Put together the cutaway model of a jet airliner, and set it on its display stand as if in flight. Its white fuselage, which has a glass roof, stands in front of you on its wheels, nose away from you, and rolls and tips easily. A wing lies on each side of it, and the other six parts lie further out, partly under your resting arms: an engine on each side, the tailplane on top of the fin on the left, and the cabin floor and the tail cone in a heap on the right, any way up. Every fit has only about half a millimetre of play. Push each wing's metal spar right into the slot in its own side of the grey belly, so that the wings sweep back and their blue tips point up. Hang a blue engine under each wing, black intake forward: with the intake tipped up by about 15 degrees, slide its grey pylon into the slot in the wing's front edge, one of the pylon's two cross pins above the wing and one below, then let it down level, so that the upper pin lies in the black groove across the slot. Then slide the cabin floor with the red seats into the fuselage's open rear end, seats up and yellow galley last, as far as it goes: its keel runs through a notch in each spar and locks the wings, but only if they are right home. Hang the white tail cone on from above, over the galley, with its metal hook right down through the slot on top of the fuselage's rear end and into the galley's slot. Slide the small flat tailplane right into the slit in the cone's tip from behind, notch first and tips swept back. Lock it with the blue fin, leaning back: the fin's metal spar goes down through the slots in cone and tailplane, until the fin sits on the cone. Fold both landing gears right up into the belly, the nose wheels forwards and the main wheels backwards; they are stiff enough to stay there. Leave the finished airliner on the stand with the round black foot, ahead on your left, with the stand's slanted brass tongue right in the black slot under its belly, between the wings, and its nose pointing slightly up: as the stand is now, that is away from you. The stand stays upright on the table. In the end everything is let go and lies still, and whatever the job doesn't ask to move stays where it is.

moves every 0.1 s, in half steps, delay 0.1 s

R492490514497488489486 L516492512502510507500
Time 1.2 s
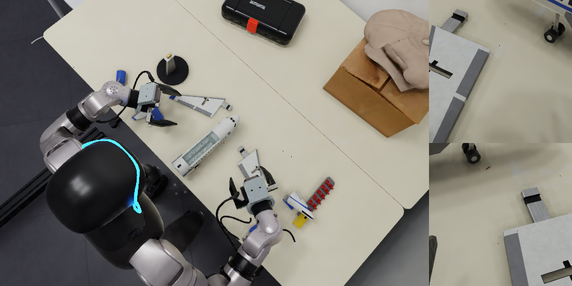C576 R523728282471548583593492537082e506706210 L480727326592538491489501401082e404710302

R484482529494476478486 L532484525503520514500
R479474540489468471493 L541490533503524520500
R476472540488468469500 L538502530502524524500
R474472542486468468500 L538526533502524527500
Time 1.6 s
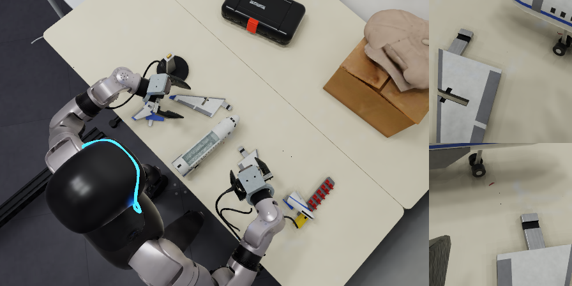C576 R520724288467554577585481550069e510704215 L487723330588544481477504403082e411706311

R474472542486468468500 L536544534502526527500
R476474540485470469500 L535562536504526525500
R478476537486470471500 L536570534505526524500
R487486526491480480500 L522556526505518518500
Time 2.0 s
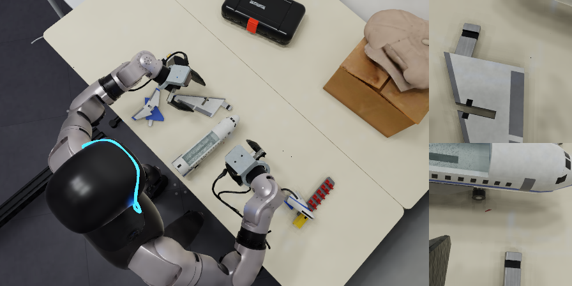C576 R516718296463565566568470567069e516699224 L495729335577556468461501408082e424702319

R488488527491480480500 L505534515503508511500
R485482533491476475500 L496510507
R484474540489470468500 L503494503
R485482536486468468500 L506490503
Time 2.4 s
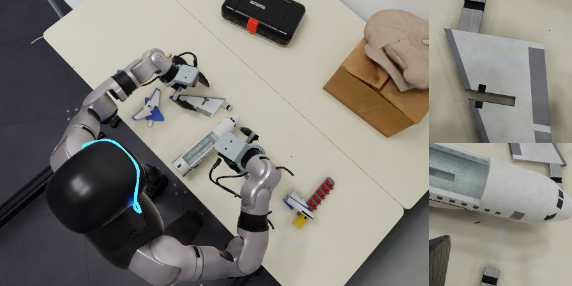C576 R513714302463574557552465578069e519694233 L496736337571561465456499410082e431700321

R488486533488468469500 L506490503
R491490530489470468500 L506490503
R492492526489470468500e501450542 L506492503
R494494524491468466500e498448540 L503494503
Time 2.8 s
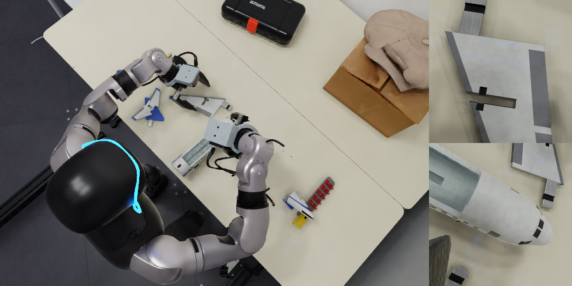C576 R510711308468584545527463589069e520687243 L496735338571561465456500410082e432700321

R493502519489468468500
R495506517489470471500
R498506514489468468500
R503506511491468466500
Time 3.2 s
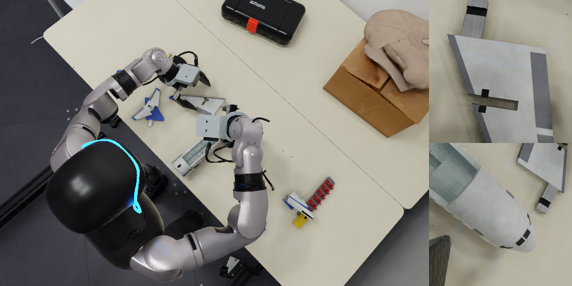C576 R509711311476591533502467594069e519680250 L496735338571561465456500410082e432700321

R504510507492468465500e492464523
R504512507493468466500e492464520
R503518503492468468500
R504522501491470469500
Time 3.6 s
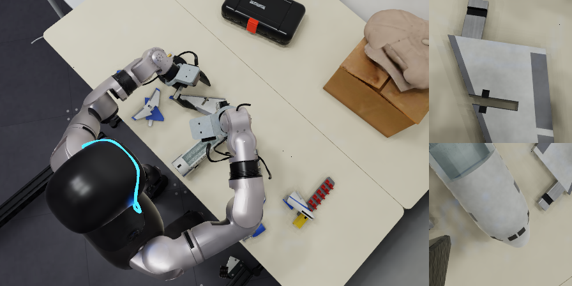C576 R509714311490597524475474593069e517676254 L496735338571561465456500410082e432700321

R506518503492468468500 Le496492504
R507514504493470469500 Le495490506
R507506504497480477500e492476512
R507504504498482479500e493474510
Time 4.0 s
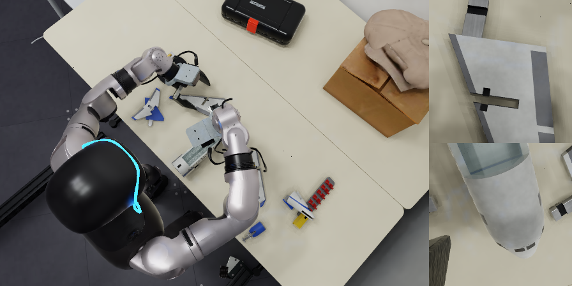C576 R509718311502599517454486588069e515675257 L496735338571561465455501411082e431699321

R506508503497482480500
R504512501495480479500
R503506508496476475500
R503504511495472470500
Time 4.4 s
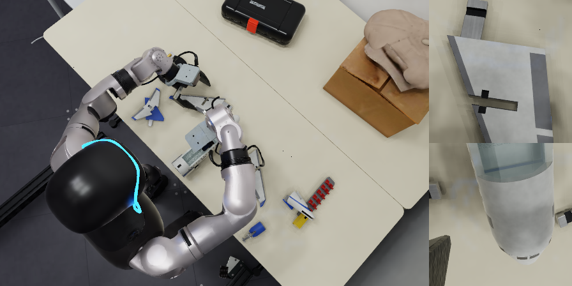C576 R509721310511598514443495582069e514673259 L496735338571561465456500410082e431699322

R503500511497480477500
R509494508500492486500
R510490507503500494500e497482503
R506488508e497482503
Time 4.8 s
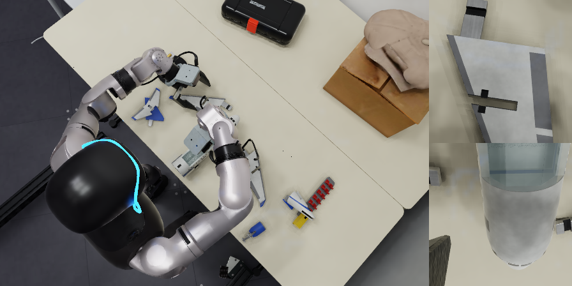C576 R509723311520597513433504574069e512672261 L496735338571561465456500410082e431699322

R504490507
R506492505
R506490505
R503492506
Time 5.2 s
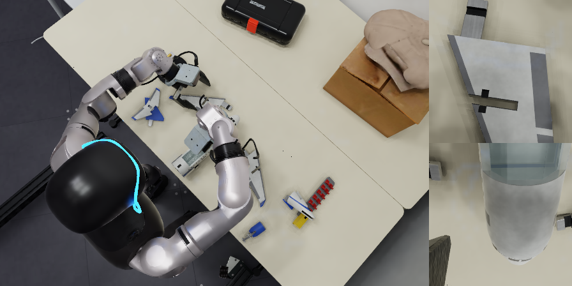C576 R509722311521597513433504574069e512671262 L496735338571561465456500410082e431699322

R502496504
R501498501
hold
hold
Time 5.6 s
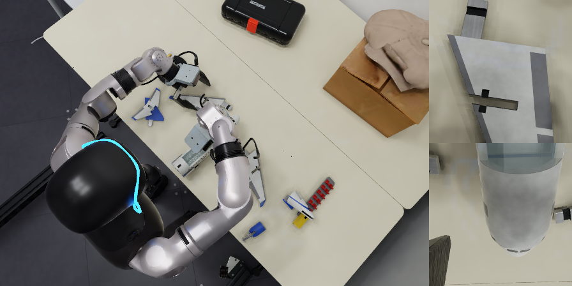C576 R510721312521597514434503575069e512671262 L496735338571561465456500410082e431699322

hold
R503520503 L508518497
R504536504 L514532494
R504544504 L514540494
R504536501 L508534494
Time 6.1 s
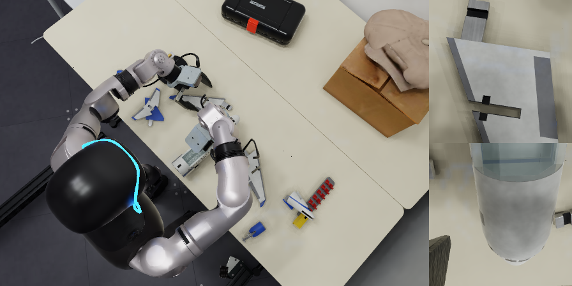C576 R510724313520597514434503575069e511672262 L498738337572560465456500410082e433700321

R504528501 L507528496
R503526500 L508524494
R500526500 L508522494
R500524500 L507522493
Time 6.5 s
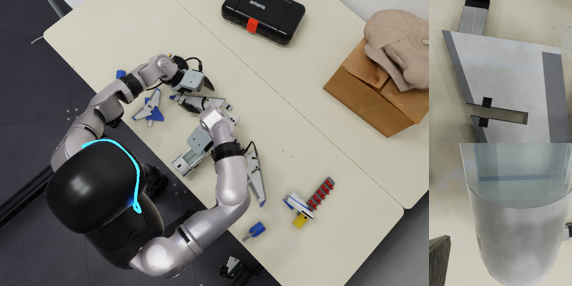C576 R510729313520597514434503575069e511674263 L500742337572560465456500410082e436701320

R501524499 L507520493
R501524499 L507520493
R501522499 L507520493
R501516499 L504516493
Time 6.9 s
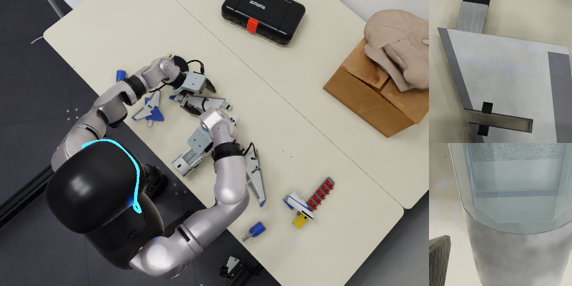C576 R511732313520597515434503575069e510676263 L501745336572560466457500410082e438701319

R500510497 L500510494
R497508497 L500506494
R497508497 L501504493
R497508497 L500504494
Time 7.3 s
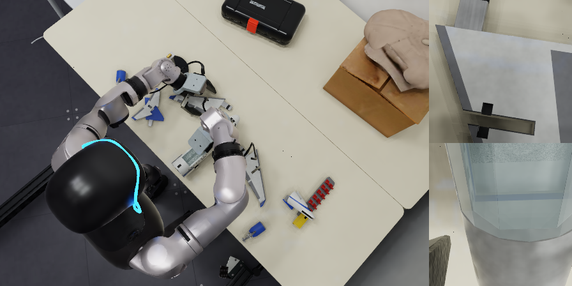C576 R511733314521597515434503575069e510676264 L501746336572560466457500410082e439701319

R497508497 L500504494
R497506497 L498506496
L498504496
L500504497
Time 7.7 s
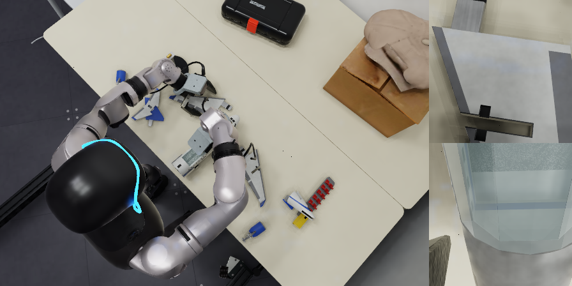C576 R511733313521597514434503575069e510677264 L501746336571561465456501410082e439701319

hold
hold
hold
hold
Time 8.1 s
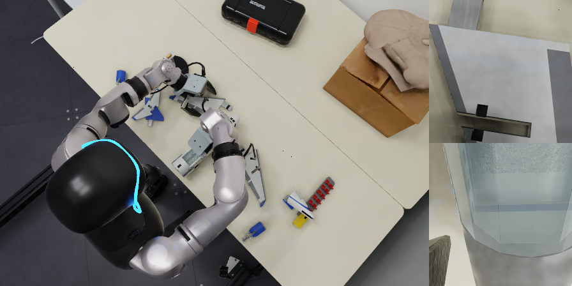C576 R511734313521597514434503575069e510677264 L501746336571561465456500410082e439701319

R500500500500500500460 L500498500500500500460
R500500500500500500460 L500498500500500500460
R501500499500500500460 L500498500500500500460
R500500500500500500460 L499500501500500500460
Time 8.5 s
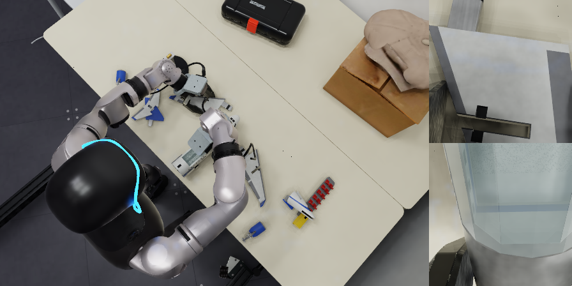C576 R511734313521597514434503575044e510677264 L501746335571561465456500410061e439701319

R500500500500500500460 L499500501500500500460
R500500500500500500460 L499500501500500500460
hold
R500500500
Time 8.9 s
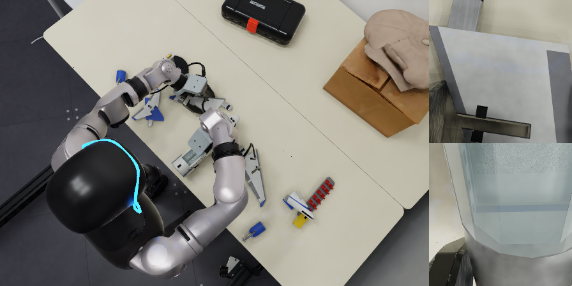C576 R511734313521597514434503575044e510677264 L501746336571561465456500410061e439701319

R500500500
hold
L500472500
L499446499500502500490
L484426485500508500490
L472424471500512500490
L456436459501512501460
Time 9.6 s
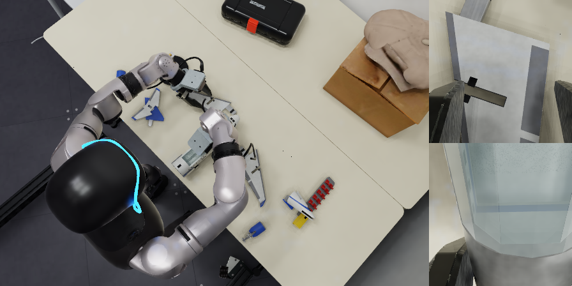C576 R511734313521597514434503575044e510677264 L498738336569563465454501411035e433700321

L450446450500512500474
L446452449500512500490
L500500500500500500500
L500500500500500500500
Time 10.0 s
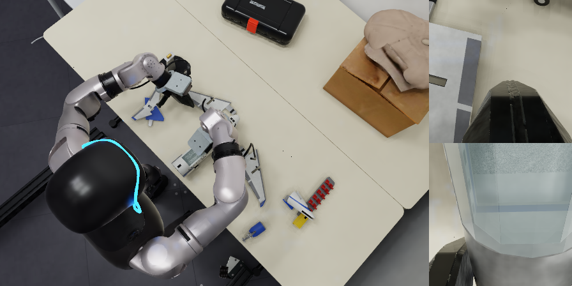C576 R511734313521597514434503575044e510677264 L490730329565565461448501415000e422698321

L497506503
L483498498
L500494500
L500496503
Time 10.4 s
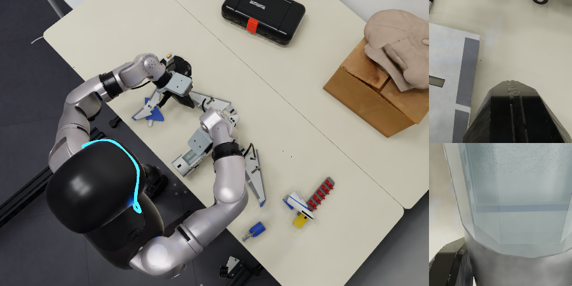C576 R511734313521597514434503575044e510677264 L489731329564566461447501415000e422698321

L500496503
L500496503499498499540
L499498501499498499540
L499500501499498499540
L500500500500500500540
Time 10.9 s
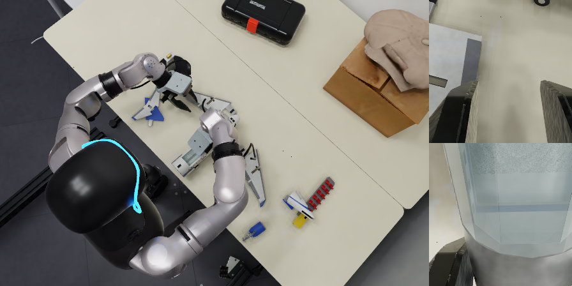C576 R511734313521597514434503575044e510677264 L489731329565565461448501415037e422698321

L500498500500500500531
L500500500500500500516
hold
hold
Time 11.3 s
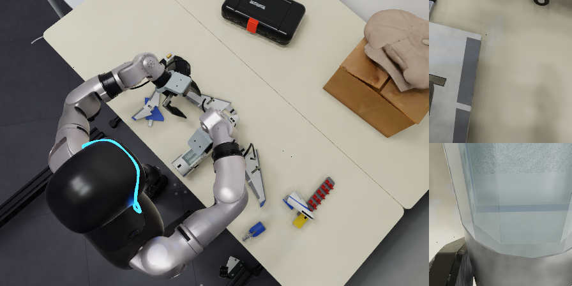C576 R511734313521597514434503575044e510677264 L489731329565565461448501414075e422698321

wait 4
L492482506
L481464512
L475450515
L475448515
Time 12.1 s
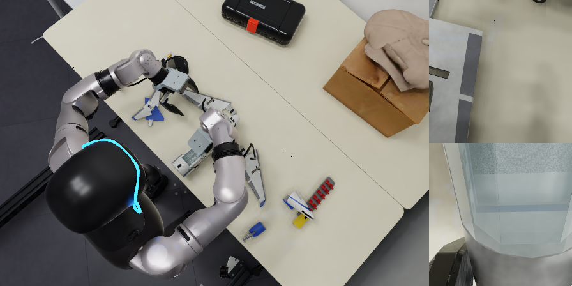C576 R511734313521597514434503575044e510677264 L487728331565566461448501415075e420696322

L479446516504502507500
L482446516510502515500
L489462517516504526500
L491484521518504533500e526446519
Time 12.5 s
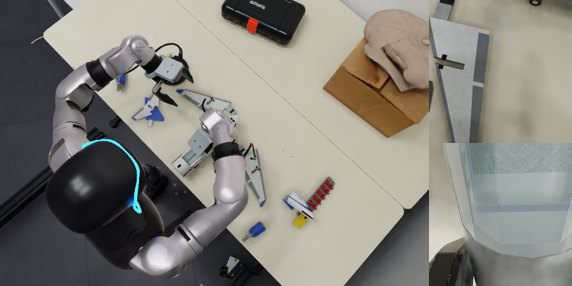C576 R511734313521597514434503575044e510677264 L484717334561570463446503416075e420689325

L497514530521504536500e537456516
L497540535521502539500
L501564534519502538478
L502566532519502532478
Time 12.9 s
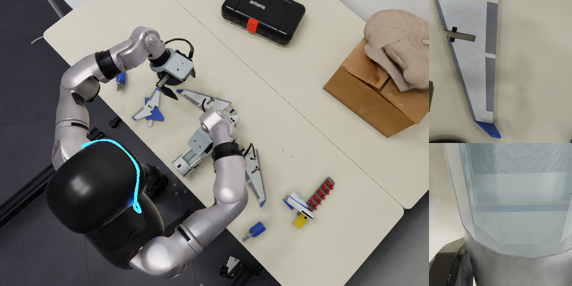C576 R511734313521597514434503575044e510677264 L485718338545584471442503419070e426682327

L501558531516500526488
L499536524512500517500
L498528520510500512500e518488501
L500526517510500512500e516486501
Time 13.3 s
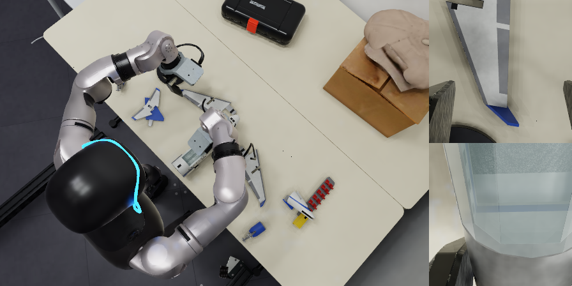C576 R511734313521597514434503575044e510677264 L485727342533592477440501420054e433683327

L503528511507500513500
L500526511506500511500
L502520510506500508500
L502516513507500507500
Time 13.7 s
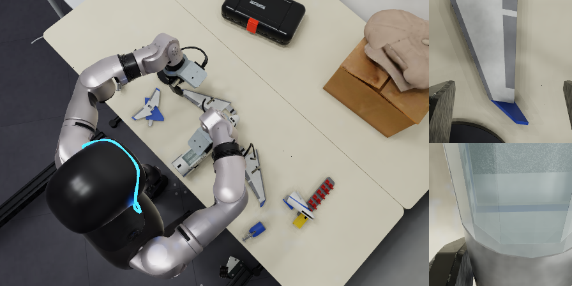C576 R511734313521597514434503575044e510677264 L485731343527594479440500420054e436682327

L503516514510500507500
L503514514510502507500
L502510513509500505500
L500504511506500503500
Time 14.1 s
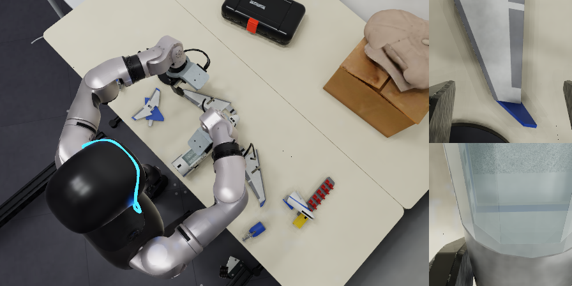C576 R511734313521597514434503575044e510677264 L485734344524596482439500421054e438683327

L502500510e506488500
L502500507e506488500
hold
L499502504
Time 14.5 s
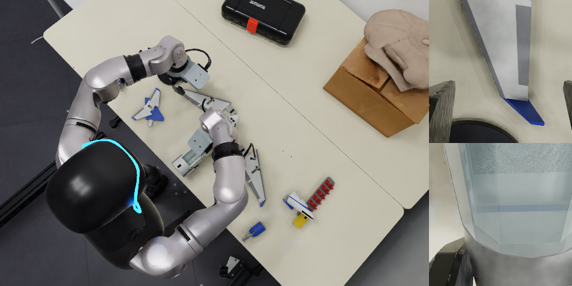C576 R511734313521597514434503575044e510677264 L486734345523596484438501421054e439682327

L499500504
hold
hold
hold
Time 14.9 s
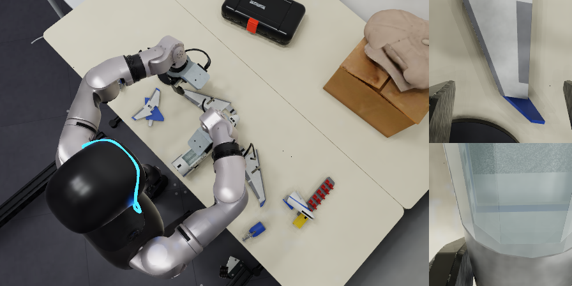C576 R511734313521597514434503575044e510677264 L485734345522596484439501421054e439682327

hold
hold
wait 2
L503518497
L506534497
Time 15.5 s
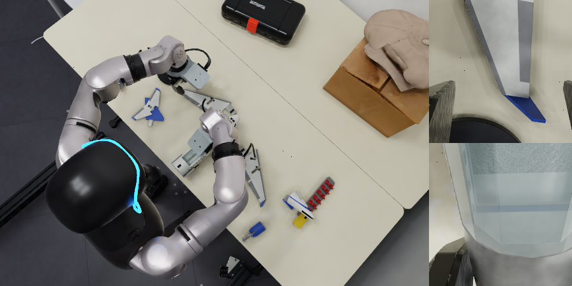C576 R511734313521597514434503575044e510677264 L485734346523596485439502421054e439682327

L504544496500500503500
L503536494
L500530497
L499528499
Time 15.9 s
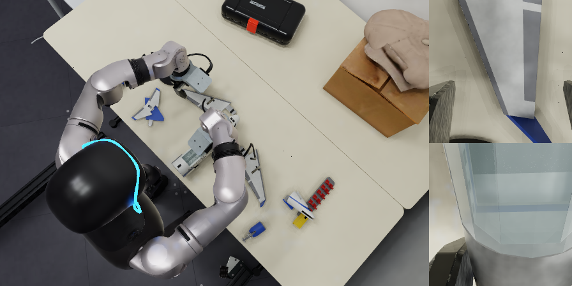C576 R511734313521597514434503575044e510677264 L487740345523596485440501420054e441684326

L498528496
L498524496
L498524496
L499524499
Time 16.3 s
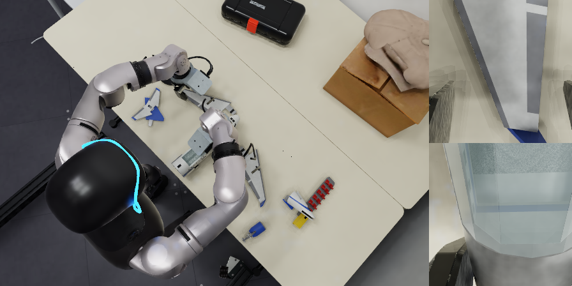C576 R511734313521597514434503575044e510677264 L487743345523596485440502420054e441686325

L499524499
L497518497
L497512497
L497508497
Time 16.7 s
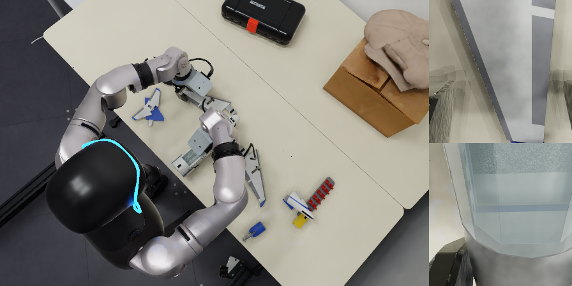C576 R511734313521597514434503575044e510677264 L487745345523596485440502420054e442687325

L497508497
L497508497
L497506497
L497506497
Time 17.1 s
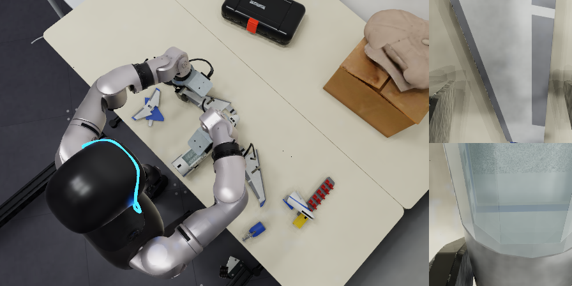C576 R511734313521597514434503575044e510677264 L487746345523596485440502420054e443687325

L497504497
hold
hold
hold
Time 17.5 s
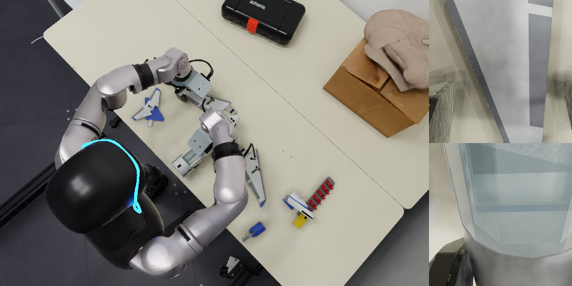C576 R511734313521597514434503575044e510677264 L487746344522596485439501421054e442688324

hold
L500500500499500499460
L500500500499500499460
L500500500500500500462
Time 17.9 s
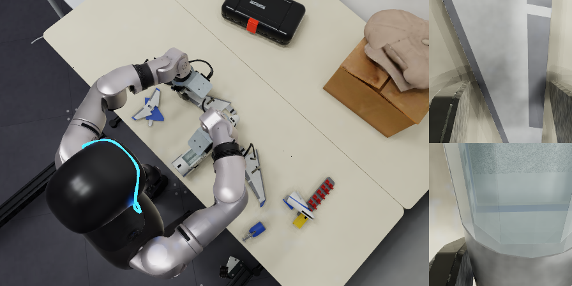C576 R511734313521597514434503575044e510677264 L487746344522596485439501421036e442688324

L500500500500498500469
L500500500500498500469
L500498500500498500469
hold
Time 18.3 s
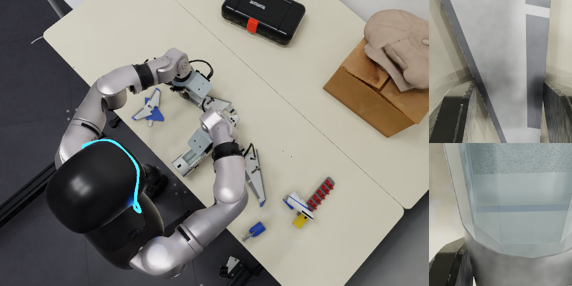C576 R511734313521597514434503575044e510677264 L487747344522596485439501421032e442688324

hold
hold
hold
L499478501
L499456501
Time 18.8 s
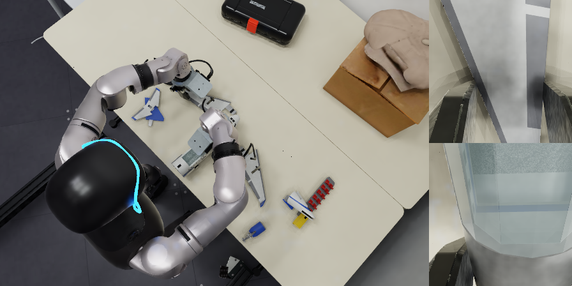C576 R511734313521597514434503575044e510677264 L487746344522596485440501420032e442687325

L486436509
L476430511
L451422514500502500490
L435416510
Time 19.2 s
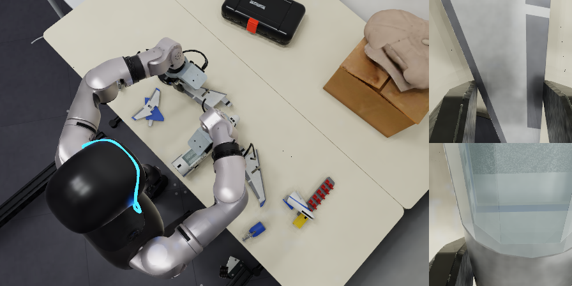C576 R511734313521597514434503575044e510677264 L482736348521597486440502420032e436682327

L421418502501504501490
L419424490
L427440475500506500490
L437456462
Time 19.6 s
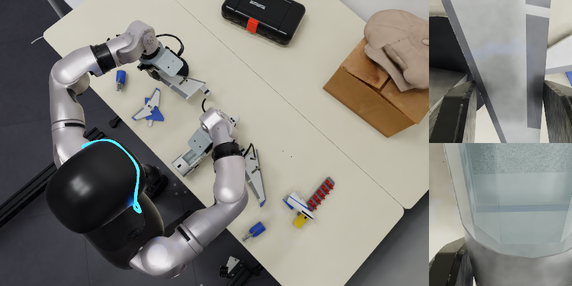C576 R511734313521597514434503575044e510677264 L466722350519598489441503419032e422674327

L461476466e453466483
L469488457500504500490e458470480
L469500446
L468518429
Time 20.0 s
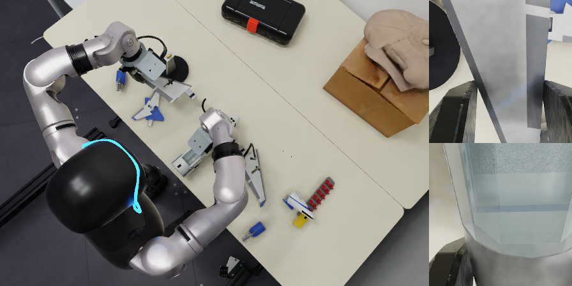C576 R511734313521597514434503575044e510677264 L457717344519598490439503421032e412668324

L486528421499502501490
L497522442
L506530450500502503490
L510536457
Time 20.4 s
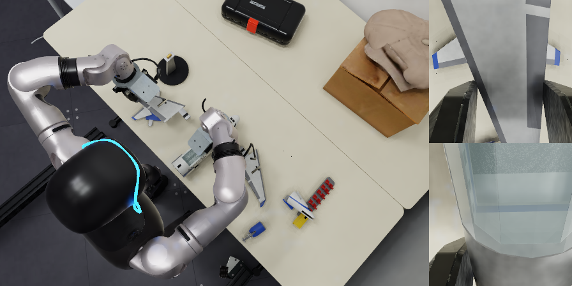C576 R511734313521597514434503575044e510677264 L454721333518598490438503422032e407666321

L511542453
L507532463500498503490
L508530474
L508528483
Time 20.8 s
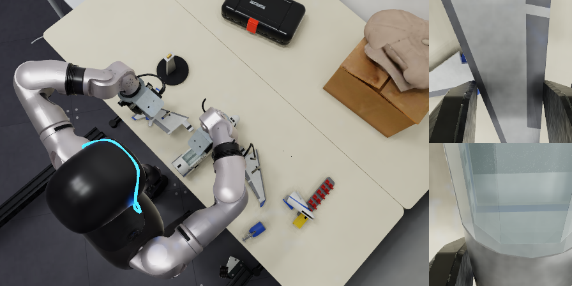C576 R511734313521597514434503575044e510677264 L456726326517598491438504422032e409667322

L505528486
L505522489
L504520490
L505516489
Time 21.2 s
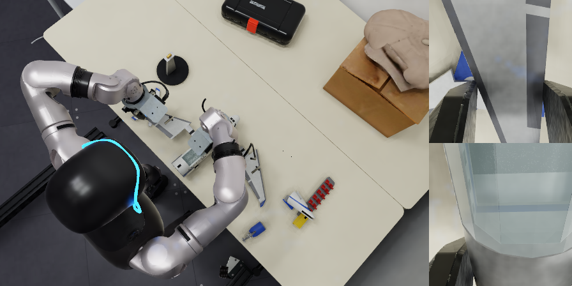C576 R511734313521597514434503575044e510677264 L458730324517598492438504421032e411670324

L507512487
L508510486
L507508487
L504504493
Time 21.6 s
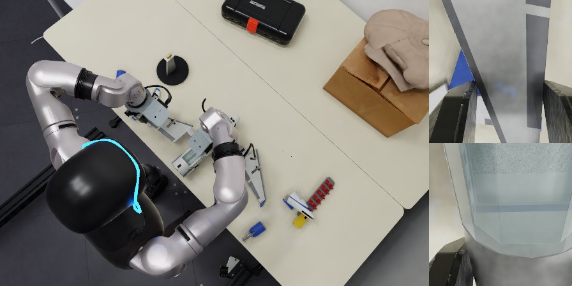C576 R511734313521597514434503575044e510677264 L459732322516598491439503421032e413671325

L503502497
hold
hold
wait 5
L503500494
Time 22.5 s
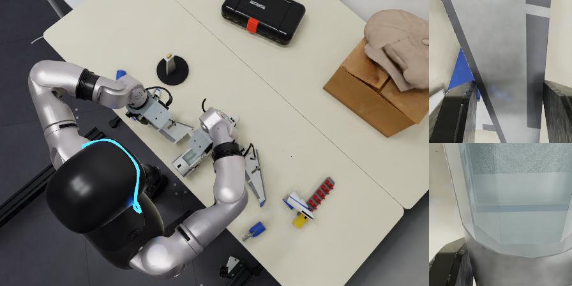C576 R511734313521597514434503575044e510677264 L459732321516598491438503421032e414672325

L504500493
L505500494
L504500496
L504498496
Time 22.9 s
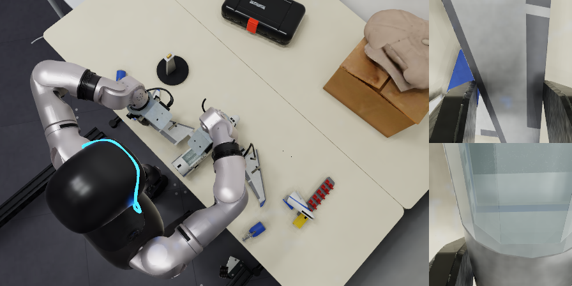C576 R511734313521597514434503575044e510677264 L460733320516598490439502421032e415673325

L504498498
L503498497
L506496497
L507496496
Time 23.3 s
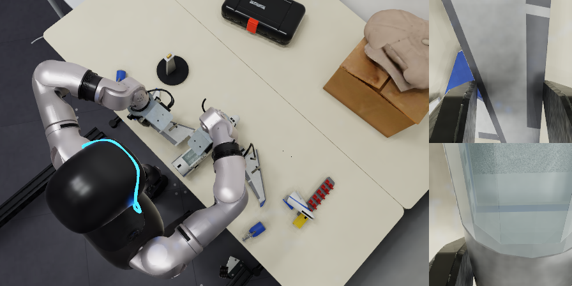C576 R511734313521597514434503575044e510677264 L460733320516598490439502421032e415673326

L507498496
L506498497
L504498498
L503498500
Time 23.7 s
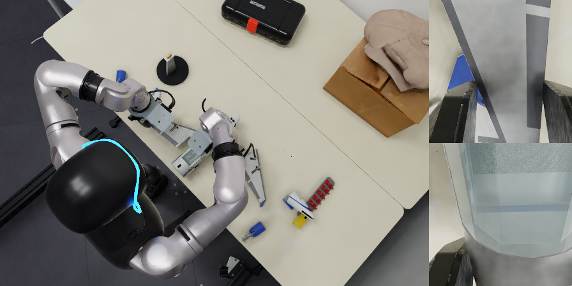C576 R511734313521597514434503575044e510677264 L461733319516598490439502421032e416673326

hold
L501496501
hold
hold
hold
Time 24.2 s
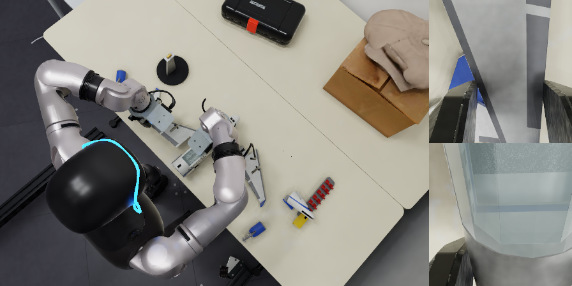C576 R511734313521597514434503575044e510677264 L461733319516598491439502421032e416673326

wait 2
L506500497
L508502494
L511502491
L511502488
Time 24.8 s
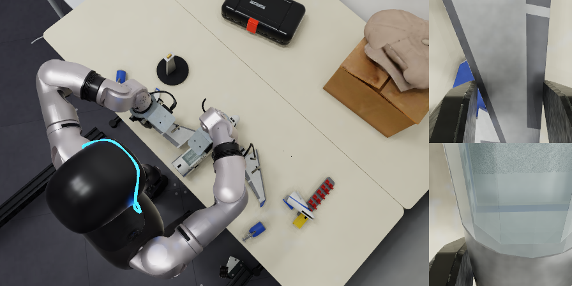C576 R511734313521597514434503575044e510677264 L462733318516598490438503421032e417674326

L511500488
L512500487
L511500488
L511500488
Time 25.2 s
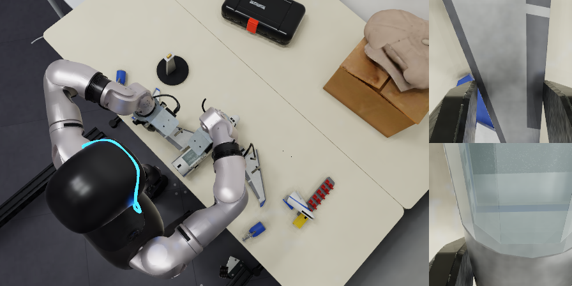C576 R511734313521597514434503575044e510677264 L464733316516598490438502421032e420675327

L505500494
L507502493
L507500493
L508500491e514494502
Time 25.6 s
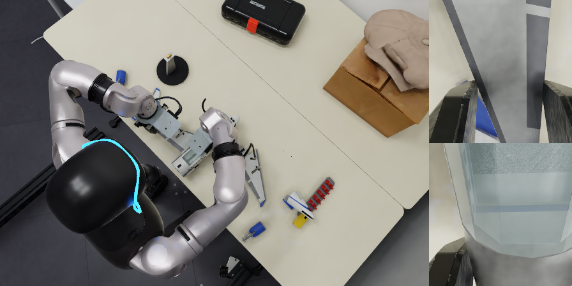C576 R511734313521597514434503575044e510677264 L465733315515598491439502421032e423676327

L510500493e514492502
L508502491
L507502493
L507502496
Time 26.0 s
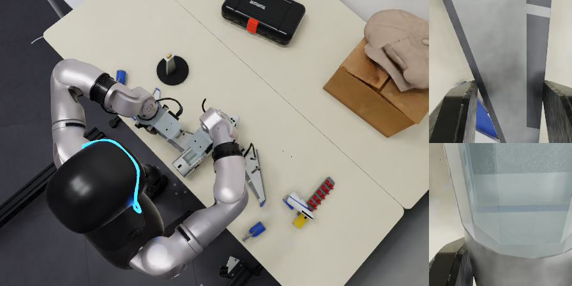C576 R511734313521597514434504575044e510677264 L465733314515599492440502420032e424675328

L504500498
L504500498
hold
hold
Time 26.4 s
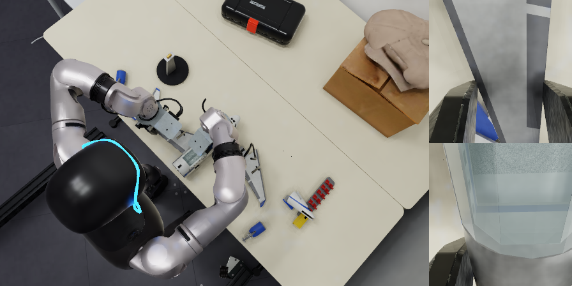C576 R511734313521597514434504575044e510677264 L466733314516598491439502421032e424675328

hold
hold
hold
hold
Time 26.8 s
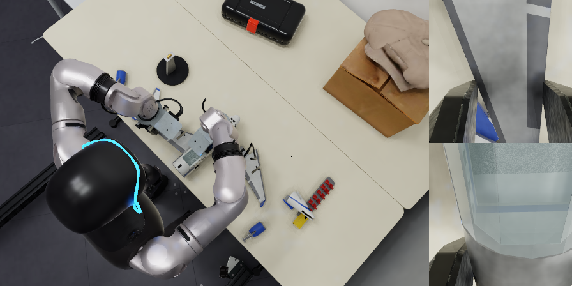C576 R511734313521597514434504575044e510677264 L466733314516598491439502421032e424675328

hold
R500500500501500501516
R500500500500500500516
R500500500500500500513
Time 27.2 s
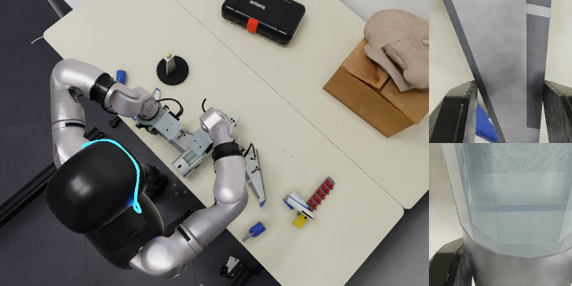C576 R511734313521597514434503575051e510677264 L466733314516598490439502421032e424675328

R504498498
R503498497
R503498497
hold
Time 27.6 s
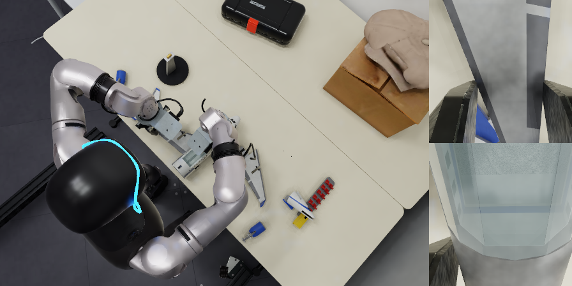C576 R510734313520597514434503575058e510677264 L466733314516598490438502421032e424675328

hold
hold
R499476499
R494454495
R490440493
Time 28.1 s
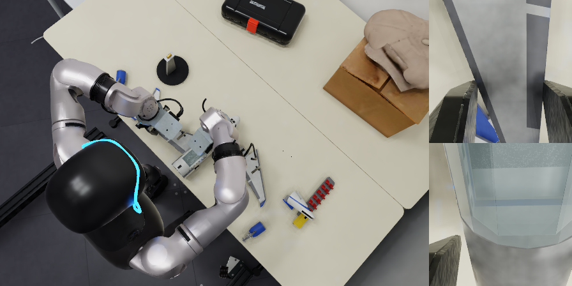C576 R511732313521597514434504575058e510676263 L466733314516598490438502421032e424675328

R487438493
R489450495502510510523
R490462496503520520523
R493472496505528527512
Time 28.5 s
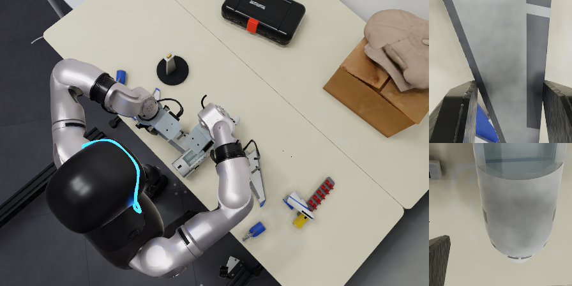C576 R510722311519597513437502577075e512671261 L466733314516598490439502421032e424675328

R496476496506532528500
R498484493506534528500
R500490489505534530500
R503494489507534531500e516494474
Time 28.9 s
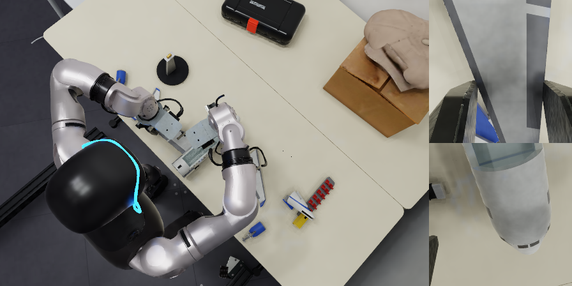C576 R510719310506599514454490588081e515670258 L466733314516598490439502421032e424675328

R504496487507534531500e515494473
R508502486505532530500
R508504486505532530500
R509508484505532530500
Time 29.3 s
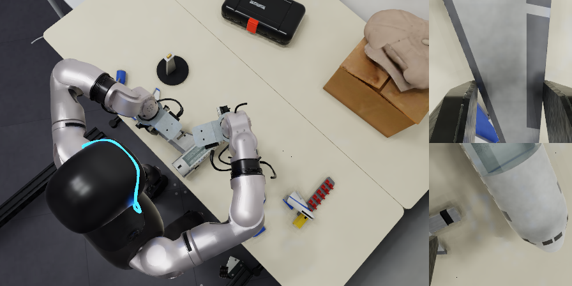C576 R512718307492598517476481595081e518670252 L466733314516598490439502421032e424675328

R510506487507534531500
R511508486508534529500
R514510485508534529500
R515510484508532529500
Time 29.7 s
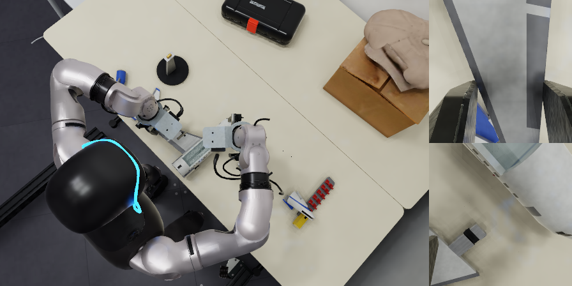C576 R514721303479595523501477597081e520673246 L466733314516598490439502421032e424675328

R517512485508532529500
R518512484508532529500
R518514484508532529500
R521514484508534529500
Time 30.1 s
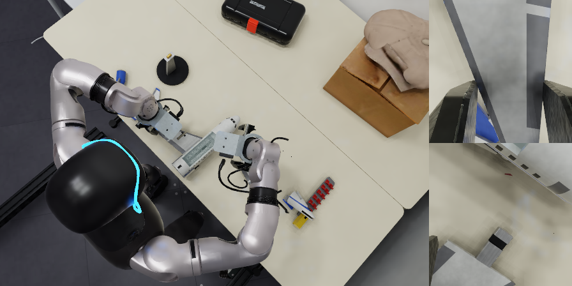C576 R517724299468590531524476594081e522677240 L466733314516598490439502421032e424675328

R524514484508534529500
R526514484509536528500
R526514484509534528500
R525512482509534528500
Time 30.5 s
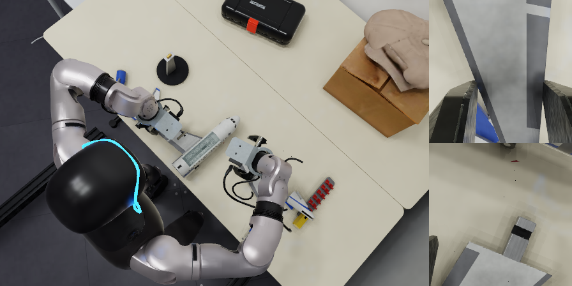C576 R521728295461583541547480586081e522680234 L466733314516598490439502421032e424675328

R526512484509534528500
R528512482508536529500
R526510484509534528500
R518504490508524518500
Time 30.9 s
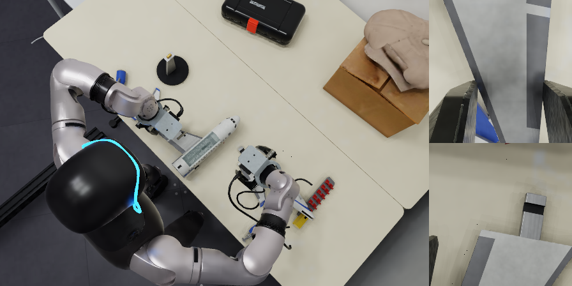C576 R524731291457574552567487574081e522684229 L466733314516598490439502421032e424675328

R515502492508520515500
R517504491505520515500
R517504488505522518500
R514502491505516513500
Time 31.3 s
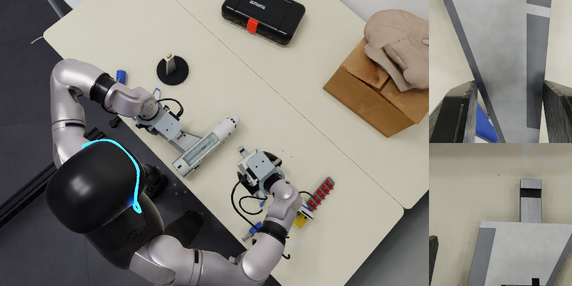C576 R527733289456568559576493564081e521686226 L466733314516598490439502421032e424675328

R513502493503516511500
R513502493503518511500
R514504488503520514500
R514504488503518514500
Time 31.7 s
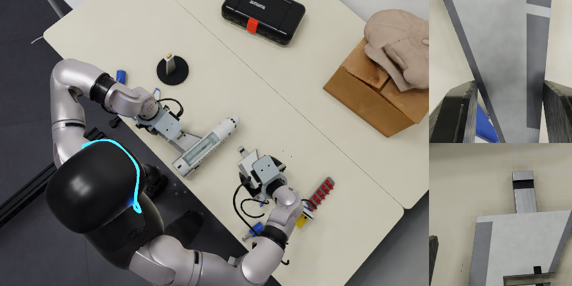C576 R528733288457564564582498557081e521687225 L466733314516598490439502421032e424675328

R511502494502512510500
R508500497502506504500
R503502497
hold
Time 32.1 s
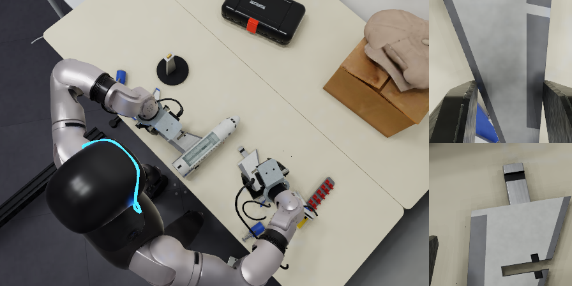C576 R530733287459561568586501551081e521687224 L466733314516598490439502421032e424675328

hold
hold
hold
hold
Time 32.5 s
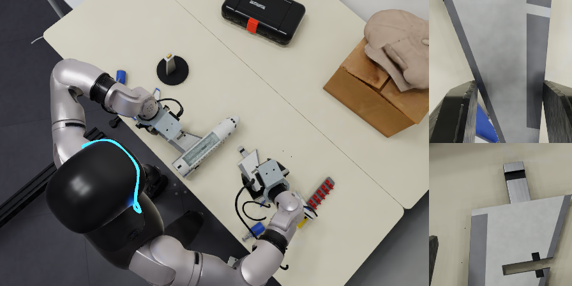C576 R530734287459561568586501551081e521688224 L466733314516598490439502421032e424675328

hold
R497518509
R495532514
R495540514500502500500
R497532506
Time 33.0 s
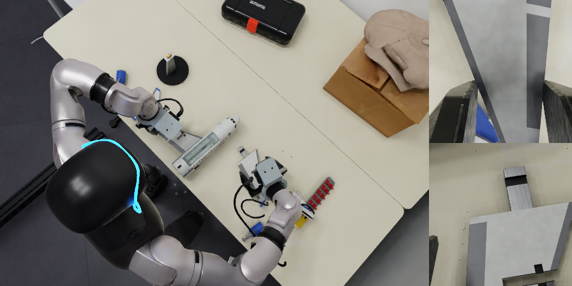C576 R529736289458559569586502551081e520690225 L466733314516598490439502421032e424675328

R497526506
R496524507
R495524506
R496522502
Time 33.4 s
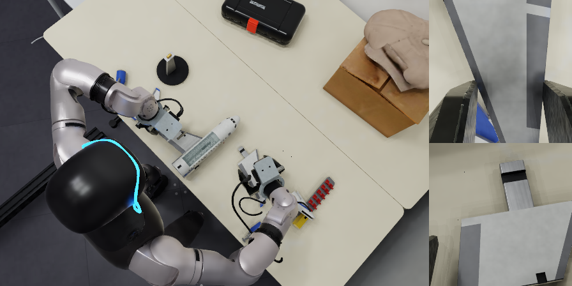C576 R528740291459559569587502550081e519693228 L466733314516598490439502421032e424675328

R496522502
R494522503
R494522503
R496516502
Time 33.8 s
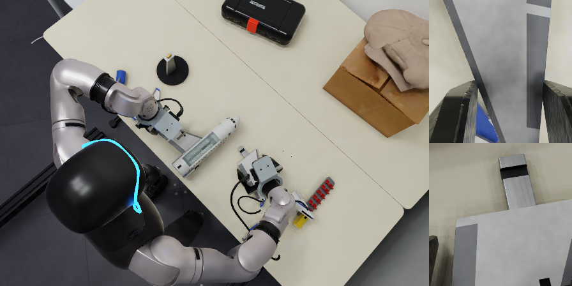C576 R528743292459559569587502550081e519694230 L466733314516598490439502421032e424675328

R497510500
R497508497
R496506499
R496506499
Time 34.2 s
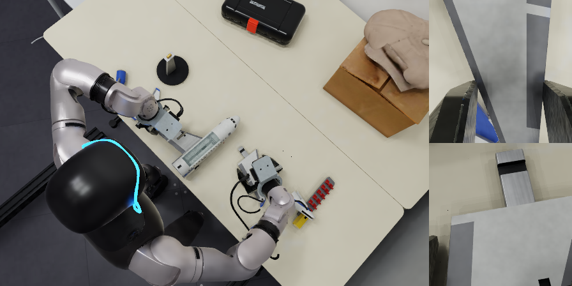C576 R528744292459559570587501550081e518695230 L466733314516598490439502421032e424675328

R494506497
R496504499
hold
hold
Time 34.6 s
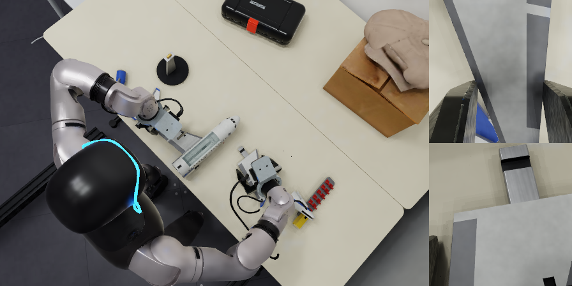C576 R528745292459560569587502550081e518695230 L466733314516598490439502421032e424675328

hold
hold
hold
hold
R501500499499500499460
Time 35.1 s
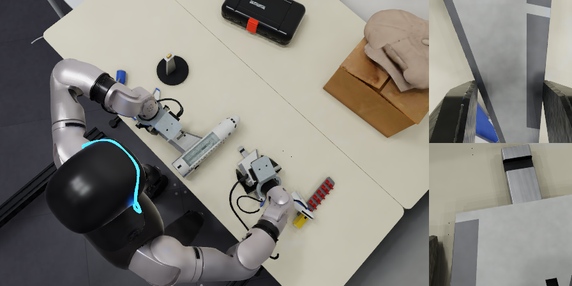C576 R527745292459560568586502550081e518695230 L466733314516598490439502421032e424675328

R503500500500500500460
R501498501500500500460
R503498500500500500460
R501498501500500500460
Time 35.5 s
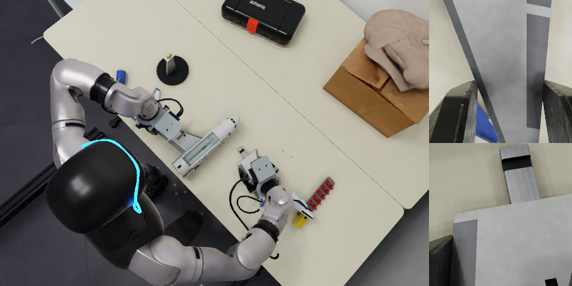C576 R527745292459560568586502550064e518695230 L466733314516598490439502421032e424675328

R501498501500500500460
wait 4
R500476500
R499452499
R483436492499498499490
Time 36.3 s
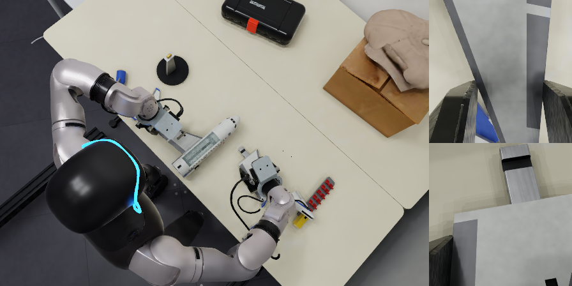C576 R528743291459561568586502550064e519693229 L466733314516598490439502421032e424675328

R470436488
R450444477497496500490
R437450471497494500490
R437456471499494499490
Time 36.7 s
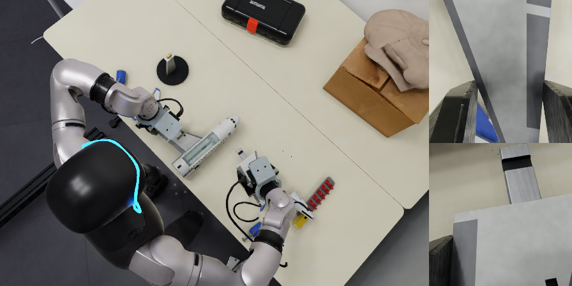C576 R524733287460564566586501551064e520685221 L466733314516598490439502421032e424675328

R428470468500494500490
R428482465497496500490
R437486471
R444498480497496500490
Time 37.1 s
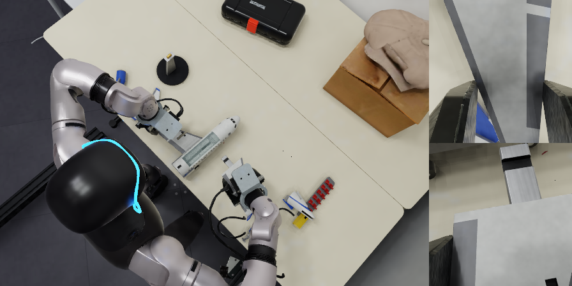C576 R514727281460566564585500553064e519678212 L466733314516598490439502421032e424675328

R451512484
R466514487
R479520494497498500490
R487524499
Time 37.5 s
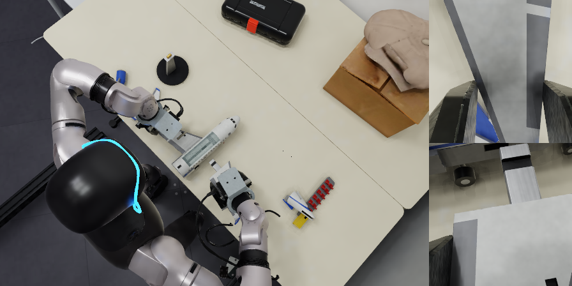C576 R506728279459566563584501554064e518676210 L466733314516598490439502421032e424675328

R487528502
R492526500
R494518500
R493514502
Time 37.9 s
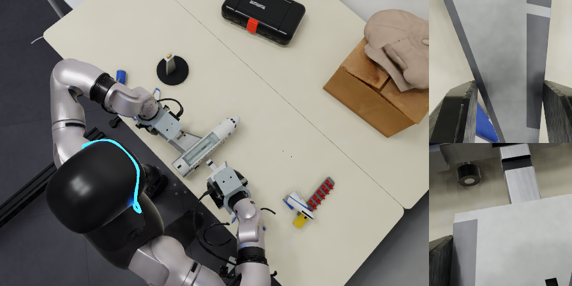C576 R505731280458566562584501555064e518678211 L466733314516598490439502421032e424675328

R490512505
R487512507
R489508506
R492504503
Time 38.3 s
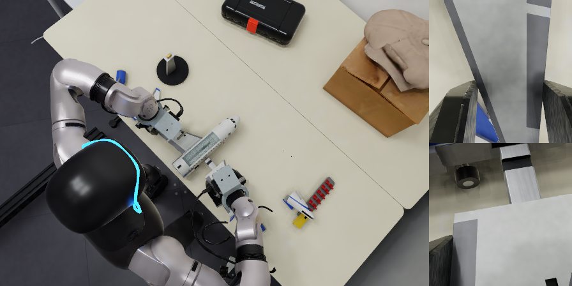C576 R504733281459566562584501554064e519680212 L466733314516598490439502421032e424675328

R494502500
R493502499
R494502500
R494502500
R496502499
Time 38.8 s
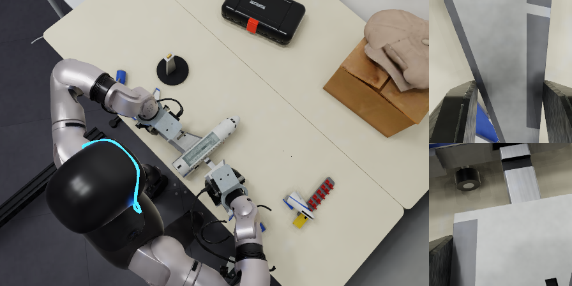C576 R503733281459567562584501554064e519680213 L466733314516598490439502421032e424675328

hold
hold
hold
hold
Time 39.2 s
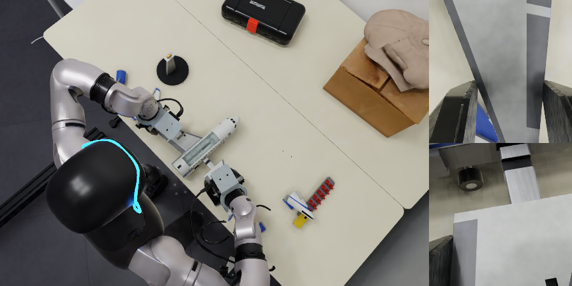C576 R503733281458567562584501555064e519680213 L466733314516598490439502421032e424675328

hold
R499500501500500497490
R497500503
R496500504
R497500506
R497498506
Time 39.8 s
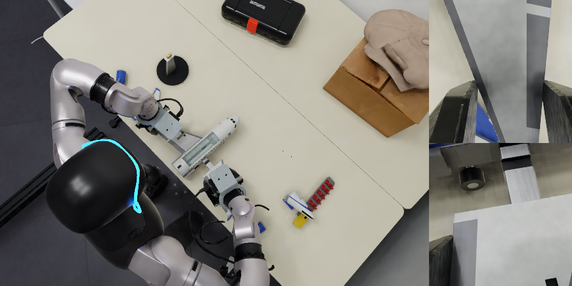C576 R502734281459567562584501555064e519680213 L466733314516598490439502421032e424675328

R497496506
R497496506
R496496507
R495496509
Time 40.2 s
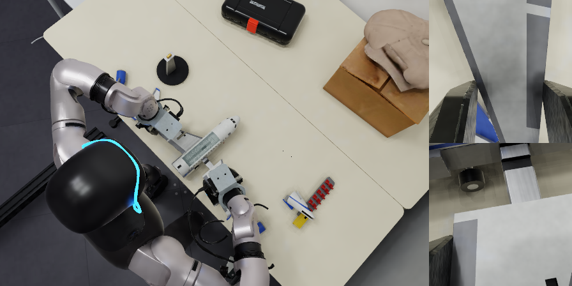C576 R502734282460568562584501554064e519681213 L466733314516598491439502421032e424675328

R495496509
R495496509
R493494507
R493494507
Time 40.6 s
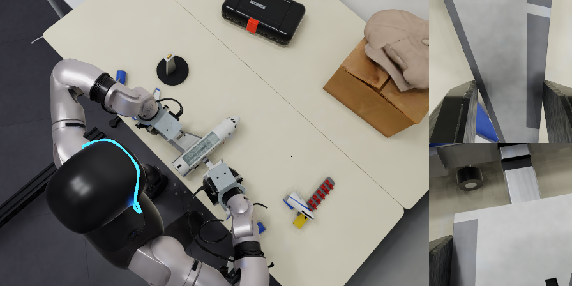C576 R502734282460568561584500554064e519681214 L466733314516598491439502421032e424675328

R493494507
R493494507
R495494506
R493494504
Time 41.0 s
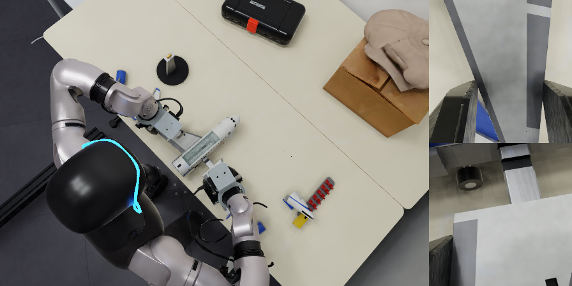C576 R502734282461568561584500554064e519681214 L466733314516598491439503421032e424675328

R496496504
R496496504
R496496504
R497496503
R497496503
R497496503
R497496503
R497496503
R499498501
R504498496
R508498491
R512498484
R522508477
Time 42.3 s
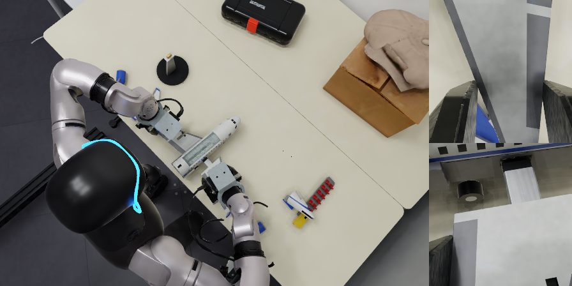C576 R501733283458566562583500556064e519681214 L466733314516598490438502421032e424675328

R526508478496504496490 L497502506
R526510481494504495490 L495502509506496503490
R522512485494506495490 L493502510506496503490
R518512490493506493490 L492500509503496503490
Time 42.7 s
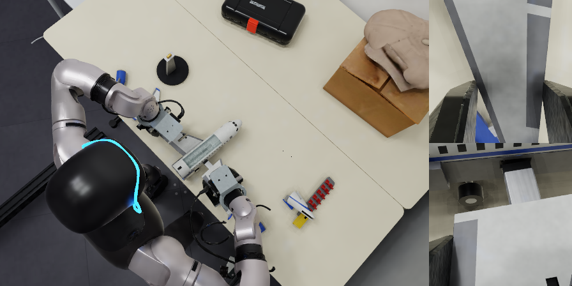C576 R501732281456564563582501557064e519680212 L467733313517598489437502422032e424676328

R515514492493506493490 L493500507
R514514494493506493490 L495502506
R514514494493506493490
R515512492493506493490
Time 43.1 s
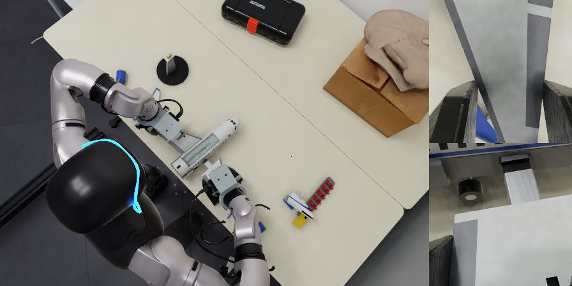C576 R501732282456564563582501557064e519680213 L466733314516598490438502421032e424675328

R517512491493506493490
R515512490491506495490
R515512490493506496490
R515512490494506495490
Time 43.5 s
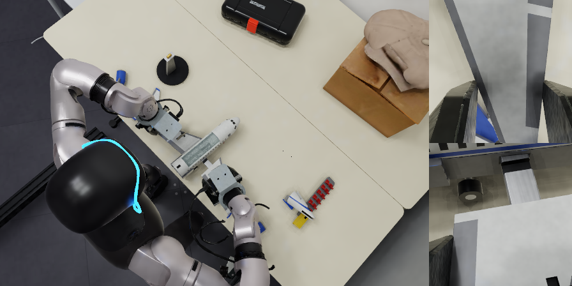C576 R501732282456565563582500557064e519680213 L466733314516598491438502421032e424675328

R515510490494506495490
R512510490494504497490
R511510491494504497490
R507506496
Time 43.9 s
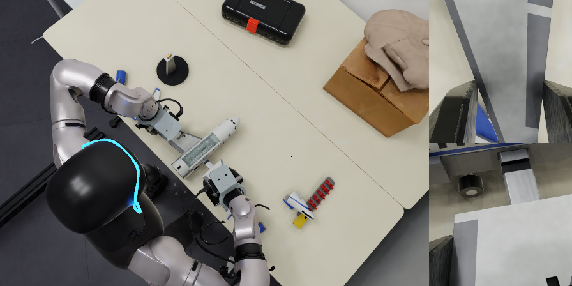C576 R502733281458566562583500556064e519680213 L466733314516598491438502421032e424675328

R506504497
R503504497
hold
hold
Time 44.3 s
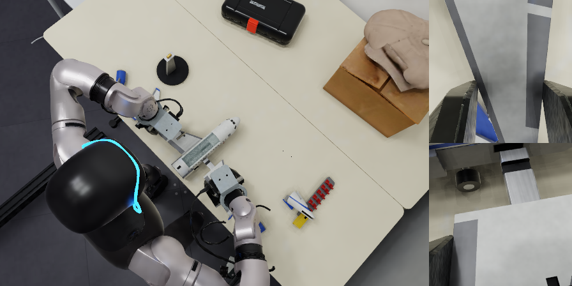C576 R503733281459567562584501555064e519680212 L466733314516598491438502421032e424675328

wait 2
R504500493504500501490
R505500489509500505490
R507498487513500507490
R503496494511500505490
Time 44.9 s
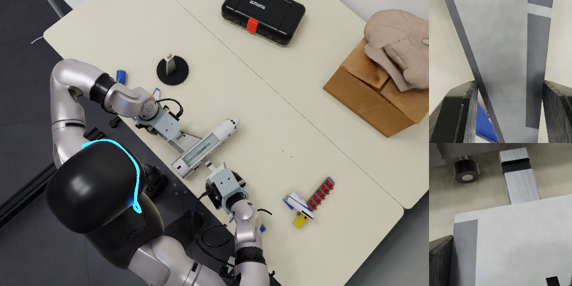C576 R504734279459565564584501554064e518680211 L466733314516598491438502421032e424675328

R499496501506500503490
R492496506
R490498507
R486498512
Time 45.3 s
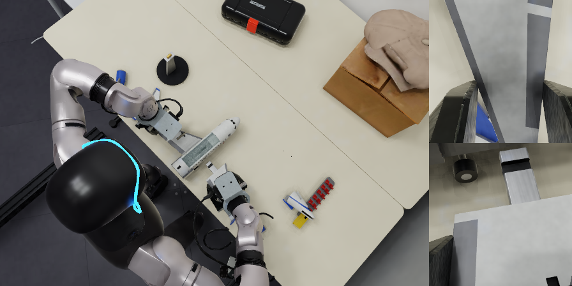C576 R504734279458563566585500553064e517680210 L466733314516598491438502421032e424675328

R488498510
R489498506
R492496503
R492496503
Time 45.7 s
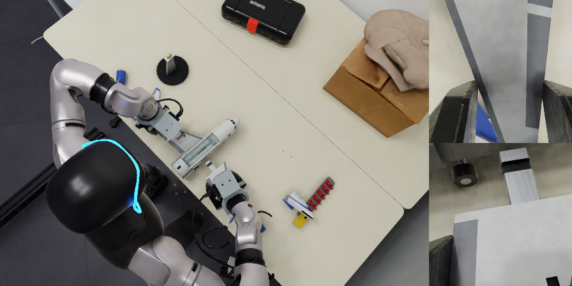C576 R504734280459563566585500553064e518680211 L466733314516598491438502421032e424675328

R492496503
R492498503
R494498503
R496498502
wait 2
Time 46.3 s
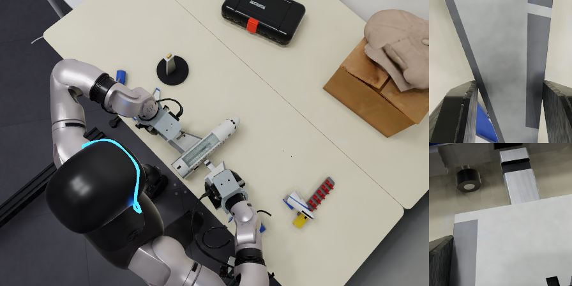C576 R503733280458562566584500554064e518680211 L466733314516598491438502421032e424675328

hold
hold
R497500503
R495498506
R495498506
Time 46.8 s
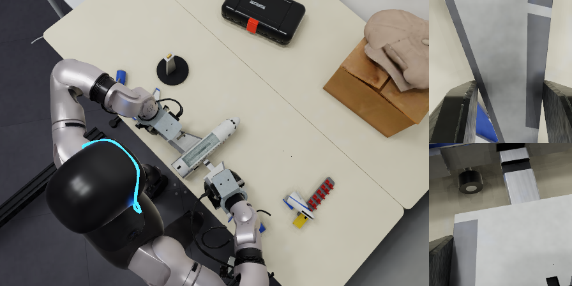C576 R503733280458562566584500554064e518680211 L466733314516598491438502421032e424675328

R496500504
R496500504
R496500504
R496500504
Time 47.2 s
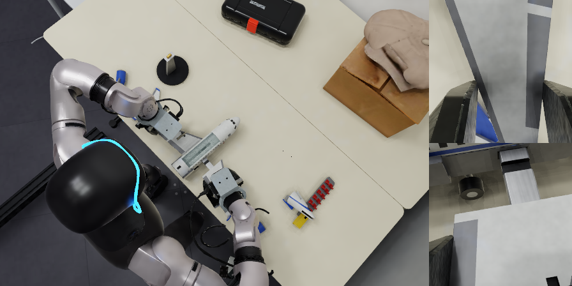C576 R502733281458562566584500554064e518681211 L466733314516598491438502421032e424675328

R496498504
R496498504
R495498506
R496498504
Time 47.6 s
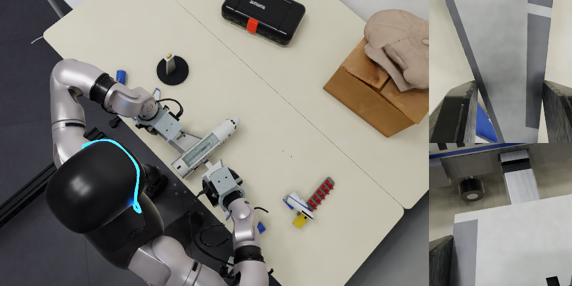C576 R501733282458562566584500554064e518681212 L466733314516598491438502421032e424675328

R497498503
hold
hold
R495500506
R492502509
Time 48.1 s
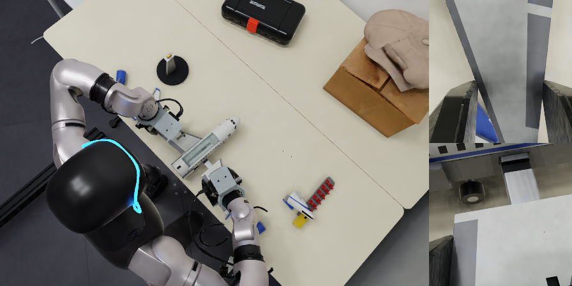C576 R501733282458562566584501554064e518681212 L466733314516598491438502421032e424675328

R489502512
R490500513
R489500514
R488500513
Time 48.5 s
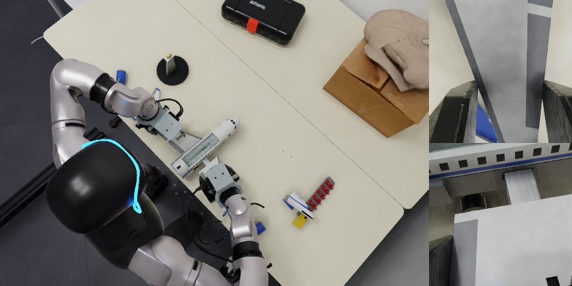C576 R499733284457562566584500554064e519683214 L466733314516598491438502421032e424675328

R488500513
R489500512
R493500507
R495500506
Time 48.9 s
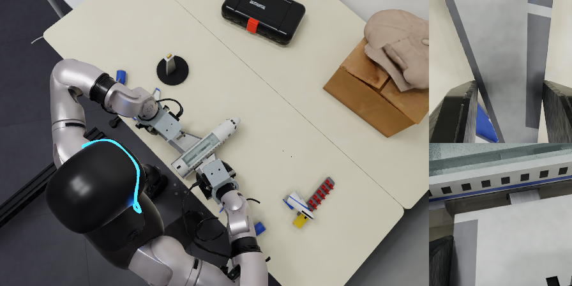C576 R497733286457562566584500554064e519684216 L466733314516598491438502421032e424675328

R493500507
R493500507
R495500506
R496500504
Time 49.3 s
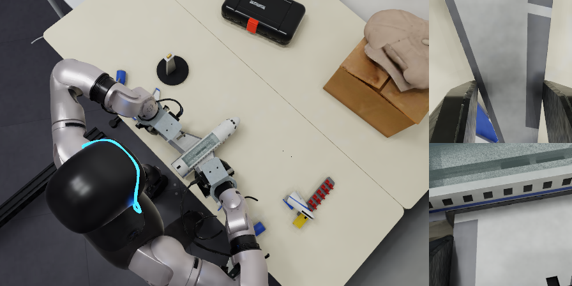C576 R496733288458562566584500554064e520684217 L466733314516598491438502421032e424675328

R497500503
R499500499
R500500497
hold
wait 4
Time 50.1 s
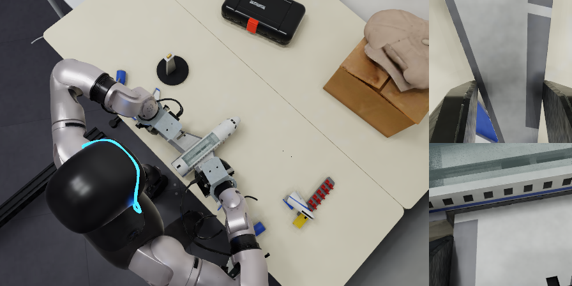C576 R496733288458562566584500554064e520684217 L466733314516598491439503421032e424675328

hold
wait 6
R500500503 L503500497
L504500496
L504500496
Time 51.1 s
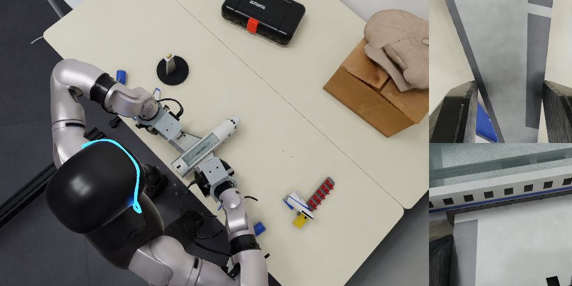C576 R496733288458562566584500554064e520684217 L466733314516598491439503421032e424675328

R497500503 L504500496
R497500503 L504500496
R497500503 L504500496
R497500500 L501500499
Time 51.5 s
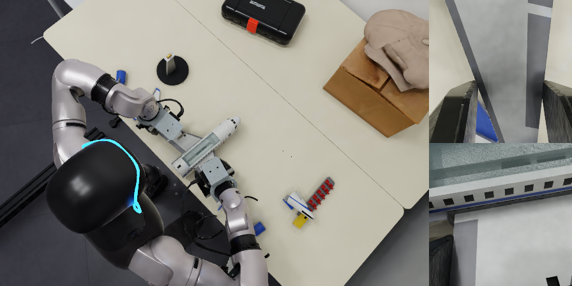C576 R496733288458562566584500554064e520684217 L466733314515598492439503421032e425676328

R499500499 L500500500
Le497486500
Le500486500
hold
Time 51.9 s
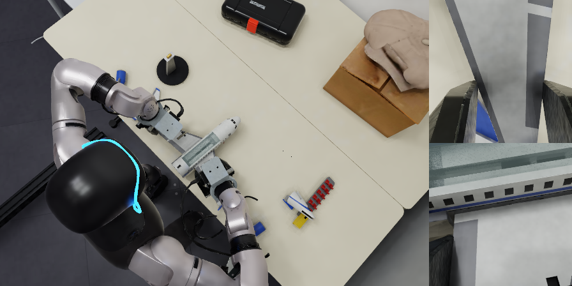C576 R496733288458562566584500554064e520684217 L466733314515598492439503421032e424675328

hold
hold
hold
R500500500500500500516
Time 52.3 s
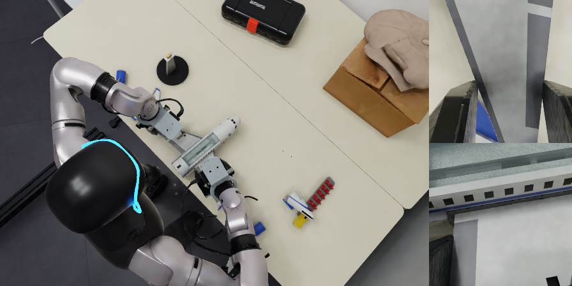C576 R496733288458562566584500554064e520684217 L466733314516598491439503421032e424674328

R500500500500500500516
R500500500500500500513
hold
hold
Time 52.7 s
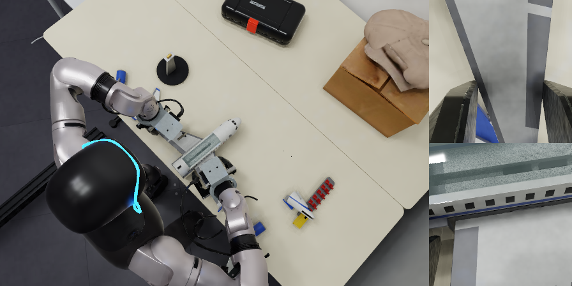C576 R496733288458562566584500554078e520684217 L466733314516598491438503421032e424674328

hold
hold
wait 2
R507482487
R515464476
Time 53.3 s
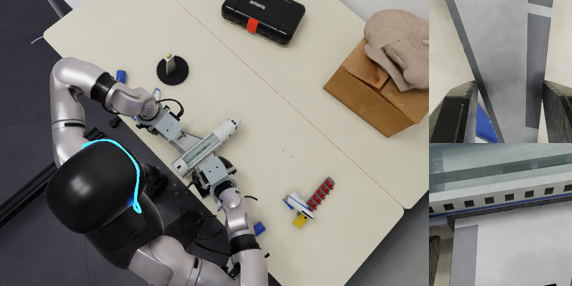C576 R496733288458562566584500554078e519684216 L466733314516598491438503421032e424674328

R519452468500490494500
R519448471503482489500
R526452464501472482500
R534458458501466476500
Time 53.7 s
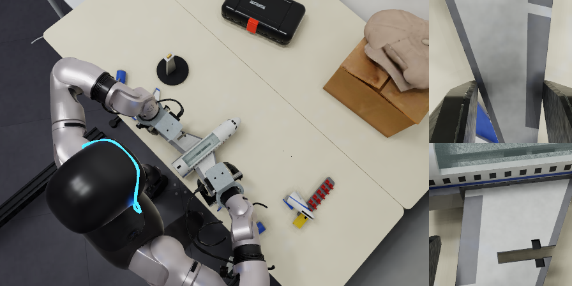C576 R500726281457565562581497559078e518676211 L466733314516598491438503421032e424674328

R542462452501464473500
R552466450501464473500
R555470447501464473500
R558474447501464473500
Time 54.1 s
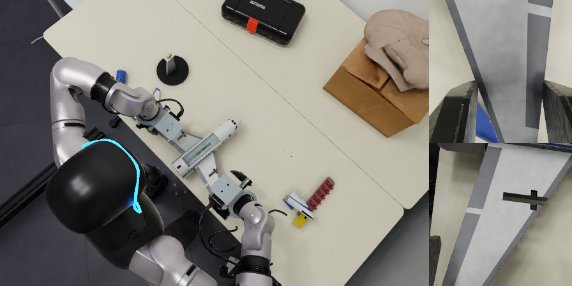C576 R507720272453572552564487576078e516670207 L466733314516598491438503421032e424674328

R559480446502466472464
R561484447502466472464
R559488449501466470478
R557494449499466472500
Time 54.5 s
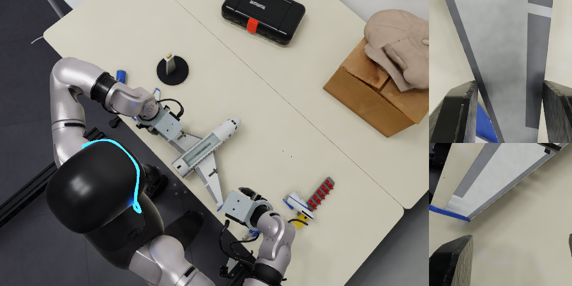C576 R516717263454579541543479588045e515668206 L466733314516598491438503421032e424674328

R552500453499466472500
R550504459501466473500
R546510463501466473500
R541514465502466472500
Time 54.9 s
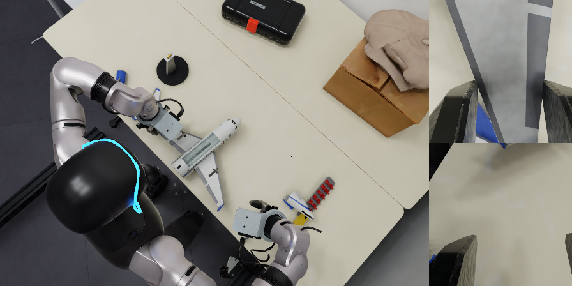C576 R524718255459586531519475595043e516670207 L466733314516598491438503421032e424674328

R537518469501466470500
R533520471499466472500
R529526475498466473500
R528526479499466472500
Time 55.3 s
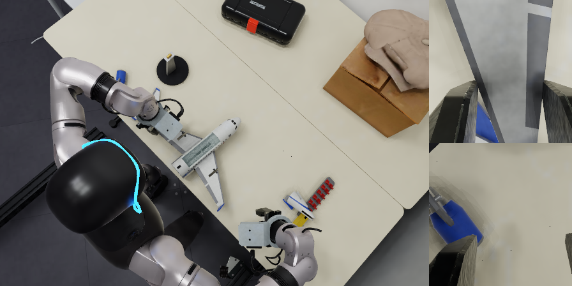C576 R530722250467592522493474596043e517672209 L466733314516598491438503421032e424674328

R524528481499466472500
R521528481499468475500
R515518487500480483500
R514514491500482483500
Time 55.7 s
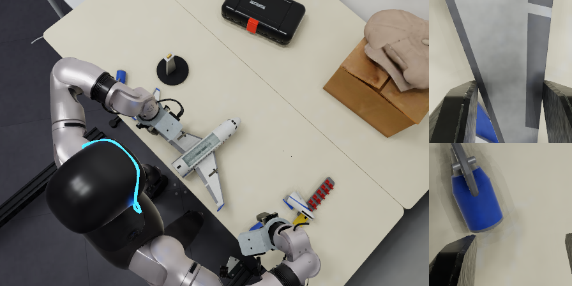C576 R533727247477596516469477592043e518675211 L466733314516598491438503421032e424674328

R513514493500482483500
R511516491500480483500
R508508497500486489500
R510504495500486489500
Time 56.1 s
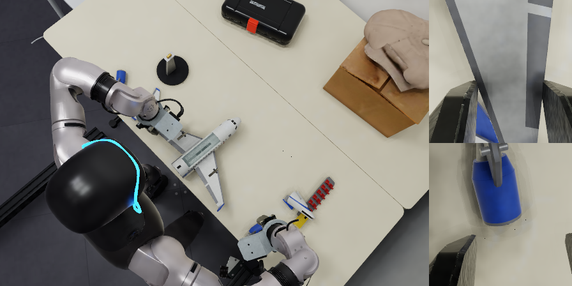C576 R535730245484598513457482588043e518676211 L466733314516598491438503421032e424674328

R510506493500484489500
R511508491500480486500
R510506493501484487500
R508500497500492492500
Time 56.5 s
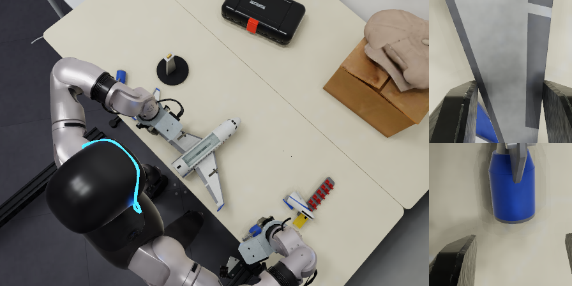C576 R536732244490599511447485584043e518678210 L466733314516598491438503421032e424674328

R506498500
hold
hold
hold
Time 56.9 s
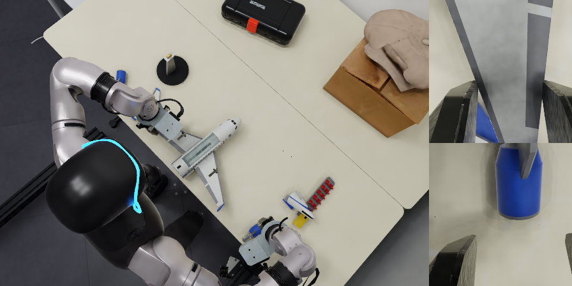C576 R537732244492599511445486582043e518678210 L466733314516598491438503421032e424674328

hold
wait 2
R499518501503500500500
R497534506
R499540507
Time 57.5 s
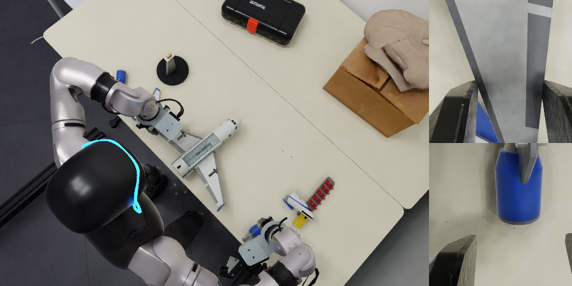C576 R536734244491599511445486582043e518679210 L466733314516598491438503421032e424674328

R500526508
R500522506
R500520506
R499520504
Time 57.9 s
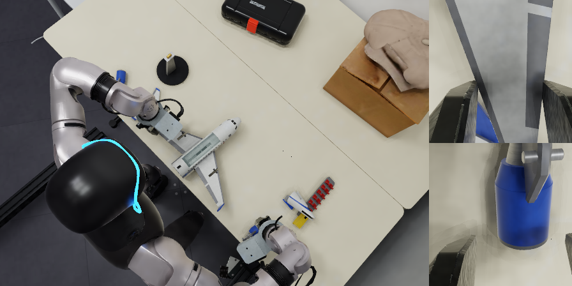C576 R536739245492599511444486582043e517683210 L466733314516598491438503421032e424674328

R499518501e502498504
R499518501e503496503
R497520500
R497518500
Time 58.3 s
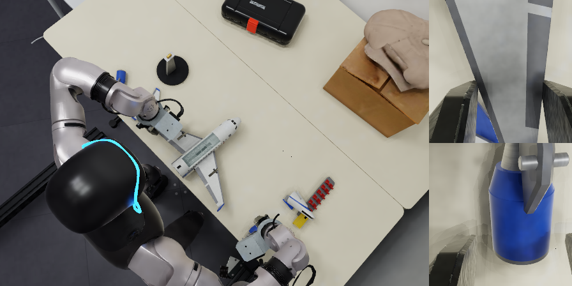C576 R536742246492599512445485582043e518683211 L466733314516598491438503421032e424674328

R499512501
R497506500
R497504497
R497504497
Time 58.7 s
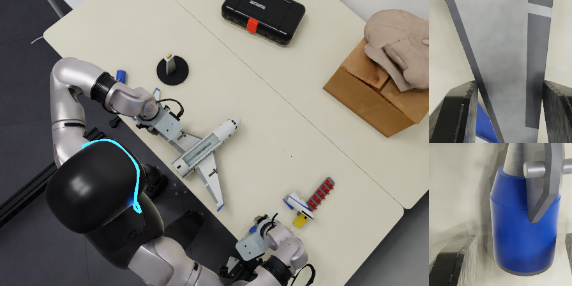C576 R536744246492599512444486582043e518684211 L466733314516598491438503421032e424674328

R499504499
R499502499
hold
hold
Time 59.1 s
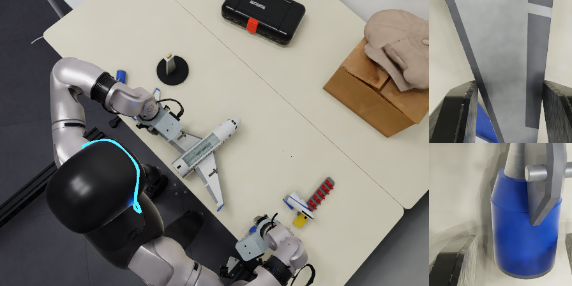C576 R536744246492599512444486582043e518684211 L466733314516598491438503421032e424674328

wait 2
R499500501500500500460
R500500500500500500460
R500500500500498500473
R500500500500498500473
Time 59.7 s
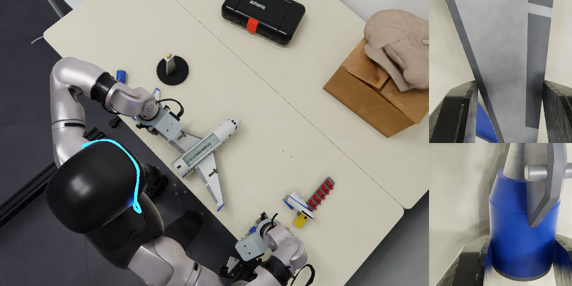C576 R536744246492599512445486582028e518684211 L466733314516598491438503421032e424674328

R500500500500500500473
hold
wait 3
R501476501
R501452501
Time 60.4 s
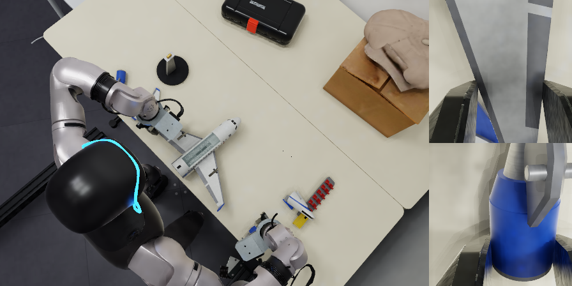C576 R536744246492599512444486582028e518683211 L466733314516598491438503421032e424674328

R503426514500496500490
R504418528
R500414550499496501490
R497416558494498503490
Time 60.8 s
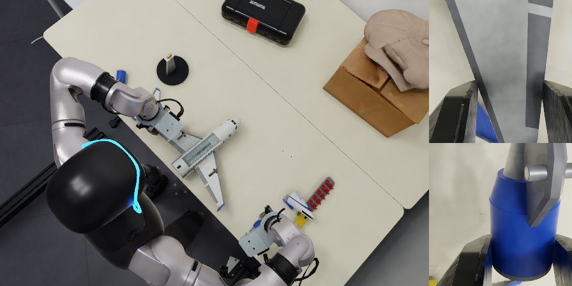C576 R538731251494599512442487580028e519678214 L466733314516598491438503421032e424674328

R486436561493498504490
R478460561493498507490
R482476546493500504490
R475482553
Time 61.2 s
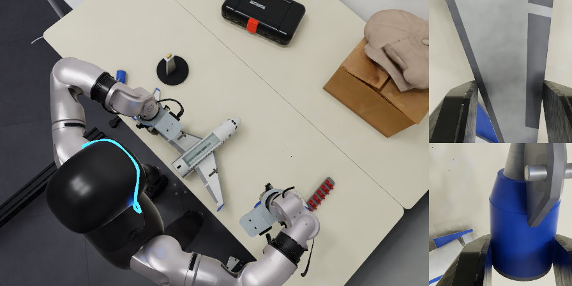C576 R536719262494599509439489578028e522672223 L466733314516598491438503421032e424674328

R468488560497500500490
R468492555e502482532
R463502551500498500490e499482530
R456516549499498499490
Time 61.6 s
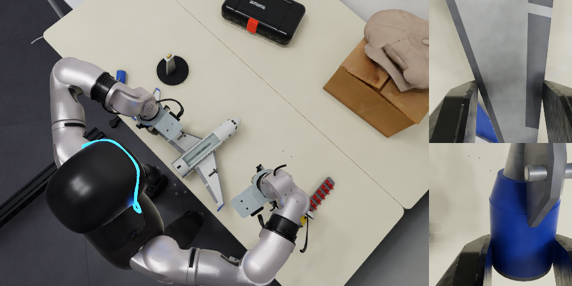C576 R531717272493599508438490578028e523671229 L466733314516598491438503421032e424674328

R452522548
R450522550500496497490
R452524545
R455524542501498496490
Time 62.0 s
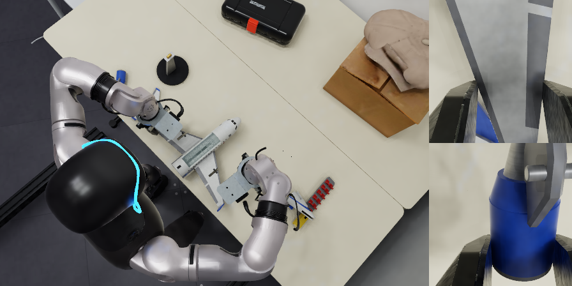C576 R522722280493600506437491577028e523671234 L466733314516598491438503421032e424674328

R466520531
R471514525500498497490
R477510522
R478508520
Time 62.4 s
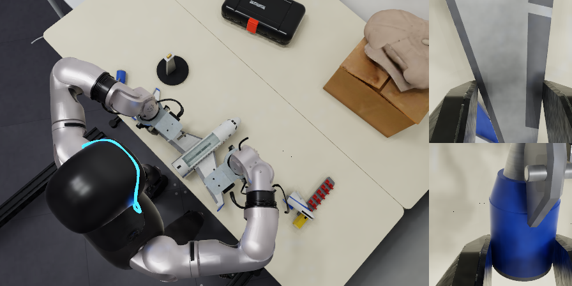C576 R515726285494600505436492577028e522673238 L466733314516598491438503421032e424674328

R484506517e498492517
R486504515503498497490e496490516
R486502515
R485502516
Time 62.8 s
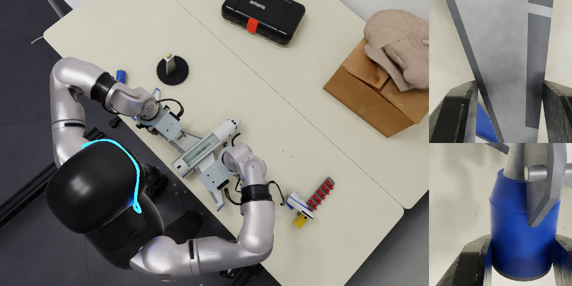C576 R513727287494600504436493577028e522673241 L466733314516598491438503421032e424674328

R486500517501496499490
R491498516
R496496513
R502494510
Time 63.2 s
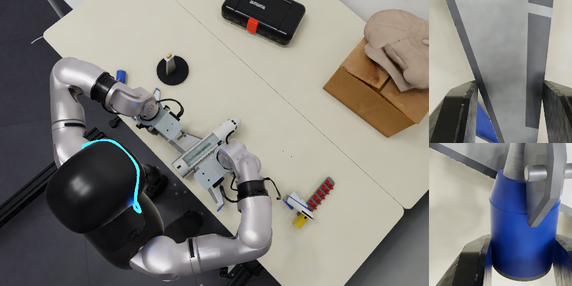C576 R510729288493600503434493575028e521674243 L466733314516598491438503421032e424674328

R503492508
R502492507
R502492507
R502492507
R502494507
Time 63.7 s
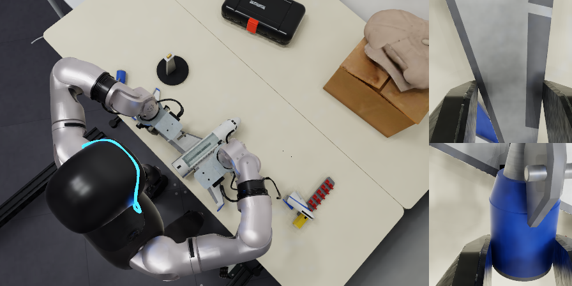C576 R510729288494600504435493575028e521673243 L466733314516598491438503421032e424674328

R502496504
R500498503
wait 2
R522480521508500488490
R542462540516498480490
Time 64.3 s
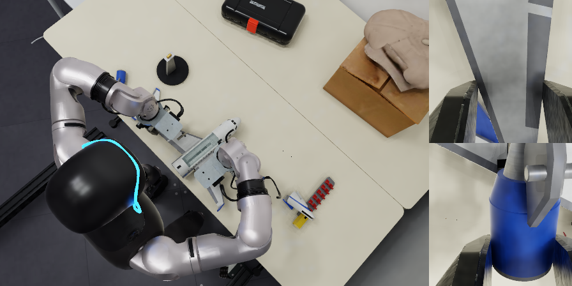C576 R510728289496600505434493575028e521673244 L466733314516598491438503421032e424674328

R552468547519498477490
R551484542516498480490
R542516534516498480490
R539536529516498480490
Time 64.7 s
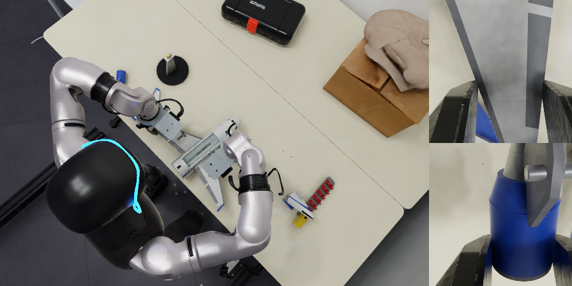C576 R518723297508598515433494574028e521671246 L466733314516598491438503421032e424674328

R523552513514498483490
R511552503510498487490
R503546494507500490490
R501526496504500493490
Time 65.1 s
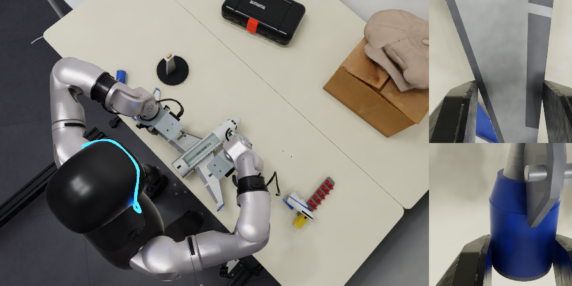C576 R522731299517596523431494572028e521675245 L466733314516598491438503421032e424674328

R497518492
R493516487
R488520483
R494514486
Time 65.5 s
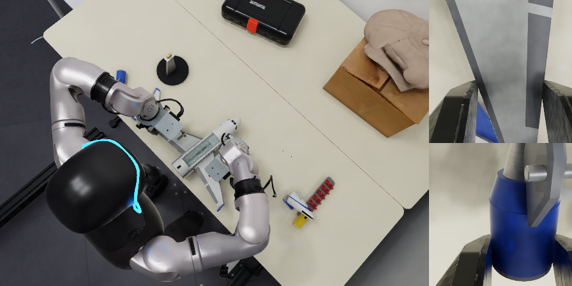C576 R521734299519595525431495572028e521677244 L466733314516598491438503421032e424674328

R492510485
R491506483
R488506483
R488506483
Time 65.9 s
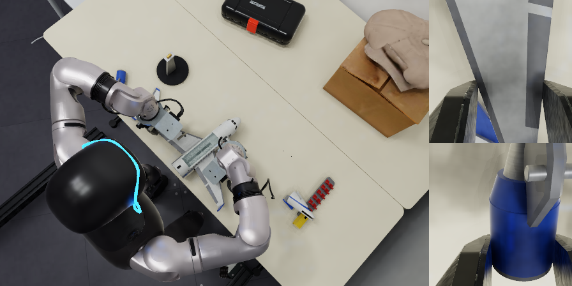C576 R519735297519595525431494572028e521678243 L466733314516598491438503421032e424674328

R491506486
R494506492
R496506496
R497506494
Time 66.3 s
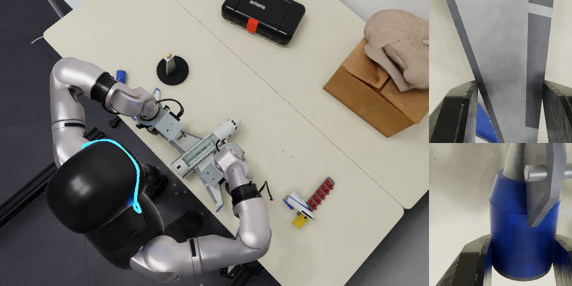C576 R518735296520595525431495573028e521678242 L466733314516598491438503421032e424674328

R497506494
R496506496
R497504497
hold
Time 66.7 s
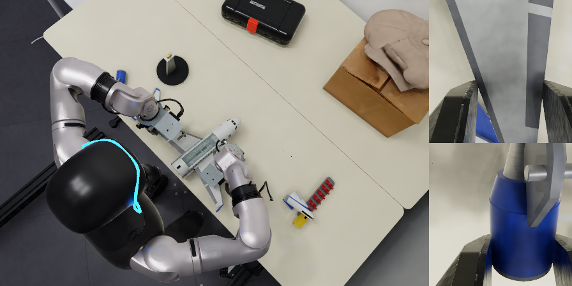C576 R518735296519595525431495573028e521678242 L466733314516598491438503421032e424674328

hold
R496502496
R491500492499498501490
R491500492
R490500493
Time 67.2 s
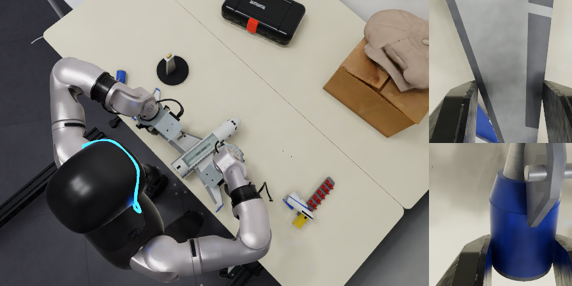C576 R518736295519595525431495572028e522679241 L466733314516598490438502421032e424674328

R490500493
R489498495
R487498493
R484500493
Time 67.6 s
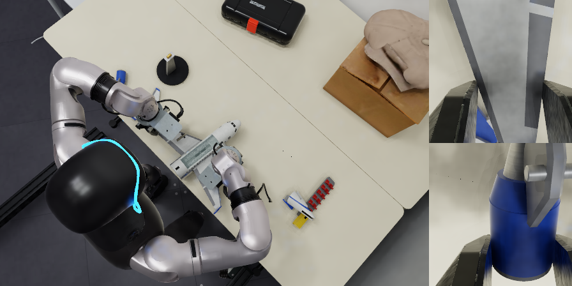C576 R517736294520595524431496572028e522679241 L466733313515598490438502421032e424674328

R487500496
R490500499
R493498502
R492498503
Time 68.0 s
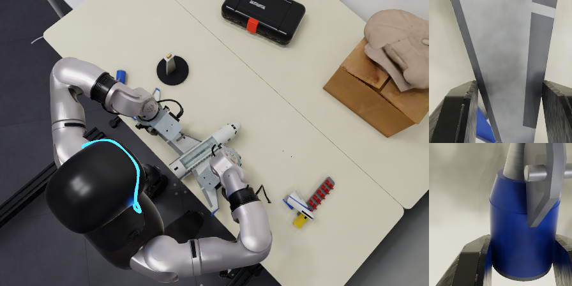C576 R516736293520595523431497573028e522679240 L466733314515598490438502421031e424674328

R492498503
R493498502
R493500502
R494500503
R494500503
R494500503
R496500502
R496500502
hold
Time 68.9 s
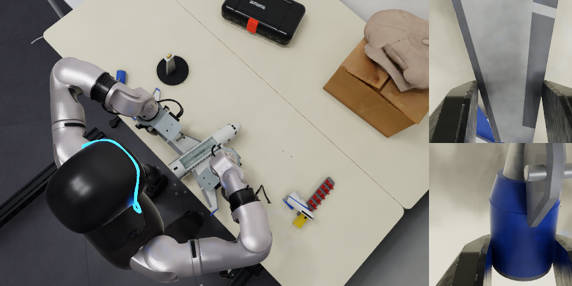C576 R516736293519595524431496572028e522679240 L466733314515598491438502421031e424674328

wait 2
R506500508
R515500514
R517500511
R523498511
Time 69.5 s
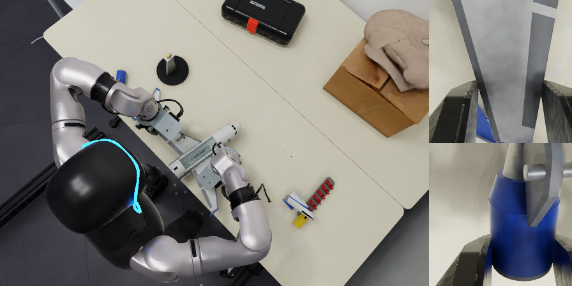C576 R515736294517596524430494571028e522679241 L466733314515598491438502421031e424674328

R526496511498504496490
R529496511497504494490
R528496505497506494490
R524498498498506493490
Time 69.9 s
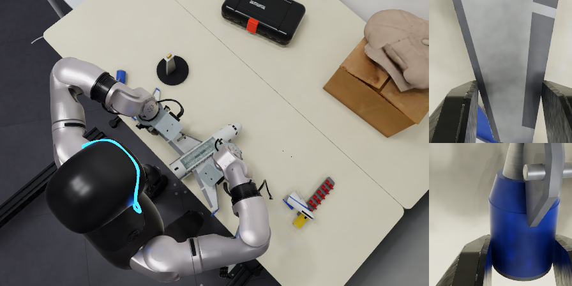C576 R516736296515596525429493570028e521679243 L466733314516598491438503421031e424674328

R520498491498506493490
R515498487498504493490
R514500485497504492490
R515500487497504492490
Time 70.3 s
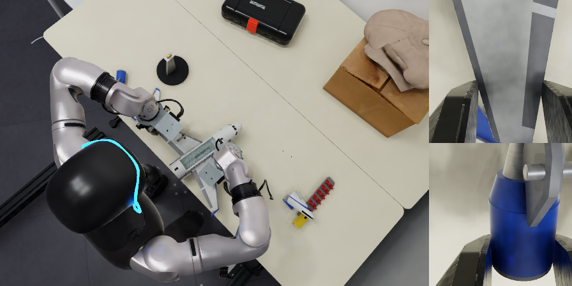C576 R516736296515596525430492571028e521678243 L466733314516598490438502421031e424674328

R515502490496504493490
R515502490497504494490
R517502491497504494490
R517502491497504494490
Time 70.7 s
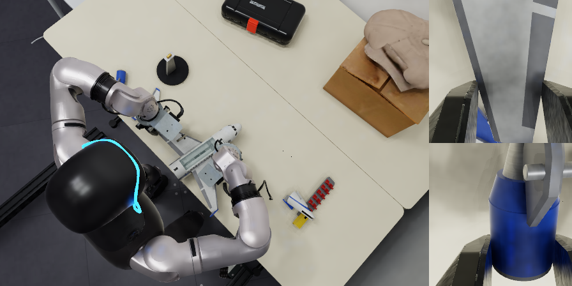C576 R516735296516595525430493571028e521678242 L466733313516598490438502422031e424674328

R517502491496504493490
R515502492497504494490
R511502494498504496490
R508502497
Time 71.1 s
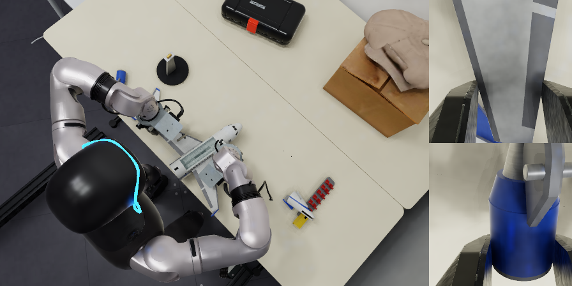C576 R517736295517595524430494571028e521678242 L466733314516598491438503421031e424674328

R506500497
R504500498
hold
hold
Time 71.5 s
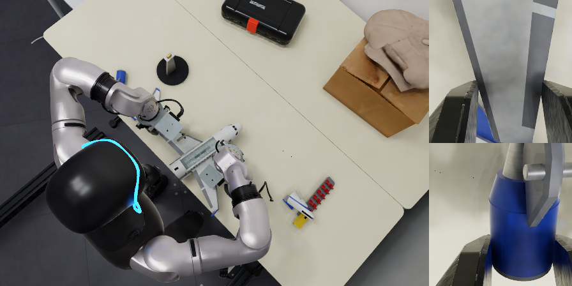C576 R517736295518595524431495572028e522678241 L466733314516598491438503421031e424674328

hold
R500500494497504500490
R498500487497506500490
R497500483499508501490
R492500482499508504490
R491500483499510504490
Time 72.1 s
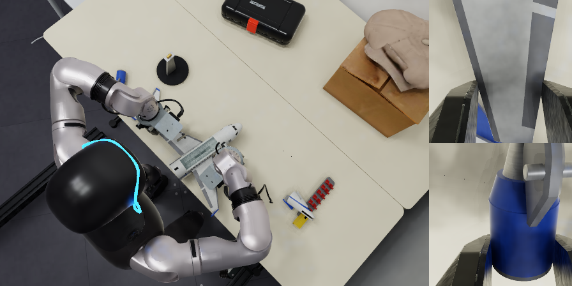C576 R518736293520595522434496575028e522678240 L466733314516598491438503421031e424674328

R491498489499508504490
R493498496
R494498500
R496498502
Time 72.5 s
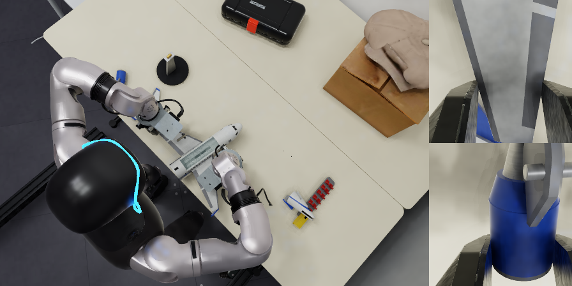C576 R517736291520596520437496577028e522679239 L466733314516598491438503421031e424674328

R496498502
R496498502
hold
hold
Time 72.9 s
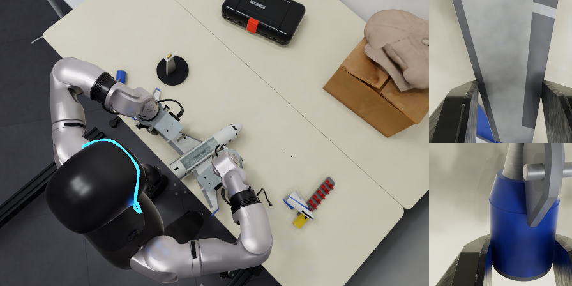C576 R517736291519596521437496578028e522679239 L466733314516598491438503421031e424674328

hold
R496500499
R493500496
R493498496
R493498496
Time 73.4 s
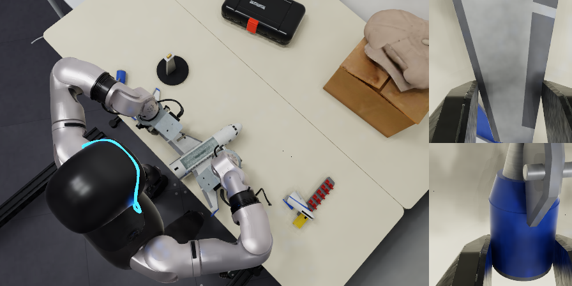C576 R516736290519596520437496577028e522679239 L466733314516598491438503421031e424674328

R494498495
R494498495
R494498495
R493500496
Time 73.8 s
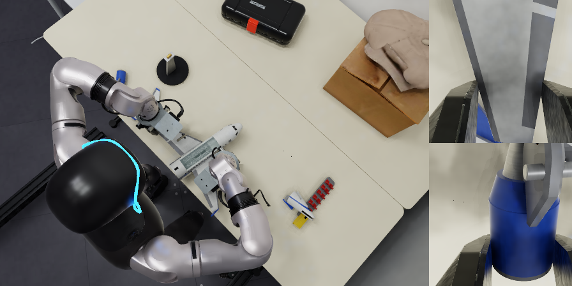C576 R515735289518596521437496577028e522679238 L466733314516598491438503421031e424674328

R496500496
hold
hold
hold
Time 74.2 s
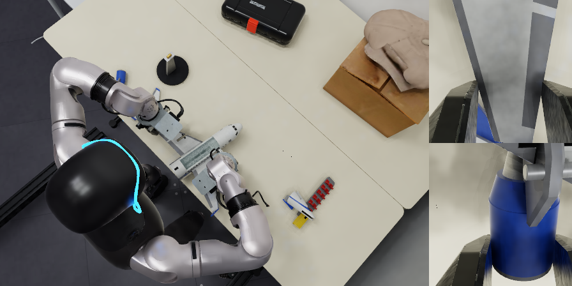C576 R514735289518596520437496577028e522679238 L466733314516598491438503421031e424674328

hold
R497500497
R493500493
R490500493
R491500495
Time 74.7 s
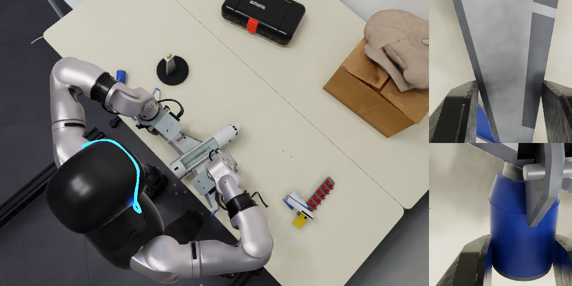C576 R513735288518596520437495578028e522679237 L466733314516598491438503421031e424674328

R493506496493500510490
R496514496486502520490
R497512497488502519490
R496510499488500519490
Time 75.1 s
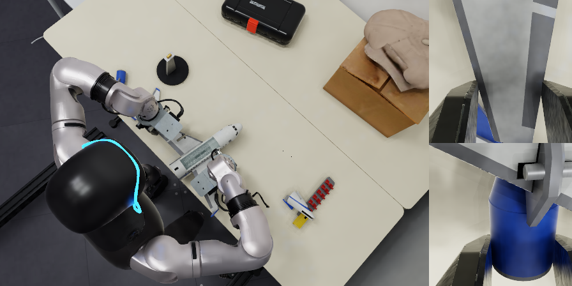C576 R512737287513598516438495579028e522679238 L466733314516598491438503421031e424674328

R494510500485500522490
R494510500486502520490
R494510497486502520490
R494510497485500522490
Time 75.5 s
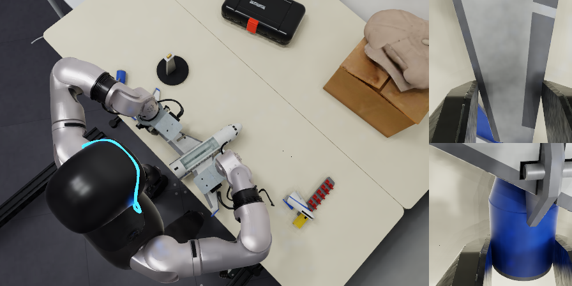C576 R512739286502600508440495580028e522680240 L466733314516598491438503421031e424674328

R496508499489500517490
R497504500493500510490
hold
hold
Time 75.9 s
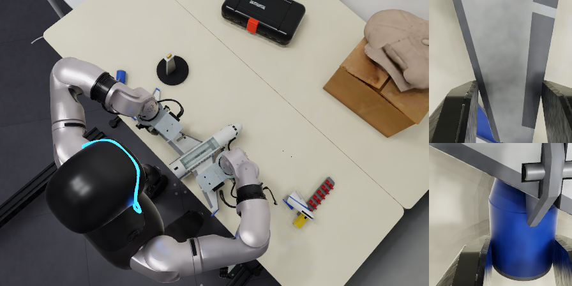C576 R511740286493600502441494580028e521681242 L466733314516598491438503421031e424674328

hold
hold
hold
hold
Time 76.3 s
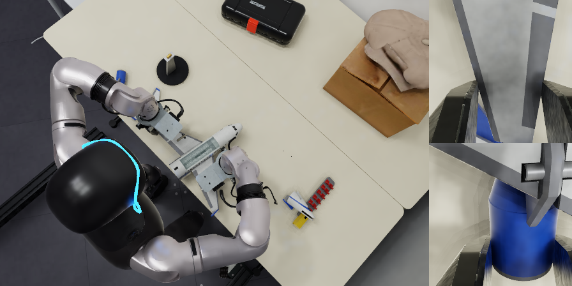C576 R511740286493600501441495580028e521680243 L466733314516598491438503421031e424674328

hold
L500500500500500500517
L500500500500500500517
L499500499500500500514
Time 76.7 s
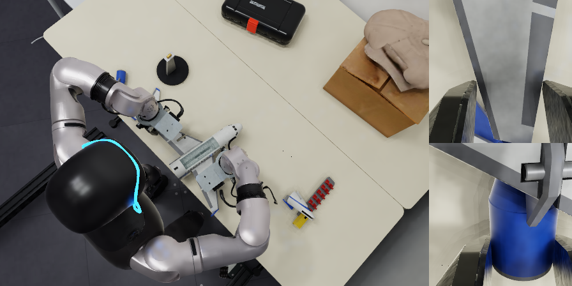C576 R511740286493600501440495580028e521680243 L466733314516598491438503421039e424674328

hold
hold
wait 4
L499476501
L496452502
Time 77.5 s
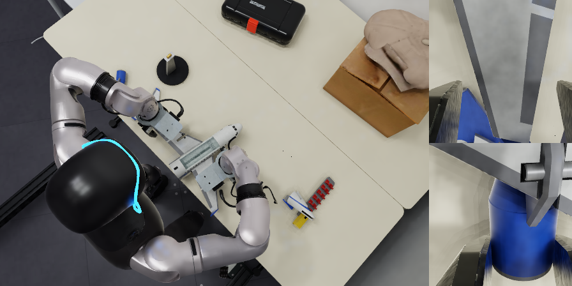C576 R511740286493600501440495580028e521680243 L466732314516598491438503421047e424673328

L499442507503498489500
L502450513504496479500
L516452529509496467500
L532450542512498461500
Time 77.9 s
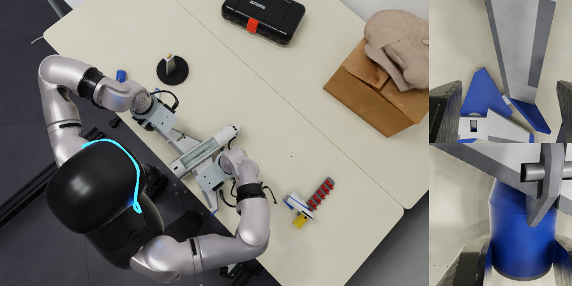C576 R511740286493600501440495580028e521680243 L466723317524597495441510420047e419669326

L540452554514500461500
L541454564520502464500
L537460563519502471500
L532460566521504475500
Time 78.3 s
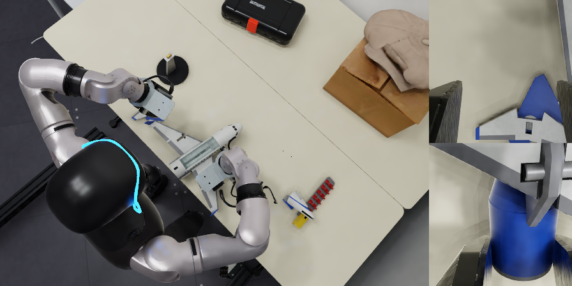C576 R511740286493600501440495580028e521680243 L472716325544590502446529421047e411666323

L528460573522504477500
L526460580523504478500
L517472558517502485500
L512474561518504487495
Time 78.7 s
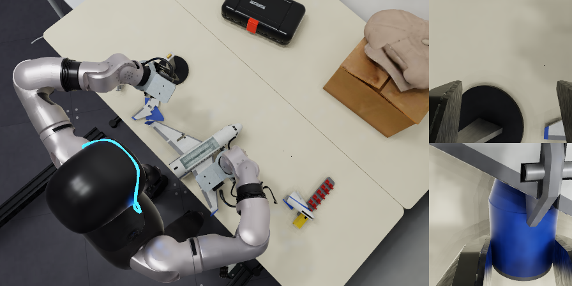C576 R511740286493600501440495580028e521680243 L477709337556582511449545426047e409665322

L508472568521506487495
L509466583526506487500
L506474561520504491500
L497478561522508494500
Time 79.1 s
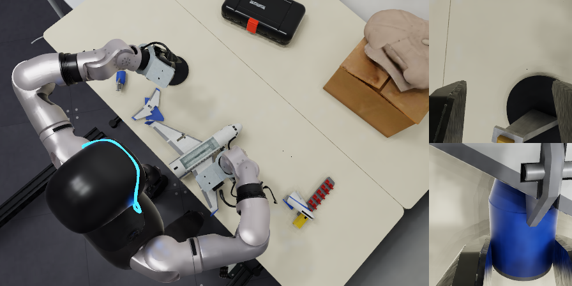C576 R511740286493600501440495580028e521680243 L480704348563575518452557433043e409666322

L491480568528512494500
L491480571528512494500
L477488571532516498500
L464496570537520502500
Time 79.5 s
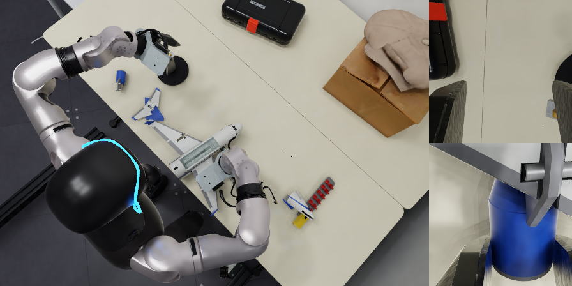C576 R511740286493600501440495580028e521680243 L479702359567570524450567445043e408666322

L446516557536524509500
L435526546534526513500
L450520527524518512500
L449526513519518515500
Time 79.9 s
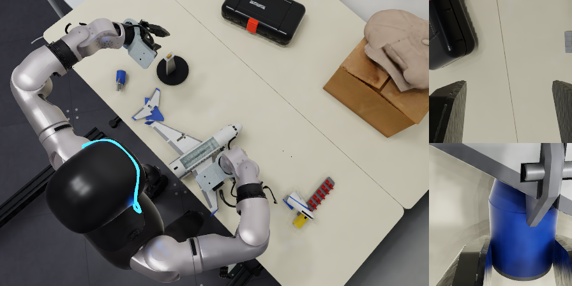C576 R511740286493600501440495580028e521680243 L470705368568568528441573467043e407667321

L442536506516516518500
L434542503515518519500
L433542498512516519500
L432546493509516522500
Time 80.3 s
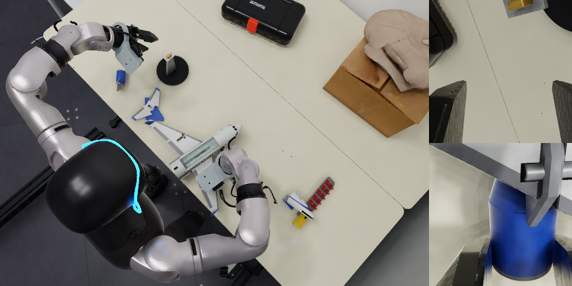C576 R511740286493600501440495580028e521680243 L461712369564572527430569480043e405667320

L428548489509516525500
L449532493505510518500
L446532490503508520500
L439538489502510524500
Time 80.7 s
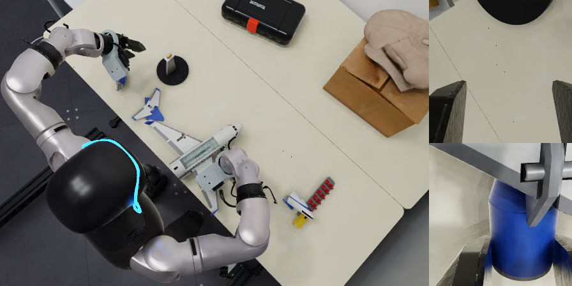C576 R511740286493600501440495580028e521680243 L452719366557578525421561490043e403666318

L426546485501512528500
L450530492501508520500
L452524493498504520500
L452524493496504521500
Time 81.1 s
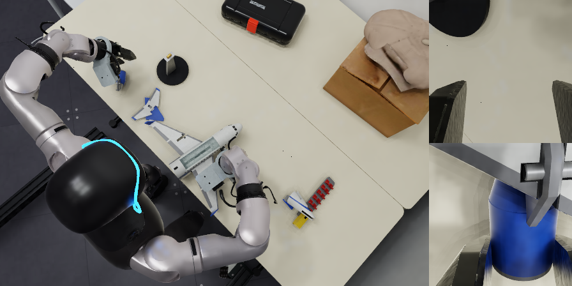C576 R511740286493600501440495580028e521680243 L443725364549585521414551496043e402666318

L447526492496504524500
L452524493496504521500
L462518494498502517500
L465514497496502516500
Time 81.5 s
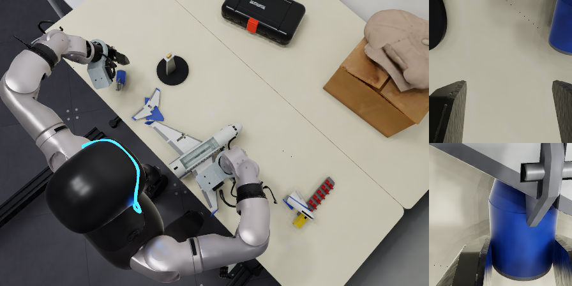C576 R511740286493600501440495580028e521680243 L437729362540590518409541499043e403666318

L470512497495502517500
L469512501495500517500
L473510502496500516500
L475508501496500516500
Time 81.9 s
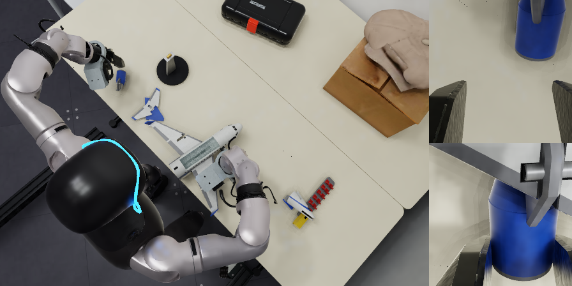C576 R511740286493600501440495580028e521680243 L433731361533593514406534500043e403667318

L475506501496500516500
L479504502497500511500
L486502503499500507500
L489500503
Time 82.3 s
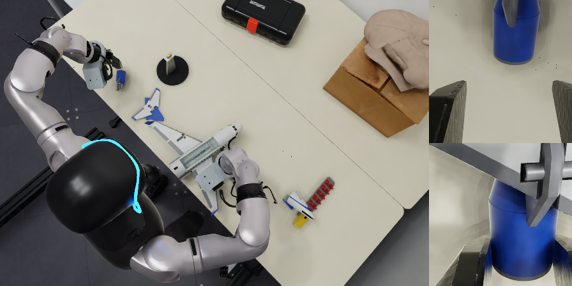C576 R511740286493600501440495580028e521680243 L431733361527595512404527500043e404668319

L492500503
L492500503
L492500503
L493500502
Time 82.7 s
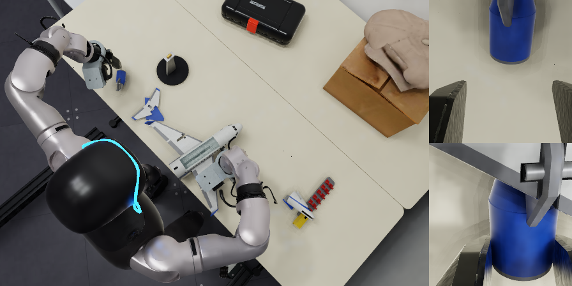C576 R511740286493600501440495580028e521680243 L430733361526596512404527501043e404668319

L494500500
L497500500
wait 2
L503518503
L507534504
L509542505
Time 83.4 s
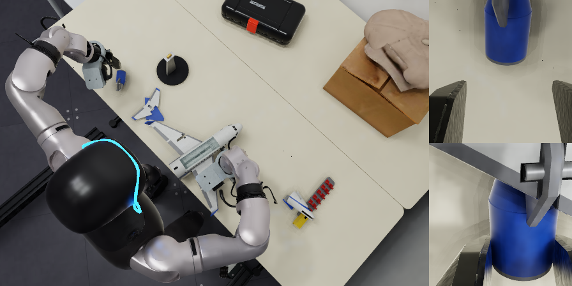C576 R511740286493600501440494580028e521680243 L430734361526596512403526500043e405669320

L504532504
L504526504
L504522504
L506522503
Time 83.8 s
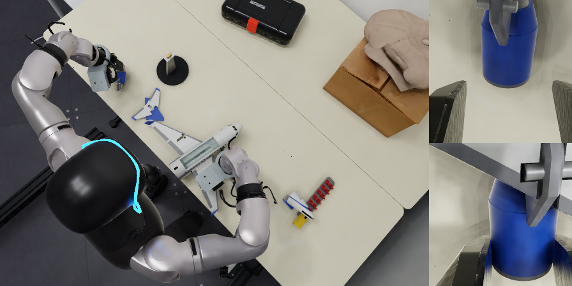C576 R511740286493600501440494580028e521680243 L431740362526596512403526500043e406672321

L503520503
L504520501
L504520501
L504518501
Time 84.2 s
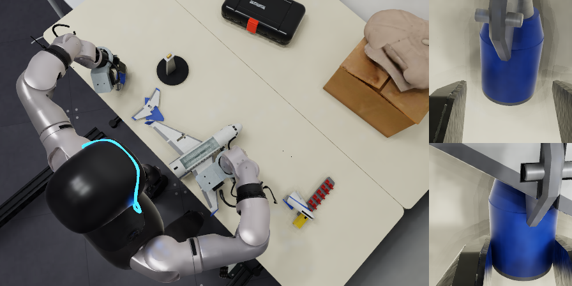C576 R511740286493600501440494580028e521680243 L432743362526596512403526500043e407673322

L500512500
L500506500
L499504499
L500504500
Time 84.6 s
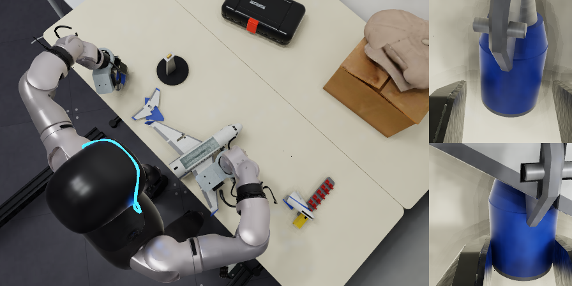C576 R511740286493600501440494580028e521680243 L433744363526596512403526500043e408674322

L500504500
hold
hold
hold
hold
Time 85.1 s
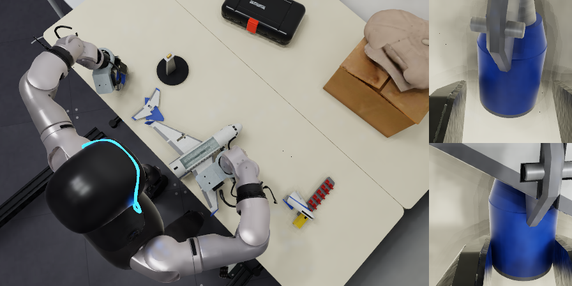C576 R511740286493600501440494580028e521680243 L433745363526596512403526500043e408675322

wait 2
L500500500500502500460
L500500500500502500460
L500500497499500501473
L499500499499500501474
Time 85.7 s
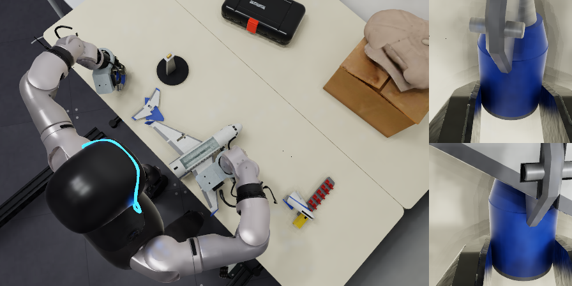C576 R511740286493600501440494580028e521680243 L433745363526596512403526500028e408675322

L501500499500500500474
hold
hold
hold
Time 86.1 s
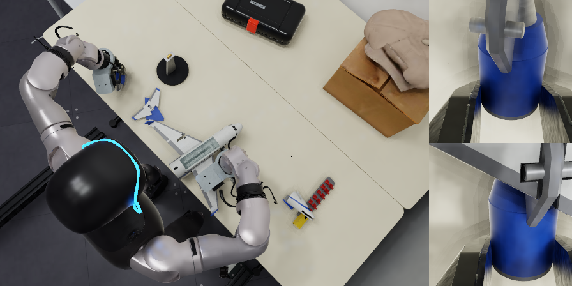C576 R511740286493600501440494580028e521680243 L433745363525596512403526501028e408674322

hold
L501474499500504500490
L501450499501506499490
L520438491506518497490
L538440486510526495490
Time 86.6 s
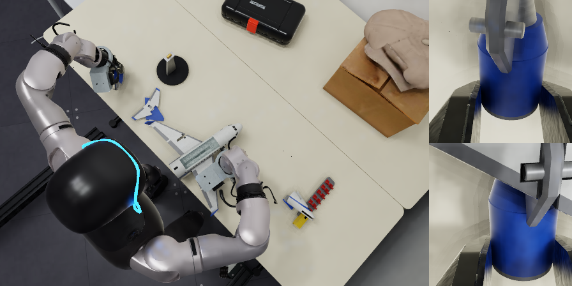C576 R511740286493600501440494580028e521680243 L432740362525596512403525503028e407672322

L559450476511532497490
L567458473511530497490
L574462471513528495490
L556472481508516494490
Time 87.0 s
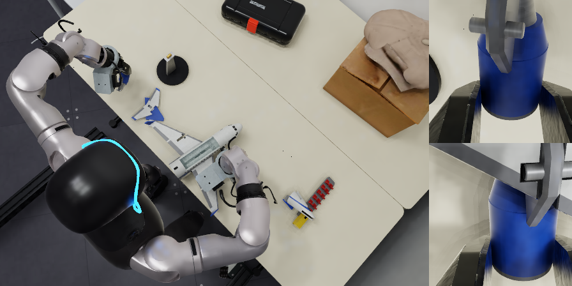C576 R511740286493600501440494580028e521680243 L441733357527595512405524522028e405668320

L559476481508514494490
L567476478508516494490
L583472471510520493490
L564478476507516493490
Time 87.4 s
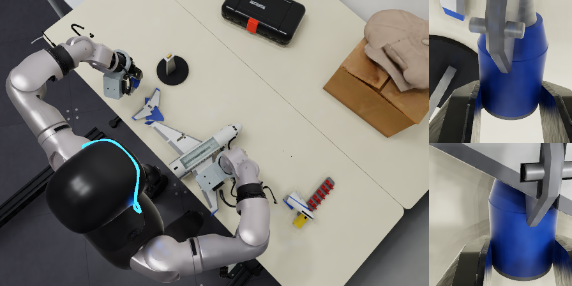C576 R511740286493600501440494580028e521680243 L450730353529595513408524532028e405667320

L563478477508514494490
L573480472508516494490
L587478466510520493490
L563480477507514493490
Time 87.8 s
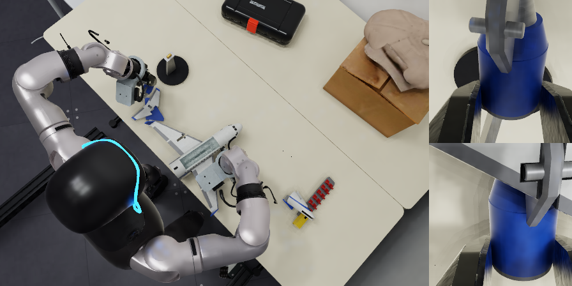C576 R511740286493600501440494580028e521680243 L461728347531594513412523542028e408669322

L563480477507512493490
L571482471508514494490
L587482464507520493490
L563482477507514493490
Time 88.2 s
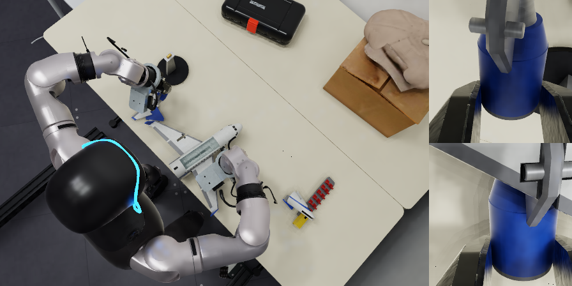C576 R511740286493600501440494580028e521680243 L472727342533593513417523551028e413671325

L560484477507512493490e536524512
L569486474510514493490e544528511
L587484464511520491490
L562480484511514494490
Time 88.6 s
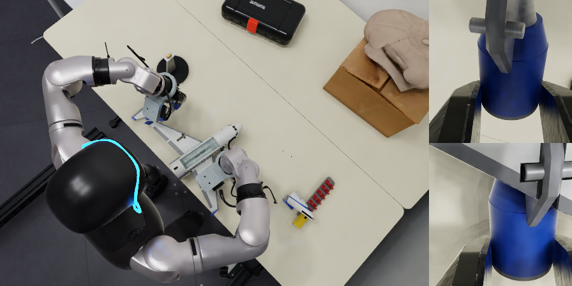C576 R511740286493600501440494580028e521680243 L482727335535593510423523559028e421676327

L560486483511516494490
L564494476513520493490
L578498461513526493490
L555494480511516494490
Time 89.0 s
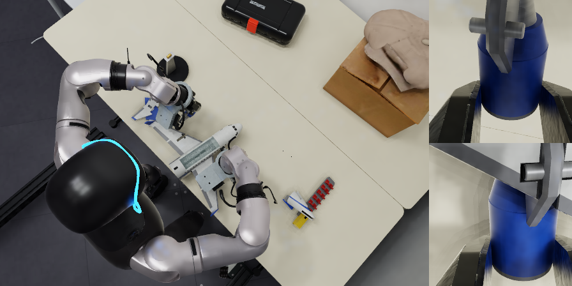C576 R511740286493600501440494580028e521680243 L493728329538592510431521569028e429679328

L548500484513518493490
L546508480513526493490
L542504479511524491490
L524510489511520494490
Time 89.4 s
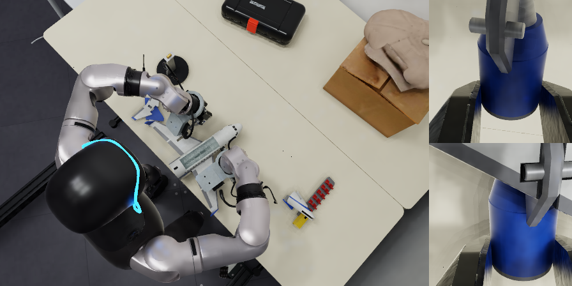C576 R511740286493600501440494580028e521680243 L500731325540591510440518578028e436682327

L514514491510518493490
L510514490508516494490
L504508490505510494490
L502500486504508493490
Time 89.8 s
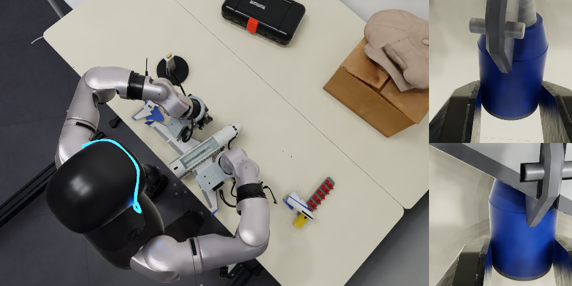C576 R511740286493600501440494580028e521680243 L500736324541591510446515583028e437683327

L501498487501504493490
L504492493503502491490
L505488491501502493490
L503486491503502494490
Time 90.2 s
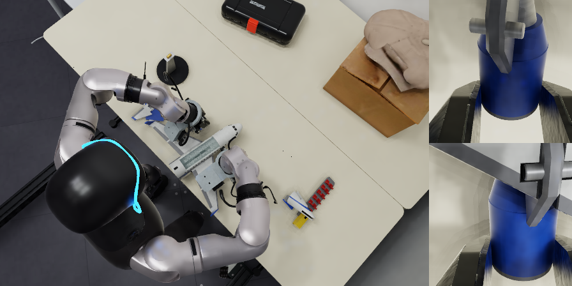C576 R511740286493600501440494580028e521680243 L498738322541591510447515584028e435685327

L500486492503502494490
L500486489503502494490
L505484491501502493490
L510484495501502493490
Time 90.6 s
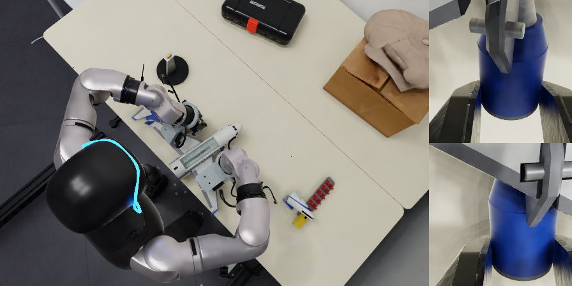C576 R511740286493600501440494580028e521680243 L496738320541591510447514584028e433685327

L511484500501502493490
L513486498501502493490
L513486498501502493490
L514484497501502493490
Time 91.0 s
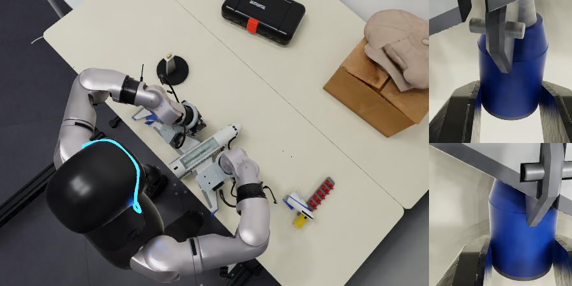C576 R511740286493600501440494580028e521680243 L496738320541591510447515584028e433685327

L511488497
L508490500
L507494501
L504496501
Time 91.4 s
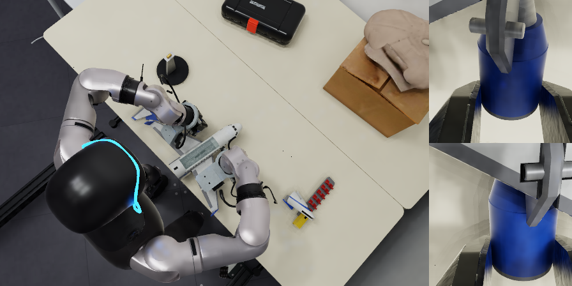C576 R511740286493600501440494580028e521680243 L497736320543590510448516584028e433685327

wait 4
L498500496
L497498494
L496498493
L493498493
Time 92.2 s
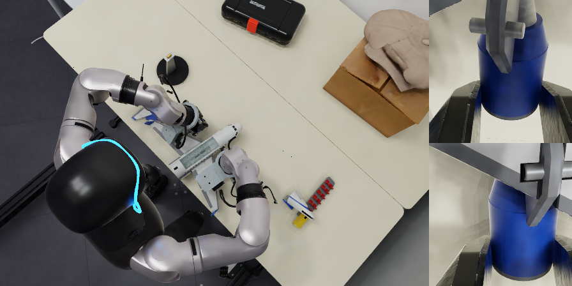C576 R511740286493600501440494580028e521680243 L497736320544589511449515584028e433685327

L491500495
L490502493
L488504492
L487504490
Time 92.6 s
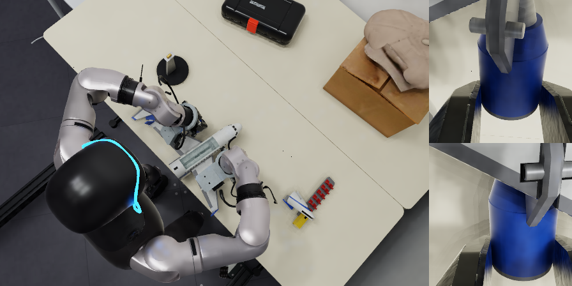C576 R511740286493600501440494580028e521680243 L497735319544589511449515585028e432685327

L488504492
L491504495
L494504497
L496504499
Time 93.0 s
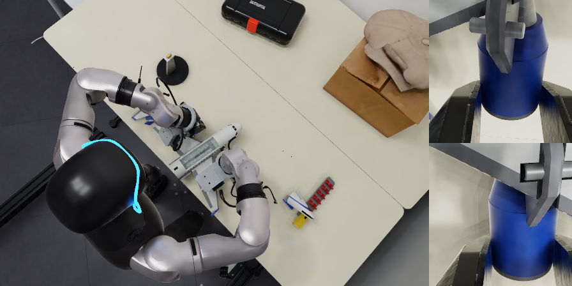C576 R511740286493600501440495580028e521680243 L496735318545589511449515585028e432685327

L496504499
L496502499
L496502499
hold
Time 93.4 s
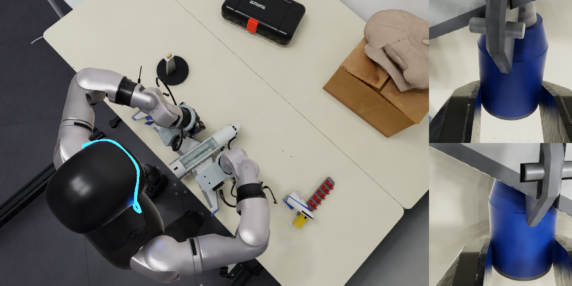C576 R511740286493600501440494580028e521680243 L495735318544589511449515585028e431685327

hold
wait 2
L496500496497500500490
L491500492
L488500489
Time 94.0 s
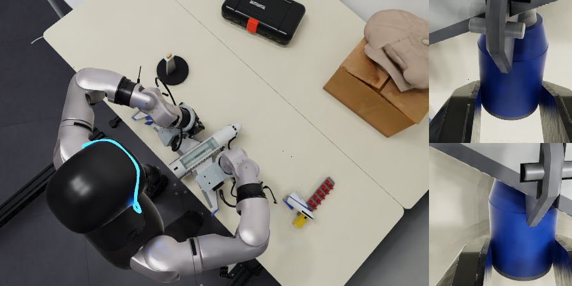C576 R511740286493600501440494580028e521680243 L495736318544589510449516584028e431685327

L490500490
L493508493493500510490
L496514496485498519490
L497514497486498517490
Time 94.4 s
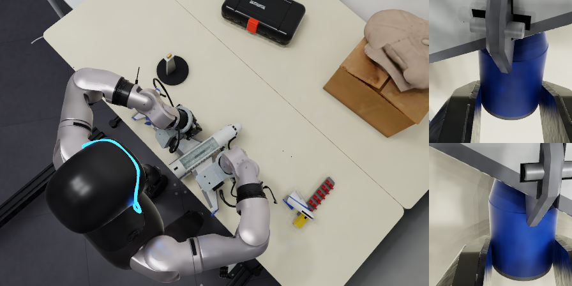C576 R511740286493600501440494580028e521680243 L493736316541591507448517583028e430685327

L494514497485498519490
L496514496485500522490
L496514496485500522490
L493514496485500522490
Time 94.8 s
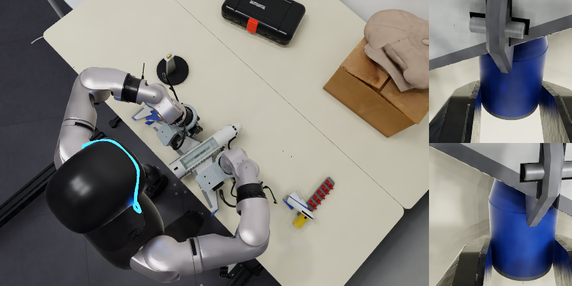C576 R511740286493600501440494580028e521680243 L492739316531595500444518581028e435684327

L493514496485500522490
L496510496489500517490
L497506497492500512490
L499502499496500504490
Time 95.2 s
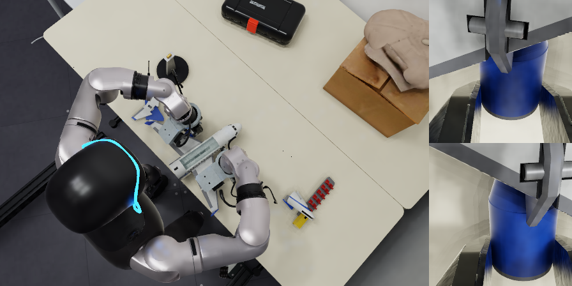C576 R511740286493600501440494580028e521680243 L491741316520598492441518579028e439684326

hold
hold
hold
R500500500500500500516 L501500499501502501516
R500500500500500500516 L500500497500502500516
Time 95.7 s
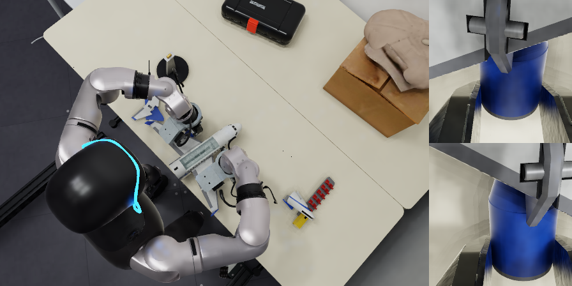C576 R511740286493600501440494580029e521680243 L491741316519598491441519579028e439684326

R500500500500500500513 L500500500500500500513
hold
hold
hold
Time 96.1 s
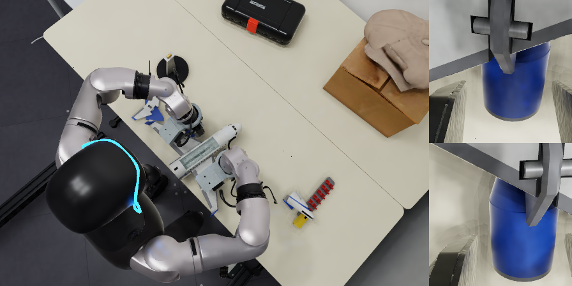C576 R511740286493600501440494580042e521680243 L491741315519598491441518579042e439683326

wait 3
R501476499 L496476502
R503452497 L492454503
R501436496 L492436503
R498434496 L492436500
R500448492507508513500 L497430494503500500526
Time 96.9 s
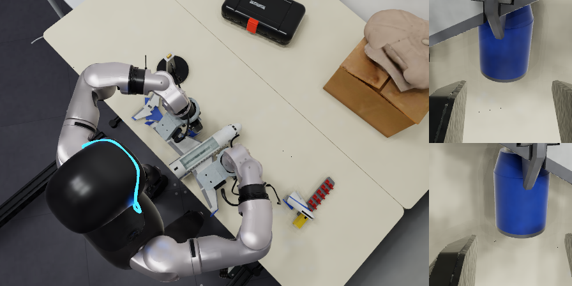C576 R512732286494600502441495581042e522676241 L490733317519598492441518579042e438679327

R503460491513520521500 L503424489508500500526
R501478493510516518500 L505448489507500498514
R501482493513518521500 L514462483508500500500
R505480489515524525500 L528464477511498500500
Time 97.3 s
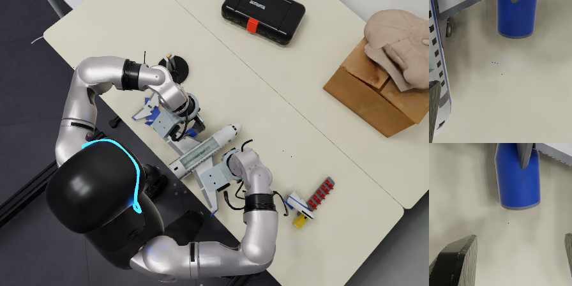C576 R513726284486599508450486585042e523673235 L490722316520598497442514580068e438673327

R514476483518530528500 L544476462516498498500
R512474484518530531500 L551498455517498500500
R515476481518528531494 L555520456520496499500e570490473
R516478483518528528494 L557528466524496498500e573490467
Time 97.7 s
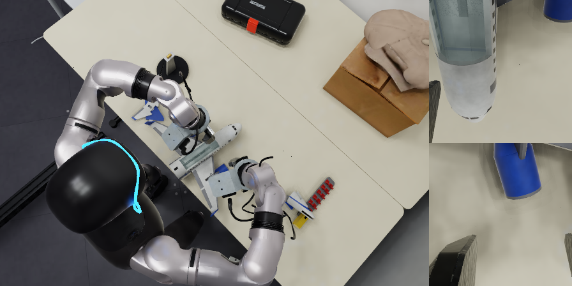C576 R516723281474594521469471591041e523673227 L498719307520598504443509582068e446672325

R515484487513522521500 L542528479518494498500
R517484485512524522500 L521518495510494498500
R521482481513530526500 L509504508506494497500
R529482475515536528500 L504500507e503482497
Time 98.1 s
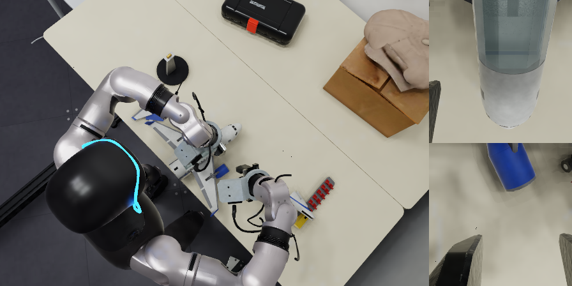C576 R519720277465588532488462592037e521672221 L504723303520597512442502582068e455671321

R529482475515536528500 L504500507e503478497
R530482474514536529500 L503500506
R532484472514536529500
R522490482511524521500
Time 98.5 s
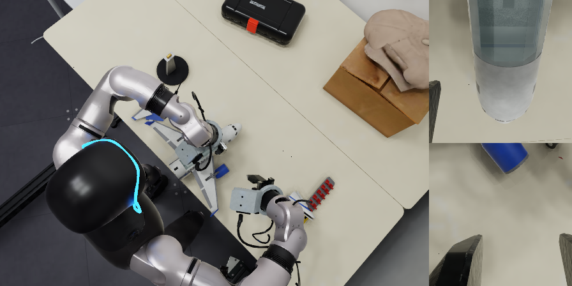C576 R524718273460579546514455588037e520672215 L504723304521597514442501581068e455669321

R521492484508522518500
R522494482508524518500
R522496477505526518500 Le501482496
R516498483503518511500 Le501482496
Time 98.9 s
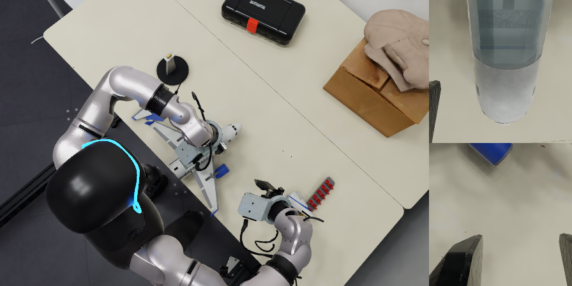C576 R527717270459572556531454583037e519672212 L504723304521597514442501581068e455668321

R512498487505514510500
R514500485503514511500 L497504500
R518500484503516511500
R516500483503516511500
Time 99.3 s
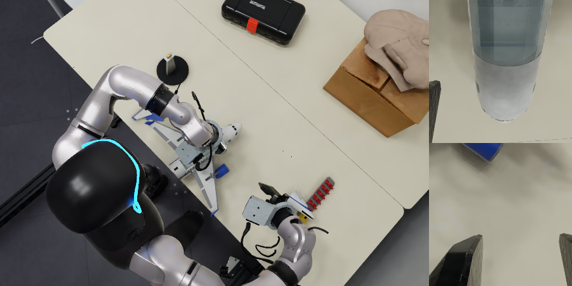C576 R529716269459568561540454579037e518672211 L505723304521597514441501581068e456667320

R516500483502518510500
R515500484500514508500
R511500488500510506500
R507502490499506504500
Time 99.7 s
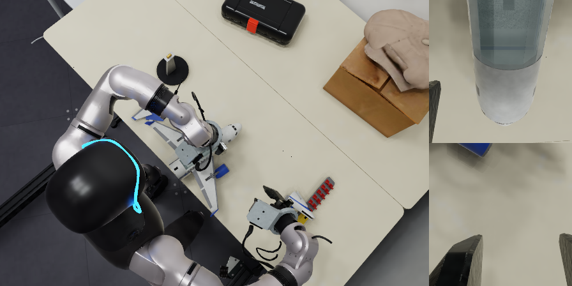C576 R531716267460565565548455575037e518673210 L504723304521597514441501581068e456667320

R501504493
R501504493
R503504491
R501504493
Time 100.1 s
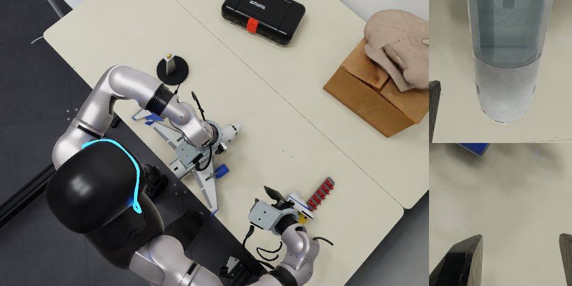C576 R531716267460565565549455575037e518673210 L504723304521597514441501581068e455667320

R503502494
R503502497
hold
hold
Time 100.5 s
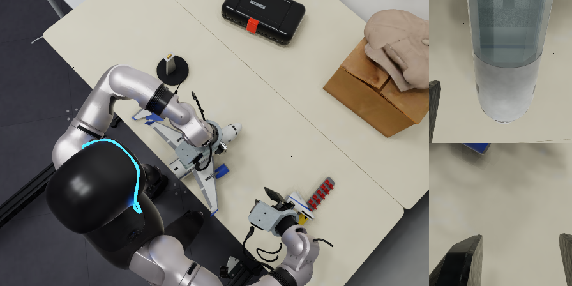C576 R531716266460565565550456574037e517673210 L504723304521597514441501581068e455667320

hold
R511500488503514508500
R523500478506526520500
R533500474509536525500
R535498475509536525500
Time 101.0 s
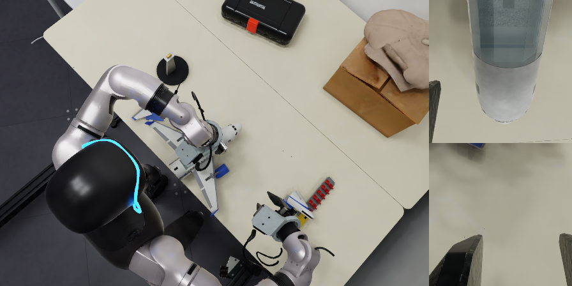C576 R533717263463561570561459568037e517673209 L504723304521597514441501581068e455667320

R535500475508536527500
R536500474506538525500
R535504475505540527500
R532508475505538527500
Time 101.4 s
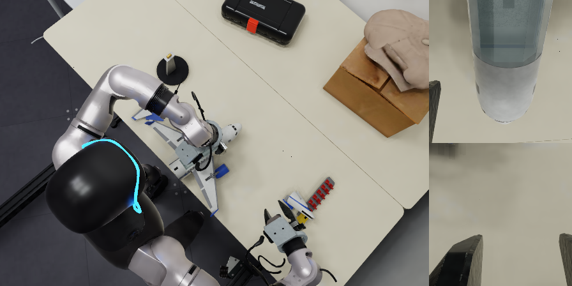C576 R538717259470552580580468551037e516675207 L504723304521597514441501581068e455667320

R532510475505538527500
R533512474505540527500
R529514475504540528500 Le503488497
R529516475504540528500 Le503488497
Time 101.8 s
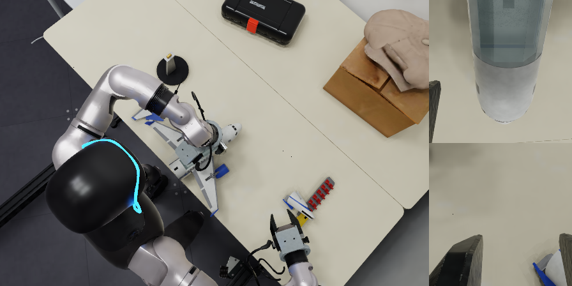C576 R543719255482546587594481529037e515676205 L505723304521597514442501581068e455666320

R528516477504538528500
R526520478504538528500
R524522481504538528500
R521524481504538528500
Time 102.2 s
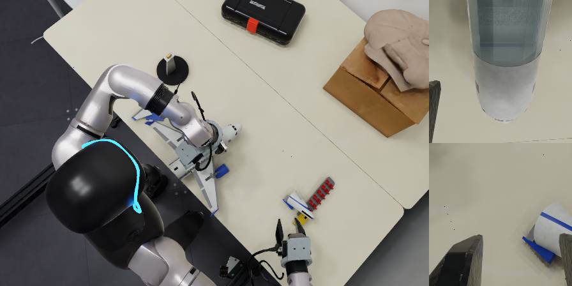C576 R548721251496541591600497506037e514676204 L504723304521597514442501581068e456665320

R521526481502538530500
R519526480502540530500
R519526480502540530500
R516528480504538528500e490506485
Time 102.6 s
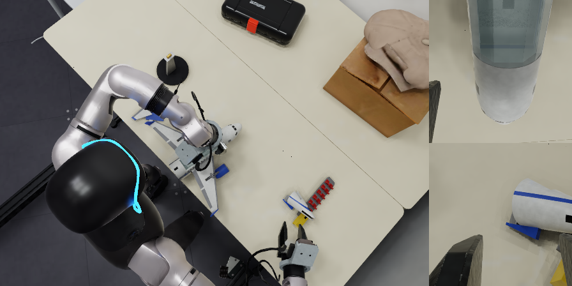C576 R552725249511539591598514483037e513677203 L504723304521597514441501581068e456665320

R516528480504538528500e490508485
R519518488506538525500
R514502505506522514500
R510506501506520514500
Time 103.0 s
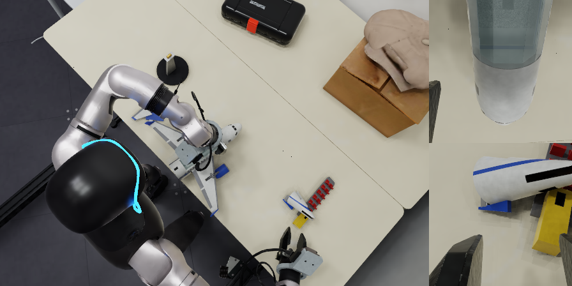C576 R555729245526541588587529461037e512677201 L504723304521597514441501581068e456665320

R510510498505522515500
R511510497505524515500
R513502501506522514500
R513502498506522514500
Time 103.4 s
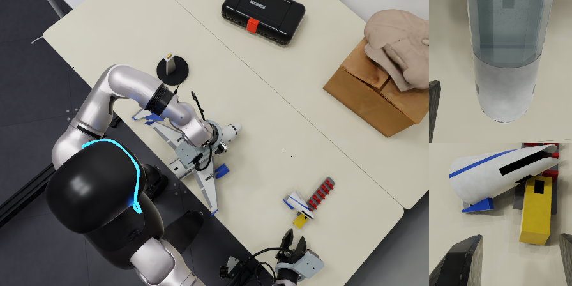C576 R557732243534543584578537450037e510679199 L504723304521597514441501581068e456665320

R514504497506522514500
R513500501506518511500
R507498504504510507500
R502498504
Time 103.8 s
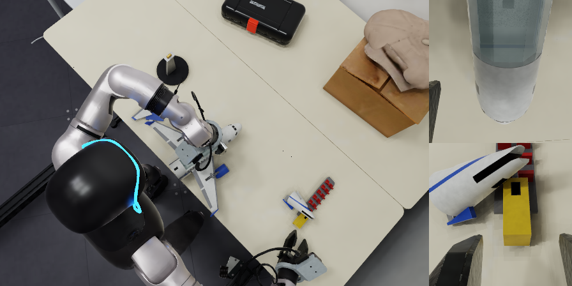C576 R559732242541543580569543442037e508680197 L504723304521597514441501581068e456665320

hold
R496502502
R497504500
hold
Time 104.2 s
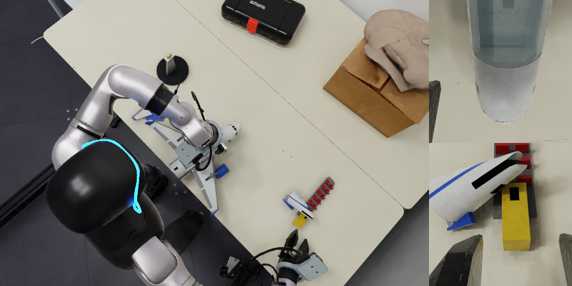C576 R559732242542543580568544441037e508680197 L504723304521597514441501581068e456665320

hold
hold
hold
R503514514498500496500 L504518501
R505526524 L506534503
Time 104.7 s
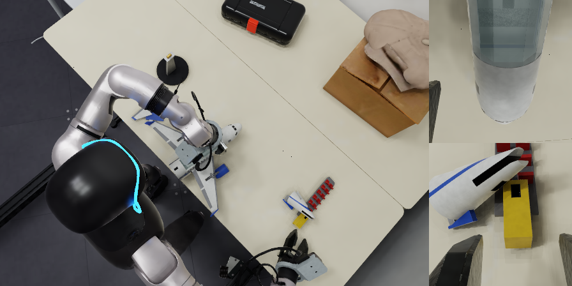C576 R559733243542543580567545441037e508681197 L504723304521597513441501581068e456665320

R505534524496498493500 L507542507503500500500
R503528511493498496500 L506532508
R503524508494498497500e493534502 L504526507
R503522508e492532503 L503524506
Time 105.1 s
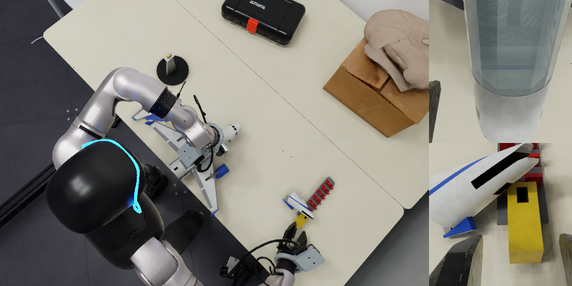C576 R560737248542541581568544442037e508687198 L505729304521597514441501581068e457668319

R504518507 L502524504
R507510507496500496500 L502522504
R503512508 L503522503
R502514510 L503520503
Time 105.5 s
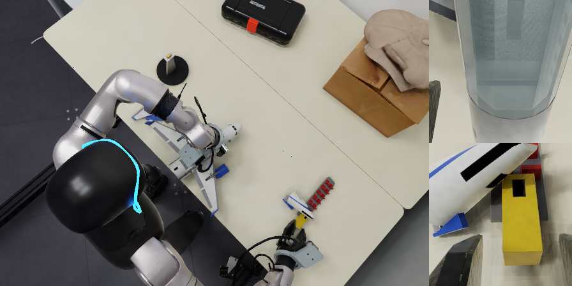C576 R560740249543542580568544441037e508691199 L506732305521597514441501581068e458670319

R500516508 L502520504
R500512506 L500514503
R499506501 L501508501
L500504500
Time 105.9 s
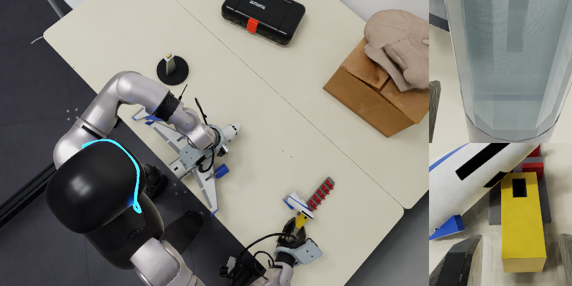C576 R561742251543542580568544441037e508693200 L506734305521597514441501581068e458672319

L500504500
L499504501
L499506501
L500504500
hold
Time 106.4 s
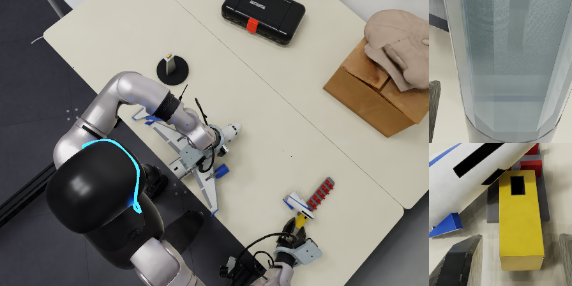C576 R561742250543542580568543441037e508693201 L506735305521597514441501581068e458672319

hold
hold
hold
R500500500499500501463 L499500499500500500460
R500500500499500501463 L499500499500500500460
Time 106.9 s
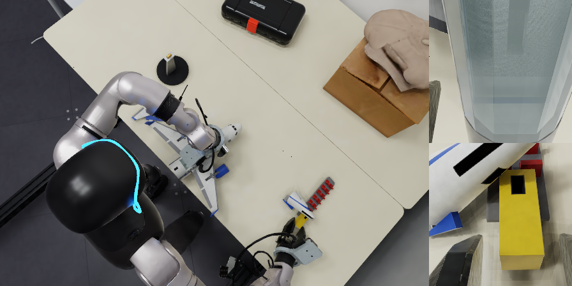C576 R560742250543542580568542441030e508693201 L506735305521597514441501581061e458672319

R501500501500500500478 L499500499500500500460
R501500501500500500483 L500500500499500499460
R501500501500500500483 L500500500499500499460
R500498500500500500483 L500500500500500500460
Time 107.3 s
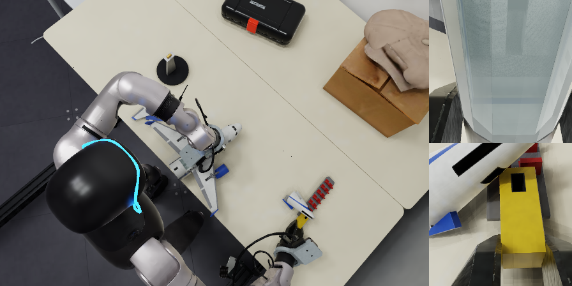C576 R561742250543543580568542441018e508693201 L506735305521597514441501581044e458672319

hold
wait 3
R507498493499502499490 L500482503500490500490
R514498485496506496490 L500466506500480500490
R522498480496508493490 L500456517499470499490
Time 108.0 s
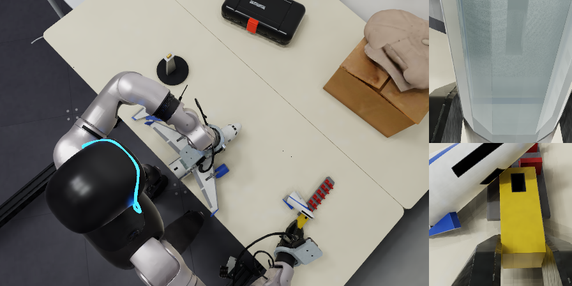C576 R561742250543543579568542440018e508693201 L505734305520597515439500580044e458672319

R526496475494510492490 L506452525498464496490
R528494474491512489490 L507458539500460497490
R525494477490514488490 L507462545499460499490
R528492474487516485490 L510468556498460496490
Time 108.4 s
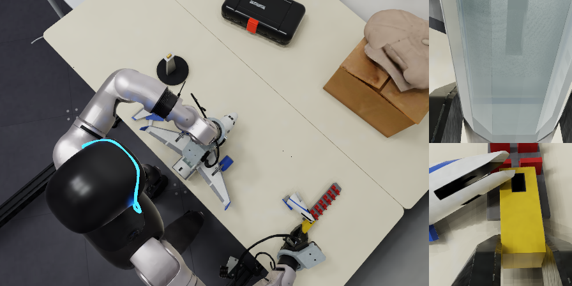C576 R564742246549545575566536434018e508692200 L505729310516597519425499566044e457670319

R528492477488514486490 L509472561498460496490
R528488477485512486490 L509478566500460497490
R528486477484512485490e494500495 L508484568500460497490
R519488485491508489490e494504495 L506492566500460497490
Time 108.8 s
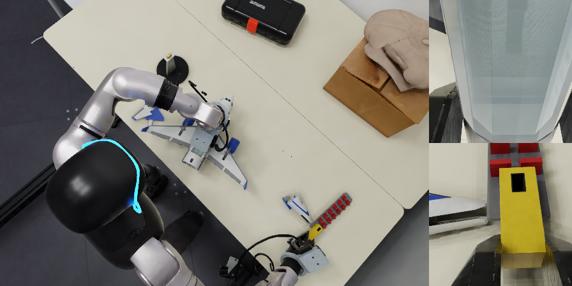C576 R569742242559547566563525426018e508692200 L506727321511597522411500546044e457669320

R510492495498504493490 L506498561500462497490
R504496501 L506504555500462497490
L504506551500464497490
L502504535500474497490
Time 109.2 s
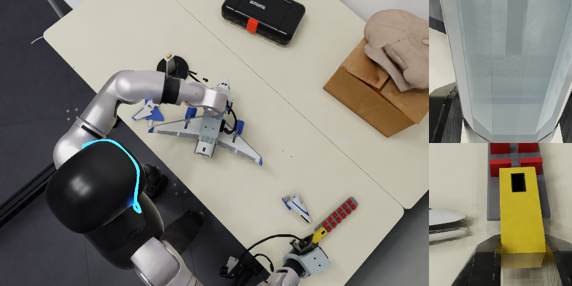C576 R571741240562547563562520424018e507692199 L506729331506597524403500526044e458672319

L504504528501476499490
L505506521501476499490
L505508521501476499490
L502502521501480499490
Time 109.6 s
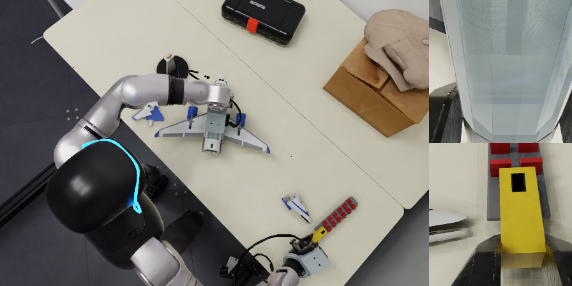C576 R571741241562547563562521424018e507692199 L506732334503597524401500512044e460674317

L502500516503486497490
L502502510501490499490
L503506508501490499490
L504506507501490499490
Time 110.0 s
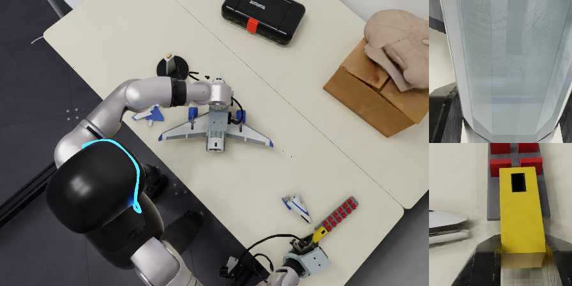C576 R571740241562546563562521424018e507692199 L506734336500597524400499504044e461676316

L503500508503492497490e505492494
L503500506
hold
hold
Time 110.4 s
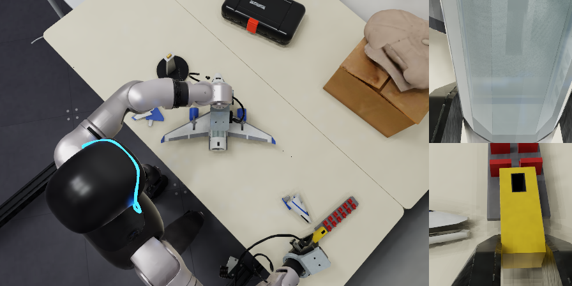C576 R571740241562546563562521424018e507692199 L506735337500597525400500500044e462676315

hold
hold
hold
hold
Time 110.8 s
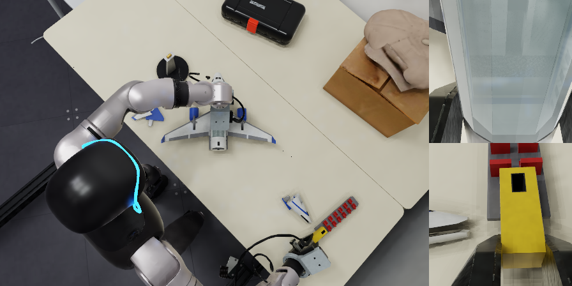C576 R571740241562546563562521424018e507692199 L506735337500597525400500500044e463676315

hold
hold
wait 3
R497476500497496500490
R497452500497492500490
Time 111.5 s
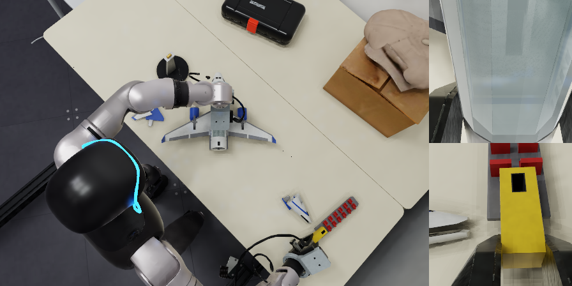C576 R571740241562546563562520424018e507691199 L506735337500597525400500500044e463676315

R487448505492476500490
R483456509490466499490
R468466508487458499490
R458470504484456499490
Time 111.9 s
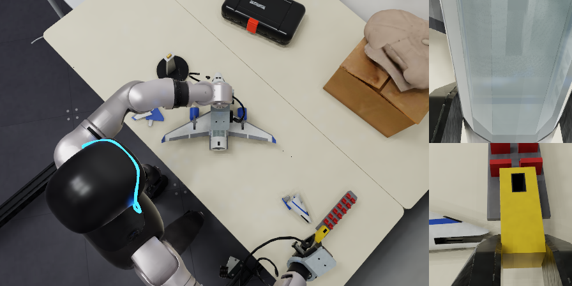C576 R569732241553549569573516433018e508683197 L506735337500597525400500500044e463676315

R442470506486456498490
R432466513487456496490
R423468518493460496490
R421468525498464496490
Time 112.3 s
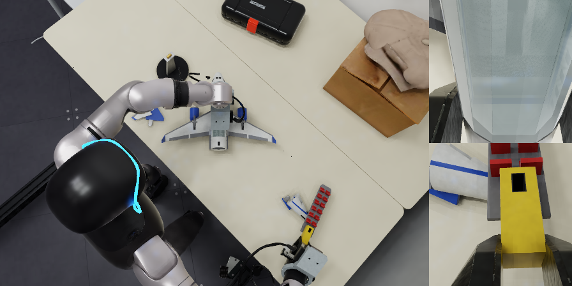C576 R558728240533558574588508454018e508672197 L506735337500597525400500500044e463676315

R430472525503470497490
R431472523507476496490
R428482509504482496490
R419492495499484499490
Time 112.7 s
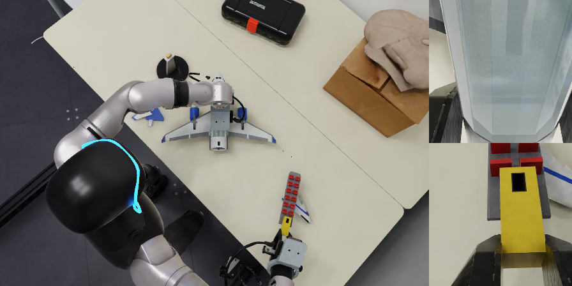C576 R544722245517558580597506475018e511660206 L506735337500597525400500500044e463676315

R445498489497490500490
R442502492497490500490
R435504493496490499490e491488495
R415504500496484499490e490486496
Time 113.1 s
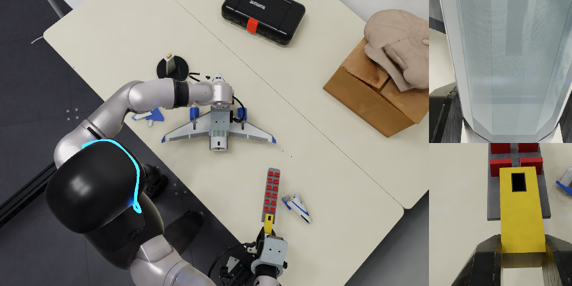C576 R533720247511556582599504484018e511656210 L506735337500597525400500500044e463676315

R435510491494490503490
R432518491495492506490
R431514501499492501490
R414516507500488503490
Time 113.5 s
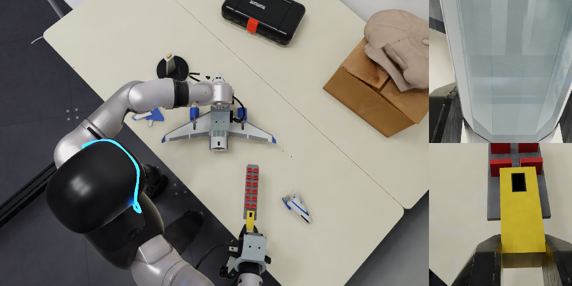C576 R522720248505556583600502492018e510655209 L506735337500597525400500500044e463676315

R436512500500492503490
R441520505502494504490e492518468
R446528507503496503490e490530458
R445532509502496504490
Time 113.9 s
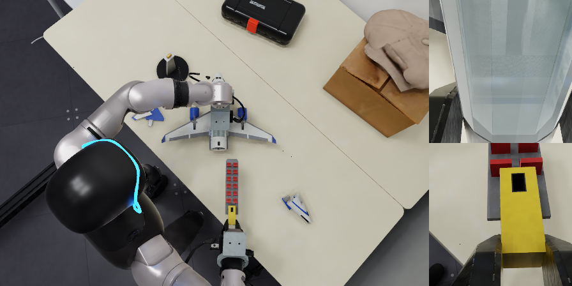C576 R511721252501551586600500499018e509657206 L506735337500597525400500500044e463676315

R459538503499498504490
R476534508
R486530509501500501490
R489526506
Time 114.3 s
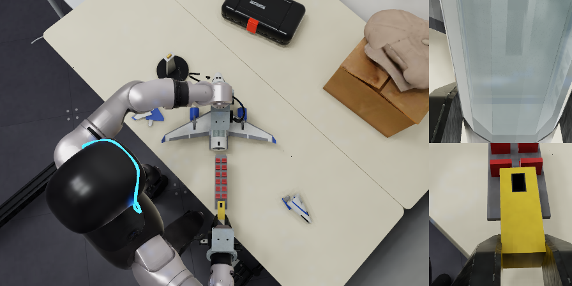C576 R506726255499548588600501500018e508664200 L506735337500597525400500500044e463676315

R490522502500500503490
R492518503
R493514507
R492512509
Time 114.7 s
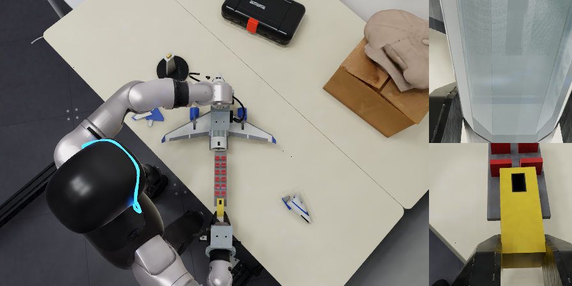C576 R506728257500547588600500500018e508668198 L506735337500597525400500500044e463676315

R490512510496500504490
R490508505497500506490
R492508500497502506490
R491506497497502506490
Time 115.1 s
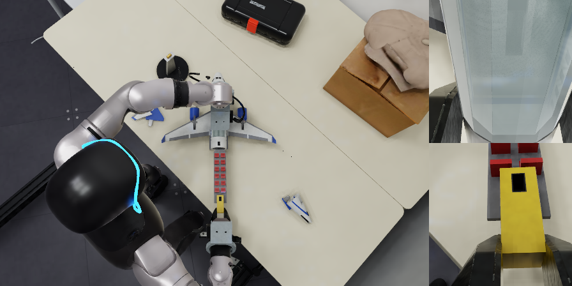C576 R506729259499547588600499502018e508669197 L506735337500597525400500500044e463676315

R491506497497502506490
R491504497497502506490
R493504496497502506490
R493504496
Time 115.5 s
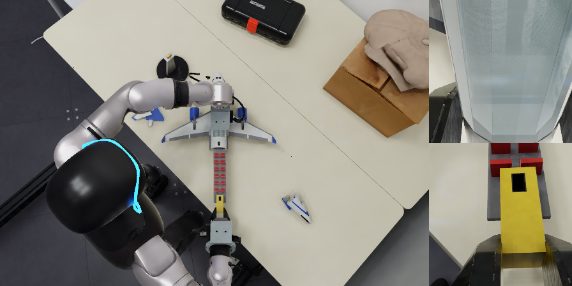C576 R505729259499547588600500501018e508669197 L506735337500597525400500500044e463676315

R496504496
R497502497
hold
hold
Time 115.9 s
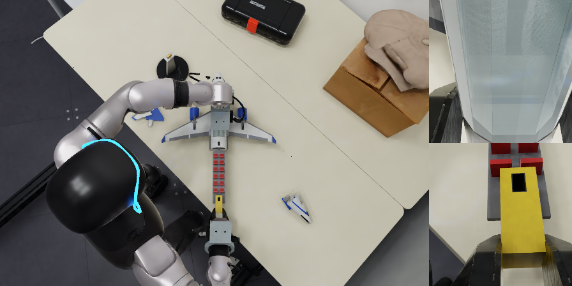C576 R505730259499548588600502500018e508669197 L506735337500597525400500500044e463676315

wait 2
R500500503
R500500508
R502500513
R500498517
R499498518
R501498520
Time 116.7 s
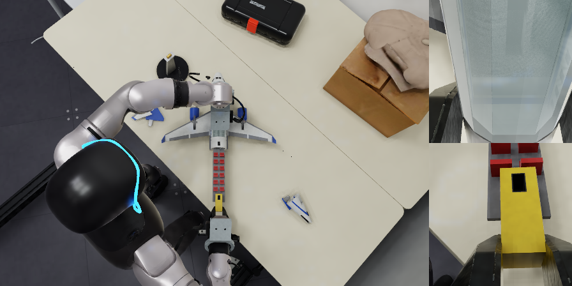C576 R504730260498549587600502500018e508670197 L506735337500597525400500500044e463676315

R502500518
R502502516
R502502510
R503500506
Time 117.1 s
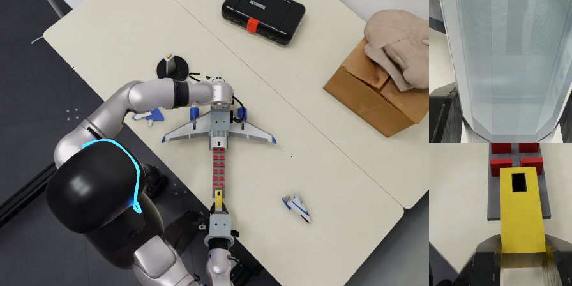C576 R504730262498548587600502500018e508672197 L506735337500597525400500500044e463676315

hold
hold
hold
hold
hold
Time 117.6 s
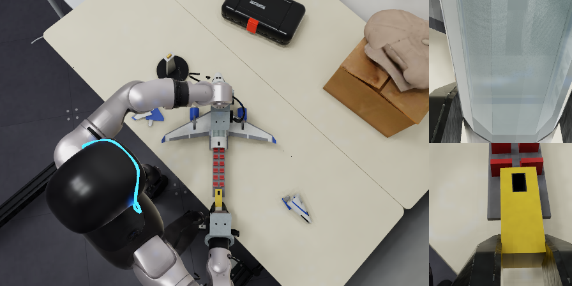C576 R504730263498548587600503501018e508672197 L506735337500597525400500500044e463676315

hold
hold
R500500506
R499502513
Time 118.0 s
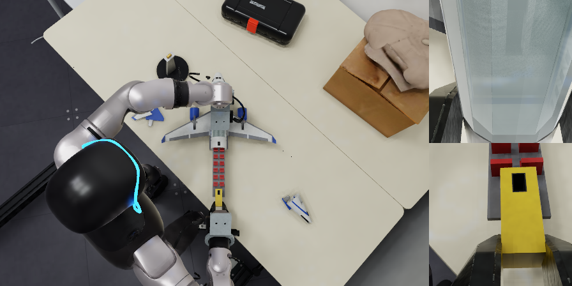C576 R505730263498548587600502501018e508672197 L506735337500597525400500500044e463676315

R499502518
R499500518
R501500520
R501500523
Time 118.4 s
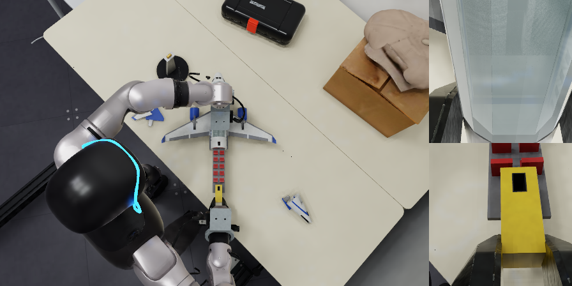C576 R505731266498548588600502501018e508675196 L506735337501597525400501500044e463676315

R501498531
R500498535
R500498541
R500498544
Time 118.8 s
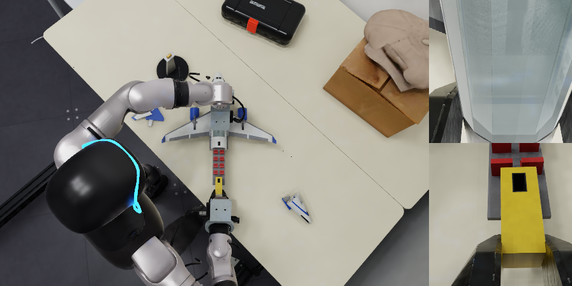C576 R505731272498548588600502501018e509679197 L506735337501597525400501500044e463676315

R500500547
R501498548
R503498547
R503500544
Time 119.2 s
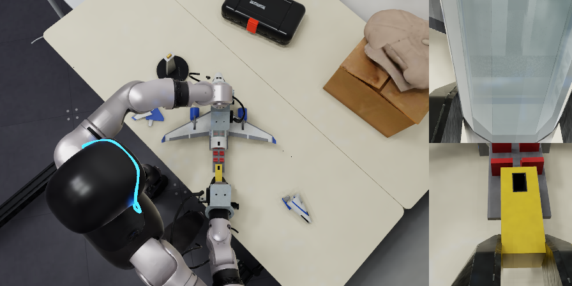C576 R505730281498548588600503501018e510686201 L506735337501597525400501501044e463676315

R501500542
R503500541
R502500527
R502500524
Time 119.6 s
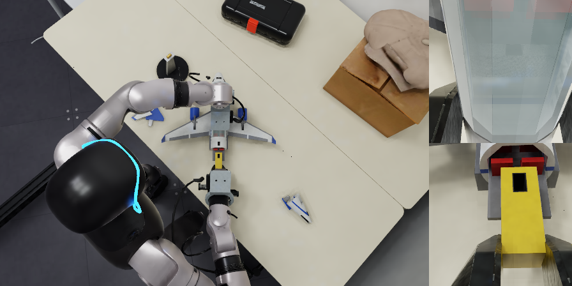C576 R505731288498549587600503501018e512692206 L507735337501597525400501501044e463676315

R502498524
R502498524
R502498521
R501498520
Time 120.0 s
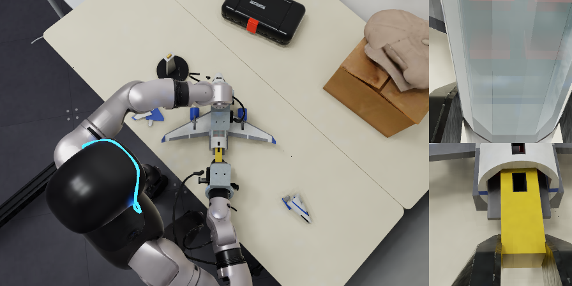C576 R505731292498549587600502501018e513695209 L507735337501597525400501501044e463676315

R502498518
R502498516
R502498516
R502498513
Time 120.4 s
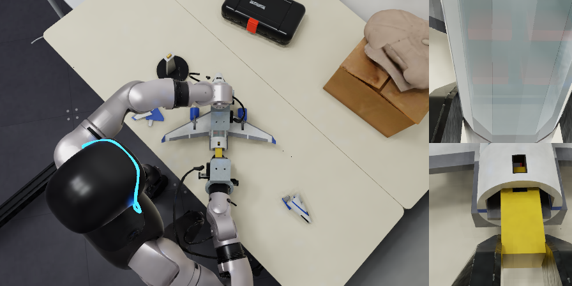C576 R505731295498549587600502501018e514696212 L507735337501597525400501500044e463676315

R502498513
R502498507
R500498506
R502498504
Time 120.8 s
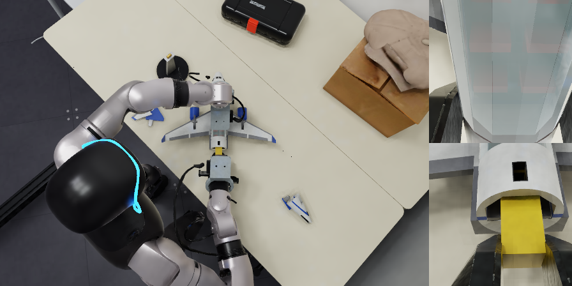C576 R505731296498549587600502501018e514697213 L506735337501597525400501500044e463676315

R502498504
R502498504
R502498504
R502498504
R502498504
R502498504
R502498504
R502498504
R502498504
R502498504
R502498504501500499516
R502498504501500499516
R502496504501500499512
R502492504 L499498504
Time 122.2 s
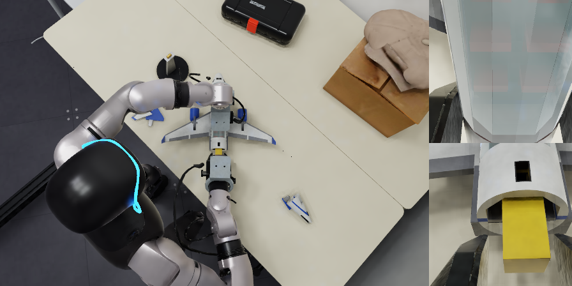C576 R504731296498549587600503501032e514697213 L506735336500597525400500500044e463676315

R502494504 L499498504
R500494503 L499498504
R501496501 L499498504
L499498504
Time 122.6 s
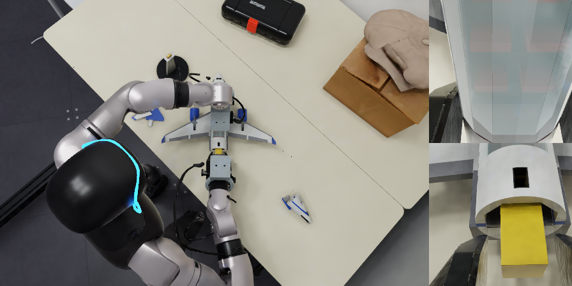C576 R505731297498549587600502501032e514697213 L506735336501597525400500501044e463676315

L499498504
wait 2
R500482483
R498466468
R493454458
R490452458
R499454458492496503525
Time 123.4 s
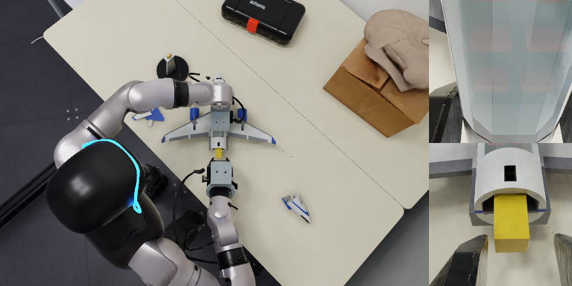C576 R506725291499549587600500500032e514690209 L506735337501597525400501501044e463676315

R506458456483496503525
R526474455473490499514
R545488455467488497500
R567504458467486494500 L500488500500508500490
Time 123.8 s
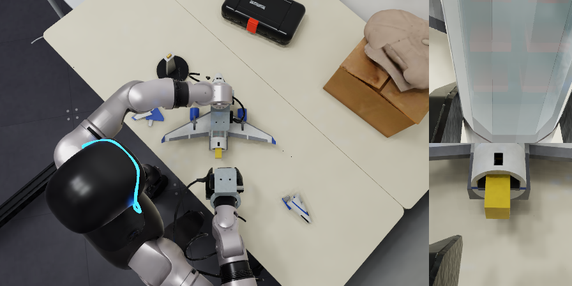C576 R508718283496559581600499505057e514676204 L506735337501597525400501501044e462676315

R578514461467486491500 L501476499500518500490
R566516468474490492500 L503474497500520500490
R571520468473490488500 L511472491501524499490
R574526468473486488500 L510474490501530499490
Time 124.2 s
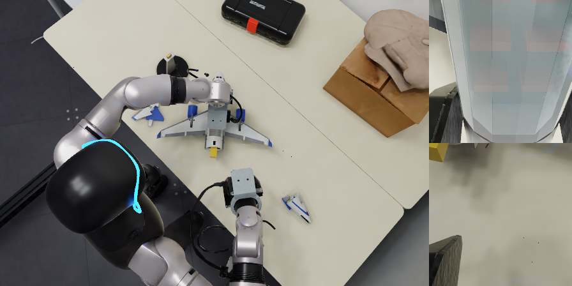C576 R519719277492571570599495516057e514671204 L506733336502597524400500508044e461674317

R570524473476490488500 L511476491501526499490
R573526470473488488500 L512476487501530499490
R577526468471484487500 L515474481501532496490
R566522471476490488500 L514478485501526496490
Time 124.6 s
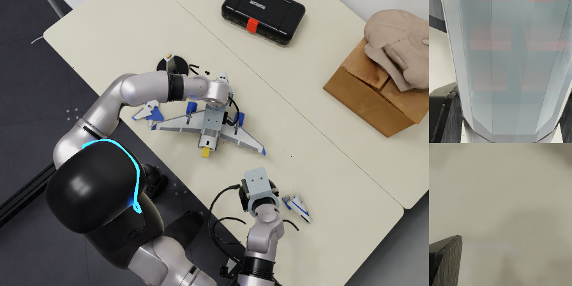C576 R529722274489581558595492529057e516674208 L506730335505597523403499524044e460672318

R566524468474488487500 L514480483501528499490
R569524471473482485500 L516478477501534499490
R581524469471476481500 L518476470503540497490
R580526462467476480500 L519478466500542497490
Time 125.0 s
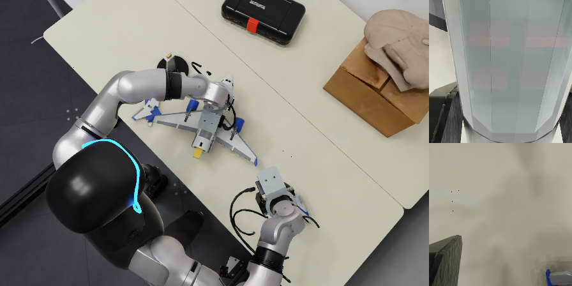C576 R540726270490589545590489542057e519677213 L508727332509597522409499541044e459669318

R574524463467476480500 L519482463500542497490
R570520464467476480500 L519482463500540497490
R564516464468474481500 L521484457500542497490
R561514464468474481500 L523486455500542497490
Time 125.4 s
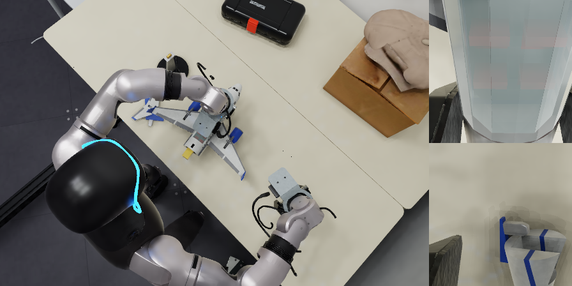C576 R551729266495596527580488559057e521679220 L510725326514597519421499561044e459667318

R540510472478484488500 L524488454500542497490
R521506478487496493500 L524488454500542497490
R510500487 L523488455500540497490
R505498494 L523490455500540497490
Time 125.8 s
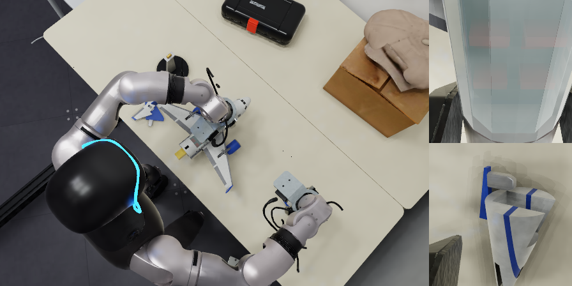C576 R557731262499599516573490568057e522679225 L512725319518597515438499579044e461666316

R505498494 L521494457500540497490
R504498496 L521496457498540496490
R504498496 L520498458498540496490
R504498496 L520498458500540497490
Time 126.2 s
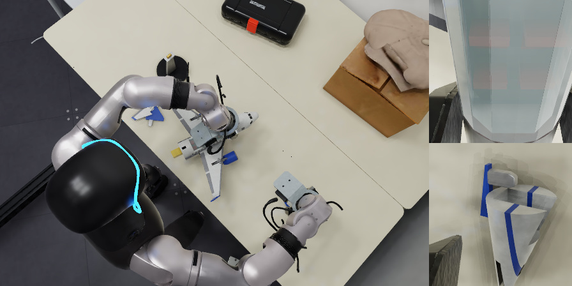C576 R557731262499599515573490568057e522679225 L515726312521597510459500591044e463666313

R503498497 L520500461500540497490
L519502466500540497490
L516506471500540497490
L515508473501540499490
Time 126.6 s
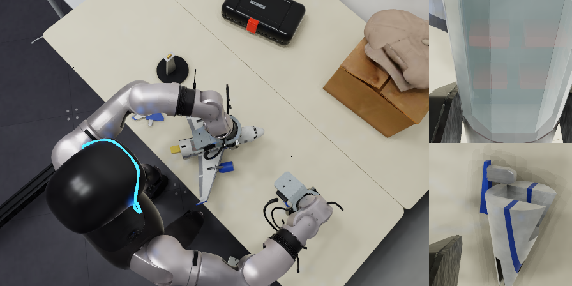C576 R557731262499599515573490567057e522679225 L517727305523597504482501598044e466667310

L513510477503540497490
L512512481503538497490
L510514487503536497490
L507514490503534500490
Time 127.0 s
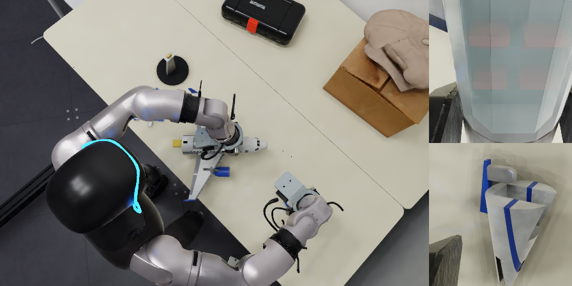C576 R557731262500599515573490567057e522679225 L519730301524597498505501600044e468667308

L507512493501528499490
L506512497501520499490
L507510501503514497490
Re502490504 L504514496501512499490
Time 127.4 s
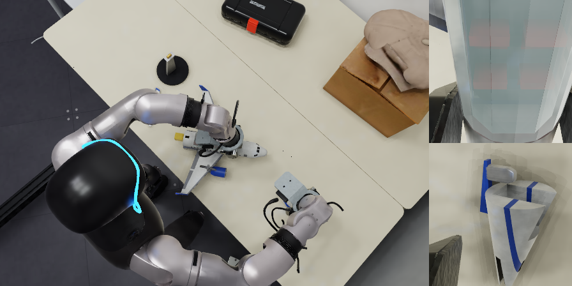C576 R557731262500599515573490567057e522679225 L519733300524597494520501598044e469668306

Re502488504 L504514496501510499490
L503508497501506499490
R497506500 L503508497
L501506499
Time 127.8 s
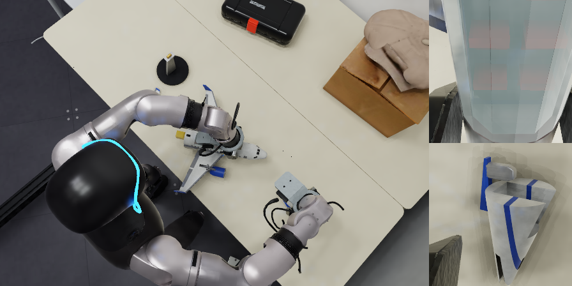C576 R558730262500599515573490567057e522678225 L520734299524597493524501597044e470669306

L503506500
L501506499
L500506500
L500504500
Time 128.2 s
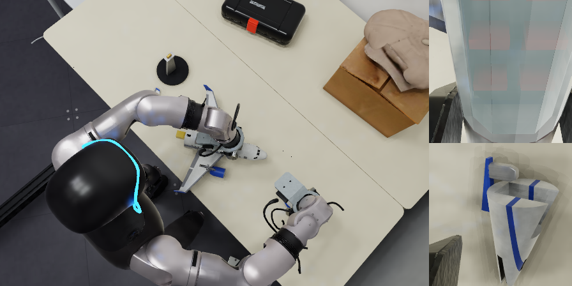C576 R557731261499599515573491567057e522678225 L520734299524597493525501597044e470669306

R500496503
R500496503
hold
hold
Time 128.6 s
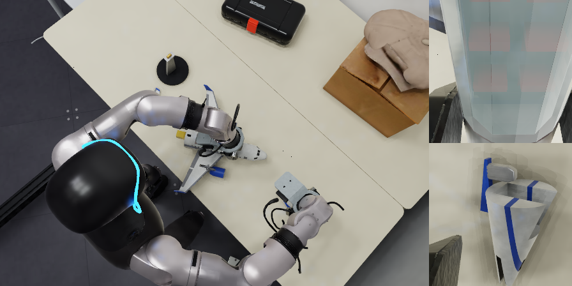C576 R557731262500599515573490567057e522678225 L520735299524597494525500597044e470669306

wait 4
R503520503
R503536506499500501500
R506544505
R504536498
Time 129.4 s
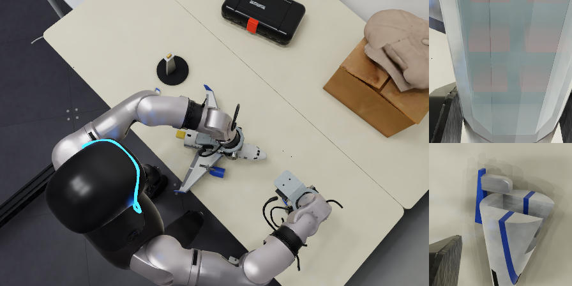C576 R557734263499599516573490567057e522679227 L520735299524597494525500597044e470669306

R504530496
R501528496
R500528497
R501524496
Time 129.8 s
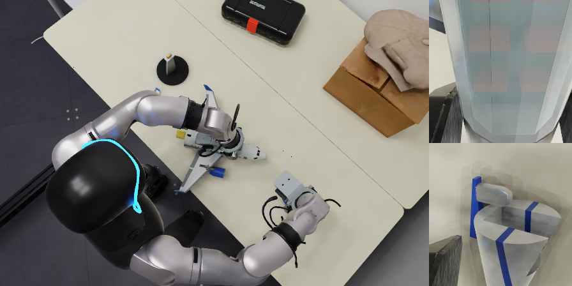C576 R558738264499599516574490567057e522682229 L520735299524597494525500597044e470669306

R501524496
R501524496
R500524497
R500518494
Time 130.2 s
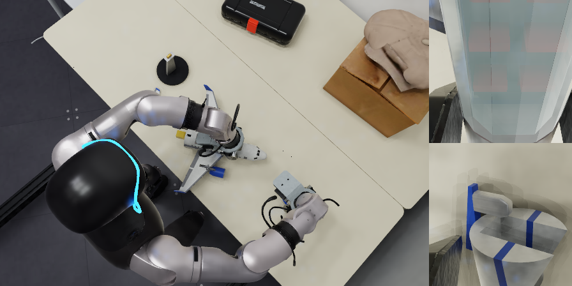C576 R558741264499599516574490567057e522684231 L520735299524597494525500597044e470669306

R500512494
R498508493
R497508494
R497506494
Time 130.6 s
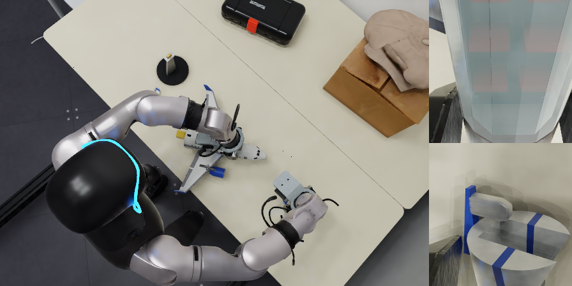C576 R559742264499599516574490567057e522684232 L520735299524597494525500597044e470669306

R498506493
R500506494
R501504496
hold
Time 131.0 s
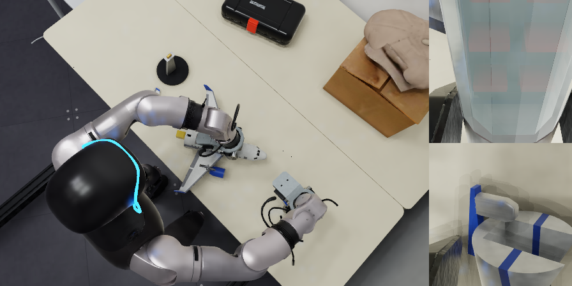C576 R558743264499599515573491567057e522684232 L520735299524597494525500597044e470669306

hold
hold
hold
R499500501499498501460
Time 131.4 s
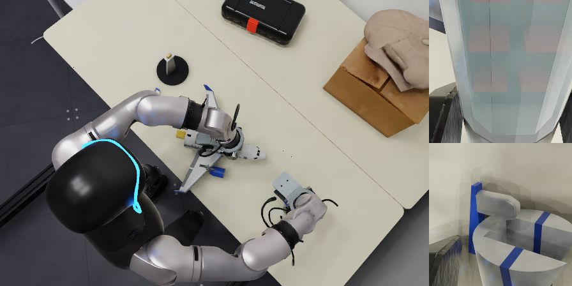C576 R558743263499599515573491567057e522685232 L520735299524597494525500597044e470669306

R499500501499498501460
R500500500500500500460
R500500500500500500460
R500500500500500500460
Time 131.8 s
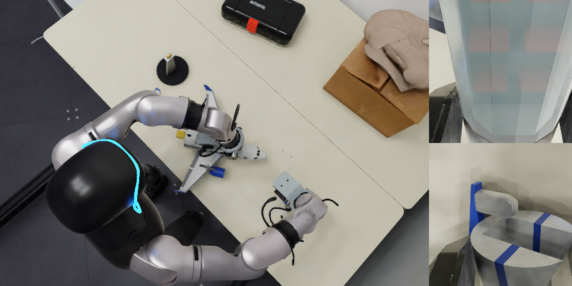C576 R558743264499599514573491568043e522685232 L520735299524597494525500597044e470669306

R500500500500500500460
R500500500
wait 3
R499476499 L500500500500500500516
R499450499 L500500500500502500516
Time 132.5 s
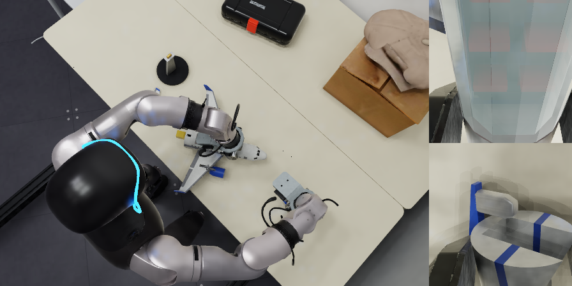C576 R559743263499599514573491568043e522684231 L520735299524597494525500597045e470669306

R493436502510510507490 L500500500499502501513
R487436505523522513490
R480434506530528518490 L496474499
R473434508532528519490 L492452500
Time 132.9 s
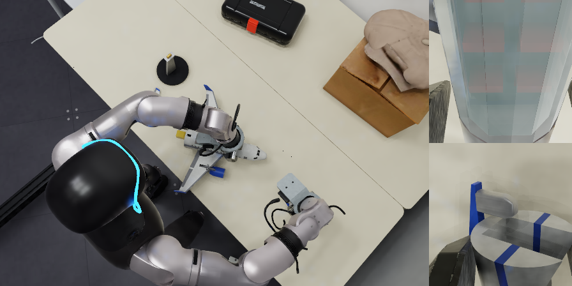C576 R558733261496598519579491561043e522680226 L520734299524597494525500597058e470668306

R469432512530528520490 L487438493
R468430514530528523490 L484438491496498502500
R466430515530528523490 L488452489486492489500
R465430517529528525490 L491466486475488479500
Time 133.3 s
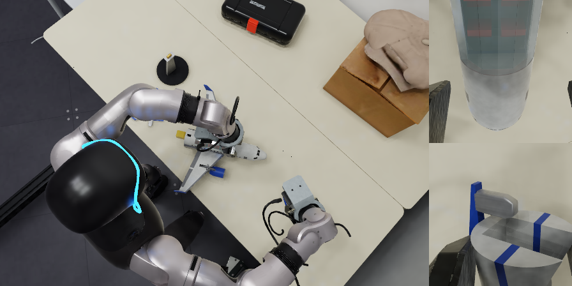C576 R553723261490593536590492544043e521675218 L519724301526597496524498597058e467662308

R464430521529528525490 L498472479467486471500
R465430525528528526490 L502474472465488470500
R467432529526528525490 L506472473465486467500
R467436532525528526490 L508468471466486466500
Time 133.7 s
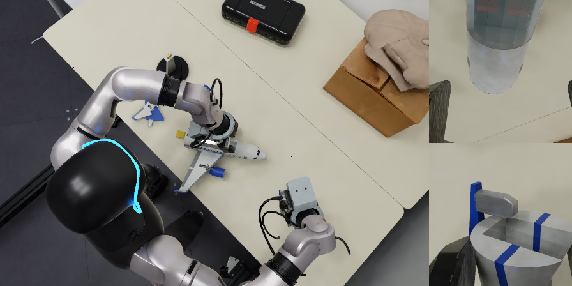C576 R547713264485585551597502526043e519671213 L518719301541590485515510598058e458662317

R470438538526526528490 L511466471465486464484
R471440542525524529490 L511464471465486464484
R477444547524524530490 L511464471466486463491
R476450552522524532490 L512460473466486463500
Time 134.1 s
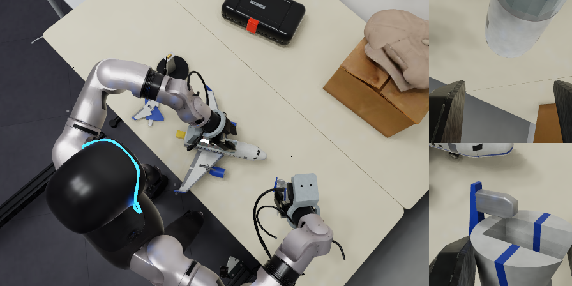C576 R543704270481575564598515510043e518669212 L519715299560576475507525596043e449667324

R480456556522522535490 L515458473466486463500
R485458557522522535490 L515458476469486463500
R489460561522520535490 L513456477469486463500e471550508
R490462560521520536490 L514456480471484461500e473552505
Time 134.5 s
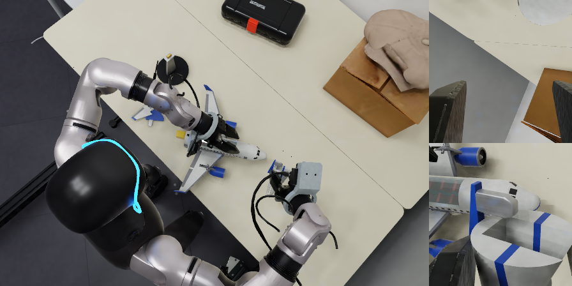C576 R539699280477564574594535500043e520670217 L520711296576558470503542591043e442673326

R495462561519518538490 L515450481469484460500
R495464558519516538490 L514450483472484460500
R497470538515510525490 L508460488481490471500
R497470530513508524490 L507464487484492474500
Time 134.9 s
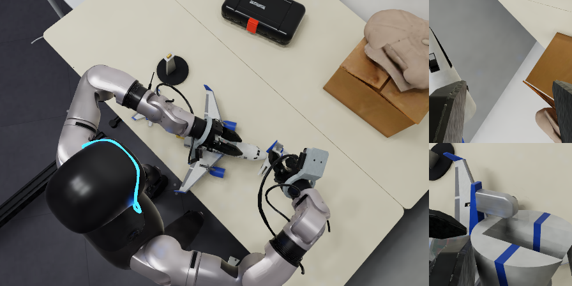C576 R538696290473552581584554493043e522673225 L522706294588538471503556583043e439682327

R495466531512506522490 L507466487482492475500
R492466534513506524490 L505470486479492475500
R495472523512504517490 L505472489487496482500
R496476510509502508490 L504470487485494478500
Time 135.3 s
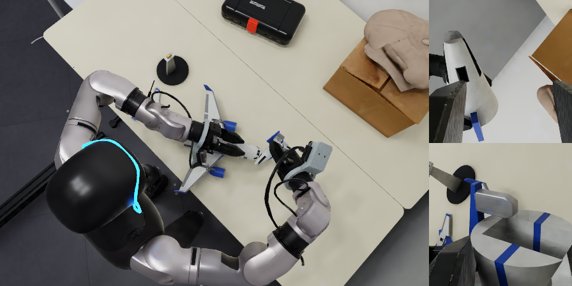C576 R538693295471545585576565491043e523673229 L523703293593525474505563578043e438687326

R495478506506500503490 L502468486482492475500
R495480506507498501490 L502468486478490474500
R495480506508496500490 L504464490481490474500
R495480506508496500490 L501466490481490474500
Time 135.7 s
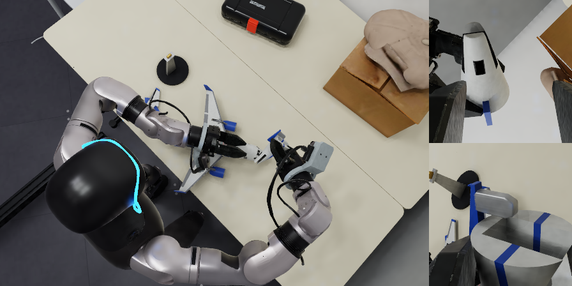C576 R538693295471544585573567491043e523673229 L524700292597513478507569572043e438692324

R497486506 L501466490479490472500
R499492504 L498472493487494479500
R499494501 L500476497493498487500
L497482497497500492500
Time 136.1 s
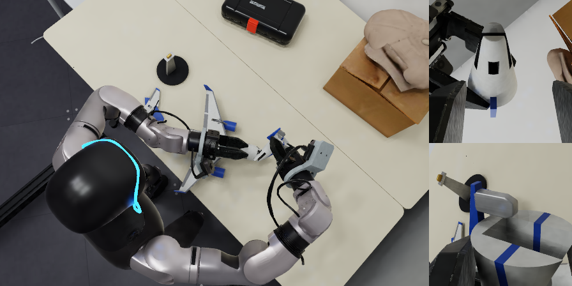C576 R538691296470541586574567493043e523673230 L525698291598501483511574566043e439697321

L496486496497502494500
L496486496497502494500
L497488494497502494500
L497490494
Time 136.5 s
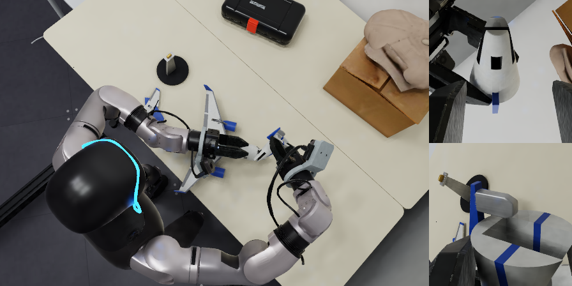C576 R538690296470541586574567494043e523673230 L525696291599499483512575566043e439697321

L498494496
L498496496
hold
hold
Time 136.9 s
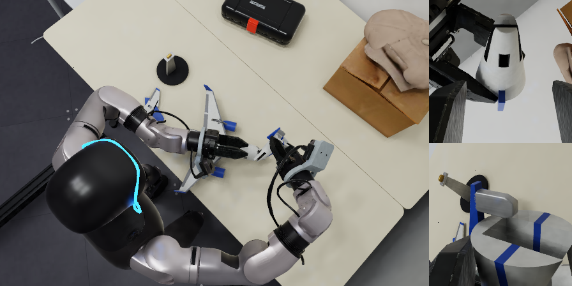C576 R538690296470541586574567494043e523673230 L524696291598498483513575565043e439697321

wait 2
L520498497
L535498495501498499500
L544500497
L533504503
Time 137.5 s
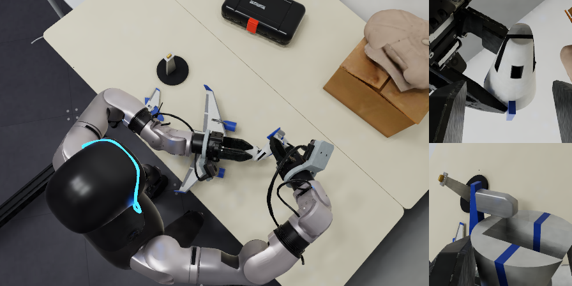C576 R538690296470541586574567494043e523673230 L528695289598496482515575565043e442698320

L526502505
L523500502
L523500502
L521500501
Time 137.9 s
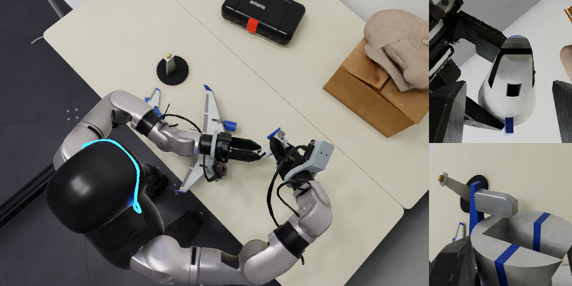C576 R538690296470541586574567494043e523673230 L532695289599496483514574566043e446698318

L520500502
L518500501
L518500501
L513500501
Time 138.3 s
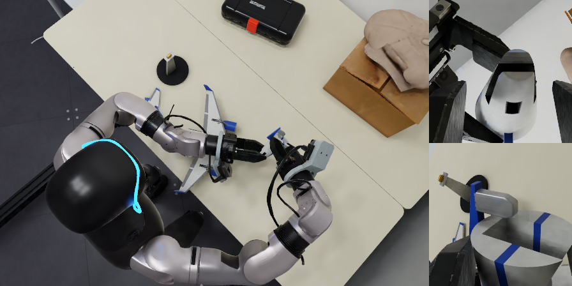C576 R538690296470541586574567494043e523673230 L535695289599496483514574566043e449698317

L509498503
L504498501
L503498503
L503498503
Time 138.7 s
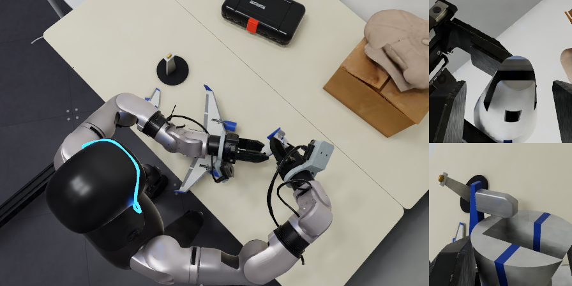C576 R538690296470541586574567494043e523673230 L536695289599496484514574566043e450698317

hold
hold
hold
hold
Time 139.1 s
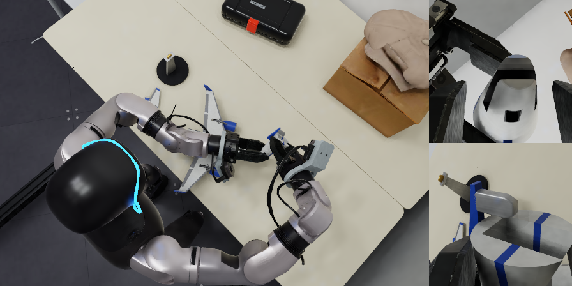C576 R538690296470541586574567494043e523673230 L536695289599497483513574566043e450697317

hold
L500500500500500500460
L501500499500500500460
L500500500500500500473
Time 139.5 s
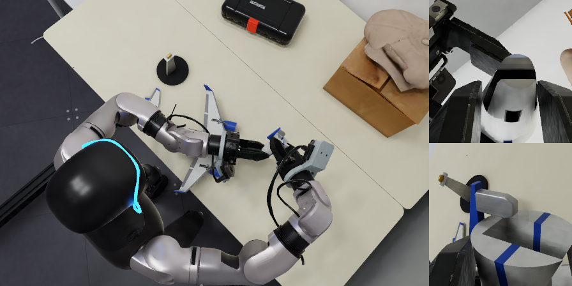C576 R538690296470541586574567494043e523673230 L537695289599497483513574566027e450697317

L500500500501500501475
L500500500500500500475
L500500500500500500475
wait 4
R499502501500500500514
R499502501500500500511
R499502501500500500509
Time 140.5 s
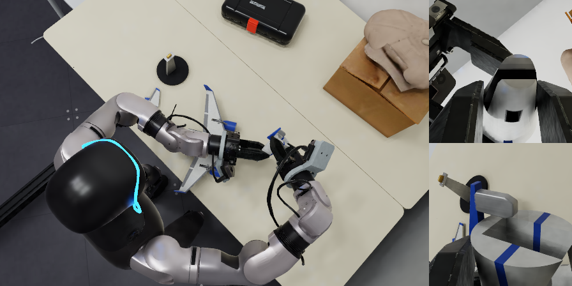C576 R538690296470541586574567494048e523673229 L537695289599497483514574566026e450697317

hold
hold
hold
hold
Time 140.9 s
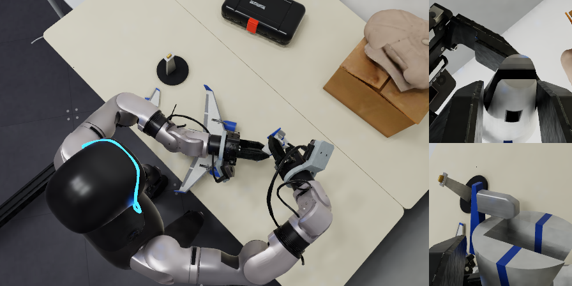C576 R538690296470541586574567494053e523673229 L537695289599497483514574566026e450697317

hold
R508488477
R517476453
R517480450493492490515 L471506508509508511490
R512490464487486482515 L444512516519514521490
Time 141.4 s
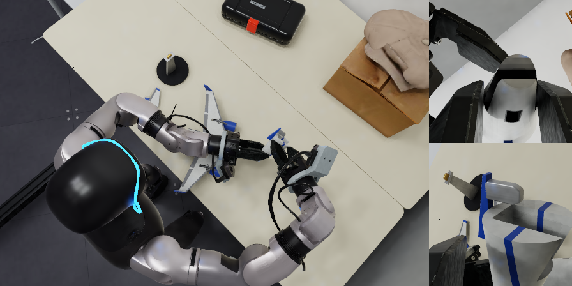C576 R539687292469540586574567496056e523671228 L536695289599498483513574566026e449696318

R509504479485488483508 L448510509516514518490
R505514486485488481500 L445508495515520519490
R500518494484482476500 L436512503519522524490
R496514499487484479500 L446508507516516518490
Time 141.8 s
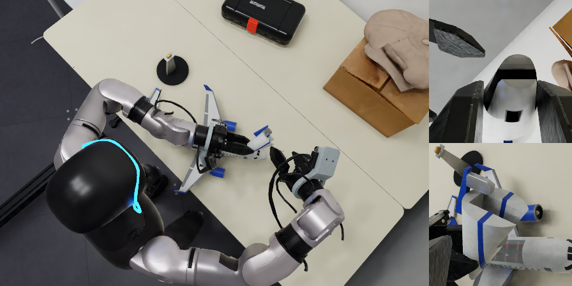C576 R539687289466549580581558500067e522667229 L526697293596512476509567573026e440690324

R490518505487482479500 L445510497515520519490
R486520509487480476500 L435512505518520522490
R490516507489484479500 L447510510516514521490
R486518509488482478500 L445512503513518521490
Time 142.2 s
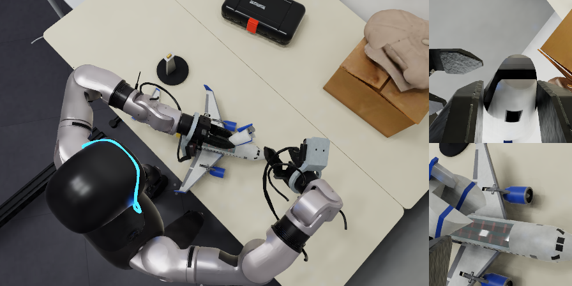C576 R537689290463558572587548506067e522666231 L516699295591527470509559580026e430681327

R481522515488478475500 L435514508516520524490
R485518513489482479500 L447514516515514519490
R485520513491480478500 L444516507515516522490
R481522515491478475500 L434518512516518526490
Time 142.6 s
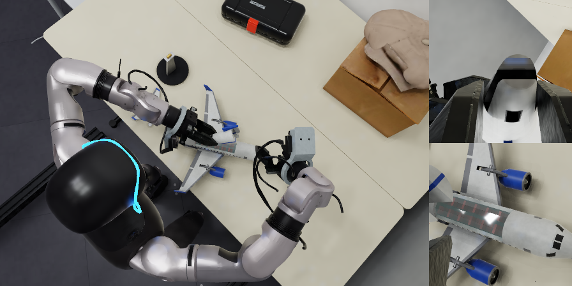C576 R533693292461566564591539515067e522666233 L506701297584541464511552585026e422673327

R485518513491482478500 L444514516515512522490
R485520513491480478500 L441518513513514524490
R482524516491478475500 L433520516516516526490
R486520512492482479500 L444516519515512522490
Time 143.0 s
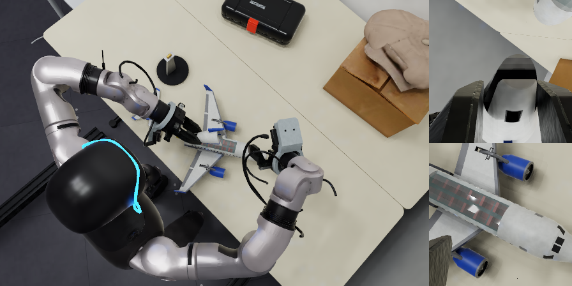C576 R528697295461574555592529526067e522666236 L495703299574555462513544589026e416668325

R486520512492480476500 L441518519515514522490
R485522513492478473500 L433520522518516525490
R488518510492482476500 L444516524516510521490
R489518509492480476500 L440518523518512522490
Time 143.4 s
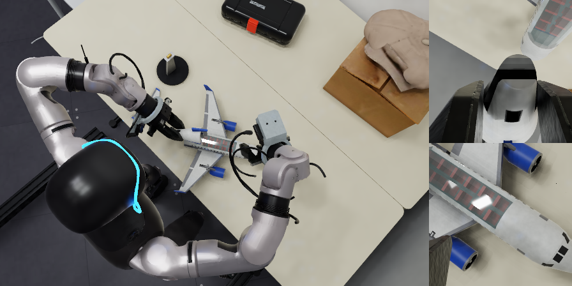C576 R524701297463581546590519538067e522667238 L484706301562568461517536592026e411664322

R488522510491476475500 L430518525519514526490
R492518509492482479500 L443516523518510522490
R493518507491482478500 L438518522516510524490
R492520506491478475500 L430518525519514526490
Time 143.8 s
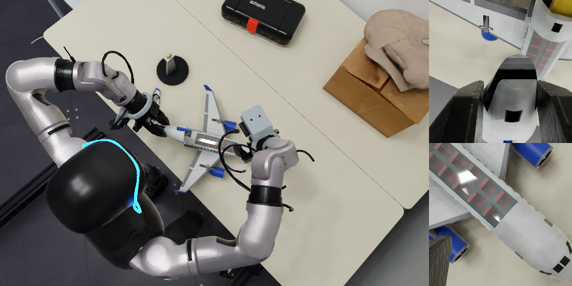C576 R521706298467587537586512549067e521667241 L474708304550579464522528593026e407662320

R495516506494480478500 L441516524516510521490
R497518503492478476500 L469510515507504513490
R496520504489474473500 L489506509500498506490
R495524506486470468500 L496504507
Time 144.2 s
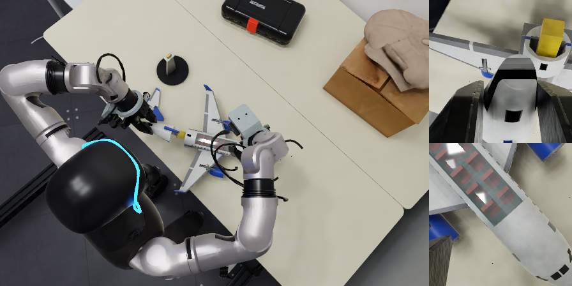C576 R518710299473592528579505560067e520667244 L466710306540586468526522594026e405661318

R500524503486470468500 L499504507
R503522500486470468500 L499504507
R504520498486468468500 L497502509
R507518498484468468500 L497502506
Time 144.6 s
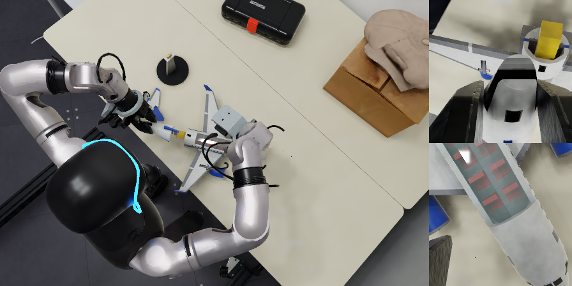C576 R516714299484597516566499575067e519666249 L466710307540586468526522594026e405661318

R510518498484470468500 L497504503
R513516498485470466500 L497504500
R514514497485472466500 L497502500
R513506498489482476500
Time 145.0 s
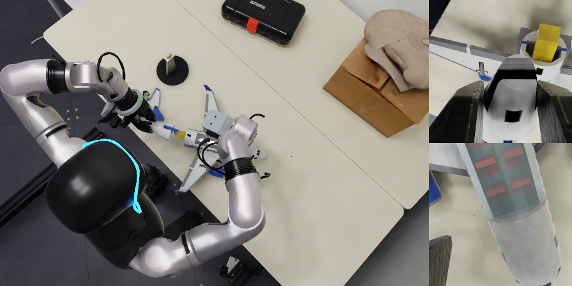C576 R516718298498600504549498587067e517665253 L465710307539586468525523594026e405661318

R514506500489482476500
R513506501487478474500
R510508504484472468500
R511508503484474468500
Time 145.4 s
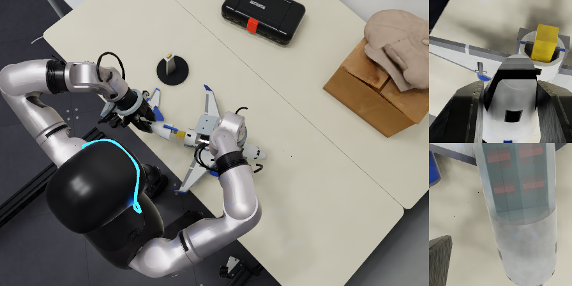C576 R515721298510599496535500594067e515665256 L465710307539586469524523594026e405661318

R514504502488484475500
R516498501495494485500e488486510
R516492504500500492500e493486504
R514494502
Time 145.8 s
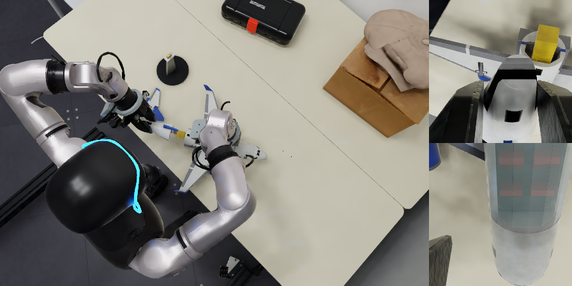C576 R515722298521597490524504597067e512664260 L465710307539586468524523594026e405661318

R513496504503502494500
R513494504503502494500
R513494504503502494500
R509494503
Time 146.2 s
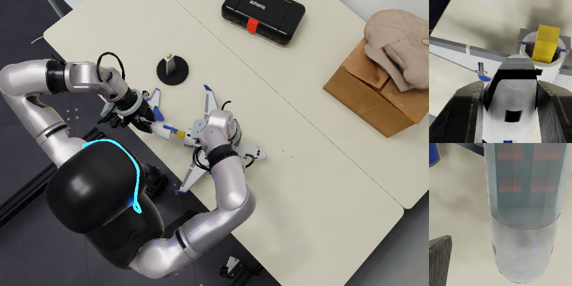C576 R516722298522597490525504597067e512663260 L465710307539586468524523594026e405661318

R506496503
hold
hold
hold
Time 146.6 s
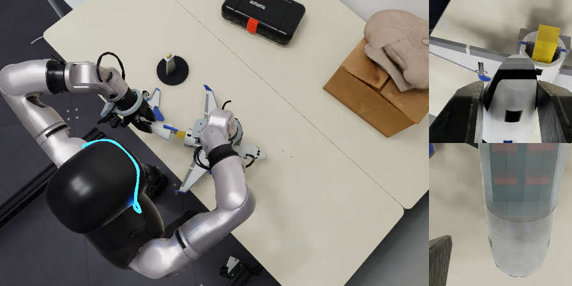C576 R517722298523597491525503597067e512664260 L465710307539586468524523594026e405661318

hold
R504520501
R507534501
R507544498
R503534497
R501528499
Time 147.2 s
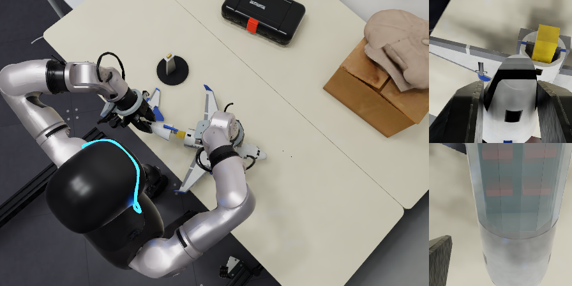C576 R518726298524597491526502597067e512666261 L465710307539586468524523594026e404661318

R500526500
R499526499
R500522497
R498522496
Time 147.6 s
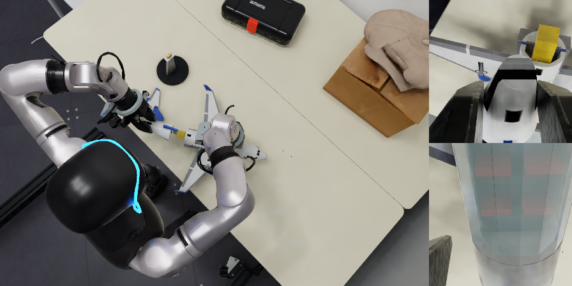C576 R519730298524597492526502597067e512669261 L465710307539586468524523594026e404661318

R497522497
R497522497
R497516497
R497510497
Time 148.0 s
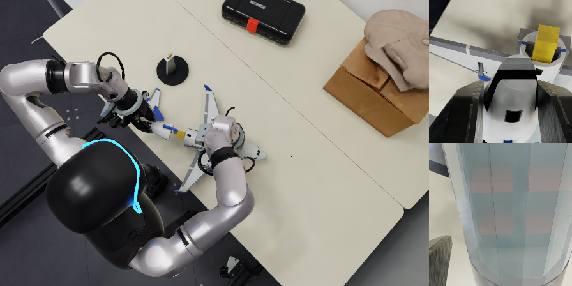C576 R519733298524597492526502597067e512670261 L465710307539586468524523594026e404661318

R496508499
R494508497
R494508497
R494508497
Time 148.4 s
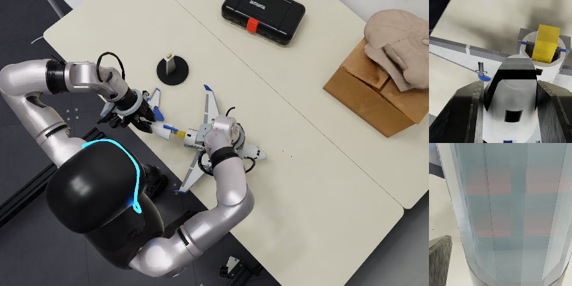C576 R519733298524597492526502597067e512671261 L465710307539586468524523594026e404661318

R494506497
R497502497
hold
hold
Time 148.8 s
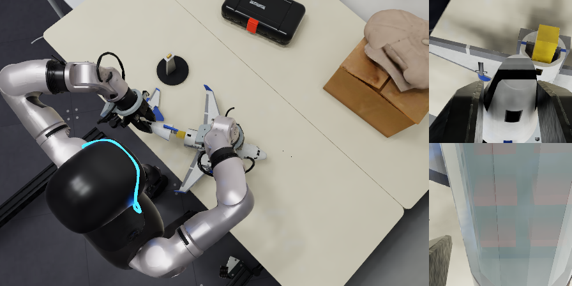C576 R519734298523597491525503597067e512671261 L465710307539586468524523594026e404661318

hold
hold
R501500499500502500460
R500500500500502500460
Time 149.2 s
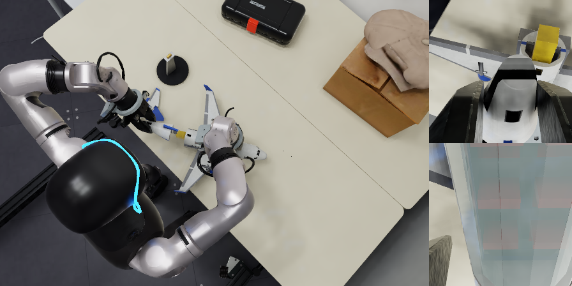C576 R519734298523597491525503597060e512671261 L465710307539586468524523594026e404661318

R500500500500500500460
R500500500500500500460
R500500500500500500460
R500500500500500500460
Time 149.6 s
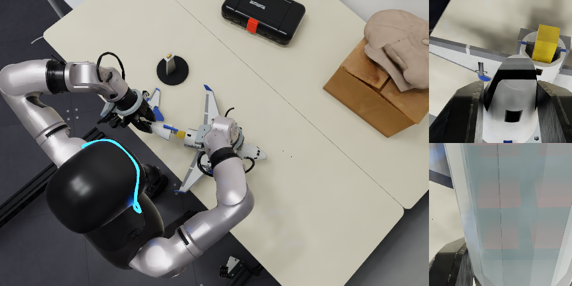C576 R519734298523597491525503597044e512671261 L465710307539586468524523594026e405661318

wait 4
L517506505510498495490
L531512508520498491490
L536512506521500489490
L521508501511500494490
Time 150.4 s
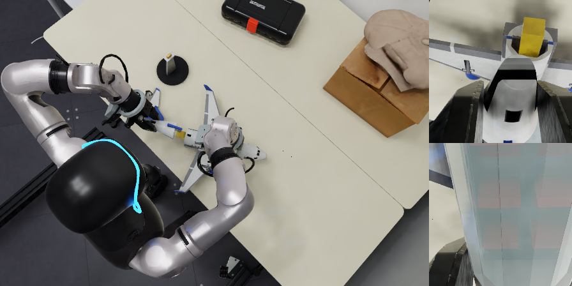C576 R519734298523597491525503597044e512671261 L469711309542587476524515596026e406662319

L517508502510500495490
L517508502510500495490
L518508501510500495490
L518506501507500496490
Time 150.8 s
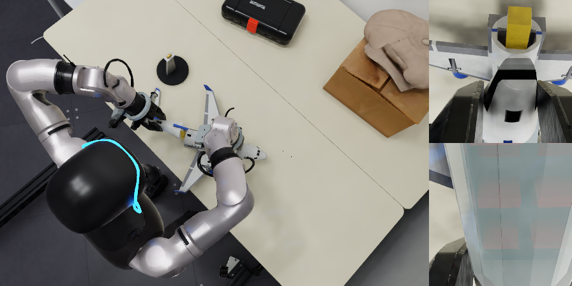C576 R519734298523597491525503597044e512671261 L472713310545587482525507597026e408662320

L516506501507500496490
L516506501510500495490
L516506501508500497490
L510504498
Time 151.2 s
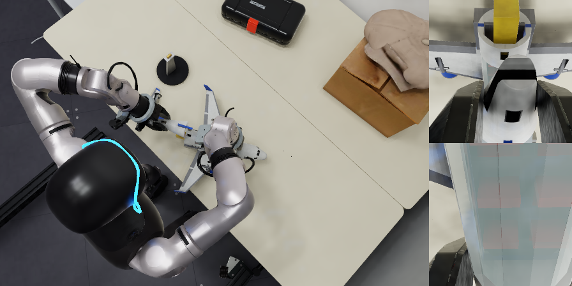C576 R519734298523597491525503597044e512671261 L475714310548587487525501597026e410663322

L504502498
hold
hold
hold
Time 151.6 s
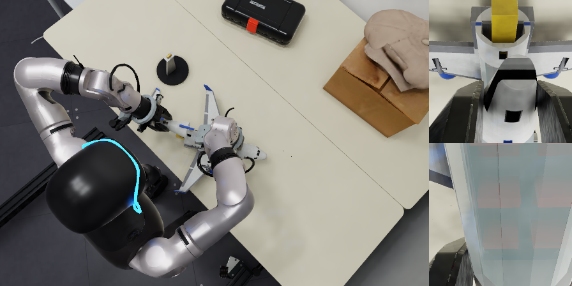C576 R519734298523597491525503597044e512671261 L476714310548587488525500597026e411663322

L487506507487500505490
L476510513478500509490
L479508519482498508490
L486512517482500508490
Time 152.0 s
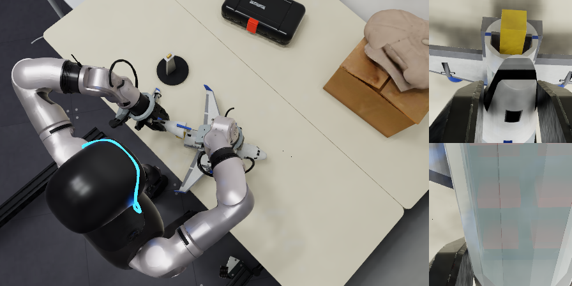C576 R519734298523597491525503597044e512671261 L473715311545587480524510596026e410663322

L489516512480500509490
L490518513483500509490
L496510507490500505490
L499510504
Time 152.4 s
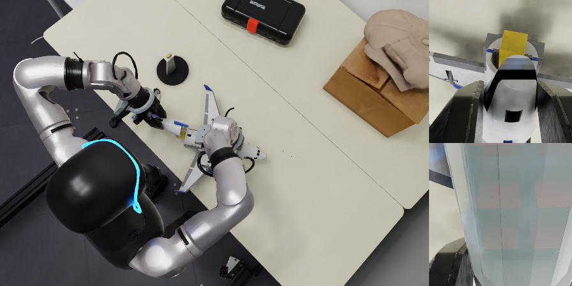C576 R519734298523597491525503597044e512671261 L471718312541586470523522595026e410664322

L501512501
L503514500
L503516503
L503512503
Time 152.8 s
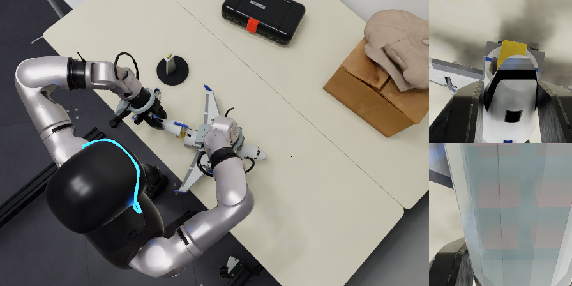C576 R519734298523597491525503597044e512671261 L471720312540586468523524594026e410665322

L503506503
hold
hold
hold
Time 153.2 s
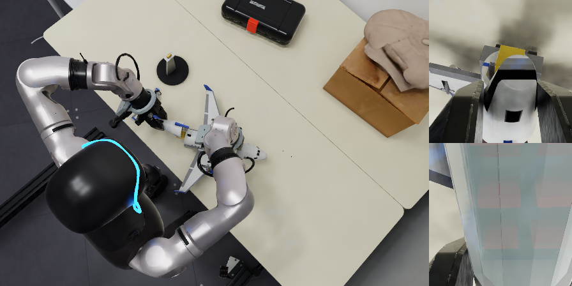C576 R519734298523597491525503597044e512671261 L471721312540586469523524594026e411666323

L500504503
L500508503503502500490
L501508501
L501508501
L498506496
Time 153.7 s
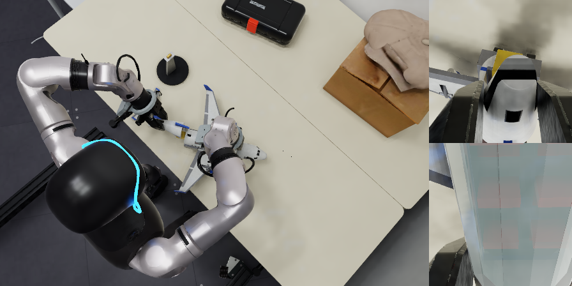C576 R519734298523597491525503597044e512671261 L471723312540586469524523594026e411666323

L498504490
L498502490501500499490
L497502492503500500490
L497504494511500497490
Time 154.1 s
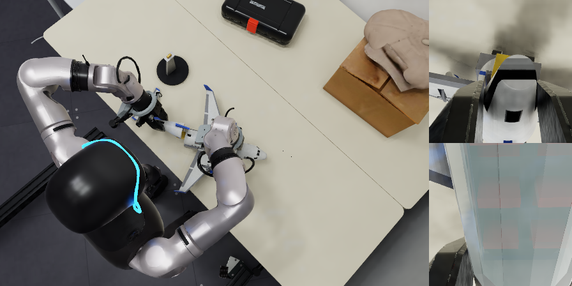C576 R519734298523597491525503597044e512671261 L471723312540587471524521595026e411666323

L498506496520500494490
L500506494522500494490
L501506496525500494490
L500506497521500495490
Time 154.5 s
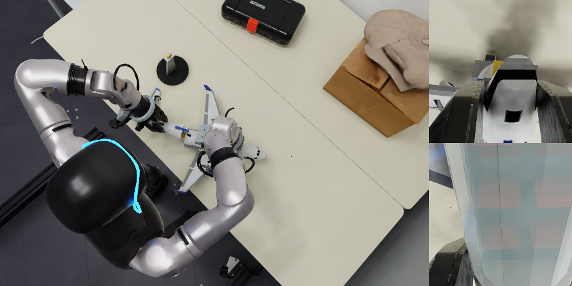C576 R519734298523597491525503597044e512671261 L471725312543588481525509597026e410666322

L499506499515498495490
L503506497507498498490
L507504498
L508502497
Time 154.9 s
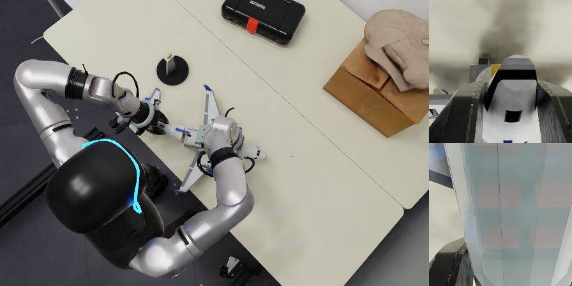C576 R519734298523597491525503597044e512671261 L472726311545588489525500597026e410666322

L508500497
L506500497
hold
hold
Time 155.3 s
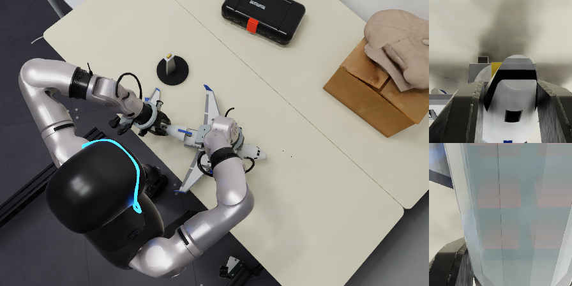C576 R519734298523597491525503597044e512671261 L473726311545589489524500597026e411667323

hold
L500502500
L499504499
L500508500
L499512499
L499512501
L500512500
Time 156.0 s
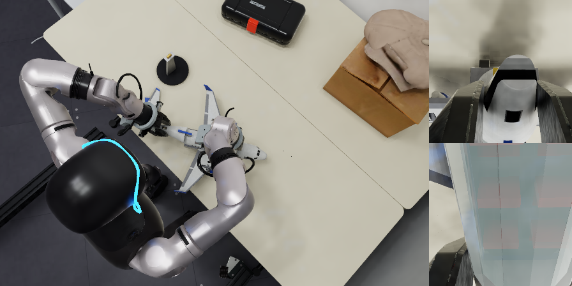C576 R519734298523597491525503597044e512671261 L473727311545589488524501597026e411668323

L500514500500502497490
L501516501500502494490
L501514501500500494490
L501512501500500494490
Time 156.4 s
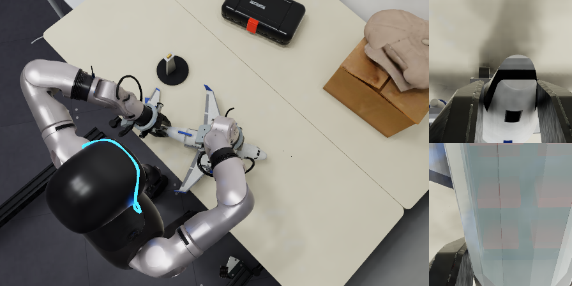C576 R519734298523597491525503597044e512671261 L473730311546588488524501597026e411669324

L501510501
L501508501500500494490
L501506501
L500506500
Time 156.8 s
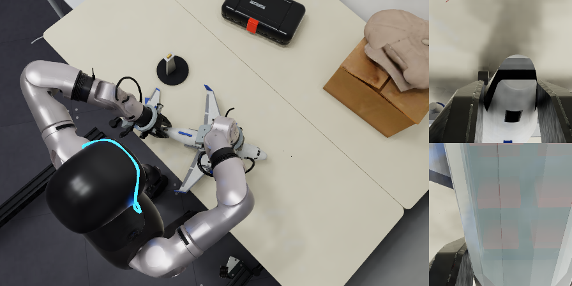C576 R519734298523597491526503597044e512671261 L473732311548587488524501597026e411669323

L499504501
L499504501
L497504500
L497504500
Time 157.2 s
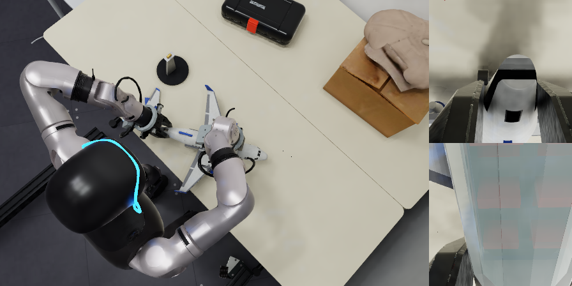C576 R519734298524597491526503596044e512671261 L474732311549586487524501597026e411670323

L497504500
hold
L497504500
L497502500
hold
L497504500
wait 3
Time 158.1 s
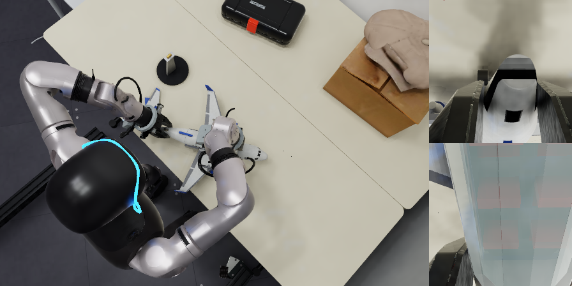C576 R519734298524597491526503596044e512671261 L474732311549586487524500597026e411670323

hold
L497502500501500501516
L497502500501500501516
L497502500500502503513
R506500500
R506500497
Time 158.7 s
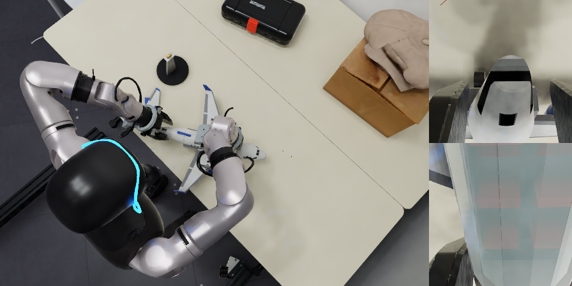C576 R518734298523597491525503597044e512671261 L473733311549587488524500597040e411670323

R504500498
R504500498
R504500498
hold
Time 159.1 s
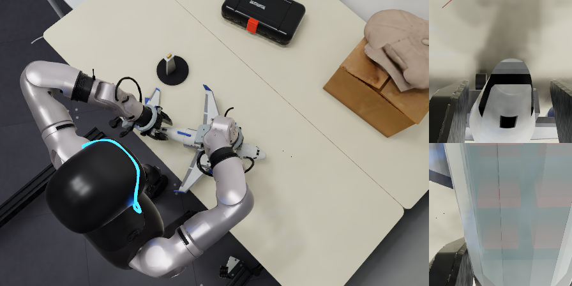C576 R518734298523597491525503597044e512671261 L473733311548587488524500597041e411670323

L494478500
L486456503
L479444502499498499500
L479444496
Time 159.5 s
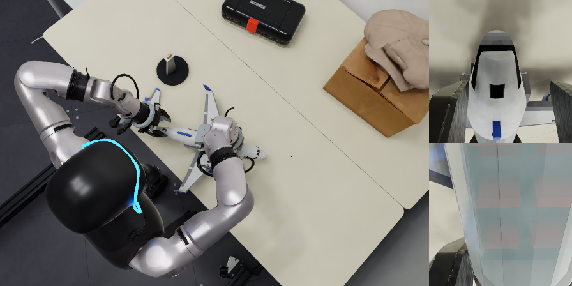C576 R519734298523597491525503597044e512671261 L472727313549587490524498597041e408667322

L479454496494488503500
L479462499493476507500
L476478502490464510500
L473490508490460510500
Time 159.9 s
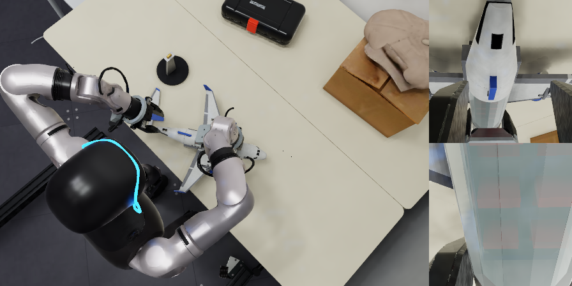C576 R519734298523597491525503597044e512671261 L469719313549587493516499599041e404663318

L469504512492456512500
L466510515492456512500
L465518517492456512500
L461526518490456513500
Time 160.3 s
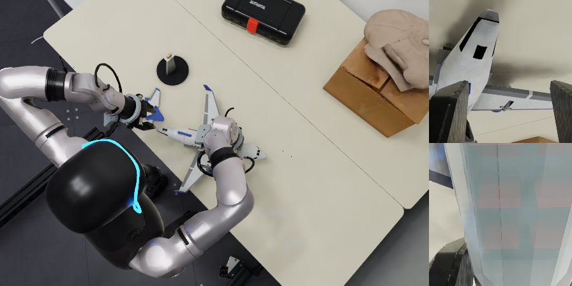C576 R519734298523597491525503597044e512671261 L464719316544590502491502600041e402661316

L461532521492456512500
L460536525492454512500
L458540527492454512500
L460538525492456512500
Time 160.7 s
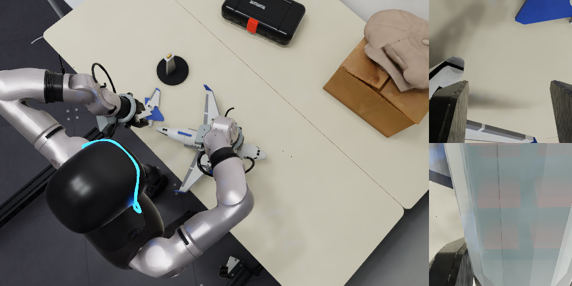C576 R519734298523597491525503597044e512671261 L457724320536593509467504594041e400661314

L471526516493470507500
L472522515495472506500
L472522515496472507500
L472524515496470507500
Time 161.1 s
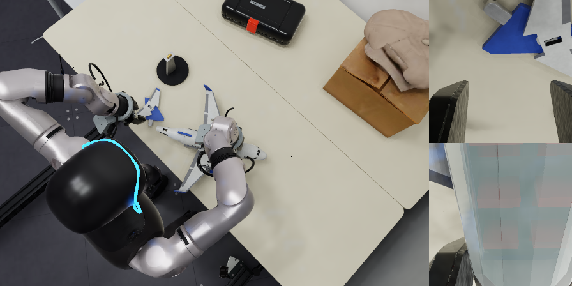C576 R519734298523597491525503597044e512671261 L453729324531594513450504587041e399661313

L479518511495478506500
L482516508496480504500
L482514505495482506500
L480514503495482506500
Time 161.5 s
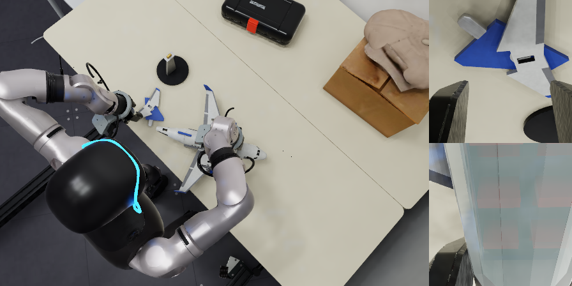C576 R519734298523597491525503597044e512671261 L450731326527595516440503580041e399662313

L480514506495482506500
L480514506495480506500
L483514503496482504500
L487510499496488504500
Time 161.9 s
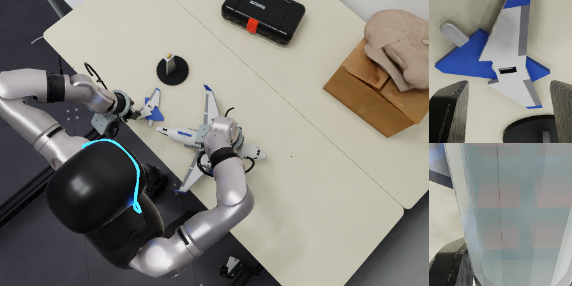C576 R519734298523597491525503597044e512671261 L448732328523596517433503574041e399662314

L491508497497494503500
L493506496
L493506496
L493506496
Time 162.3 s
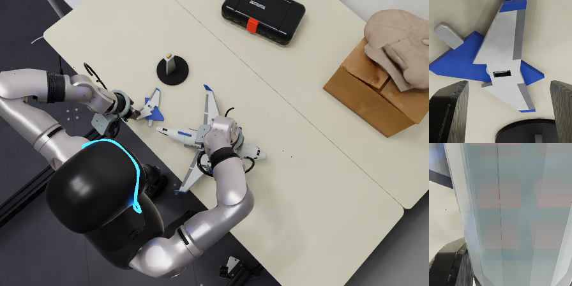C576 R519734298523597491525503597044e512671261 L447733328522596517431503573041e399662314

L493506496
L494504497
L496502499
hold
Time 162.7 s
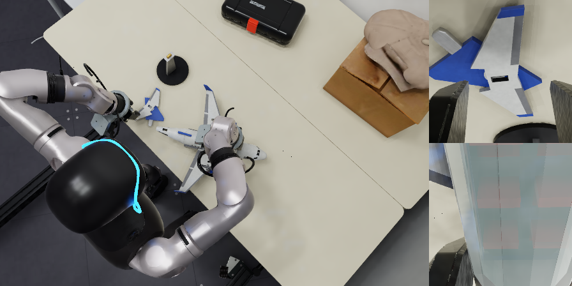C576 R519734298523597491525503597044e512671261 L446734328521596517431503572041e399662314

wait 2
L501520501
L504536501
L509540505503500503500
L506528508
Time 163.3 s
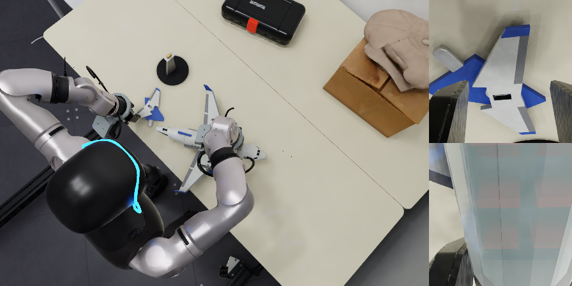C576 R519734298523597491525503597044e512671261 L447738327520597515430504571041e401664316

L505522510
L503520508
L504518507
L503516506
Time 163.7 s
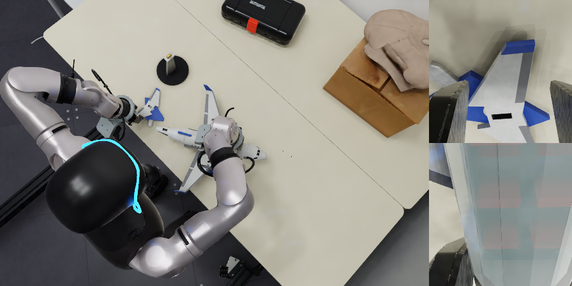C576 R519734298523597491525503597044e512671261 L447742328519597516429502571041e403666318

L503516506
L504516504
L504516504
L504510504
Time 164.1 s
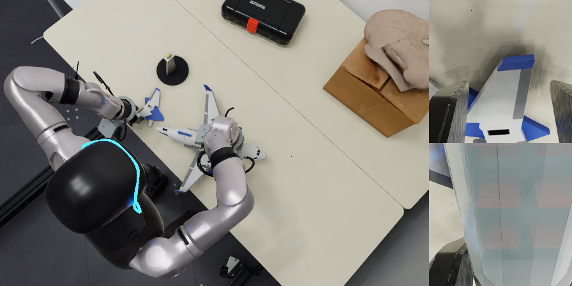C576 R519734298523597491525503597044e512671261 L447745328518597516429502570041e404668319

L504504504
L504500501
L504498501
L504498501
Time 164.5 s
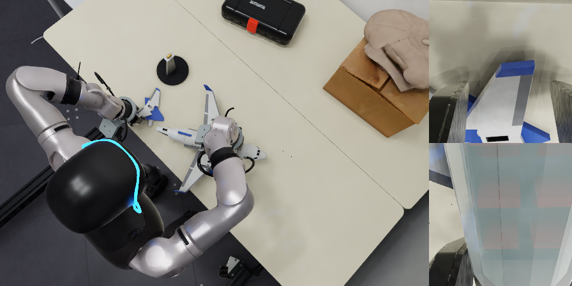C576 R519734298523597491525503597044e512671261 L447746329519597517429502570041e405669320

hold
hold
hold
hold
hold
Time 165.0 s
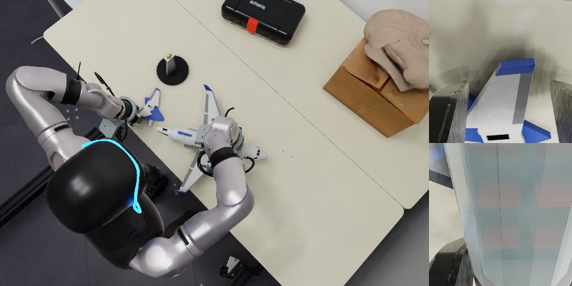C576 R519734298523597491525503597044e512671261 L447746329519597517430501571041e405669320

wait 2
L501500499501502499460
L500500500501502499460
L499500499500500500475
L497502500499498501479
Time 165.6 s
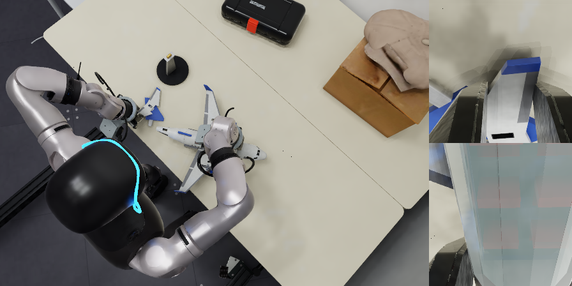C576 R519734298523597491525503597044e512671261 L448746329520596517431502572022e405669320

L497502500499498501479
L497502500500498500479
hold
hold
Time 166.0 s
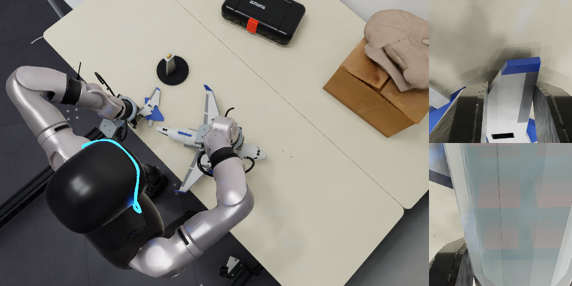C576 R519734298523597491525503597044e512671261 L448746329520596517430501572022e405669320

hold
hold
R501492501500512500490 L499470499
R503482500500522500490 L500440500501502501490
R503484500500520500490 L503448500
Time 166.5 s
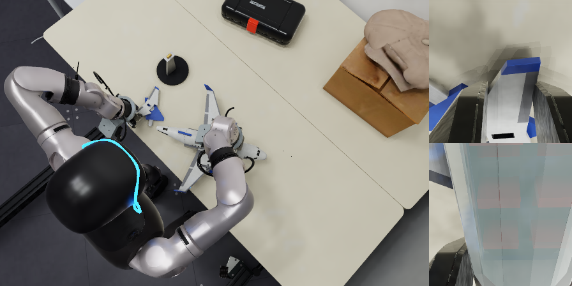C576 R519734298523597490528503596044e512671262 L447743329519596518430501571022e404667319

R503484508503520500490 L510448498497506500490
R505484515506522500490 L513436504497506500490
R508482515506526500490 L517420511
R510484512504532501490 L526424513500506500490
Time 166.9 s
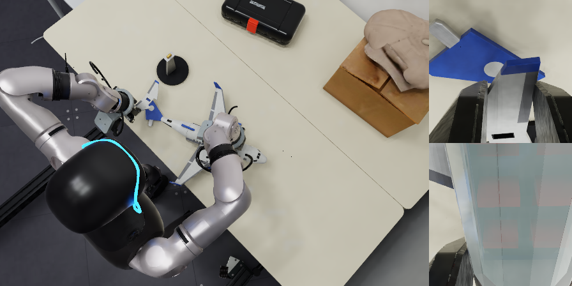C576 R519733298522597486541504591044e510672263 L449732330520596517432501573022e401663316

R510488515504536501490 L534426519499508499490
R509488514504528501490 L529448516499506499490
R510490512503530500490 L532466519499506499490
R510492510503534500490 L539478526
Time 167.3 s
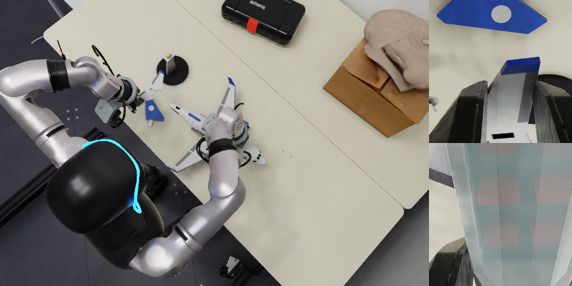C576 R520733299518597483556504583044e507673266 L453722332520597516435501576022e403663317

R507500513504530498490 L553492534500506497490
R511502505503526497490 L549506535503504497490
R509504503501518499490 L543512536503504497490
R507500501501512499490 L528508529
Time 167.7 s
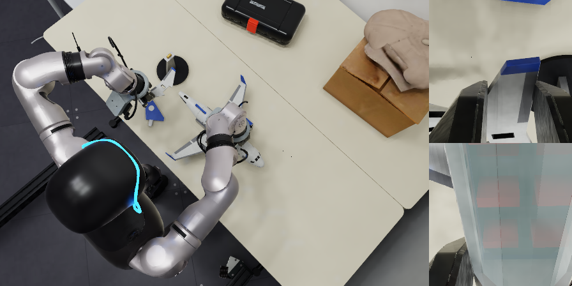C576 R521734300515597480569504572044e504676269 L461723336520597513438502579022e410665322

R507500501 L522508523503502497490
R504500501 L520508519
R504500501 L525506518503504497490
L520504516
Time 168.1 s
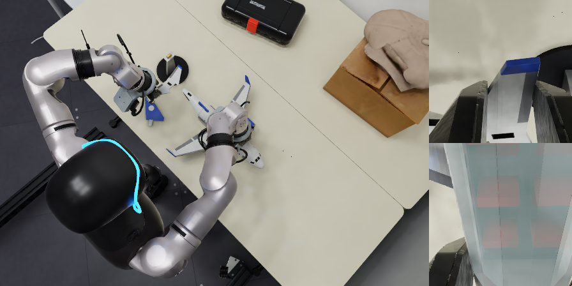C576 R521734300514597480572504570044e503676269 L464726339520597513440502580022e414667324

L519502515
L517502514
L520502514503502497490
L517502514
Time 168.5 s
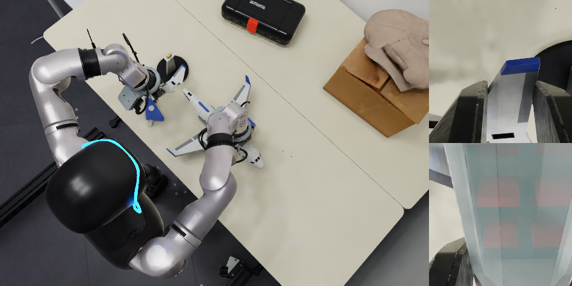C576 R521734300514597480572504570044e503676269 L466727340520597513440502580022e416668325

Re496490504 L514498511
Re496490504 L509494508
L509492505
L509492505
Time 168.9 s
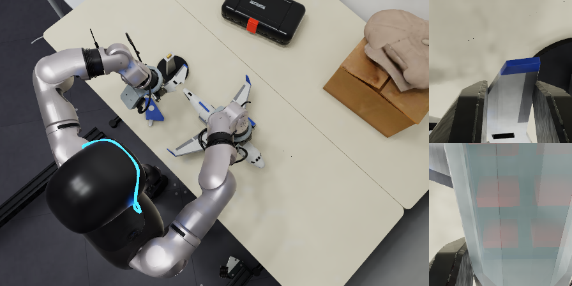C576 R521734300515597481572503570044e503675270 L467728341520597513441501580022e418669326

L509492505
L509492505
L507492504
L509492503
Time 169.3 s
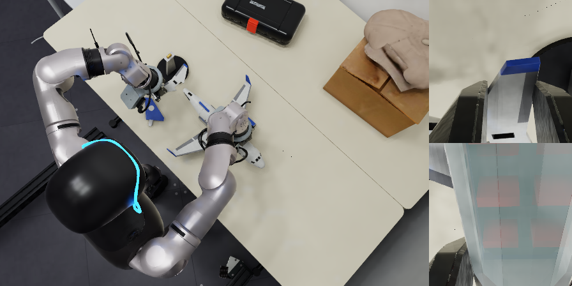C576 R521734300515597481572503570044e503675270 L467728342520597514441501580022e418669326

L507494501
L504498501
hold
hold
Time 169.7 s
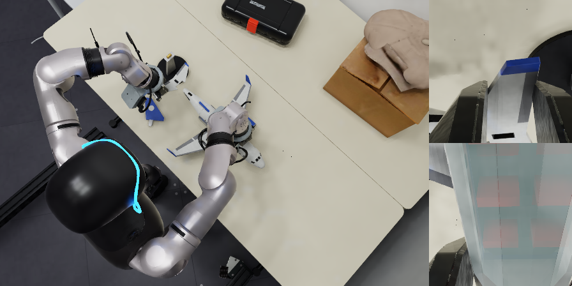C576 R521734300515597481572503570044e503675270 L468728342522597514441502581022e418669326

L503506497500502500490
L506512497
L505516494
L504518493500502500490
L505514491
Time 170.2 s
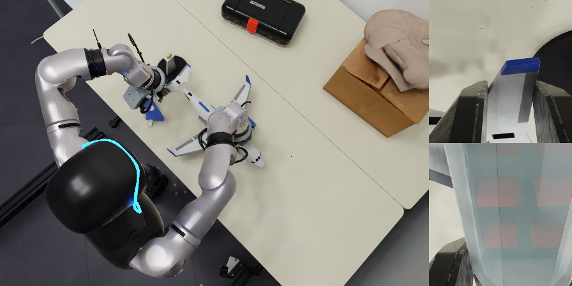C576 R521734300515597481572503570044e503675270 L470729342522596514441501581022e419669326

L507510487
L507506487
L501506490
L500504492
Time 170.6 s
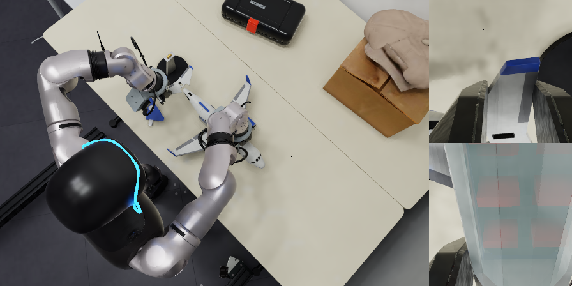C576 R521734300515597481572503570044e503675270 L471730341523596515442501582022e419670327

L497504494
L497504494
L497504494
L497504494
L498504496
hold
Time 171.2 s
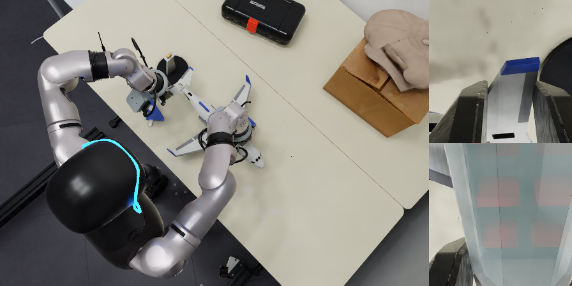C576 R521734300515597481572503570044e503675270 L471730340523596515442501582022e420670327

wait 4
L501500499
L503500494
L504500493
L504500493
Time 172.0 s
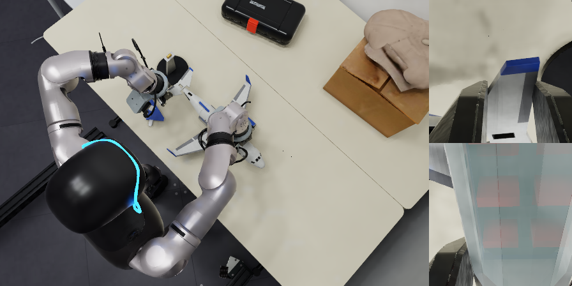C576 R521734300515597481572503570044e503675270 L471730339522596514442501581022e420670327

L505500494
L505500494
L508500494
L510498493
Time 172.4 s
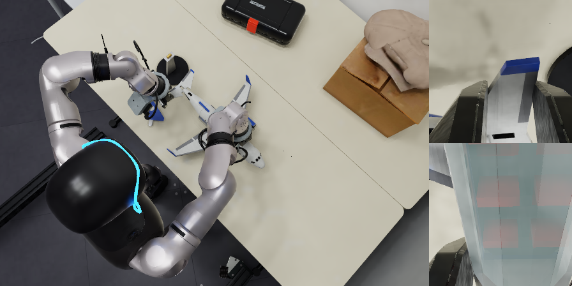C576 R521734300515597481572503570044e503675270 L472730338522596514442501581022e420670327

L507498493
L505498494
L504500496
L504500496
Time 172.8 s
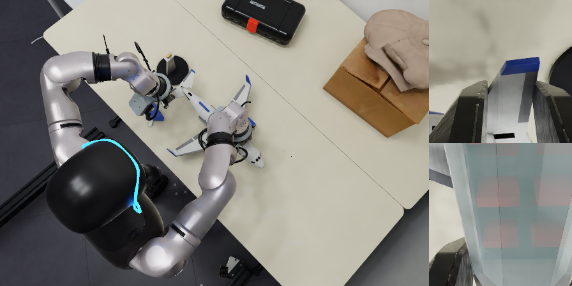C576 R522734300515597480572503570044e503675270 L473730338522596515441500581022e421671327

L503500494
L503500494
L501500496
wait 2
L507500493
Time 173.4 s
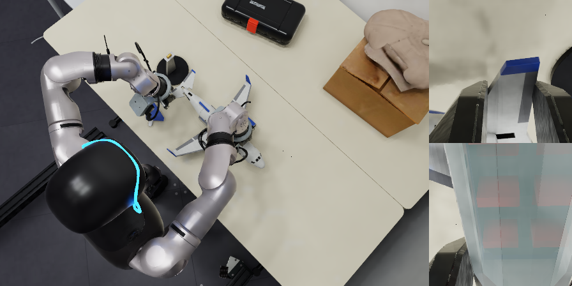C576 R522734300515597480572503570044e503675270 L473730338522596515442501581022e421671327

L511500488499500499490
L512500487
L514500488
L510500493
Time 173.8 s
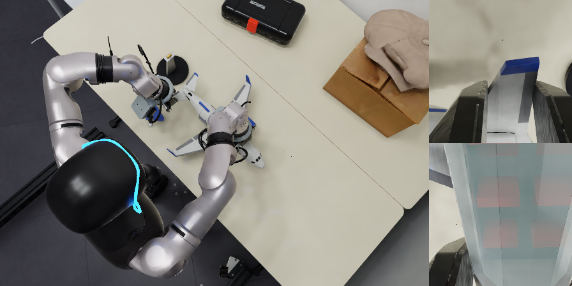C576 R522734300515597480572503570044e503675270 L475730335523596514442502582022e422671327

L508500494
L508500494
L508500494
L505500494
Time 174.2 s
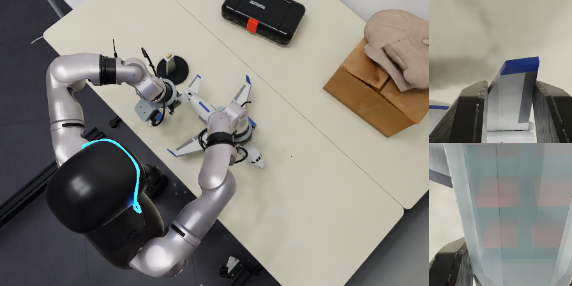C576 R522734300515597480572503570044e503675270 L477730333523596514442502582022e424671328

L504500496
L504500496
L504500498
hold
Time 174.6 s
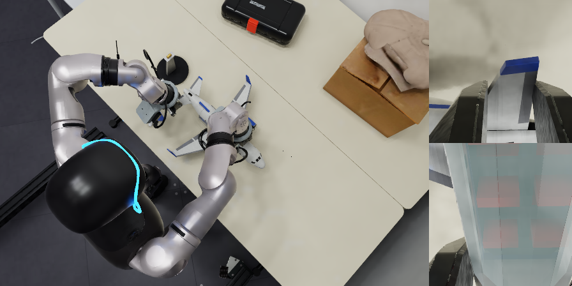C576 R522734300515597480572503570044e503675270 L478730332523596514442502582022e425672328

hold
hold
hold
L501500501500500500516
L500500500500500500516
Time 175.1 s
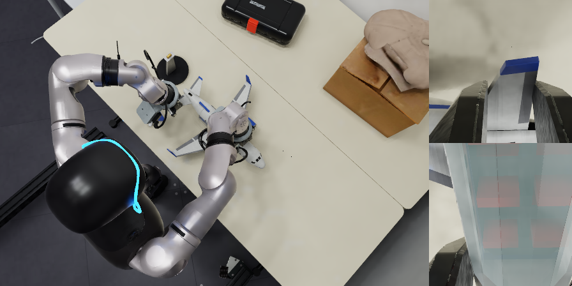C576 R522734300515597480572503570044e503675270 L478730332523596514442502582023e425672328

L500498500500500500513
L499496504
L497498506
L499498504
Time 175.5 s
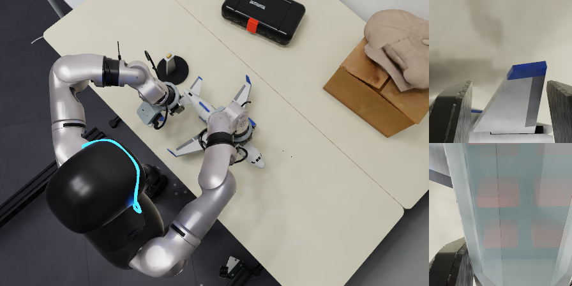C576 R522734300515597480572503570044e503675270 L478731331523597513443503582037e425672328

L500498503
L500498503
hold
L497476500
L491454497
L487450496496496502529
L484462493489492503529
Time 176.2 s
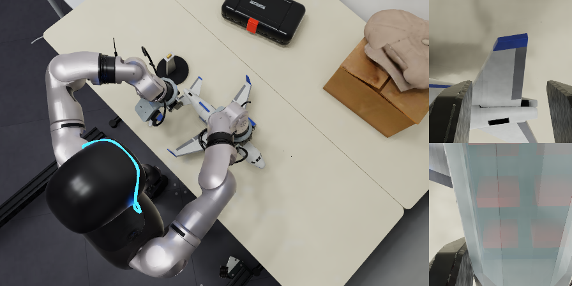C576 R522734300515597480572503570044e503675270 L478725333523596515441501581044e424669327

L472468506480482509516
L460468520475472512500
L451474525471468514500
L447480527469466512500
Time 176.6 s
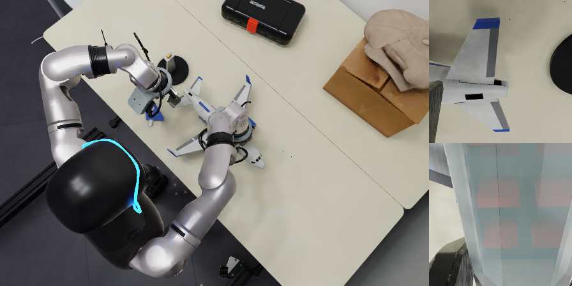C576 R522734300515597480572503570044e503675270 L472718335517598508432506573066e422666327

L448486526469466512500
L450492524472466512500
L454500517472466512500
L457508514471466511500
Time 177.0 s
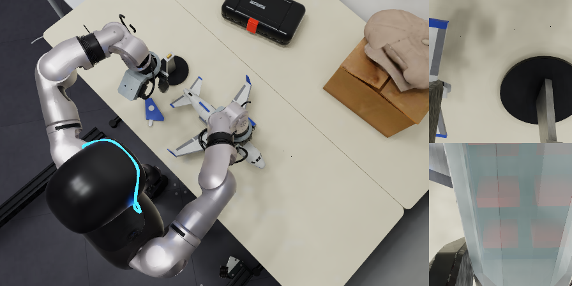C576 R522734300515597480572503570044e503675270 L463716340509599495418510556066e421664326

L466516507471466511500
L473524499471466511500
L481534488471466514500
L487540485472466512500
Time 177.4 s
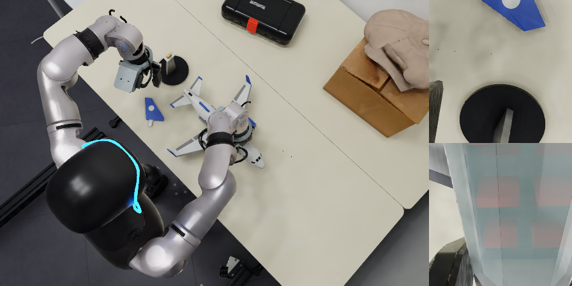C576 R522734300515597480572503570044e503675270 L457718342505598481408512537066e422666327

L497546477472464512500
L499548475472464512500e517512505
L502532480480476509500e517504502
L501530484485480508500
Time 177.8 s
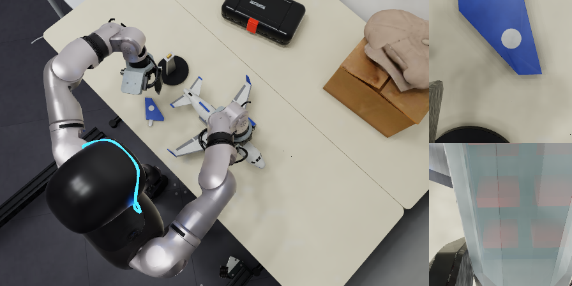C576 R522734300515597480572503570044e503675270 L457725338503594466402509517066e424669327

L502530483485480508500
L505530480485480508500
L504524484489482506500
L501520487489484506500
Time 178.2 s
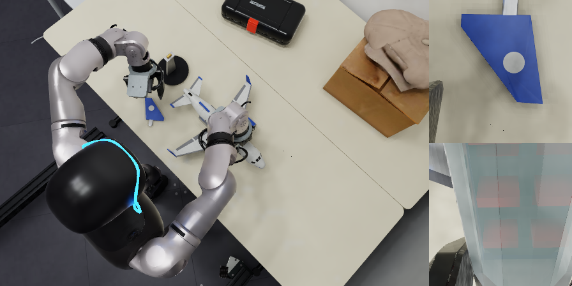C576 R522734300515597480572503570044e503675270 L457730335503591459400506506066e426670328

L501518487487486505500
L501518487487486505500
L501516490489484506500
L500518489490484507500
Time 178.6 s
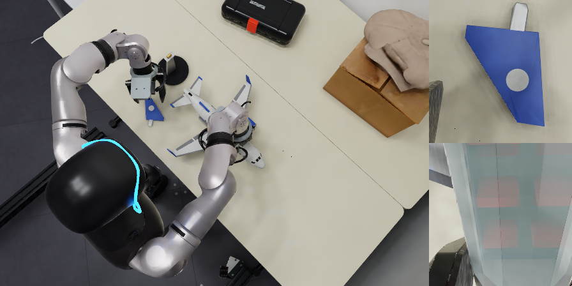C576 R522734300515597480572503570044e503675270 L458732333505589454400504497066e426672328

L500514492492488506500
L497510494494494503500
L498506496e510498501
L496506499e508496500
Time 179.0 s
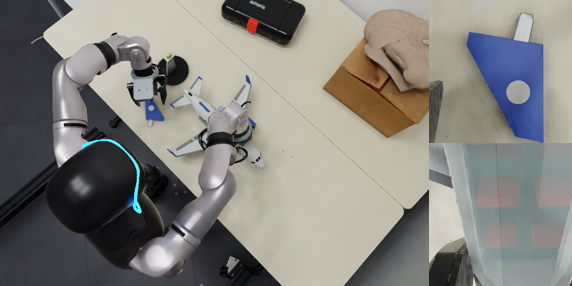C576 R522734300515597480572503570044e503675270 L458734331506587451400502492066e427673328

L496504499
L496504499
hold
hold
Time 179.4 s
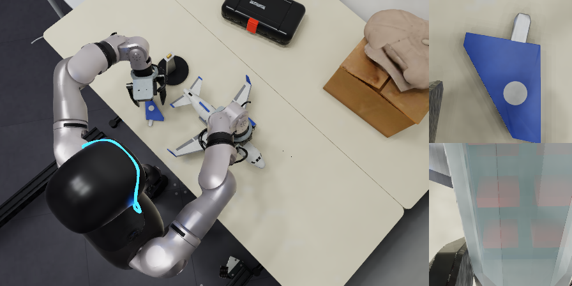C576 R522734300515597480572503570044e503675270 L458734331506587450400502492066e428672328

hold
hold
hold
hold
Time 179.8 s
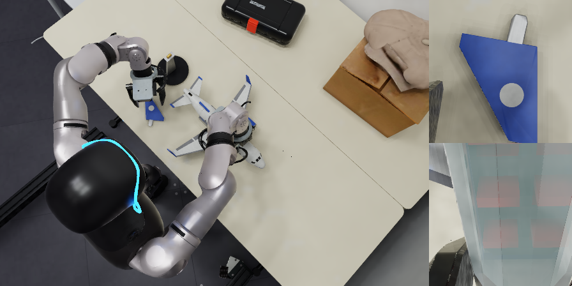C576 R522734300515597480572503570044e503675270 L457735331505586450400501491066e428673328

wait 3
L503520497
L504536493
L500542492
L496532496
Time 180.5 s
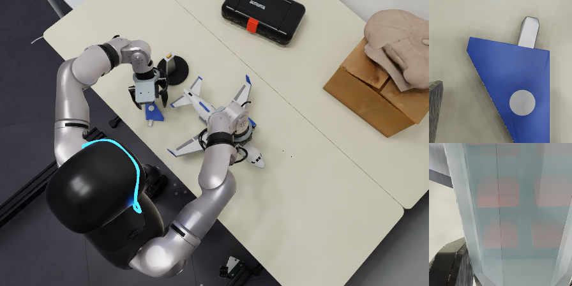C576 R522734300515597480572503570044e503675270 L459738330507586450400502491066e429674328

L496526496
L493524496
L493524496
L493522496
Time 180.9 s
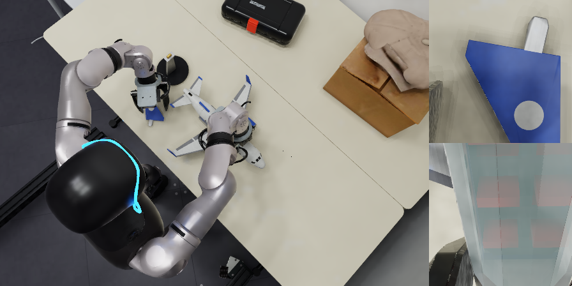C576 R522734300515597480572503570044e503675270 L459742329507586450400503491066e430676328

L493520496
L490520496
L490520496
L491514497
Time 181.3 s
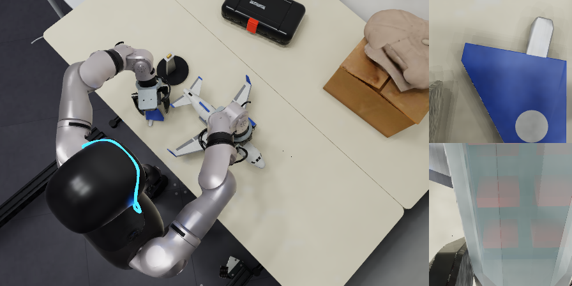C576 R522734300515597480572503570044e503675270 L459745328507586450400503491066e431678328

L493510499
L492506500
L490506499
L491504497
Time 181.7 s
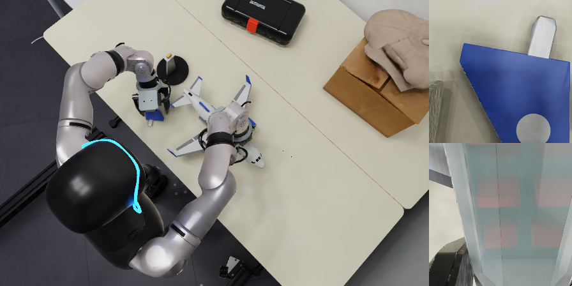C576 R522734300515597480572503570044e503675270 L459746328507586450400503491066e431679328

L491504497
L493504499
L494502503
L496502502
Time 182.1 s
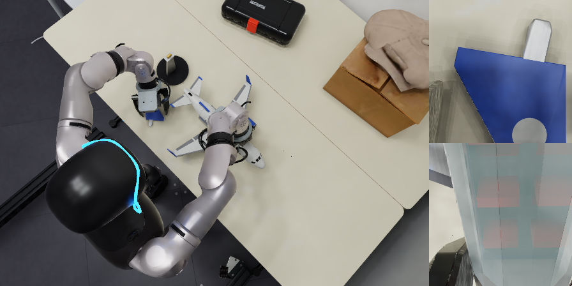C576 R522734300515597480572503570044e503675270 L459746328506586450400502492066e431679328

hold
hold
hold
hold
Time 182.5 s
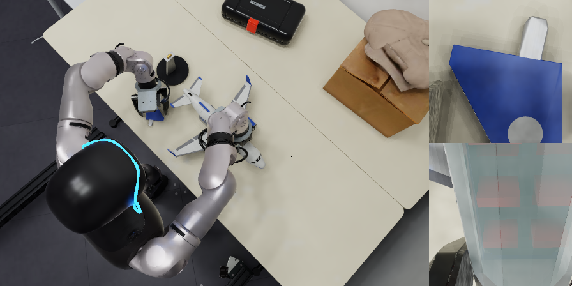C576 R522734300515597480572503570044e503675270 L458747328506587450400501492066e431679328

L500500500500500500460
L501500501500500500460
L500500500500500500460
L500500500500500500460
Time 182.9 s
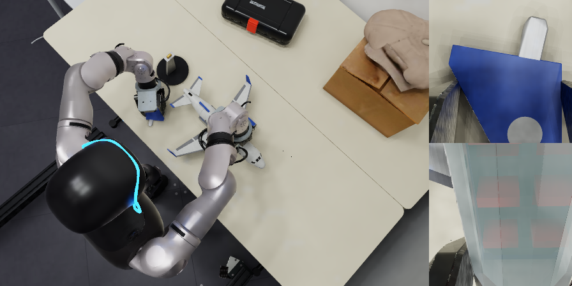C576 R522734300515597480572503570044e503675270 L458747328506587450400501491050e431679328

L501500499500500500460
L500500500500500500460
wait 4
L499476501503500500490
L499452501504502498490
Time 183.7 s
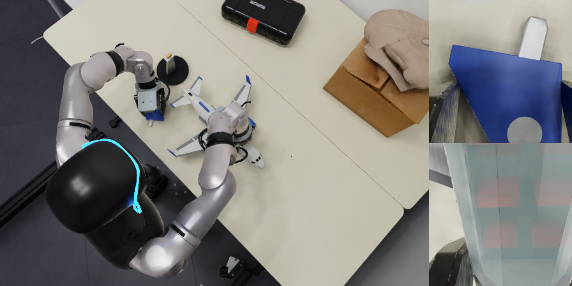C576 R522734300515597480572503570044e503675270 L458746328506587451400502491050e430678328

L496442507517508491490
L489446512526512487490
L486448520535516483490
L492446520536518482490
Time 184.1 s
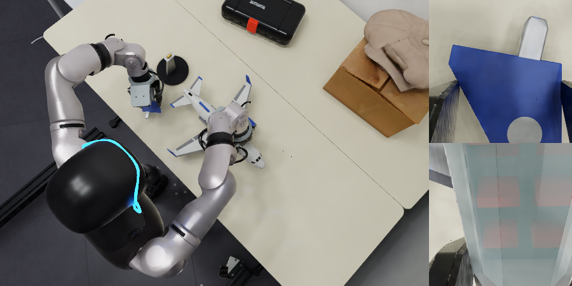C576 R522734300515597480572503570044e503675270 L457735332510592462401509494050e423668327

L499442524538518483490
L505438527539518482490
L512438528539518482490
L515440528539518482490
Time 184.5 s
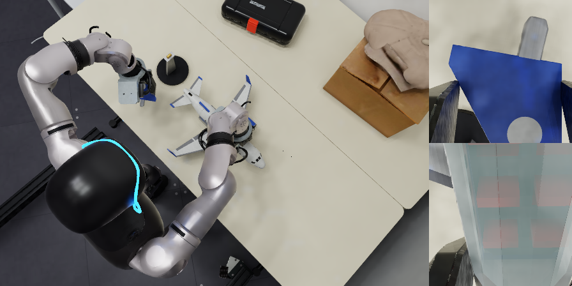C576 R522734300515597480572503570044e503675270 L456725338519597483402520506049e413662323

L523442525539518482490
L528442523540516480490
L537446519540516480490
L543450516540516480490
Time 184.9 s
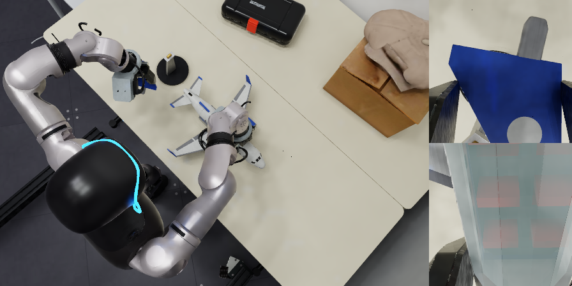C576 R522734300515597480572503570044e503675270 L458715343528596503406527519049e407661319

L550456511542518479490
L554460507542518479490
L558468500543516478490
L562472495543516478490
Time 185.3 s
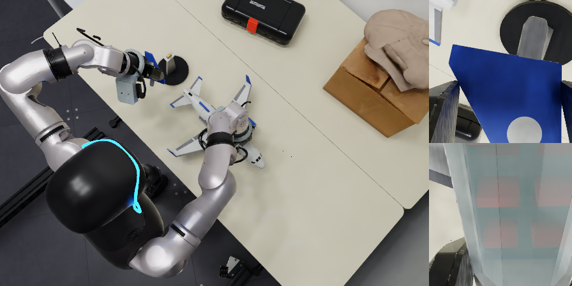C576 R522734300515597480572503570044e503675270 L466709345540589521411532534049e405660318

L563480491543516478490
L563488488543516478490
L566498483543516478490
L563504480543516478490
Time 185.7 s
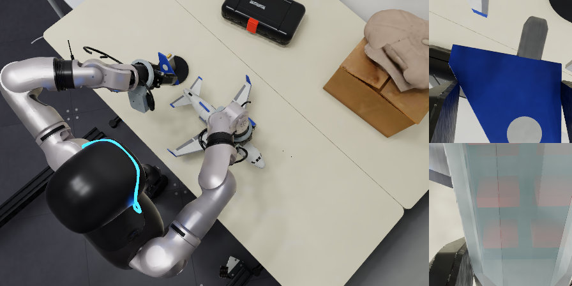C576 R522734300515597480572503570044e503675270 L476707343552577538419532549049e406661319

L560510477545516476490
L553510479542514476490
L539500485531510479490e530536520
L529496489525510479490e519538515
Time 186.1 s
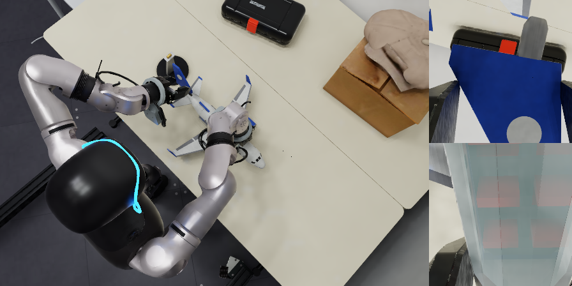C576 R522734300515597480572503570044e503675270 L484712340561562549425526561049e414664324

L527494492524510481490
L531492491525510482490
L518496492517506488490
L511498494508504491490
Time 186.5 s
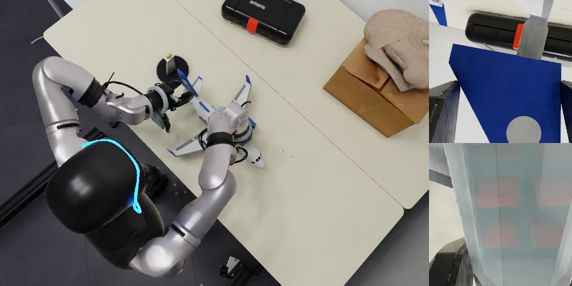C576 R522734300515597480572503570044e503675270 L487714339567552553430523567049e417670326

L507502496504504493490
L507508493501504496490
L507508493501504496490
L508508491501504496490
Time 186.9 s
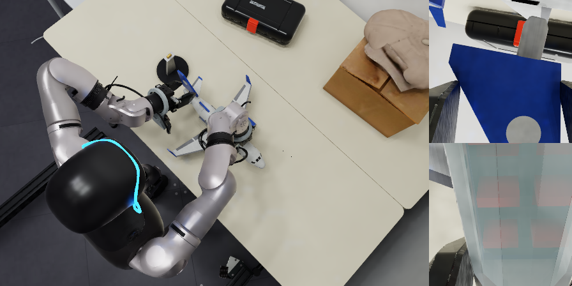C576 R522734300515597480572503570044e503675270 L487716339568549554430523567049e419672326

L508502491501504496490
L508496491501504496490
L507496493
L507496493
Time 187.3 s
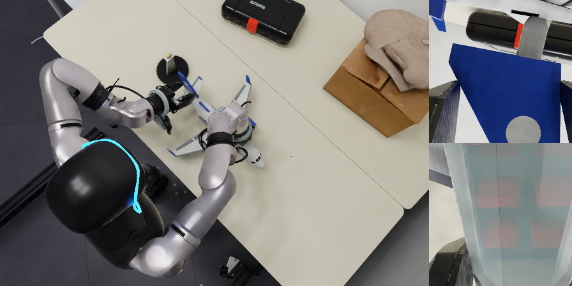C576 R522734300515597480572503570044e503675270 L488717339568549554430523568042e419673327

L505496491500504497465
L507494490500504497484
L505494491
L500500500500500500500
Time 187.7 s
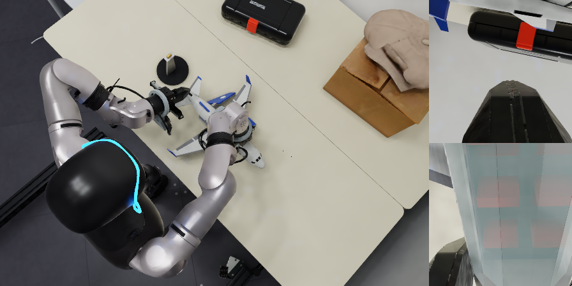C576 R522734300515597480572503570044e503675270 L488717339569548554431523568000e419673327

L500500500
hold
hold
hold
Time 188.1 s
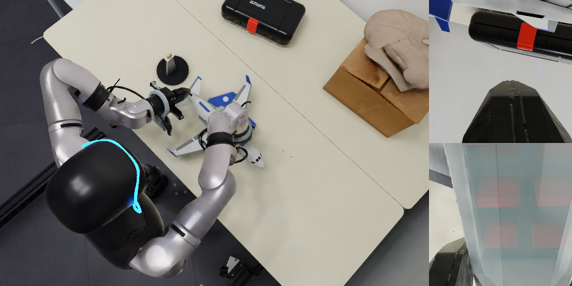C576 R522734300515597480572503570044e503675269 L488717338569548554431523568000e420673327

hold
R501478496500496500490
R505456491500494500490
R515442476500490500490
R525436468503490500490
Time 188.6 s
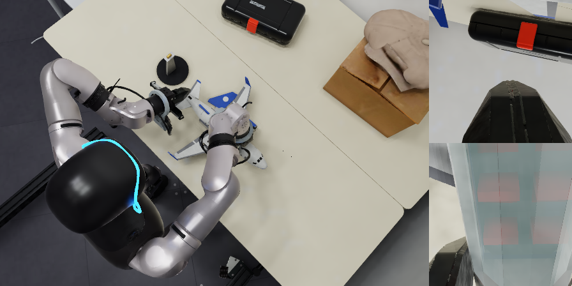C576 R523731299515597480570504572044e506672267 L488717339569548554430523568000e420673327

R533450454501490501490
R531460452501486501490
R534470450501486501490
R538474451503486500490
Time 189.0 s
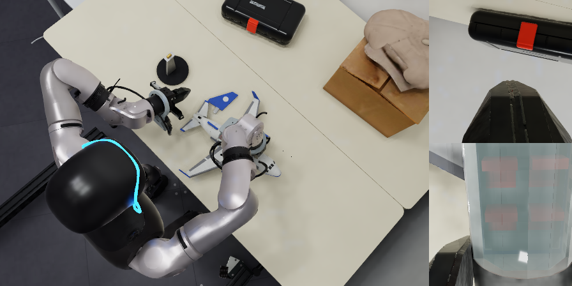C576 R530724289515597480566505575044e513665258 L488717339569548554430523568000e420673327

R541480454504486498490
R541482454504486498490
R541490454503486497490
R541494454503486497490
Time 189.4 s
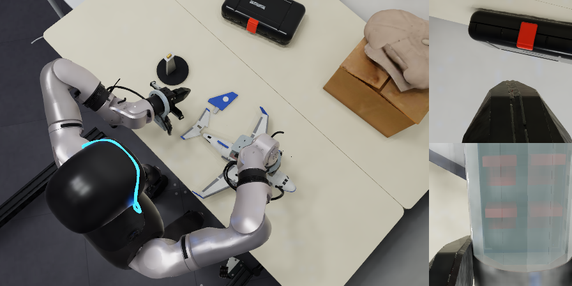C576 R538723278516597482562504578044e519662247 L488717339569548554430523568000e420673327

R540506455503486500490
R538516451501486501490
R533532457499486501490
R526548458497486503490
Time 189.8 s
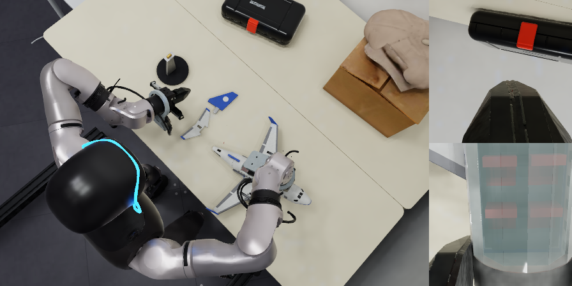C576 R547724270520597486557500582044e521662238 L488717339569548554430523568000e420673327

R511552471496488504490
R502548483497492503490
R497530492497496503490 L517516494492496514525
R494514495 L536532488484492529525
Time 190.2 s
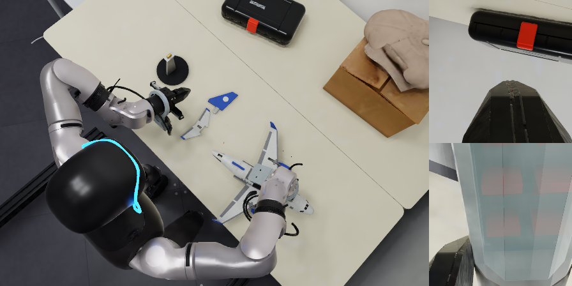C576 R550732265521597487552500585044e522666235 L488717338568549554430523568004e421673327

R491510495496498504490 L545546487478488537517
R491510495496498504490 L538550495477484542500
R490510496 L520532502485486527500
R490510496 L517526502487486526500
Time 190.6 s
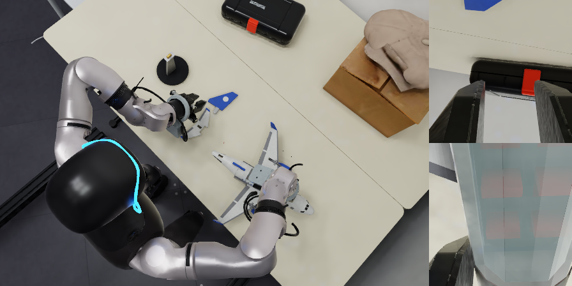C576 R551732265521597487552500585044e522666235 L497725334555568549424515564025e434674328

R490510496 L521524501488488524500
R490510496 L528524496487490523500
R490510496 L514514505492490514500
R490510496 L511510505493490513500
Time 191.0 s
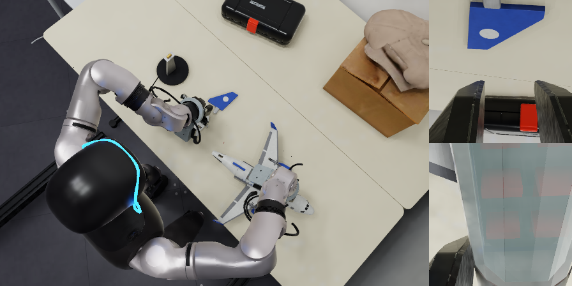C576 R551732265521597487552500585044e522666236 L500730332542578546420509559025e442674327

R490510496 L514508502495492511500
R490510496 L517508502493492510500
R490510496 L514504505495492509500
R490510496 L513504504495494509500
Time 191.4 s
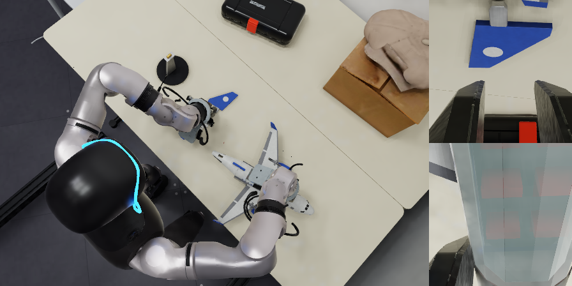C576 R551732265521597487552500585044e522666236 L502733332535583544418505557025e447674325

R490510496 L514504502495494509500
R490510496 L514504502495494509500
R490510496 L511500505496494504500
R490510496 L507494507
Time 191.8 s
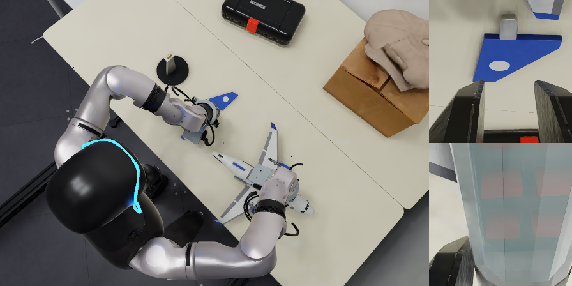C576 R551732265521597487552500585044e522666236 L504735331529586542417501555025e450675324

R490510496 L504492507
R490510496 L504492504
R490510496 L504492504
R490510496 L504492504
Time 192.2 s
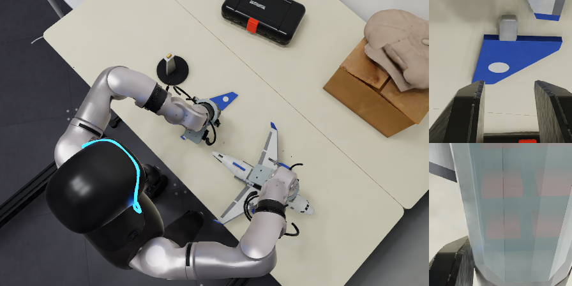C576 R551732265521597487552500585044e522666236 L504735331528587541416501554025e451675323

R490510496 L504494504
R490510496 L502496504
R490510496
R490510496
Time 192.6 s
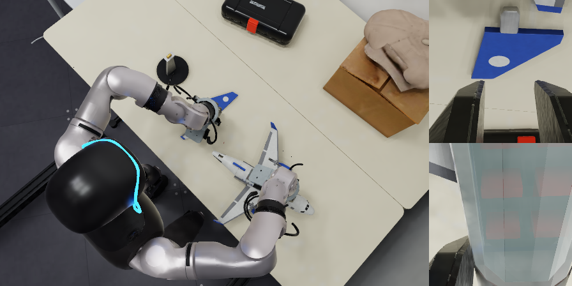C576 R551732265521597487552500585044e522666236 L505734332528586542416502553025e451674323

R490510496
R490510496
R490510496
R490510496
R490510496
R490510496 L478502479496506504514
R490510496 L462502464490512507514
R487510496 L456502456489514509508
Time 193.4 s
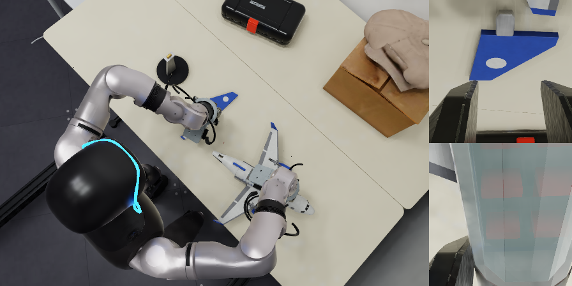C576 R551732265521597487552500585044e522666236 L503734330528587540416501555034e450674324

R487510496 L474502467492510506500
R490510496 L478502471493510504500
R490510496 L478502477493508504500
R489510497 L475502477495508506500
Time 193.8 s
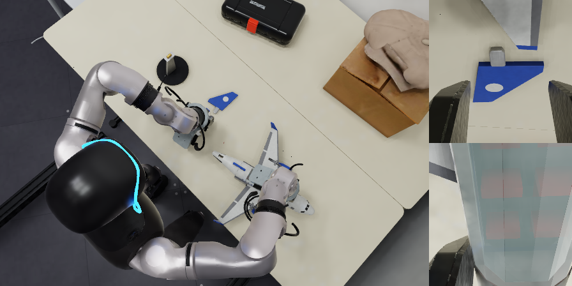C576 R551732265521597487552500585044e522666236 L497734325527590534420501560039e446673325

R489510497 L480502478496508504500
R489510497 L482502481496506504500
R489510497 L485502483497504503500
R490510496 L485504486497504503500
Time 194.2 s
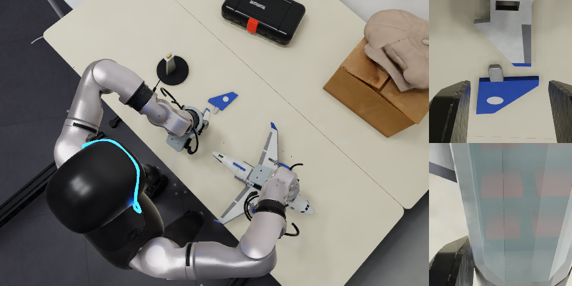C576 R551732265521597487552500585044e522666236 L494734322526592531422501563039e444672326

R490510496 L485504486497504503500
R489510497 L484504488496504504500
R487510496 L488504492
R489510497 L493504496
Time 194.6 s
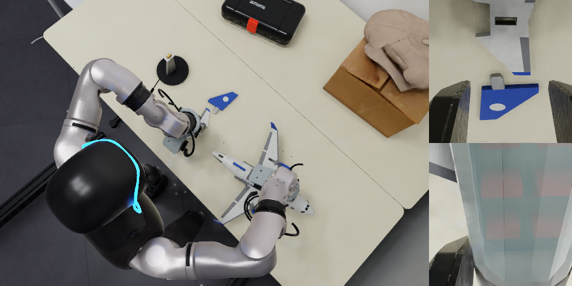C576 R551732265521597487552500585044e522666236 L492734320526592529424501565039e443672326

R489510497 L496504496
R489510497 L497504497
R490510496 L497504497
R489510497 L497504497
R489510497 L497504497
R487510496 L499502499
R489510497
R489510497
R489510497
R487510496
R489510497
R487510496 L501522501
R487510496 L502538504
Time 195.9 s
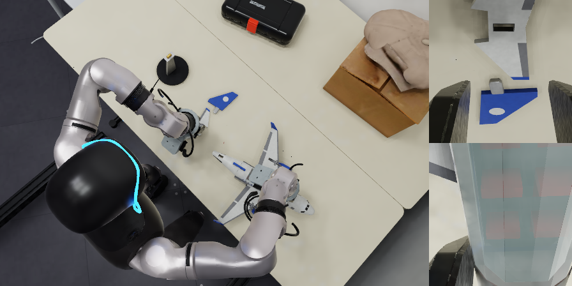C576 R551732265521597487552500585044e522666236 L491734319525593528424501565039e443672326

R489510497 L504542507
R490510496 L507526510
R489510497 L509520508
R489510497 L507518507
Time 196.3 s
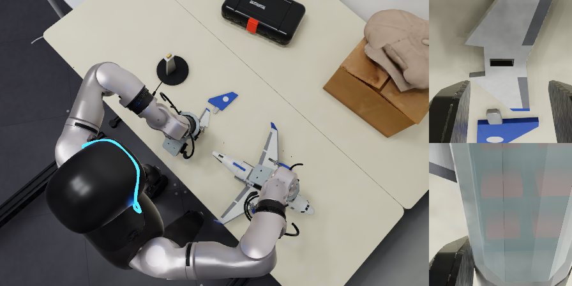C576 R551732265521597487552500585044e522666236 L491741319523593527424501565039e444676326

R489510497 L507518507
R487510496 L507516507
R489510497 L507514507
R489510497 L506514505
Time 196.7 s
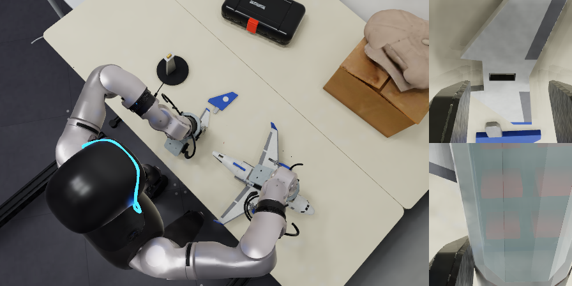C576 R551732265521597487552500585044e522666236 L492744320524593527423501564039e445678326

R489510497 L506514505
R487510496 L506508503
R487510496 L504502504
R489510497
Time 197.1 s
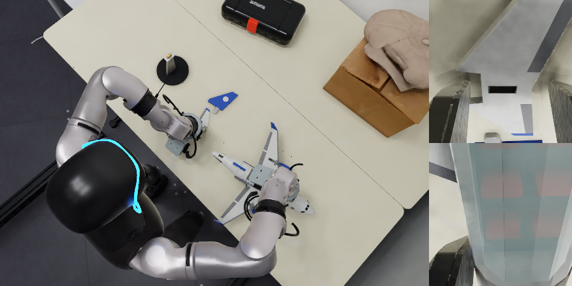C576 R551732265521597487552500585044e522666236 L492747321524593527423501564039e445679325

R490510496
R490510496
R489510497
R489510497
R487510496
R489510497
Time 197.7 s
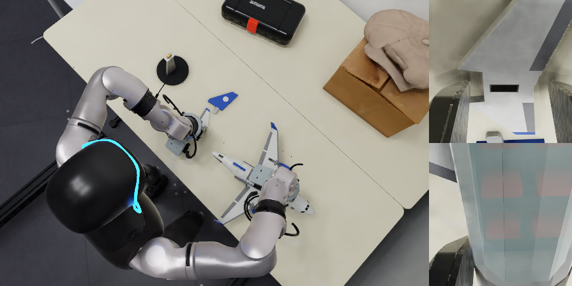C576 R551732265521597487552500585044e522666236 L493746321524593527424501565039e445679325

R489510497
R487510496
R489510497
R489510497
R487510496 L500500500500500500461
R487510496 L500500500500500500461
R489510497 L500500497500500500476
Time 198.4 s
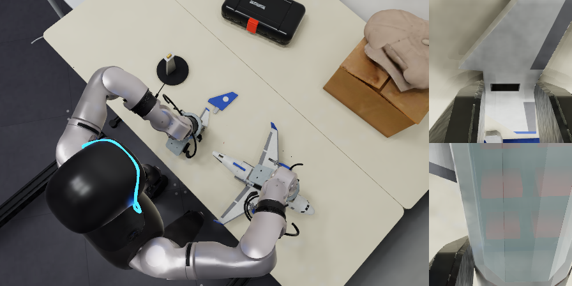C576 R551732265521597487552500585044e522666236 L493747321524593528424501565024e445679325

R490510496 L500500497500500500477
R489510497 L500500497500500500477
R489510497
R487510496
R487510496
R489510497
R490510496
R489510497
R489510497
R487510496
R487510496
R487510496
R490510496
R490508496
R489510497
R487510496
R489510497 L503488503
R489510497 L504478504
R489510497 L519474524500502500490
R487510496 L532476542500504500490
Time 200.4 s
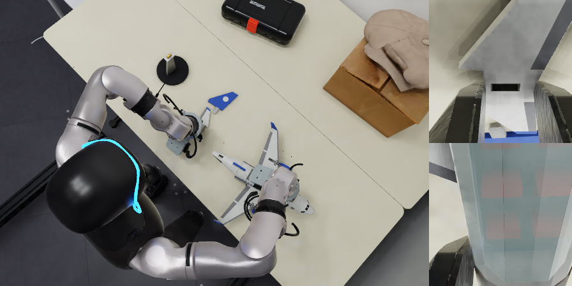C576 R551732265521597487552500585044e522666236 L494745321525593528425500566024e446678325

R489510497 L543486557
R487510496 L545492554497504500490
R489510497 L531496540
R489510497 L527496539499502501490
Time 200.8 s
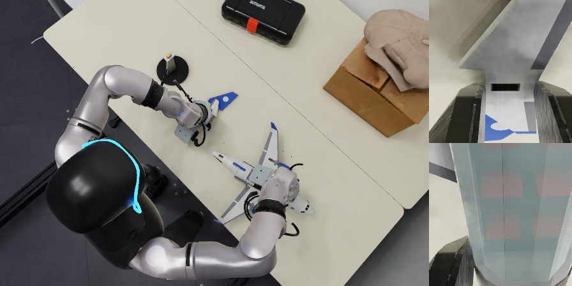C576 R551732265521597487552500585044e522666236 L500743329526593528427500568024e449676324

R487510496 L525496537
R489510497 L526496536
R487510496497498506490 L519496532500500500490
R487510496 L516496526
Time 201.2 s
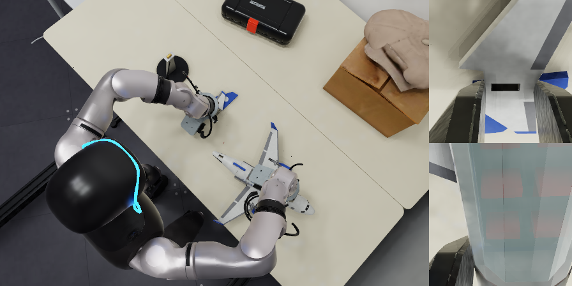C576 R551732265521597487552500585044e522666236 L505744334525593526428500570024e452676322

R487510496 L513496524
R489510497 L512496522
R490510496 L512496522
R489510497 L508496521
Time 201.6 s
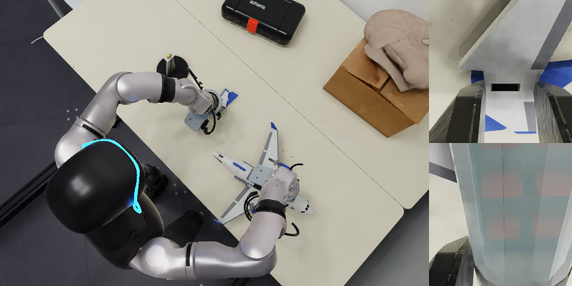C576 R551732265521597487552500585044e522666236 L507744337525593525428500570024e455677321

R487510496 L505500518
R487510496 L503504517
R487510496 L503504514
R489510497 L500500511
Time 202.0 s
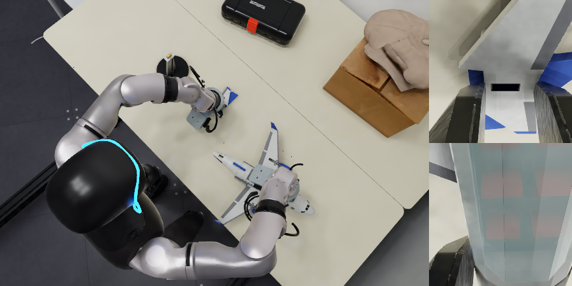C576 R551732265521597487552500585044e522666236 L508745338526593525428501570024e457678320

R489510497 L497498509
R487510496 L497498509
R487510496 L497498509
R487510496 L496498507
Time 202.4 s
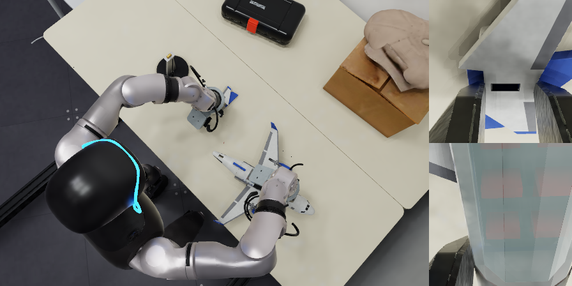C576 R551732265521597487552500585044e522666236 L509745339526593526428501570024e457678319

R489510497 L497498506
R489510497 L499498504
R487510496 L499498504
R487510496
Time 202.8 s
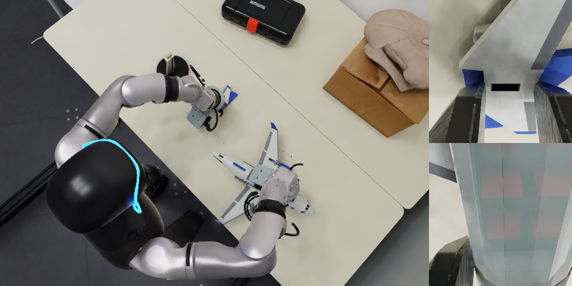C576 R551732265521597487552500585044e522666236 L508745339526593526428500570024e457678319

R487510496
R489510497
R489510497
R487510496 L500498500500502500514
R487510496 L500498500500502500510
R487510496 L501498501501500499507
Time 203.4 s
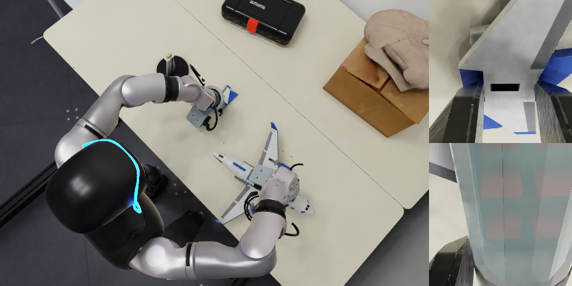C576 R551732265521597487552500585044e522666236 L508745339525593526428500570029e457678319

R489510497
R489510497
R489510497
R487510496
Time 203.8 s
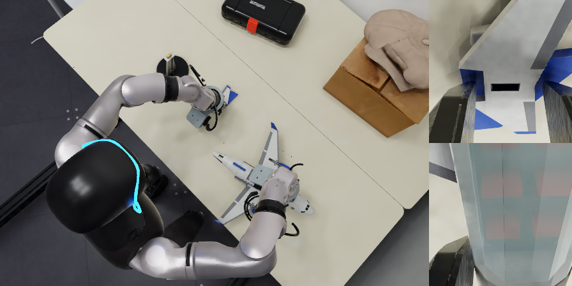C576 R551732265521597487552500585044e522666236 L508745339526593526428500570033e457678320

R487510496
R487510496 L497478494
R489510497 L493458490
R489510497 L491446483
R487510496 L492448473494502500500
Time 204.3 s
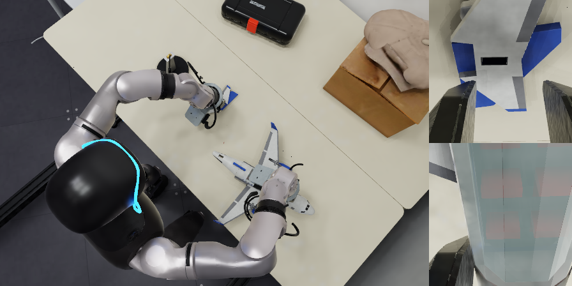C576 R551732265521597487552500585044e522666236 L507740340526592528428499570033e454675321

R487510496 L488458472494508500507
R487510496 L484468471494512500507
R489510497 L478488468496516502500
R489510497 L478500468497516500500
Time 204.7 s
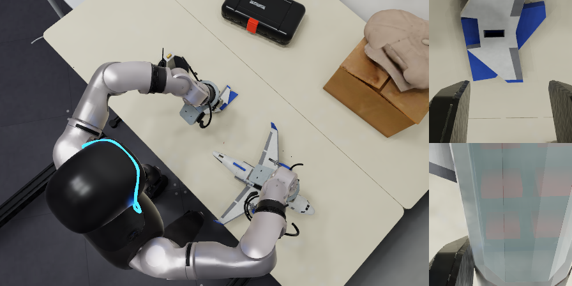C576 R551732265521597487552500585044e522666236 L504732337527593526431500572039e450669324

R489510497 L481506474499514499500
R487510496 L485506481499510499500
R487510496 L487508482497510500500
R487510496 L485510483497508500500
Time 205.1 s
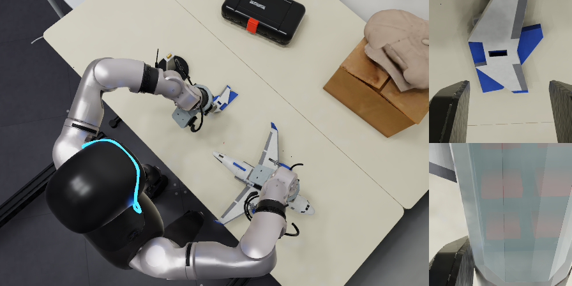C576 R551732265521597487552500585044e522666236 L501732334529593524436500577039e446668325

R489510497 L484510485499508501500
R489510497 L484510485499508501500
R487510496 L488508486499506501500
R487510496 L493508490
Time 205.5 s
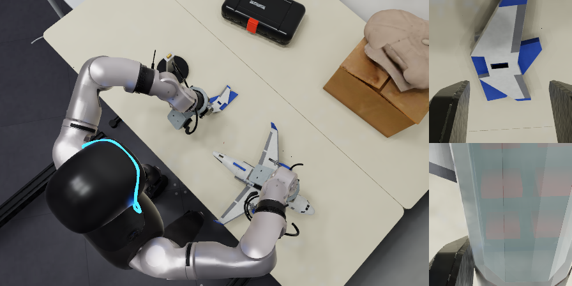C576 R551732265521597487552500585044e522666236 L498733332530593523440500580039e444668326

R487510496 L498508493
R489510497 L498506496
R489510497 L498506496
R487510496 L498506496
R487510496 L498504496
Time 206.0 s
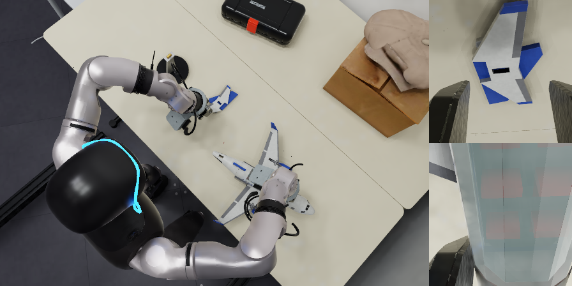C576 R551732265521597487552500585044e522666236 L498733332530593522440500580040e443668326

R487510496
R489510497
R489510497
R487510496
R487510496
R489510497
R489510497
R487510496 L503520503
R487510496 L506536505
R487510496 L507540510501500499500
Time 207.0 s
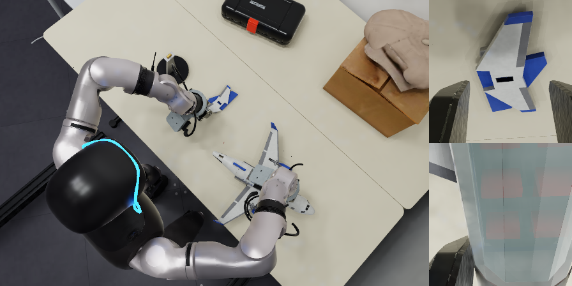C576 R551732265521597487552500585044e522666236 L498736331530593521441501581040e444669326

R489510497 L505528513
R489510497 L503522511
R487510496 L502520510
R487510496 L500520508
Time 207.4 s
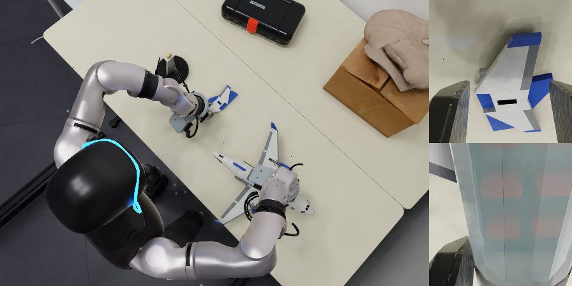C576 R551732265521597487552500585044e522666236 L499741331530593521441501581040e446673326

R487510496 L502518507
R489510497 L502518507
R489510497 L502518507
R487510496 L500516508
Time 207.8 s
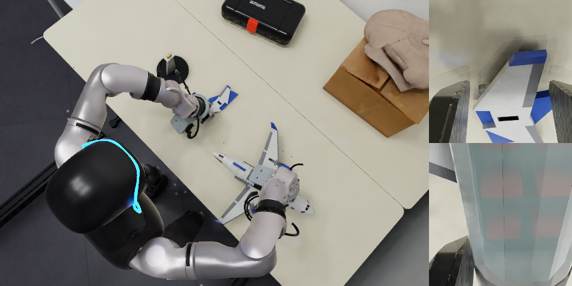C576 R551732265521597487552500585044e522666236 L500744332531593521441501581040e447675325

R487510496 L499510507
R487510496 L497504506
R489510497 L499502504
R489510497 L497502503
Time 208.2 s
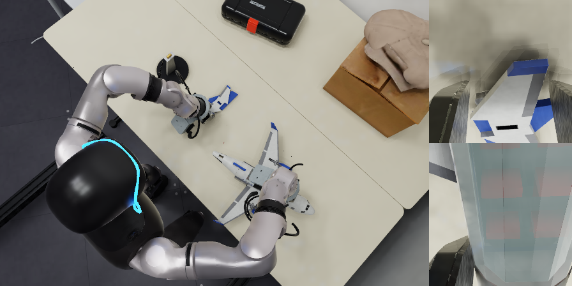C576 R551732265521597487552500585044e522666236 L500746332531593521441501580040e447676325

R487510496 L497502503
R487510496 L497502503
R487510496 L497502503
R489510497
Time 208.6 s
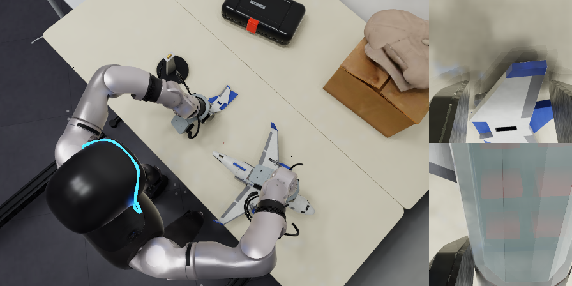C576 R551732265521597487552500585044e522666236 L500746332530593522441501580040e447676325

R489510497
R487510496
R487510496
R489510497
R487510496
R487510496 L500498500500500500461
R487510496 L500500500500500500461
R489510497 L500500500500500500476
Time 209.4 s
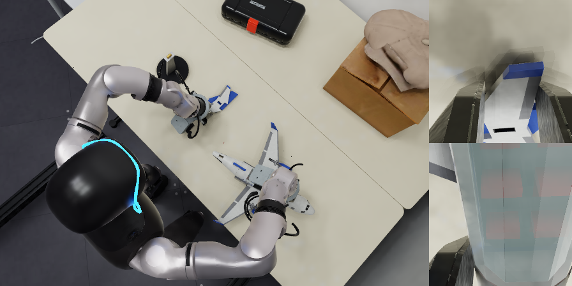C576 R551732265521597487552500585044e522666236 L500746333530593522441501580024e447676325

R489510497 L500500500500500500479
R487510496 L500498500500500500479
R487510496 L500500500500500500479
R487510496
R489510497
R489510497
R487510496
R487510496
R487510496
R489510497
R489510497
R487510496
R487510496
R487510496
R489510497
R489510497
R493494490499508504490 L500474500
R498482482499518504490 L499448499
R505484466500530503490 L500436483
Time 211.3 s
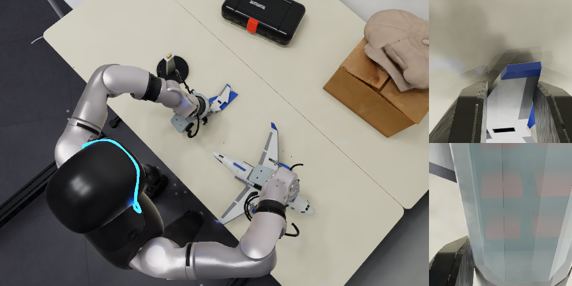C576 R551732265521597486553501585044e522666235 L500744334530592523440500580022e447675325

R514488456501536501490 L500442465496502499490
R515498473506530500490 L501456441
R510508487506522500490 L504464426
R507510498504516498490 L505474433
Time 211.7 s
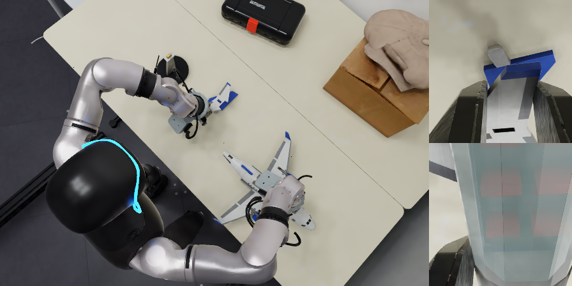C576 R552732258517597482567502574044e522666232 L499735328530592523441500581022e445669326

R504506504504508498490 L506480429497502497490
R499504507 L506484423
R495504509 L506484418
R495504509 L504486443
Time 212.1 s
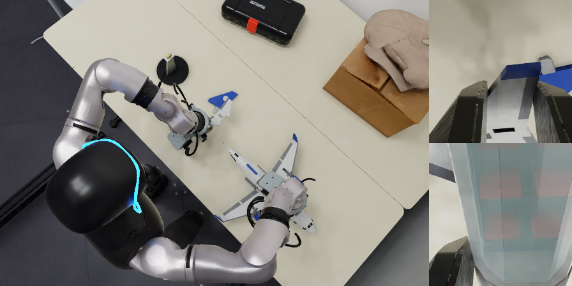C576 R554732257518597482571500570044e522666233 L500732316531592522442500581022e447669325

R495504509 L503488453
R495504509 L503488459
R495504509 L503488456
R495504509 L503488465
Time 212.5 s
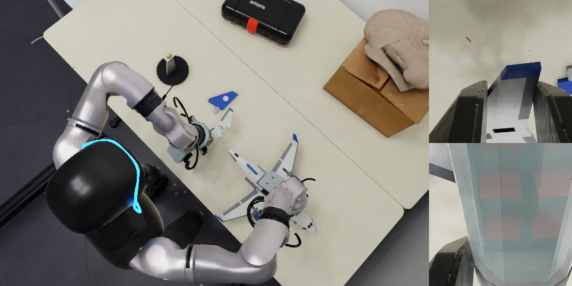C576 R554732257518597482571500570044e522666233 L500730308531592522442500581022e451670323

R495504509 L502490469
R495504509 L502492474e508508497
R495504509 L501492476e506506497
R495504509 L501494479
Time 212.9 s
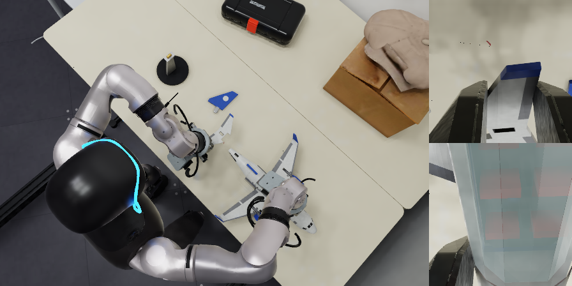C576 R554732257518597482571500570044e522666233 L500729303531592522441501581022e453670322

R495504509 L501494479499504499490
R495504509 L501494479
R495504509 L501496484
R495504509 L501496490
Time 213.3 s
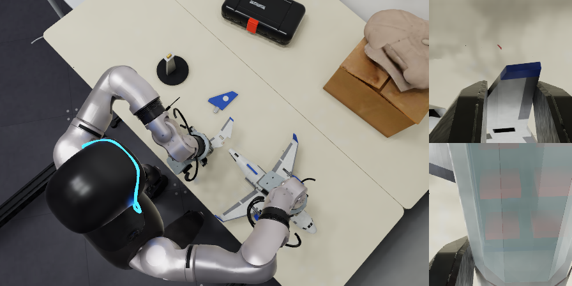C576 R554732257518597482571500570044e522666233 L500729301532592522442501582022e454671322

R495504509 L501498493
R495504509 L501498493
R495504509 L501496493
R495504509 L500496494
R495504509 L500498494
R495504509
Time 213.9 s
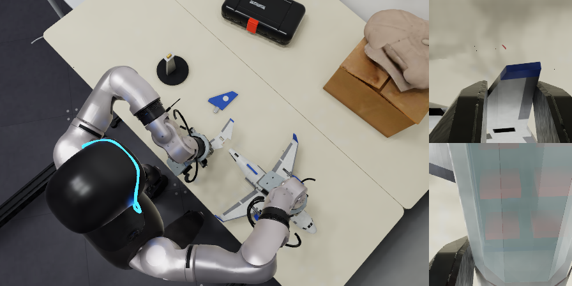C576 R554732257518597482571500570044e522666233 L500728300532592521443501582022e454671321

R495504509
R495504509
R495504509
R495504509
R495504509
R495504509 L503506494
R495504509 L505510489
R495504509 L507514487
R496504507 L504516493500496500490
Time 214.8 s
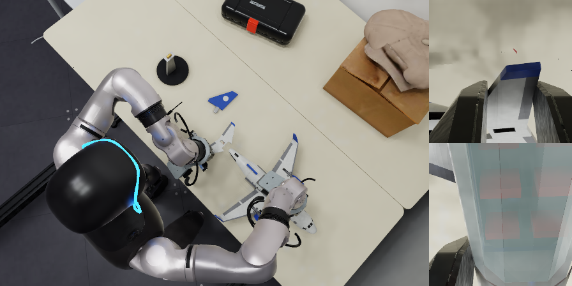C576 R554732257518597482571500570044e522666233 L501729297533592520444502583022e456671321

R495504509 L503512497
R495504509 L504508498
R495504509 L508506497e512494490
R495504509 L511506494e515492490
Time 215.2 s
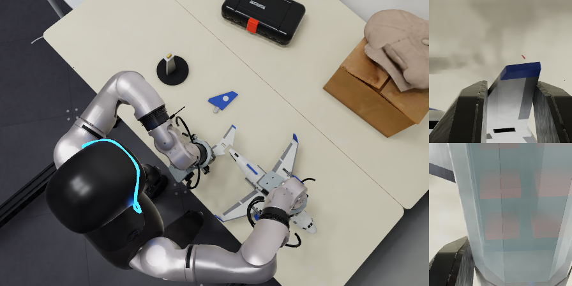C576 R554732257518597482571500570044e522666233 L502730296533592520443502582022e458672319

R495504509 L506504497
R495504509 L500504500
R495504509
R495504509
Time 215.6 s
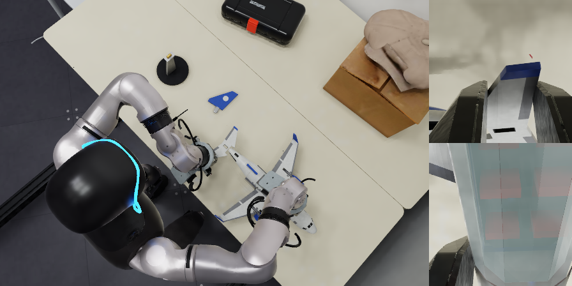C576 R554732257518597482571500570044e522666233 L503730295533592521443502582022e459672318

R495504509
R495504509
R495504509
R495504509
R495504509
R495504509
R495504509
R495504509
R495504509
R495504509 L503500500
R495504509 L506500497
R495504509 L507500496
R495504509 L505502491
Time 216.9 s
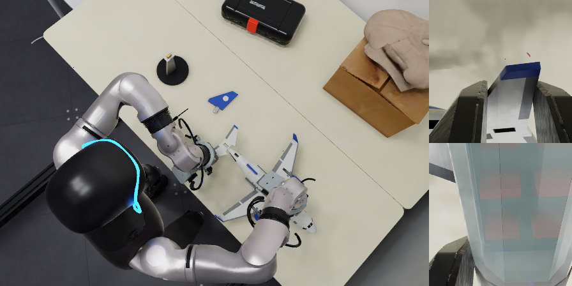C576 R554732257518597482571500570044e522666233 L504730296532592521442502581022e459671318

R495504509 L505500491
R495504509 L505500491
R495504509 L507500490
R495504509 L510500487
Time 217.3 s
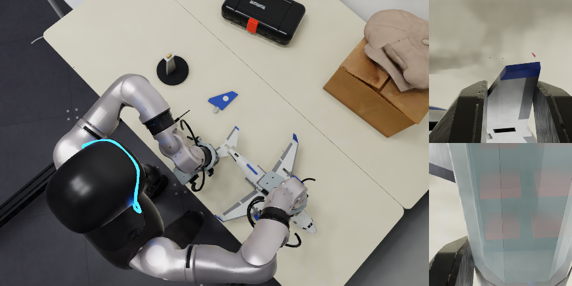C576 R554732257518597482571500570044e522666233 L504731295532592521442501581022e460672317

R495504509 L507498490
R495504509 L504498493
R495504509 L500500494
R495504509 L501500496
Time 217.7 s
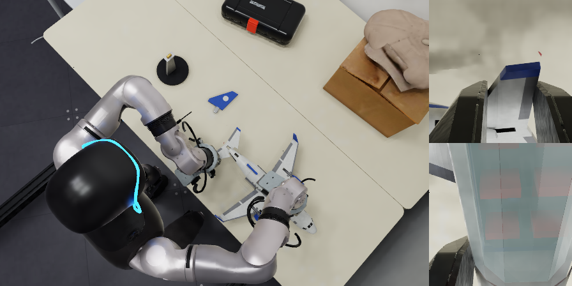C576 R554732257518597482571500570044e522666233 L505731294532592522442501581022e461672316

R495504509 L500500494e504492496
R495504509 L500500494
R495504509
R495504509
R495504509
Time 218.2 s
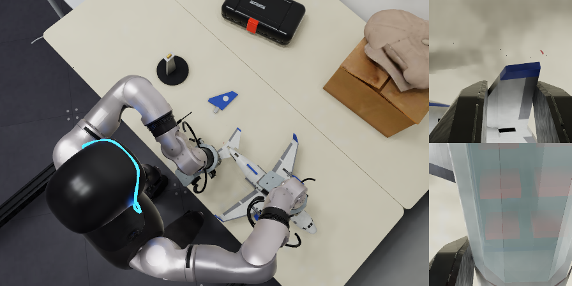C576 R554732257518597482571500570044e522666233 L506730294532592521442502581022e462671316

R495504509
R495504509
R496504507
R495504509
R495504509
R495504509 L505500494
R495504509 L514500488
R495504509 L517500485
R495504509 L515498487
R495504509 L511498491
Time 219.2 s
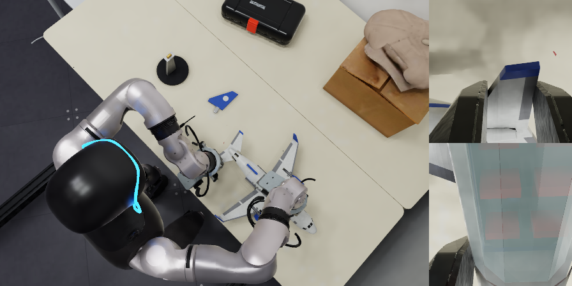C576 R554732257518597482571500570044e522666233 L507731291533592521442502582022e464671314

R495504509 L510500493
R495504509 L511500491
R495504509 L508498491
R495504509 L508498491
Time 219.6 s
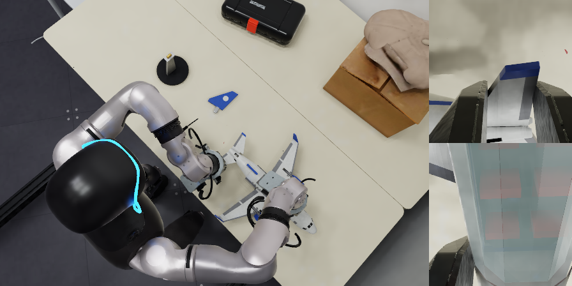C576 R554732257518597482571500570044e522666233 L509731290533592521442502582022e465671312

R495504509 L508498491
R495504509 L508498494
R495504509 L507500496
R495504509 L503500497
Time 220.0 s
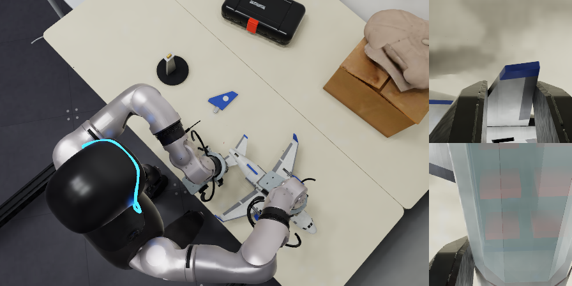C576 R554732257518597482571500570044e522666233 L510731289532592521442501582022e466671311

R495504509
R495504509
R495504509
R495504509
R495504509
R495504509
R495504509
R495504509
R495504509
R495504509
R495504509
R495504509
R495504509
R495504509 L500500500500500500517
R495504509 L501500499500500500517
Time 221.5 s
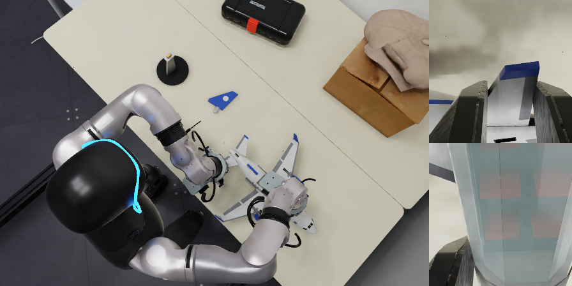C576 R554732257518597482571500570044e522666233 L511731288532592521442502582023e466672311

R495504509 L500500500500500500513
R495504509
R495504509
R495504509
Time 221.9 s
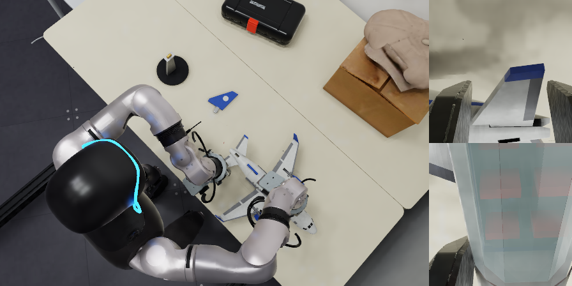C576 R554732257518597482571500570044e522666233 L511730288533592521442502582037e467671311

R495504509
R495504509
R495504509
R495504509
R495504509
R495504509 L496482499
R495504509 L493466496
R495504509 L491452492
R495504509 L490450490
R495504509 L488448492500496500500
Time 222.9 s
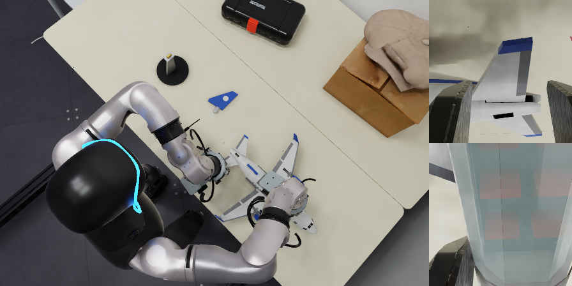C576 R554732257518597482571500570044e522666233 L510725288532592521442502582037e466668311

R495504509 L487446493501494499500e494452495
R495504509 L487456507503488497500e490452496
R495504509 L487470523503482497500
R495504509 L489498550503478497500
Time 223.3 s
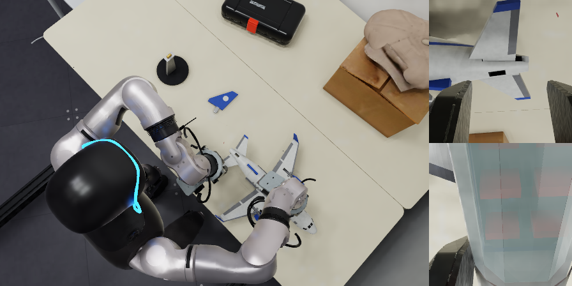C576 R554732257518597482571500570044e522666233 L507716288533591524439501579037e464661311

R495504509 L492512567504478496500
R495504509 L495518564506482497500e478494518
R495504509 L499524562507486496488e482498516
R495504509 L499530568506486497488
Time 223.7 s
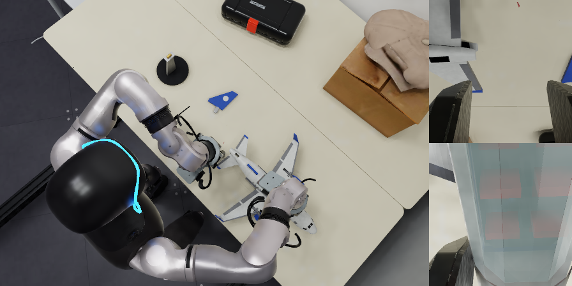C576 R554732257518597482571500570044e522666233 L506718299530591529429501571035e460661315

R495504509 L501536578504484496493
R495504509 L503526558506490497500
R495504509 L503526558507492496500
R495504509 L503530564507492496500
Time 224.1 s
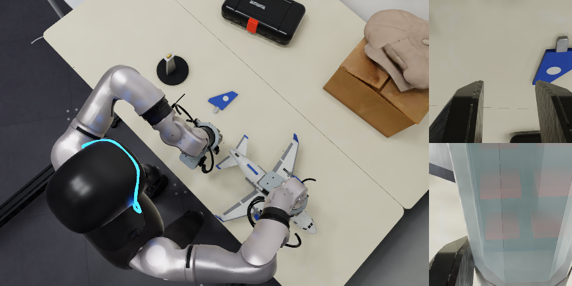C576 R554732257518597482571500570044e522666233 L505724310529590533423501564026e457663318

R495504509 L502534574507488496500
R495504509 L503526558506492497500
R495504509 L501518551506492497500
R495504509 L501516545506492497500
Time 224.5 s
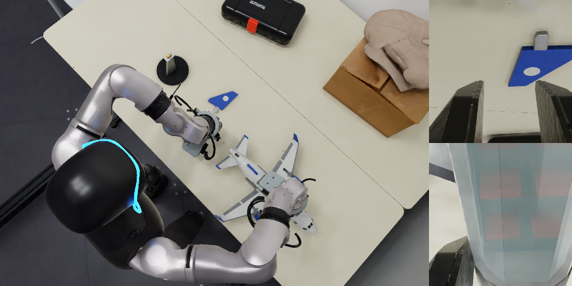C576 R554732257518597482571500570044e522666233 L505729320528589537419501559026e455666320

R495504509 L503514544506492497500
R495504509 L503512538506494497500
R495504509 L502508532504496498500
R495504509 L501506528
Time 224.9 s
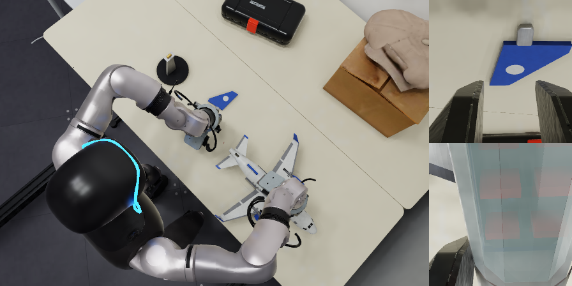C576 R554732257518597482571500570044e522666233 L505732326527588539417501555026e454668321

R495504509 L502504524504498498500
R495504509 L501504523504496498500
R495504509 L501504520
R495504509 L502504521503498497500
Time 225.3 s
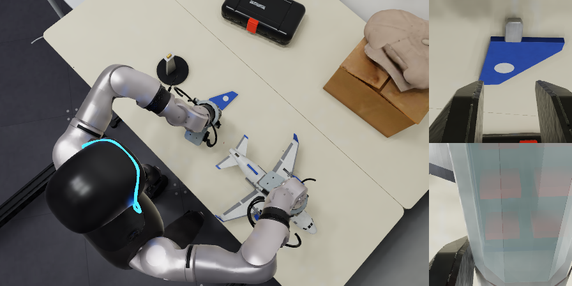C576 R554732257518597482571500570044e522666233 L504734330526588540415501553026e454669322

R495504509 L502502516
R495504509 L502500513
R495504509 L502498507
R495504509 L502498507
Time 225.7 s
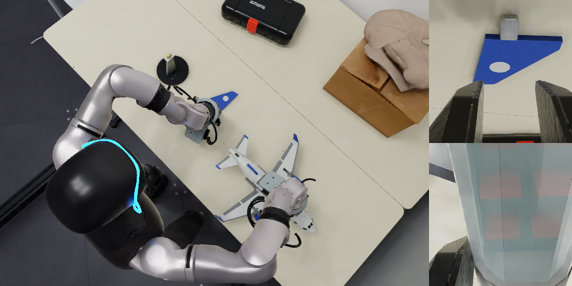C576 R554732257518597482571500570044e522666233 L504734331527587541415502553026e453669322

R495504509 L503498506
R495504509 L503498506
R495504509 L502498504
R495504509
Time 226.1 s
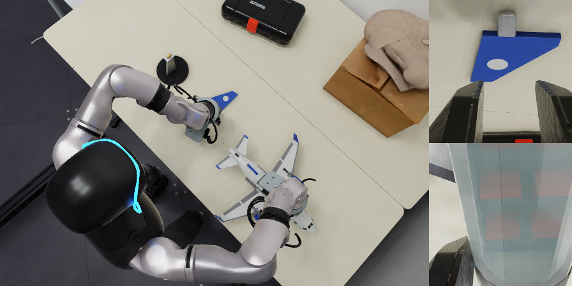C576 R554732257518597482571500570044e522666233 L505734332527587541415501553026e453669322

R495504509
R495504509
R495504509
R495504509
R495504509
R495504509
R495504509 L504518504503498500500
R495504509 L506534508
R495504509 L507540513
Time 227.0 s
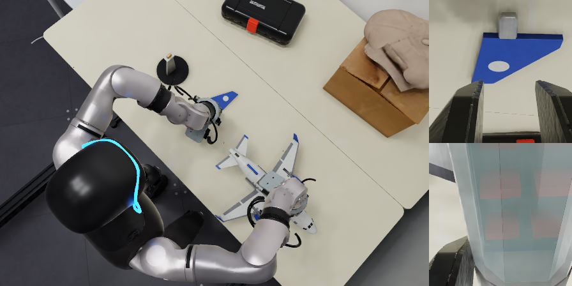C576 R554732257518597482571500570044e522666233 L505736332527587542415501553026e454670322

R495504509 L503528514
R495504509 L503522508
R495504509 L502522507
R495504509 L500522506
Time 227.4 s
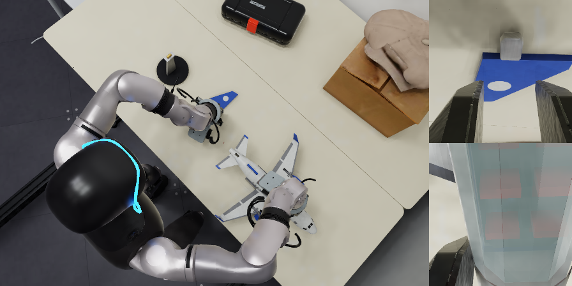C576 R554732257518597482571500570044e522666233 L506741334527586543415501552026e456674321

R495504509 L500520506
R495504509 L499520504
R495504509 L500520503
R495504509 L499520504
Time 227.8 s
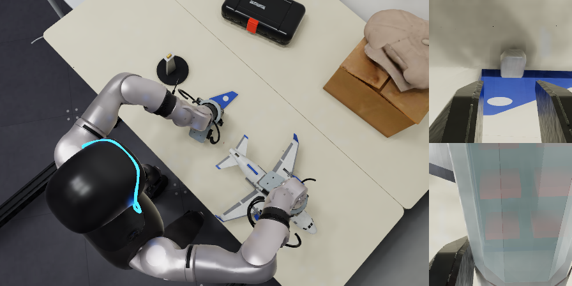C576 R554732257518597482571500570044e522666233 L507744334527586543415501552026e456676320

R495504509 L500514503
R495504509 L499508501
R495504509 L497504500
R495504509 L496506499
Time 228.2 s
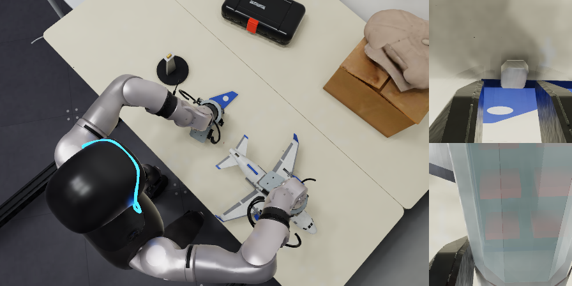C576 R554732257518597482571500570044e522666233 L507745335527586543415501552026e457678320

R495504509 L496504499
R495504509 L497504500
R495504509 L499504499
R495504509 L497504500
R495504509
R495504509
R495504509
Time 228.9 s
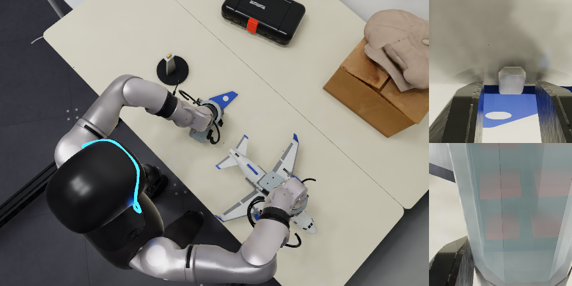C576 R554732257518597482571500570044e522666233 L507746335527586543415501552026e457678320

R495504509
R495504509
R495504509 L500500500500500500475
R495504509 L500500500500500500475
R493504507 L500500500500500500489
R495504509 L500500500500500500490
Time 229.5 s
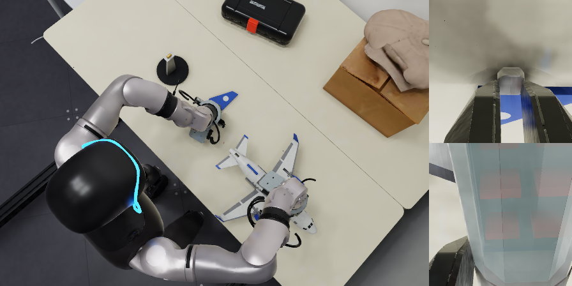C576 R554732257518597482571500570044e522667233 L506746335527586543415501552011e457678320

R495504509 L500500500500500500490
R495504509 L500500500500500500490
R495504509
R495504509
R495504509
R495504509
R495504509
R495504509
R495504509
R495504509
R495504509
R495504509
R495504509
R493504507
R495504509
R495504509503498503516 L500474500
R495504509503498503516 L500448500499498499490
R493504507503500503513 L501444496488490489490
R496498504 L504458490477482481490
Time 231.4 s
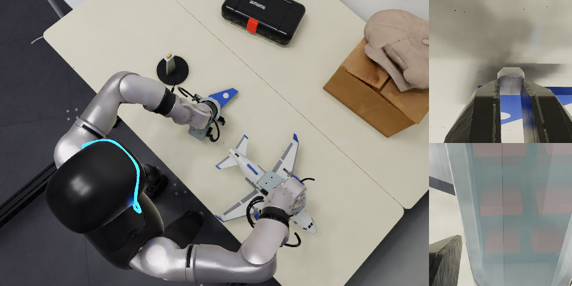C576 R553734257517597483570500571058e522667233 L506741336527586543414501552011e455675321

R499496501 L504466490472478474490
L510464490472476471490
R496476502 L511464488471476473490
R493452502499500499500 L510466487471476473490
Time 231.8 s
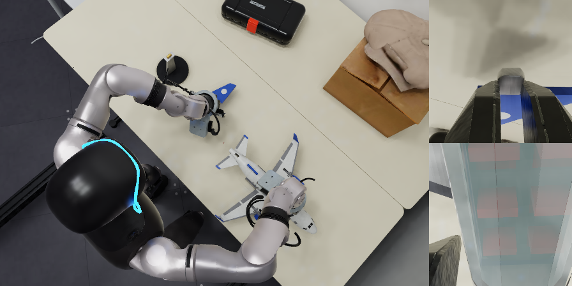C576 R553733258517597483571500571058e522666233 L506735335534588535410520538011e450672324

R493436502 L510464487469476471490
R493438499 L510464487469476471490
R494450497509502505500 L511464486469476471490
R494460500523504511500 L511464486471476470490
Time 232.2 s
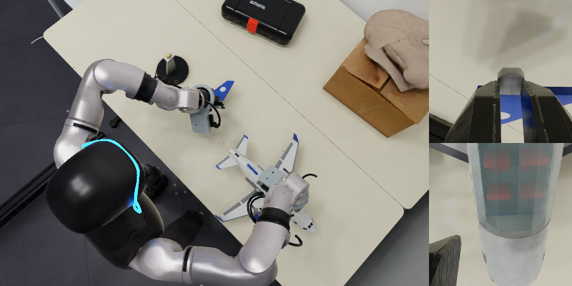C576 R552722259517597484571499570058e521662230 L506730335543587526410539519011e444671326

R488468510534506516500 L512462487471476470490
R482470525540502516500 L514460485471476470490
R478472532543502516500 L514460485471476470490
R477474536543502516500 L511460486471476470490
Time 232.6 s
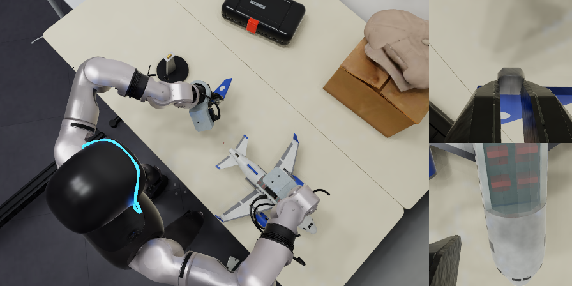C576 R551717259508600502575492565058e520660223 L507725333553583519416554498011e439672327

R473476538544504517467 L511458486472476471490
R470480538543504519467 L512458487472476471490
R467482543543504519480 L512458487471476470490e479518502
R465482546544504517500 L511458488471476470490e479520502
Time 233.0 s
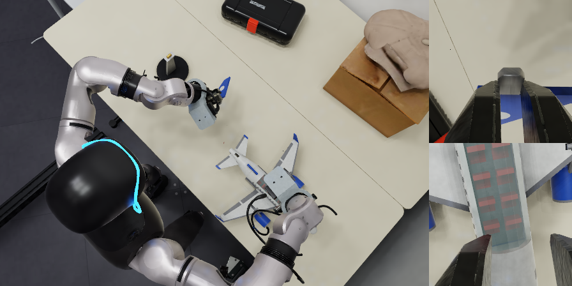C576 R547714264499596527579484559027e518660217 L508720331563577515427564476011e436673328

R465482546544504517500 L512452490472476468490
R463482548544504517500 L512448490475476468490
R460482553544504517500 L510452490474476470490
R460482553544506517500 L508454488472476471490
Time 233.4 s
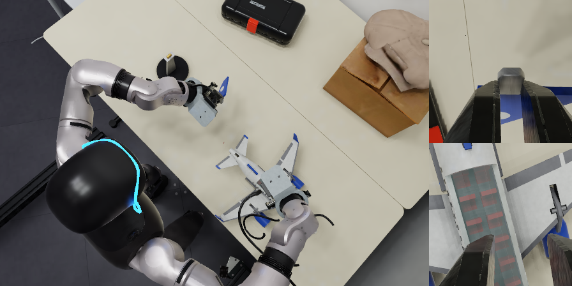C576 R541712272492586551583478551026e517661213 L509715330572568513444569454011e433677328

R458482554544504517500 L510454490471476470490
R458482554544504517500 L510454490472476468490
R458482556546506518500 L508456488474476470490
R458482556546506518500 L510454487474478470490
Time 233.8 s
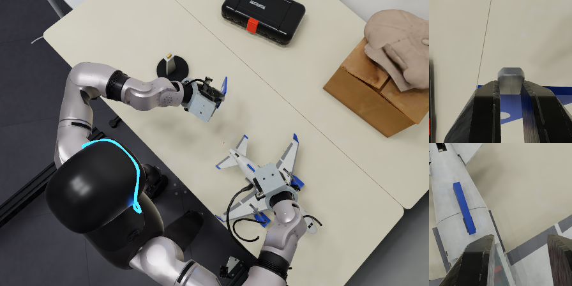C576 R534710280486569571587475542026e517663212 L510709329580558515463567435011e431680328

R456482558546506518500 L508454488474478470490
R455482556546506518500 L507454490474476470490
R453482555546506518500 L505454491474476470490
R456482552546506518500 L504454493472476471490
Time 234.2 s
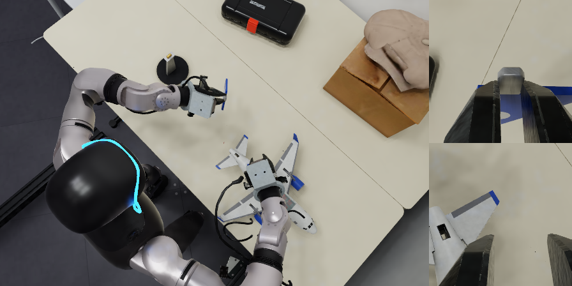C576 R528709290484547587592475531026e518667213 L511703327586547519485559421011e432686327

R458482554546506518500e515546519 L503454494472476471490
R460480551546508518500e513552524 L503456494472476471490
R462470552547508514500 L500470497484484479490
R465464552548506513500 L497482500494494489490
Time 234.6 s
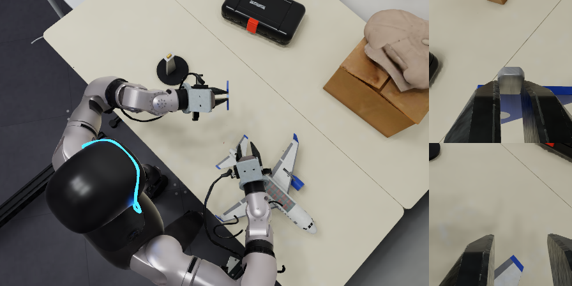C576 R520709299485523596596480520026e520674217 L512697326589537525505546411011e435692324

R480478530530504509500 L497490500
R487480523529506508500 L500492497
R484482523526506508500 L501492496
R479484525527504509500 L501494496
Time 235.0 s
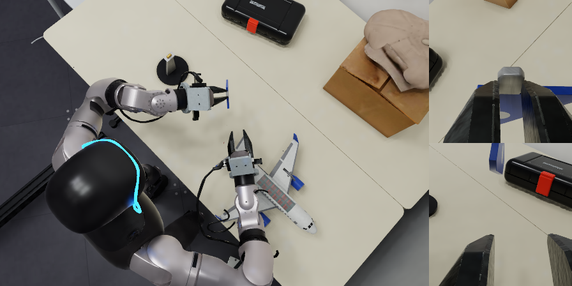C576 R515706306487502599598483513026e521681222 L512696326590536526508545411011e436693324

R489484514520504505500 L500494494
R492486512517502505500 L500498497
R490488510517502505500
R488488513517502505500
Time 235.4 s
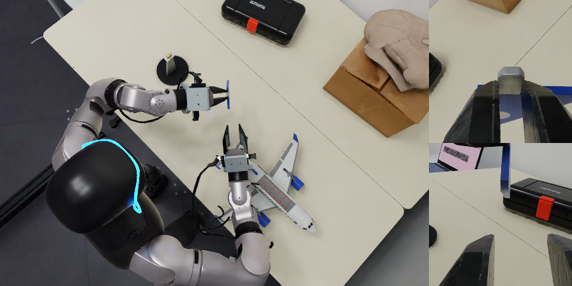C576 R513704309489491599598486510026e521687226 L512695326590534525508545411012e436693324

R489488512517502505500
R489488512516502507500
R490490510516502507500
R492490506510502504500 Le496490504
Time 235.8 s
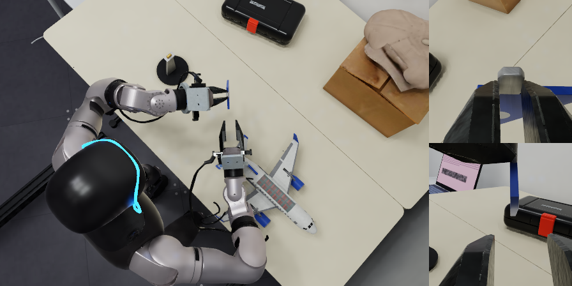C576 R511703312491482598599488507026e520691229 L512695326590534525508545411012e435693324

R496492502507500501500 Le496490504
R499494499
R497494500 L503496497
R494496500 L501496499
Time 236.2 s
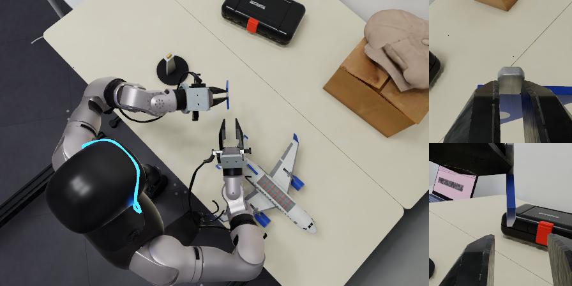C576 R511703312492479597599488505026e520692230 L512696326590535525508545411012e435692324

R493496499
R496496499
R496496499
hold
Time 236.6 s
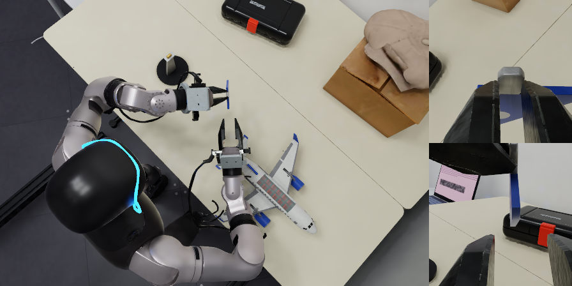C576 R511703312492478597599489506026e519693230 L512696326590535525508545411012e435692324

hold
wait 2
R499496518
R498492534
R501494542
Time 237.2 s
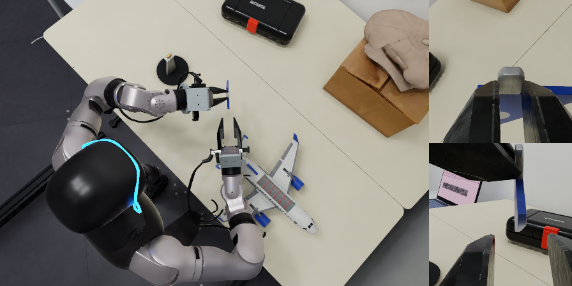C576 R510702314491477597599489507026e519693231 L512696326590535525508545411012e435692324

R507496531
R506496525
R505494524
R505494524
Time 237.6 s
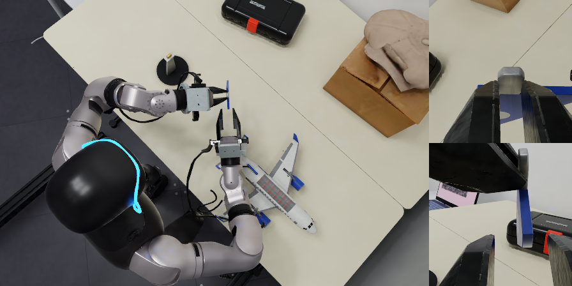C576 R509701319491478597599490507026e519693235 L512696326590535525508545411012e435692324

R505494521
R506494520
R503492520
R503492520
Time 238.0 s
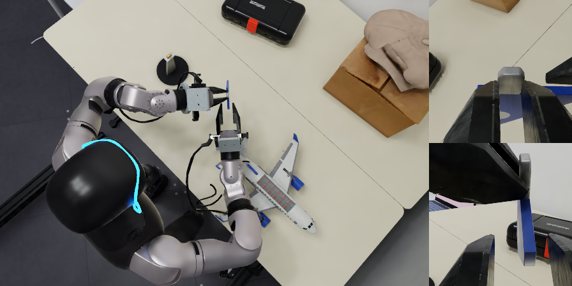C576 R509701322491478597599490507026e518694238 L512696326590535525508545411012e435692324

R503494514
R506496508
R504496504
R503496506
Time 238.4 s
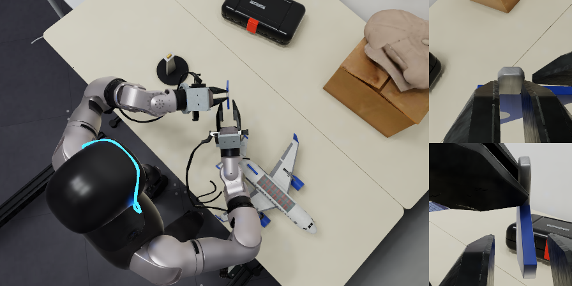C576 R510700324491478597599489507026e518694239 L512696326590535525508545411012e435692324

R502496504
R503496503
R503496503
R503496503
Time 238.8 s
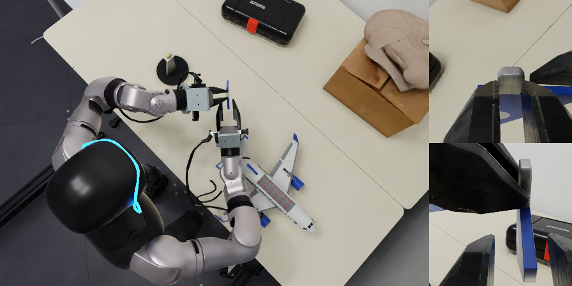C576 R509700324491478597599489507026e518693240 L512696326590535525508545411012e435692324

hold
hold
hold
hold
R500500500501502499474
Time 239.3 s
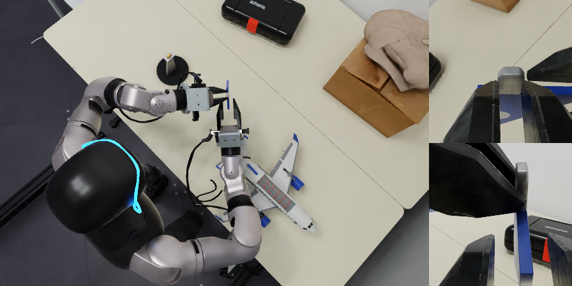C576 R510700324491478597599489506026e518693240 L512696326590535525508545411012e435692324

R500500500501502499474
R499500499501500499488
hold
hold
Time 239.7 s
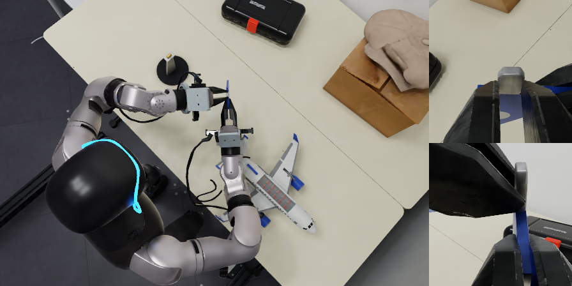C576 R510700324492478597599488506005e518693240 L512695326590534525508545411011e435692324

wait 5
L500500500499500501514
L499500501499500501511
L500500503500498500508
hold
hold
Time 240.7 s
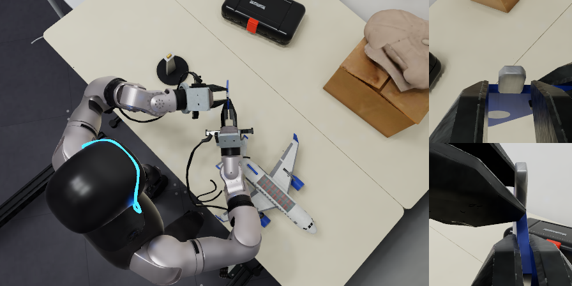C576 R510699324492477597599488506005e518693240 L512695326590535525508545411021e435692325

hold
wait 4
L479492494
L454484487
R497496494507502487496 L456476483490508502506
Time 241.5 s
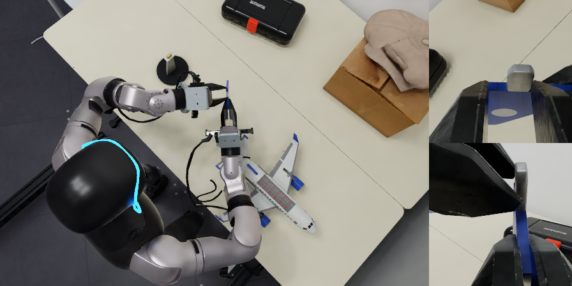C576 R510700324491477597599488506005e518693240 L510694326590534527510545411021e434692325

R493490490513504471496 L467472491483512503506
R491486486519504460496 L483464500472518506500e469446518
R488486486519504457496 L493452504465522508500e475434518
R487486485519504457496 L500446506459522505500
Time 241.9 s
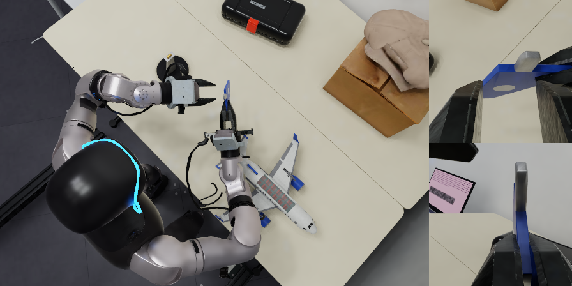C576 R509698323489472595596472502005e518694240 L505688326591538518503537407027e430687326

R487486485519502457496 L503450503455524507500
R487486485519502457496 L499452507456522508500
R490484485520504458496 L497454511459522508500
R490482485520504458496 L492464512461520510500
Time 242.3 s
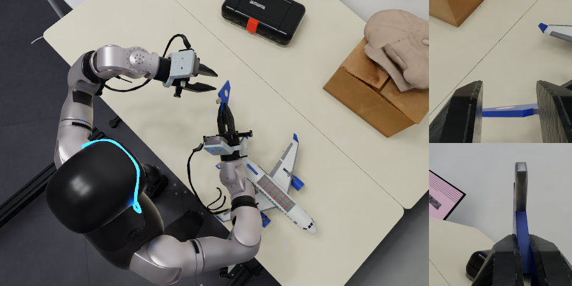C576 R507697320483466592586448497005e518694240 L505678325590543494487513402027e430677328

R492482485520504458496 L489468509461520510500
R495484485520506456496 L484476502461520510500
R495482485520506456496 L480484498461520510500
R494482486520506456496 L474492492462518508500
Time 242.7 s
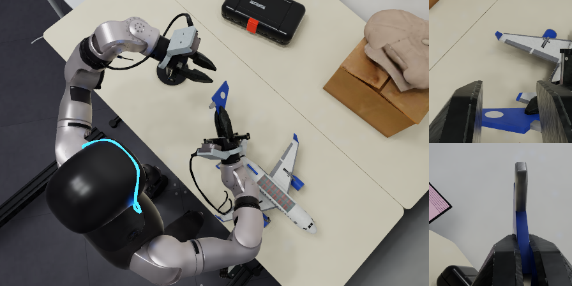C576 R504695318475461589570429489005e518693239 L503672326586543472475489404027e431670328

R491480486521506457496e503498489 L470496488461520507500
R490480485521504457496e503500489 L464502480461520507500
R492478485521504457496 L463504476462520505500
R491480486520504458496 L458508471462522505500
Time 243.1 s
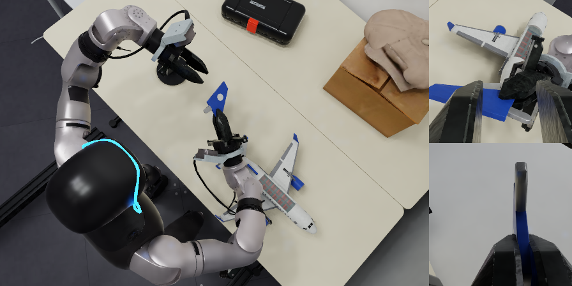C576 R503693315466459585549416479005e519693238 L498672324580539454466466412027e430668328

R490482485520504458496 L457510467459524505500
R490478485523504458496 L458508469459524505500
R490478485521504457496 L460504470459524505500
R488480486521504457496 L474498481473516502500
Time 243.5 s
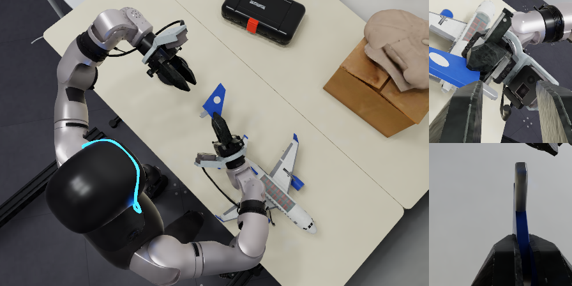C576 R501691313457460581526409469005e520691236 L491675319571530436458446428027e427670328

R490480485523504458496 L487496490486508500500
R488480486523504458496 L494494495494502497500
R491478486523504458496 L496494496e490488499
R490478485523504458496 L497492497e491486497
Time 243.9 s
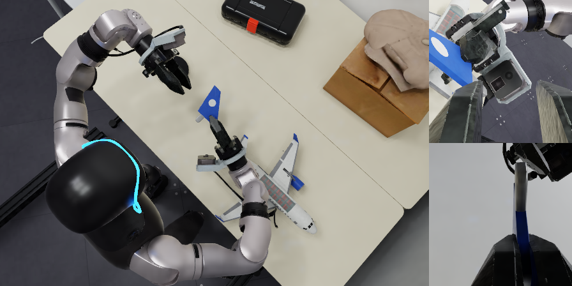C576 R499690310449463577502409458005e521688234 L488675317568526431456439434027e426671328

R490478485523504458496 L498492496
R488478486521504457496 L500496497
R488478486521504457496 L499496499
R490480488520504461496
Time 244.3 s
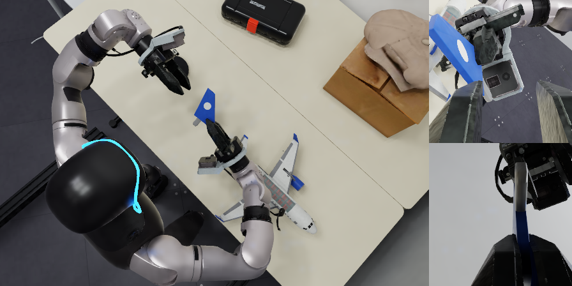C576 R498687307441469574479417449005e522686232 L488674316568524430455439435027e425670328

R491482489520504464496
R494484492516504471496
R494484492516504471496
R493484490516504468496
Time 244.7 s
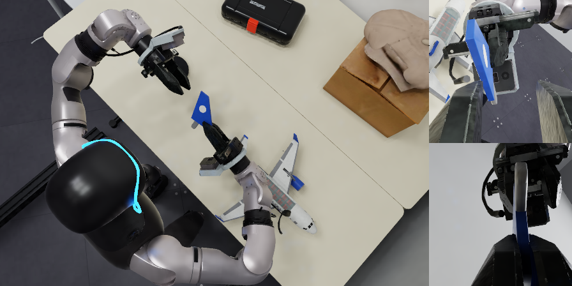C576 R496686306436474573463428442005e522683229 L488674316568524430455439435027e425670328

R494484492515502473496
R497486494509502484496
R501488499505500494496
R503490500
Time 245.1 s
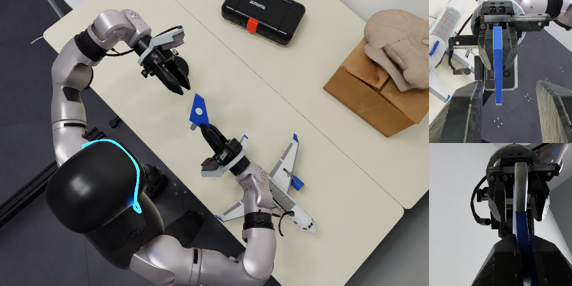C576 R495685304434479572453437438005e522682228 L488674316568524430455439435027e425670328

R503490500
R503492500
R504492501
R503494500
R503496500
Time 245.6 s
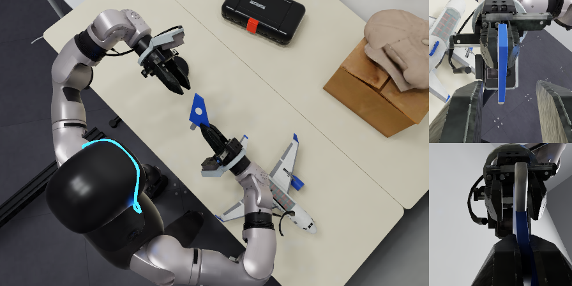C576 R495684304433478571453438437005e522681228 L488674316568524431455439435027e425670328

hold
hold
L514506485500502503500
L526510475502502504500
L529512467
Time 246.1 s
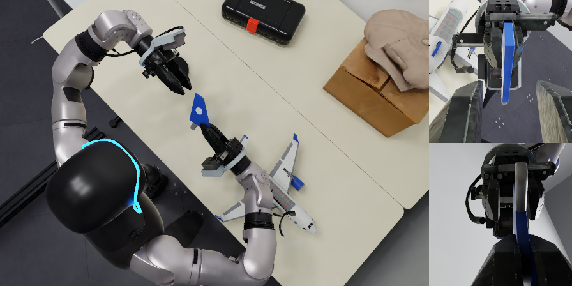C576 R495684304434478571453438437005e522681228 L490675316568525431456439434027e426670328

L520506473500502503500
L516506477
L515506481
L512506481
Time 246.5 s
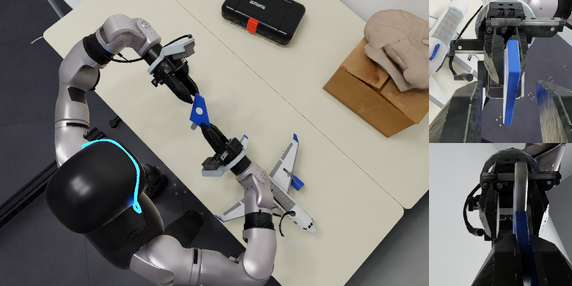C576 R495684304434478571453438437005e522681228 L494676312567527431456439434027e428671328

L511506483
L511506483
L511504483
L509506484
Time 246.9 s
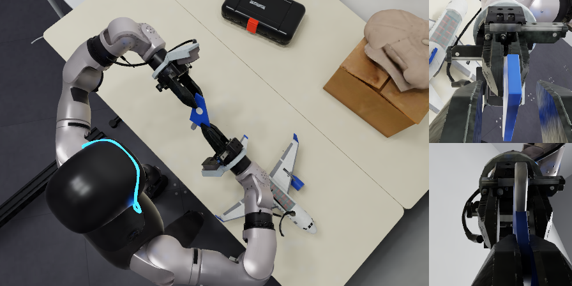C576 R495684304434478571453438437005e522681228 L496677309567527431456439434027e430672328

L507504487
L503504491
L500502494
L500502494
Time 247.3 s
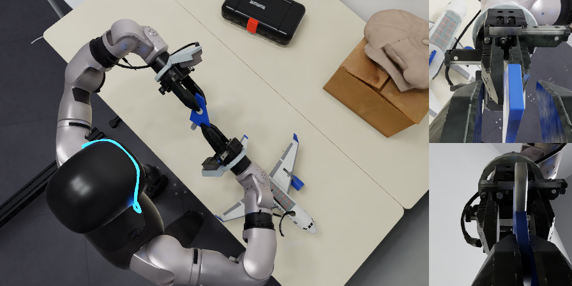C576 R495684304434478571453438437005e522681228 L497677308567527431456439434027e431673328

L500502494
L498502496
hold
hold
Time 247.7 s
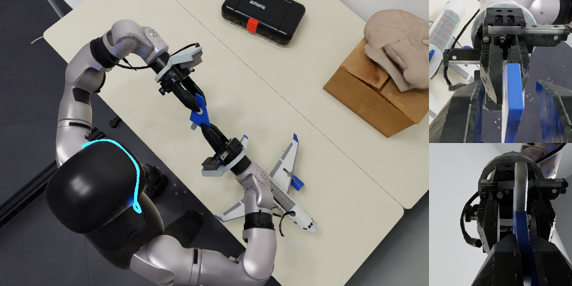C576 R495684304434478572453438437005e522681228 L497678308567526431456439434027e431673328

hold
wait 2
L500500500500500500473
L501500501500500500473
L501500501500500500487
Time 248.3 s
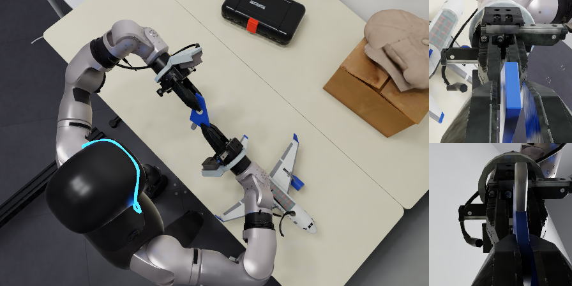C576 R495683304434478571453438437005e522681228 L497678308567526430456439435009e431673328

hold
hold
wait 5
R500500500500502500514
R500500500500502500513
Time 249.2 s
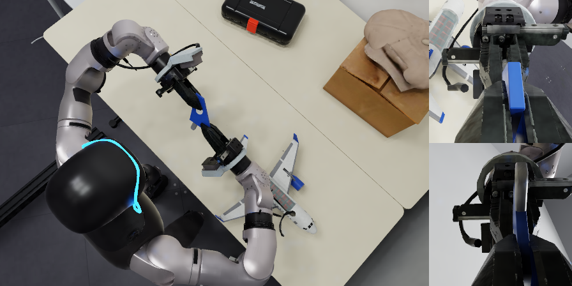C576 R495683304434478572453438437006e522681228 L497678308567526430456438435005e431673328

R497500500500500500509
R496500499
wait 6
R519508482
R536514465
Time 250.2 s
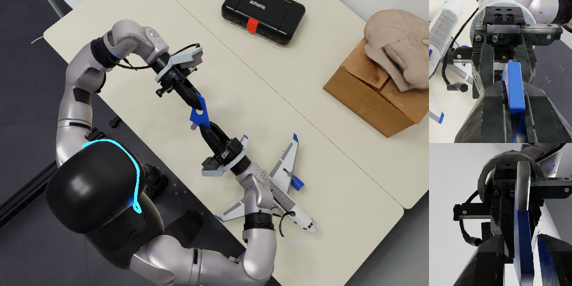C576 R496683304434478572453438437017e522681227 L497678308567526430456438435005e431673328

R541514465492508503540
R537510475480516506540
R532502484472520515537
R531498491467524518517
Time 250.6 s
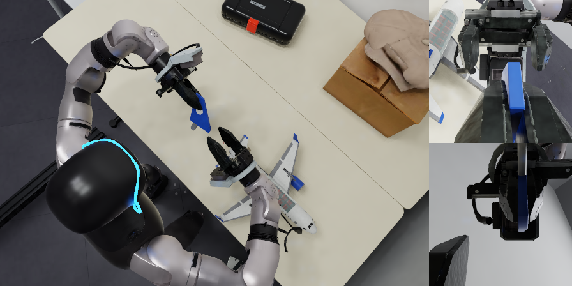C576 R503685299439481577451433444056e522678221 L497678308567526430456438435005e431673328

R534498493465526519506
R534496493465526519500
R535494495468526519500
R537494493467526518500
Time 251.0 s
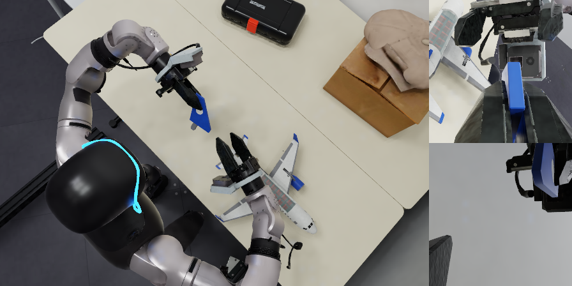C576 R509684297454493589451419468067e520673215 L497678308567526430456438435005e431673328

R539496493467528518500
R541498492465528519500
R542502490465528519500 L517516488511504488496
R544502489465528519500 L535532475522506477496
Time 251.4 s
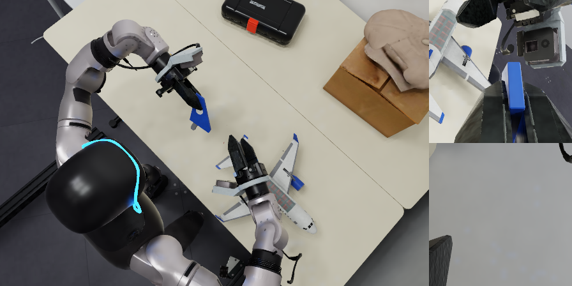C576 R516684295470508595456410494067e517668211 L497678308567526430455439434005e431674328

R543506486467528518500 L547542468530508468496
R545508485468528519500 L550540467532508467496
R549510483467530518500 L551540469533508465496
R550512482465530519500 L550544467532508467496
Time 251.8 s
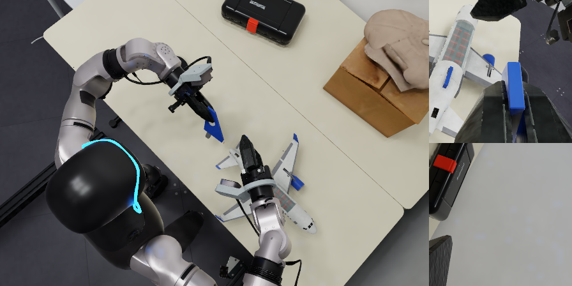C576 R522685293483526595467408519067e515665208 L505685302568526431443459429005e434680328

R547518479465532519500 L549546469532510467496
R547522476465532519500 L549546469533510465496
R549524475467532518500 L549546469533508465496
R546526475467530518500 L547546465532510467496
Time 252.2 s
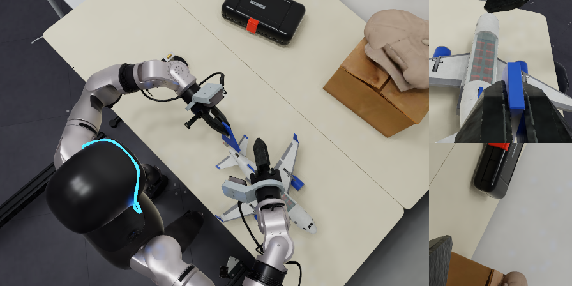C576 R528687289495544589481412543067e514663207 L514693297569525432434484427005e438687326

R550530470467534518500 L530530476523506478496
R547532468465534519500 L514516491512502490496
R546534466465534519500 L501506499
R544536465467534518500 L499504499
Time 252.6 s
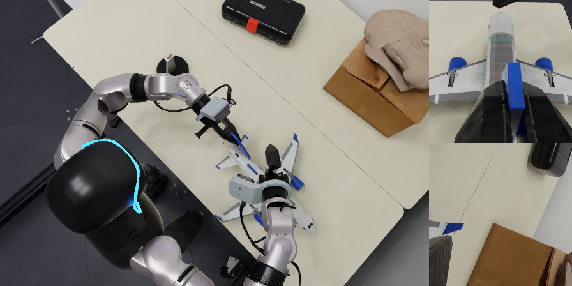C576 R535692284504562578498422562067e514663207 L519697293570525433431501428005e441690324

R540540466467532518500 L499504499
R540542463465532517500 L500502497
R539544462465532517500 L500502497
R538546459465532517500
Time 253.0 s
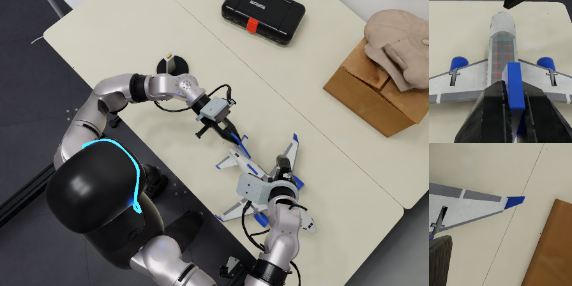C576 R540698279509577563517437576067e515663209 L519698293570525433431501428005e441691324

R537546458465532517500
R536546457465532517500
R534546455465534517500
R534548455465534517500
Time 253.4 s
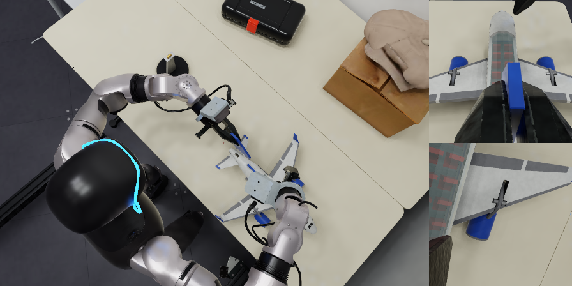C576 R544706272509590543536456583067e517664212 L519698293570525433431501428005e441691324

R533546454465534517500
R533544454465532514500
R526528467476522508500
R526524470478520506500
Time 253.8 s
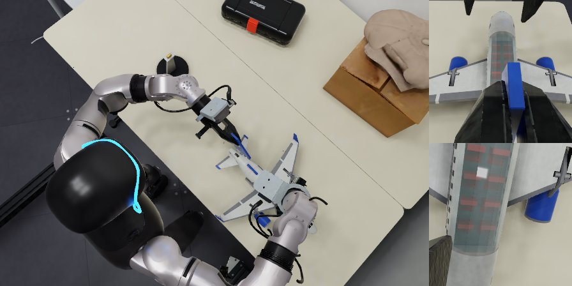C576 R547714266505597524553477582067e519666216 L519698293570525433431501428005e441691324

R523524470479520508500
R523524470478520506500
R521516475483516503500
R518514478484514502500
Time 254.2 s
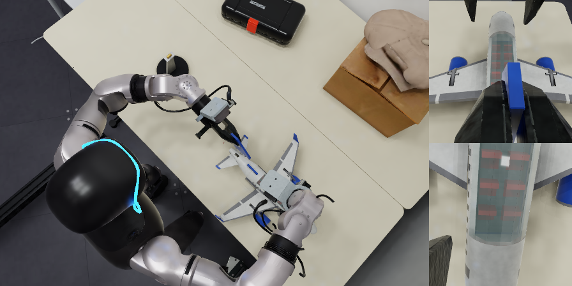C576 R550718262501599512561490579067e521667220 L519698293570525433431501428005e441691324

R518512481487514502500
R518510481487514502500
R518510481486512503500
R516510480486512503500
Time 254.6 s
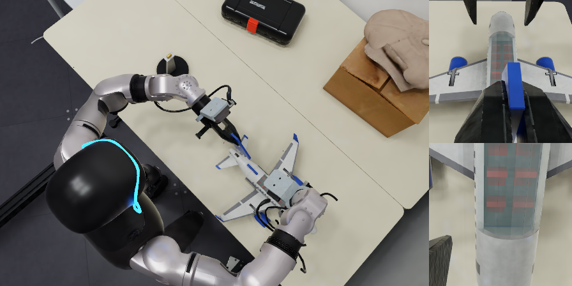C576 R551720260499600506566497575067e521668222 L519698293570525433431501428005e441691324

R519510480487512502500
R515506484490508499500
R512502487493506499500
R508500488494504497500
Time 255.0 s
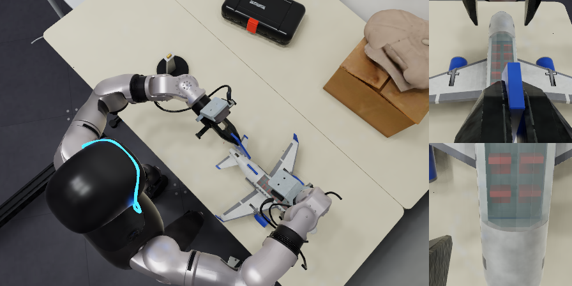C576 R552721259496600500569502572067e522669225 L519698293570525433431501428005e441691324

R508500491
R507500493
R507498493
R507498496
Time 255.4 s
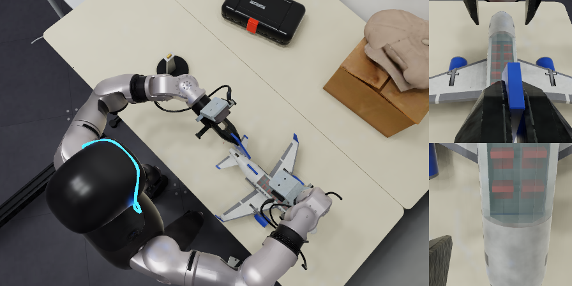C576 R553721258497600499570503572067e522669225 L519698293570525433431501428005e441691324

R504500496
hold
hold
hold
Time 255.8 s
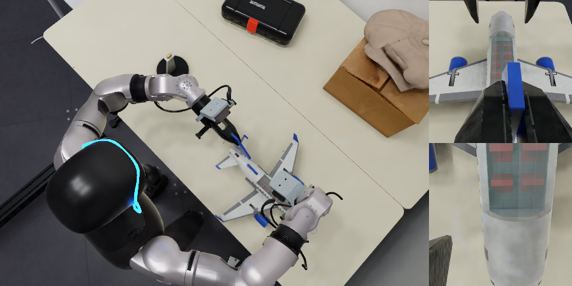C576 R553721257497600498570503571067e522670225 L519698293570525433431501428005e441691324

R500520500
R500536500
R500544500
R500534500
R501526499
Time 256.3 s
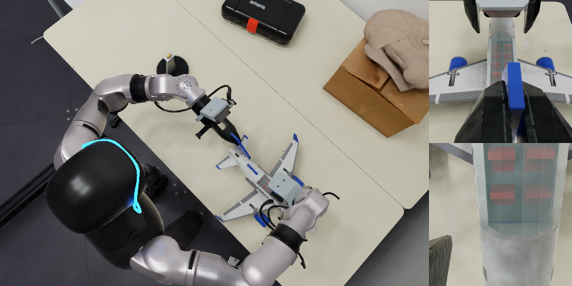C576 R553726257498600498570503571067e522671226 L519698293570525433431501428005e441691324

R500524500
R500524500
R499522499
R499522499
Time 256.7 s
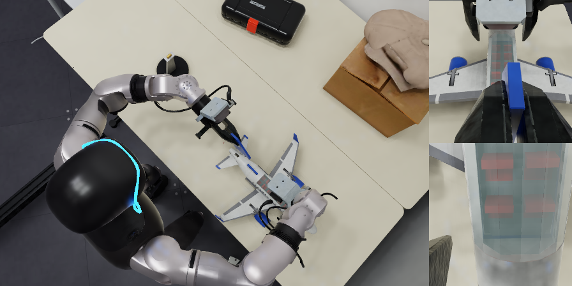C576 R554730257498600498570503571067e522673226 L519698293570525433431501428005e441691324

R499522499
R499522499
R499514499
R499508499
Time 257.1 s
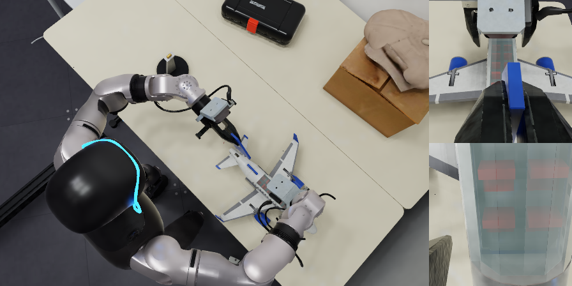C576 R554733257498600498570503571067e523674227 L519698293570525433431501428005e441691324

R499506499
R499506499
R499506499
R497506497
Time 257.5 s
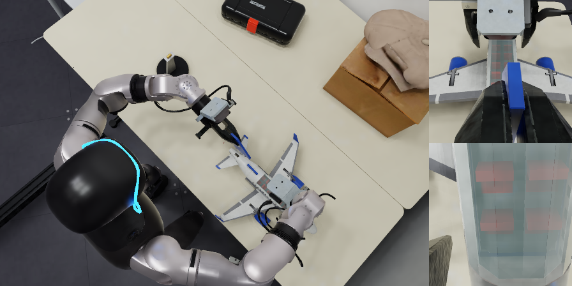C576 R554733257498600498570503571067e523675227 L519698293570525433431501428005e441691324

R499504499
hold
hold
hold
R499500501500500500460
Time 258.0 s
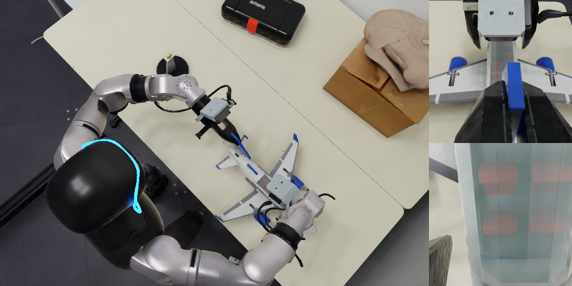C576 R554734257498600498570503571067e523675227 L519698293570525433431501428005e441691324

R499500501500500500460
R499500501500500500460
R499500501503500500460
R499500501501500501460
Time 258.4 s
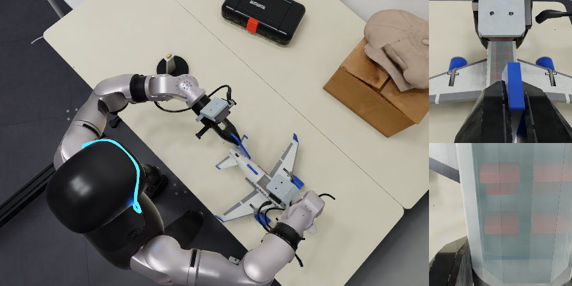C576 R554734257498600498570503571044e523675227 L519698293570525433431501428005e441691324

R500500500500500500460
hold
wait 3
L499518499
L497534500
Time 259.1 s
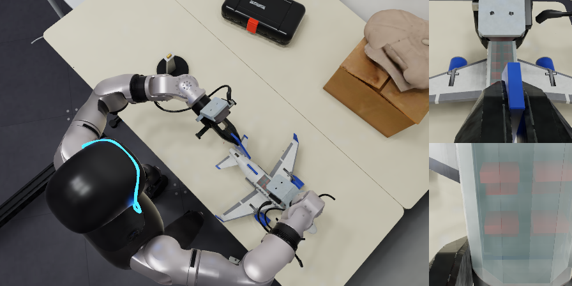C576 R553734257498600498570503571044e523675227 L519698293570525433431501428005e441691324

L499540499
L501534501
L501528501
L500524503
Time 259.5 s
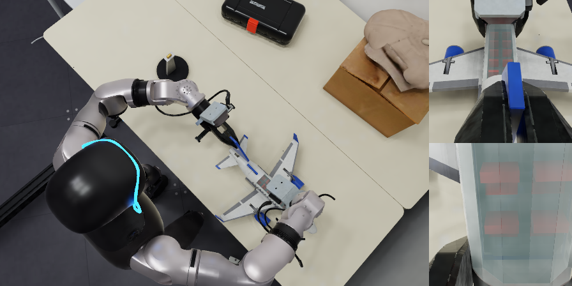C576 R553734257498600498570503571044e523675227 L519704293570524433431501428005e440694323

L499514501
L500512500
L500514500
L500518500
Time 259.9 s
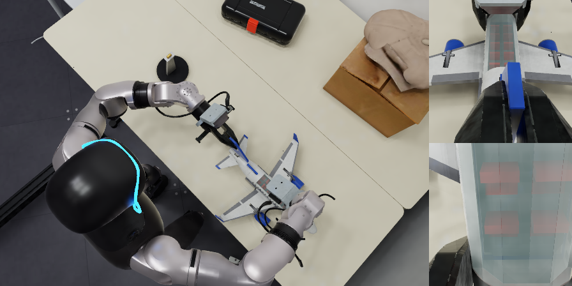C576 R553734257498600498570503571044e523675227 L519707293570524433431501428005e440695322

L500518500
L500514500
L500508500
hold
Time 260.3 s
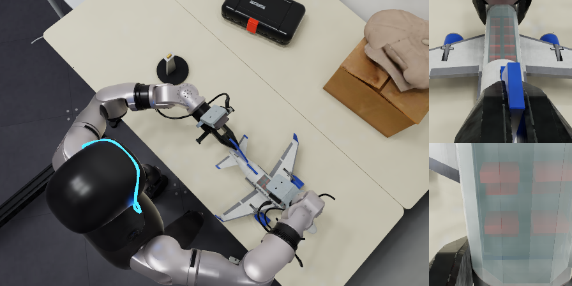C576 R553734257498600498570503571044e523675227 L519710293570524433431502428005e440697321

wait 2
L500504500
L499508501
L499508501
L500508500
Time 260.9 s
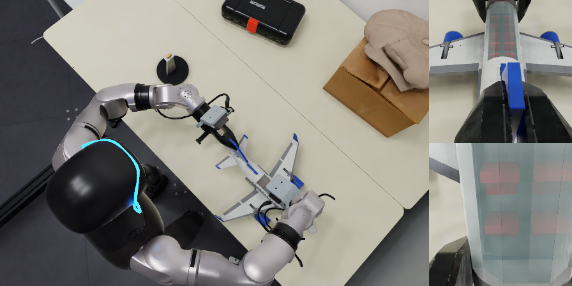C576 R553734257498600498570503571044e523675227 L519711293570525433431501428005e440697321

L500506500
L500506500
L500506500
L500506500
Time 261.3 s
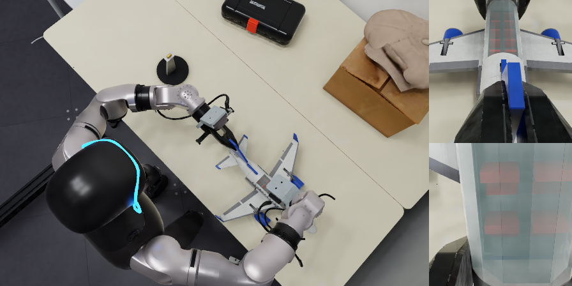C576 R553734257498600498570503571044e523675227 L519712293570524433431501428005e440697321

L500504500
hold
hold
hold
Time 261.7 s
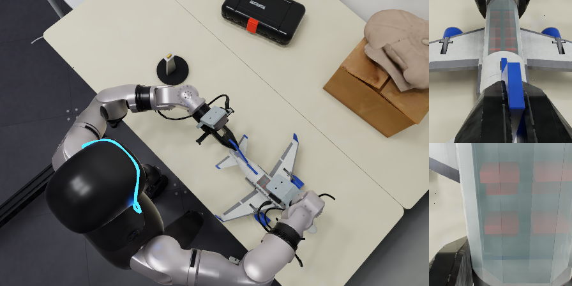C576 R553734257497600498570503571044e523675227 L519712293570524433431501428005e440698321

L500504500
L500506500
L500508500
L500508500
L500508500
L500510500
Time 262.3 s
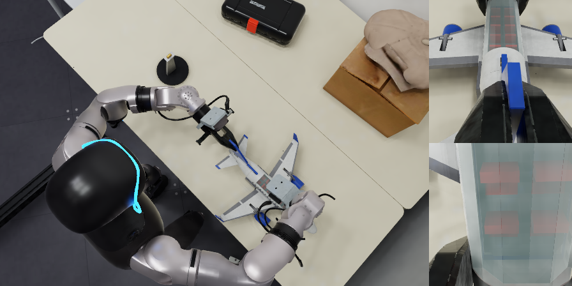C576 R553734257497600498570503571044e523675227 L519713293570524433431501428005e440698320

L500510500
L500510500
L500508500
L500506500
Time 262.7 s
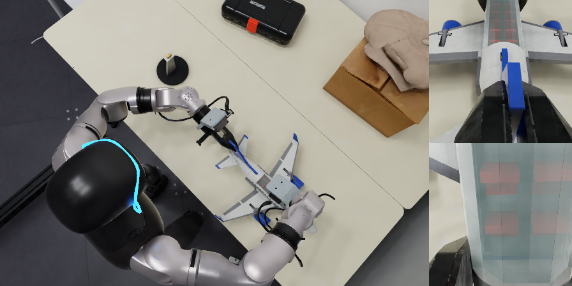C576 R553734257497600498570503571044e523675227 L519715293570524433431501428005e440699320

L500506500
L500506500
hold
hold
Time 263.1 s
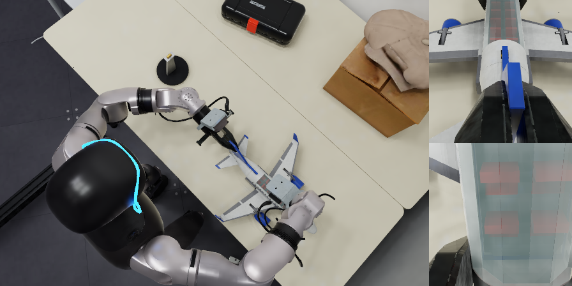C576 R553734257497600498570503571044e523675227 L519716293570524433431502428005e440699320

hold
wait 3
L499502499500500500516
L499502499500500500516
L500500500500500500511
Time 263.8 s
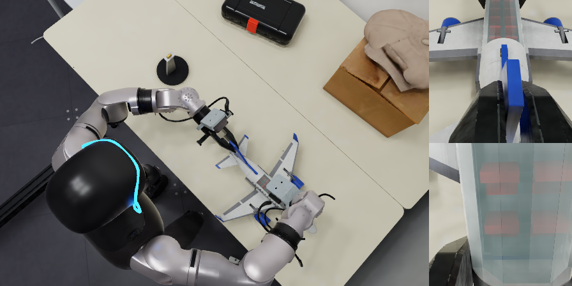C576 R553734257497600498570503571044e523675227 L519716293570525433431502428013e440699320

L503494500
L503494500
L503494500
L501494501
L501496501
hold
L488482513
L472468526
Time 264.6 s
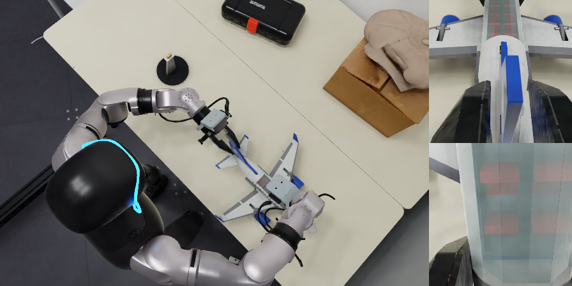C576 R553734257497600498570503571044e523675227 L519716294570525433431502428019e439699320

L465456528504498507500
L468452522506494514500
L479440502513490524500
L487432488518486531500
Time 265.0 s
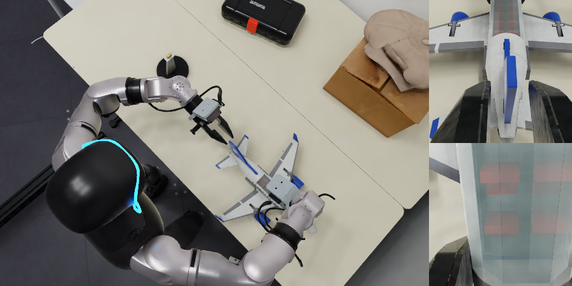C576 R553734257497600498570503571044e523675227 L514709299571532437433503426019e436693324

L491456486511490524500
R496482504500496500490 L490460485511488529500
R493464507500492500490 L495446485516484532500
R481454523501488499490 L497456486512488525500
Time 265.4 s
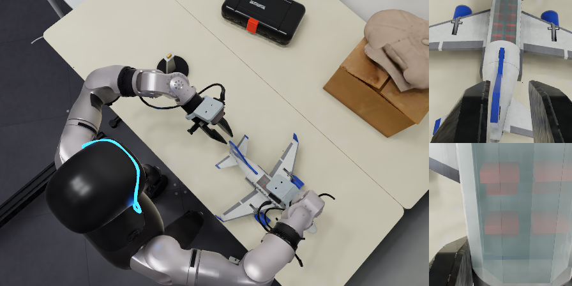C576 R553733257497600497570504572044e523674227 L513697296569548445437502422019e439683326

R476450540504486498490 L490494496500492517500
R466462553504484498490 L496510507496494507500
R459472561504484498490 L500504506
R458484565506484497490 L500504508
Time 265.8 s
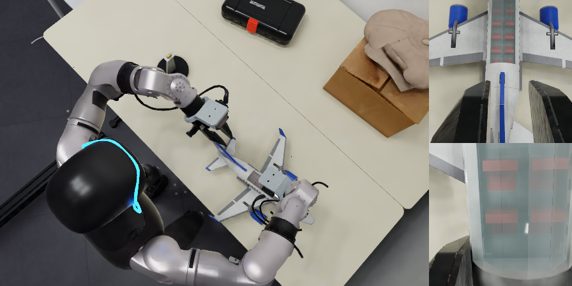C576 R548728263497600496563505577044e523672228 L512694294566555449439500421019e443677326

R462490558506486497490 L502504507
R474492545506490497490 L500502506
R483500536504492496490 L502500504
R488506530504494496490
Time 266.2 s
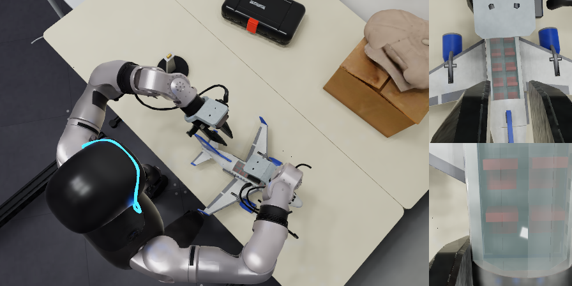C576 R540728271496600496555506583044e523672232 L512694294566555449440500420019e443677326

R494508527504494496490
R496508521504494496490e499494516
R502506513e499492510
R504506507
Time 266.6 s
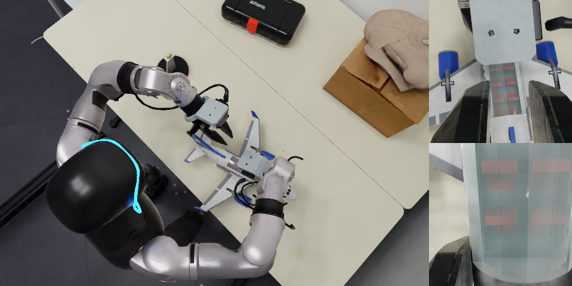C576 R538731275497600496551505586044e523673235 L512694294566555450440499420019e443677326

R504510507
R503510508504498498490
R506512508
R507510507
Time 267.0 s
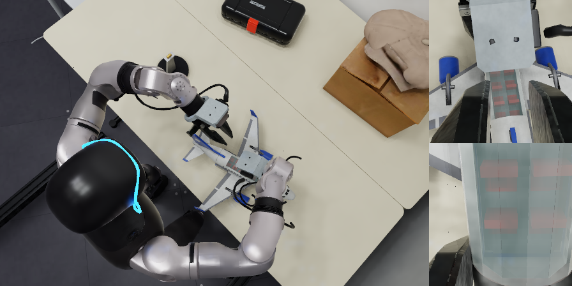C576 R537733275497600496550505586044e523673236 L512694294566555450440499420019e443677326

R506504505
R506502505
R506502505
R506502505
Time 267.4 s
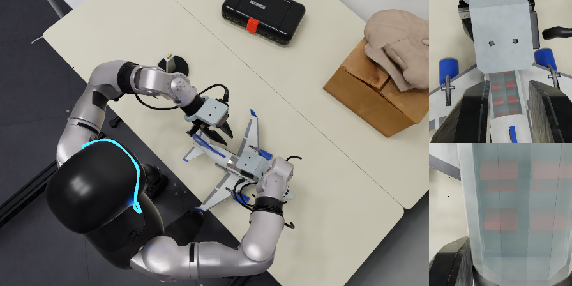C576 R537733275496600497550505587044e523673236 L512694294566555450440499420019e443677326

R506500505
R506500505
R504502504
R504502504
R506502505
R506502505
R506502505
R506500505
R504500504
R504502504503500497516
R504502504503500497516
R504500504503500497514
R503496503
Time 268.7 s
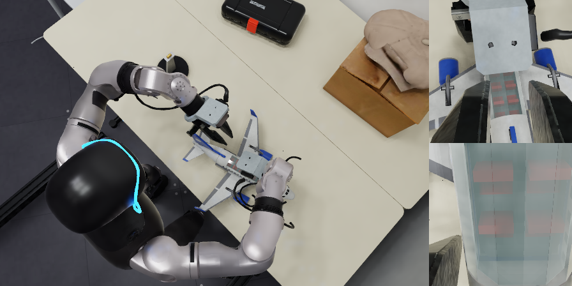C576 R538734276497600497550503587058e523674236 L512694294566555450440499420019e443677326

R500496503
R500496503
R500496503
R501496501
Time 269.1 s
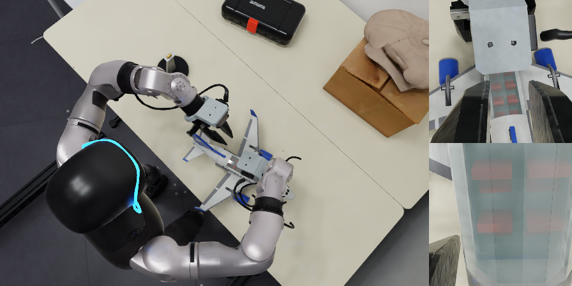C576 R538734276498600498550503586059e523673236 L512694294566555450440499420019e443677326

hold
R500474500
R499450499499500501500
R496440499
R494444497
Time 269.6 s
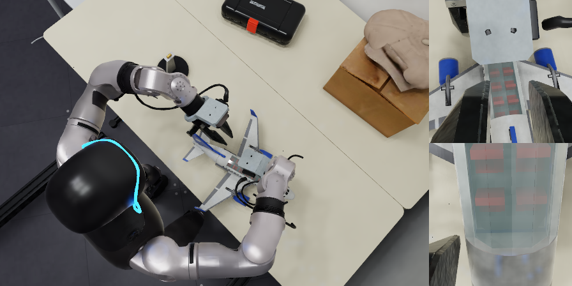C576 R539728276499600498550502587059e523671235 L512694294566555450440499420019e443677326

R501458493508496500500
R508470491518492492500
R515482492527488489500 L507528493507496510540
R517490500529484486500 L515558484513494518540
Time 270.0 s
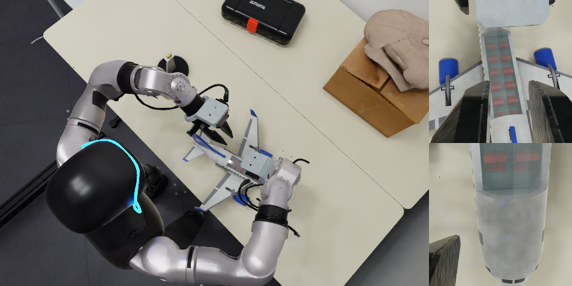C576 R540721274501600504549495587059e522667230 L513695294566556450440499420026e444677326

R518496501525486488500 L516566483513492521526
R521496501527488489500 L517570485513490521508
R524498504529488489500 L518574487515488522500
R524498504527490489500 L514568485515490522500
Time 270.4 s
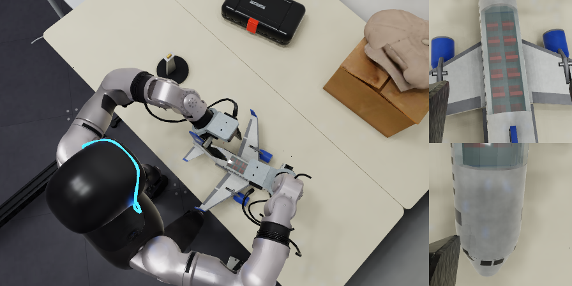C576 R545720274508597521542477588059e521667223 L516705291562567458444499417060e450680323

R524494506527490489460 L514572488516490524500
R531492505529492486460 L515576487516490524500
R531494502527492489460 L515570487516490521500
R533490503531492488474 L510542501512492511500
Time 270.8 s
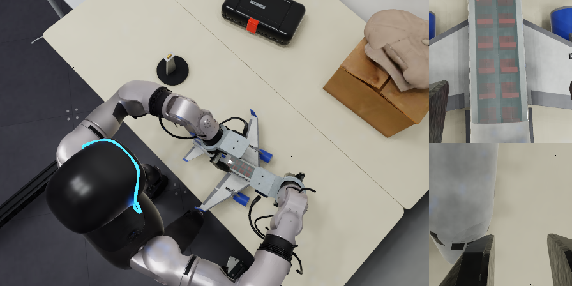C576 R549719275514592538534460585018e520668218 L518718287553578466448498415060e458683318

R538484506536492485490 L503518508507496504500
R541480503542492482500 L500506506
R541476506545492482500
R537472502543492483500
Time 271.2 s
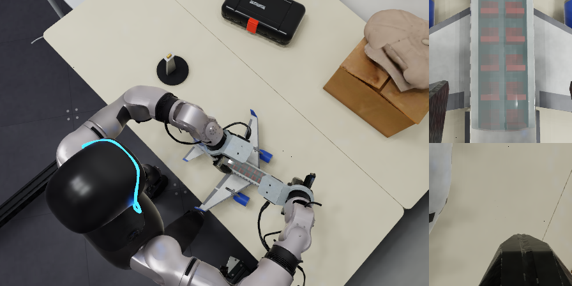C576 R556717276519579558525439575000e519669215 L519722287551581470450499413060e460684316

R535470500542494482500
R528466496542494482500 Le499488504
R525466491543496480500 Le499488504
R517464488542496479500 L498500496
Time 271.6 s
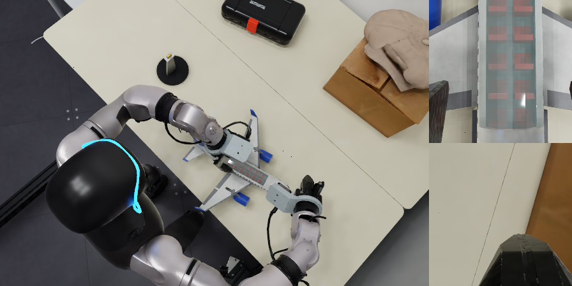C576 R561712277524559577514419558000e519671214 L519722288552581472451501413060e460683316

R512464484542496479500
R501464482540494478500
R494466478540496478500
R482468475539496476500
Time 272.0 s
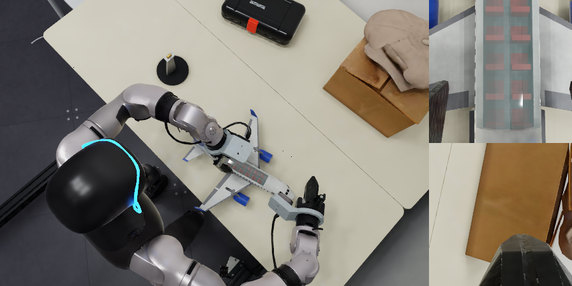C576 R563706275527534590500407536000e518672211 L519722287552581471450501413060e460682316

R472472477539494476500
R460478476537492475500
R451484473539492473500
R436494472536492474500
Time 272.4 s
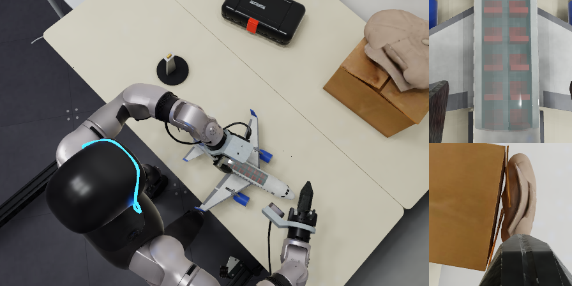C576 R557701272526507596485402511000e516672208 L519722287552581471450501413060e460682316

R426502474535490472500
R426506479528490474500
R433510486522490477500
R442514492516492483500
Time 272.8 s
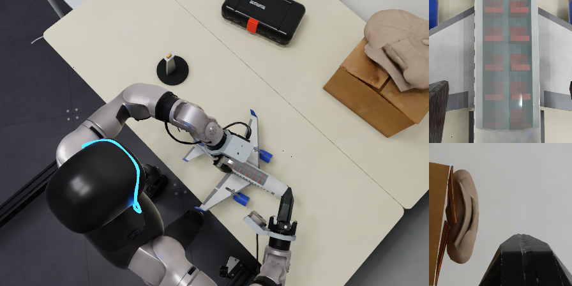C576 R545700269518483597469406490000e515674205 L519722287552581471450501413060e460682316

R459514491510494487500
R467514494507494490500
R472516495505494491500
R473516497504494493500
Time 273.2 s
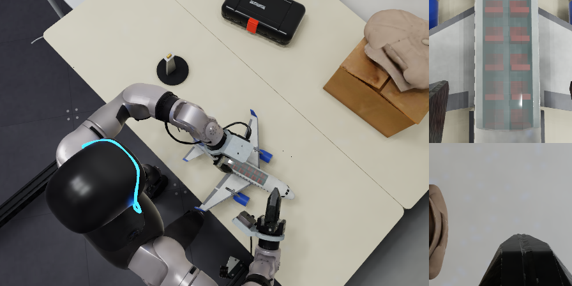C576 R538700269512473596460410480000e515676205 L519722287552581471450501413060e460682316

R477516495503496494500
R477516495503496497500e494518492
R480516495501496499500e493518490
R482506499504496496500
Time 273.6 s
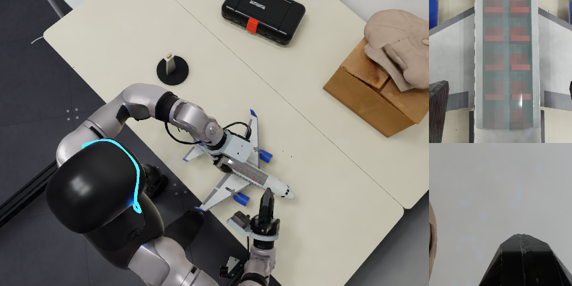C576 R534702269507470595458413476000e515679205 L519722287552581471450501413060e460682316

R484502502504496493500
R489508497
R494510495
R497510494
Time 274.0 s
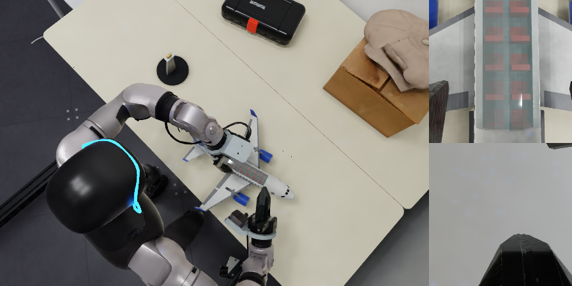C576 R532702270504467594454416472000e514681205 L519722287552581471450501413060e460682316

R497510494
R497510494
R497510494
R498508496
R498506496
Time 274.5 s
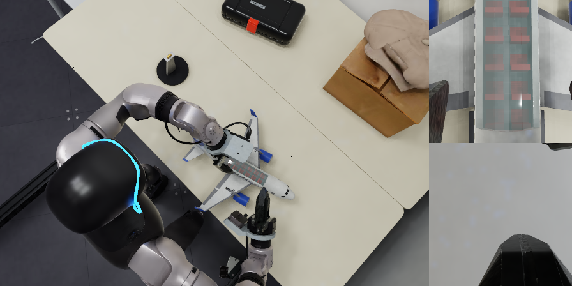C576 R532702270504467594455415473000e514681205 L519722287552581471450501413060e460682316

R499504499
hold
hold
hold
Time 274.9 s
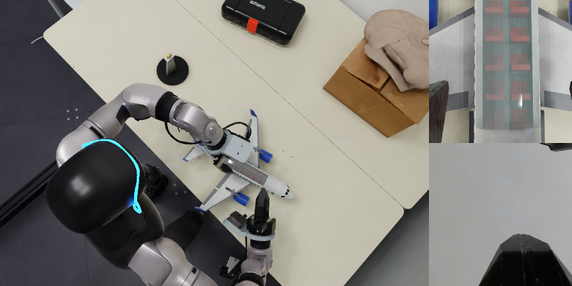C576 R532703269504468595455415473000e514681205 L519722287552581471450501413060e460682316

L504518496
L508534494
L513540493
L510532495
L507526496
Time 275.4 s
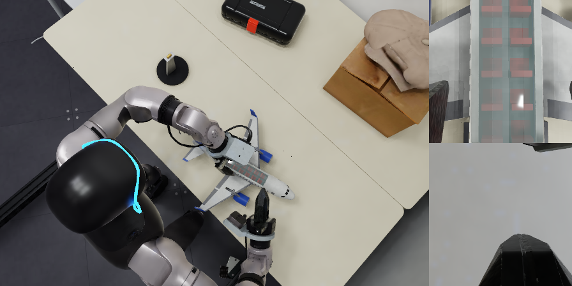C576 R532703269504468595455415473000e514681205 L521726286552581471451500413060e460684315

L504526496
L505524494
L505522494
L504520496
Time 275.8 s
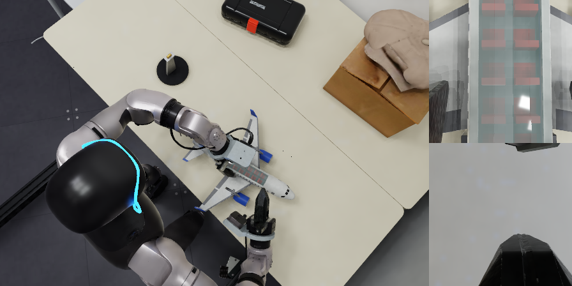C576 R532703269504468595455415473000e514681205 L522730286552581471451500413060e461686314

L504520496
L504518496
L503514494
L500508497
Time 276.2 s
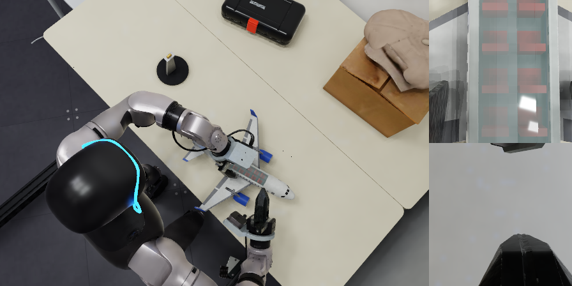C576 R532703269504468595455415473000e514681205 L523732286552580471451500413060e461687314

L498506496
L498506496
L498506496
L498504496
L500502497
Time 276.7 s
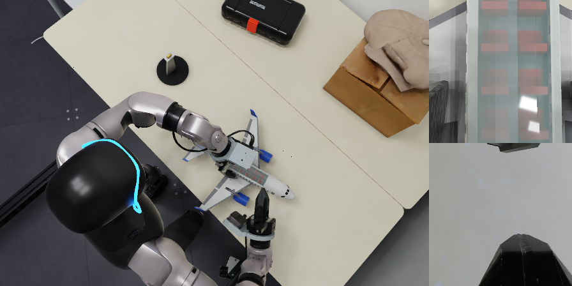C576 R532703269504468595455415473000e514681205 L523733286552581471451500413060e461687313

hold
hold
hold
hold
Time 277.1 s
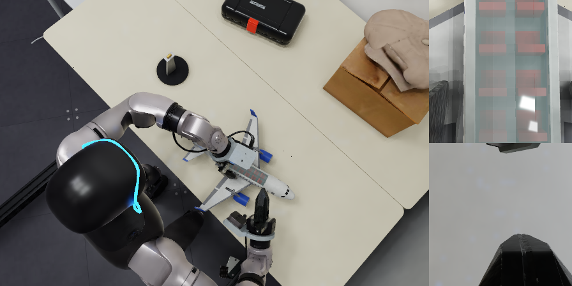C576 R532703269504468595455415473000e514681205 L523733285552581471451501413060e461688313

L499502499501500501460
L500502500501498501460
L499500501501498501460
L499500501500500503460
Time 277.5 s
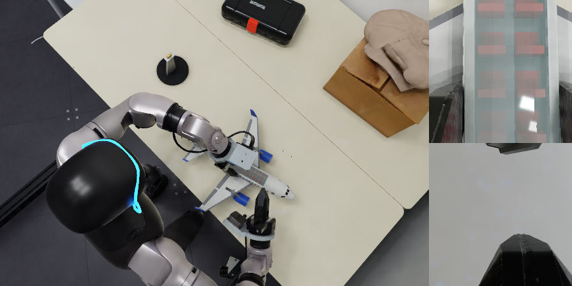C576 R532703269504468595455415473000e514681205 L523733285552581471451501413044e462688313

L499500501499500501460
L499502501500500500460
hold
hold
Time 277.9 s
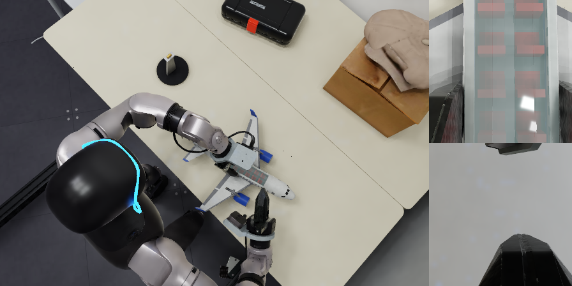C576 R532703269504468595455415473000e514681205 L523733285552581471451501413044e462688313

hold
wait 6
L500476500
L500452500499498501490
L497428509493492502490
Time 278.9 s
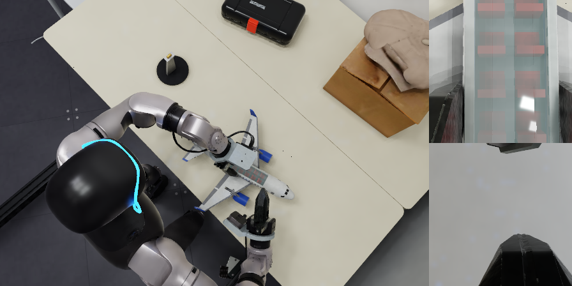C576 R532703269504468595455415473000e514681205 L522733286550582472451500413044e461687314

L507408510486488498490
L511400524483486495490
L507406537482486496490
L505432532484490496490
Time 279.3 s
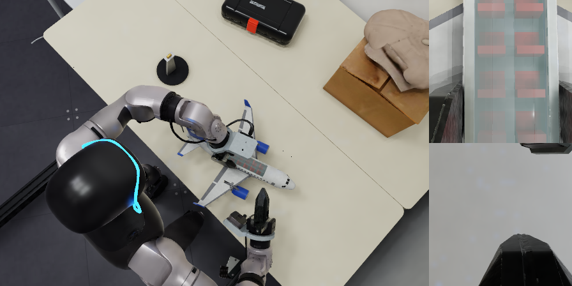C576 R532703269504468595455415473000e514681205 L520722290548583472458494410044e461681316

L505438535486492495490
L504434540483492495490
L507440539490492493490
L505444544491490495490
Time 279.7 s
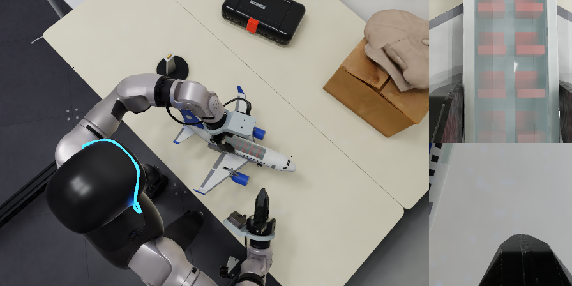C576 R532703269504468595455415473000e514681205 L518715298548582468465485408044e458676319

L500442550487490496490
L504446542491492495490
R488508524e496520499 L506446547493490493490
R472516550e497536506 L504440542489492495490
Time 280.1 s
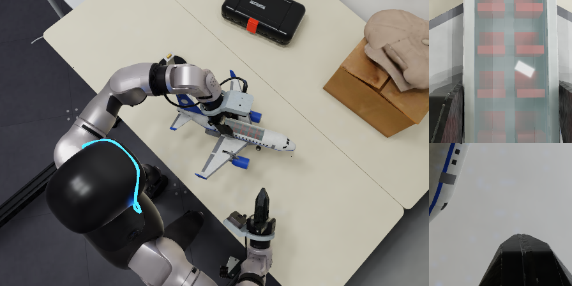C576 R532704270505468595456414474000e514682205 L516709307548581467472478406044e456670320

R469508556 L505438544490492493490
R471504560 L509456531497494492490
R468510563 L509472511498498493490
R469508559 L511474500500502492490
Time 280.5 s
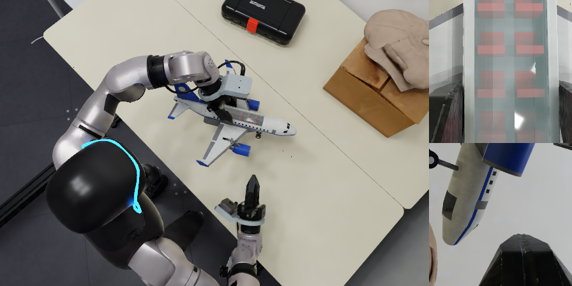C576 R526707279505468595457414474000e514688207 L515705313549580466477474406044e456666320

R468512558 L513472498501502490490
R468512558 L513472498501502490490
R469512556 L514472497501504490490
R484506534 L510476498501502490490
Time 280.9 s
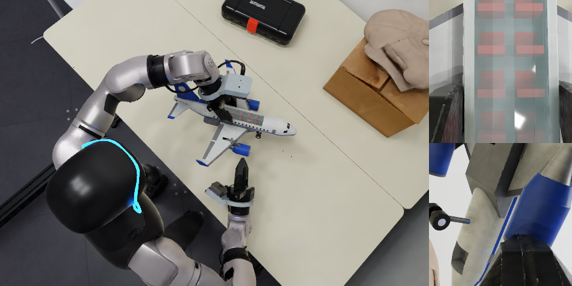C576 R520710290505468595457414473000e514696213 L516704313549580465477473406044e456666320

R487504529 L507486498
R485504527 L503494500
R482502530
R488502524
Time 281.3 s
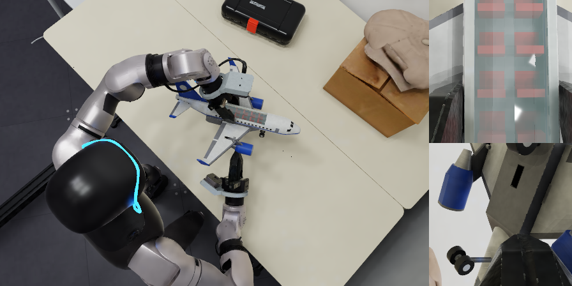C576 R517712295505469595456414474000e514699217 L517701313552578465475475406044e456665320

R489500520
R491500519
R491498519
R491496519
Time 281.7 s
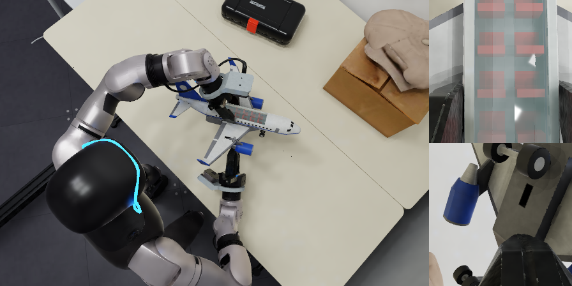C576 R516713299505469595456414474000e513702219 L517701313552578465475475406044e456665320

R491496516
R492496512 Le499490499
R495494509 Le499490499
R497492506
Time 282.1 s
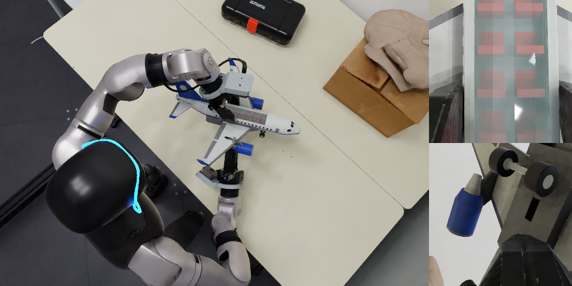C576 R515714300505469595456414474000e513703221 L517701313552578465475475407044e455664320

R497492506
R496492504
R496492504
R497494503
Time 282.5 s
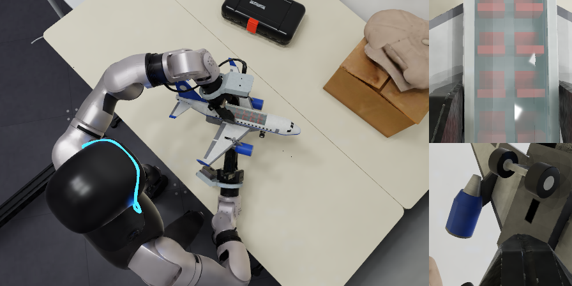C576 R515714301505469595455414474000e513703221 L517701313552578465475475407044e455664320

R497496503
hold
hold
hold
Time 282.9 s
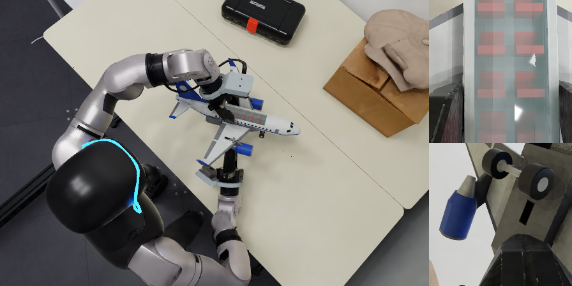C576 R514713301504468595455415473000e513703222 L517702312552578465475475407044e455664320

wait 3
R500488514
R501476528
R501470537
R503470538500500503500
R495482526
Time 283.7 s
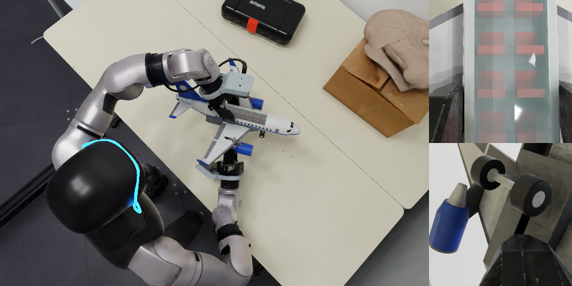C576 R514709306503468595454415473000e514702224 L517701313552578465475475407044e455664320

R486492515
R482506505
R480514501
R472516501
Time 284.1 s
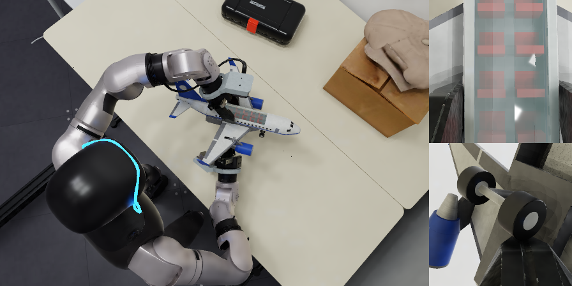C576 R512708309504468595455415473000e514703227 L517701313552578465475475406044e455664320

R472514504
R470508505
R470502505
R470494505
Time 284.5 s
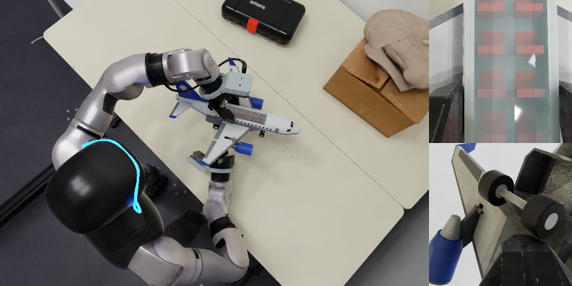C576 R508710310504468595455415474000e512705228 L517702313552578465475475406044e455664320

R471488508
R472484509
R475478509
R480472509
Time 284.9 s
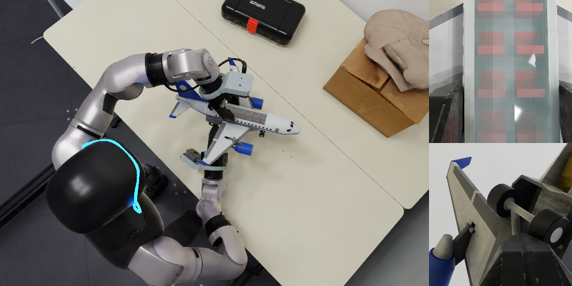C576 R504709311505470595455414475000e512706229 L517701313552578465475475406044e455664320

R482472508
R486476506
R490480505
R493486502
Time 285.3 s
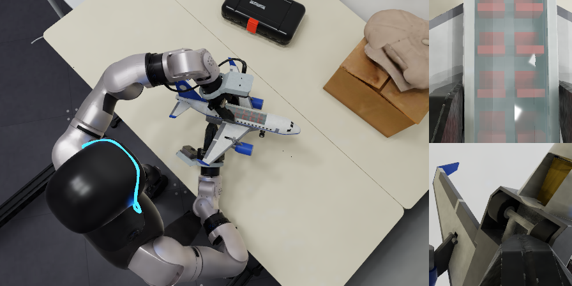C576 R502706313505470595455414475000e512705231 L517701313552578465475475406044e455664320

R494488500
R493502496506496500500
R493516493506496500500
R504524487
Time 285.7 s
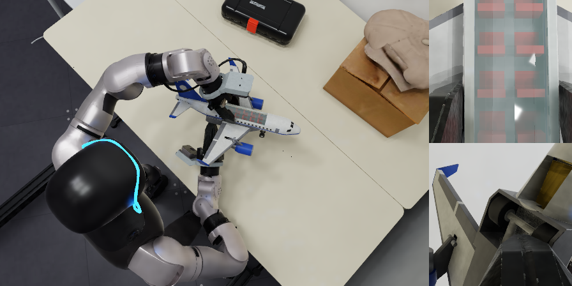C576 R501705313504469595455414474000e512706230 L517701313552578465475475407044e455664320

R515530484
R519526482
R519518485
R518516487
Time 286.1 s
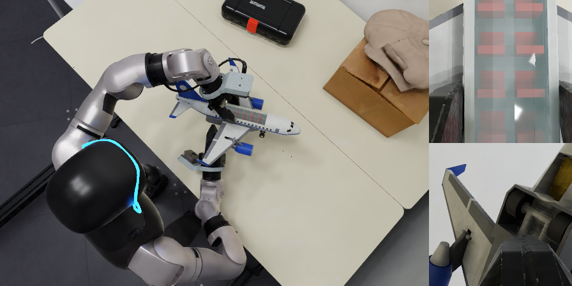C576 R503710310503468595456415472000e511707229 L517701313552578465475475407044e455664320

R517514488
R515514490
R514514488
R514514488
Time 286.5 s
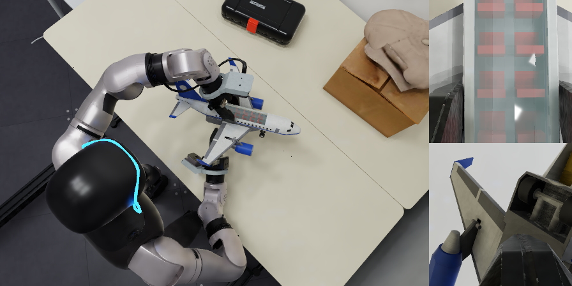C576 R505711309503467595456415472000e511707228 L517701313552578465475475407044e455664320

R511510491
R508506494
R506504497
R506504497
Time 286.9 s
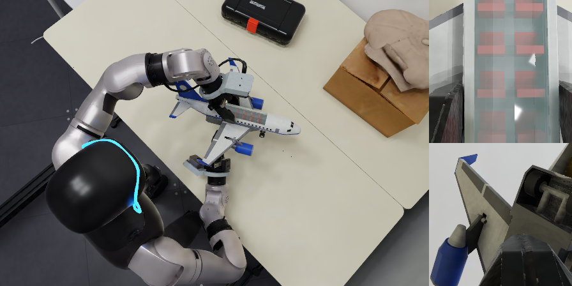C576 R506713308503467595456415472000e511707227 L517701313552578465475475407044e455664320

R506504497
R506504497
R504504498
hold
hold
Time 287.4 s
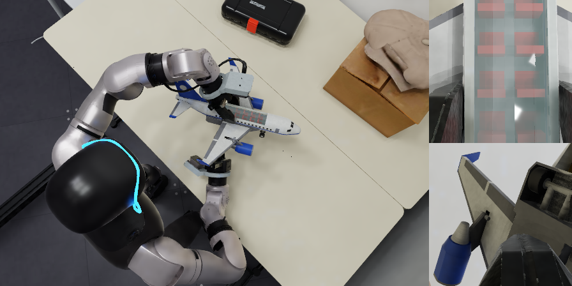C576 R506713308503468595456415472000e511706227 L517701313552578465475475407044e455664320

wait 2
R500500500
R501498499
R531496496
R559492495
R562492498
R566488500
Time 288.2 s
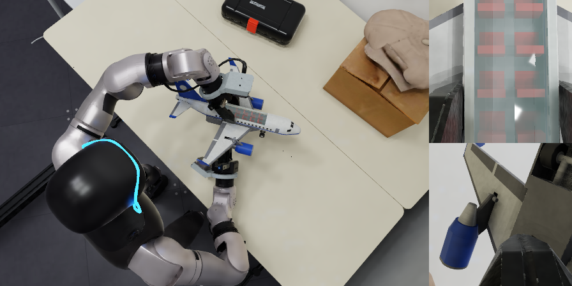C576 R512713307503468595456414473000e513704226 L517701313552578465475475407044e455664320

R572488499
R568490498
R554486501
R547480503
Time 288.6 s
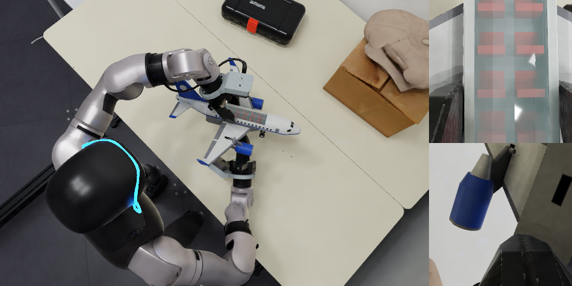C576 R523712306503468595456414473000e515701226 L517701313552578465475475407044e455664320

R540482502
R534490496
R534496493
R538498492
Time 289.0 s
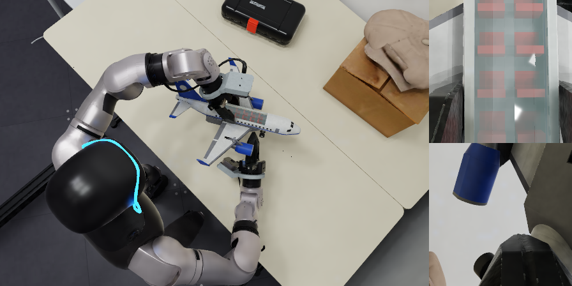C576 R529711306503469595457414473000e516699227 L517701313552578465475475407044e455664320

R542496493
R544494492
R539488493
R537484496
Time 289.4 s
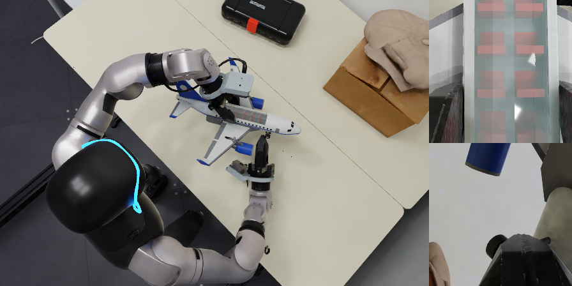C576 R535711304503469595457414473000e517698228 L517701313552578465475475406044e455664320

R534482499
R535480498
R534476499
R532470498
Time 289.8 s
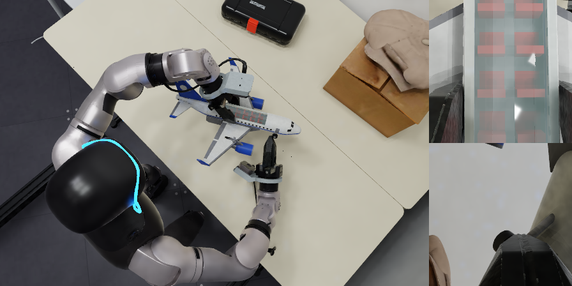C576 R539710303502469595457414473000e518697230 L517701313552578465475475406044e455664320

R530464501
R528458502
R523462502
R517466502
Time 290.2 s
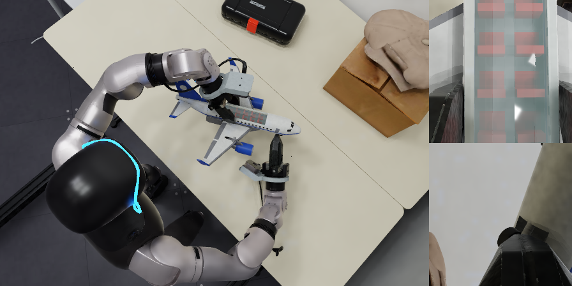C576 R543706304502469595457414473000e519695230 L517701313552578465475475406044e455664320

R510474504
R507478504
R507496498506504497500
R507510496506504497500
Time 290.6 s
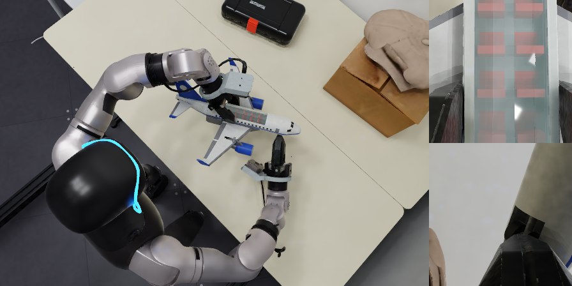C576 R543704304503470595457413474000e519694230 L517701313552578465475475407044e455664320

R508516494504504496500
R507518490
R505516486
R502514486
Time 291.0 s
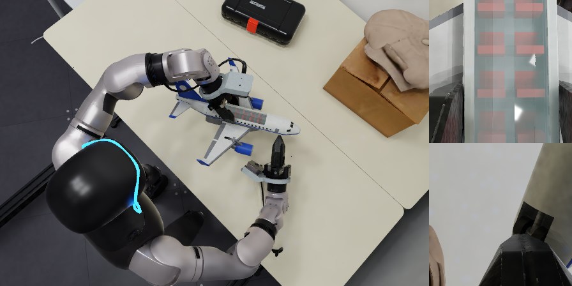C576 R544707302503467594456415472000e518696231 L517701313552578465475475407044e455664320

R504512487
R503510489
R503510489
R501510490
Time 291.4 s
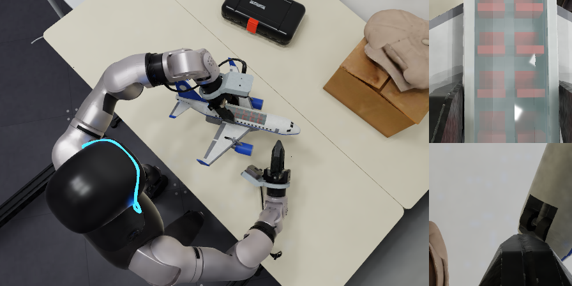C576 R544709300503467594456415472000e518697230 L517701313552578465475475407044e455664320

R503506494
R503502497
hold
hold
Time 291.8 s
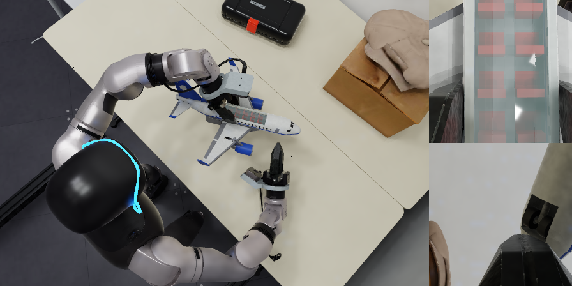C576 R544710299503467594456415472000e517697230 L517701313552578465475475407044e455664320

R504500498
R504500498
R503500500
R503500500
R503498500
hold
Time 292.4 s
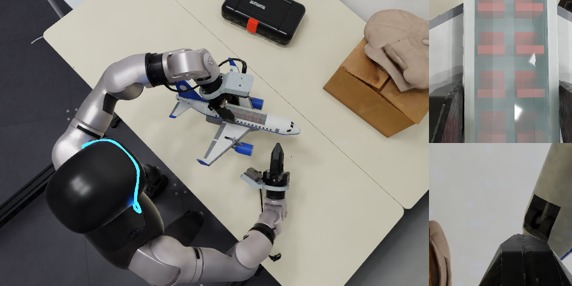C576 R544710299503468595456415473000e517697230 L517701313552578465475475407044e455664320

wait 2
L479502522503488500490
L459504544506476500490
L449502545506474500490
L450496541506478497490
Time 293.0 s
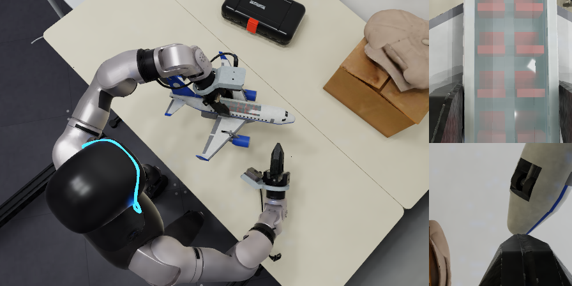C576 R544710299503468595456415473000e517697230 L512703319555579473485478404044e450665323

L450492538505480494490
L452492542507478496490
L450490544506478497490
L450488544506478497490
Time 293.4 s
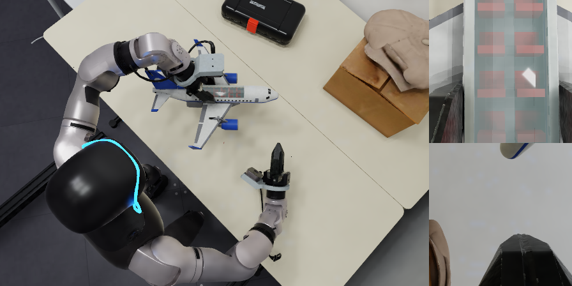C576 R544710299504468595456415473000e518697230 L503703328558580485500482402044e439667327

L452490545507478496490
L449494548507478496490e442492500
L449492545507478496490e442490497
L453494547507478496490
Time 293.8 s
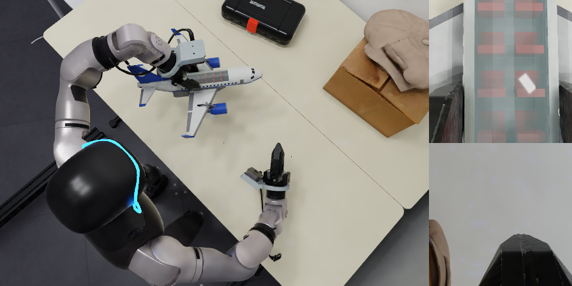C576 R544710299504468595456415473000e518697230 L493702337561580498514487402044e430667328

L455496545506476497490
L449498551507474496490
L451496552507474496490
L453498555510472495490
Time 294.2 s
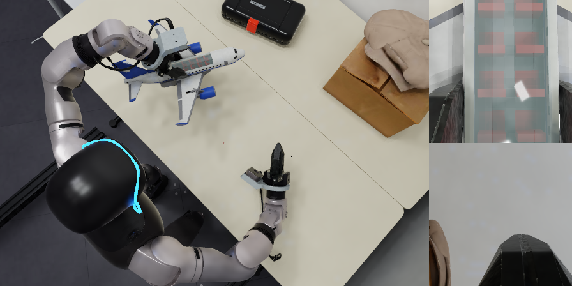C576 R544710299504468595456415473000e518697230 L483702347560579511529491405044e421666326

L453500555511470494490
L460500548508472494490
L462504549511468494490
L467510546511466491490
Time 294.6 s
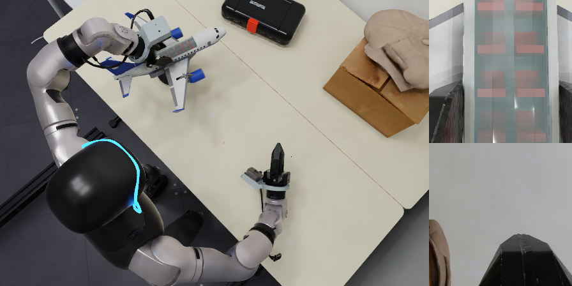C576 R544710299504468595456415473000e518697230 L475704356557578525545495411044e414666325

L473506538511474494490
L482512530511472494490
L492518526513470493490
L489522523510472495490e489522497
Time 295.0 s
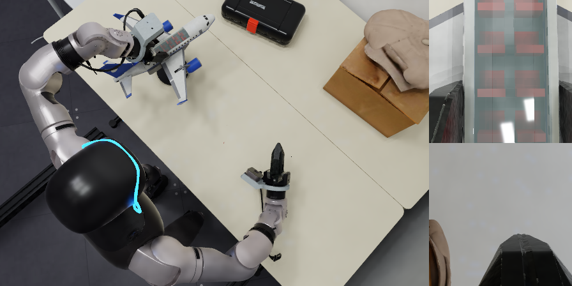C576 R544710299504468595456415473000e518697230 L471707361554575538559499419044e411667323

L493518519508482497490e494522500
L503506514507490496490
L508496515510494493490
L502502513507494496490
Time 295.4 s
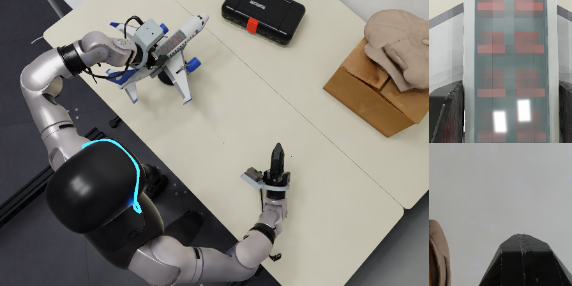C576 R544710299504468595456415473000e518697230 L470713363550574545567499426044e410671323

L495504511504496498490
L496502513506496500490
L497504511
L496506510
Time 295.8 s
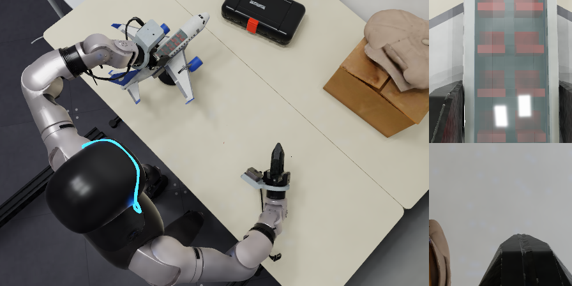C576 R544710299504468595456415473000e518697230 L471714363551573546567499426044e410672323

L493506510e499518501
L493504510e497520500
L496500510
L495492511506498500490
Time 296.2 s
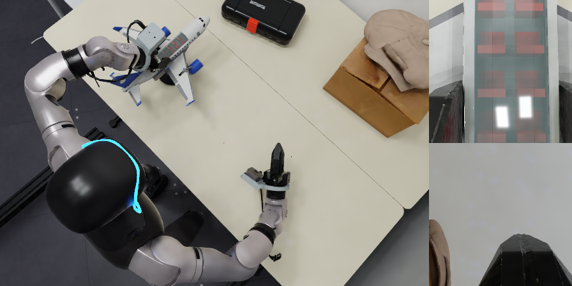C576 R544710299504468595456415473000e518697230 L471717363551573545567499426044e410675323

L495492511506496500490
L493492510
L493494510
L495494509
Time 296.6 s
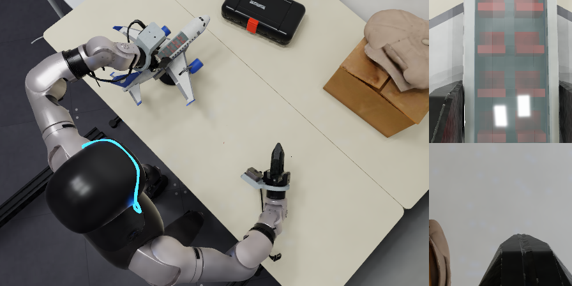C576 R544710299504468595456415473000e518697230 L471716363551573546568499426044e410675323

L495494509
L495494509
L496496507
L496498504
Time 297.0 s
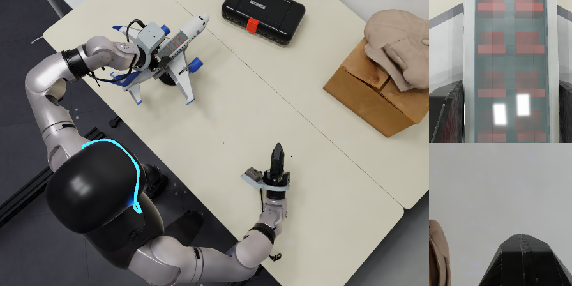C576 R544710299504468595456415473000e518697230 L471716364551573547568500427044e410675323

L497498503
hold
hold
hold
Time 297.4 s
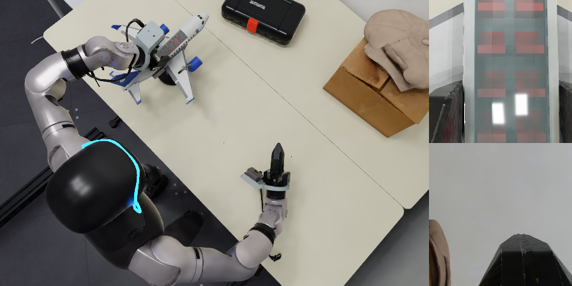C576 R544710299504468595456415473000e518697230 L470716364550572547569500427044e410675323

L500500503
L502502504
L502506504
L503508500
L506512497
L504516496
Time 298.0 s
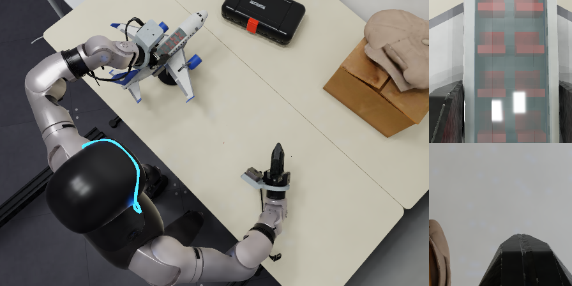C576 R544710299504468595456415473000e518697230 L470716366550572549569501428044e410675323

L504514496e503520500
L503510494e501518501
L500508494
L498508493
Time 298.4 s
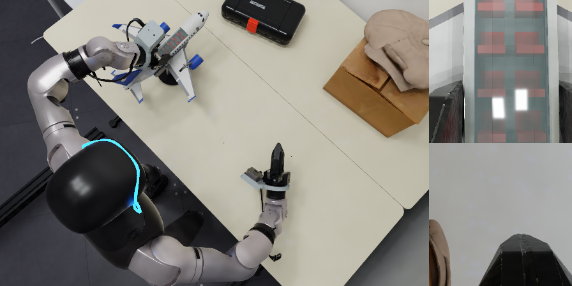C576 R544710299504468595456415473000e518697230 L470717366551571549569500428044e410677324

L500508494
L500508494
L500508494
L500508494
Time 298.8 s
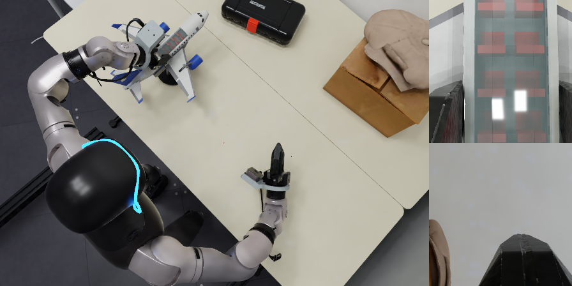C576 R544710299504468595456415473000e518697230 L470717366550571549569501428044e410677324

L500508494
L498508496
L498506496
L498506496
L500506497
L500506497
L500506497
L500506497
L500506497
L500504497
L500504497
L500504497
L500504497
L498498496
L498492496
L497482494
L497472494
L499476499
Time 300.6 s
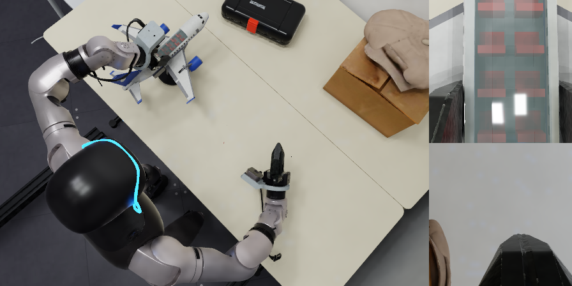C576 R544710299504468595456415473000e518697230 L470717364549573547569501427044e410678324

L500480506506498497490e500510500
L503484511507496496490e500516500
L503488511507498496490
L502488510506498497490
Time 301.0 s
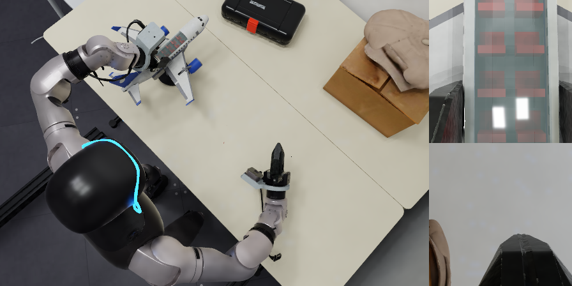C576 R544710299504468595456415473000e518697230 L470717363549574546568500427044e411679324

L500488511506498497490
L502488510506498497490
L499488510506498497490
L500488508506496497490
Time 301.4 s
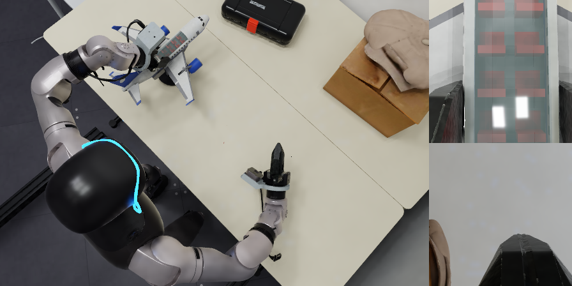C576 R544710299504468595456415473000e518697230 L470717364550573546568500427044e411679324

L500488508506496497490
L500488508
L500488508
L500490506
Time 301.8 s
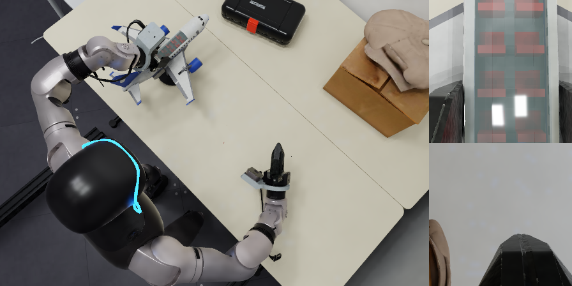C576 R544710299504468595456415473000e518697230 L470717364550573547568501427044e411679324

L500490506
L502490504
L503490503
L503492503
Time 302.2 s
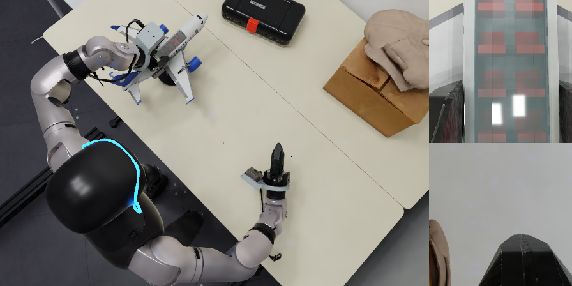C576 R544710299504468595456415473000e518697230 L470717364549573548569501428044e410679324

L504494501
L503496500
L503496500
hold
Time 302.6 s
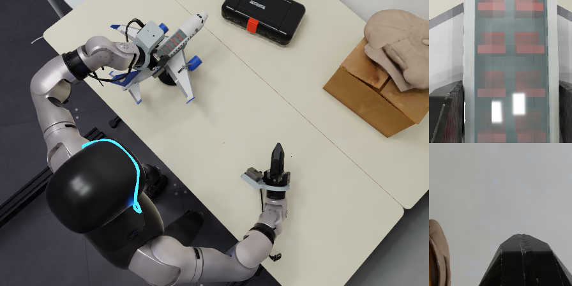C576 R544710299504468595456415473000e518697230 L470716365549572549569501428044e410679324

hold
hold
hold
L500494497
L500486494497502500490
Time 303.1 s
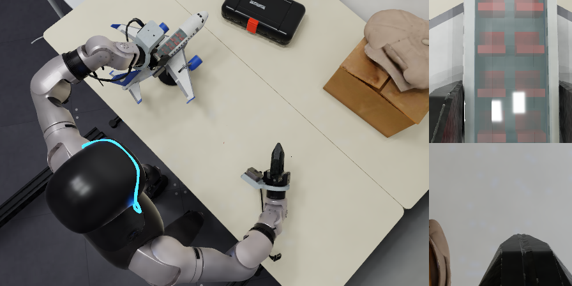C576 R544710299504468595456415473000e518697230 L470715365550572549569501428044e410679324

L500492497
L499502499
L499512501
L500516500e506524500
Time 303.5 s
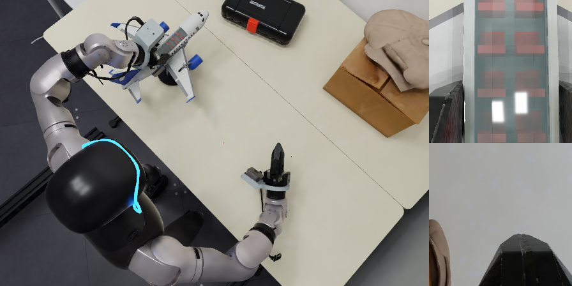C576 R544710299504468595456415473000e518697230 L470714364550572548569500427044e411679324

L500514500e506524500
L496508502
L495498506
hold
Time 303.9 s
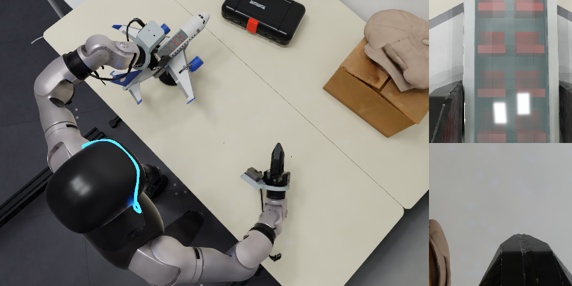C576 R544710299504468595456415473000e518697230 L471715364551572547568499427044e411681324

L497504500
hold
hold
L499504499
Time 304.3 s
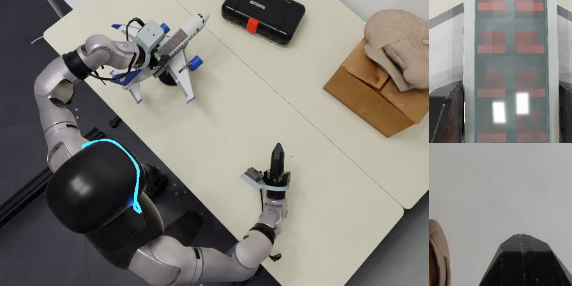C576 R544710299504468595456415473000e518697230 L471715364551572547569500427044e411681324

L499504499
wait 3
L501504499
L501508499
L501510501
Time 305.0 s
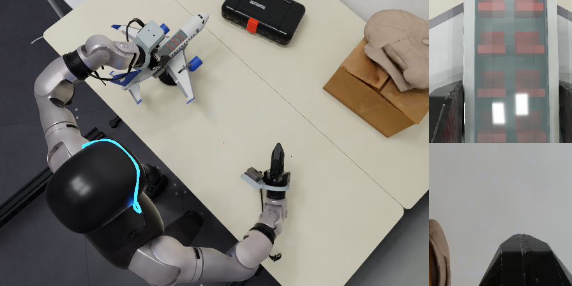C576 R544710299504468595456415473000e518697230 L470716364550573547568500427044e411681324

L503508503
L503506503
L501510501e504518498
L500508500e504518498
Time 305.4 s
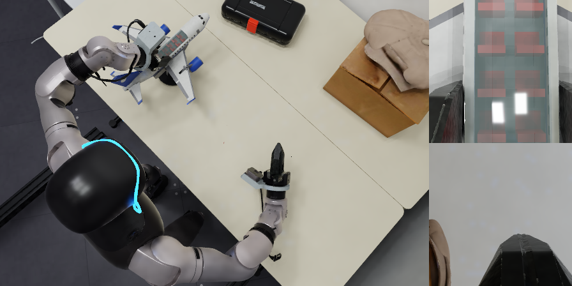C576 R544710299504468595456415473000e518697230 L471717364550572548569501427044e411682324

hold
L497496503
hold
hold
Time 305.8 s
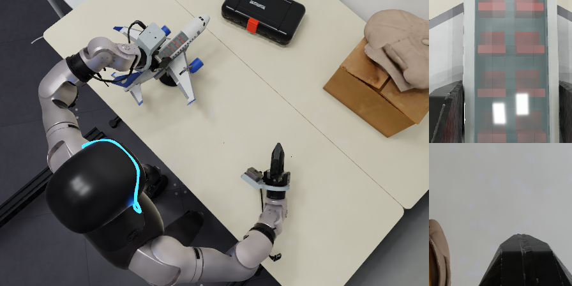C576 R544710299504468595456415473000e518697230 L471718364550572547568500427044e412684324

hold
L500502503
L499504504
L499506504
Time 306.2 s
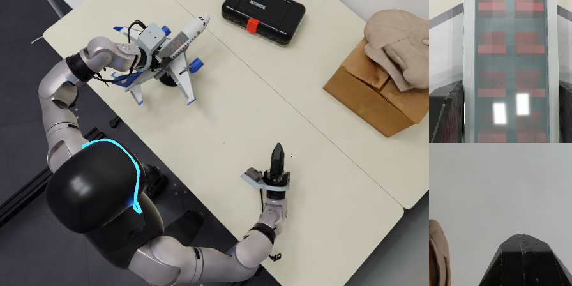C576 R544710299504468595456415473000e518697230 L471718364551572547568500427044e412684324

L500508503
L500508503
L501508501
L501504501
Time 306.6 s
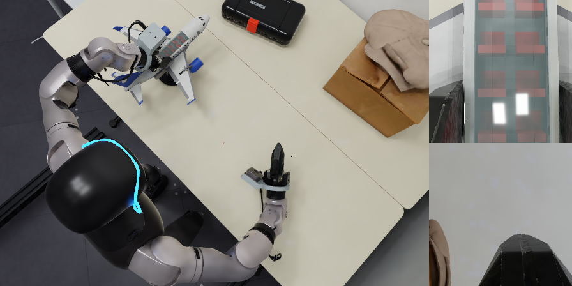C576 R544710299504468595456415473000e518697230 L471719365550572547568500427044e412685323

L500504500
L500504497
L500504497
L500504497
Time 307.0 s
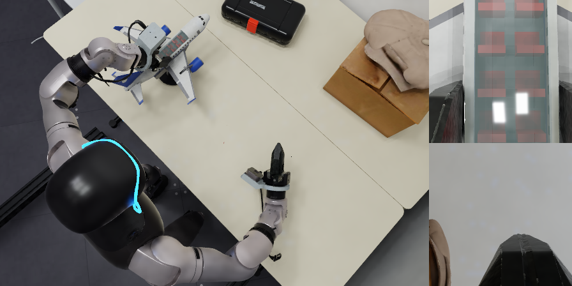C576 R544710299504468595456415473000e518697230 L471719365551572548569500427044e412685323

L500504497
L500504497
L500504497
L500504497
L500504497
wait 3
L499502499501500501516
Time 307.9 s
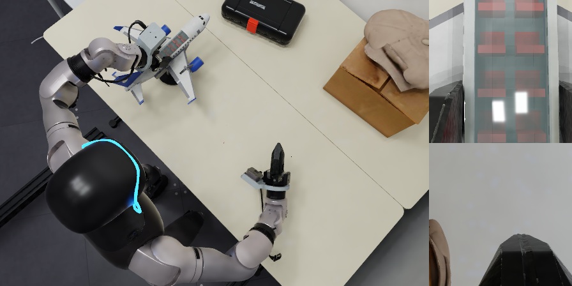C576 R544710299504468595456415473000e518697230 L471719365550572548569500427044e412685323

L499502499501500501516
L499502499499500501513
L496504499
L496504499
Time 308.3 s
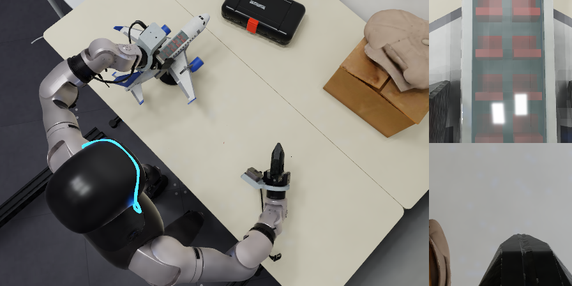C576 R544710299504468595456415473000e518697230 L471719365551571549569501427058e412685323

hold
hold
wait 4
L494484495
L487466488
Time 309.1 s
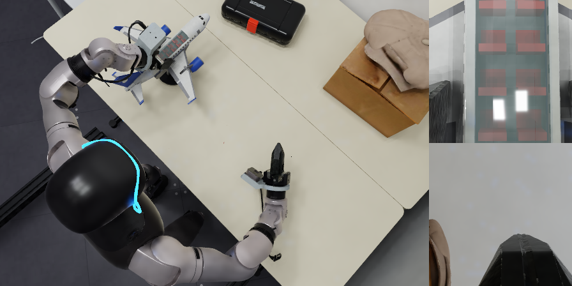C576 R544710299504468595456415473000e518697230 L471719365550572548569501428058e412684323

L484452482
L482450481
L480458481
L477460484e484490493
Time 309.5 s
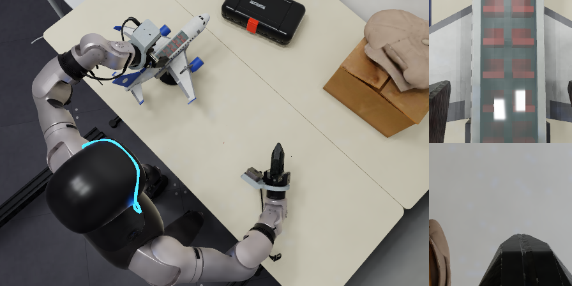C576 R544710299504468595456415473000e518697230 L468711363550572548569501428058e410681323

L474474492e486500492
L476486499
L476494505
L479492508
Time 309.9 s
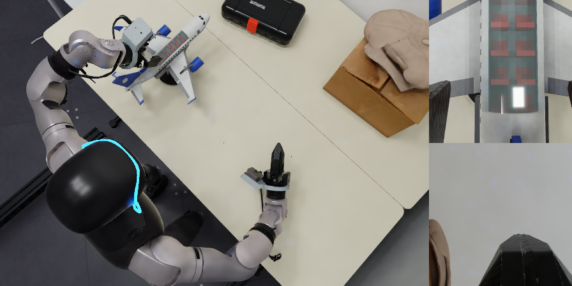C576 R544710299504468595456415473000e518697230 L464708361551572547569499427058e407680322

L478494509
L479494508
L479494508
L482494508
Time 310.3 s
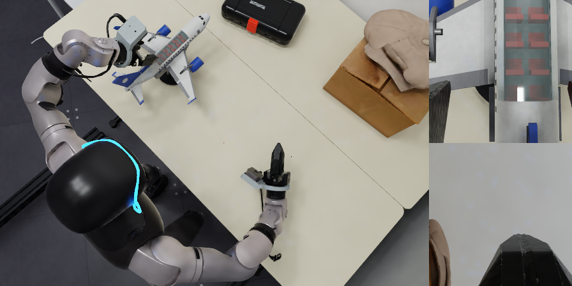C576 R544710299504468595456415473000e518697230 L461707361551572547569499427058e405679321

L487496507
L492496506
L493500504
L493500504
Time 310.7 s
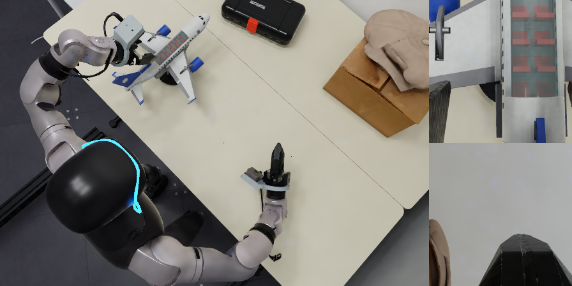C576 R544710299504468595456415473000e518697230 L460707362551572547568499427058e404679320

L493500504
L493500504
L497500503
hold
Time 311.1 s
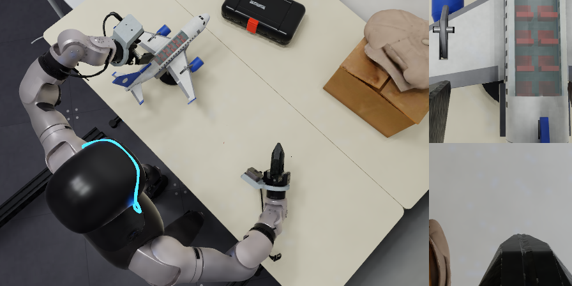C576 R544710299504468595456415473000e518697230 L459707362551572548569500427058e404679320

hold
hold
hold
hold
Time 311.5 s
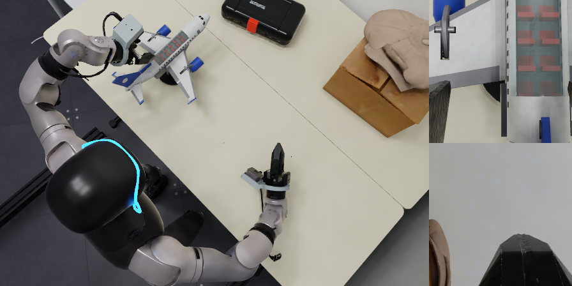C576 R544710299504468595456415473000e518697230 L459707362551572548569500427058e404679320

hold
hold
hold
hold
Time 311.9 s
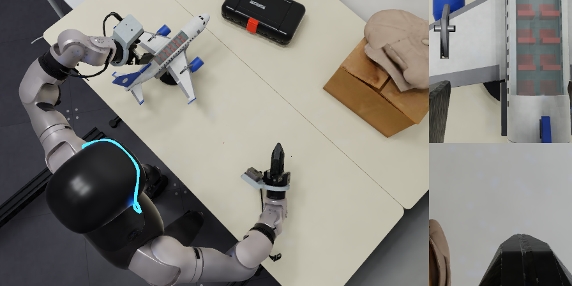C576 R544710299504468595456415473000e518697230 L459707362550572548569500427058e404679320

hold
hold
hold
hold
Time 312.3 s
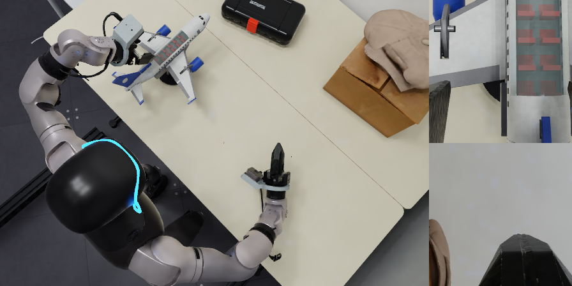C576 R544710299504468595456415473000e518697230 L459707362550572548569500427058e404679320

done
